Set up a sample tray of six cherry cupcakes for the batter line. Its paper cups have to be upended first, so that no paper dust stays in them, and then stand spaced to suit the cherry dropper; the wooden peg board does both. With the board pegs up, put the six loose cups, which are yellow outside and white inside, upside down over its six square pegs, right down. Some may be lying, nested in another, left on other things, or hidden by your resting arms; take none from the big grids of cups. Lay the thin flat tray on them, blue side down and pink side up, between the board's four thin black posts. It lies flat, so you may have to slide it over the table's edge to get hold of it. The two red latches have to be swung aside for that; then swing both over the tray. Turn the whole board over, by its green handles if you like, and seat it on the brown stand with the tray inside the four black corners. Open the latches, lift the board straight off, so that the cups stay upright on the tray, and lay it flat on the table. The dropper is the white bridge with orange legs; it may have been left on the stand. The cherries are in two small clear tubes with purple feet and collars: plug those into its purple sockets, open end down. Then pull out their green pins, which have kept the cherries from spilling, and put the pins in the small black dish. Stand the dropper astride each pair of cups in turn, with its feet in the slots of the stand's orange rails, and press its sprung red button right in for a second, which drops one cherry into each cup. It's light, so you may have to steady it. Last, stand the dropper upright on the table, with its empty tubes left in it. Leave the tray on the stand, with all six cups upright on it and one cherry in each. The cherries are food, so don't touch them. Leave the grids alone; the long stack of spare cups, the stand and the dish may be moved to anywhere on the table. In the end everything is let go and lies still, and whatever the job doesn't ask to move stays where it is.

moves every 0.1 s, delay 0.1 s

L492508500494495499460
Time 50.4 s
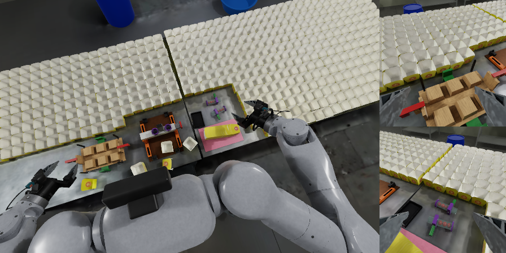C575 R555680318446556563576499565082e592617206 L369685257508559580599501490083e395600153

L483515499488490499460
L479519501484488499460
L476522501481486498460
L475522502480486498463
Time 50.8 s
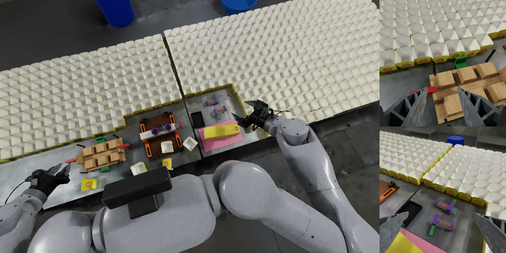C575 R555680318446556563576499565082e592617206 L360694256496576564600498509022e390601157

L473522502480486498479
L477518503484488499500
L481515504488491499500
L490507503494495499500
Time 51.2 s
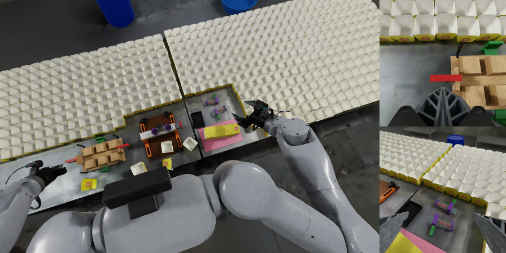C575 R555680318446556563576499565082e592617206 L351702255488589543596500527000e382603164

L496501503
hold
hold
hold
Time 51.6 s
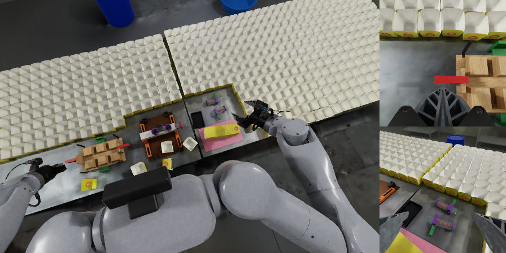C575 R555680318446556563576499565082e592617206 L349703256488591540596500529000e379605167

L499511500
L499523500
L501527498
L501524498
L500515503
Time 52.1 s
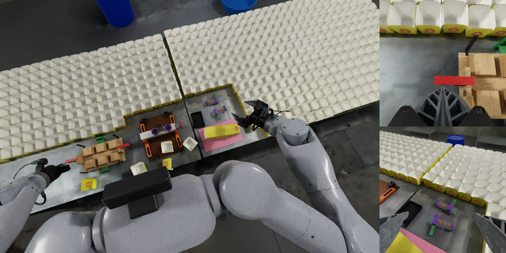C575 R555680318446556563576499565082e592617206 L349712256487590541596500529000e377606171

L499507507
L497502512
L496501513
L497500514
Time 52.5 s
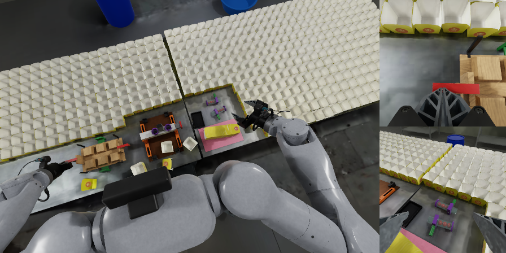C575 R555680318446556563576499565082e592617206 L348714260488591540596500529000e374607175

L497500515
L500500516
L502500516
L504499513
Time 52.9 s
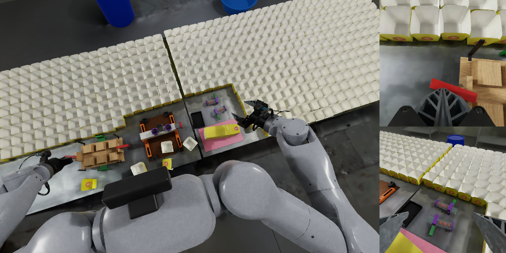C575 R555680318446556563576499565082e592617206 L347714265487591540596500530000e372608178

L505499510
L503500506
L503500503
hold
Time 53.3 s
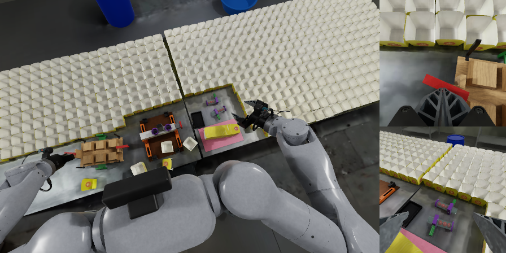C575 R555680318446556563576499565082e592617206 L348714268487591540596500529000e371608181

hold
hold
L501486500
L500473498
L507473502499501500500
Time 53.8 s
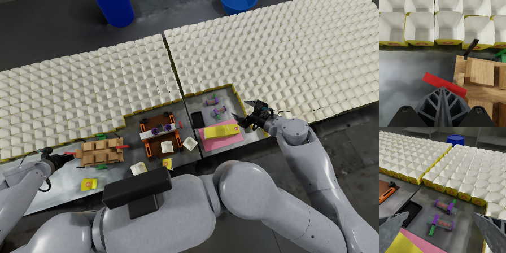C575 R555680318446556563576499565082e592617206 L349711267488591539596500529000e372608179

L516480504497500500500
L535489511495501498500
L548494514494501497500
L557497517493502497500
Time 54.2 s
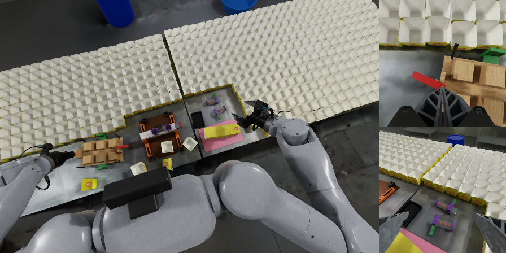C575 R555680318446556563576499565082e592617206 L361704270490594532595500530000e371608180

L558498516492502497500
L558499516491502496500
L557499517492502497500
L557498518492502497500
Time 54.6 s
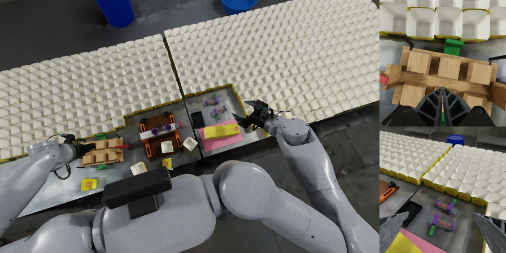C575 R555680318446556563576499565082e592617206 L381704274494598521595499531000e367610192

L558499516492503497500
L557499517492503497500
L558499516492502497500
L546499515494502498500
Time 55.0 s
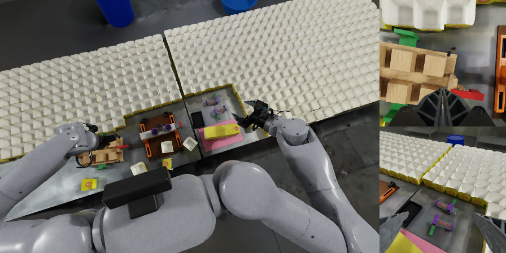C575 R555680318446556563576499565082e592617206 L407704281499600507595499530000e365612215

L538499512495502498500
L519499508
L506499505
hold
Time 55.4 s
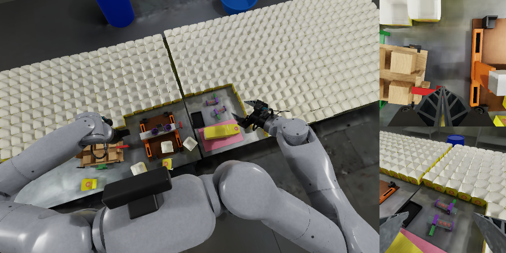C575 R555680318446556563576499565082e592617206 L417704284501600503596498528000e366613228

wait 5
L500512501
L500524502
L500528498
L500525497
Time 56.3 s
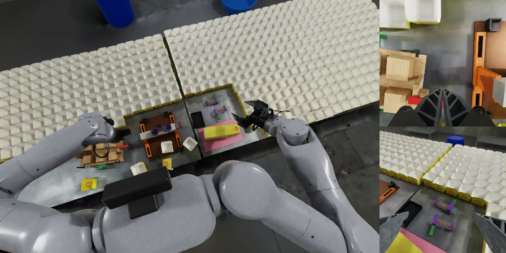C575 R555680318446556563576499565082e592617206 L417709285501600504596498529000e367614229

L501514492
L502506486
L504502484
L504501482
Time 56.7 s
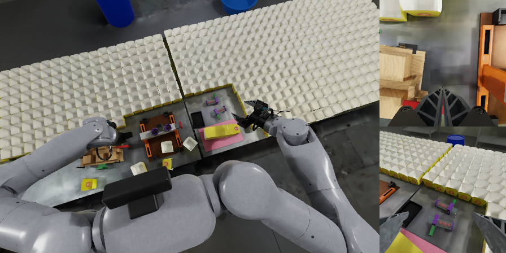C575 R555680318446556563576499565082e592617206 L417714282501600503596498529000e367616229

L502501482
L500501482
L497501482
L495501483
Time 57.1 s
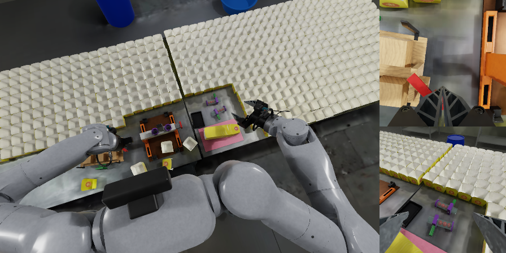C575 R555680318446556563576499565082e592617206 L417714276501600503596498529000e366616224

L493501486
L493501489
L496501493
L499500497
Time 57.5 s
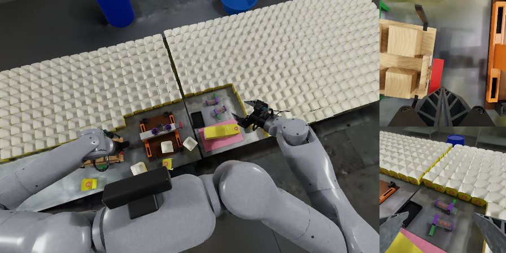C575 R555680318446556563576499565082e592617206 L415714272501600503596498529000e365615220

L500500498
L500501498
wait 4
L501487500
L502474501
L492473505503500500500
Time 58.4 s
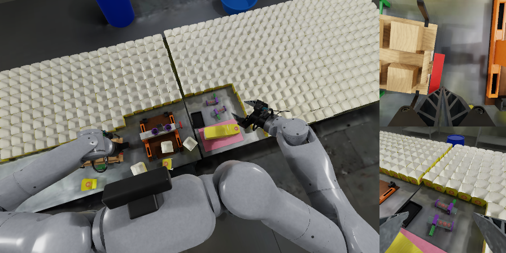C575 R555680318446556563576499565082e592617206 L415709271501600501596499529000e365614216

L482480503503500501500
L464489498504499501500
L451494497505499502500
L442498493505498502500
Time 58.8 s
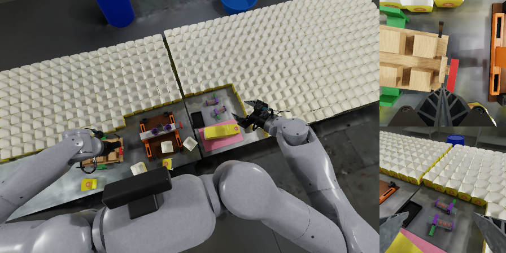C575 R555680318446556563576499565082e592617206 L402704271499600507596499527000e365611205

L442499493505498502500
L440499492505497502500
L441498493505498502500
L440498493505498503500
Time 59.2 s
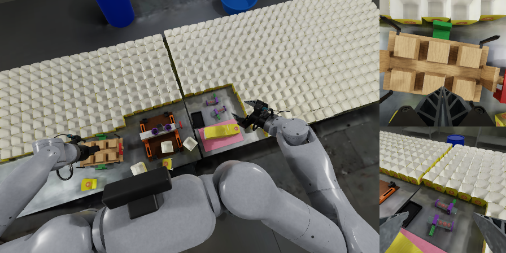C575 R555680318446556563576499565082e592617206 L382704269498599514596499527000e367610190

L441498493505498503500
L441499493505498502500
L440499493505498502500
L449499493504498502500
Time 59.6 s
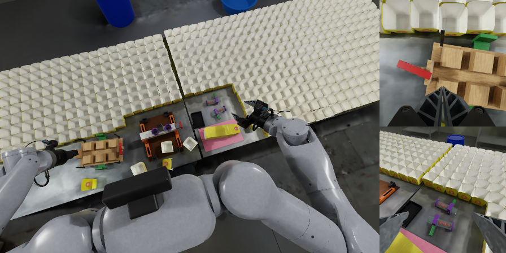C575 R555680318446556563576499565082e592617206 L356704266494597522596500527000e371609182

L459498495503498502500
L478498498
L492499499
hold
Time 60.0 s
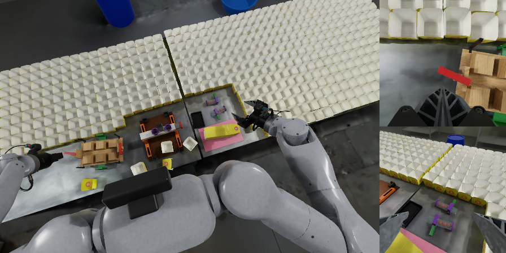C575 R555680318446556563576499565082e592617206 L345703264492597524596501529000e371609181

hold
L499511501
L499523500
L501527498
L501524498
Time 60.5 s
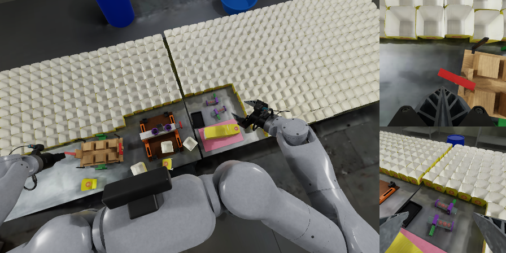C575 R555680318446556563576499565082e592617206 L345709265491596525596501529000e370609183

L500514504
L500507508
L499502514
L498501515
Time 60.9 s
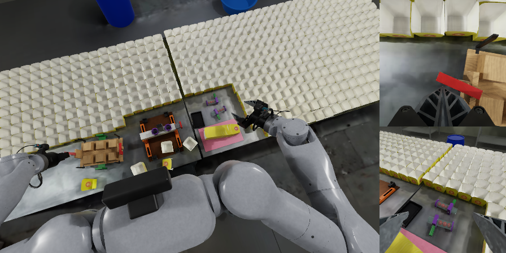C575 R555680318446556563576499565082e592617206 L345714267492597524596501529000e368610187

L499500516
L500500516
L503500516
L505500515
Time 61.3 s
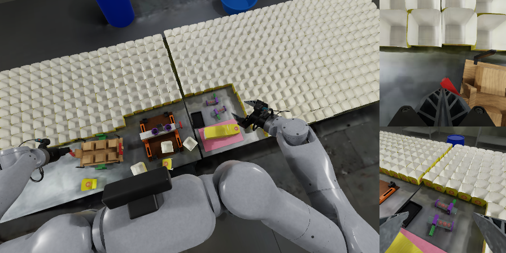C575 R555680318446556563576499565082e592617206 L344714273492597524596501529000e367610193

L507499513
L507499510
L505499506
L503499503
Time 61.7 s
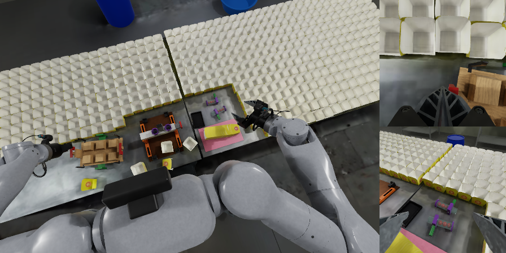C575 R555680318446556563576499565082e592617206 L346714276492597524596501529000e366611196

L501499502
L501499502
L501499502
L501499502
L501499502
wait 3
L501486499
L500473498500501500500
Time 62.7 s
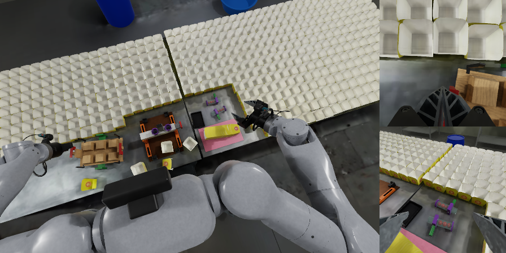C575 R555680318446556563576499565082e592617206 L347713276492597524596501529000e366611195

L511470503502506500500
L523475505502510499500
L518486503501507499500
L504495501
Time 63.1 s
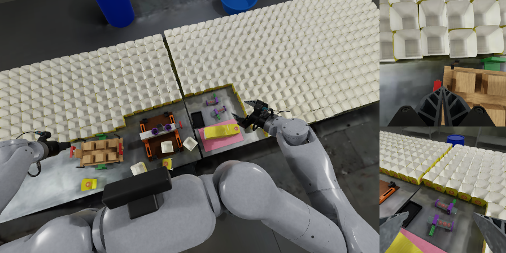C575 R555680318446556563576499565082e592617206 L352703277495597525598499520000e367610191

hold
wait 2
L524495504501509500538
L550490509502519499538
L563487513503524498528
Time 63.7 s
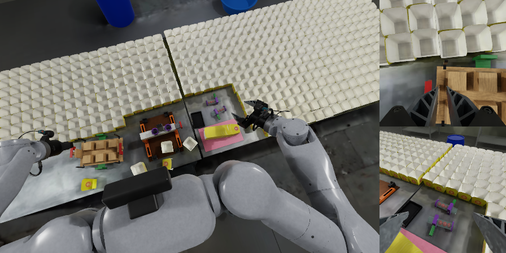C575 R555680318446556563576499565082e592617206 L363701279499596527600499506030e367610190

L561486512502523498508
L562486512502523498500
L562487514503524499500
L562487513502524499500
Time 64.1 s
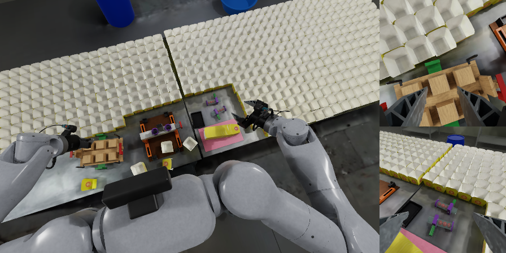C575 R555680318446556563576499565082e592617206 L384696284510595529597497477038e367610193

L562487512502524498500
L562486513503524498500
L562487513503524498500
L562487513502524499500
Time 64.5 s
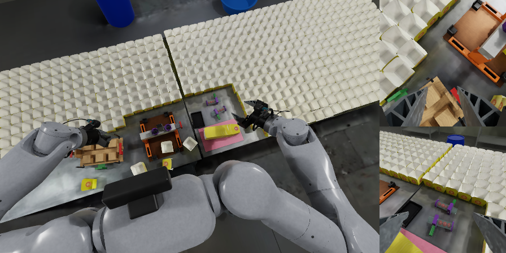C575 R555680318446556563576499565082e592617206 L412690289523594526581496442038e365609206

L562487513502524499500
L562486513503524499500
L562486512503524498500
L562487512502524498500e515480559
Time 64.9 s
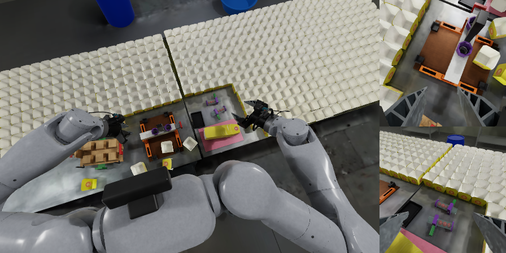C575 R555680318446556563576499565082e592617206 L434686294531593520561496421038e366607223

L561487513503524499500e522475562
L549490511503520501500
L540492509502516500500
L522496506501509500500
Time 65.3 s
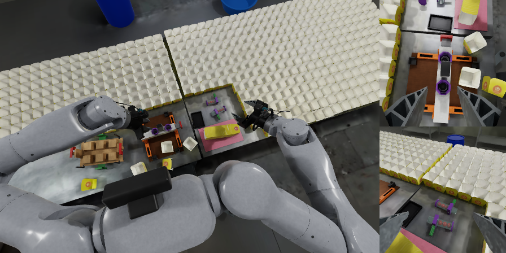C575 R555680318446556563576499565082e592617206 L459681298539592511532498405038e373600244

L506498503e506492508
Le502494501
hold
hold
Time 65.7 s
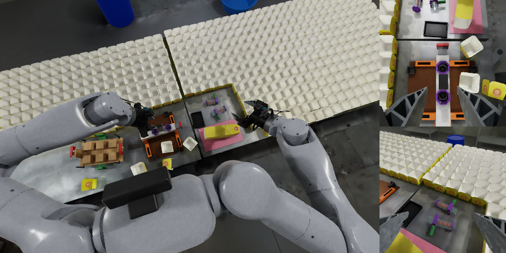C575 R555680318446556563576499565082e592617206 L460680299539592511529499404038e376599248

hold
L506512501
L510523501
L511526498
L510524500e509504514
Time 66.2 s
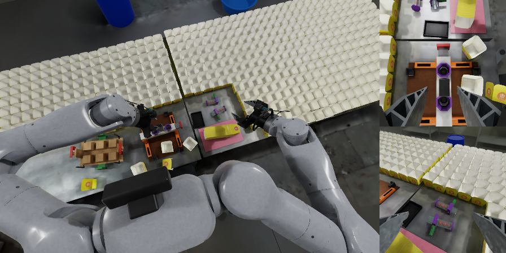C575 R555680318446556563576499565082e592617206 L463687299539592511529500404038e377601251

L508519501e509499512
L504514501
L502507501
L501503499
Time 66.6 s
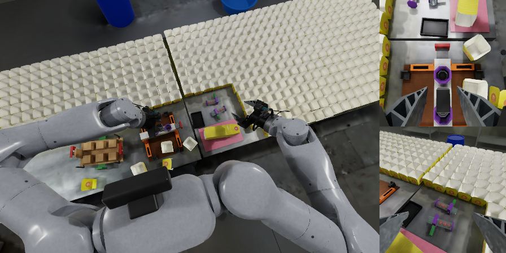C575 R555680318446556563576499565082e592617206 L466692300539592511529499404038e380602255

hold
hold
hold
L500501500500500499463
L500500500500500499463
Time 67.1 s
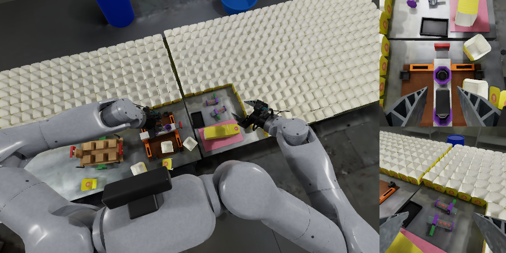C575 R555680318446556563576499565082e592617206 L466692300539591511529499404031e380602255

L499500500500500500477
L499500500500500500485
L500500500500500500485
L500500500500500500485
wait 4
L500493500
L499485500
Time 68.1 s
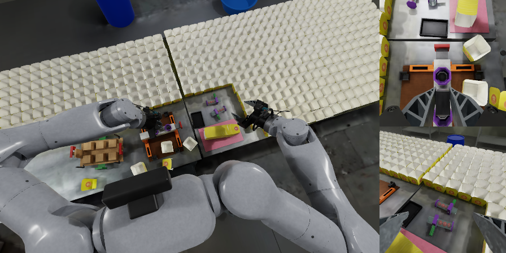C575 R555680318446556563576499565082e592617206 L466692300539591511529499404016e380602255

L498477501
L497473502501499500490
L480470503501496500490e491475480
L463469504501493500490e485472467
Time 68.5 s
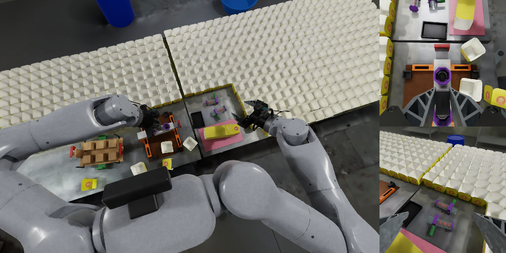C575 R555680318446556563576499565082e592617206 L463683299539591510531498405016e377597249

L449469506501490501490
L446467505501490501490
L445467505502489500490
L446466506502489500490
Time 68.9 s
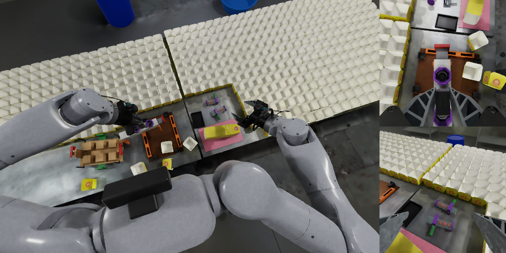C575 R555680318446556563576499565082e592617206 L445672300537592515542498409016e371590235

L445467504501489500490e492492457
L444468505501489500490e495493460
L442470503502488500490
L442471502502487500490
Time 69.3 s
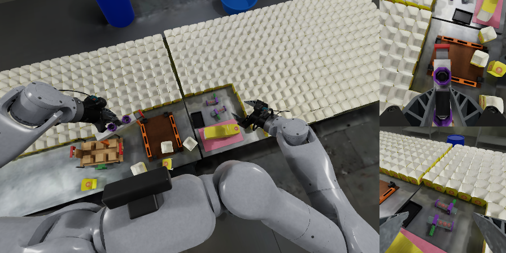C575 R555680318446556563576499565082e592617206 L422660300534592520554498416016e368588219

L442473499501487500490
L441475498501486500490
L441479495502485500490
L441482492502485500490
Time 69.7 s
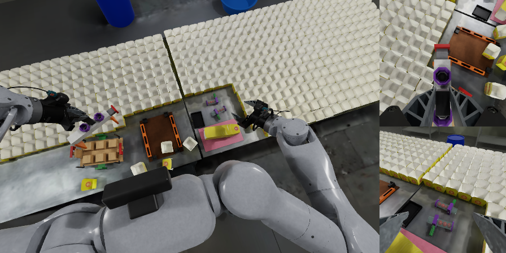C575 R555680318446556563576499565082e592617206 L398651298529592525569499427016e366593206

L441486488501485499490
L440489487501484499490
L441494484501483500490
L442497482502483500490
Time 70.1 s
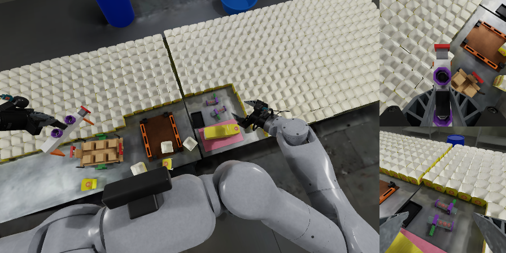C575 R555680318446556563576499565082e592617206 L374647292522593531583499444016e366601197

L445502478502483499490
L446506476502483499490
L450513473502483499490
L452521468500483500490
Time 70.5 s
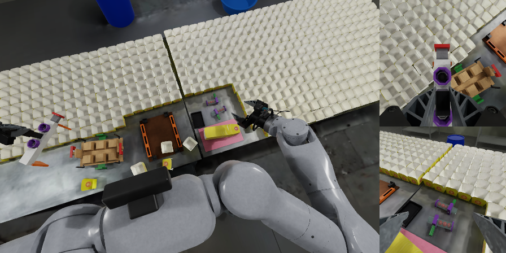C575 R555680318446556563576499565082e592617206 L351648283513592537594501465016e367612190

L457530464499483499490
L462532464500483499490
L468536462500484500490
L472539462501485500490e516511473
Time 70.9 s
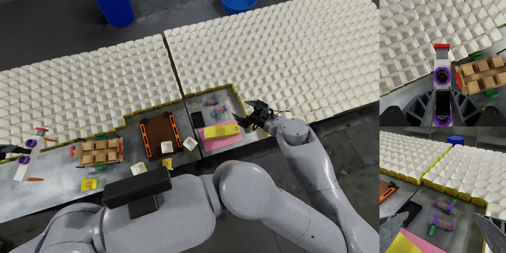C575 R555680318446556563576499565082e592617206 L332662267502593538600501491016e372621181

L475541462501486499490e516507473
L476544457498486500490
L481542464499488500490
L485538472500490499490
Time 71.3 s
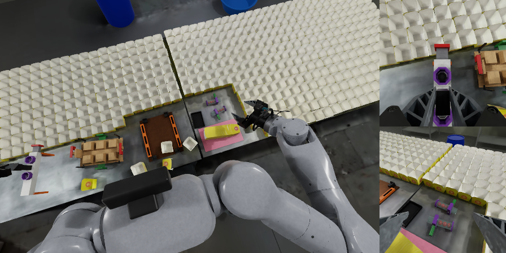C575 R555680318446556563576499565082e592617206 L323677253495592538600502508016e378625173

L491531485501494499490
L496526494
L500519500e501500499
L500515500e500497499
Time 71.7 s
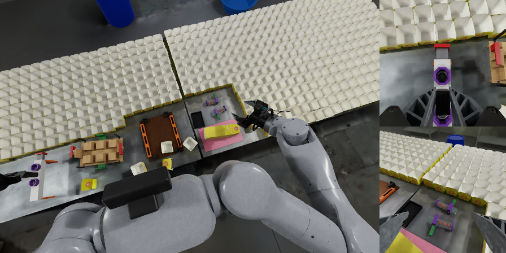C575 R555680318446556563576499565082e592617206 L320690247493592538599501515016e381630171

L500510499
L499507500
L499502501
hold
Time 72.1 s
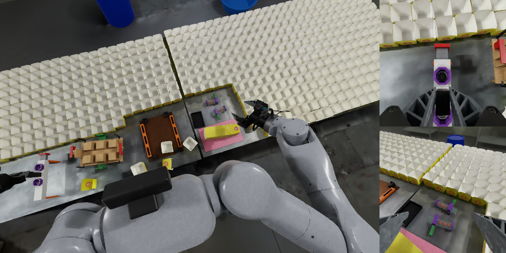C575 R555680318446556563576499565082e592617206 L320694247493592538599501515016e381630171

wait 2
L500500500500500500523
L500500500500500500523
L500500500500500500518
hold
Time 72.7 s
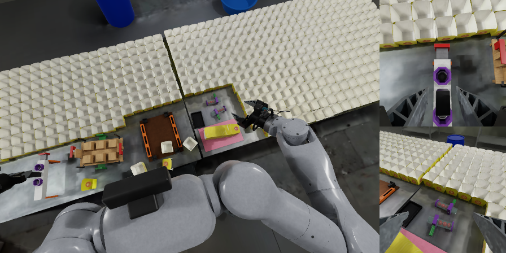C575 R555680318446556563576499565082e592617206 L320694247493592538599501515037e381630171

hold
hold
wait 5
L501484493500500500523
L502467486500500500523
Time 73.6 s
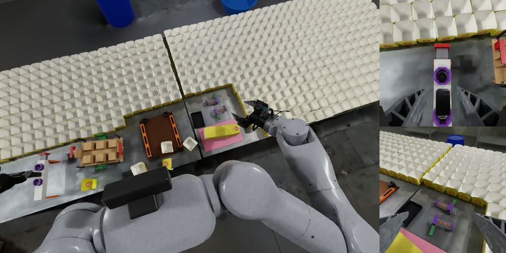C575 R555680318446556563576499565082e592617206 L320692246494592538599500514047e381628170

L500461489495510505512
L499465493490520509500
L501475500488525510500
L502486502488526510500e490473507
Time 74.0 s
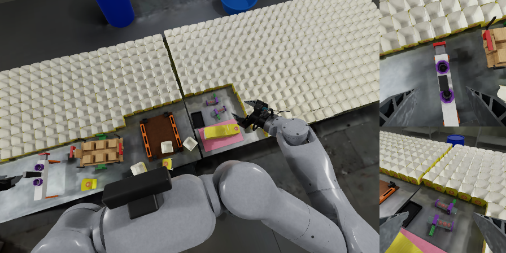C575 R555680318446556563576499565082e592617206 L320679243493595531599509495059e380622169

L508495502488526510500e494477503
L513501500487526510500
L521508498487526510500
L526511498488526510500
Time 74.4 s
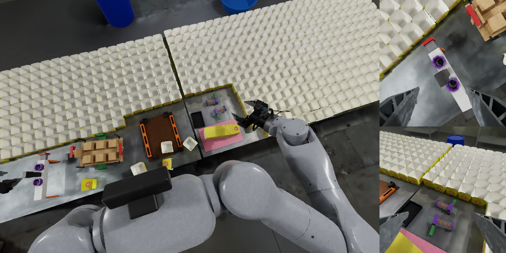C575 R555680318446556563576499565082e592617206 L323677243487598517588519457059e378614170

L532516496488526509500
L535520495488526509500e506485491
L542526492488527509500e506482491
L545529489487527510500
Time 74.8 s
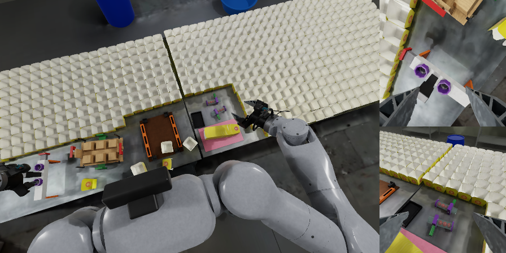C575 R555680318446556563576499565082e592617206 L336684242477597508562521424059e379611167

L550534488487525509500
L554537488488524507500
L556539487489522506500
L555539487489520506500
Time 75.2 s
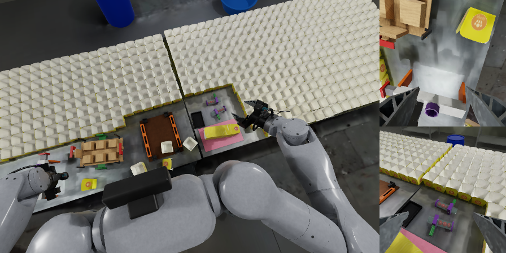C575 R555680318446556563576499565082e592617206 L354697238464593502529513405059e379606168

L555540487489520505500
L556540487490520504500
L546533489492515503500
L537526490493512501500
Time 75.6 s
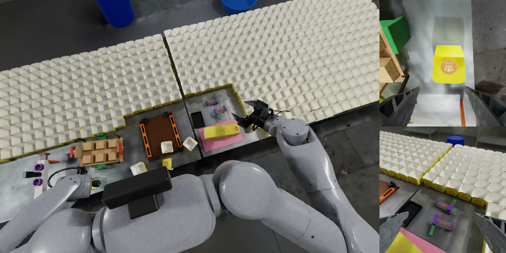C575 R555680318446556563576499565082e592617206 L373711234454589501503502400059e371607181

L519513495496507501500
L508505497
hold
hold
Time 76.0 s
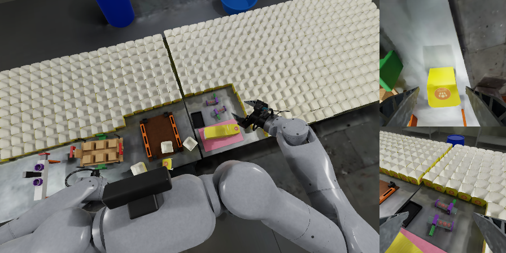C575 R555680318446556563576499565082e592617206 L380716233453588501494498400059e367611191

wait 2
L494511499500494500500
L488522500500489499500
L485524502500493500500
L486521502
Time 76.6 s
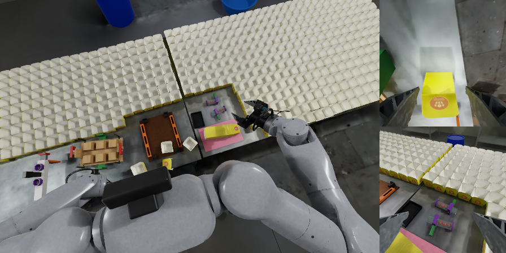C575 R555680318446556563576499565082e592617206 L378722233454589496503498400059e367613194

L491517499
L493513498
L497507499
L499503499
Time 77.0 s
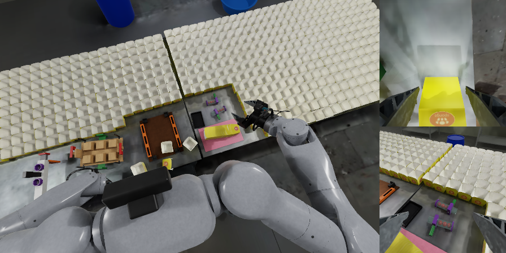C575 R555680318446556563576499565082e592617206 L374728233454589496505498400059e366615197

hold
hold
hold
hold
L501500500500500500485
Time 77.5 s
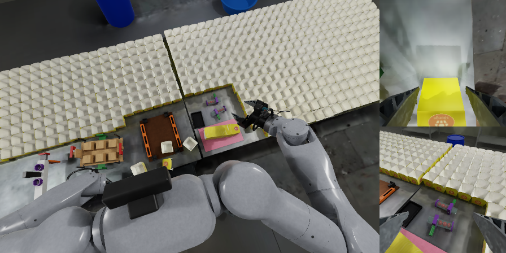C575 R555680318446556563576499565082e592617206 L374728233454589496504498400059e366615198

L501500500500500500485
L500500500500500500491
hold
hold
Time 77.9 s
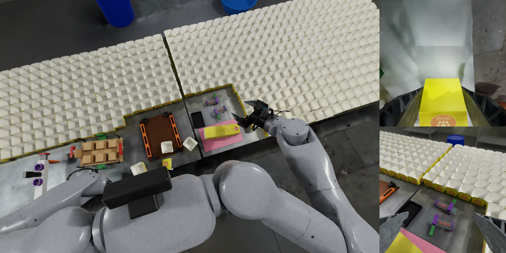C575 R555680318446556563576499565082e592616206 L374729233454589496504498400047e366614195

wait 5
R486505492500495499491 L500484500501499500500
R471510485499490498491 L500469500
R457514477498486499495 L495468505508493494500
R451516474499483498500 L490474509515487488500
R448518473499482498500 L484481508518483487500
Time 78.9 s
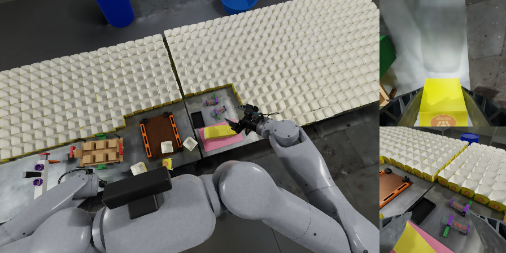C575 R541685310438558552563497578074e593615209 L373718233463593501513506401047e371608182

R448519475499483498500 L484487508519483487500
R449521476498483498500 L486488507518483488500
R448521477498483498500 L489487507518482488500
R448521479499483498500 L495485508518482487500
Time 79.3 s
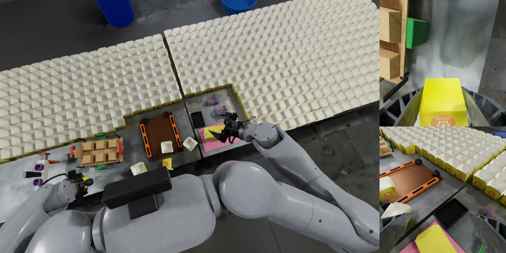C575 R523693302430561538546497589074e597615218 L370714236479596517535523409047e381603165

R447521478499482498500 L499484506518483486500
R447519477499482498500 L504483507518483486500
R446517477499483498500 L507483508518482487500
R447514475500483498500 L510484511518483487500
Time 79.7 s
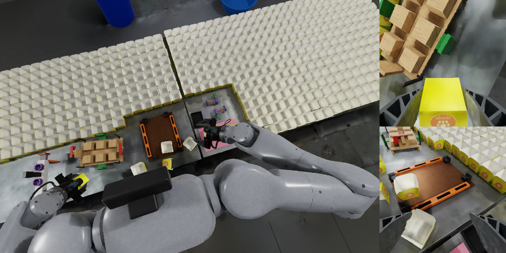C575 R503702293426564520525498597074e599616241 L372708240493592538562534429047e394605153

R447512473500482497500 L512485513518484486500
R448511469500481496500 L512487516518484486500
R445512462499480496500e431492599 L512489517518483486500
R442510454497479497500 L512492520518484485500
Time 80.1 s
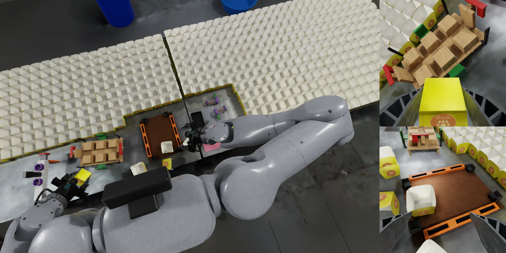C575 R483706286425566507506497600074e586608282 L377702246500580561583534456047e405610146

R447508457498481497500 L510494521518484485500e514519495
R450504461499483498500 L507498524518484485500
R451502460499483498500 L506503526517484485500
R452500460499483498500 L503506528517484485500
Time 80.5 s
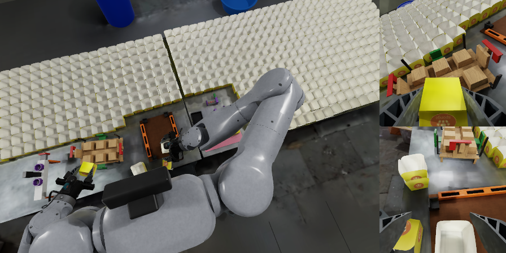C575 R460708268429569485479500598074e559613304 L381700257498559581597520488047e412620145

R453498459499483498500e445517516 L502507530518484485500
R461498464499486499500e455516510 L501507526515487488500
R468498470499489500500 L501506522512489490500
R483499483499493499500 L500503512507494495500
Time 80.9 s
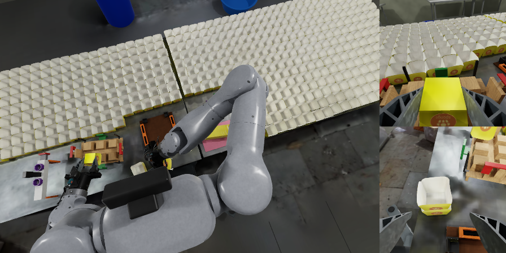C575 R445708257434570473463501593074e542617309 L382702266491543590600504508047e415632147

R494499493 L501501504502499498500
hold
hold
hold
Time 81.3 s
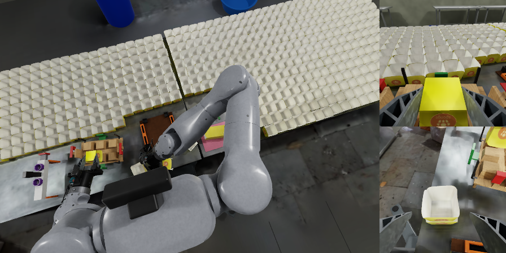C575 R442707254436571470459502591074e536619310 L382703268490539591599501511047e416636148

hold
R492509495500499500500 L499508499
R485518491501497500500 L499517499
R483520488 L500521499
R483518489 L500519500
R486514492 L500518500
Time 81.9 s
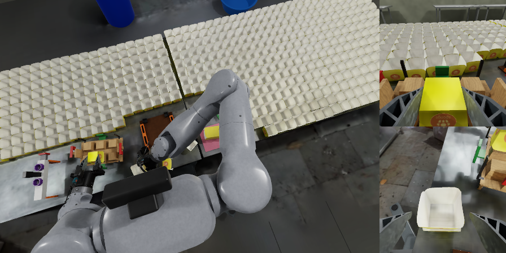C575 R438714251437571468456502590074e530623309 L381709267489540591599501511047e415639149

R489510494 L500518501
R494505497 L501515501
R497501499 L501511501
L501506500
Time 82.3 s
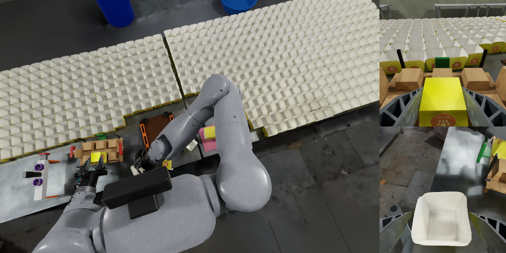C575 R434717249438571468456502590074e526627308 L381715267489540591599501511047e415642151

L500502500
hold
hold
hold
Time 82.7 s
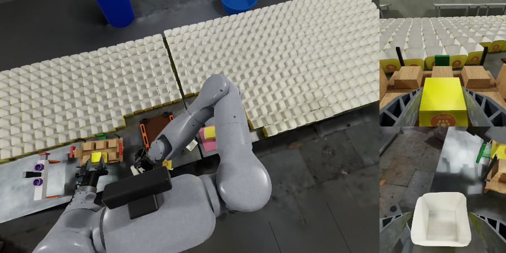C575 R434717249437571468456502590074e526627308 L381716267490540591599501511047e415643152

hold
hold
R500500500500500500475 L501500500500500499511
R500500500500500500475 L501500500500500499511
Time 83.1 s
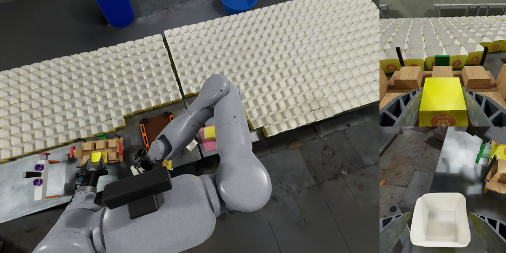C575 R434717249437571468457502590069e526627308 L381716268490540591599500511049e415643152

R500500500500500500486 L500500500500500500507
hold
hold
hold
R500500500500500500506
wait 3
R500494500
R500488500
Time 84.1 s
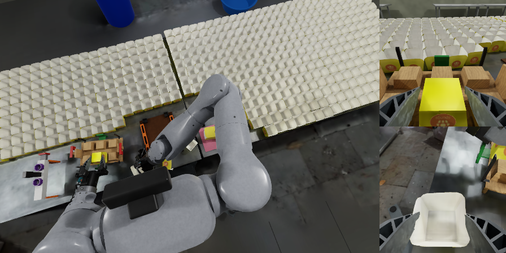C575 R434717249437571468457502590054e526627308 L382716268490539591599500511057e415643152

R500482500
R501479501
R500481501
R500484501
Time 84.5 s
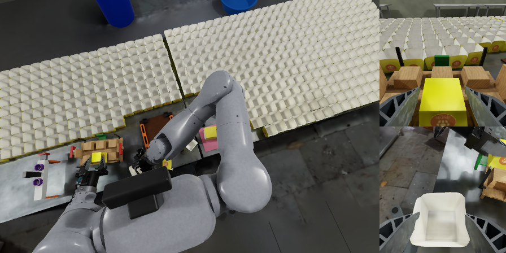C575 R434709249437571468457502590054e527623309 L382716268490539591599500511057e415643152

R501491501
R501497501
hold
hold
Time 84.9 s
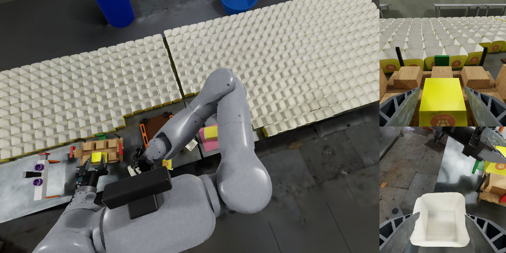C575 R434707249437571468457502590054e529621310 L382716268490539591599500511057e415642151

hold
R502493503497501501500 L502494487
R503487506495501502500 L503488474
R508482519485503504500 L506481479502505503500
R512479531476505506500 L508476490505509505500
R511483545474508506500 L512466507509515509500
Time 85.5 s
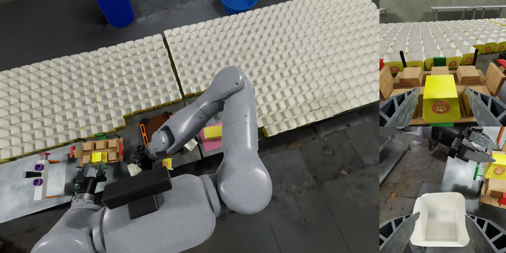C575 R436700254432558455458519589054e537620309 L384709261495535593600503505057e416636148

R508484544474508506500 L515459517512520513500
R501484539474508507500 L516454522514523514500
R496484536474508507500 L516453522514523514500
R490485531473507507500 L515453523514523515500
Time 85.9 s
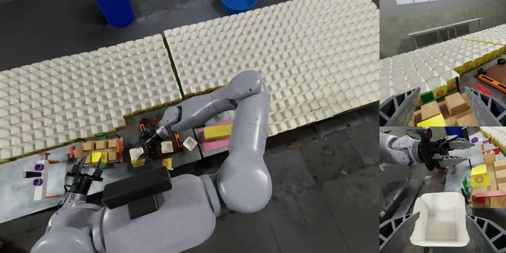C575 R437692269422531445464549579054e547624307 L391691268519518596594524477057e409634150

R486485529473506507500 L516453523514523515500
R480485526473506507500 L513461520511519513500
R476485524473506507500 L511468516509515510500
R469484520473505508500 L506482509505509505500
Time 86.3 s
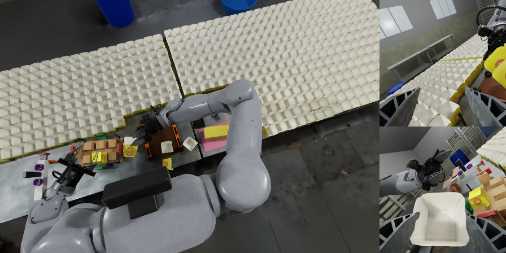C575 R431685280416505446465571561054e543633305 L396676275541509591580543459057e401634154

R464484518473505508500 L502494503502503501500
R456483515472505508500
R452483514472505508500
R456485509477504507500
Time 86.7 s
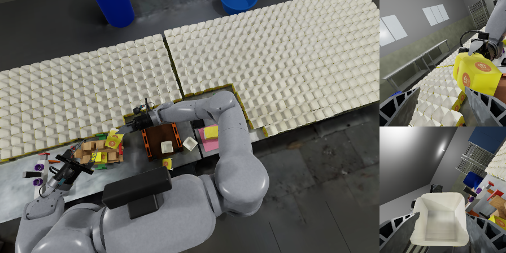C575 R416678290413476458461586533054e531645301 L397673277545508589577547457057e398634156

R464487506482503506500 Le505506499
R481492502490501504500 Le505506499
R493497498497500502500
hold
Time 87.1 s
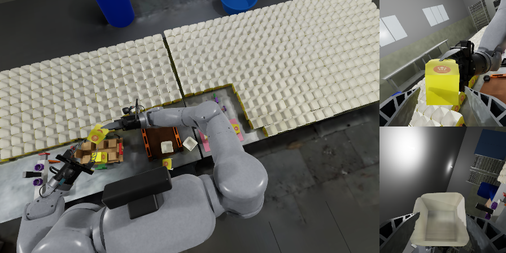C575 R404674292413463468456588516054e519652295 L397673277545507589577547457057e399635156

hold
hold
L501501510499504501508
L504501519498508501508
L508500522499507501505
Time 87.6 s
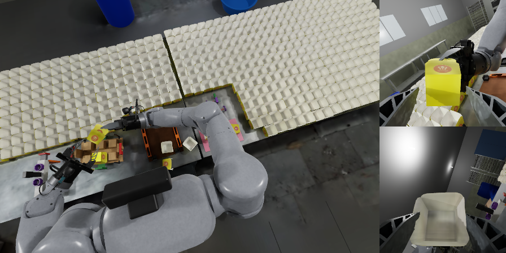C575 R404674292413462468456588516054e519652295 L398674280550509586575546452064e396636158

L510502520500504501500
L509502515
L507500512
L505500506
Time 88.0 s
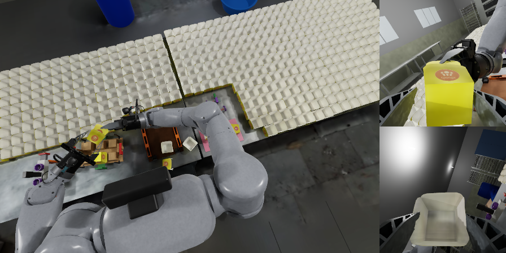C575 R404674292413462468456588516054e519652295 L401674286552509585573547450065e391637163

L503499502
hold
hold
L501500500500500500478
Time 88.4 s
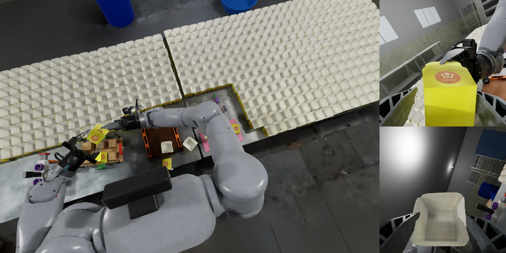C575 R404674292413462468456588516054e519652295 L401674287552509585573547450065e391638164

L501500500500500500478
L500500500500500500487
L499499500500500500492
L500499500500500500492
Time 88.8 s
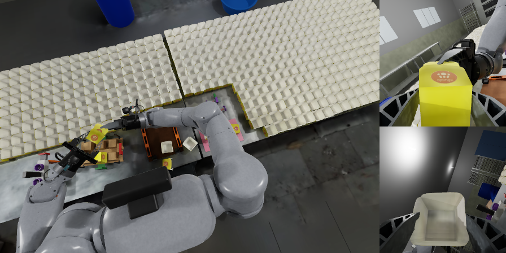C575 R404673293413462468455588516054e519652295 L402674287553510584572547449052e390638164

L499499501500500500492
hold
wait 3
R500501499500500500520
R500501499500500500520
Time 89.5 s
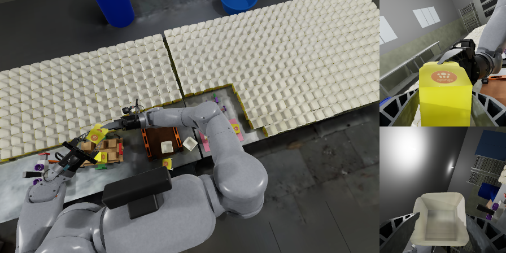C575 R404674292413462468455588516057e519652295 L402674287553510584573546449052e390637164

R500499501500500500513
R500498502
R500498502
R500498502
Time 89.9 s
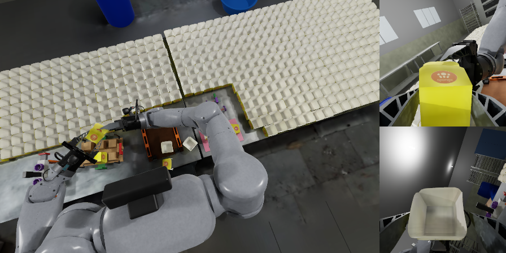C575 R404674292413462467456588516073e519652295 L401674288553509584573547449052e390637164

R500498502
R512504506
R525510510502501500500
R530519501511499496500 L495502496497500502490
R529523490519497494500 L489503493495501505490
R524523484525496493500 L483509490489504511490
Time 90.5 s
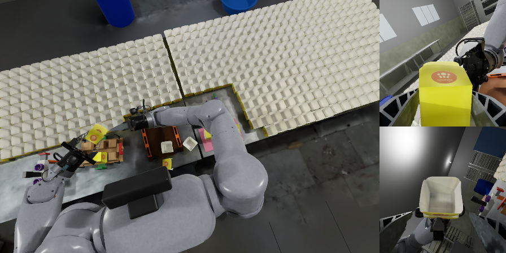C575 R413680291413468461457587524073e525650297 L400675287553513584571547448052e390636164

R521523480528496492500 L479516487482506516490
R520520478528495492500 L477517487481506519490
R520520478528495492500 L479516487482506519490
R519520478528495493500 L480516486481506518490
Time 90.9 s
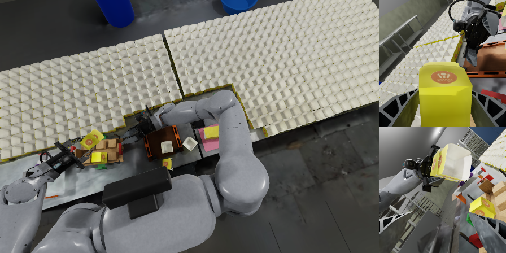C575 R422690280415497447464576554073e533642302 L391682281552545573556546431052e385628165

R519519477528495493500 L480516486481507518490
R519519477528495492500 L480516487482507518490
R519518476528495492500 L479516487481507518490
R518517476528494493500 L480516487481507518490
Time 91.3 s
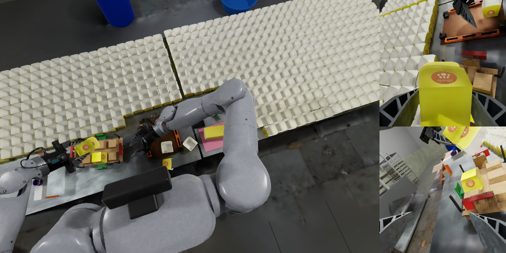C575 R430701270421530446466552579073e539631307 L382690275541575551538537415052e379622170

R519518475528494493500 L480516488481507518490
R518518475528494493500e499485504 L481517487481507518490
R518518473528494493500e493490503 L480517487481507518490
R514514476522495494500 L481516486481507517490
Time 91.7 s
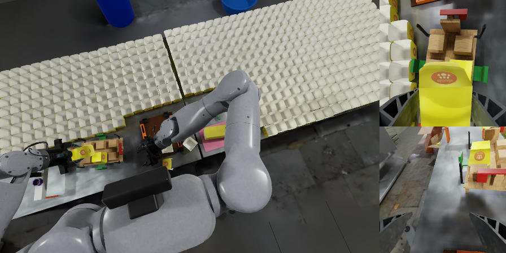C575 R439710260430560460463519591073e539623309 L373697269521595524522519404052e372616180

R512511478517495495500 L481517486481506517490
R505505489510497498500 L487513490486505512490
R500499494 L493509493491504507490
R498499501 L496505496496501504490
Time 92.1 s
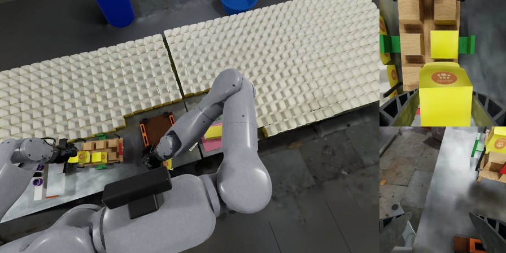C575 R443714253436571469458502591073e535622309 L366702264502600501512501401052e367611191

R498499501 L500502498
R498499501
R498499501
R499499502
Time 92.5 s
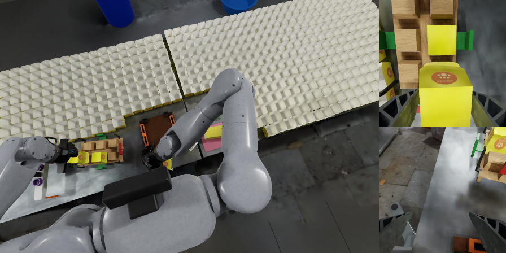C575 R443714253436571469458502591073e535622309 L365703264500600499512499401052e367610192

hold
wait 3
R502494516502503504508 L501489500500500499490
R505488531505504507508 L502477501501501498490
R510484547507506509505 L517473512505504492490
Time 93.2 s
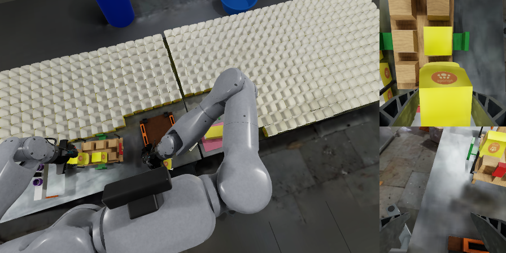C575 R443712259432568473461497592080e540619309 L366699263501600498511497401052e367611191

R511480553509508511500 L531476519508507486490
R512474554511510514500 L542479524510510481490
R510468551512511516500 L548481527512511477490
R507462544514512518500 L550482528512512476490
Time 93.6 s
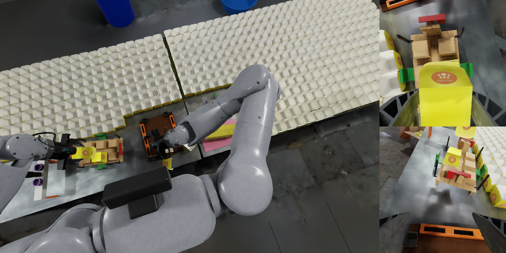C575 R446703277419557489472479594081e552615307 L381691270525597508500508400052e367611191

R504459538515512519500 L549484527511512477490
R497460524513511519500 L550484526511512477490
R491462515512511518500e512516492 L550484525511512477490
R487467502510509515500e502520497 L550485524510512477490
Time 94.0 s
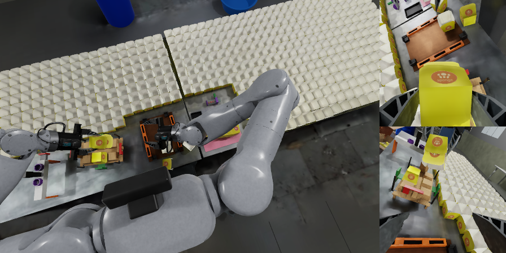C575 R445683291405529515500451587081e562615302 L406682283563576517488531406052e365608200

R486473497508508513500 L550486524510513477490
R491486494504503507500 L542489520508511481490
R496498494 L534492515506508485490
L518497508503504492490e500505517
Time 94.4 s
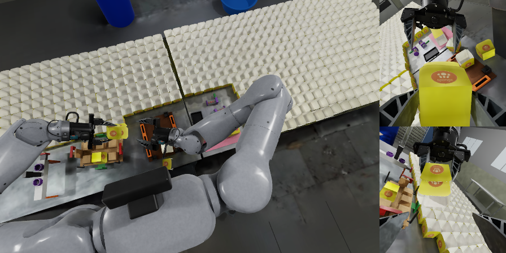C575 R442677290404516524511446583081e561620302 L424676292584552514486547413052e364605212

L505501502
hold
hold
L499499502
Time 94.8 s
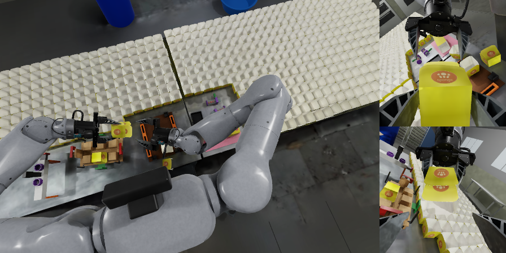C575 R442677290404516523511446583081e561620302 L426676292585550513485547413052e364606215

L499499502
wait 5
R490503503498499500492
R480506507496499499492
R476506505497498500495
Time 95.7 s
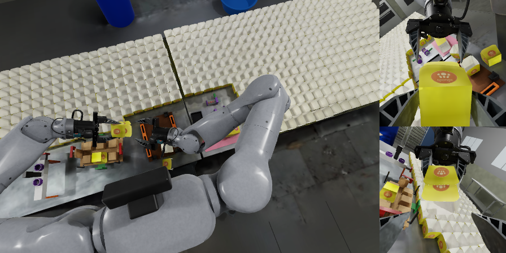C575 R439677292404517523511448584076e559621303 L425676292585550513485547413052e364606215

R477505503
R482505501
R486503500
R492502499
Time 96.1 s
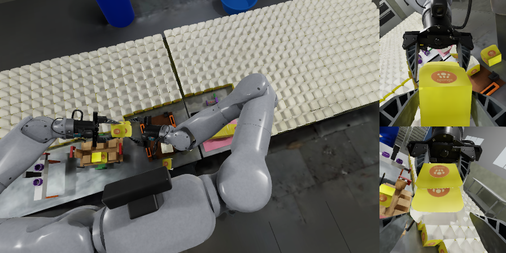C575 R431679294404517522511449585074e552623305 L426676292585550513485547413052e364606215

R497502499
R500502499
hold
hold
hold
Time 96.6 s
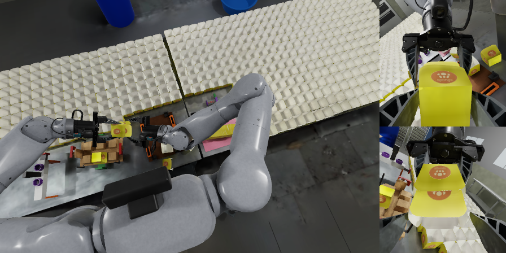C575 R430679293404517522510449585074e551624306 L426676292585550513485547413052e364606215

hold
hold
R500500500500500499475 L500500500500500500508
R500500500500500499475
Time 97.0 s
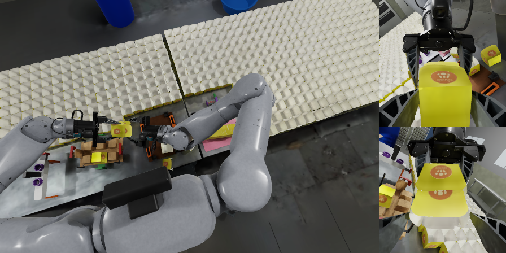C575 R430680293404518522510449586063e551624306 L426676292585550513485547413052e364606215

R500499500500500500486
hold
hold
hold
R500499500500500500506
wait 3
L494497498
L488494497
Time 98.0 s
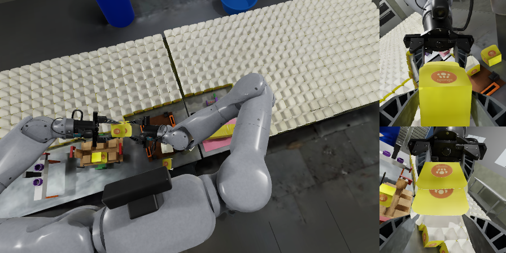C575 R430680293404518521509449586054e551623306 L425676292585550513485547413052e364606215

L482492497
L480490496
L474502492497496507500
L469514488493493513500
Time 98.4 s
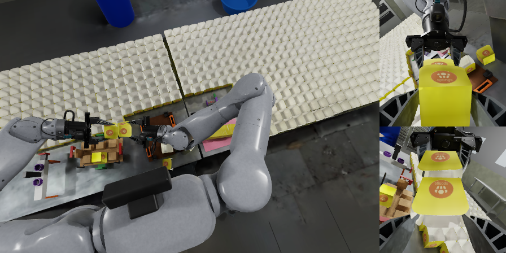C575 R430680293404518521509449586054e551623306 L418674290584553513485546412052e364606211

L463522482490491518500
L458527479489490521500
L458527478489489522500
L458528478488489522500
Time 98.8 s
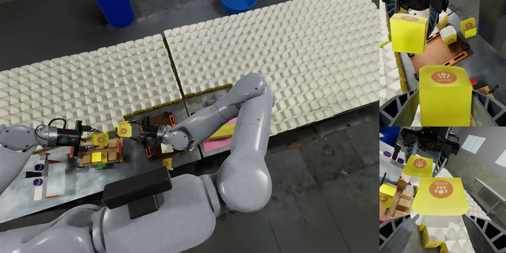C575 R430680293404518521509449586054e551623306 L399686281560579512487524404052e365607202

L459528478488489522500
L459529477488489522500
L459529476488489522500
L459530476487489522500
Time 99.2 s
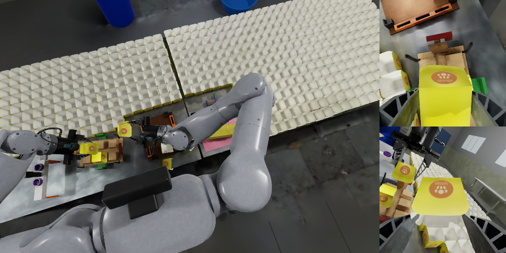C575 R430680293404518521509449586054e551623306 L382697273532595505497506400053e365608198

L464528478488490520500
L469524480489492517500
L480516487493495511500
L489510492496498506500
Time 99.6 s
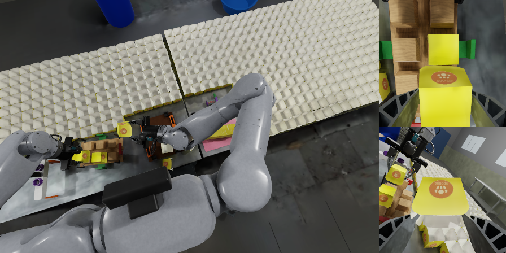C575 R430680293404518521509449586054e551623306 L367707265506600492511492401053e365608201

L495504497498499503500
L499502499
hold
hold
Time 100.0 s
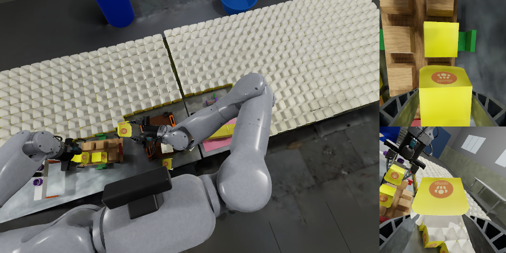C575 R430680293404518521509449586054e551623306 L365709264502599490513490401053e365608202

hold
L500509499
L500517498501500499500
L500520496
L500520497
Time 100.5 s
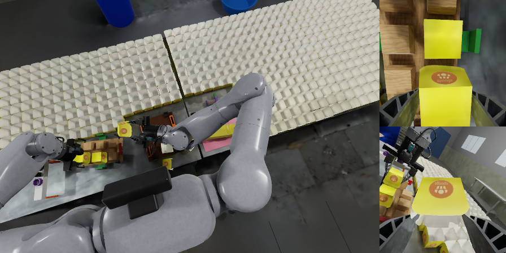C575 R430680293404518521509449586054e551623306 L365714264502600491513491401053e365608204

L500519498
L500518498
L500515498
L501512499
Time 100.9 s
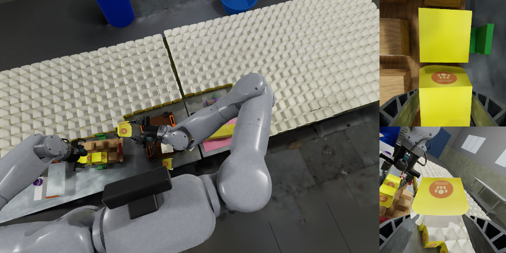C575 R430680293404518521509449586054e551623306 L365721263502600491513491401053e364608208

L501506499
L500502499
hold
hold
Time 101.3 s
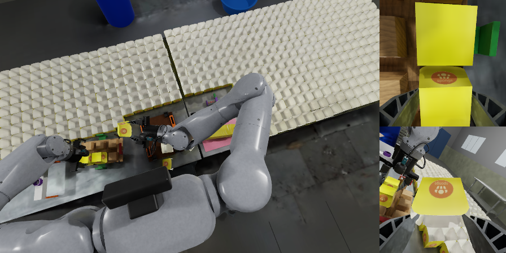C575 R430680293404518521509449586054e551623306 L365723263502600491513490401053e364609210

hold
L500500499499501500514
L500500499499501500511
L500500500500500500506
hold
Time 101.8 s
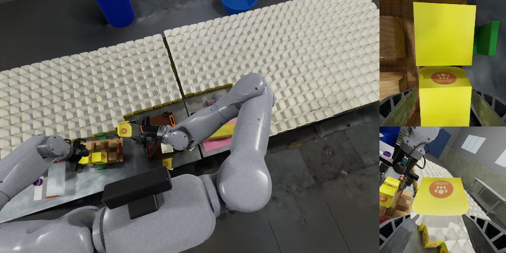C575 R430680293404518521509449586054e551623306 L365723263502599490512490401063e364609210

hold
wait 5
R495502511499498503500 L501482500
R490503522497497506500 L501464501
R486506520497497506500 L507451510505502495500
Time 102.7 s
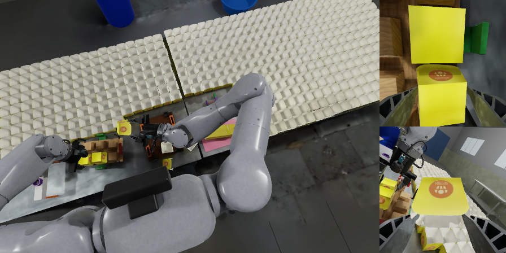C575 R429679296403515520510451587054e550624306 L365719262502599488513488402063e364608207

R483505510496496506500 L514448515508504491500
R472505496494494508500 L524449521513506486500
R462505488494494510500 L532450526516509481500
R463504474494494509500 L533451525516510480500
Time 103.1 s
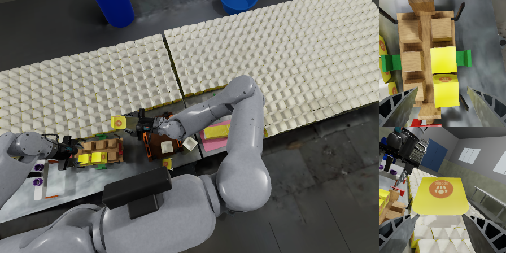C575 R420681301401505515511458590054e543629306 L374698268519598500504499400063e366609195

R468503465495494508500 L533451526517509480500
R476500465496495507500 L533451525517509480500
R482500468496496505500 L532451524516510481500
R490500481498498503500 L526460520513508484500
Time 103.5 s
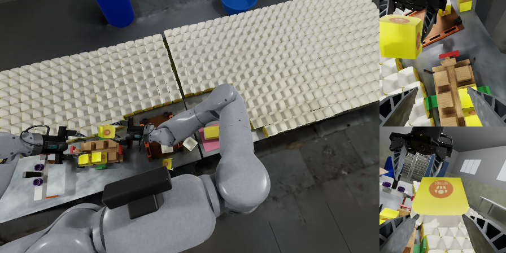C575 R409681290400495508509464593054e533637305 L389678278549585517493523403063e367610191

R496500492e499507497 L520468516510506488500
L510483509505503494500
L501495504
R501501498 L499499501
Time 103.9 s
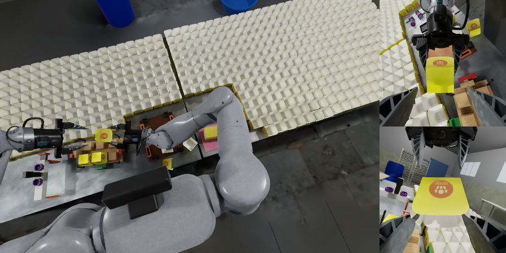C575 R407681287401493508510466593054e531640303 L396668283562575522490535407063e367610192

R501501498
hold
R500500498
R500500498
hold
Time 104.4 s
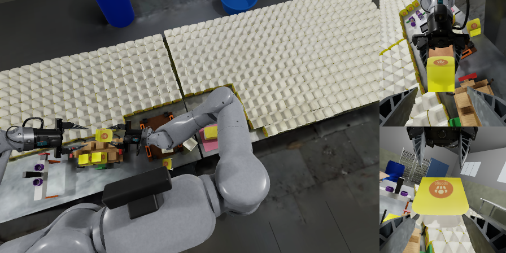C575 R407681287401493507509466593054e531640303 L396668283562575522490535407063e367610192

hold
L508508503500500498500
L516517505500501496500
L518522502498501497500
L517520502
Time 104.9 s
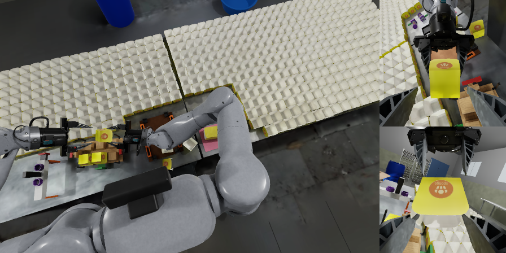C575 R407681286400493507509466593054e531640303 L400671285565573523491537407063e366609194

L514515502
L511511501
L505506500
L502503498
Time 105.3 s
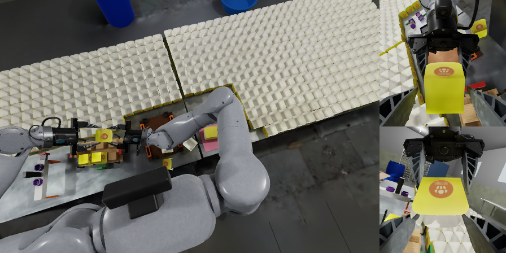C575 R407681286400493507509466593054e531640303 L405676286565573522491536407063e366608197

L501502499
hold
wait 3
L500500499500500499480
L500500499500500499480
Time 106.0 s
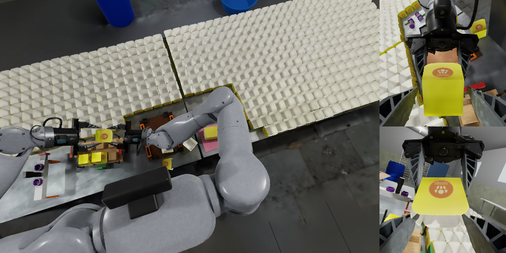C575 R407681286400493507509466593054e531640303 L405677286565573521491535407059e366608197

L500500500500500500489
hold
hold
hold
L499500500500500500506
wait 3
R500500499500500500520
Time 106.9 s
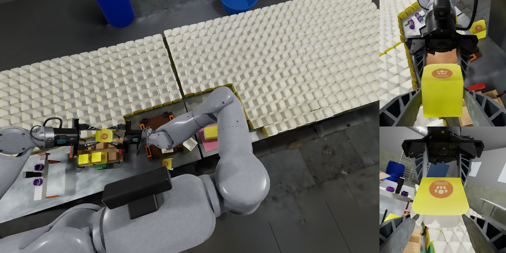C575 R407681286400493507509466593054e531640303 L405677286566572521491535407048e366608197

R500500499500500500520
R500501500500500500513
hold
hold
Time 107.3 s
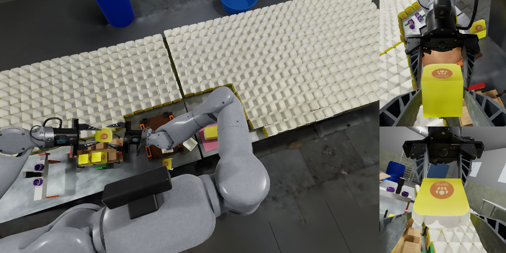C575 R407681286400493507509466593073e532640303 L405677286566572521491535407048e366608197

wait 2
R513501500
R526502499
R530503507 L496502499500499501500
R527502515 L493504498499498503500
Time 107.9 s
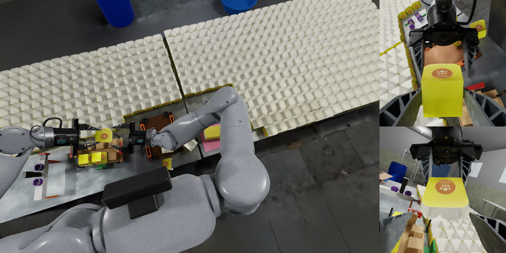C575 R413682285400493506508466594073e536639304 L405677286565573521491535407048e366608197

R523502522 L492514491494495510500
R521503525 L494523484490492517500
R522501516 L499526480490491520500
R524500505 L500526480490492520500
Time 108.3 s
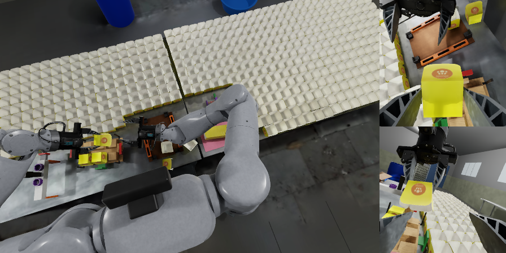C575 R422682292400493506508466594073e543636304 L401685281548586518495524403048e366609195

R519498492 L501526480489492519500
R513497489 L500528478488491520500
R506497492 L501528478489492520500
R503500499 L501527479489493519500
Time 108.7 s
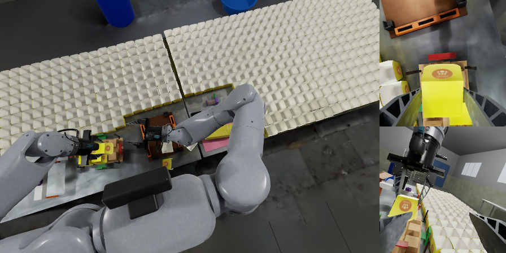C575 R429682289400493506508465593073e549635303 L398696273518598508505508400048e366608197

R501500502 L502520484491496513500
L502513490494498508500
R500499502 L501506496498499504500
R500499502 L502502498
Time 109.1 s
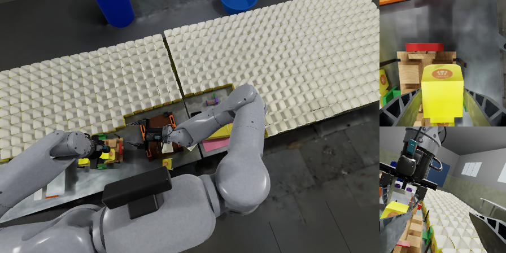C575 R429682289400493506508465594073e549635303 L398703268500600499511499401048e364606207

R501499502
R501499502
R500500502
hold
R500499502
R500499502
R500499502
R500499502
R500499502
hold
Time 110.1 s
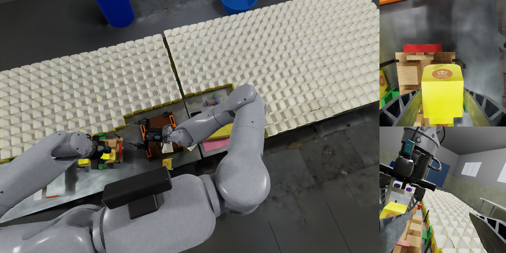C575 R429682289400493506508465593073e549635303 L399704267500600499511499401048e364606208

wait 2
L499509500499500501500
L499517500498501502500
L500521498497501501500
L500521498
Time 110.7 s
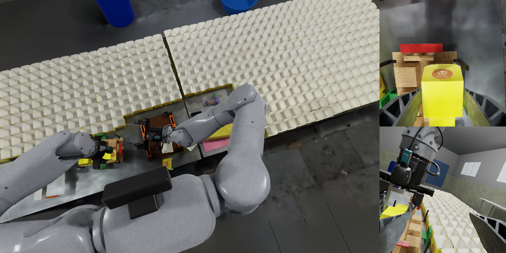C575 R429682289400493507509466593073e549635303 L399708268499600497510498401048e364606211

L499520499
L500518499
L500515499
L500512499
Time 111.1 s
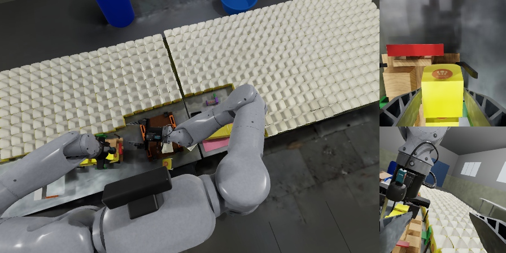C575 R429682289400493507509466593073e549635303 L398716267498600497510497401048e364607216

L500506499
L500502499
hold
hold
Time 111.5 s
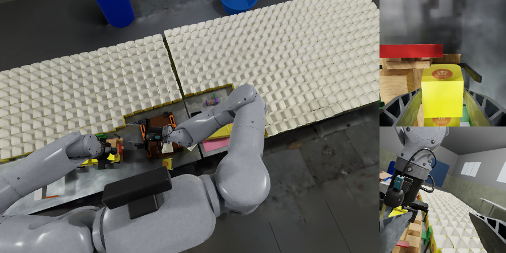C575 R429682289400493507509466593073e549635303 L398717267498600496510497401048e365608217

L500501500500500501514
L500500500500500501510
L500500500500500500505
hold
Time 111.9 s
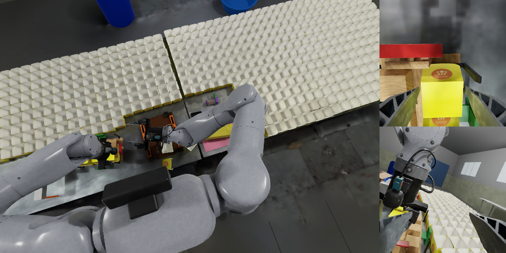C575 R429682289400493507509466593073e550634303 L398718267498600496510496401058e365608217

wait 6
R507494505 L501486502
R515488509 L502472502
R520482507 L511468509502501493500
R523477503 L520471514502501487500
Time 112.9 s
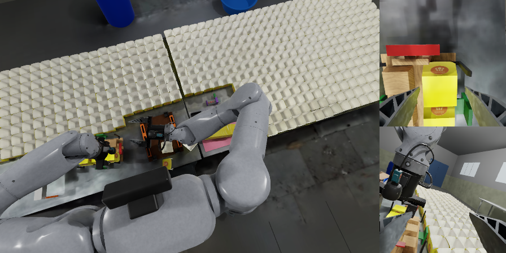C575 R432678291401493507509466593073e553632302 L400711267500600495510495401058e364607215

R522476503 L531478517503500481500
R521479505 L540483518503500476500
R512489504 L544494509503501474500
R505497501 L547503502503501474500
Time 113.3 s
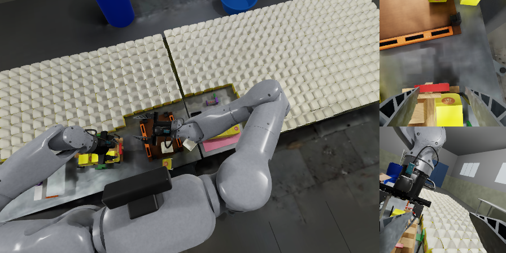C575 R440670293401493507509466593073e562624301 L415703273531595499507496400058e364607212

R501501498 L549512490501500475500
R500501497 L549517485501501475500
R500501497 L548523477500501477500
R500501497 L545527474499501480500
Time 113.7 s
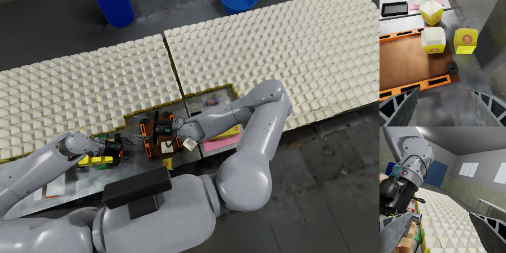C575 R441669294401493508510465593073e564624300 L436706271564577503505499400058e364611214

R500501497 L543529470499502481500
R500501497 L541531468499502482500
R500501498 L532526472499501487500
L523520478499501491500
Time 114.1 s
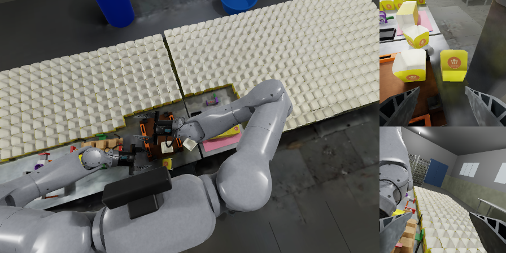C575 R441669293401493507509466593073e564624300 L453717261582557503503500400058e366619222

L512510489499501495500
L504505494
hold
hold
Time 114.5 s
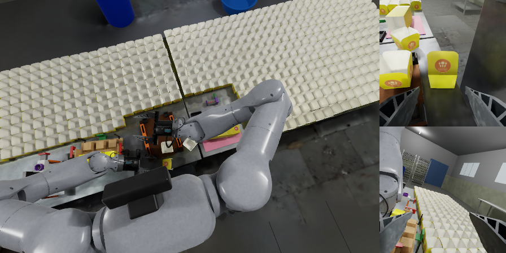C575 R441669293400493507509466593073e564624300 L457721257586552501503498400058e368624226

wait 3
L511506500
L522513500500501500500
L525514498
L522513498
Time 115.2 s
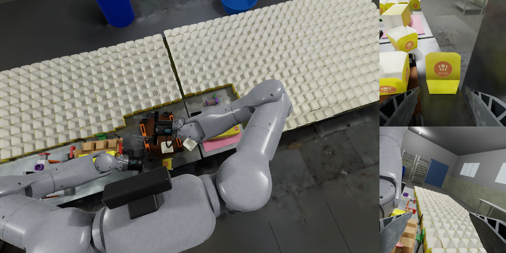C575 R441669293400493507509466593073e564624300 L462724257586552501502498400058e369626229

L517510499
L513508499
L506504500
L502502500
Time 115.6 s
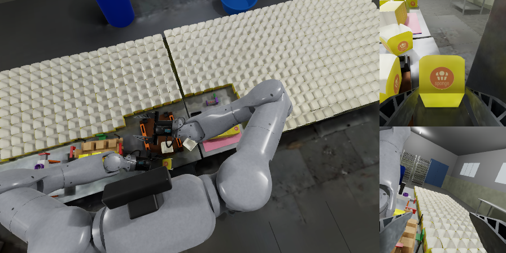C575 R441669293400493507509466593073e564624300 L469727257586551500502498400058e372631234

hold
hold
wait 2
L500500500500500500485
L500500500500500500485
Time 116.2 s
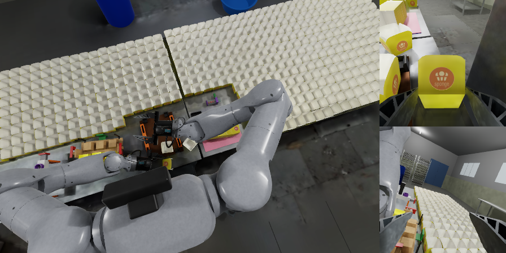C575 R441669293400493507509466593073e564624300 L469728257586551500502498400055e372631234

L500500500500500500492
hold
hold
hold
L500500500500500500506
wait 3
R509511497497500491500 L499484500501500501500
R518522493495500483500 L498467500
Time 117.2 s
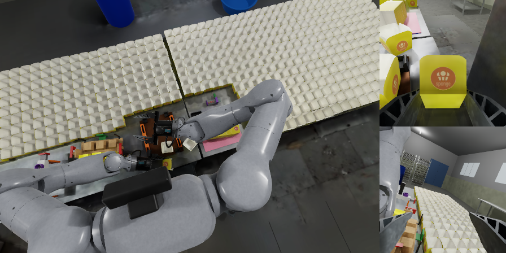C575 R441671292400496507508466594073e564623300 L469727257585552500501498400048e371630233

R526528492494500477500 L486457505506505505500
R530534492493500474500 L474457509510510511500
R531534493493500473500 L463458516515512515500
R531536494493500472500 L457459518518514517500
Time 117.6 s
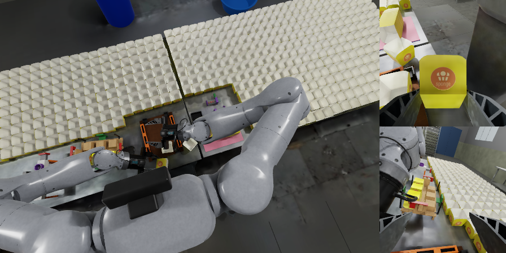C575 R452685288405532504496475597073e571615297 L461712258578562496490507401048e366618224

R529536495493500473500 L454465520519515518500
R528537494493500473500 L454469522519515518500
R529534489493499473500 L452475524519514519500
R530530485493498473500e489495508 L451480525519515519500
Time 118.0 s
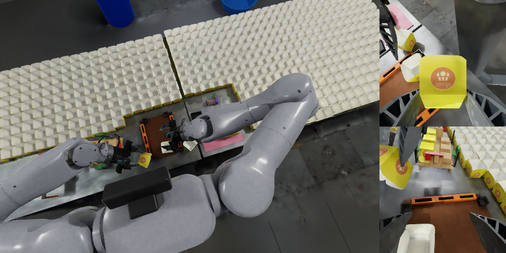C575 R467704285430572498489492599073e571609297 L439699265555584500459526412048e364609209

R526523485494498477500e489498507 L452485523518515518500
R519516486496499483500 L452489523518515518500
R510508490498499491500 L451493521518515518500
R501501497 L452496519518515518500
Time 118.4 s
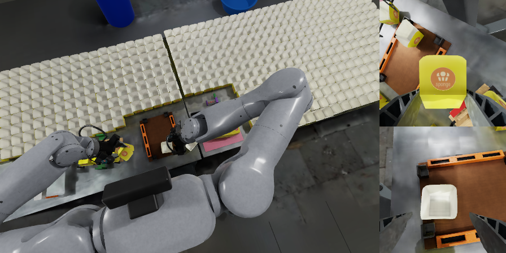C575 R475711280450586492486502599073e568608299 L421695274534593511435532431048e365608201

L453500516517515518500
L455502514517515518500
L458507510516515518500
L461512506516515518500
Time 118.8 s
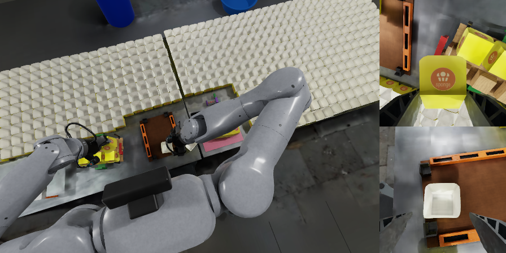C575 R476712279451587491486502599073e567608300 L398695282509594534411523461048e368611189

L464516502516514518500
L466520499515514517500
L473519497512512514500
L477517496509509511500
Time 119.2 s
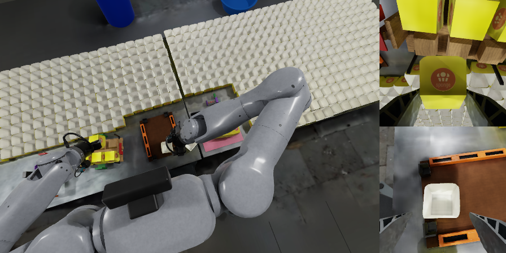C575 R475711280451587491486502599073e567608300 L384701285495583555401504485048e371613180

L488510496504504505500
L496506495
hold
hold
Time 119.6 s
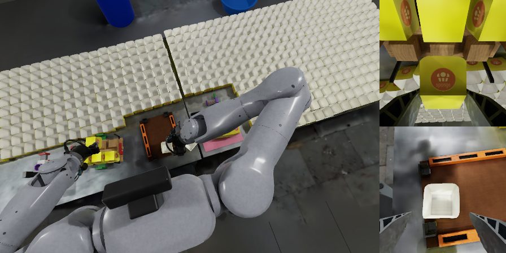C575 R475711280451587492486502599073e566609301 L380703284493581558401500488048e372613179

R494511499500499500500 L501509499
R487521497500498500500 L501517499499499500500
R486525495 L501521498
R488524494 L501521499498499500500
R491519495 L500520498
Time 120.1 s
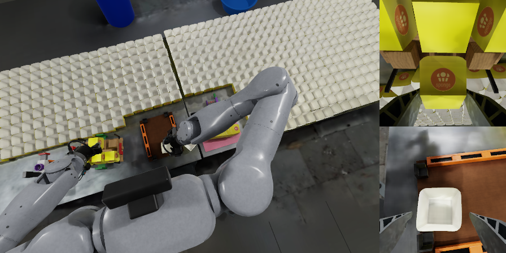C575 R470720279451587491485501599073e560613304 L380710284492581558401500486048e370612184

R493515496 L501519499
R496508498 L501516498
R499504499 L501513498
L500507499
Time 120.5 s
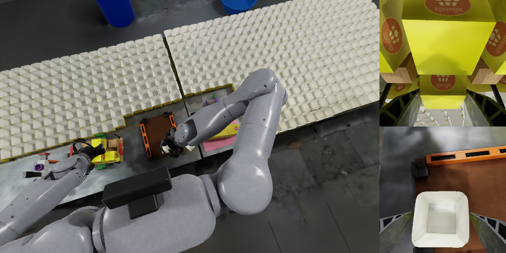C575 R469723278451587491484502599073e556617305 L381716284492582557401500486048e367612190

L500503499
hold
hold
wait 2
R500500500500500500476 L500500500500500500514
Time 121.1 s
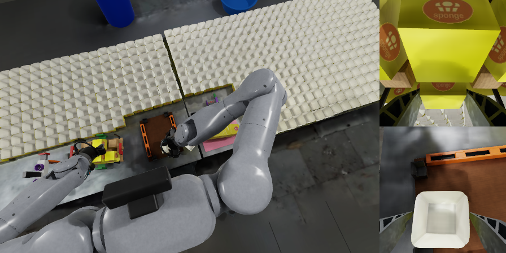C575 R469723278451587491484502599073e556617305 L381717284492582557401500487048e367612191

R500500500500500500476 L500500500500500500510
R500500500500500500486 L500500500500500500505
hold
hold
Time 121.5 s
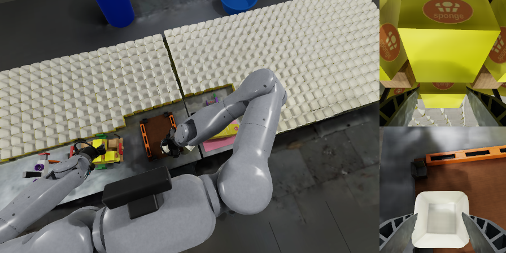C575 R469723278451587491484502599054e557616305 L381717284492582557401500487058e368612188

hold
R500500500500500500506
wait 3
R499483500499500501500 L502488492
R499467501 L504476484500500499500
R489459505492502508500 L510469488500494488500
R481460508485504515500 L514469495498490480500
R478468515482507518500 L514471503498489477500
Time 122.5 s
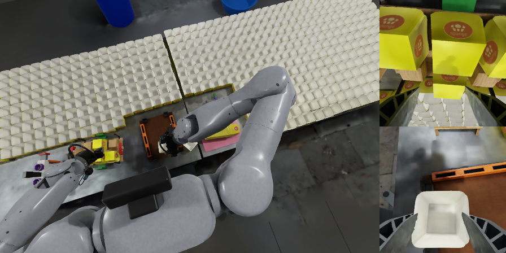C575 R465711278444581483485510598054e561612303 L384709278500584554402511482058e373613178

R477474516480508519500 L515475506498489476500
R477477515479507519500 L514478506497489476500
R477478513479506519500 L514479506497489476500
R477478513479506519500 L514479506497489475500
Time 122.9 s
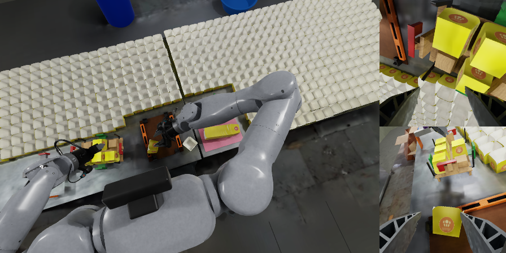C575 R453697284420551469488538592050e565615301 L393699279526582551420548463058e375615174

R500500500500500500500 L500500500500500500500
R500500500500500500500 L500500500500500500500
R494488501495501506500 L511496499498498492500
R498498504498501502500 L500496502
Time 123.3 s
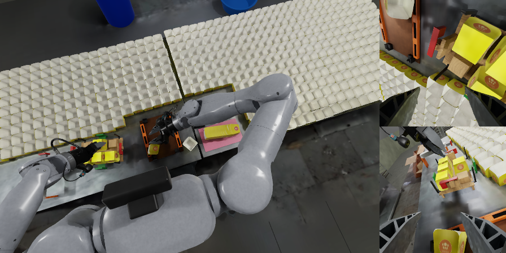C575 R451695286416544467488543589050e565617301 L396697279531581550426554460058e375615174

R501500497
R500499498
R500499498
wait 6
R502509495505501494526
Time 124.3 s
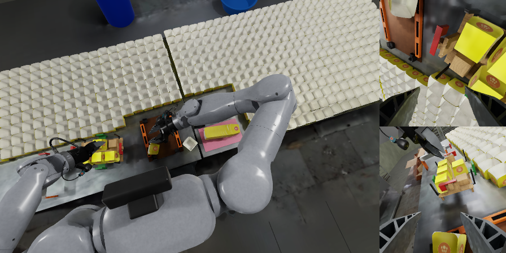C575 R451695286416543467488544589050e564618301 L395697280532580550427554459058e375615174

R504518491510502487526
R506522488513503483515
R507525488515504481500
R507524488514503482500
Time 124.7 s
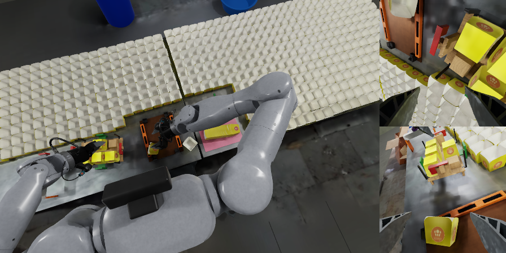C575 R454705283428567483502527596075e562616303 L395697280532580550427554459058e375615174

R506521489513502484500
R502518485511502486500
R498515476509501488500
R496508480504499494500
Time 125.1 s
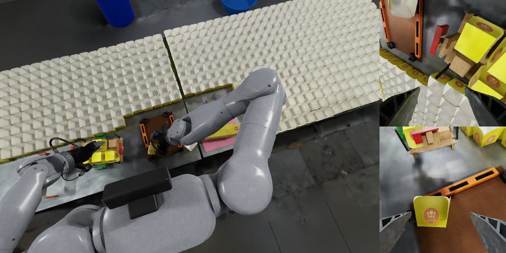C575 R456712280442581497510511599075e555617305 L395697280532580550427554459058e375615174

R497502488
hold
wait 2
R493511501
R486522503501501500500
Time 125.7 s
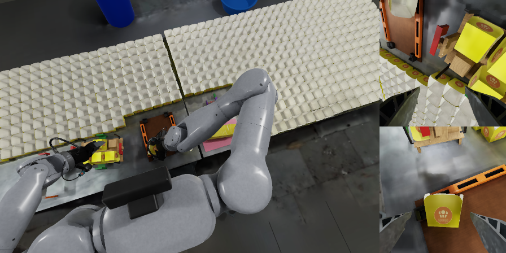C575 R455714276445583498510509599075e550620307 L395697280532580550427554459058e375615174

R484524501
R485522499
R488517499
R491513499
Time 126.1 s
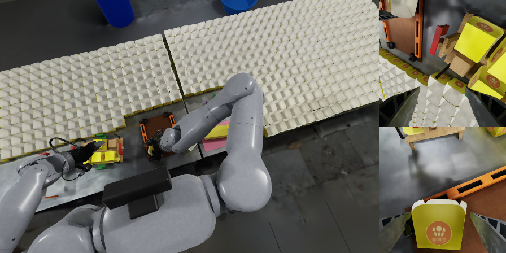C575 R449723277445583499510508599075e543626307 L395697280532580550427554459058e375615174

R495507499
R497502500
hold
hold
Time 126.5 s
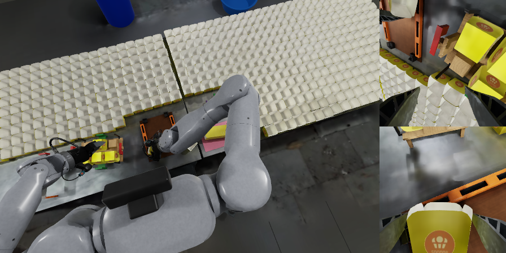C575 R447725277445583499510508599075e541628307 L395697280532580550427554459058e375615174

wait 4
R500500500500500500474
R500500500500500500474
R500500500500500500485
hold
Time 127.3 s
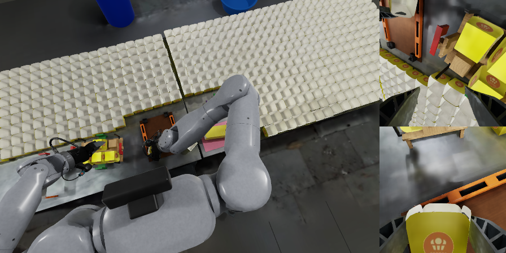C575 R447725277445583499510508599053e541627307 L395697280532580550427554459058e376616173

hold
hold
R500500500500500500506
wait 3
R500485500 L502496499506494496508
R499470501 L504491498511489493508
R490467511498504500500 L506490493513484490505
R484472520496508499500 L507487494515482489500
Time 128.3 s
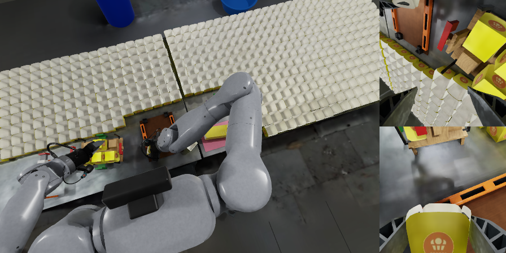C575 R446717277445584498512511599053e541624308 L396693280530570565437566459065e383618165

R471478533493514498500 L507488493516481488500
R461483542490519497500 L507488493517481488500
R453483538488522497500 L507490493513484489500
R453483528486523496500 L507491494510487491500
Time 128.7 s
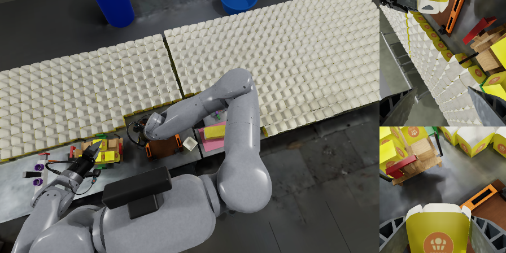C575 R433709291449586499539524589053e535622309 L399687278520548585459583463065e395621154

R454482516485523496500 L504495497506493495500
R455482510485524496500 L503500497
R456483505485524496500
R457483503485523496500
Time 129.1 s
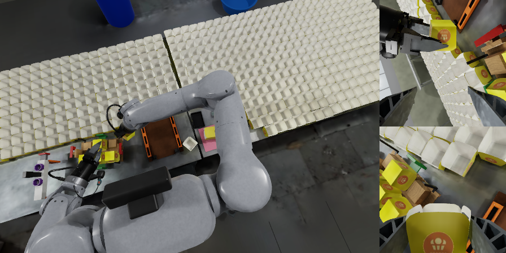C575 R415702297454589495569539561053e521625308 L400685277516543589465587465065e400622150

R460484496485523496500
R463484491485523495500
R470486487487519496500
R475488488490515497500e477517486
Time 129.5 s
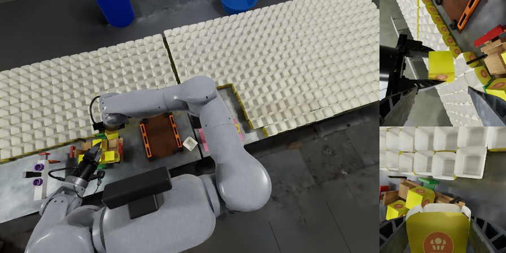C575 R401696295458590491586543526053e508628305 L400686277516543589465587465065e400622150

R487495492494508499500e488516490
R495500493497502500500
hold
hold
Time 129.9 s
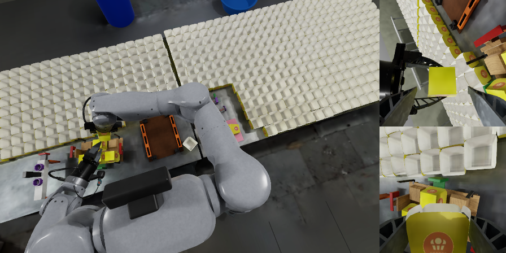C575 R398694293458590489588543518053e504631302 L400686277516543589465587465065e400622151

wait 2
L501506510500501500500
L502512520501502500500
L503512524
L504510522
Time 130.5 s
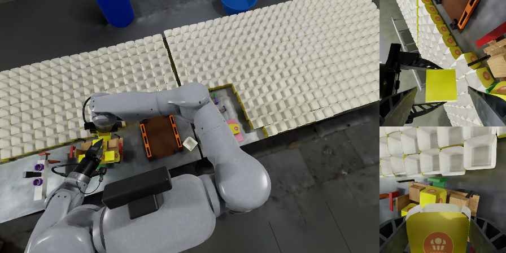C575 R398694293458590490588543518053e503631302 L400688282517542589465587466065e396625154

L504507517
L503505513
L500503507
L499501503
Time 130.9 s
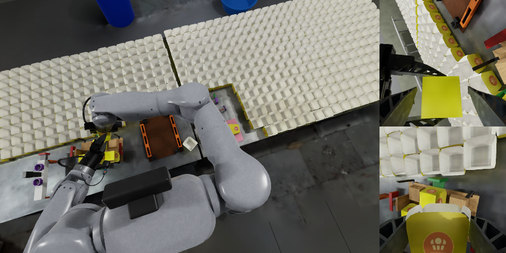C575 R398694293458590490588543518053e503631302 L402691288518542589465587466065e390629160

hold
hold
hold
L499501500500500500478
L500501500500500500478
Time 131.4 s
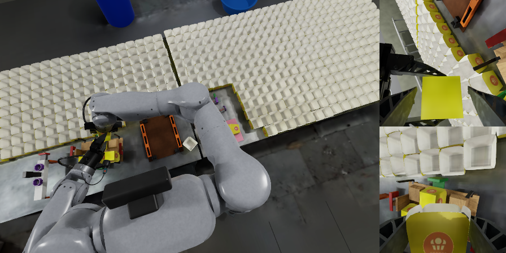C575 R398694293458590490588543519053e503631302 L402691288518542589465587466061e390629160

L500500500500500500487
hold
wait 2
L500501500500500501506
hold
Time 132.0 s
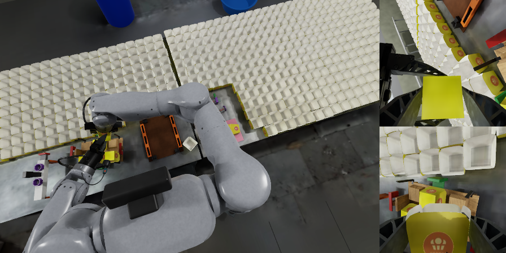C575 R398695293459590490589543519053e503631302 L402691289518541589464587467048e390629160

hold
hold
R499500500500500500523
R499500500500500500523
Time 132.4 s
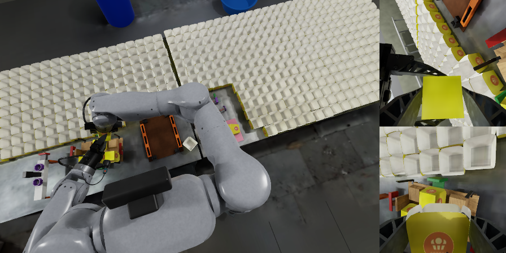C575 R398695293459590490589543518057e503631302 L402691289518541589464587467048e390629160

R500500500500500500514
hold
hold
hold
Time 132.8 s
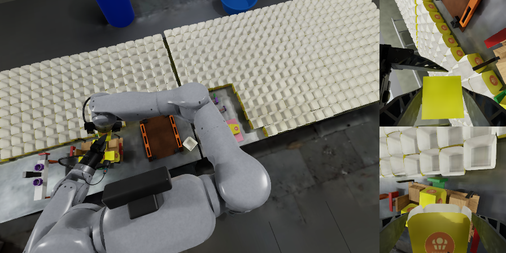C575 R398695293459590490589543518075e504630302 L402691288518542589464587466048e390629160

hold
R506488501
R512477503
R518481507501498500500 L497505499493499497500
R524493509501497499500e521510503 L495511498486498493500
R536512511502495496500e527517502 L496508499481497491500
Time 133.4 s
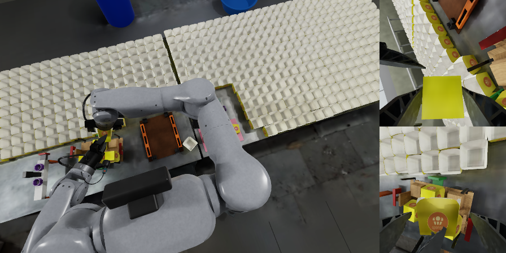C575 R403688294459591489588542521075e509629305 L401694288518548586468586459048e388628162

R543526510502493495500 L497505500476496490500
R550531511503491494500 L498502501476497489500
R552530510503491494500 L498501502476497489500
R554527507503491494500 L495504501475496490500
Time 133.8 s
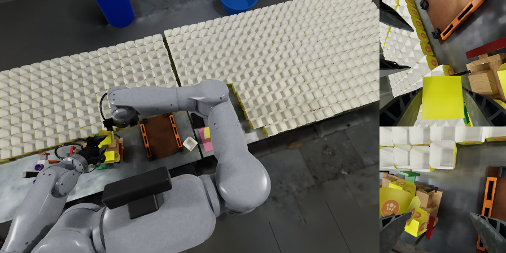C575 R421697298467594489588534533075e521633306 L400698286524572565486569429047e380625171

R555525503503491493500 L495503502475497490500
R555521500503491494500 L495505501475497490500
R557519497503491494500 L493506501475497491500
R557517494503491494500 L493506499476498492500
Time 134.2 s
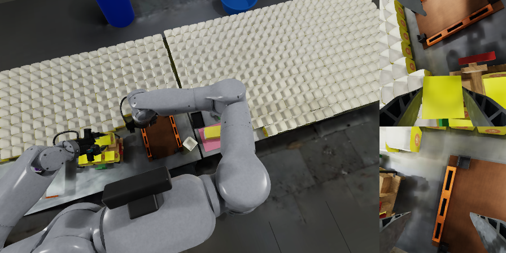C575 R445707299479597491584523549075e537632306 L399700286537586534503535407047e368611194

R557515492502490494500 L493507498478498493500
R558511489502490494500 L495507497481498494500
R558509487503491494500 L496506498484499494500
R558506483503492494500 L498505499488499495500
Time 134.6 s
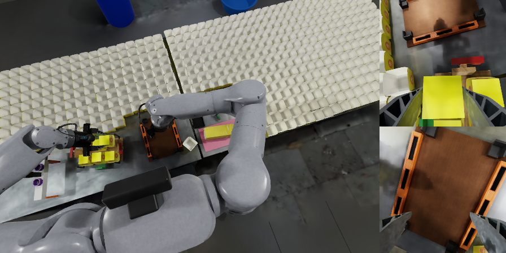C575 R465711296487599493578515561075e551630304 L398702285545588513509510401047e365599213

R558503481503492494500 L498505499490499497500
R557500479502492494500 L499503499495499498500
R557499478502492494500
R548499481502493495500e531484483
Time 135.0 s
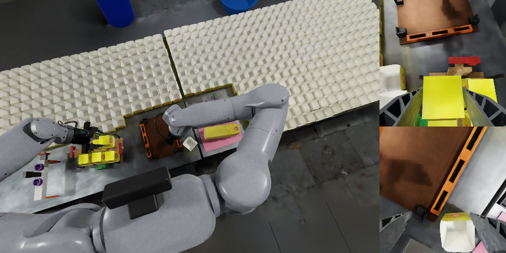C575 R487712289496600496571506571075e566627298 L397703285549587504510499401047e366597222

R539499484502495496500e525485485
R520498492501497498500
R506499495
hold
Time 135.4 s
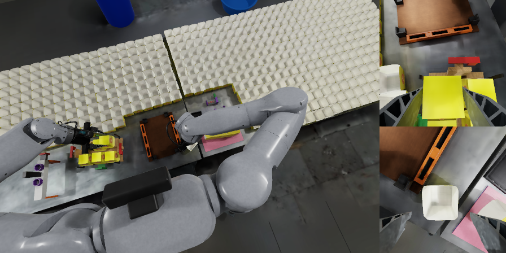C575 R500711284501600499566500575075e574623293 L397704285549587504510499401047e366598222

hold
hold
R499513499 L501508500
R499525498 L502517500499501500500
R501529495 L502521499
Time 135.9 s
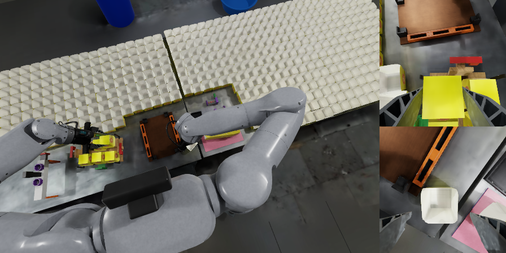C575 R500714285501600500566500575075e574624293 L397706285549587505511499401047e366598223

R501527495 L501521499
R500521496 L501520498
R500516496 L501519498
R500509498 L500515499
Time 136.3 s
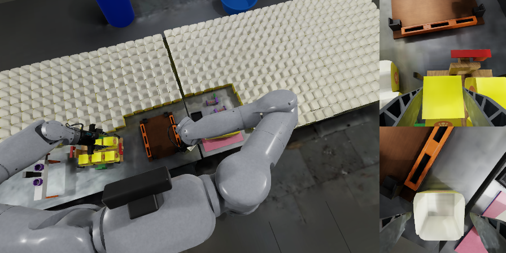C575 R500723284501600499566500575075e572628294 L398714285549587504510499401047e367601228

R500504498 L500512499
L500506500
L500502499
L500500500
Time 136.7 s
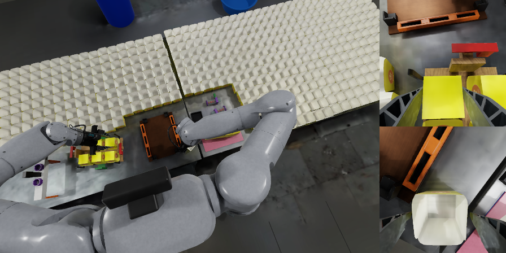C575 R500725284501600499566500575075e571629294 L398717285549587503510498401047e367603231

hold
hold
hold
hold
R500500500500500500474 L500500500500500500514
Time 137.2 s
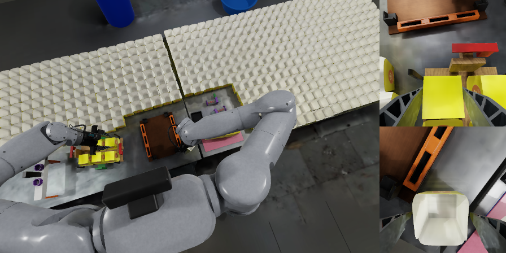C575 R500725283501600498566500575075e571629294 L398717285549587503510498400047e367603231

R500500500500500500474 L500500500500500500510
R500500500500500500485 L500500500500500500505
hold
hold
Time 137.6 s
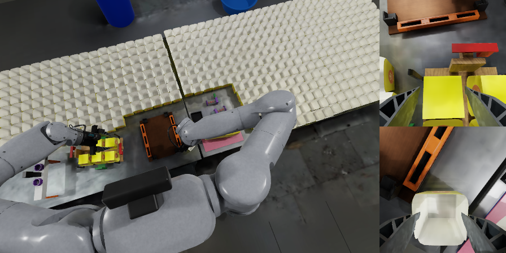C575 R500725283501600498566500575053e571628294 L398717285549587503510498400057e367602230

hold
R500500500500500500507
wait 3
R500485500 L494488500
R499469500499500501500 L487475499
R487462506498501510500 L493468502504500497500
R476464509495503518500 L504467504506500494500
R470470510492504523500 L519461505509500489500
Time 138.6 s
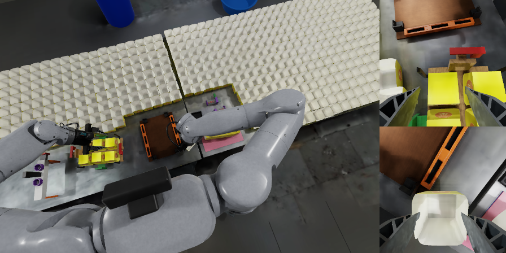C575 R494712283487599492566515574053e576624291 L396706285553585506509501400057e366600222

R467475511491504526500 L530455507512501485500
R468479511491505526500 L535452508514501483500
R469480510490506525500 L535453508514500483500
R467480509489505526500 L535453507513500483500
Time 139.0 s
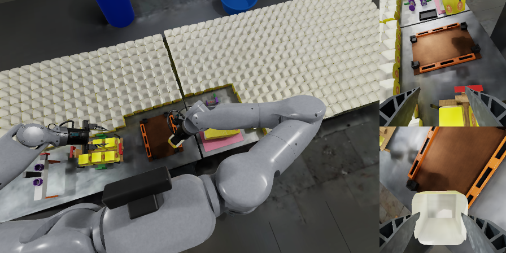C575 R480703285454587481558546567053e583621285 L407690288568571517510515402057e365601212

R467481510490505526500 L534453507513501483500
R467482509490505525500 L528461506511501486500
R466481507489504526500 L522469504509501489500
R465481507489504526500 L512483502505500494500
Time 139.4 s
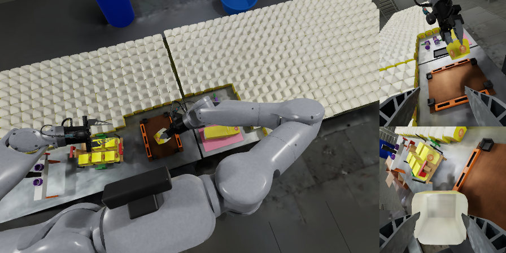C575 R466694289423558474538575554053e582624285 L420673290582551527513528405057e365604204

R465482507489504526500e480518514 L504495501
R464481505489503526500e475523515
R464482504489503526500
R463481505489503526500
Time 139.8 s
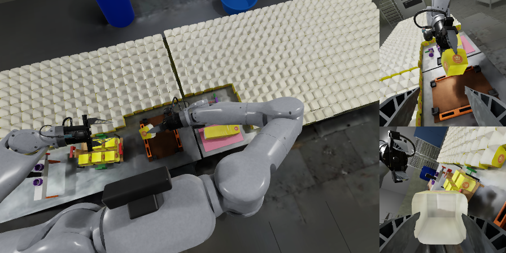C575 R451684292406519473507591540053e575632289 L422670291583547528515531406057e365605202

R462482504489503526500
R467484503491503523500
R473488500492502518500
R485494500495501509500
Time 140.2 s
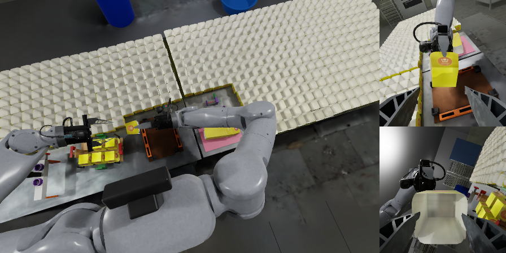C575 R437676295405479478473593526053e562645292 L422670291584547528515531406057e365605202

R494499499499500503500
hold
hold
hold
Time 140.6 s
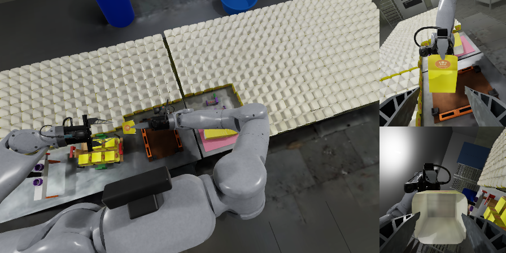C575 R436676294405476478471592526053e558648291 L422670291584547528515531406057e365605202

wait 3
L509505502502500500508
L519510505503500500508
L522513503501501500505
L520512502
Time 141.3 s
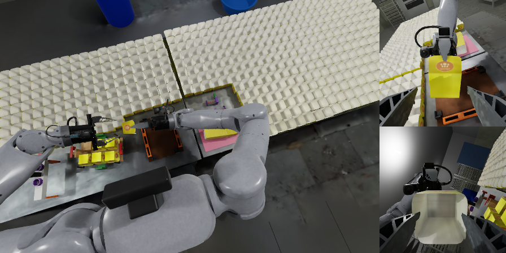C575 R436676294405476478471592526053e558648291 L427673293583546531515534407064e365604205

L516509502
L512508501
L506505500
L502502499
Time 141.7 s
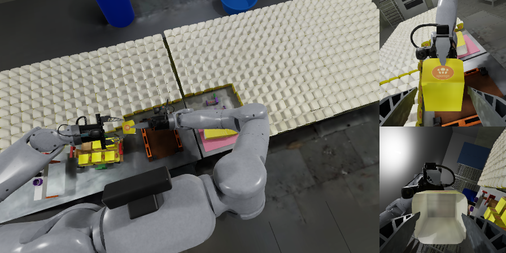C575 R436676294405476478471592526053e558648291 L431675294583547530515534407065e365603210

hold
hold
L500500500500500500478
L500500500500500500478
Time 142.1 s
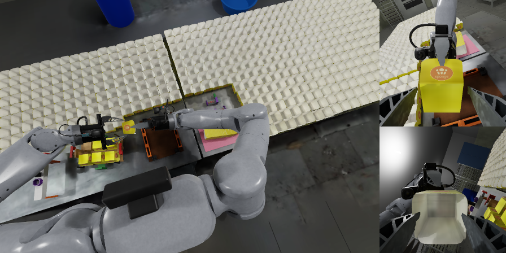C575 R436676294405476478471592526053e558648291 L432676294583547530515533407060e365602210

L500500500500500500488
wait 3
L500500499500500500506
L500500499
L501500500
L501500500
hold
R500500501500500500529
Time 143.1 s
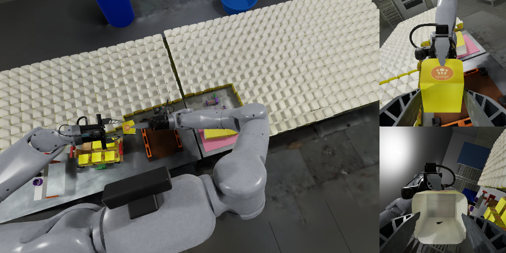C575 R436676294405476478471592526053e558648291 L432676294583547530515533407048e365602210

R500500500500500500529
R500500500500500500518
hold
hold
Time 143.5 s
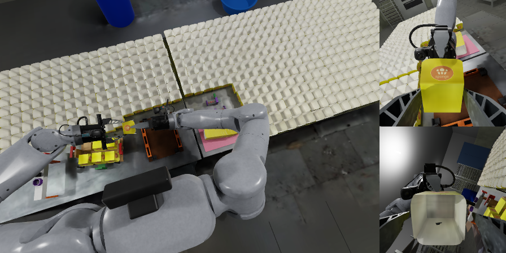C575 R436676294405476478471592526080e558648291 L432676294583547530515533407048e365602210

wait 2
R516504503500499499500
R533508507501499499500
R549516508509497493500 L488503498498499504500
R557521506516495487500 L476506495497499509500
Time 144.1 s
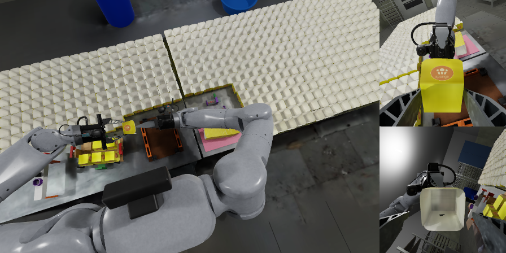C575 R444678295406478475471592527080e563645291 L431676293583548529514533407048e365603209

R561519508520493485500 L461512494494497517500
R561518507522492484500 L451517494491496524500
R561518508523492483500 L449517494491496526500
R561517507522493484500 L450517494492496526500
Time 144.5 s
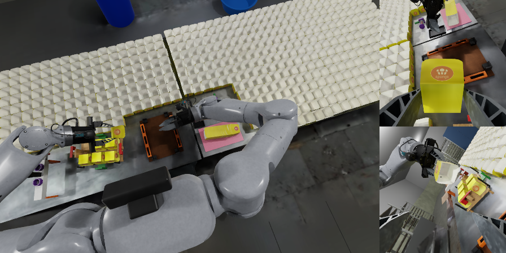C575 R471688296409513460488583554080e577631287 L412684290560576524509524403048e365603204

R560516507522493484500 L451518492491496526500
R560517505522492484500 L452518491491496526500
R560516506522492484500 L451519491490497527500
R560516506522492484500 L452519491490497526500
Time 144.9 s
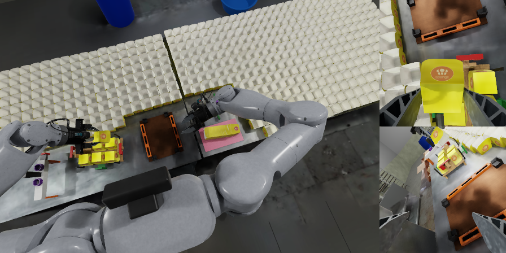C575 R495696298422546459496563578080e587620279 L390692286524596515507513401048e365600206

R559516505522492484500 L450520491489497527500
R559516505522493485500 L450521489489497527500
R559516505523493485500 L457519490490498523500
R559517505522493484500 L464517490491498519500
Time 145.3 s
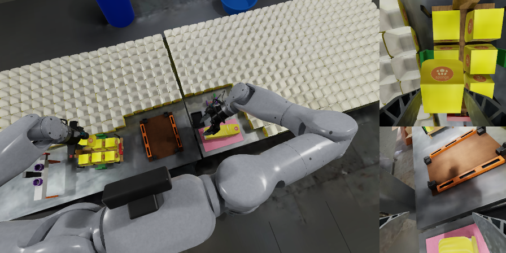C575 R520704299441575469496535593080e595612267 L370700283487599501509502400048e366595217

R559516505522493484500 L475511493494498513500
R559516505522492485500 L486507495496499508500
R548513503518494488500 L493503498498500504500
R538511500514496490500 L498502499
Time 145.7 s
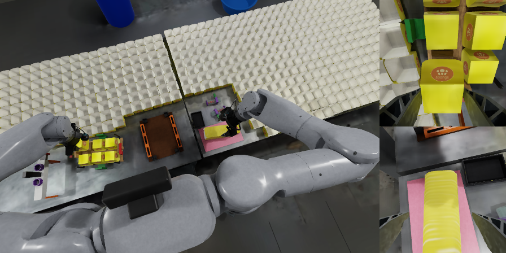C575 R543711301462592489489507599080e599607256 L363703281474596495510498401048e367593224

R520506499507498495500
R506501498 Le499504497
Le499504497
hold
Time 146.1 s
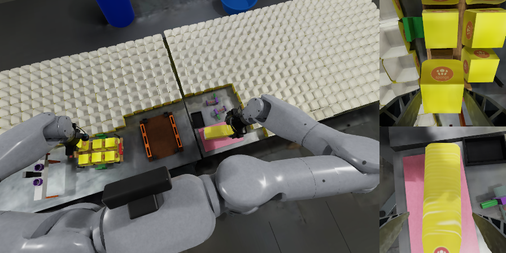C575 R548712301466594494487502599080e600606251 L363703281473596495510498401048e367594224

hold
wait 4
R495512500 L500508500501500499500
R491524501 L501517500502500499500
R490528498 L502521498
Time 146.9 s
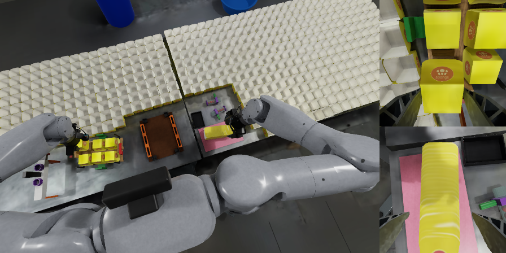C575 R547715301466594495488501599080e599606253 L363705281474596496510499401048e367595224

R491525497 L501521498
R493520497 L501519499
R495516498 L501518499
R498509499 L501515500
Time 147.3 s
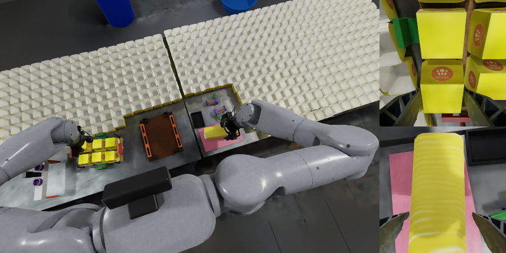C575 R543724301465594494487501599080e598609259 L363713281474597497511500401048e367598227

R500503499 L500512500
L500507500
L501502500
hold
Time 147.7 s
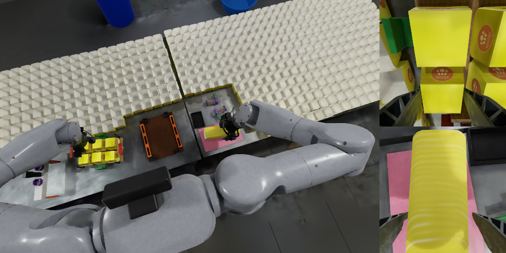C575 R543725300466594494487502599080e598610261 L363717281474597496511499401048e367600229

hold
R501501500501499500460 L501500500501500499514
R501500500501499500460 L501500500501500499510
R500500500500500500472 L501500500500500500505
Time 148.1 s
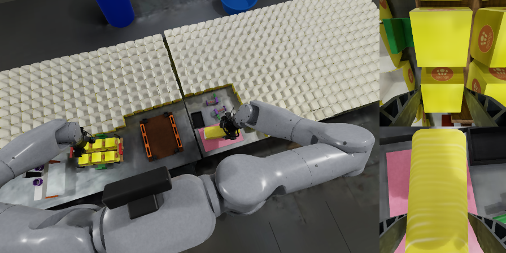C575 R543725301466594494486501599060e598610261 L363717281475597497511500401055e367600229

R500500500500500500487
R500500500500500500489
R500500500500500500489
R500500500500500500489
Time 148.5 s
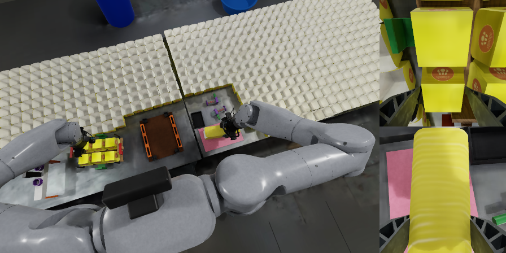C575 R543725301466594494487501599052e598610260 L363717281474597497511500401058e367600229

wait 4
R500492500 L502490500
R500484500 L505479501
R499475500 L505475503
R499470501 L505477503
R493470506500504500490 L502486501
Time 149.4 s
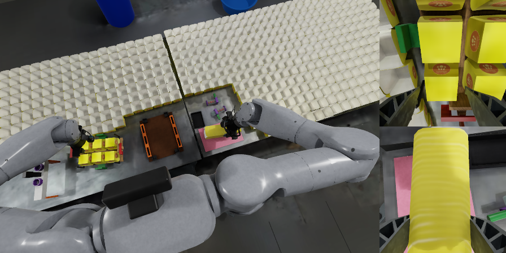C575 R543718300466594494487501599052e599608257 L365710281475597496511499401058e367597227

R488473511500509500490 L500495502
R473476518501516500490
R463478524501523500490
R456482524501525500490
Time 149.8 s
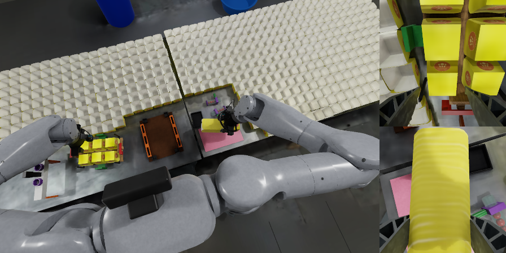C575 R536709306467594501507502600052e599607255 L366708281474597497511500401058e367596225

R457487522501525500490
R458493515501524500490
R459497510501524500490
R460502503500524500490
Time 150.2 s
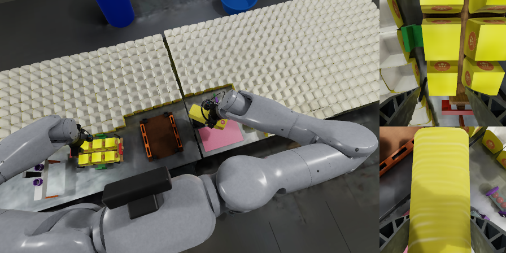C575 R519705315471594516551501586052e596611265 L366708281474597497511500401058e367596225

R461506501500524500490
R462512495500525500490
R462516491500525500490
R464522483499524500490
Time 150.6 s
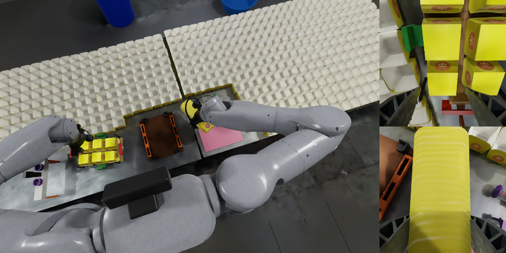C575 R507708316479594527578499563052e589616277 L366708281474597497511500401058e367596225

R465526479499524500490
R470525479498520500490
R475522481498515500490e466524524
R485512490499508500490e480512514
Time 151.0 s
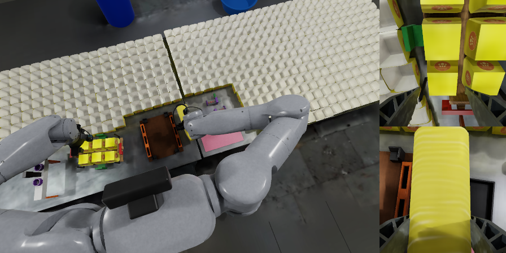C575 R495718310491594532596500530052e577627290 L366708281474597497511500401058e367596225

R493504495
hold
hold
hold
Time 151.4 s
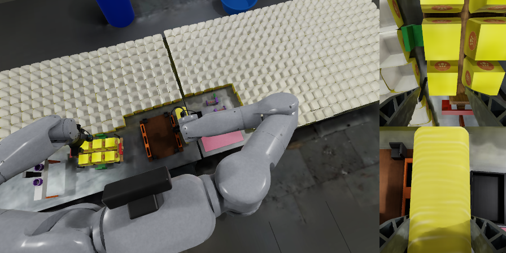C575 R493719308491595531596500529052e573630292 L366708281474597497511500401058e367596225

R500506501
R500513501
R499516499
R499516498
R498512498
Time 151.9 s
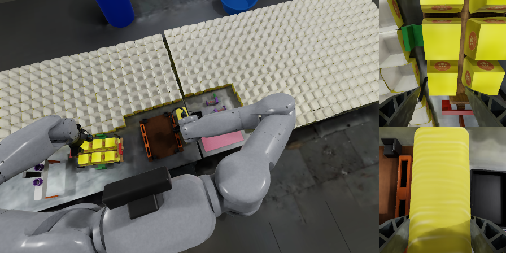C575 R494724309492595531596499528052e572631292 L366708281474597497511500401058e367596225

R499508498
R498504499
R498501500
R498500500
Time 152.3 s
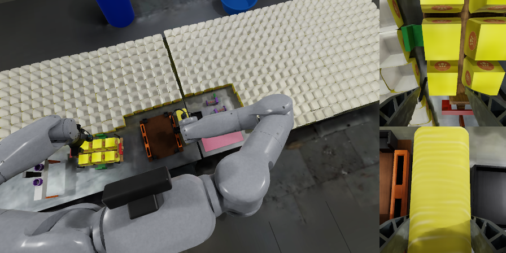C575 R494726308492595531596499528052e571632292 L366708281474597497511500401058e367596225

hold
hold
hold
hold
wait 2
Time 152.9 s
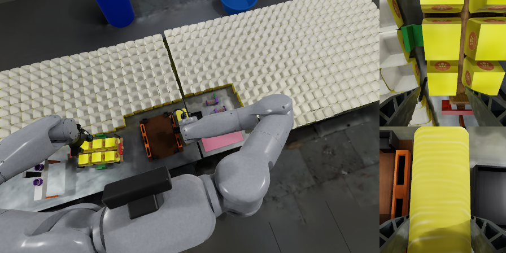C575 R494726308491595531596499528052e571632292 L366708281474597497511500401058e367596225

R499500500500500500525
R500500500501500500525
R500500500500500500517
hold
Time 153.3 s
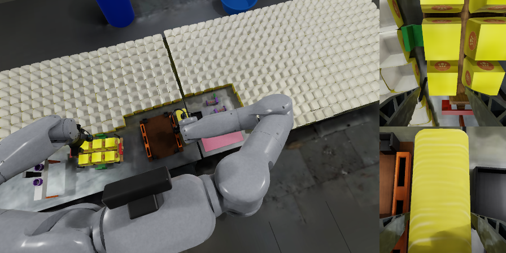C575 R493726309491594532596499528075e571632292 L366708281474597497511500401058e367596225

hold
hold
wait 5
R501484495
R503468489
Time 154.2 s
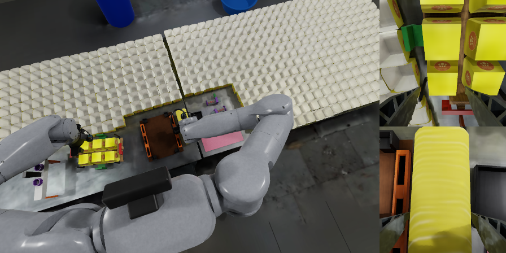C575 R494725308491595531596500528075e571632292 L366708281474597497511500401058e367596225

R505462493498500500500
R507464499496500499500
R514475505494500497500
R519486504491500497500
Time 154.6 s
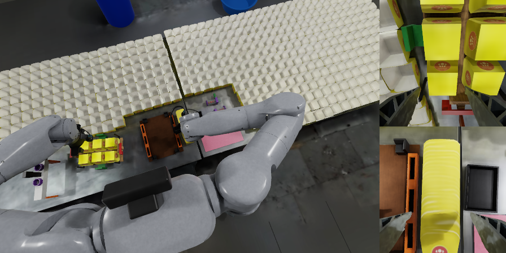C575 R496712304493597523595500530075e577625289 L366708281474597497511500401058e367596225

R537493503490501497500
R551495502490501497500
R560501508492502497500
R559506516494503497500
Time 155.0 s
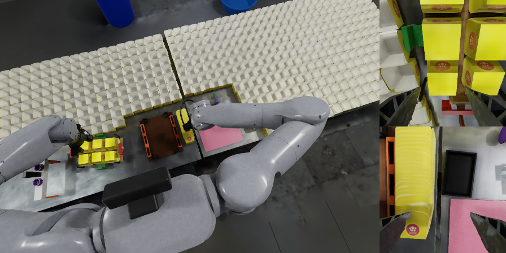C575 R513710305496600508595502531075e586618282 L366708281474597497511500401058e367596225

R558513524494503497500
R553517529495502497500
R544516526496502497500
R535513521497502498500
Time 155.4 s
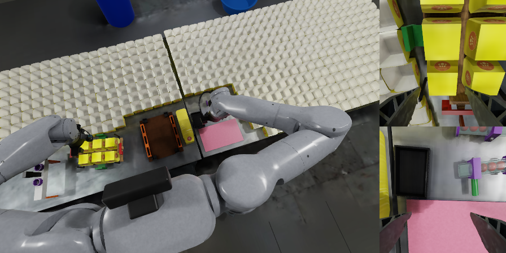C575 R531715314499600501595501530075e591615275 L366708281474597497511500401058e367596225

R519508511
R508503502
R501501498
hold
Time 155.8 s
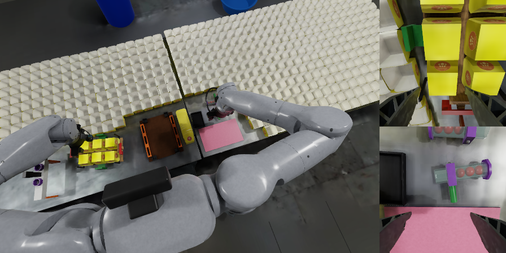C575 R538717318500600499596500528075e591615275 L366708281474597497511500401058e367596225

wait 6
R499511499
R499521499
R500529498
R500531499
R500523499
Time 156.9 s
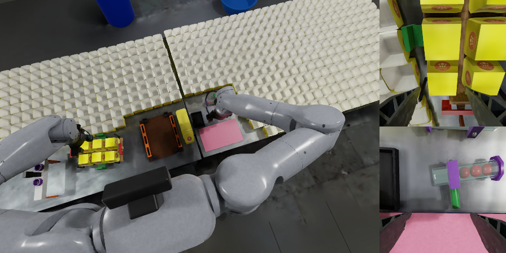C575 R538727318500600500596500528075e589618277 L366708281474597497511500401058e367596225

R500515499
R499509501
R500507500
R500503501
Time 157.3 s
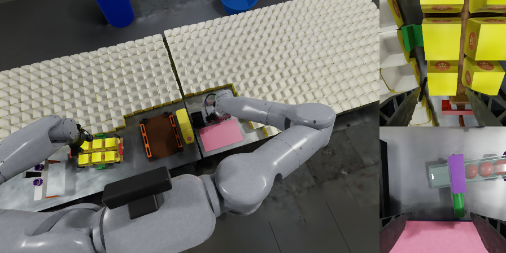C575 R538732317500600499596500529075e588620279 L366708281474597497511500401058e367596225

hold
R501500498
R501500495
R503500488
R506500484
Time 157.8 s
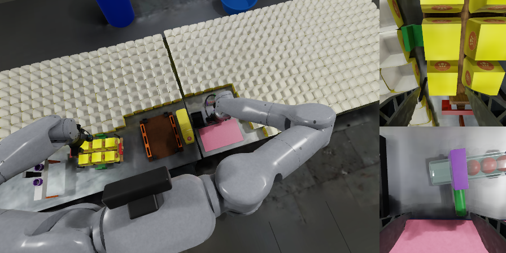C575 R538732316500600499596500529075e588619278 L366708281474597497511500401058e367596225

R508500481
R508501480499500500500
R507500479
R507500479
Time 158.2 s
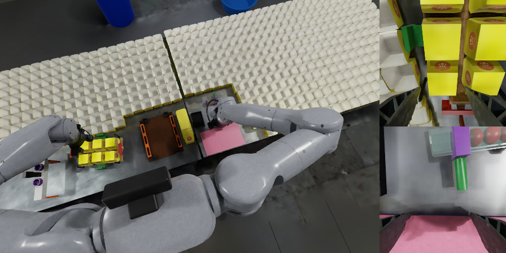C575 R541732307500600499596501529075e591618274 L366708281474597497511500401058e367596225

R506500482
R505500485
R503500492
R501500497
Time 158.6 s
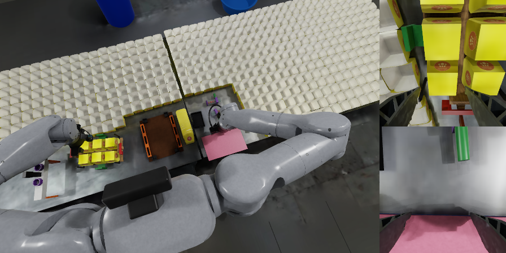C575 R542732302500600499596501529075e593616271 L366708281474597497511500401058e367596225

hold
hold
R500487504500500500460
R500474508501499500460
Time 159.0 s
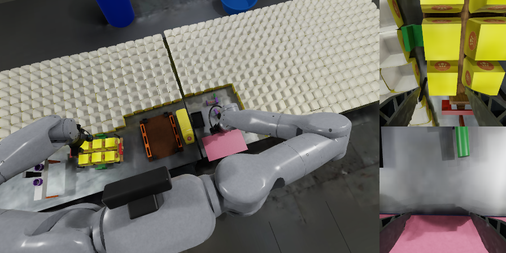C575 R542731301499600497596501529062e594615269 L366708281474597497511500401058e367596225

R515467512505497498464
R529467509508494496483
R545468504510492495494
R553468501512491494500
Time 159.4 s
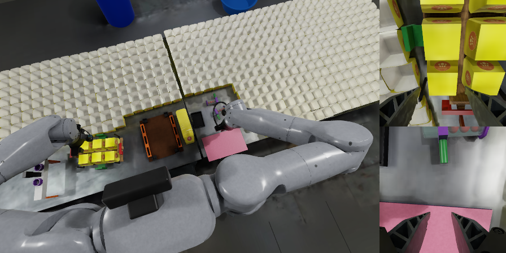C575 R552718304503600507592494539026e598608257 L366708281474597497511500401058e367596225

R559468497512492493500
R559468495512491494500
R560469490514490493500
R560469485515489491500
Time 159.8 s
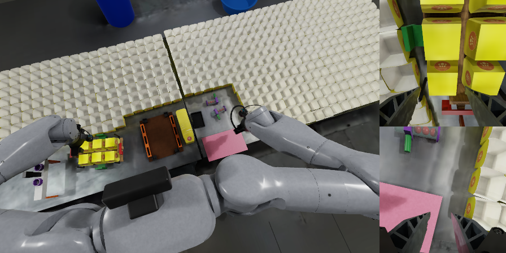C575 R574705304509595529583477552026e598594234 L366708281474597497511500401058e367596225

R555472474516486489500
R550475467518484489500
R535484457518484489500
R525490455518485488500
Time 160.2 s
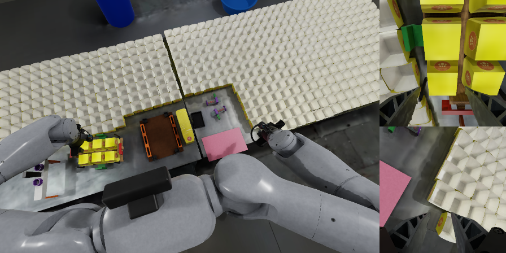C575 R591695295510581557562449560026e590580216 L366708281474597497511500401058e367596225

R508497458519484489500
R498501463519484489500
R482510468519483491500e504529480
R472517472520482491500e508544478
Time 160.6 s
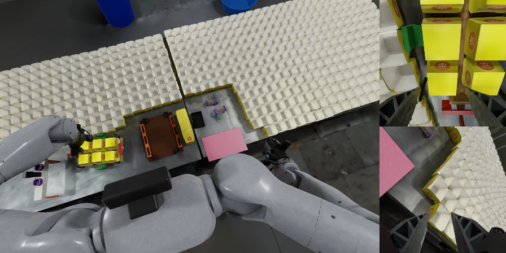C575 R590694281505563578538427557026e587579210 L366708281474597497511500401058e367596225

R464528477520484492500
R460537479519484492500
R458542484517485493500
R461545487516487494500
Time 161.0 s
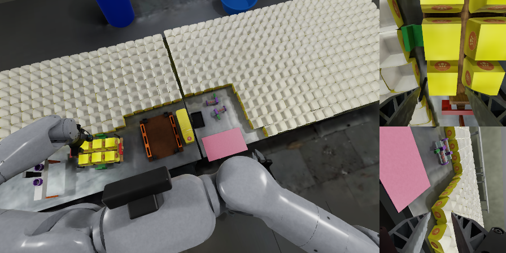C575 R575706270490541591514410542026e589602202 L366708281474597497511500401058e367596225

R462545489515488494500
R462547489514489494500
R468539493512492496500
R475532495510494496500
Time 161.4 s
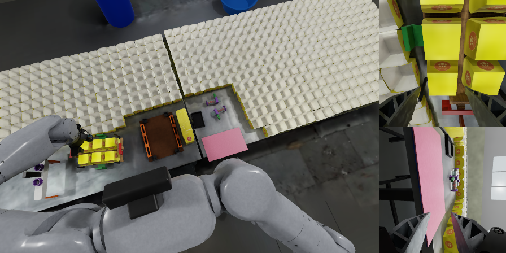C575 R560724263475525594499403525026e584628198 L366708281474597497511500401058e367596225

R487517499506497498500
R496506502
R500499502
hold
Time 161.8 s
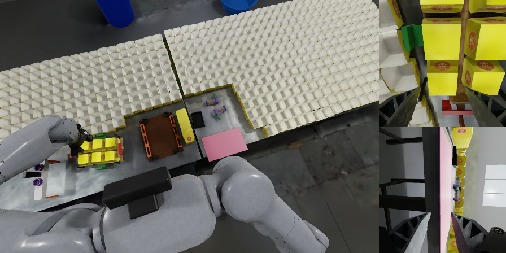C575 R555730262472519594496402519026e579639198 L366708281474597497511500401058e367596225

hold
hold
hold
R498501510
R495503520
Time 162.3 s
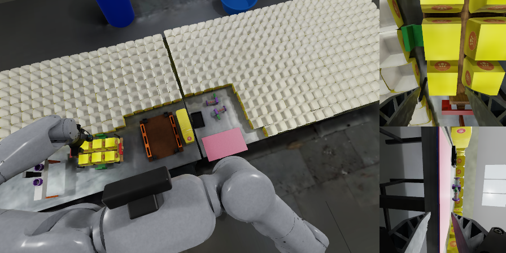C575 R554730263472519594496402518026e579640198 L366708281474597497511500401058e367596225

R494503523
R495503521
R496503516
R497502513
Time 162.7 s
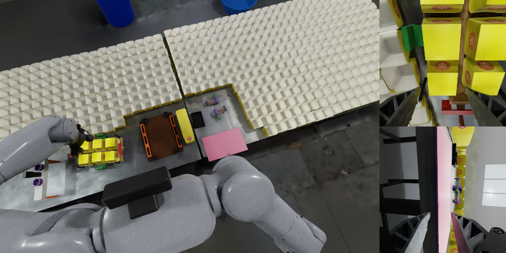C575 R552731270472519594496402518026e579641200 L366708281474597497511500401058e367596225

R498501508
R500501504
hold
hold
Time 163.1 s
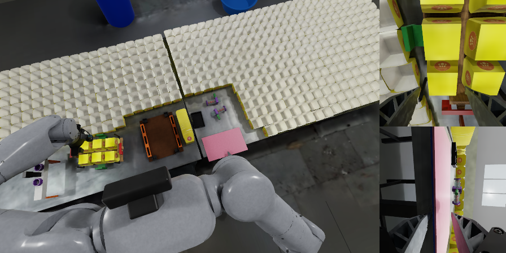C575 R551732272472518594497402518026e579642200 L366708281474597497511500401058e367596225

hold
R501501501500500499473
R501501500500500499473
R500500500500500499487
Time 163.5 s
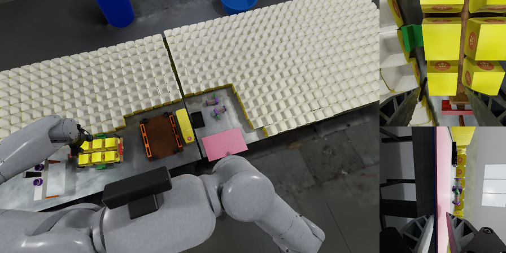C575 R552732272472518594496402518006e579642200 L366708281474597497511500401058e367596225

R500500500500500500494
R500501500500500500494
R500501500500500500494
hold
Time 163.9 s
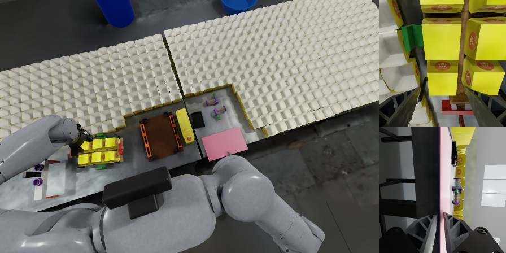C575 R552732273472518594496402517006e579642200 L366708281474597497511500401058e367596225

hold
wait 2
R500486499 L516496504504506495465
R500471499 L532492509507511491465
R499458501500497500495 L546489512510514488478
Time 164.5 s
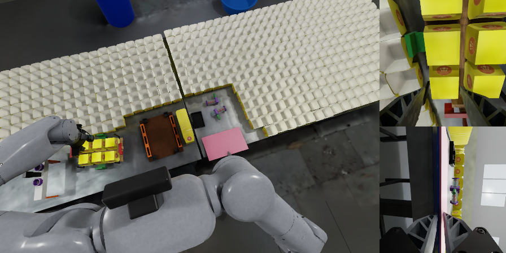C575 R552728273473518594496402517005e580639200 L370707282479598501505503400036e366596223

R499451504500495501500 L553487515512517487495
R498449512502491502500 L557485515512518485500
R496451517503487502500 L557485515512518485500
R494452520503485502496 L553486515513519485500
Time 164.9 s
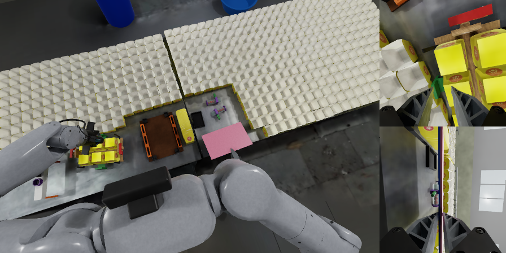C575 R552708277462516591496401515004e590621205 L394701289504597522480523405023e365598214

R492451521503484503496 L552486513513519484500
R488452522504483503496 L548487512513519484500
R485454523505482503496 L546489511513519484500
R477459523505480504496 L542491509513519485500
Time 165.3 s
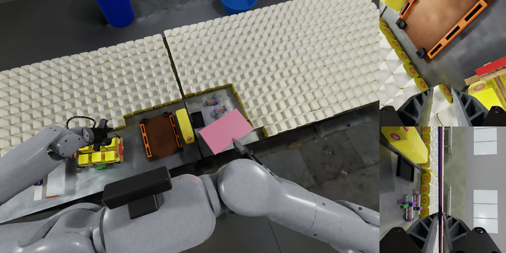C575 R549692285445511583496401510004e596609215 L413696294531589534464544418023e365600211

R471464523505478505496 L539492508512519485500
R465472523505477505496 L536493507512519485500
R461477523506477504496 L534494507512519485500
R456486521506478504496 L532496505511519485500
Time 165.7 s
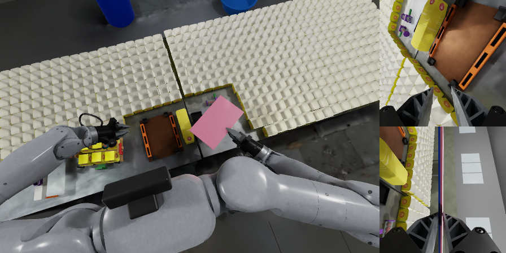C575 R536678295419501559500400503004e600606230 L432690299564568537457571445023e365602217

R453493521505478505496 L530497505511519486500
R450502517505478505496 L527498504512519486500
R449507515505480504496 L525499504512519485500
R448514510504481504496 L522500503511519485500
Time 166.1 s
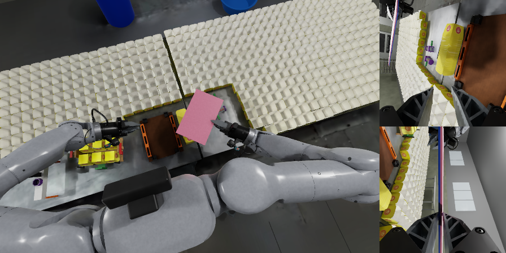C575 R518679303407494536505400497004e597612255 L444687301586544526463588472023e367606229

R448517508504482504496 L520501502512519485500
R447523502503481503496 L516502502512519486500
R449524500502482503496 L514503501511519486500
R457520499502486502496 L512502502510516488500
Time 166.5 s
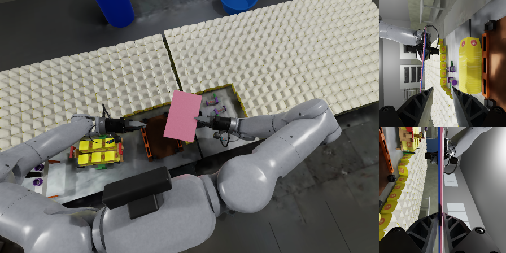C575 R502686307402489517510401494004e586617282 L450686301597524508477597495023e372614242

R465516499501489502496e473524520 L511503502508513490500
R481507498500494502496e487515507 L506502502504507495500
R493502498 L503503501
R499500498
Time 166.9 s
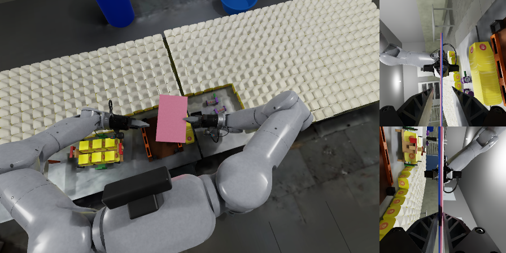C575 R492692307401488505512401494004e576624291 L454687301599512495488599507023e378621251

hold
R498499499
R498499499
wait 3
L511503502500499499500
L522505503
L526504500499501498500
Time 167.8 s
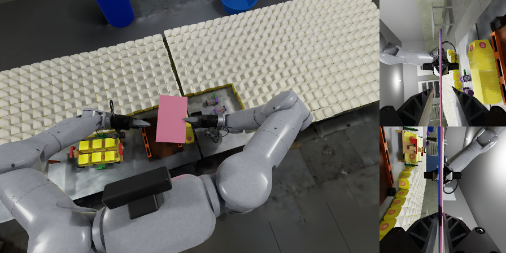C575 R491692307401487505512401494004e576625291 L458688302599512496488599507023e379622252

L523502499
L518502499
L514501499
L507500500
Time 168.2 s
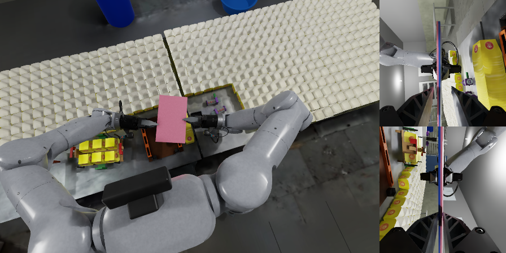C575 R491692307401487505512401494004e576625291 L464689302599511495489599506023e381624254

L503499500
hold
hold
L500500500500500500478
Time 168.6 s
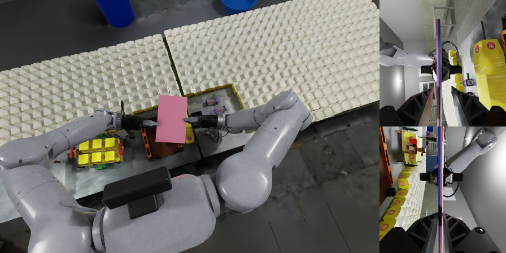C575 R491692307401487505512401494004e576625291 L466689302599511495489599506023e382624255

L500500500500500500478
L500500500500500500491
hold
hold
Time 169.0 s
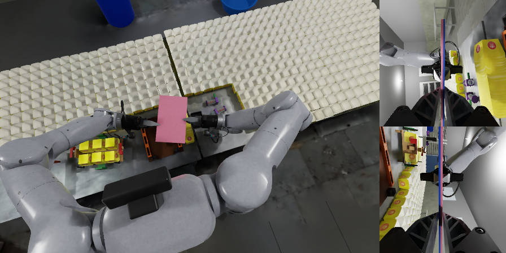C575 R491692307401487505512401494004e576625291 L466689302599510495490599506004e382624255

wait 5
R500500500500500501522
R500500500500500501522
R500501500500500500516
R501502501 L501498500
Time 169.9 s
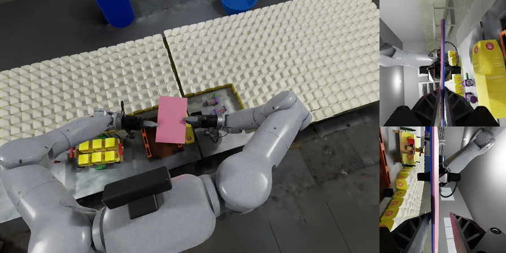C575 R491691307401486504514401494024e575625291 L466689301599511495489599506004e382624255

R502502501 L501498500
R502503500 L500498500
R502503500
R512504500
R523506499
R527508499 L492495498500498499497
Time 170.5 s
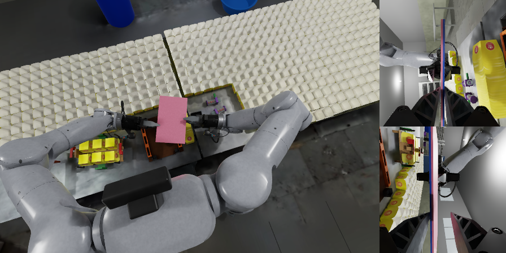C575 R495691307401485504515401493025e577625290 L466689301599511495489599506004e380623253

R526508499e512503487 L484492494500496499497
R516506500e511503488 L473486485500490500497
R508504501 L466481478500486499497
R503503500 L462477474500485498497
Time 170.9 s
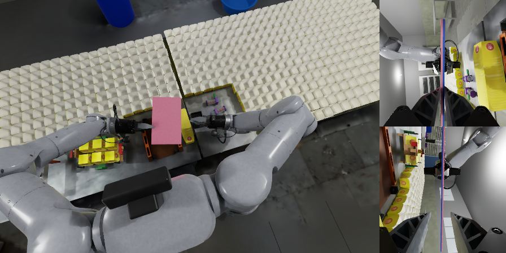C575 R500692307401485504514401494025e579626287 L458685297599511504489599506004e375620245

R502503500 L463477473500484499497
R502503500 L463477473501483499497
R502503500e506503492 L462478473501483498497
R501503500e507503491 L461481474500482498497
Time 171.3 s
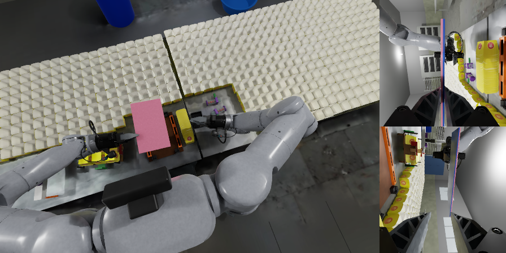C575 R501692307401485504514401494025e580626287 L443677286596509526490599504004e366613218

R502504500 L460483474500480498497
R502504499 L460487475501478498497
R501504500 L460491476501477498497
R501503500 L461496477500477498497
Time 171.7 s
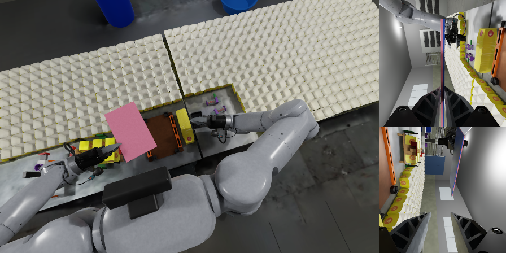C575 R501692307401485504514401494025e581627285 L427671276585507552491600502004e369611187

R501503500 L462500478500477498497
R501503500e505502493 L465505480501477498497e524491464
R501503500e505503493 L467509480500477498497e520490474
R502504500 L471516481499478498497
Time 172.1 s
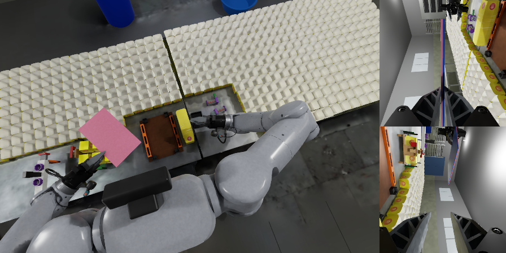C575 R501692307401485504515401493025e582627284 L410672267561504579493600501004e380610166

R502504499 L472518483499478498497
R501503500 L475524487499478498497
R501503500 L476528490500478498497
R500503500 L481534493500479497497
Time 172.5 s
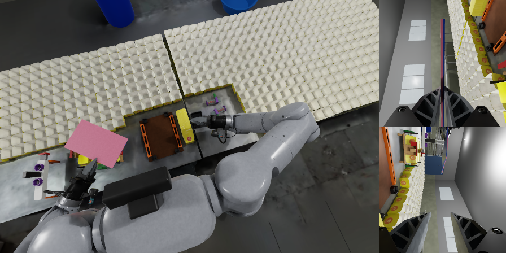C575 R501692307401485504514401494025e583627283 L399681262532502595496600499004e386613160

R500503500 L483539496500478498497
R501502500e504503494 L487543499501478498497
R501502500e504503493 L488546502501478498497
R502503500 L490538503501483498497
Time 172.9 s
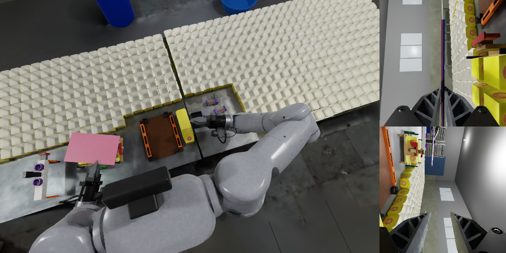C575 R501692307401486504514401494025e583628282 L393696261504502600498600498004e390624159

R501503500 L492529504501486498497
R501502500 L495515502501492499497
R501502500 L499505501
R501502500
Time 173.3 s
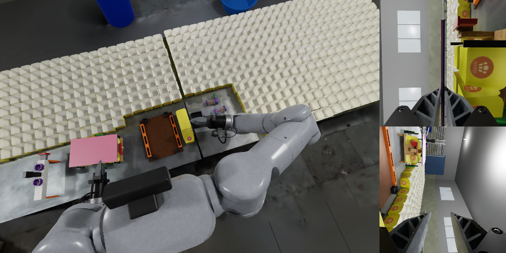C575 R501692307401486504514401494025e584628282 L390705262488501599500600499004e398636157

R500502500
R500502500
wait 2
L501502500496501500497
L501504499492501499497
L500506499493500500497
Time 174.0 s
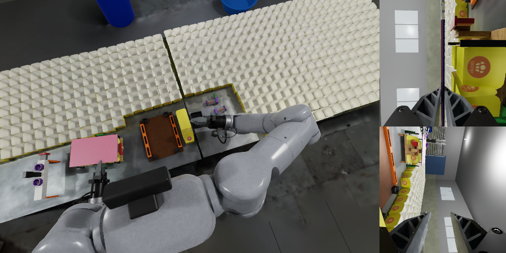C575 R501692307401486505514401494025e584628282 L390706261489505599500600495004e398636157

L501508500496500500497
L501507502
L500506504
L499506503503500500497
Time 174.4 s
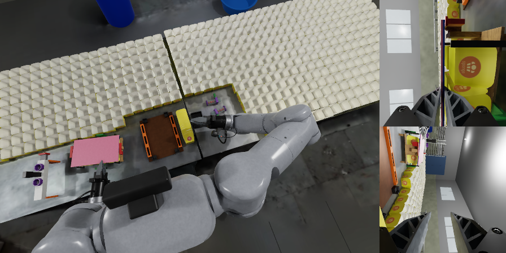C575 R501693307401486505513401494025e584628282 L390709262489510599501599490004e397635157

L499507501506500501497
L499508500505500501497
L499507500504500501497
L500503500
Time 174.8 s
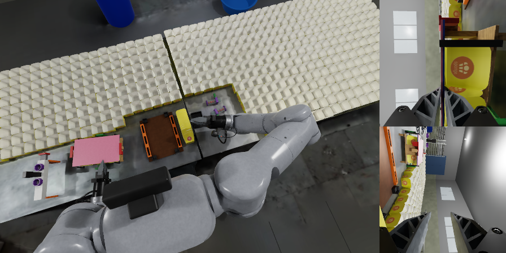C575 R501693307401486505513401494025e584628282 L390712262489502599499600498004e399641159

hold
hold
hold
L500501500500500500514
L500501500500500500510
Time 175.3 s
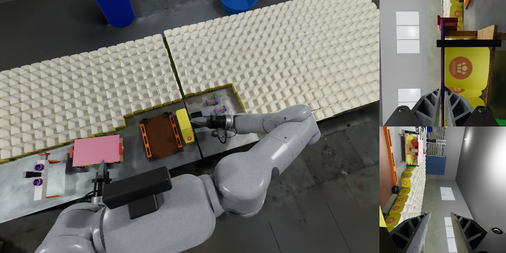C575 R501693307401486505513401494025e584628282 L390712262489502599499600498005e400642159

L500501499500500500507
hold
hold
hold
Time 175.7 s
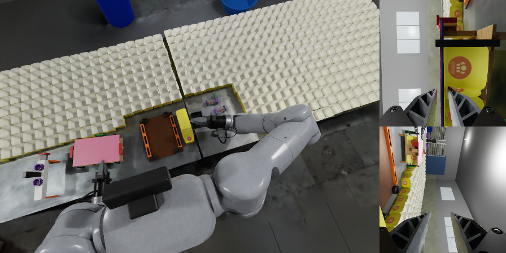C575 R501693307401486505513401494025e584628282 L390712262489501599499600498013e400641158

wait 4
L501499485
L503498470
L501495469494500498500
L498489476490501497500
L499489488494502499500
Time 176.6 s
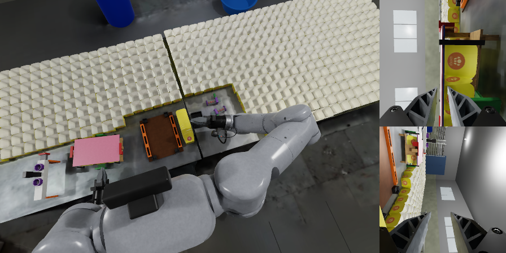C575 R501693307401486505513401494025e584628282 L390709252489508599502600492013e399635156

L500496495
hold
hold
hold
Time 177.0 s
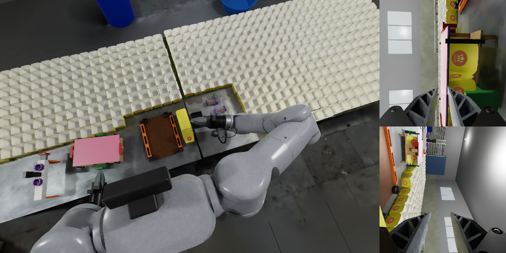C575 R501693307401486505513401494025e584628282 L390708250490510599502600490013e396627155

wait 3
L496486495491501498540
L492471489481502496540
L494467490475505494531
L495472490471506492512
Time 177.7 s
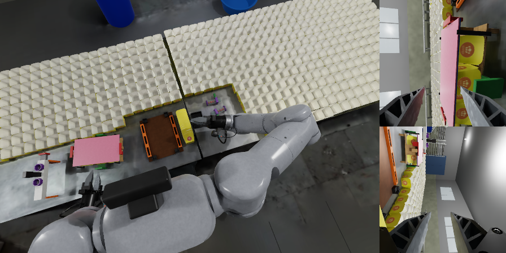C575 R501693307401486505513401494025e584628282 L387702248491527596505596474050e391613156

L493481496469506492500
L490488501469505494500e511448505
L494492515472505495500
L499497524473505494500
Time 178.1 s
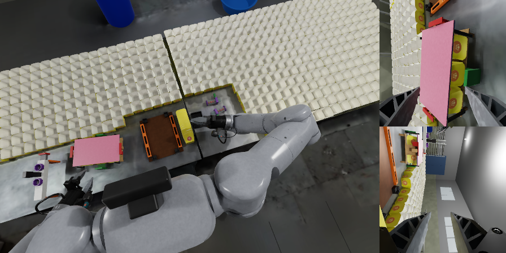C575 R501693307401486505513401494025e584628282 L384698247502567575514574434058e391589159

L512499537474506493500
L520501544474506494500
L537502546476506494500
L548504543477506494500
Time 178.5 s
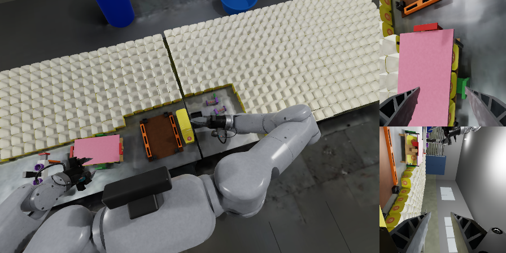C575 R501693307401486505513401494025e584628282 L389700259513591540516538409058e379594171

L557506536479505493500
L559507533482505494500
L550507525486504495500
L541505521489503496500
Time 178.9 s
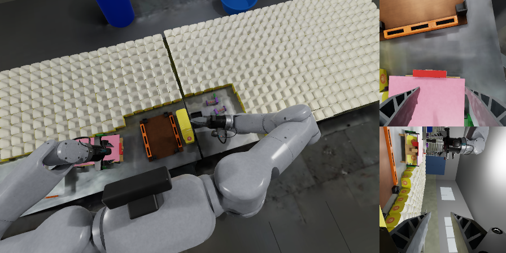C575 R501693307401486505513401494025e584628282 L413704271524597507513504401058e366613199

L521503512494502498500
L507500507
L499500501
hold
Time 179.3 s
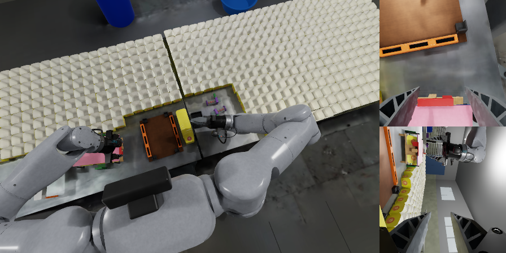C575 R501693307401486505513401494025e584628282 L418704274525597501511498401058e365619210

hold
L499512501
L499525501500499500500
L499528498
L499523497
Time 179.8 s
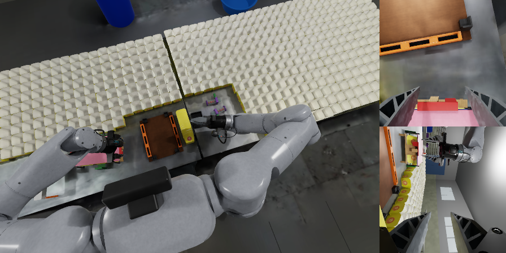C575 R501693307401486505513401494025e584628282 L418711275525597502512499401058e365620211

L494513498
L489506497
L487502498
L488501498
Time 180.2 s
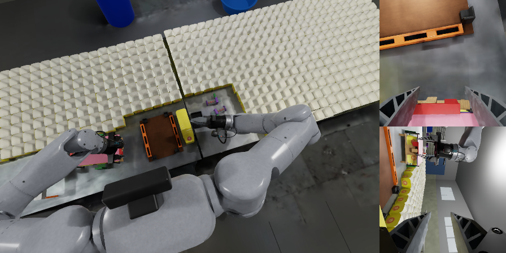C575 R501693307401486505513401494025e584628282 L415715274526597502511499401058e365621211

L492501499
L495501499
L497501503
L498501507
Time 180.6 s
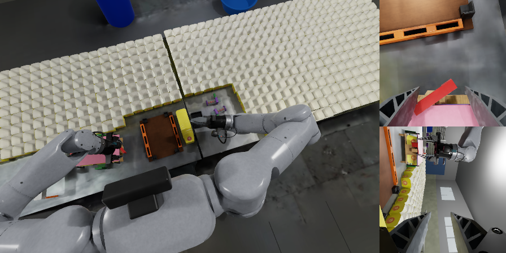C575 R501693307401486505513401494025e584628282 L413715274526597501512498401058e365621211

L501500511
L503500513
L505500514
L505500513
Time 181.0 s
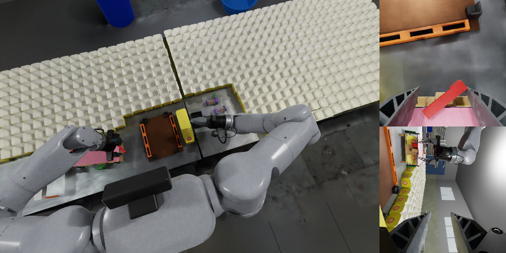C575 R501693307401486505513401494025e584628282 L414715278525597501512498401058e366622213

L506500513
L506500513
L505499511
L504499510
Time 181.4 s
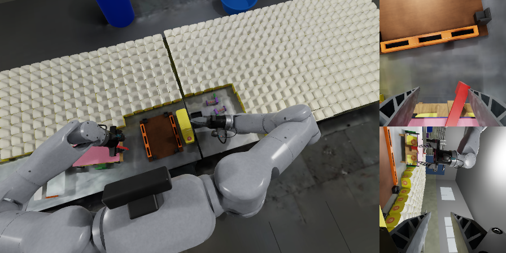C575 R501693307401486505513401494025e584628282 L417715283525597501512498401058e366624218

L501500506
L500500503
hold
hold
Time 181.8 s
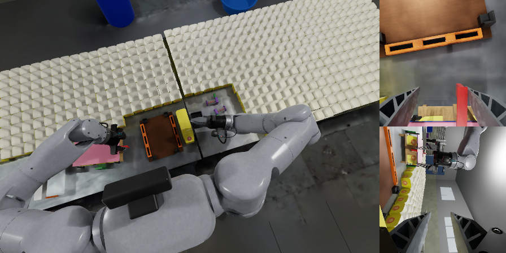C575 R501693307401486505513401494025e584628282 L417715284525597501512498401058e367624220

L498486499
L496473497
L486473498501500502500
L477480497
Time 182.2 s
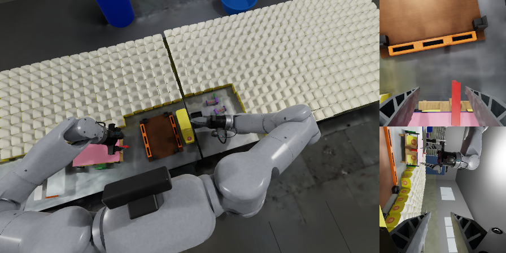C575 R501693307401486505513401494025e584628282 L415708283525597501511498401058e366621217

L460489495500500504500
L447495494500499506500
L441499493499498507500
L441500491499499506500
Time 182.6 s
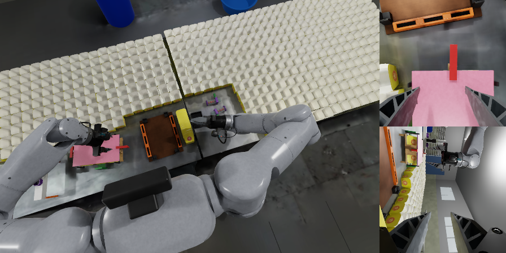C575 R501693307401486505513401494025e584628282 L400705281519598501511498401058e365617211

L441500492499499506500
L440500492499498507500
L441499492499499506500
L441499491499499506500
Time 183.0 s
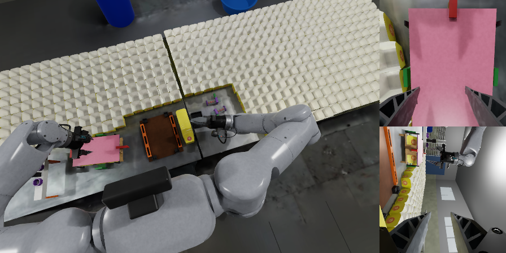C575 R501693307401486505513401494025e584628282 L374705278510599499511498401058e365615206

L440499491499499507500
L441500491499499506500
L451500493499498505500
L460500493499498504500
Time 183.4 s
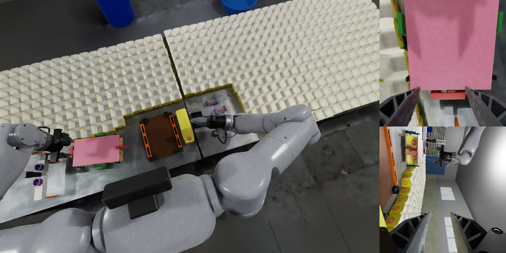C575 R501693307401486505513401494025e584628282 L351704274502600498512498401058e365614204

L479500497
L493500498
hold
hold
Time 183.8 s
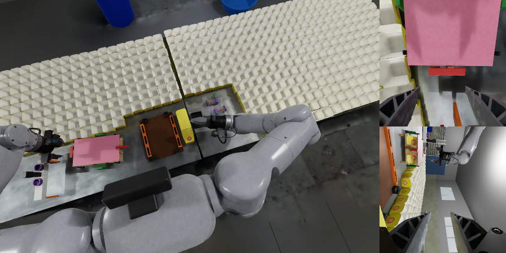C575 R501693307401486505513401494025e584628282 L346704274500600498512498401058e365614205

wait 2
L499512501500501501500
L498524502
L501527499
L501523498
L506513499
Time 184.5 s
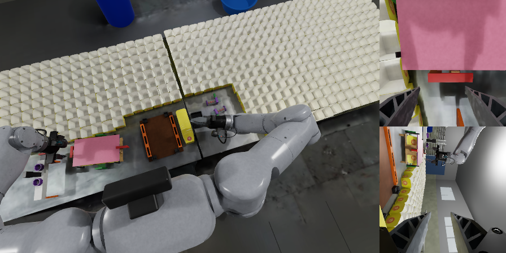C575 R501693307401486505513401494025e584628282 L345712274499600498512498401058e365615207

L512506500
L513502502
L510501501
L506501501
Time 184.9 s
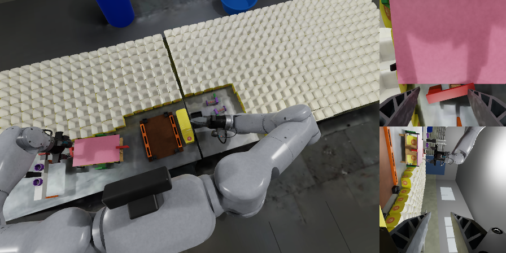C575 R501693307401486505513401494025e584628282 L349714275499600498512498401058e365616208

L503501500
L501501496
L501500492
L498500488
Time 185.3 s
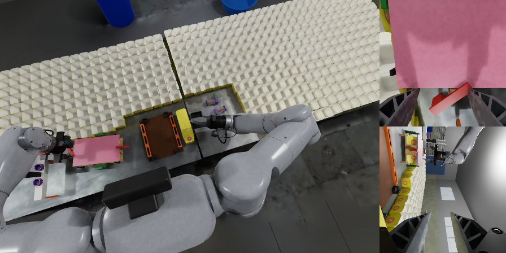C575 R501693307401486505513401494025e584628282 L350714274499600498511498401058e365616206

L496500487
L494501487
L494501487
L493501487
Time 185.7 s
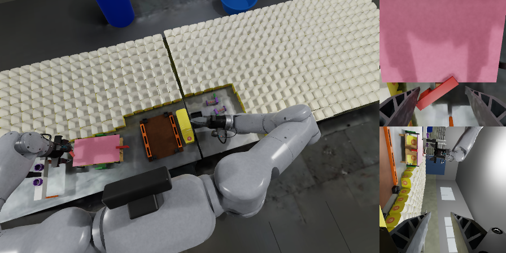C575 R501693307401486505513401494025e584628282 L348714269499600498511498401058e365614203

L493500486
L494500488
L495501491
L498501495
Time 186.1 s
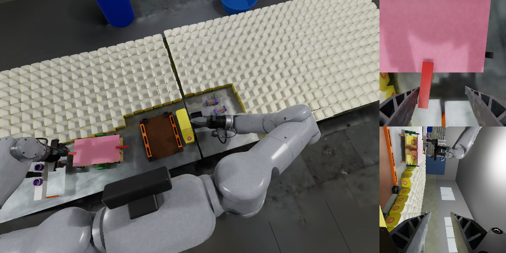C575 R501693307401486505513401494025e584628282 L346714265499600498511498401058e365613200

L499501497
hold
hold
hold
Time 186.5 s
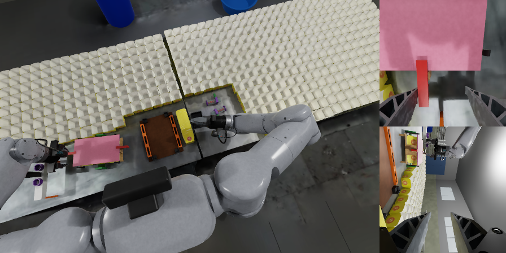C575 R501693307401486505513401494025e584628282 L346714264499600498512498401058e365613199

L501486500500502500500
L501471501
L497465498503511502500
L493467491505521503500
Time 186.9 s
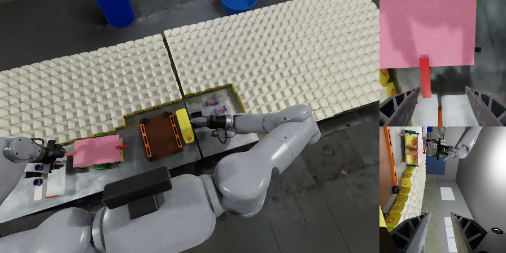C575 R501693307401486505513401494025e584628282 L346706263498600499503499400058e366610195

L493475483505525504500
L495481483505526505500
L503489482505527505500
L509493484505527505500
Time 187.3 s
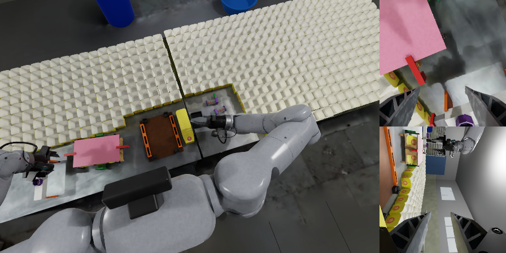C575 R501693307401486505513401494025e584628282 L344698258493600506469504405058e370606184

L518499484504527504500
L523502486504528504500
L529506486503528504500
L533509487503527504500
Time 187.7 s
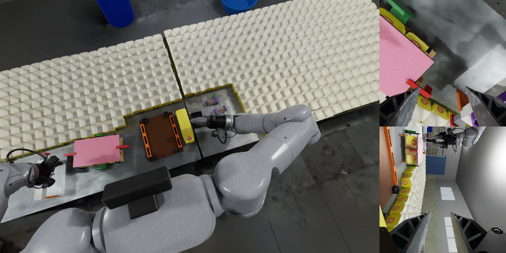C575 R501693307401486505513401494025e584628282 L351698252490598517432506427058e376601173

L541514490504528504500
L546518492504528504500
L553522494503527503500
L557525496503526503500
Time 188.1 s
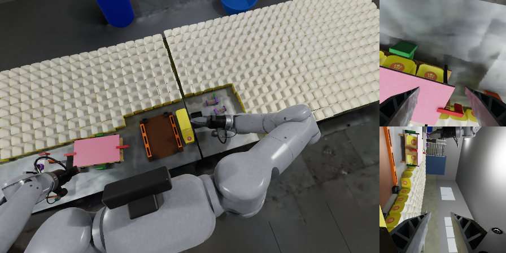C575 R501693307401486505513401494025e584628282 L367704250491596527408502461058e380598168

L551522497503521502500
L543519497502517501500
L523511498500509500500
L510504498
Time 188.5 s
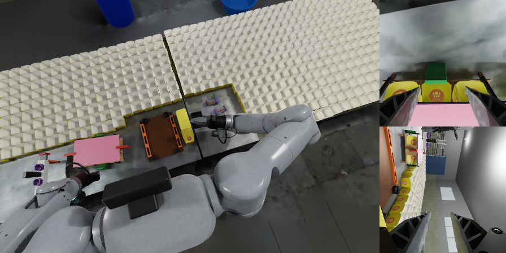C575 R501693307401486505513401494025e584628282 L384712249495594532401499488058e378597170

hold
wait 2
L499510503
L499521506500498500500
L500525506
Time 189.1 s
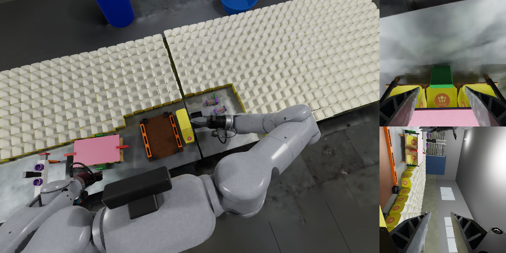C575 R501693307401486505513401494025e584628282 L385715249496595532401500488058e376599172

L501523506
L499520506
L499519505
L500516504
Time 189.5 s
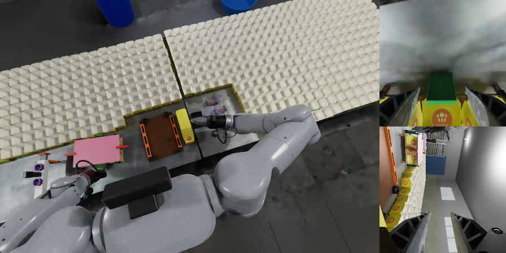C575 R501693307401486505513401494025e584628282 L385724252496595532401500487058e371604180

L500513503
L500508502
L499503501
hold
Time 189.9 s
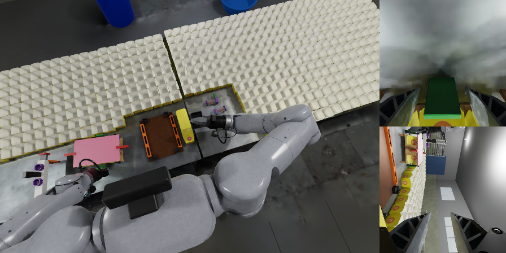C575 R501693307401486505513401494025e584628282 L385727253496595532401500487058e370607184

hold
hold
L500500500500500500460
L500500500500500500460
L500500500500500500460
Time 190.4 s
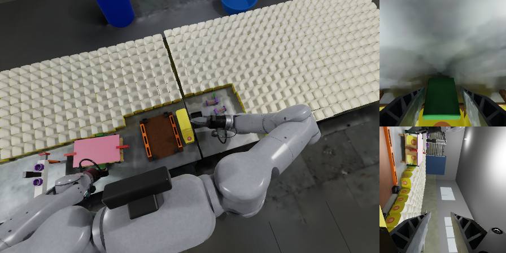C575 R501693307401486505513401494025e584628282 L385727253496595532401500487036e370607184

L500500500501500500466
L500500500500500500465
L500500500500500500465
hold
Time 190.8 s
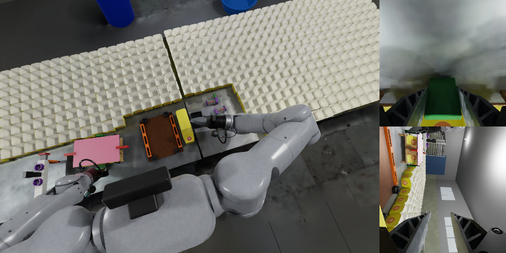C575 R501693307401486505513401494025e584627281 L385727253496595532401500487036e370606184

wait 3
R492488493493497498540 L507494493496493499490
R484476485486494497540 L514488487491487498490
R477461481481493498538 L519481488488483496490
R472456479478491497519 L521477491488481495490
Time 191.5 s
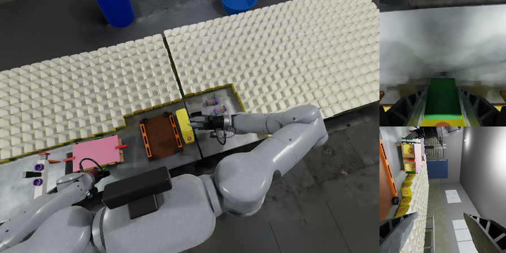C575 R496687302400491500509401510064e587623279 L388724249494597522404500473036e370606183

R469454483477491497508 L520476497489481494490
R467456488477491497500 L518475502489480493490
R465458492477490497500 L515475506489480493490
R463461494477489497500 L514476508490480493490
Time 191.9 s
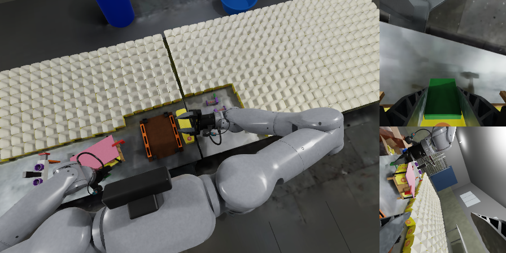C575 R484672296401496490499411546077e591616275 L396716244501600500417501444036e369607185

R461464498477488497500 L511478511491480492490
R459466500477488497500 L508478512492480491490
R457470505477488496500 L505479513493479490490
R455474509477488496500 L504480514493479490490
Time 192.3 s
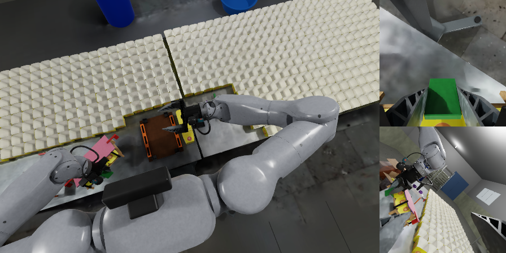C575 R468658297402495479487435575077e585613284 L402707246517598487438500422036e368609189

R461480511482489497500 L502482515493479489490
R468486508486490497500 L501483516495479488490
R483494504493495498500e486504511 L497484515496479488490
R494499499e501512499 L495484514496478487490
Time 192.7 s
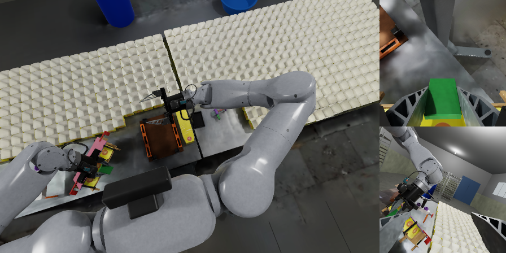C575 R454650301406492467473457586077e572609297 L405699252542590486469500405036e367609190

L493485514497478487490
L492486514498478487490
L491483514499478487490
Re504509496 L490481512500478487490
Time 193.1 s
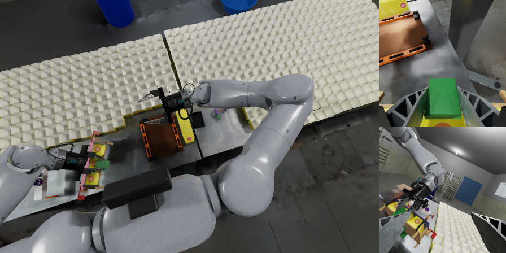C575 R454650301406492468474458587077e572612296 L403692257562579499500499400036e369608187

Re505510495 L490477512504479486490
L491473511507480486490
L499477512515488489490
L507482514522496493490
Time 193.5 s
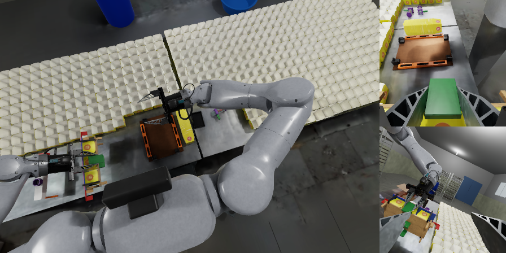C575 R454650301406492468474458587077e573614295 L400683262572566522524505403036e371607181

L516486514524501494490
Re504509496 L519488514525503496490
Re504510495 L523484515525506495490
L526479516524507493490
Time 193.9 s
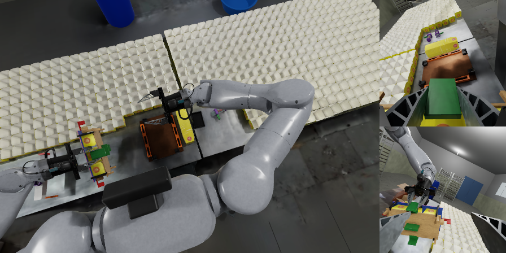C575 R454650301406492467474457586077e574615295 L406678268577548541525537410036e373606177

L529472520522509491490
L532466521519511490490
L531461523514510489490
L529459521509510488490
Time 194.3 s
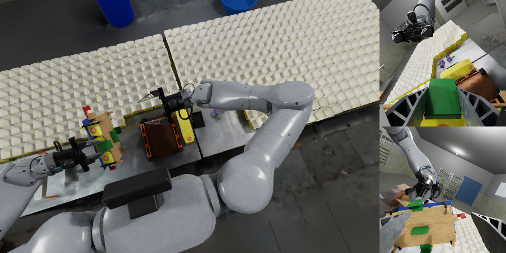C575 R454650301406492468474458587077e575616294 L418666276587525542520558421036e370608182

Re503508496 L527456520504509487490
Re503509496 L525455519500508486490
L524454518496507486490
L523453517493506485490
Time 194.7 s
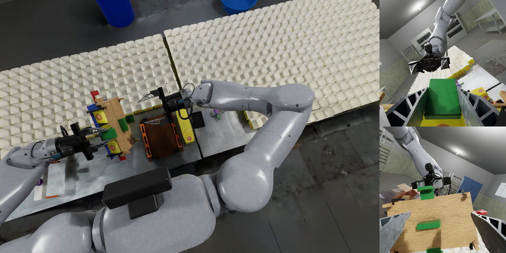C575 R454650301406492468474458587077e575618293 L430647284595504531524553419036e367610193

L519459514494505487490
L516467510495504490490
L509481505498502495490
Re501505498 L504492501
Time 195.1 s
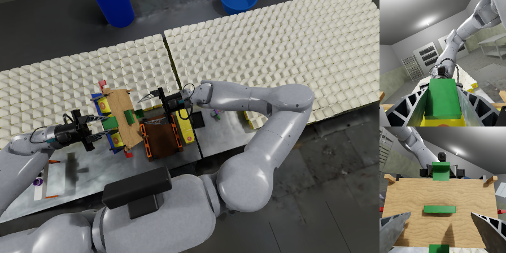C575 R454650301406492468474458587077e575618293 L435635288596493526527542413036e365610199

Re501505498 L501497501
L501496501
L500496501
L500497501
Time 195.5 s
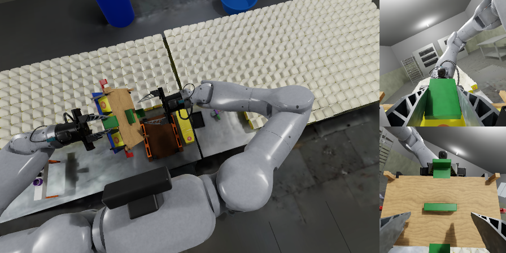C575 R454650301406492468474458587077e575620293 L436635288596493526526542413036e365610199

L500497501
L500496501
L500496500
L500497501
L500496501
L500496501
L500496501
R489503497499499502500 L500496501
R478507494498498504500 L500496501
R474504491498498504500 L500498500
R475500491498499502500
R480497494
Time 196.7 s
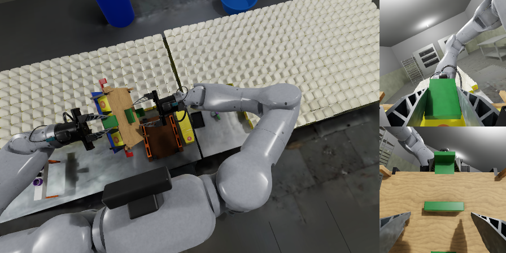C575 R447652299407488466474458587077e570623296 L436634288596493526526543414036e365610199

R485497495e494511501
R492498497e498509499
R498499497
R500499498
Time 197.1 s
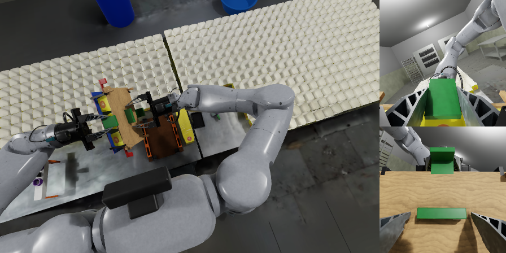C575 R442652298407487466474458587077e567626297 L436634288596493526526543414036e365610199

hold
hold
R499499499500500501460
R499499499500500501460
R499500500500500500460
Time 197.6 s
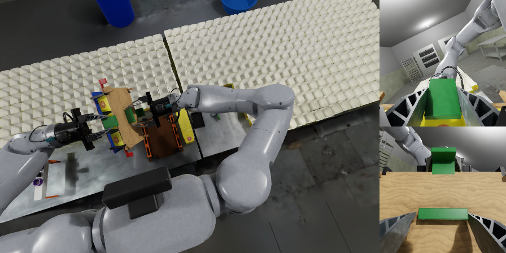C575 R442652298407487467475458587054e567626297 L436634288596493526526543414036e365610199

R500500499500500500460
R500500499500500500460
R500500499500499500460
hold
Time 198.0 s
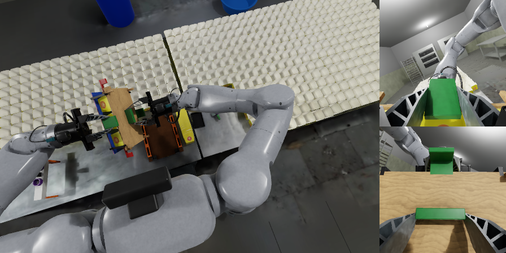C575 R442651298407487466474458587054e567626297 L436634288596493526526543414036e365610199

hold
R500500498
R500500498
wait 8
L500500500500500500521
L500500500500500500521
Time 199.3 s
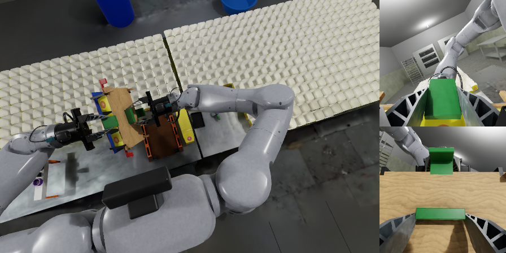C575 R442651298407487466474458587054e567626297 L436634288596492526526543414037e365610199

L500500500500500500518
R499498503 L501502499
R499497503 L501502499
R499497503 L501502499
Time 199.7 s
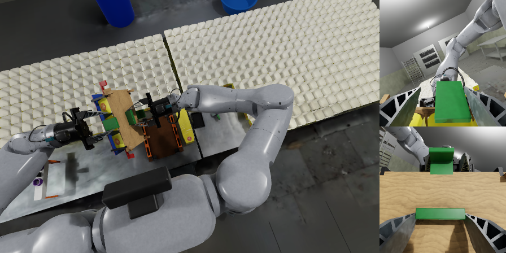C575 R442652297407488465473458587054e567626297 L436633289596492526527543414056e365610199

R499497503 L501502499
R499497503 L501502499
R499497503 L501502499
R499498502 L501502499
R499498502
R500499502
R500499502
R500499502
R500499502
R500499502
R500499502
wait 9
L484501496
L469502492
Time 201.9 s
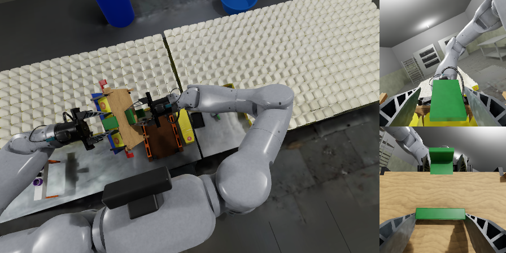C575 R442652297407487465473458587054e567626297 L435634288596492525526543414056e365610199

R504504501500501497490 L461504493
R509508501500501495490 L464503494
R511520499499503487490 L478502498
R511532497499503479490 L492501501
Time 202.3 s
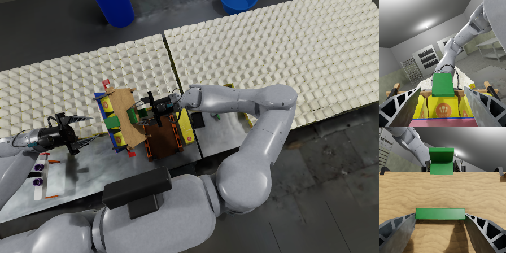C575 R444655298405493468473460588054e569624296 L423635284596492525526543413056e366610196

R512535495500503477490
R512534496500503477490
R511534495499503477490
R511533495499503478490
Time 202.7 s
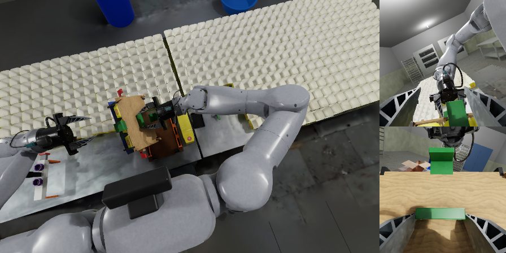C575 R448669298406524474468472590054e574620294 L422635285596492526526543414056e366610196

R511533494499503478490
R511534494499503477490
R510533494499503477490
R509533494500503478490
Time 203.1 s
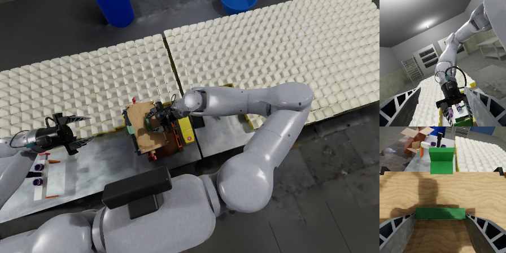C575 R453686297421557480467486593054e573617295 L422635285596492526526543414056e366610196

R509533494500503478490
R509534494499503477490
R507530494499502480490
R506527495499501482490
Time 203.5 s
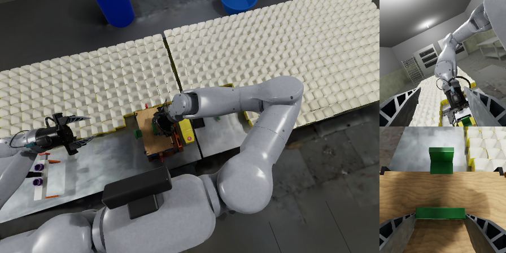C575 R457698296439577483469496595054e567617299 L422635285596492526527543414056e366610196

R505520497500501487490
R503514497500501491490e488506505
R502508498500500495490
R501503498
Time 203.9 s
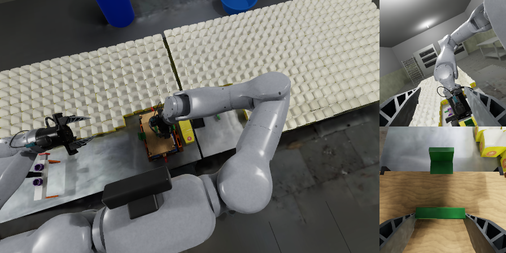C575 R458705296452586485472501596054e561618303 L422635285596492526527543414056e366610196

R501501498
R501501498
R501501498
R502501498
R502501498
R501501498
R501501499
R501501499
R501501499
R501501499
R501501499
R501501498
R501501498
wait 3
R501504500
R501508502
R501510502
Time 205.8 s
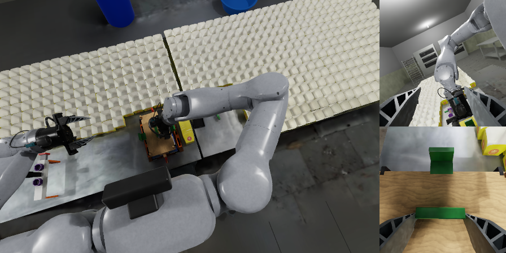C575 R458706296453587485471501596054e560619303 L421635285596492526527543414056e366610196

R501510501
R500509500
R500508501
R500507501
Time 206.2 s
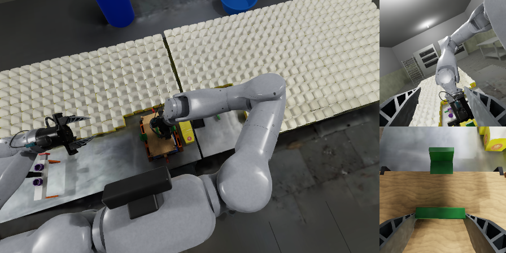C575 R459710296453587484471502596054e559620303 L421635285596492526527543414056e366610196

R500507501
R499507501
R499506501
R500503501
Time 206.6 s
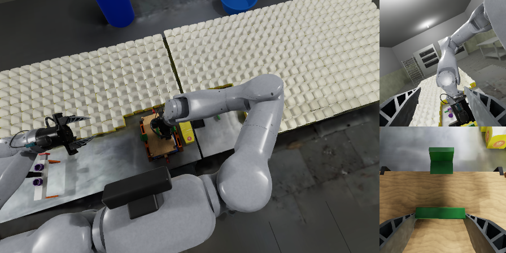C575 R459712296453587484471502596054e559621303 L421635285596492526527543414056e366610196

hold
hold
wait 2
L504510506493496501460
L508520513486491503460
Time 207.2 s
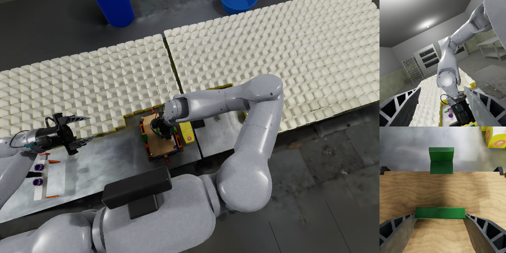C575 R459713296453587484471502596054e559622303 L422636285596493527528542413049e366610196

L514529515480489504460
L516533517477487504477
L517534518476486504494
L517534518477486504500
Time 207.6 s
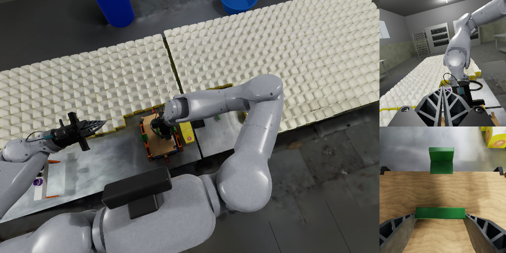C575 R459713296453587484471502596054e559622303 L426648294589510545543517411000e366610194

L518534517477487505500
L519534517477488504500
L519533518477487504500
L520533518477487504500
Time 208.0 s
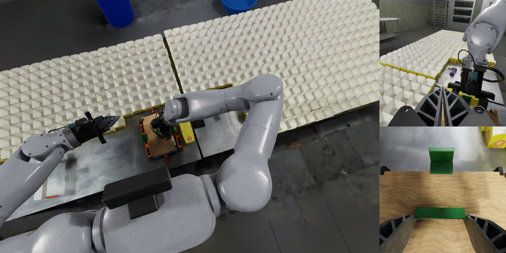C575 R459713296453587484471502596054e559622303 L431665304574536557564488424000e366611198

L521533517477488504500
L521533518477488505500
L520532518478488505500
L521531519478488504500
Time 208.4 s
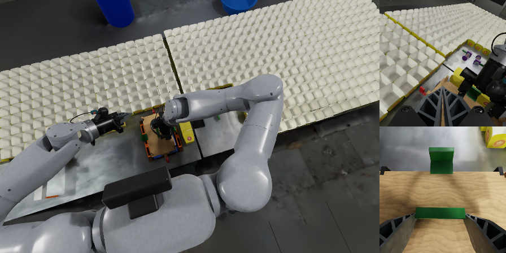C575 R459713296453587484471502596054e559622303 L437680311558560554580470448000e365613213

L520533519477488505500
L520533519477488505500
L520532520478488505500
L519533521478488505500
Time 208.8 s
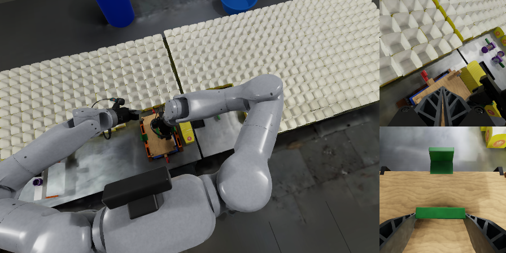C575 R459713296453587484471502596054e559622303 L443693318545579542589463474000e368616232

L519533521477487504500
L519534522477487505500
L519534522478487505500
L518534522478487505500
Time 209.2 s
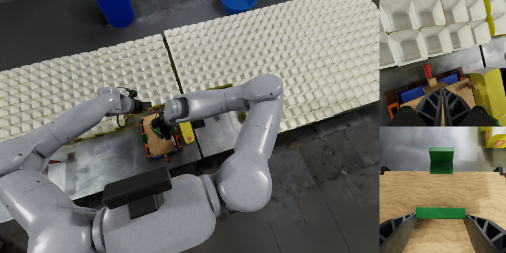C575 R459713296453587484471502596054e559622303 L450708327532593518594466510000e383621257

L515529518481489504500
L513523515485491504500
L507513508492495502500
L504505503
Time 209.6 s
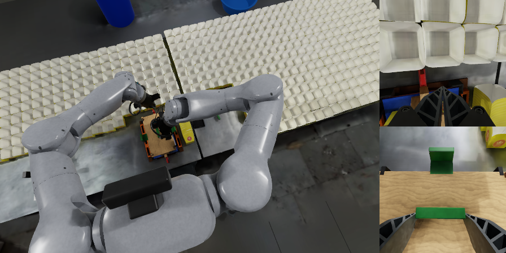C575 R459713296453587484471502596054e559622303 L454717332526597501593475528000e398625269

hold
hold
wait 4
L501512500
L502524500
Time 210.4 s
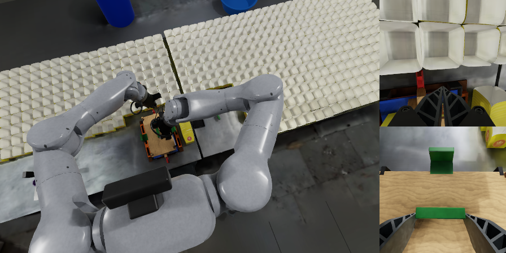C575 R459713296453587484471502596054e559622303 L454718332526597501592475529000e400626270

L501527498
L500523498
L493512498
L488504497
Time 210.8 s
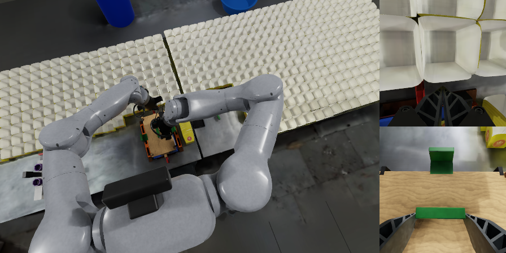C575 R459713296453587484471502596054e559622303 L454728332526596500592475529000e402631270

L483500497
L483500496
L484500494
L484500493
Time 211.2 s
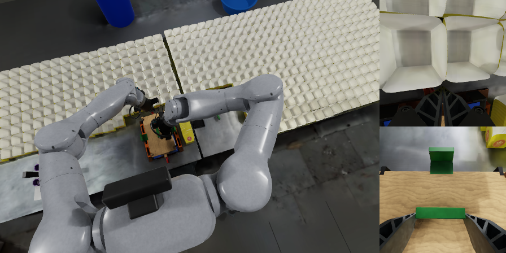C575 R459713296453587484471502596054e559622303 L448728330526596500592475529000e399630268

L486499490
L489499487
L493499488
L495499489
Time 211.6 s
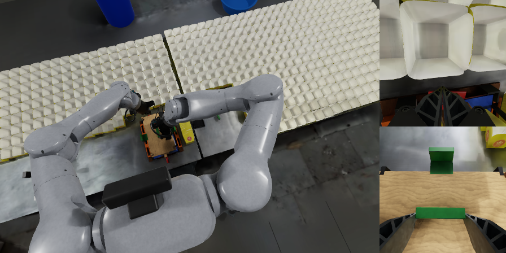C575 R459713296453587484471502596054e559622303 L444728326526596500592475529000e394630265

L497499494
L499500497
L500501498
L500501498
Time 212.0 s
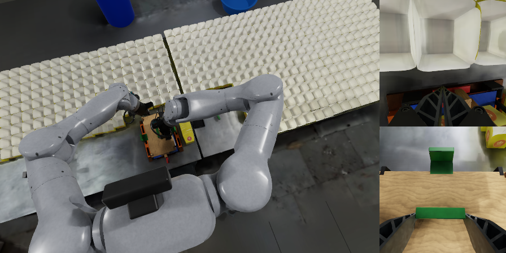C575 R459713296453587484471502596054e559622303 L443728325526597501592475529000e391628263

L500501498
L500501498
L500501498
L500501498
L500501498
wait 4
L501483501501502500500
L501465503502503499500
L504453507511510493500
L502451512520516490500
L498455509521517489500
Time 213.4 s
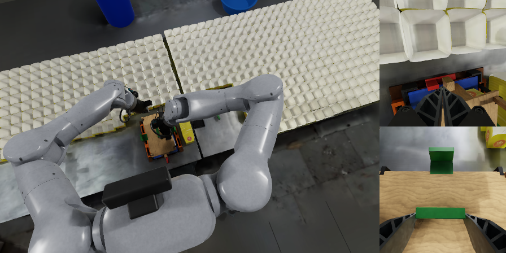C575 R459713296453587484471502596054e559622303 L444715325532595507593468515000e386624259

L499459507521518489500
L499464504521518491500e479487475
L500468501521517492500e482486476
L500472496523518494500
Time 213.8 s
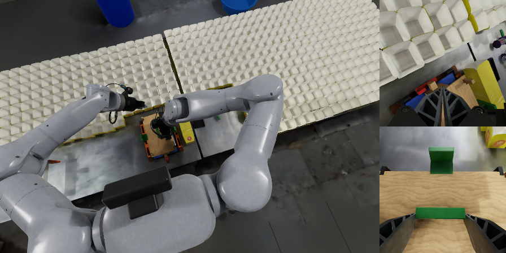C575 R459713296453587484471502596054e559622303 L445699326551583524585455472000e375620247

L501476493523517496500
L504481486523517498500
L506485482524517499500
L507490477523518501500
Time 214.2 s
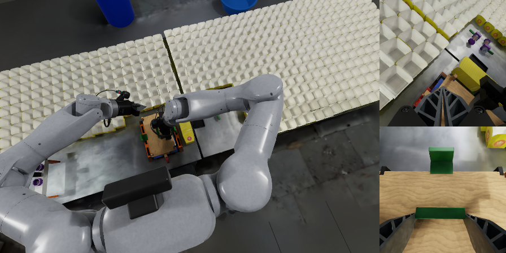C575 R459713296453587484471502596054e559622303 L447692321562570536572469438000e370618236

L508494473523518503500
L510497469523518505500
L511501466522517506500
L513505462521518507500
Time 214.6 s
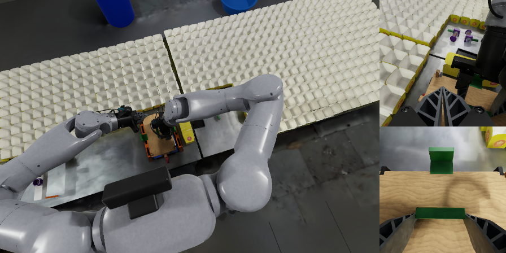C575 R459713296453587484471502596054e559622303 L451691309567562541552499415000e367617226

L514510458520519509500
L515516454518519510500
L516520451516519511500
L517524448514519513500
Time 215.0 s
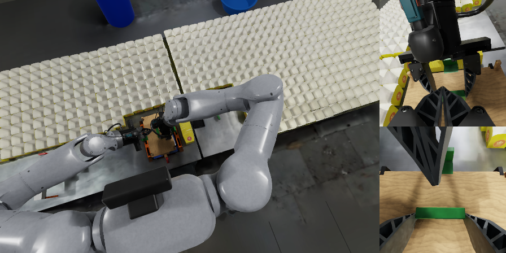C575 R459713296453587484471502596054e559622303 L456697293568562539528528408000e365617219

L518525448513519514500
L518527448511519514500
L518528448510518514500
L515521460507513510500
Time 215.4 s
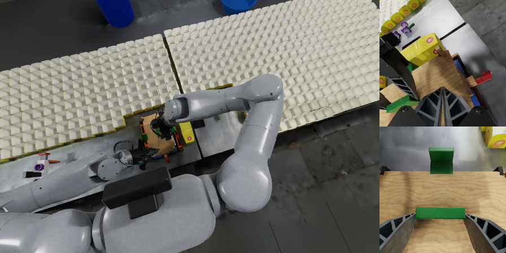C575 R459713296453587484471502596054e559622303 L462708273563570534494548412000e365620216

L512514471504509506500
L507509483503507504500
L506506487502505503500
L503503495502503502500
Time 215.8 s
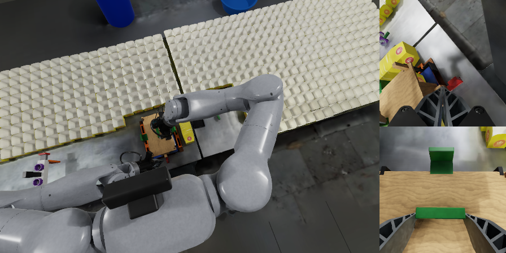C575 R459713296453587484471502596054e559622303 L466714261560574531479552417000e366622218

L502500499
L501499502
L500499502
L500499502
L500499502
L500499502
L500499503
L500499502
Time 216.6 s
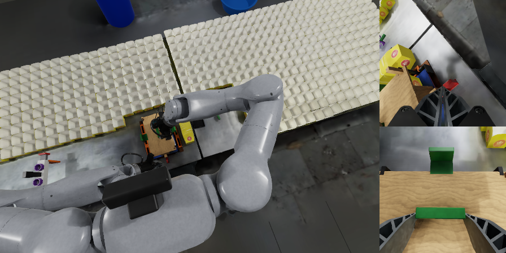C575 R459713296453587484471502596054e559622303 L466715260560574530477552418000e366623219

L500499502
L500499502
L500500502
hold
L498511502
L496523501
L497526500
L500523499
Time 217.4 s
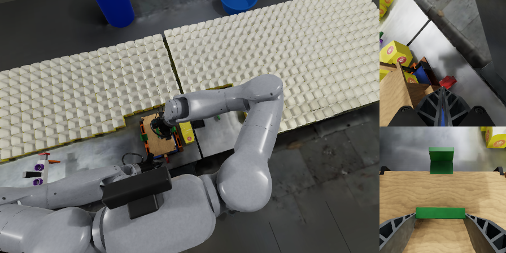C575 R459713296453587484471502596054e559622303 L466722261560574531477553418000e367626222

L506513501
L510505503
L514500506
L515500506
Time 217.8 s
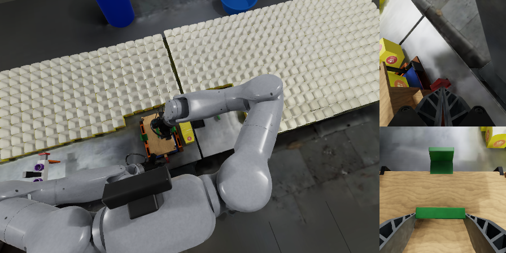C575 R459713296453587484471502596054e559622303 L468725261559574530477552418000e369629226

L515500507
L514499508
L512499511
L511500513
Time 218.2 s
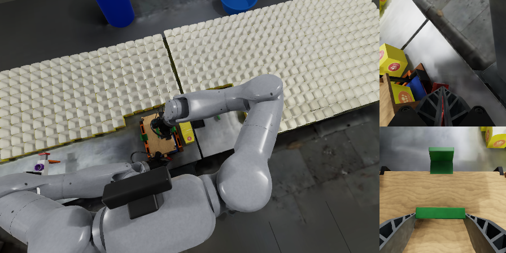C575 R459713296453587484471502596054e559622303 L474725263560574530477552418000e371632231

L507500513
L504499512
L502500508
L501499505
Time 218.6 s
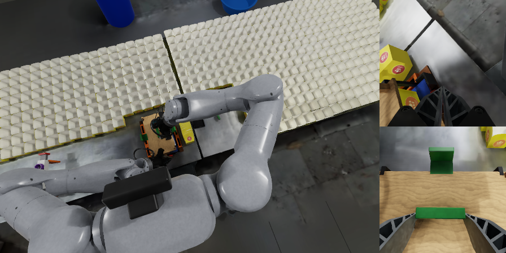C575 R459713296453587484471502596054e559622303 L476725267560574530477552418000e373634234

L500499502
L500500502
L500500502
L500499502
L500499502
L500500502
L500500502
L500499502
L500499502
L500500502
L500500502
L498485500
L497471498
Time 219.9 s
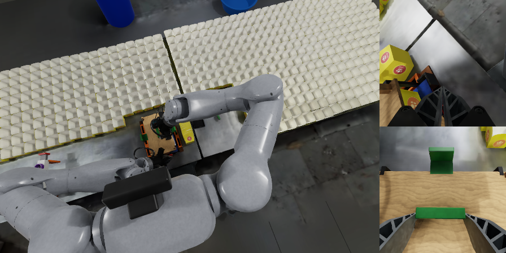C575 R459713296453587484471502596054e559622303 L476724267560574530476552418000e373633233

L487470495499496496500
L477477493499493494500
L463486490498490493500
L458490487497489491500
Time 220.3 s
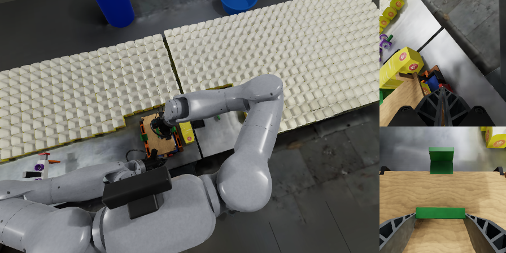C575 R459713296453587484471502596054e559621303 L469713263564569533487552416000e368623218

R500498499 L446493485496486489500
R501496498 L439492483496484488500
R500491498 L434493483495482489500
R499486498 L435492484494482489500
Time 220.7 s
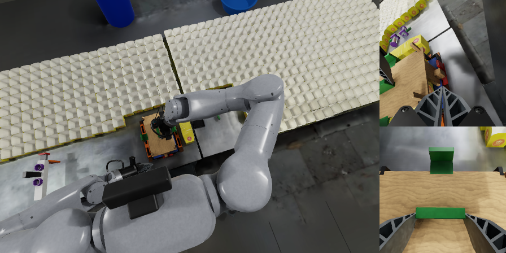C575 R459712296453587485471501596054e559621303 L451709257569560541510548413000e367613194

R498480499 L434492484494482489500
R498476498 L433491485494483490500
R498470497 L434492485492483491500
R498466497 L435491486491483492500
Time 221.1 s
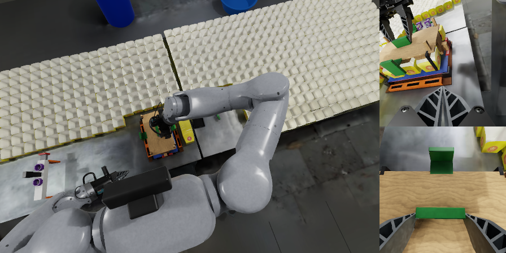C575 R459703297453587485472501596054e561618303 L423704249567552553542532415000e375604174

R497477498 L460495491495490496500
R498490498 L484500497
R500498496
R500498495
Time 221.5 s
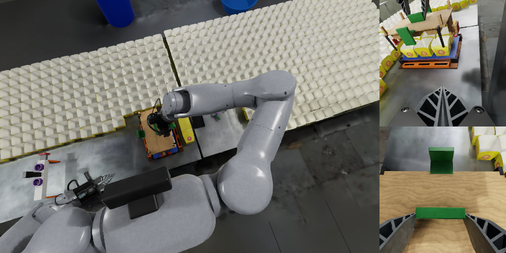C575 R459698297453587486472500596054e562615303 L413703247564552556550527418000e377601170

R499498495
R499498495
R499498496
R499498496
R499498495
R499498495
R499498496
R499499496
R499499496
R496487493499498501490 L476494495495493497538
R492475490499498502490 L451489490491487493538
R476478485499498502490 L436489487488483494528
R465489481 L436490487487483495508
R454495475 L437489488487483496500
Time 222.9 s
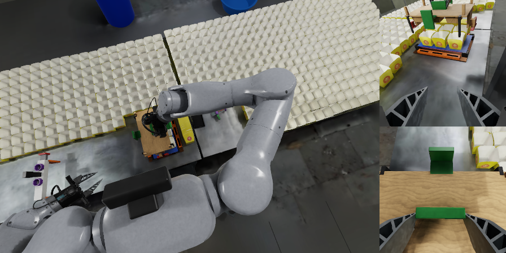C575 R454692294452587485472501596054e559614304 L394698243559553561567510426037e379597169

R451497472499497501490 L437489489486482496500
R449498471499497501490e447504513 L437487491485482497500
R449499472e445501510 L437486492484482499500e504497496
R448499474500497501490 L437485496484480501500e505496495
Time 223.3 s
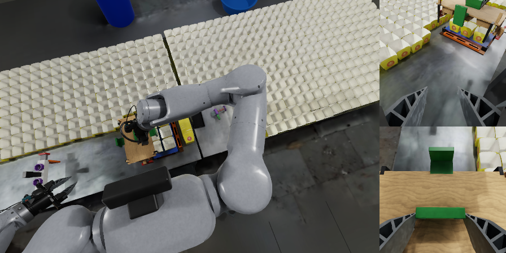C575 R435691286452586484471501596054e541618309 L369694239547564562584491446038e380594169

R448500474500497501490 L436483500485478502500
R448502472 L438482503485477505500
R449503471e443497494 L441483505484477508500
R450505469498498501490e444493490 L446482507484477510500
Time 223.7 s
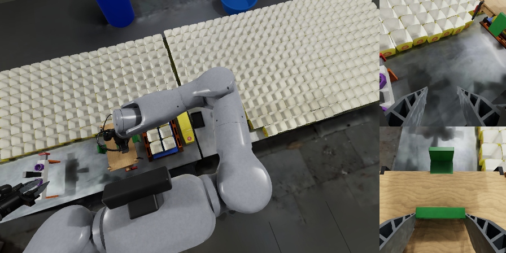C575 R415692278452586484470501595054e520621309 L343688239524579556597485480038e381592168

R452506470500497501490 L448482509484478511500
R456511468 L460485509487482509500
R460516464 L469488510490486508500
R474524471499498501490e467507482 L484494505495493504500
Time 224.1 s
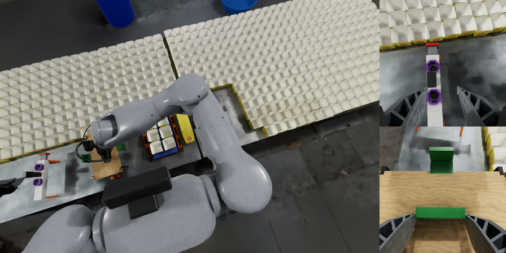C575 R397696268452586484469500595054e501621304 L323682241497591540599498512038e380590170

R485530479499497501490e477507486 L497498504
R495530491
R498526493
R500520492
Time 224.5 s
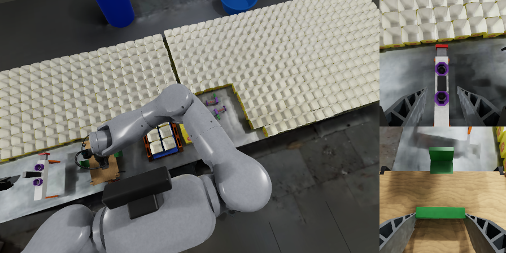C575 R392708263451586484467499594054e492625298 L321681242493592538599501515038e379591171

R500515493
R499509493
R499506494
R499502494
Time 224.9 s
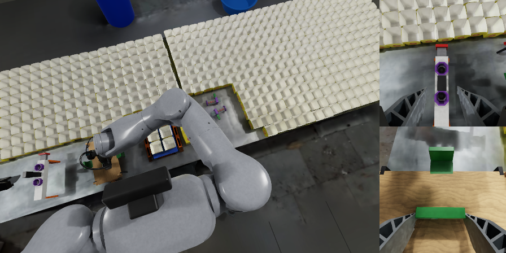C575 R392714263451586483467500594054e491628297 L321681242493592538599501515038e379591171

R500500494
R500499494
R500499494
R499499494
R499499494
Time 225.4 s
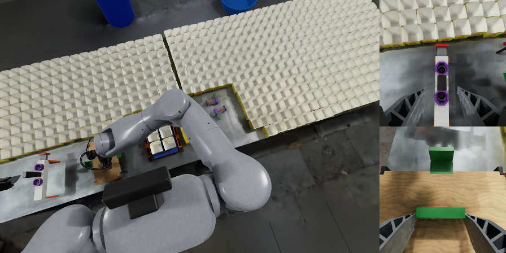C575 R392714263451586483467500594054e491628297 L321681242493592538599501515038e379591171

R500499496
R500499496
R500499496
R500499496
R500499497
R499499497
R499499498
R500499498
R500499498
R499499498
R499499498
R499499498
R499499498
R499499498
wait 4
R500500500500500500516 L500511504
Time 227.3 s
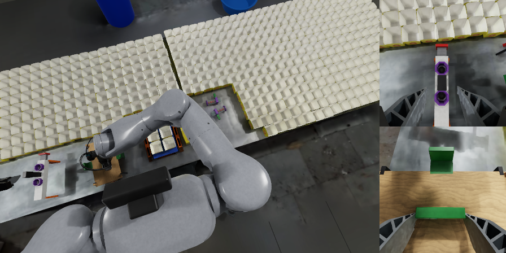C575 R391714261451586482466501594054e491628296 L321681242493592538599501515038e379591171

R500500500500500500516 L499523509500501500500
R500500500500500500513 L500526511
R502502500 L499523510
R502502500 L499517507
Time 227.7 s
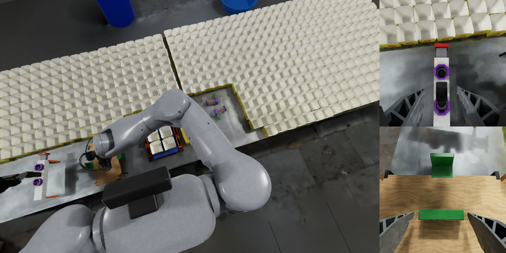C575 R391713261451585482466501594068e491628296 L320690246494592538599501515038e376594174

L499514505
L499507503
Re503505500 L500502501
Re503505500
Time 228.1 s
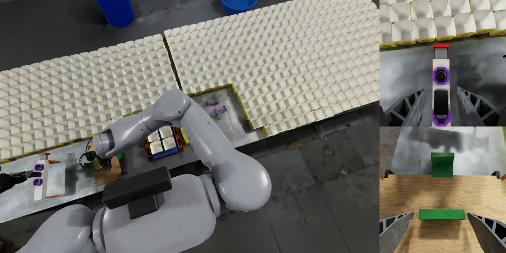C575 R391714261451585482466500594068e491629296 L320693247494592538599501514038e374596176

hold
hold
hold
L500500500500500500462
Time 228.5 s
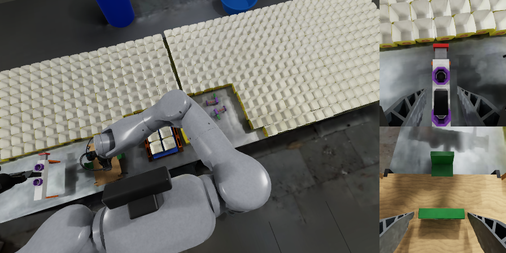C575 R391714261451585482466501594068e492630296 L320693247494592538599501514038e374596176

L500500500500500500462
L500500500500500500477
L500500500500500500485
L500500500500500500485
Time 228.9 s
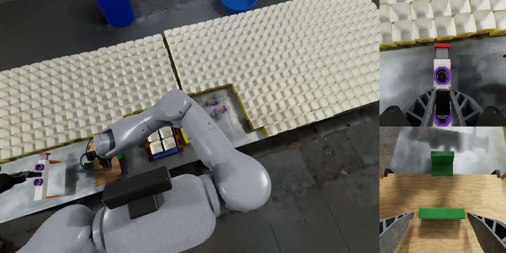C575 R392714261451585482466501594068e492629297 L320693247494592538599501515016e374596176

L500500500500500500485
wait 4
R508487503 L500491500
R516473507 L500483500
R526471519 L505475507502502500490
R535477526501502500500 L511472513502503498490
R545485532501502498500 L524469526503506495490
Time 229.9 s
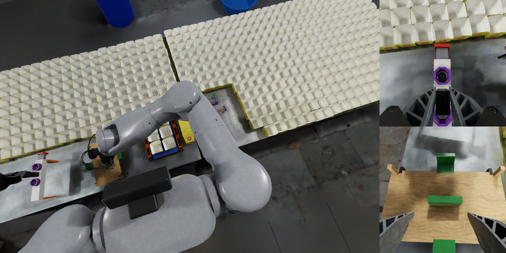C575 R402704265452586481466502594068e503624303 L323686249497592538599498513016e376595175

R550489535502502498500 L534468536505508494490
R553492536502502498500 L540468541506510493490
R554493535501502498500e550474512 L540468541505510492490
R553494536501502498500e550473507 L540468541505510492490
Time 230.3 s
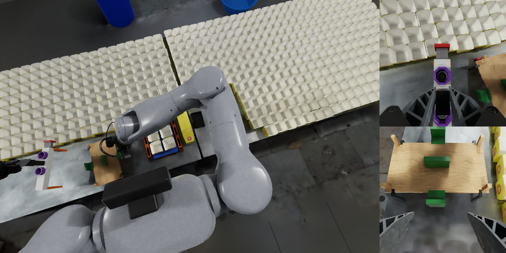C575 R420701275454587482467502594068e519617309 L336675261509590542599489502016e375595175

R554495537502502498500 L540469541506510492490
R554496536501503498500 L541470540506510493490
R553497535501503498500 L542471540506510493490
R553498535501503498500 L546472540506511493490
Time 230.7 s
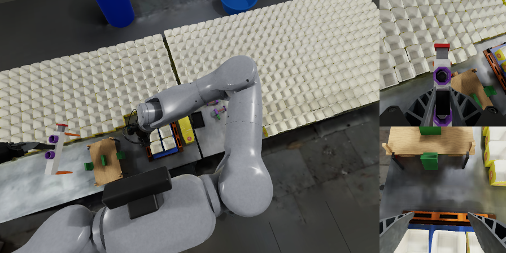C575 R441700288456588483468502595068e538609310 L352664277525585546597477488016e372598180

R553499535501503498500 L546474539506512494490
R554501535501503498500 L548476538506512495490
R554502535501502498500 L550478537506512495490
R553503534501502498500 L553482536507514496490
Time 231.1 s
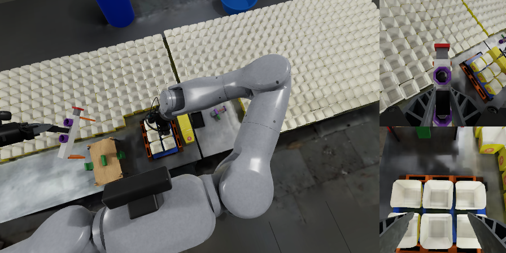C575 R463700300459590485469502595068e556603305 L371655292540579546591471472016e368604188

R553503535501503498500 L554484535507514497490
R553504535501503498500 L555488532507514498490
R553505536501504498500 L556491531507515499490
R553506535501504498500 L558496529507516501490
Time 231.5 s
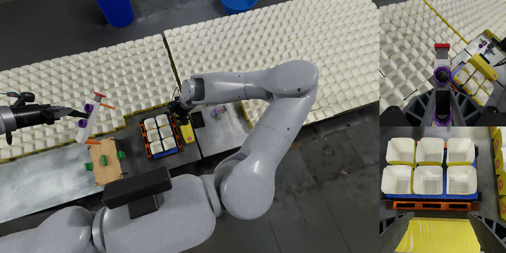C575 R484702312461591485470503595068e568600299 L392650305551574544583471453016e365611200

R553508534502503498500 L560498527507516501490
R553509533502502498500 L560504523506516502490
R553510533501503498500e515507488 L560509521505517504490
R553512533501503498500e511509491 L560516516504518506490
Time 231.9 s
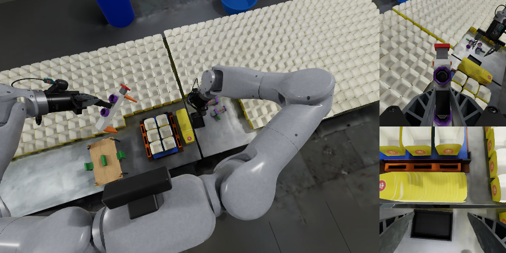C575 R507706327464593488472502596068e576601293 L417652317557573537570480432016e366618218

R553514532501503499500 L560521512504518507490
R553515531500502498500 L556529505502517509490e509499539
R554517530500502497500 L553534500501517510490e511496538
R553518530501502497500 L544536496500516511490
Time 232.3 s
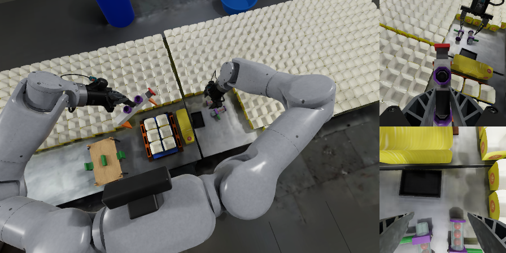C575 R528711339465593489474502597068e577604292 L439664320555579526554490416016e369621234

R553519530501502497500 L540537494499514511490
R544516525500502497500 L533532493499511510490
R536513520 L528527494499510508490e513495525
R518507511 L524525495499509507490e513492524
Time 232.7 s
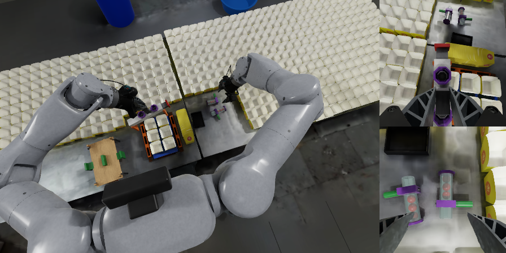C575 R546717349468594490476502597068e574608295 L453678317547587516540495409016e375622246

R507504504 L522525495499509508490
L520521495500508507490
L517517496500506505490
L509509499500503503490
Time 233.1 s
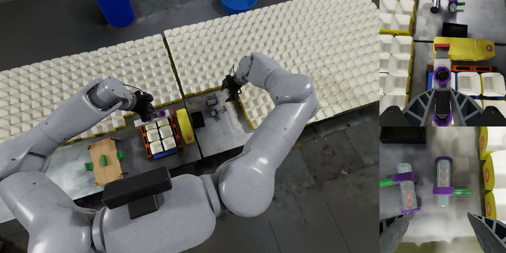C575 R548718350468594490476502597068e573610296 L460687316540591511531498405016e379620253

L503502500e502494505
Le500493502
L500498501
hold
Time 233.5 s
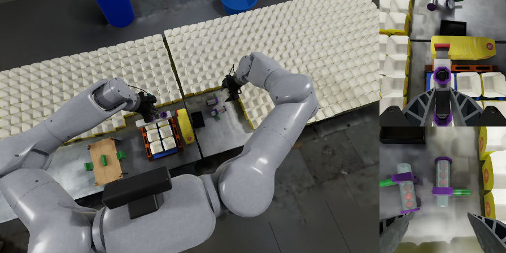C575 R548718350468594490476502597068e573610296 L461688315539592510530498405016e381620255

hold
hold
R496511499501500500477 L501502500
R493523499501500500477 L502504500501501500490
R492528497500500500487 L502507499
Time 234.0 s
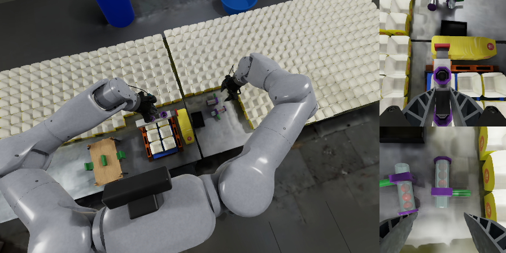C575 R547720350468594491476501597053e572611297 L461689316539592511530499405016e381620255

R493526497 L501508499
R494520498 L501507499e501492503
R495515499 L500507500e501490503
R497508500 L499505501
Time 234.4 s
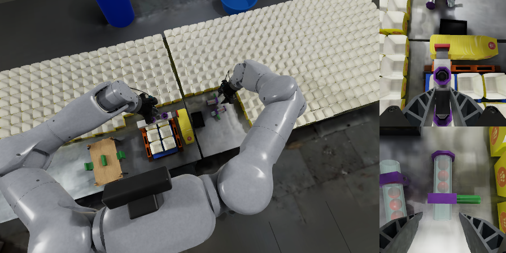C575 R544729349468594490476502597046e568616299 L461692315539591511530499405016e381619255

R498503501 L499505501
R499500502 L500502501
hold
hold
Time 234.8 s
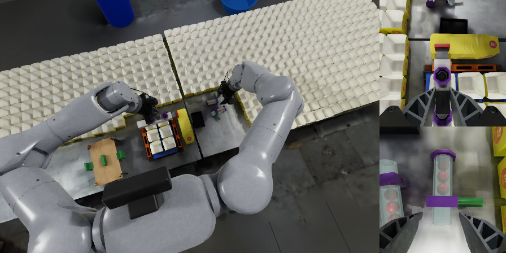C575 R544731349468594490476502597046e567617299 L461693315539591511530499404016e381618256

hold
hold
hold
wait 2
R500500500500500500467 L500501500500500500523
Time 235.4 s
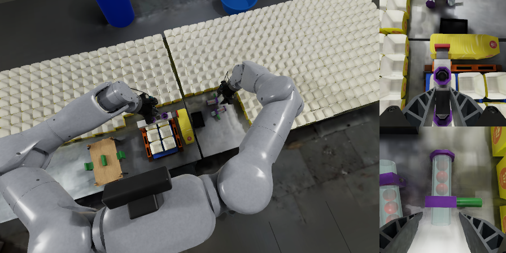C575 R543731349468594491476502597046e567617299 L461693315539591511530499404016e381618256

R501500500500500500467 L500501500500500500523
R501500500500500500480 L500501499500501500518
R501500500500500500491
R500500500500500500491
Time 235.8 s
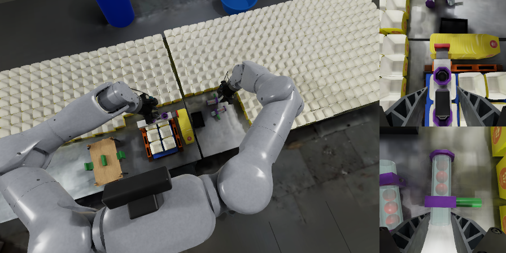C575 R543731349468594491476501597024e568617299 L461693315539591511529499404037e381618256

R500500500500500500491
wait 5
R500484500 L493484498
R500467500501500501490 L487469496
R493461501511501507490 L493468502506501501500
R488465500520501512490 L503476505511503502500
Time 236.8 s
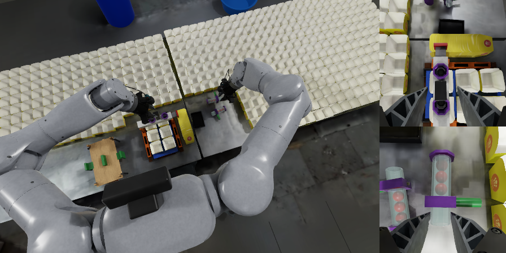C575 R542721350466594497476494597024e575612294 L458684315539591513528502404038e379614254

R486472497523501516490 L521490507519508503500e501490502
R486478497523502517490 L532499512525510504500e507496509
R486482495523502517490 L538505511526512506500
R486482495523501517490 L540507514526512505500
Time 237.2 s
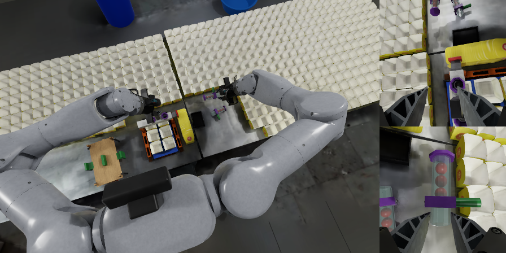C575 R536712350446579529482456588024e589609279 L468682322535585540516537408038e381613256

R487483494522501516490 L539509517525513504500
R488486493522502515490 L536510521526512505500
R487487492522501515490 L534510524526511505500
R487488492522500515490 L535511523524512505500e527508522
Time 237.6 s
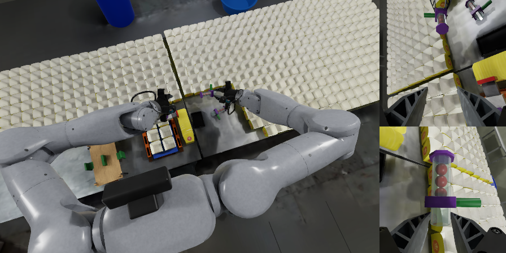C575 R531704350433554551495428569024e593611271 L481683331538568562500567426038e387618262

R486489492522500515490 L540511510524511505500e530511522
R485491491521500514490 L546509497526511506500
R486496491517499511490 L545510485521510505500
R488499492513499509490 L539509483516508503500
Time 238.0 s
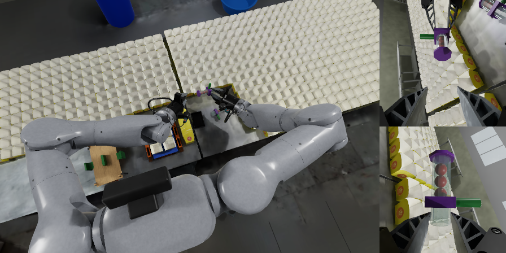C575 R526697349425517564514410541024e590615277 L498685335545545577484589457038e398623270

R492501495507499505490 L522505490508504502500
R496505496 L508504495
hold
hold
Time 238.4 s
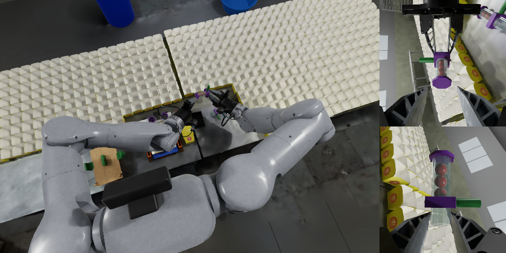C575 R524697347424507565520408533024e586619282 L505687332548538579480593468038e405627272

hold
hold
L505505510500501500513
L509509520500502500513
L510510522500501500507
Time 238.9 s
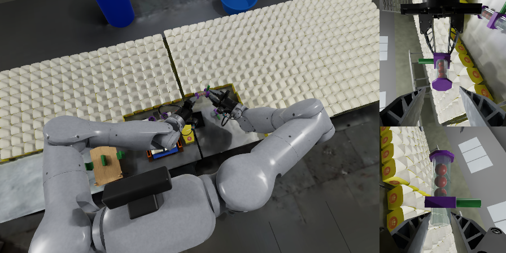C575 R523697347424507565520407532024e586619282 L507688335549538578480593468049e407628273

L511509520
L510507514
L507505511
L504503505
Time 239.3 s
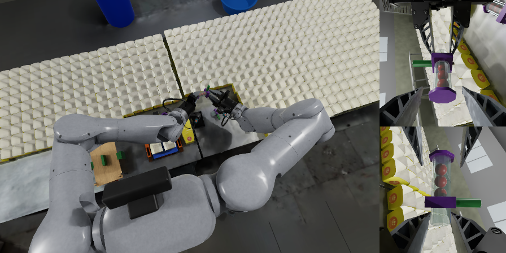C575 R523697347424507565520407532024e586619282 L510691341549538579479593468050e412629275

L502501501
hold
hold
hold
L500500500500500500475
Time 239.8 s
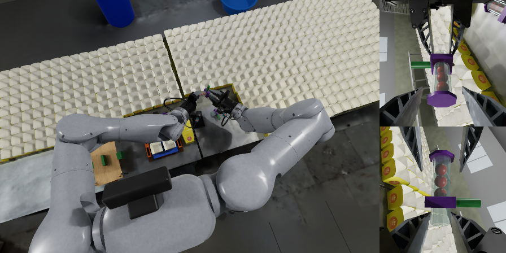C575 R523697347424507565520407532024e586619282 L511692342549538578479593468050e413629275

L500499500500500500475
L500499500500500500486
L500500500500500500494
L500500500500500500494
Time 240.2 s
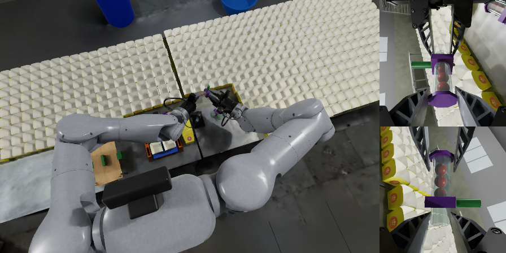C575 R523697347424507565520407532024e586619282 L511692342549538579480593468032e413629275

L500500500500500500494
L500500500500500500504
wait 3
R500500500500500500523
R500500500500500500523
R500500500500500499516
hold
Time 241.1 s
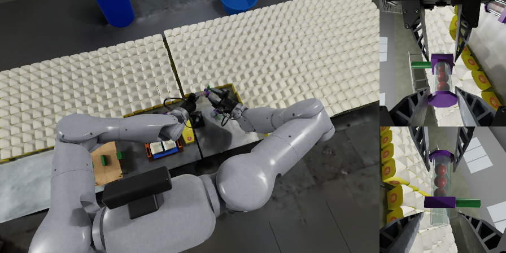C575 R523697347424506565520407532044e586619282 L511692342549538579480593468032e413629275

hold
hold
R500502499
R510500490499500500500
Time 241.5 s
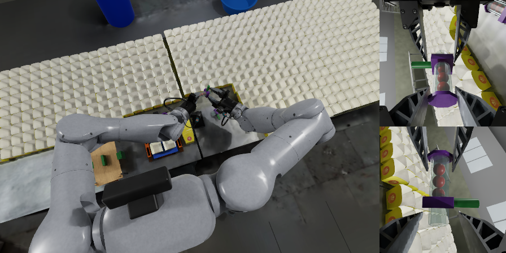C575 R523696347424507565519407532045e586618281 L511692342549538579480593468032e413629275

R520499482498501501500
R514501485493510506500 L494497501500501501500
R502503492489518511500 L488495502501502501500
R486505494486520513500 L471481496503506505500
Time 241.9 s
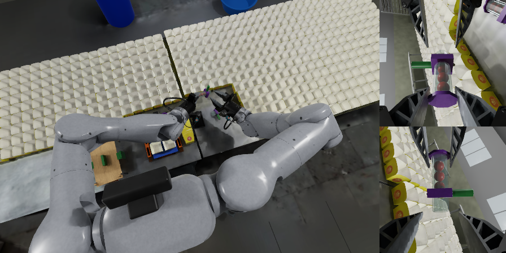C575 R528697343430507571527411536045e589618278 L510691342550538578479592468032e411627275

R481506498484521514500 L458470488505510508500
R476506499484520515500 L452461487506511509500
R477506498485520514500 L451462485505511509500
R479506498485520514500 L452461485506512509500
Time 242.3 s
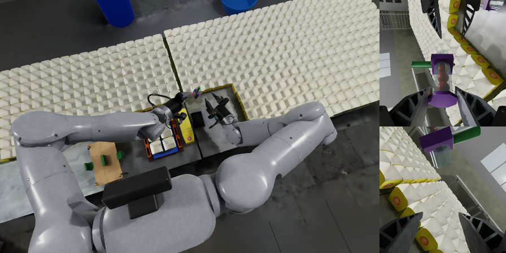C575 R523700343455514588556427540045e587620280 L495680337557539572465591478032e396611270

R480506497485520514500 L451462486506511509500
R483506497485520514500 L451462485507512510500
R484506497485520515500 L450462485507513511500
R488506497486521514500 L449463485508514512500
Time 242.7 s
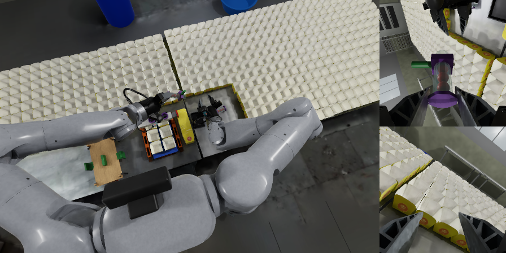C575 R518703343480528594580449533045e581624286 L477666329565542563450586494032e382592254

R489505496486521514500 L449463486509514512500
R491505495485521514500e492511504 L450468485509516514500
R493505496486520514500e493509503 L452471485510519515500
R498507495486521514500 L456477488511519515500
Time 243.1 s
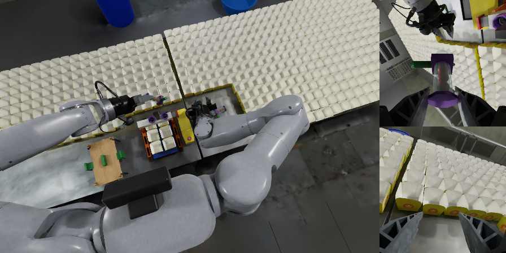C575 R515706342504549587596475510045e576628289 L457652319572551547434572523032e374581232

R499506495485522514500 L461482489511519515500e492501471
R499504496486522514500 L469491489510520516500e495502483
R501503497486521513500 L474495492510520515500
R504504496486521513500 L482504493510520515500
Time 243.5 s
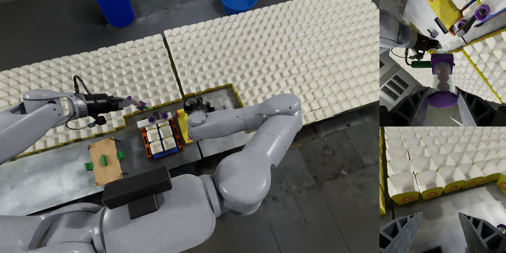C575 R516709339516568572599492486045e575628291 L445649314572560535431553550032e372579224

R506504498487522513500 L487511494510520516500
R509505497486522513500 L499522494509521516500
R511505496486522513500 L506530496509521516500
R516505496486523513500 L515542497508522516500
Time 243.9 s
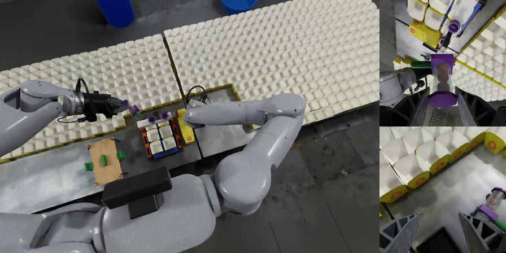C575 R519712336521587545588504452045e577627290 L441657311564574522443525579032e375577231

R518506495486523513500 L521548499508522516500
R522506494486523513500e514489489 L523547499506519514500
R523506493486522512500e515488487 L521541499505516512500
R526504495486522512500 L515530499504512508500
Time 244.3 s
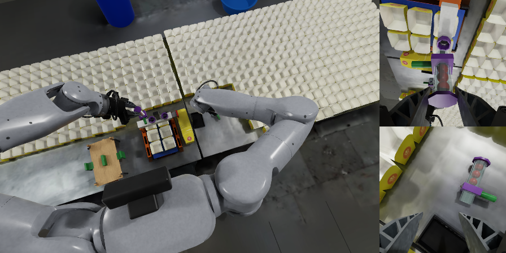C575 R524715332514597521570506429045e581624286 L448674311553583516462507592032e381576243

R525504494486523513500 L511520498502508505500
R524505494488520509500 L505509500501504502500
R520505496491516507500 L503502500
R511503498495508504500
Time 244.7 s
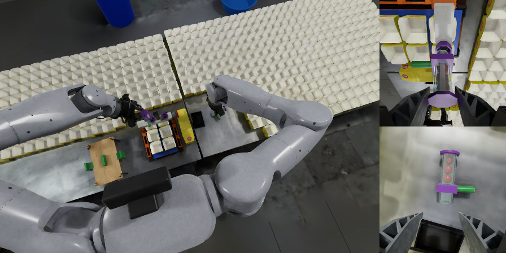C575 R532716329501600500546500411045e586622281 L451681311549586513471502596032e385577250

R507502500
hold
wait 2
R500513499 L502503502500499501500
R500526499 L504506503
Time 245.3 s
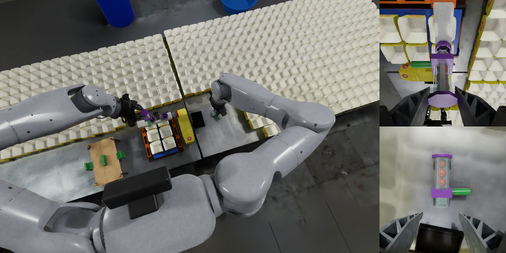C575 R534717329499600498542499409045e586622280 L452681311549586513471502596032e385577251

R500530497 L506508503
R499527497 L506509503499499501500
R499521498e496517498 L504509502
R499516498e497517496 L502508500
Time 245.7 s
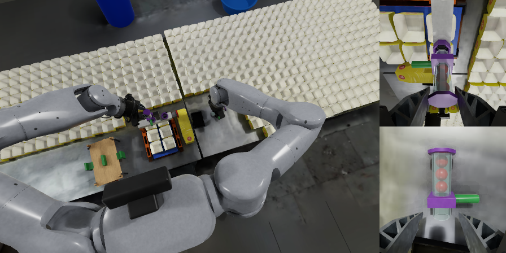C575 R534727329499600498542499409045e584625282 L454684313548587513470502595032e387578253

R500510495 L500508500
R501505495 L499508500
L499508500
L499507499
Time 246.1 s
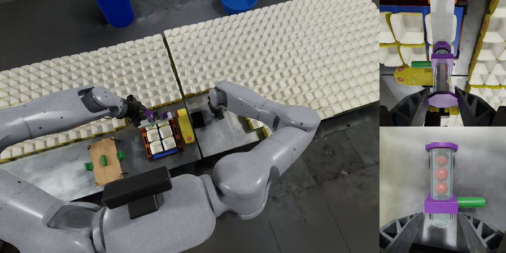C575 R534731329498600498542498409045e584630281 L454687313548587513470502595032e388580255

Re501507495 L499505499
Re501507495
R499502497
R500502497
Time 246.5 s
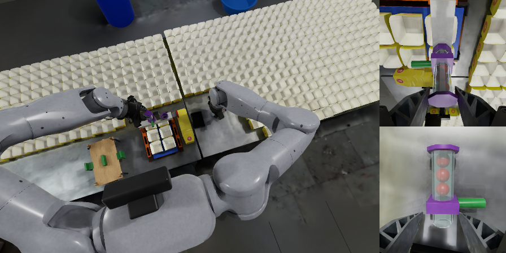C575 R534731329498600498542498409045e584631280 L454688313548587513470502595032e388580256

hold
hold
L500505500
L500510500
L500507499
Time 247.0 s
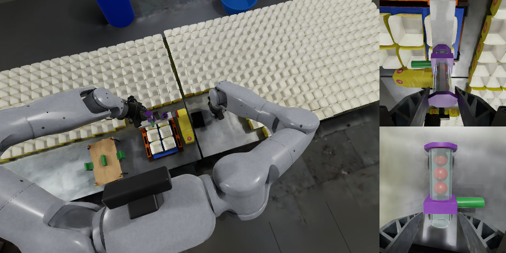C575 R534731329498600497542498409045e584631280 L454689313548587513470502595032e388581256

L500502499
hold
hold
R500500500500499500468 L499501500500500501514
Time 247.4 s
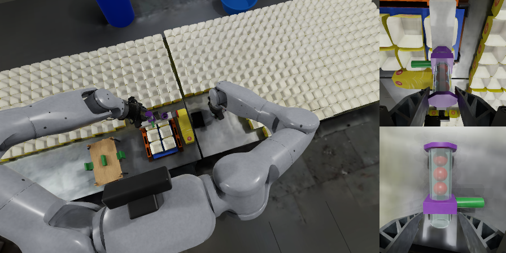C575 R534731329499600497542498409045e584631280 L454690313548587513470502595032e388581257

R500500500500499500468 L499501500500500501511
R500500500500500500480 L500500499500500500507
R500500500500500500491
R500500500500500500491
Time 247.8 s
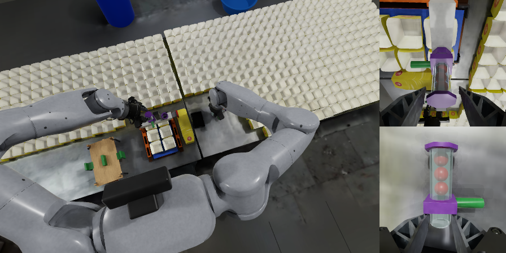C575 R534731329499600497543498410024e585630279 L454690312547587513469502595042e387580255

R500500500500500500491
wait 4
R499484500501499500490 L493487498
R499467500 L487474496
R493462500510491499490 L492472499499498499500
R488467497517483498490 L501476499498496499500
R482478490518478497490 L523480499495492497500
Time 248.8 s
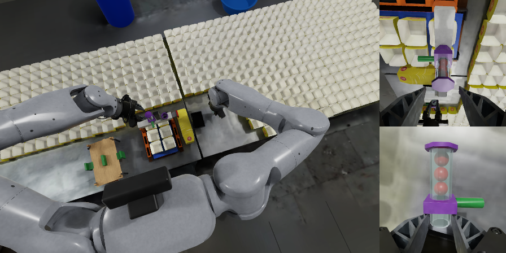C575 R531718328500600509554507416024e588625277 L451681311548587513467505594042e387577252

R482484491519477497490 L541481500492488495500
R480490491519477498490 L552483499491487494500
R482493492519478497490 L555484499490487494500
R481497493518478497490 L556485498489487494500
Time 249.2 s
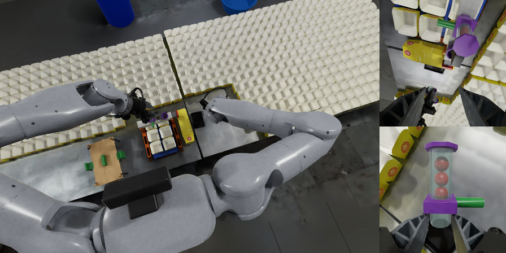C575 R524713326498592538579525444024e591622273 L470673311552584512449520583042e391575255

R479499495518477497490 L556484499490487494500
R480499494518477497490 L547487499492489495500
R480499491518478498490 L538489499493491496500
R482498488518478498490 L520495500496496498500
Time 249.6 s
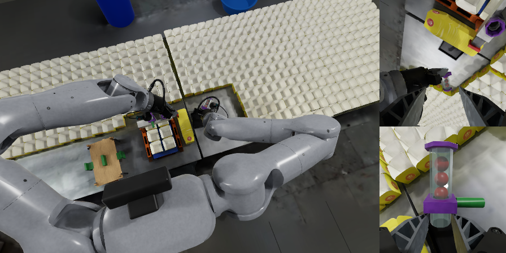C575 R517711326488580558592531477024e592623271 L487668311556582511438533571042e397575261

R483498486517477497490 L507498500
R484494484517478496490
R484491483518478496490
R483486480518478497490
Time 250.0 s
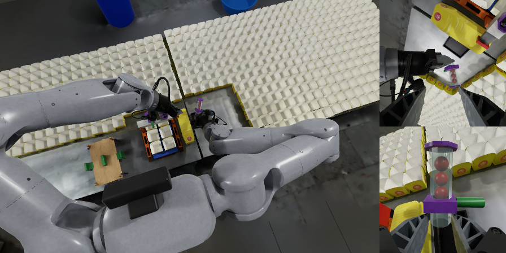C575 R509708322469562572595526518024e593623269 L490667312557581511437535569042e399575263

R484483480517478497490
R483477479517478497490
R483472478518478497490
R486476481515481497490
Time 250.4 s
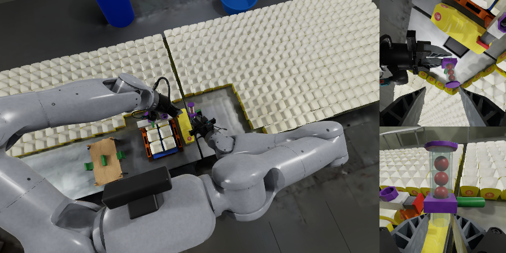C575 R502699314448544573584512553024e595620266 L491667311557581511437535569042e399575263

R489481485512485497490
R494489492506492499490
R498497496
R499499498
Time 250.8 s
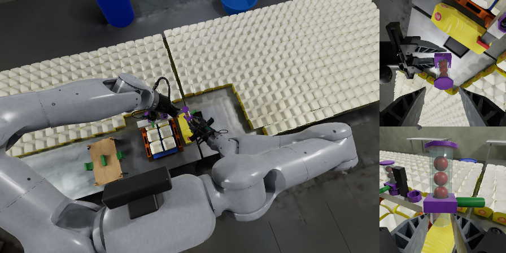C575 R498693310437536569574501567024e596617264 L491667311557581511437535569042e400575263

R499499498
R499499498
R499499498
R498499498
R498499499
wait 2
L507509503499500500508
L514518506498500500508
L516521505498501500505
L514519503
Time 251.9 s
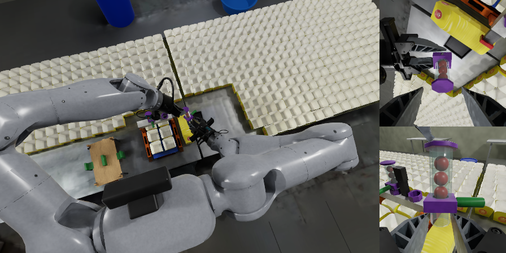C575 R498693309436536569574501568024e596616264 L494672313557582509437537569049e403578266

L510515502
L507512501
L503507501
L500503500
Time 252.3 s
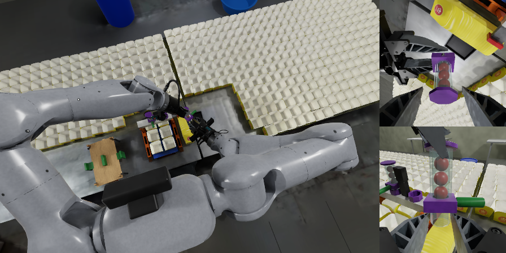C575 R498693309436536568574501568024e596616264 L498677313557581508438537569050e406581270

hold
hold
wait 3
L500500501500500501475
L500500501500500501475
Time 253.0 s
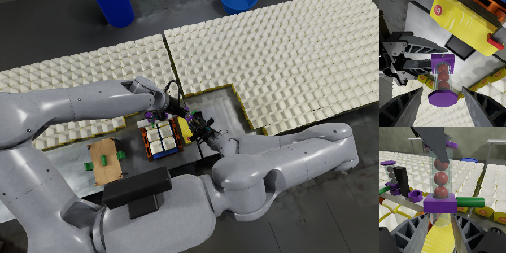C575 R498693309436536568574501568024e596616264 L498677314557582508437537569040e407582270

L500500500500500500486
L500500500500500500494
L500500500500500500494
L500500500500500500494
L500500500500500500504
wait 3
R500500499500500500523
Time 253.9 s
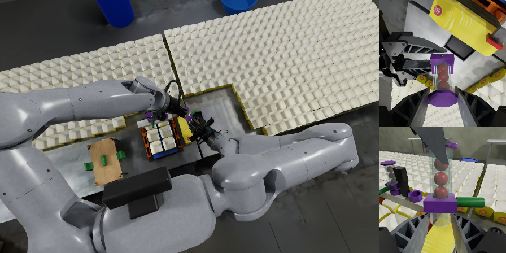C575 R498693309436536568574501568024e596616264 L498677314557582508437537569032e407581270

R500500500500500500523
R501501500500500500515
hold
hold
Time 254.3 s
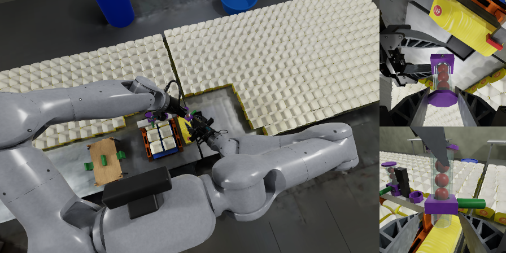C575 R498692309436535568573502568045e596616264 L498677314557582508437537569032e407581270

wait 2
R510496490
R518491481
R526499482 L492501503502502501500
R528506488 L485503506504505502500
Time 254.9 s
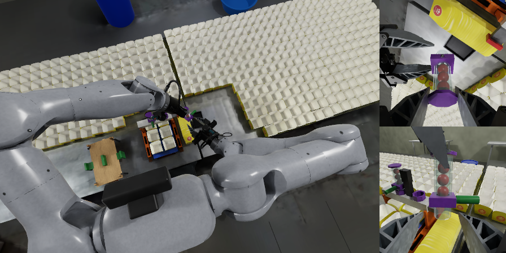C575 R502690305435534568573502568045e597612261 L498678314557582508438536569032e406581270

R530513494 L470504507509512504500
R532516499 L460504507514518506500
R528507503 L455504506515519507500
R523496505 L456504505515519507500
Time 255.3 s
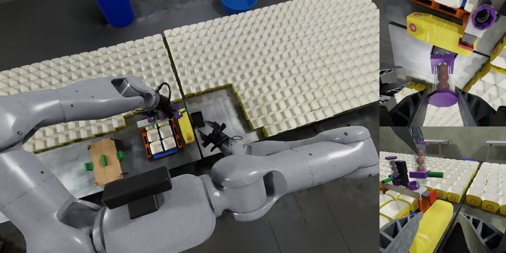C575 R513693303435535568573502568045e598607259 L485679316553584510452520586032e402580267

R511487508 L464502504512515505500
R501484510 L472502503509511504500
R497489506 L485501501504506502500
R499495503 L495500500
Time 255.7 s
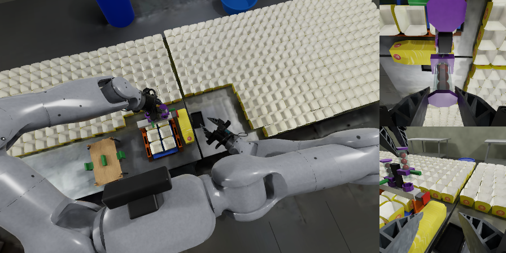C575 R516689306436535568573502568045e598601256 L472681317549586513471502596032e398577263

hold
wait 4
L499503500500500501500
L497506500500499503500
L497509500500499503500
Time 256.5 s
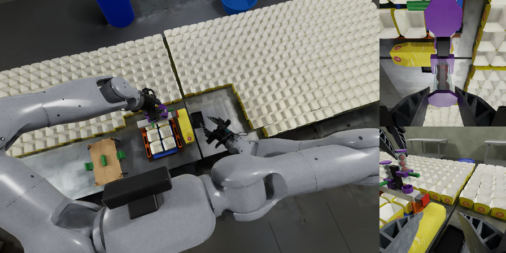C575 R516689306436535568573501568045e598600256 L471681318548587513471502596032e398577263

L498510499500500502500
L498510498
L499509499
L500509500
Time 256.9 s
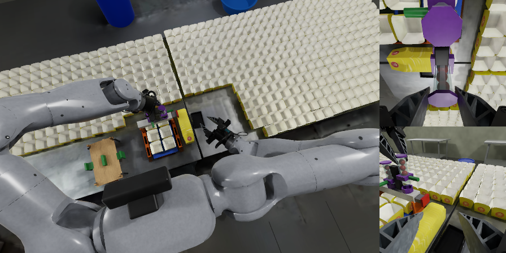C575 R516689306436535568573501568045e598600256 L470684318546588513471501596032e399578264

L500509500
L500507499
L500506499
L500504499
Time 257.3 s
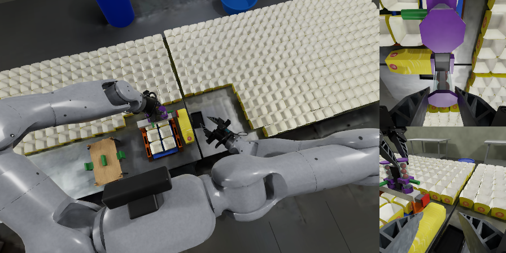C575 R516689306436535568573501568045e598600256 L471687318546588513471501596032e399579265

L499503499
hold
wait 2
L499506500
L500511500
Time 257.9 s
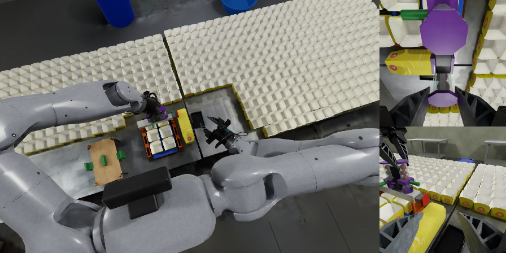C575 R516689306436535568573501568045e598600256 L471688318546588513471501596032e399580265

L500508500
L500503500
hold
hold
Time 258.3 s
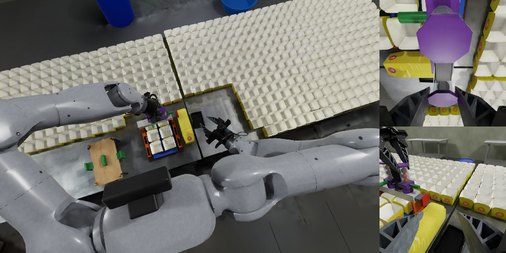C575 R516689306436535568573501568045e598600256 L471690318546588513471501596032e400581266

hold
L500500500500500500514
L500500500500500500511
L500500500500500500506
hold
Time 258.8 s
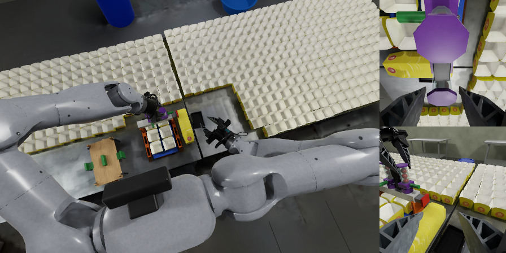C575 R516689306436535568573501568045e598600256 L471690318546588513471501596042e400581266

hold
hold
hold
hold
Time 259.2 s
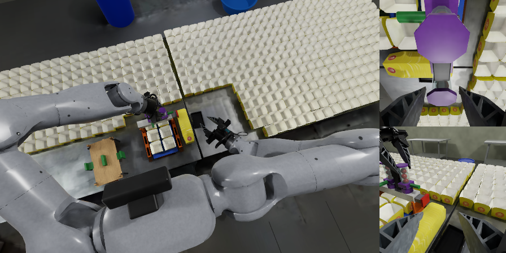C575 R516689306436535568573501568045e598600256 L471690318546588513471501596042e399580265

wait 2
R493502504499493496480 L492485497499499500500
R486504509498486492481 L484470495499497500500
R481501516499481489489 L484469498495487498500
R478501518498478488500 L488477497490477497500
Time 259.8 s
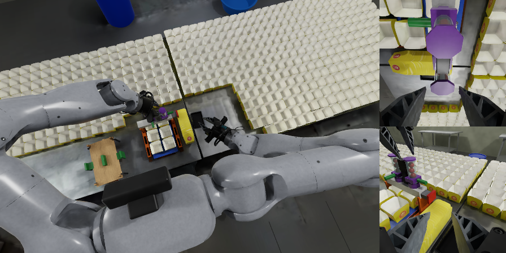C575 R511691307429545554560498580026e598600256 L466682316546588513462506592042e396577261

R475497519498477488500 L493486498488475497500
R473494517499477488500 L497490499488476496500
R471493516499477489500 L498493499488475496500
R470494516498477489500 L498494498488475496500
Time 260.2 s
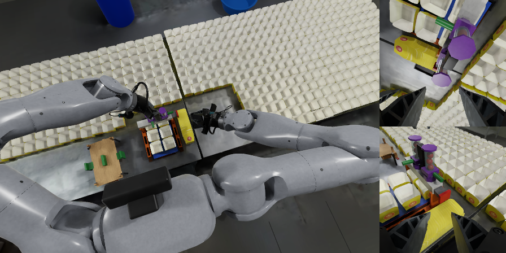C575 R501691312425562525528494596026e597605260 L463678316545588515431524569042e393575257

R470495518498477489500 L498495498488476497500
R468495519499477490500 L498495499488475497500
R467496519498477490500 L498496499489475497500
R466496518497476490500 L498497498489476497500
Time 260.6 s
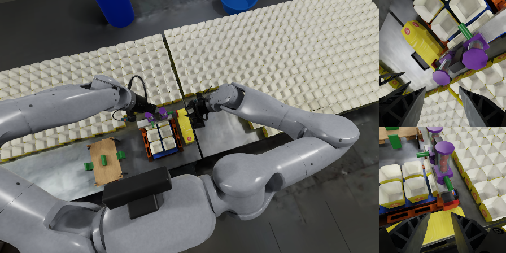C575 R491692317435576497493498600026e591618273 L463676316543589516413537533042e392574256

R470495516498480493500 L497498497488476496500e499499498
R473495513499485495500 L497498498488475496500e499500498
R485499507500492497500 L498498499488475497500
R492498504 L498499499488476497500
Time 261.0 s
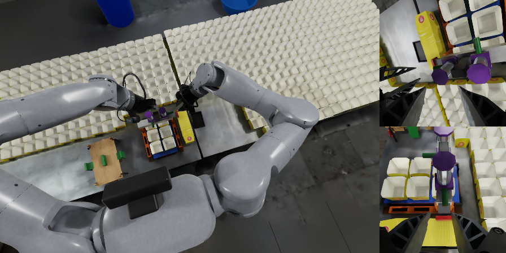C575 R483691321444581482472502596026e580627286 L461675316543589516410544496042e392573255

L497500499488475497500
L496500500488475497500
L497500500488475497500
L497500500489475497500
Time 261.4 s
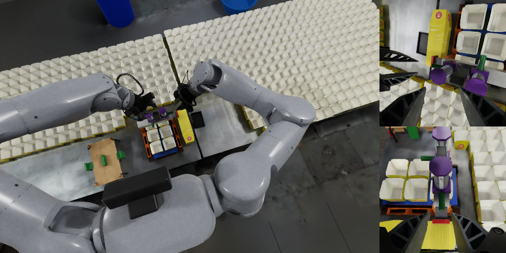C575 R482690322445581482471502596026e579627287 L460675315541590515424543451042e393572255

L497501499489475497500e494506499
L497502498488475497500e493508500
L499502498488475495500
L498502500488475496500
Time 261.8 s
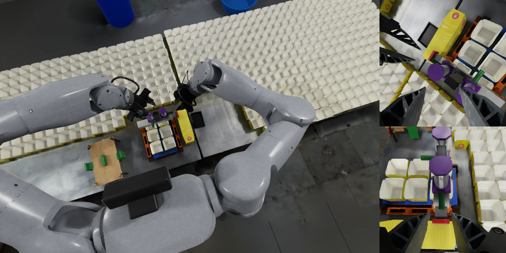C575 R482690322445581482471502596026e579627287 L459676315539591515447535423042e392574255

L497503500488475496500
L498503500488475496500
L498504499488475496500
L498504499488475496500
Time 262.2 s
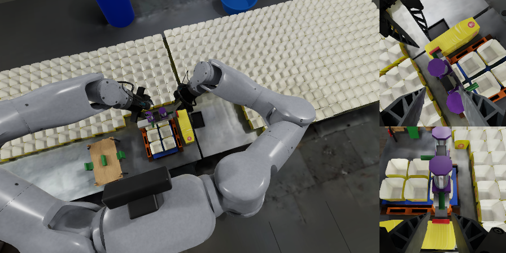C575 R482690322445581482471502596026e579627287 L457677315539591513482521404042e390576256

L498504499488475496500
L498504500488475496500
L498504500490479497500
L498504500493483498500
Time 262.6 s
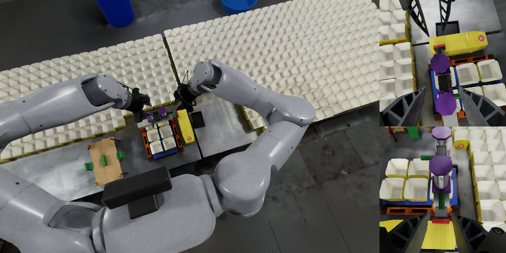C575 R482690322445581482471502596026e579627287 L456680314539591511522502403042e388579256

L500501501497491499500
hold
Le497505500
Le497505500
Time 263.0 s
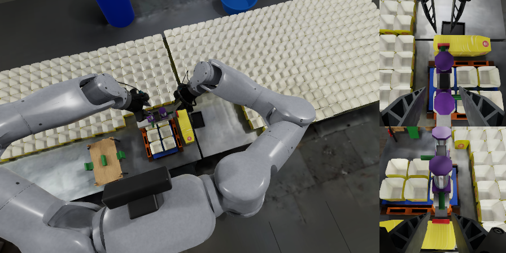C575 R482690322445581482471502596026e579627287 L455680315538592512530500405042e387581256

hold
hold
hold
R493512498500498500500 L505512499
R487523496500496500500 L510524499500501499500
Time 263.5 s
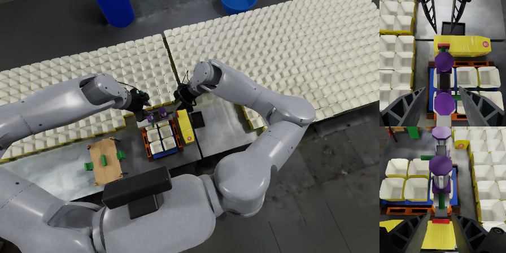C575 R482691322445581481470501595026e578628288 L456681315539591512530500405042e387582256

R484525493 L512527499
R484522494 L510525501
R487517496 L508519501
R490514497 L507515500
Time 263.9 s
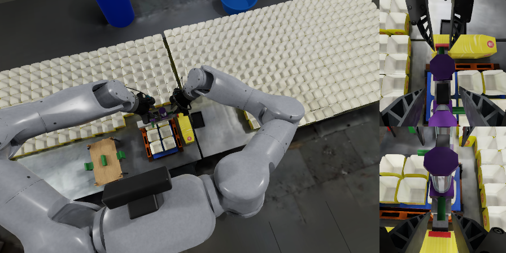C575 R477700320446581479467502594026e574632290 L460690315540591512529499404042e389587261

R495507499 L504508501
R498503499 L502503501
hold
hold
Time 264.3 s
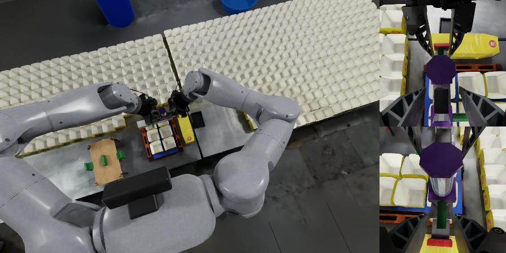C575 R475702319446581479467502594026e572633291 L461693315540591511529499404042e390589262

hold
R499501501500500500474 L500500500500500500460
R500500501500500500474 L500500500500500500460
R500500500500500500487 L500500500500500500473
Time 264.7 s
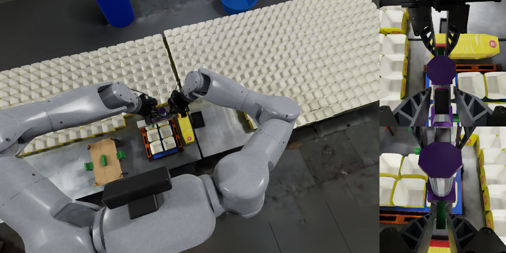C575 R475703319445581479467502594012e572633291 L461693315540591511529499404022e390589262

R500500500500500500490 L500500500500500500485
R500500500500500500490 L500500500500500500485
R500500500500500500490 L500500500500500500485
R501500501
R501500501
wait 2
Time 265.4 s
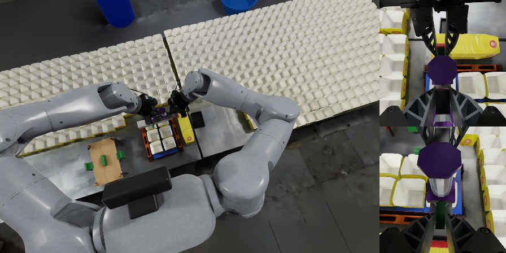C575 R475703319445581479467502594010e572633291 L461693315540591511529499404016e390589262

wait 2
R503500501 L500501500
R507499502 L500502499
R510499504502500501490 L500502500
R512500504504500501490 L500502500
R512500504510500503490 L500502499
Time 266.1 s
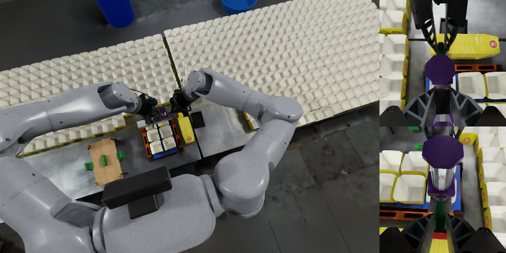C575 R478702321445581481467499594010e575632289 L461693315540591511529499404016e390589263

R511500505515500506490 L500502499
R513500504517501506490 L500502500
R514500503517501506490 L500502500
R513500503514501504490 L499502499
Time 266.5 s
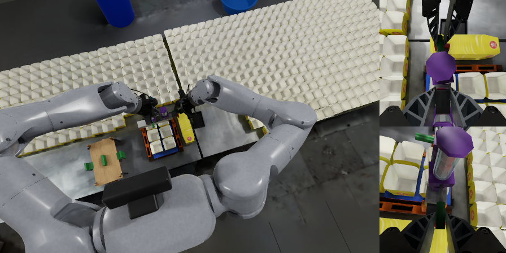C575 R481702323438579498467477592010e582629283 L461693315540591512529499404016e390589263

R510501501510501503490 L499502499
R504501499505500502490 L499502499
R502501498 L499502499
L499502499
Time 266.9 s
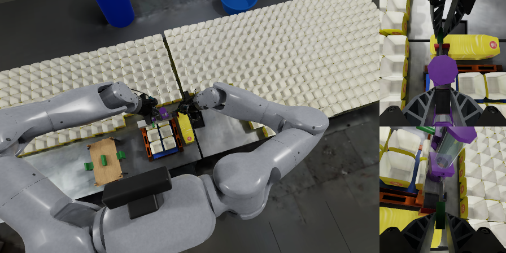C575 R485703324435576508469465588010e586626279 L461693315540591512529499404016e390589263

L499502499
L499502499
L499502499
L499502499
L499502499
L499502499
L499502499
L499502499
L499502499
L499502499
R507500503 L499500499
R515500505 L499499499
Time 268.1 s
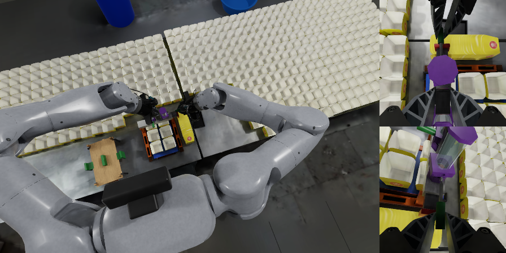C575 R484702323435576508469464588010e587626278 L461693315540591512529499404016e390589263

R522501504498509500490
R524502501495517501490
R522503496493523502490
R521504493492526501490
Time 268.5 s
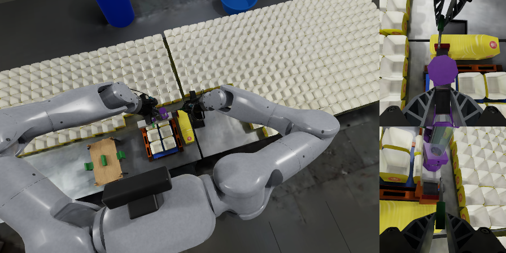C575 R491702325435574516485467593010e590622274 L461693315540591512529499404016e390589263

R519507489492525501490
R518508490492525502490
R518510490492525502490
R518512490492525501490
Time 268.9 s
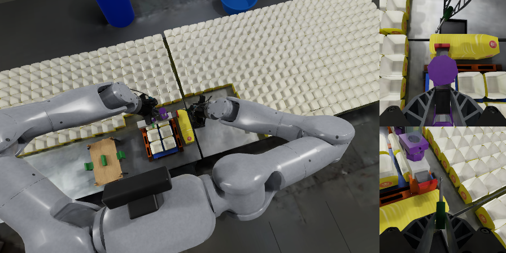C575 R499704323443574534528479594010e594617268 L461693315540591511529499404016e390589263

R518514489492526502490
R516514489492525502490
R516517489492525502490
R515517490492525503490
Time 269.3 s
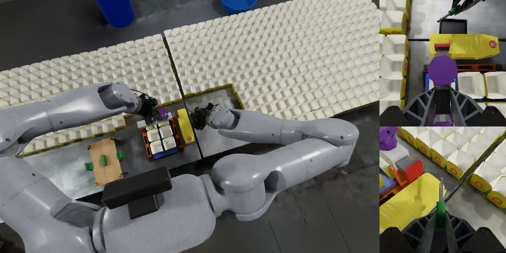C575 R506708321454577545559488580010e595616266 L461693315540591511529499404016e390589262

R514521488492525503490
R514522489492525502490
R510520489493521502490
R507515492495516502490
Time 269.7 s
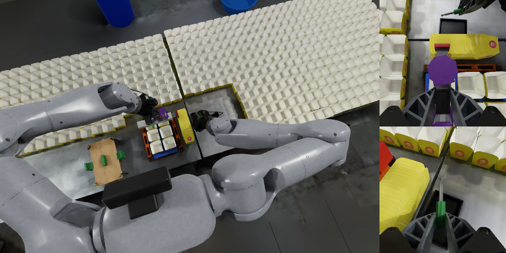C575 R513717318471581552586498550010e594620267 L461693315540591511529499404016e390589262

R503509495497508502490
R500504498
R500502499
R499502499
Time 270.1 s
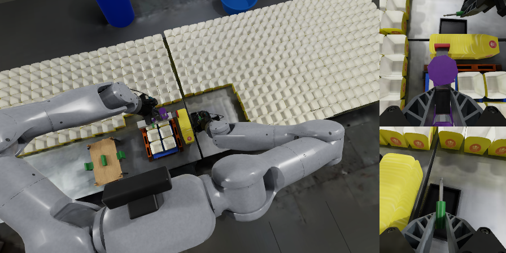C575 R514719317474581552590501544010e594622267 L461693315540591511529499404016e390589262

hold
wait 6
R501510499
R501521499500499500490
R501524498
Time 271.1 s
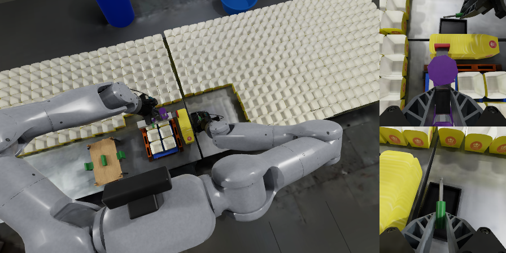C575 R514723317474581552589501545010e593624268 L461693315540591511529499404016e390589262

R500521498
R499516499
R499513499
R499506500
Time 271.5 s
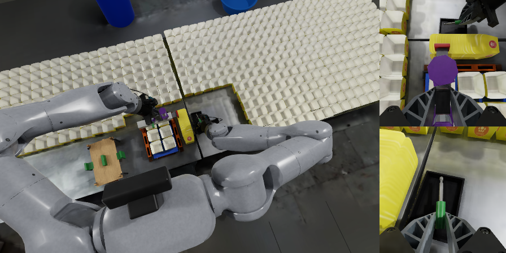C575 R515730316474581552589501545010e591628269 L461693315540591511529499404016e390589262

R499502500
hold
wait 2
R500500500500500500514
R500500500500500500510
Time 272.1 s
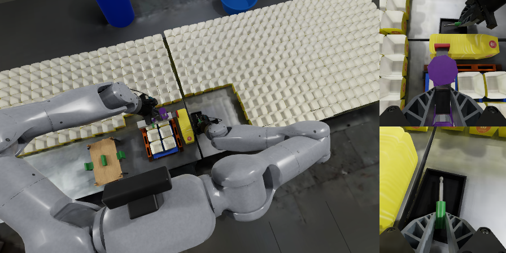C575 R514730316474582551589501545011e591629269 L461693315540591511529499404016e390589262

R500500500500500500507
hold
hold
hold
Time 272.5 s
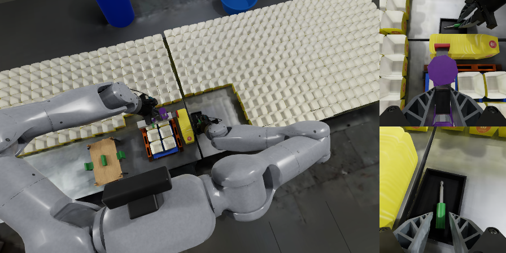C575 R514730316474582551589501545020e592626268 L461693315540591511529499404016e390589262

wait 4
R502482497499500501505
R503464494499500501505
R501456498495502511500
R500458501490504520500
R487462502489505522500
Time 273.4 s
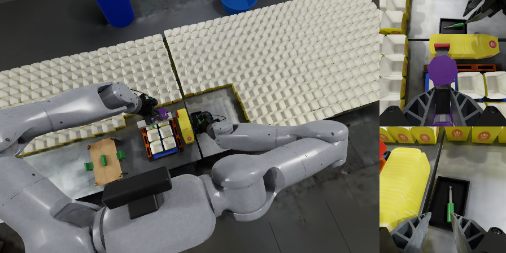C575 R513718313464582545589516543024e595619266 L461693315540591511529499404016e390589262

R471467499489505523500
R452473494489504522500
R445478493490503520500
R437478487492502519500
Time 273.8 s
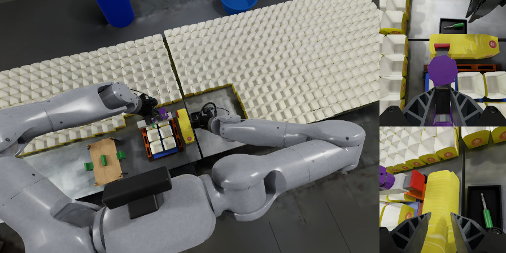C575 R497705311439572533579553529024e595615265 L461693315540591511529499404016e390589262

R438479484493502516500
R439479479493501513500
R440479478494501512500
R449481481495501511500
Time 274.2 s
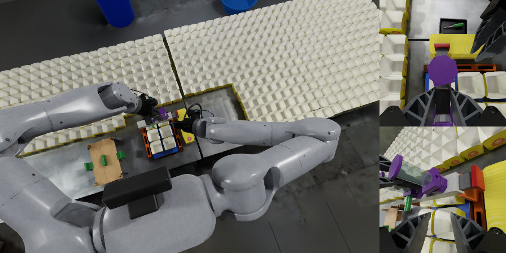C575 R473698304427562530568570521024e591626271 L461693315540591511529499404016e390589262

R458485484495500509500
R478492491497500504500e490511511
R492496496e495501507
hold
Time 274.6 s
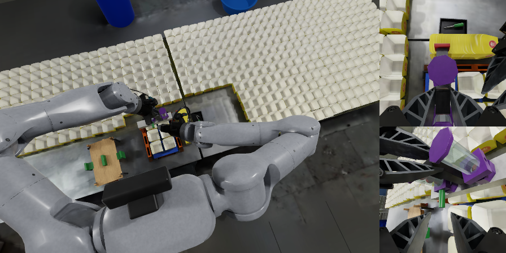C575 R463694300422557527562577517024e587633274 L461693315540591511529499404016e390589262

hold
hold
hold
hold
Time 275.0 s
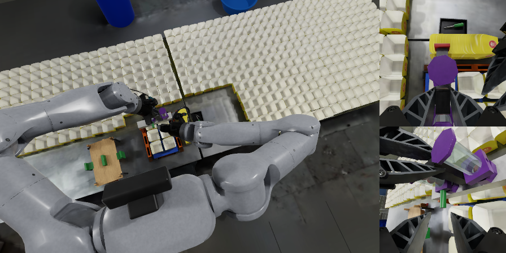C575 R463694300422557527562576517024e586632275 L461693315540591511529499404016e390589262

hold
R491508504
R481516508501500500500
R477517508
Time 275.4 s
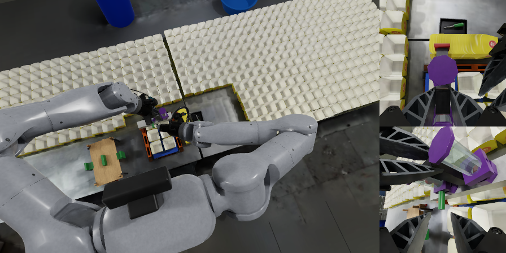C575 R460697301423557528563576518024e584635277 L461693315540591511529499404016e390589262

R478515506
R483511505
R486508503
R492504502
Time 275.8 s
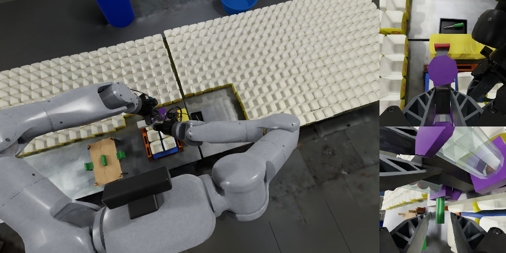C575 R454701303423557527562576518024e578641279 L461693315540591511529499404016e390589262

R497502501
hold
hold
hold
R500500500500499500475
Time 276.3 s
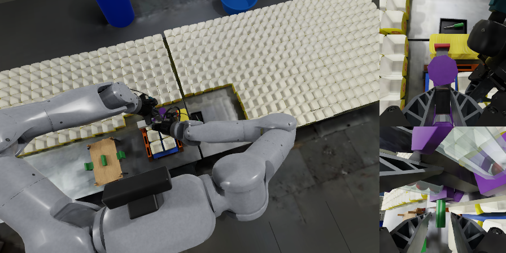C575 R452702304423557528562576518024e577643280 L461693315540591511529499404016e390589262

R499500500500499500475
R499500501500500500488
R500499501500500500490
R500499500500500500490
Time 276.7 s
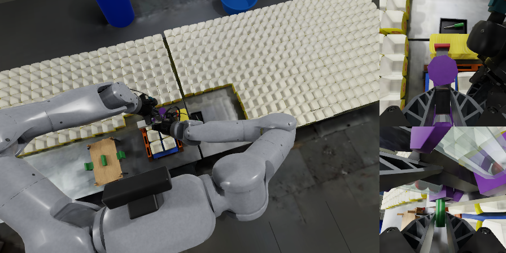C575 R452702303423557527562576518010e577643280 L461693315540591511529499404016e390589262

R500500500500500500490
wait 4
R501499497 L500501500
R502499494 L500503500
R503499490500500502490 L500503500
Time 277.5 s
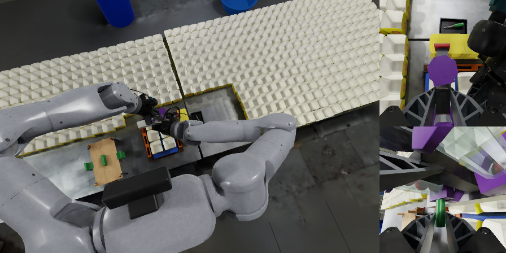C575 R452702303423557527562576518010e577643280 L461693315540591511529499404016e390589262

R504500488499500504490 L500502500
R503500486496500511490 L500502500
R503499487495500516490 L500502500
R506502487494500516490 L500502500
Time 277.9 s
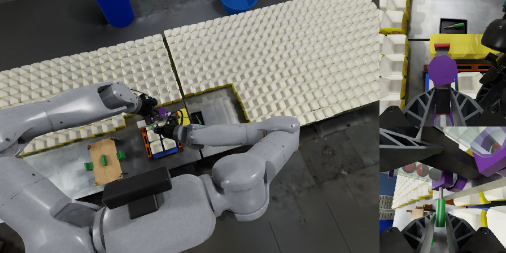C575 R453701299416548526553583516010e579642277 L461693315540591511529499404016e390589263

R506502487494501516490 L500502500
R505503489495501513490 L500502500
R504504487495499511490 L499502500
R502504489496499506490 L497502501
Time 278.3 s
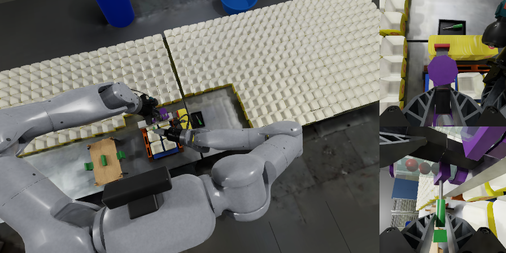C575 R455700296408530525534594511010e582643273 L462693315541591511529499404016e390589263

R501504490497499501490 L496502502
R500504491 L496502502
R500504491 L496502502
R500504491 L496502502
R500504491 L496502502
R500504491 L496502502
R500504491 L496502502
R500504491 L496502502
R500504491 L496502502
R500504491 L496502502
R500503491 L496502502
R500503491 L496502502
R499504494 L496502502
R498504497 L496502502
R498504498500498493490 L496502502
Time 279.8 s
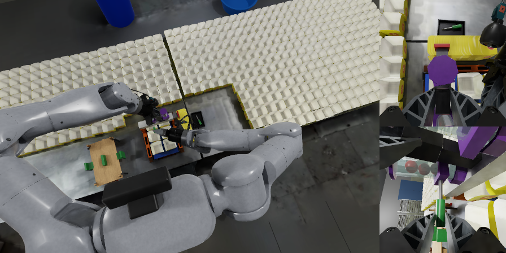C575 R455700296407528524530595509010e582643273 L462693314541591511528498404016e390589263

R498504500503499487490 L496502502
R500502500505499484490 L497502502
R501501500505499482490 L497502501
R501501499505500481490 L497502501
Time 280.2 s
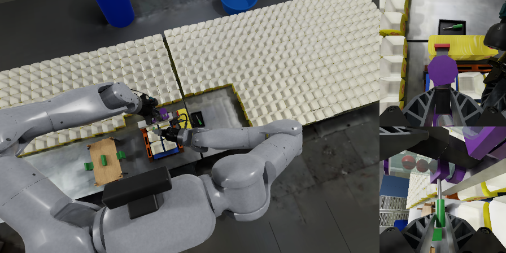C575 R454701296415546525551585515011e581642275 L462693315541591511529499404016e390589263

R500500499506500481490 L497502501
R500500498503500491490 L497502501
R499499497499499501490 L497502501
R500499496496499511490 L497502501
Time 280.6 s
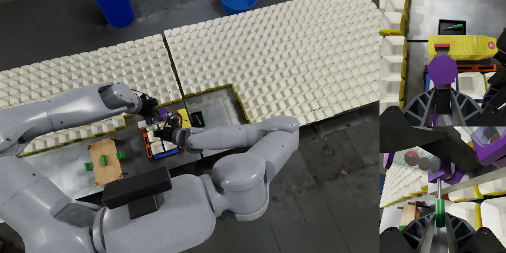C575 R455702296423557528562576518011e580642277 L462693315541591511529499404016e390589263

R501499495495500517490 L497502501
R504503496494501517490 L497502501
R503503496493501517490 L497502501
R503503497495500514490 L497502501
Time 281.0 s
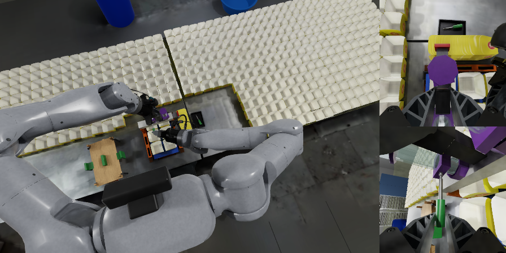C575 R454700294410537524540591511010e582642274 L462693315541591511529499404016e390589263

R503503497496500512490 L497502501
R501501498497500507490 L497502501
R500502499 L497502501
L497502501
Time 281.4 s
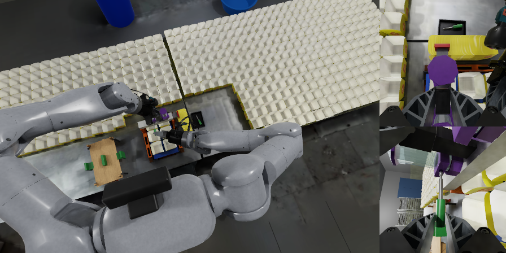C575 R455701294407529522531595508010e582644273 L462693315541591511529499404016e390589263

L497502501
L497502501
L497502501
L497502501
L497502501
L497502501
L497502501
L497502501
L497502501
L497502501
R503500492 L497500501
R505500485 L497499501
R515501486501500497490 L497499501
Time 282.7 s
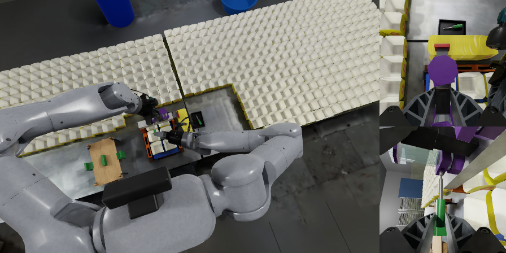C575 R456701292407528522530595508010e583643272 L462693315540591511529499404016e390589263

R524501491502501494490 L498499501
R543503503503501488490
R557504510503501483490
R564505518505501480490
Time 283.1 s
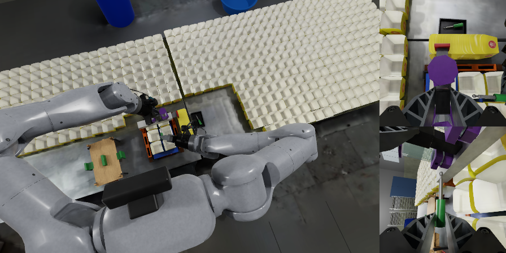C575 R467701290410537523540591510010e588634269 L461693315540591511529499404016e390589263

R563505519506501480490
R562508523507502479490
R560511525507502478490
R557514529507501475490
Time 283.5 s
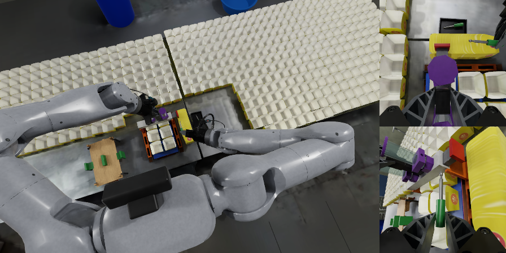C575 R491704297424559528564575516010e596616264 L461693315540591511529499404016e390589262

R553516532508501473490
R541516533509502473490
R531517530509502472490
R511514521508500473490
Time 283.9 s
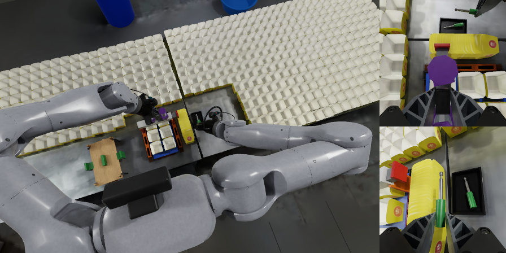C575 R512712309453580537588542521010e597611263 L461693315540591511529499404016e390589262

R497511514508500474490
R485507507507500479490
R481505503505500484490
R485502501502499492490
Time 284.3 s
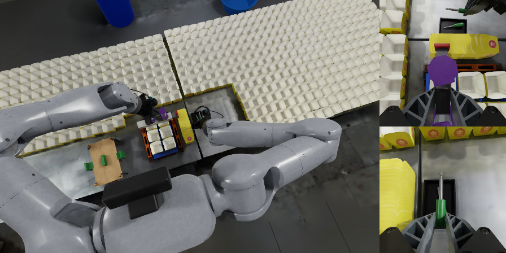C575 R513718315488587547598501522010e592624270 L461693315540591511529499404016e390589262

R491500500e494505508
Re499497504
R502499503
R502499502
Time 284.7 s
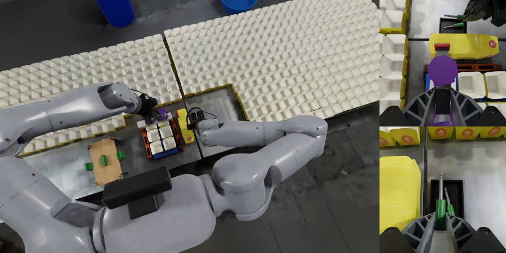C575 R511718314488588547597501523010e589629273 L461693315540591511529499404016e390589262

R502500501
R502499501
R502499501
R502499501
R502500501
R502500501
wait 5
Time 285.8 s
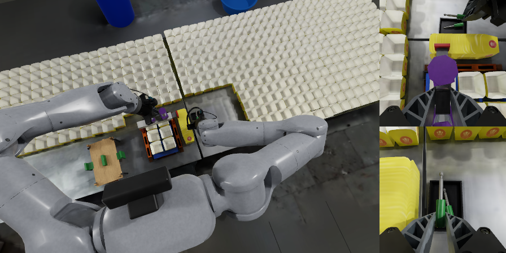C575 R511718315489588547597500523010e589629273 L461693315540591511529499404016e390589262

hold
R500510500
R499521500
R498525497
R497522497
R497516498
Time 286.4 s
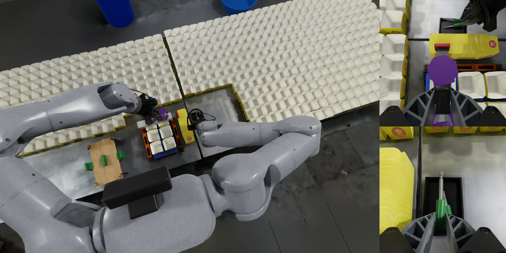C575 R512725316490587548598499522010e587632274 L461693315540591511529499404016e390589262

R497513497
R497507498
R498503498
R498501498
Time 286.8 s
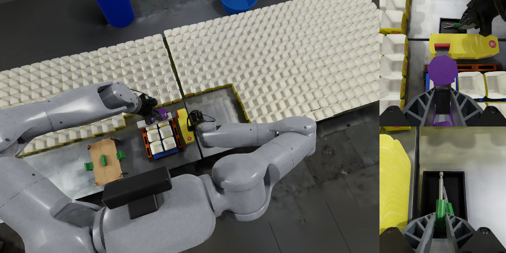C575 R511729315490587548598499522010e586634274 L461693315540591511529499404016e390589262

R498501498
R498501498
R498500499
R498500499
R498500499
R498500499
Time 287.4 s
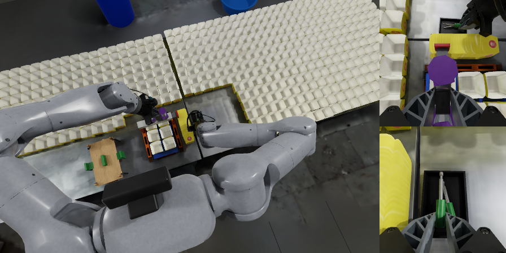C575 R511729315490587548597499522010e586634274 L461693315540591511529499404016e390589262

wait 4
R499501499500500501514
R500500499500500501510
R501500500500500500507
hold
hold
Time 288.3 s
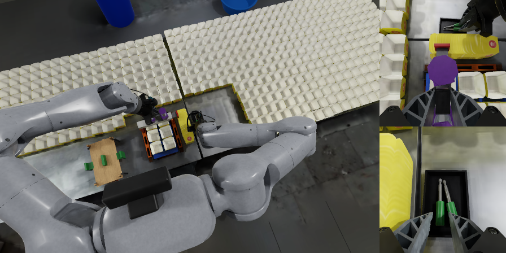C575 R511729315489587547597500522020e587633274 L461693315540591511529499404016e390589262

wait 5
R500483498
R500466496501498501500
R496463502504487505500
R495470506505477507500
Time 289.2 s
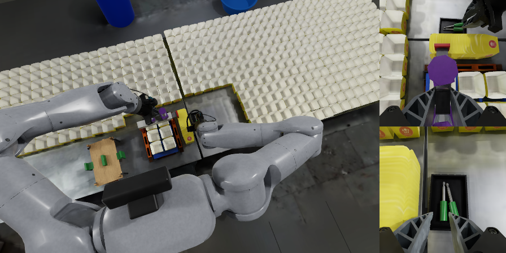C575 R509721314484587547596503528020e589630273 L461693315540591511529499404016e390589262

R502483505503486503500
R506494504
hold
hold
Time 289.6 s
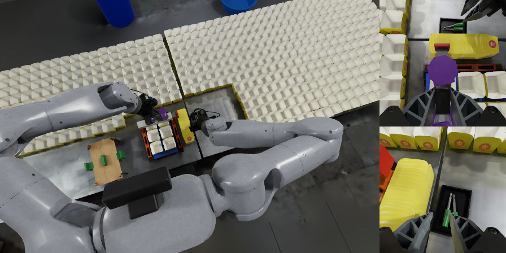C575 R509715315473584547590505543020e593621269 L461693315540591511529499404016e390589262

hold
R495495504502489504480
R490490507504477508480
R497491511506474508492
R498492512506474508500
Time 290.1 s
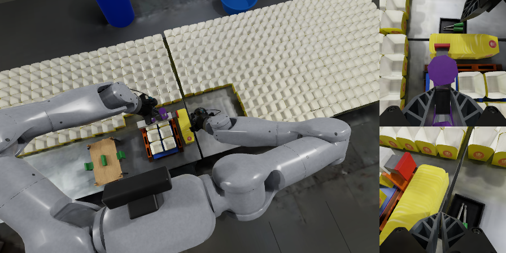C575 R504712315455579541577511563000e594618268 L461693315540591511529499404016e390589262

R497494512505474508500
R495495513505474508500
R494497513506474508500
R492498512506473509500
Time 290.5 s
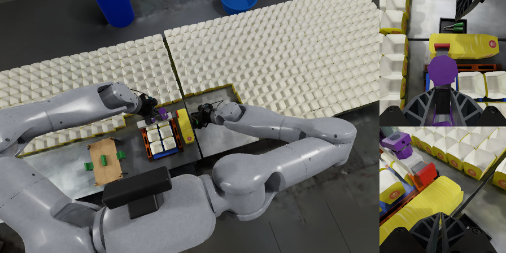C575 R502710318432570523544513589000e594617268 L461693315540591511529499404016e390589262

R491500511505473509500
R490502512505473509500
R489504512506473510500
R488505512506473510500
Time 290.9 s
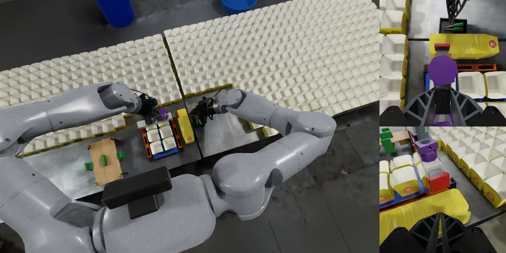C575 R499710321419558497503509600000e588625275 L461693315540591511529499404016e390589262

R489506510504477507500
R489504509504482506500
R493502505502491504500
R497502503
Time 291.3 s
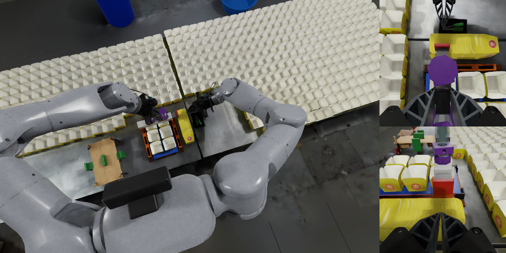C575 R495711325417551475472502596000e578634285 L461693315540591511529499404016e390589262

hold
hold
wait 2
R493500497
R487500495
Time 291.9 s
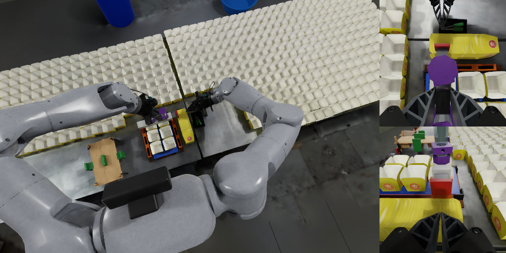C575 R495712324418550474472502596000e577635286 L461693315540591511529499404016e390589262

R480500494
R478501493
R478500493
R481500494
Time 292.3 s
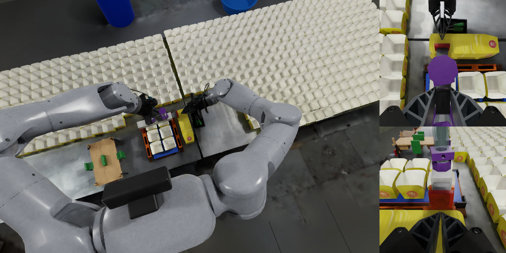C575 R488712322418550474472502596000e576636286 L461693315540591511529499404016e390589262

R482500495
R482500495
R483499495
R485499495
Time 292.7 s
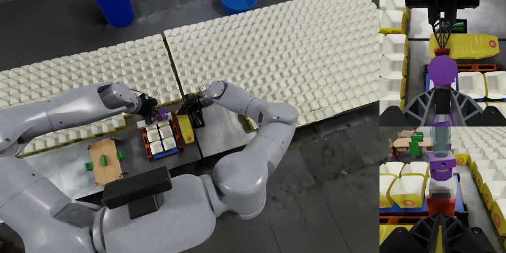C575 R481712320418551475472503596000e574637287 L461693315540591511529499404016e390589262

R490499497
R495499498
R496499499
R496499499
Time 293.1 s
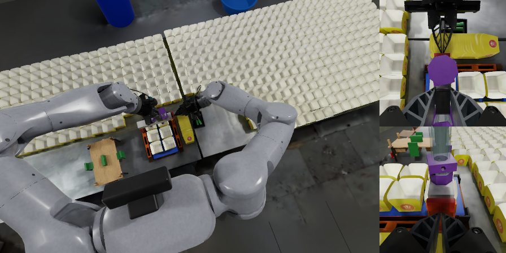C575 R479712320418551475472503596000e574637287 L461693315539591511529499404016e390589262

R496499499
R496499499
R496499499
R496499498
R496499498
R496499499
R496499499
R496499499
R496499499
R496499498
R496499498
R496499499
R496499499
R496499498
R496499498
R496499499
R496499499
R511499502
R525499506
R530497503
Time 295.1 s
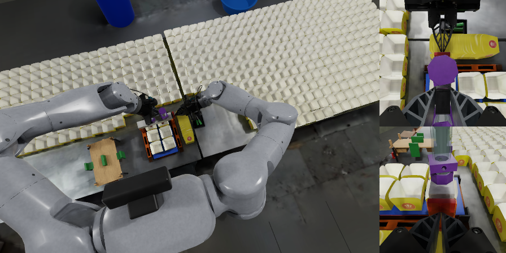C575 R482712320417550474471502596000e575637287 L461693315540591511529499404016e390589262

R526495497
R527494482 L499495500
R531495470 L499490500
R529502470 L500484497
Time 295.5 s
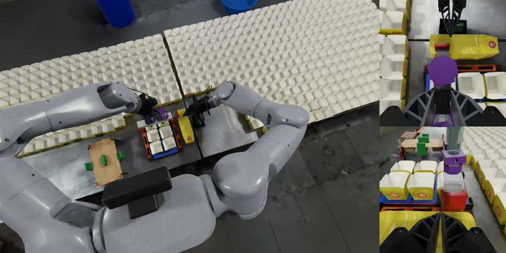C575 R494709315417550474471502596000e581632282 L461691315540591512529499404016e390588262

R524509476500500499500 L501482493
R513507487 L507487476
R505503495 L511493461
L511502460498502500490
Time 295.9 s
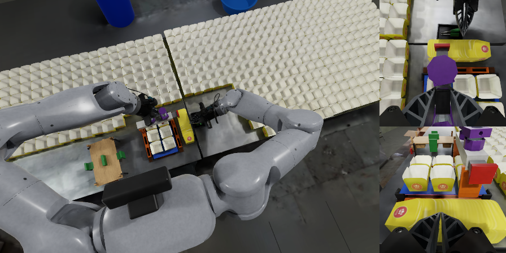C575 R500711309418550473470502596000e586629278 L463686310540591512530500405016e388585259

L508508470
L503507485
L500504491
L497502498
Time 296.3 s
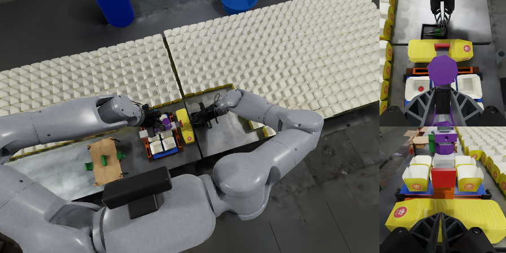C575 R500711309418550474471502596000e586629278 L467687300540591511528499404016e386585257

L497502498
L498502498
L498502498
L498502498
L498502498
L498502498
L499501498
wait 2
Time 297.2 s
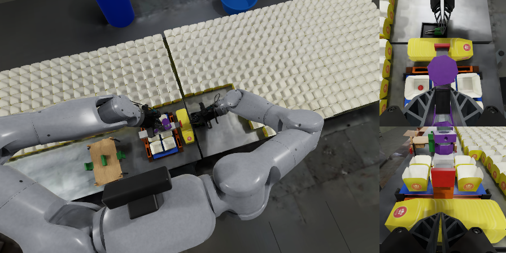C575 R500711309418550474471502596000e586629278 L466687300540591511528499404016e386585257

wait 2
R495500499 L499504499
R490500498 L498507499
R485500497 L498508499
R483500497 L499508501
R485499497 L500508501
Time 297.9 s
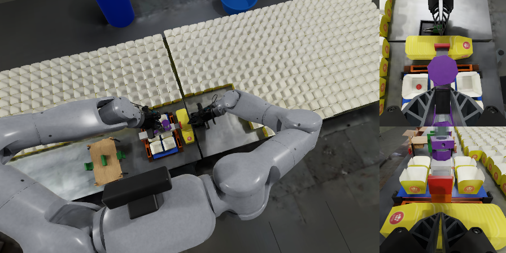C575 R496711308418551474471502596000e586629278 L466690299540591510528498404016e386587257

R487499498 L500508501
R493499499 L500506500
R497499500 L500505501
L500504501
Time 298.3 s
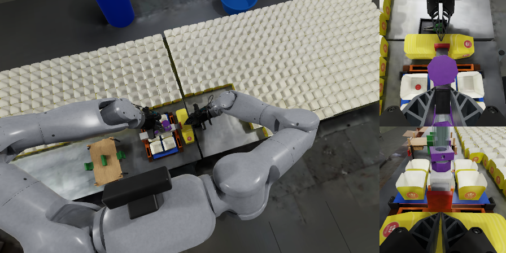C575 R492711307418550474471502596000e585630279 L466692299540591510528498404016e386588258

L500502501
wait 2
R495500499
R492500498
R488499496
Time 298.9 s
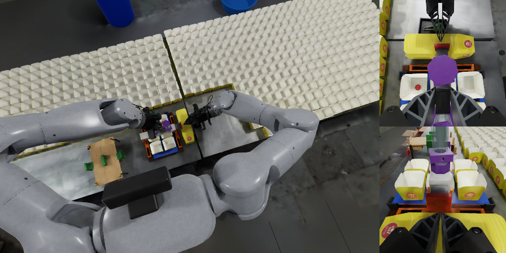C575 R491711307418551474471502596000e584631279 L466693299540591510528498404016e386588258

R486500496
R485500495
R485499494
R487498495
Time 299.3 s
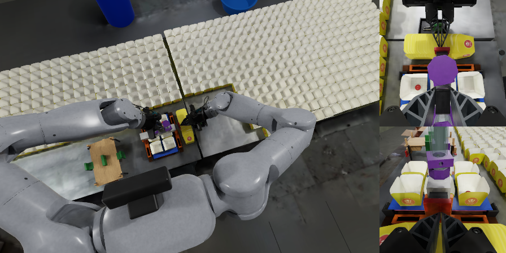C575 R487712306418551475472502596000e583632280 L466693299540591510528498404016e386588258

R488498495
R492499496
R495498497
R497498498
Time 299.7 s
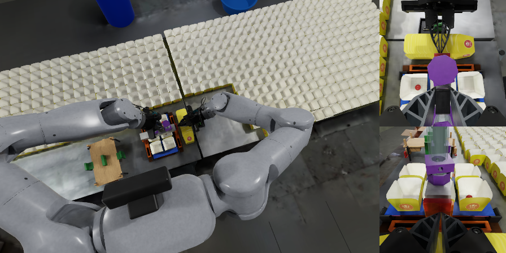C575 R484712305418551475472502596000e583632280 L466693299540591510528498404016e386588258

R497499498
R497499498
R497498498
R497498498
R497498498
R497498498
R497498498
R497499498
R497499498
R497499498
R497499498
R497499498
R497499498
R497499498
R497499498
R497499498
R497499498
R497499498
R511498502
R526498506
R532497503
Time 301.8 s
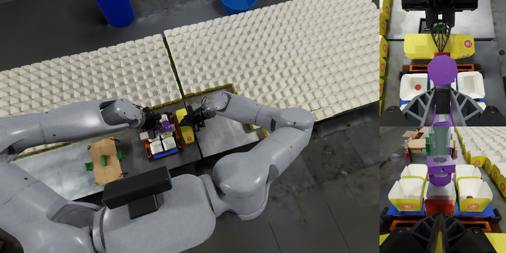C575 R488711306417550474471502596000e584631279 L466693299540591510528498404016e386588258

R528496498
R529496481 L499496501
R533497467 L499492501
R530503468 L500483501
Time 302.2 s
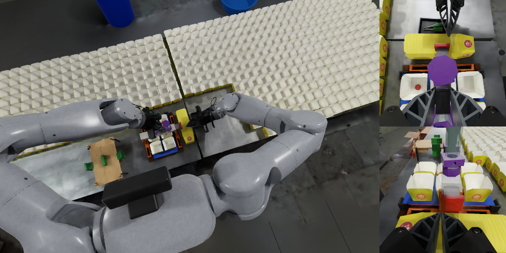C575 R497708301417549474470501595000e588627276 L466692299540591510528498404016e386588258

R525508474 L500477501
R515507487 L503481494
R508504495 L505488487
R503501501 L510497471
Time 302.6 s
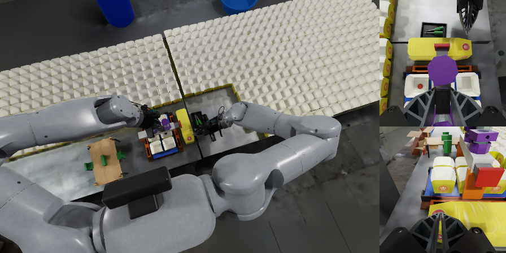C575 R504710292417550473470502596000e592622271 L466686297539591510528499404016e385585255

R503501501 L513503461
R502501501 L512505463
R502501501 L509504473
R502501501 L504501488
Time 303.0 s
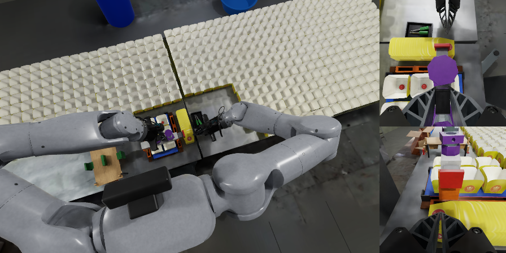C575 R504710293418550474471502596000e592622271 L470687285539591511529499404016e384585254

R502501501 L502500494
R502501501
R502501501
R502501501
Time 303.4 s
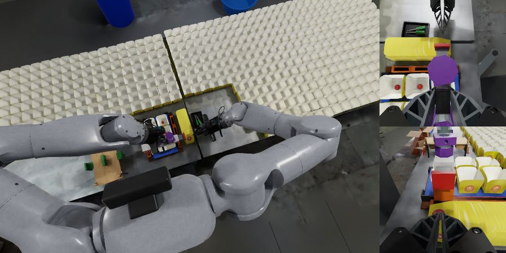C575 R504710293418550474471502596000e592622271 L471687284540591511528499404016e383586254

hold
hold
hold
hold
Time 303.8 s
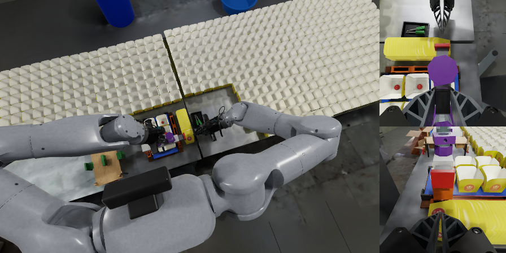C575 R505710293418550474471502596000e592622271 L471687284540591510528499404016e383586254

hold
R495500499 L499502500
R490501497 L498505500
R485500496 L499508500
R482500495 L499509500
R484500495 L499509500
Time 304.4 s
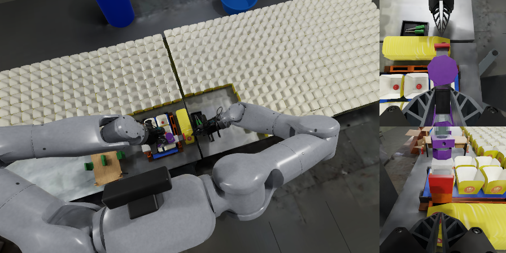C575 R501711292418551474471502596000e592623271 L470689284540591510528499404016e383587254

R486500496 L499509500
R492500498 L500508500
R496499498 L500506500
R498499499 L500504500
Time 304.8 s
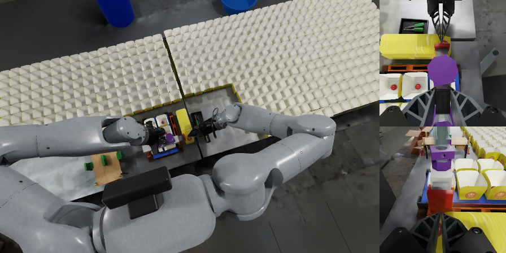C575 R497711291418550474471502596000e591624272 L470692283540591510528499404016e384588256

L500502501
hold
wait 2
R495500499
R492500498
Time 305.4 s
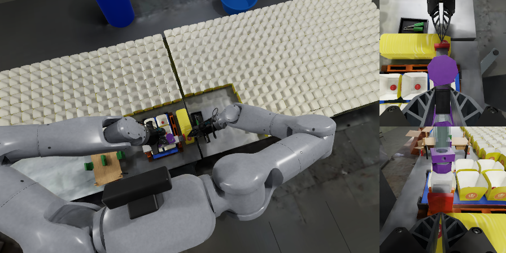C575 R497711291418551474471502596000e591624272 L470692284540591510528499404016e384589256

R488500496
R487500495
R485499494
R484499494
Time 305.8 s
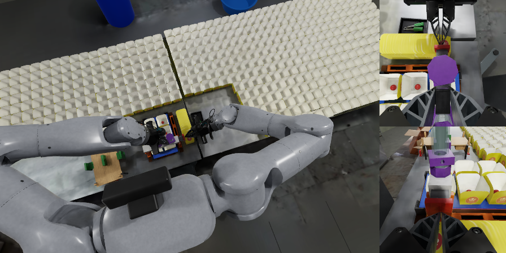C575 R493711290418551475472502596000e590625273 L471692284540591510528499404016e384589256

R486499495
R489499495
R493499497
R496499497
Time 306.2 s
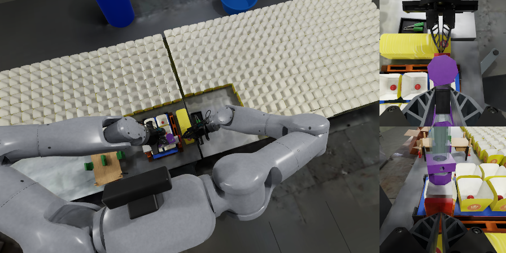C575 R489712289418551475471502596000e589627274 L470692284540591510528499404016e384589256

R496498497
R496498497
R496498497
R496498497
R496498497
R496498497
R496498497
R496498497
R496498497
R496498497
R496498497
R496498497
R496498497
R496498497
R496498497
R496498497
R496498497
R496498497
R496498497
R507498501
R518498504
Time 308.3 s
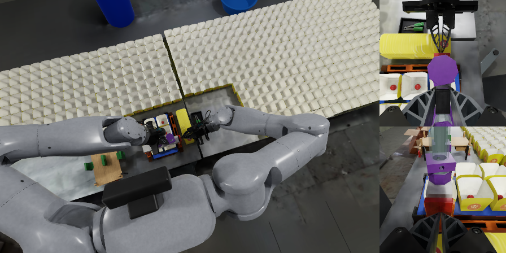C575 R489711289418551475471502596000e590626273 L470692284540591510528499404016e384589256

R524499506
R523499506
R514500503 L499494500
R507501502 L499488500
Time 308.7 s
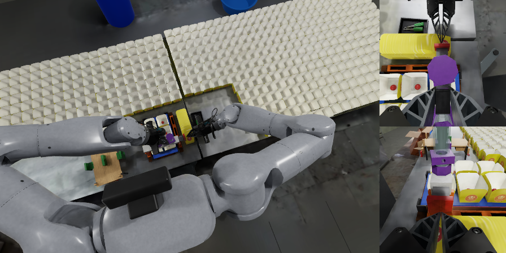C575 R497711291417550475471502596000e591624272 L470692284540591510528498404016e384588255

L500477500
L501469500
L501461501
L500457502
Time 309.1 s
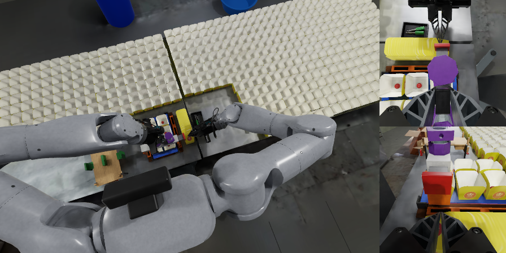C575 R498711291418550474471502596000e591624272 L470683283540591509528498404016e383583251

L493457498502511499490
L487458495502521499490
L480464492502525500490
L477469490502527500490
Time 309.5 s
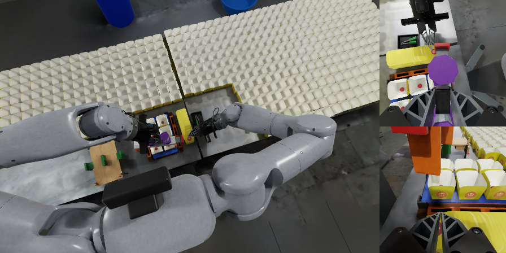C575 R498711291418550474471502596000e591624272 L467667280542591501506498400016e380576242

L474481484501527499490
L472490481502527499490
L471501476501528500490
L472508476500528500490
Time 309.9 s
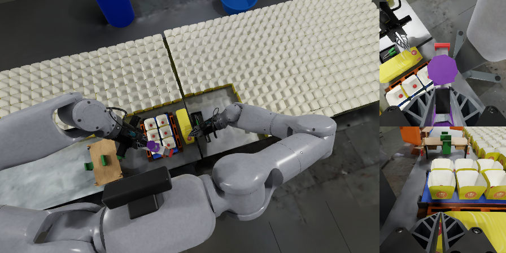C575 R498711291418550474471502596000e591624272 L455660271538591483459501409016e377575234

L472518477499528499490e490515497
L471525480499528499490e491518501
L470536487499528499490
L469543494499527499490
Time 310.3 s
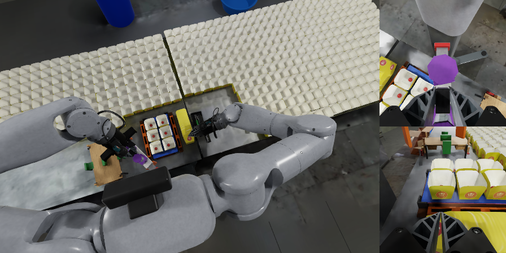C575 R498711291418550474471502596000e591624272 L443671264528591470424502435016e375580234

L473544498498523500490
L478542499498519500490
L488534499499511500490
L496527498499503500490
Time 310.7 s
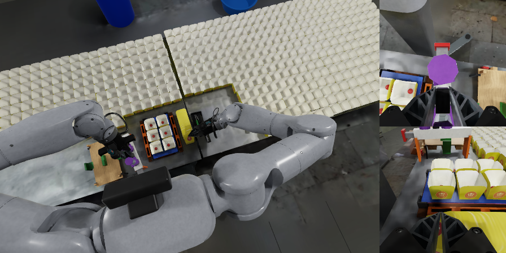C575 R498711291418550474471502596000e591624272 L433687264518591463409501458016e375586241

L500519498
L500514497
L500509498
L500506499
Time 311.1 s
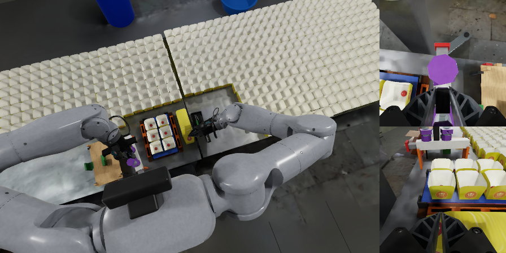C575 R498711291418550474471502596000e591624272 L433693264518591462409501459016e375589244

L501503499
hold
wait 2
L500500499500500500523
L500500499500500500523
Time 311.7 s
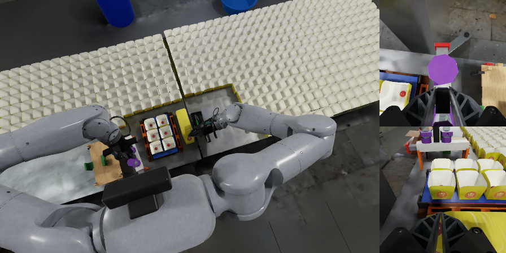C575 R498711291418550474471502596000e591624272 L433694264518591462409501459018e375590244

L500500500500500500518
hold
hold
hold
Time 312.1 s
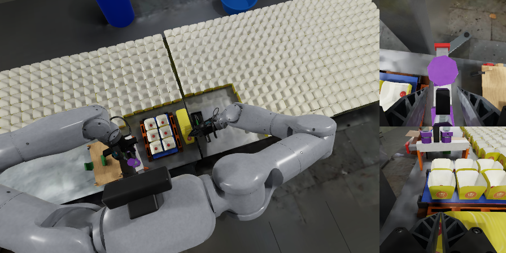C575 R498711291418550474471502596000e591623272 L433694263518591462409501459037e375589244

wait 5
R507495502500500499538 L498488505
R514490504500500499538 L495476510
R513485505500500500527 L494465515
R509482505501500500508 L494460516
R504479503 L496464512
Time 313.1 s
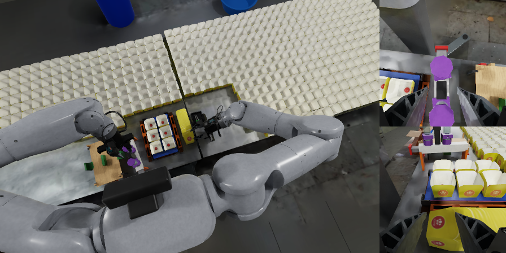C575 R502707292418551474471503596036e593620270 L431684266518590461409500459037e375586242

R501478501 L498471506
R500486500 L499484502
R500495501 L500494501e502493499
Le502496501
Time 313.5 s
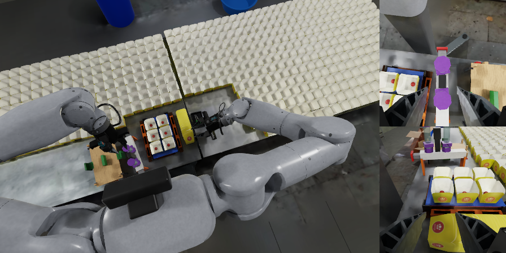C575 R503701293418551474471502596037e594616268 L431674269518591462409501458037e376581238

hold
hold
hold
hold
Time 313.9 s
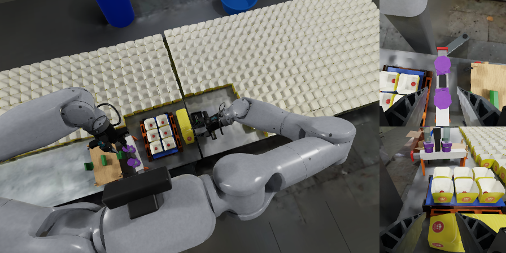C575 R503700293418551474471502596037e595616268 L431674269518591462409501458037e376580238

hold
hold
hold
hold
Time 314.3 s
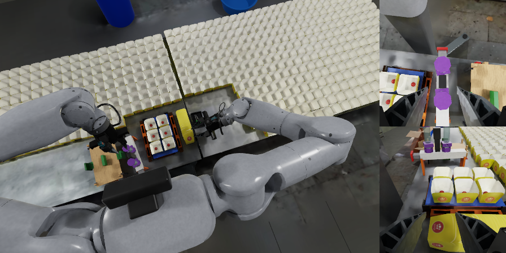C575 R503700293418551474471502596037e594616268 L431674269518591462409501458037e376580238

hold
hold
hold
hold
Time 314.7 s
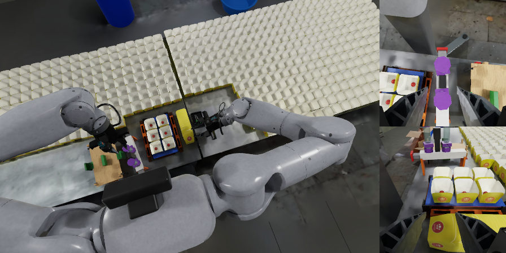C575 R503700293418551474471502596037e594616268 L431674269518591462409501458037e376580238

hold
hold
hold
hold
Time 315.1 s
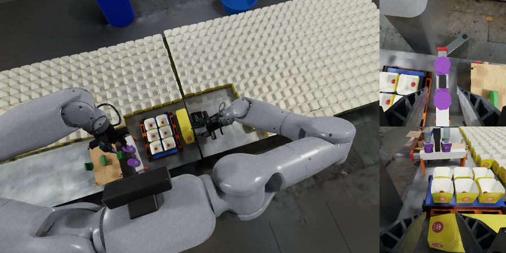C575 R503700293418551474471502596037e594616268 L431674269518591462409501458037e376580238

done
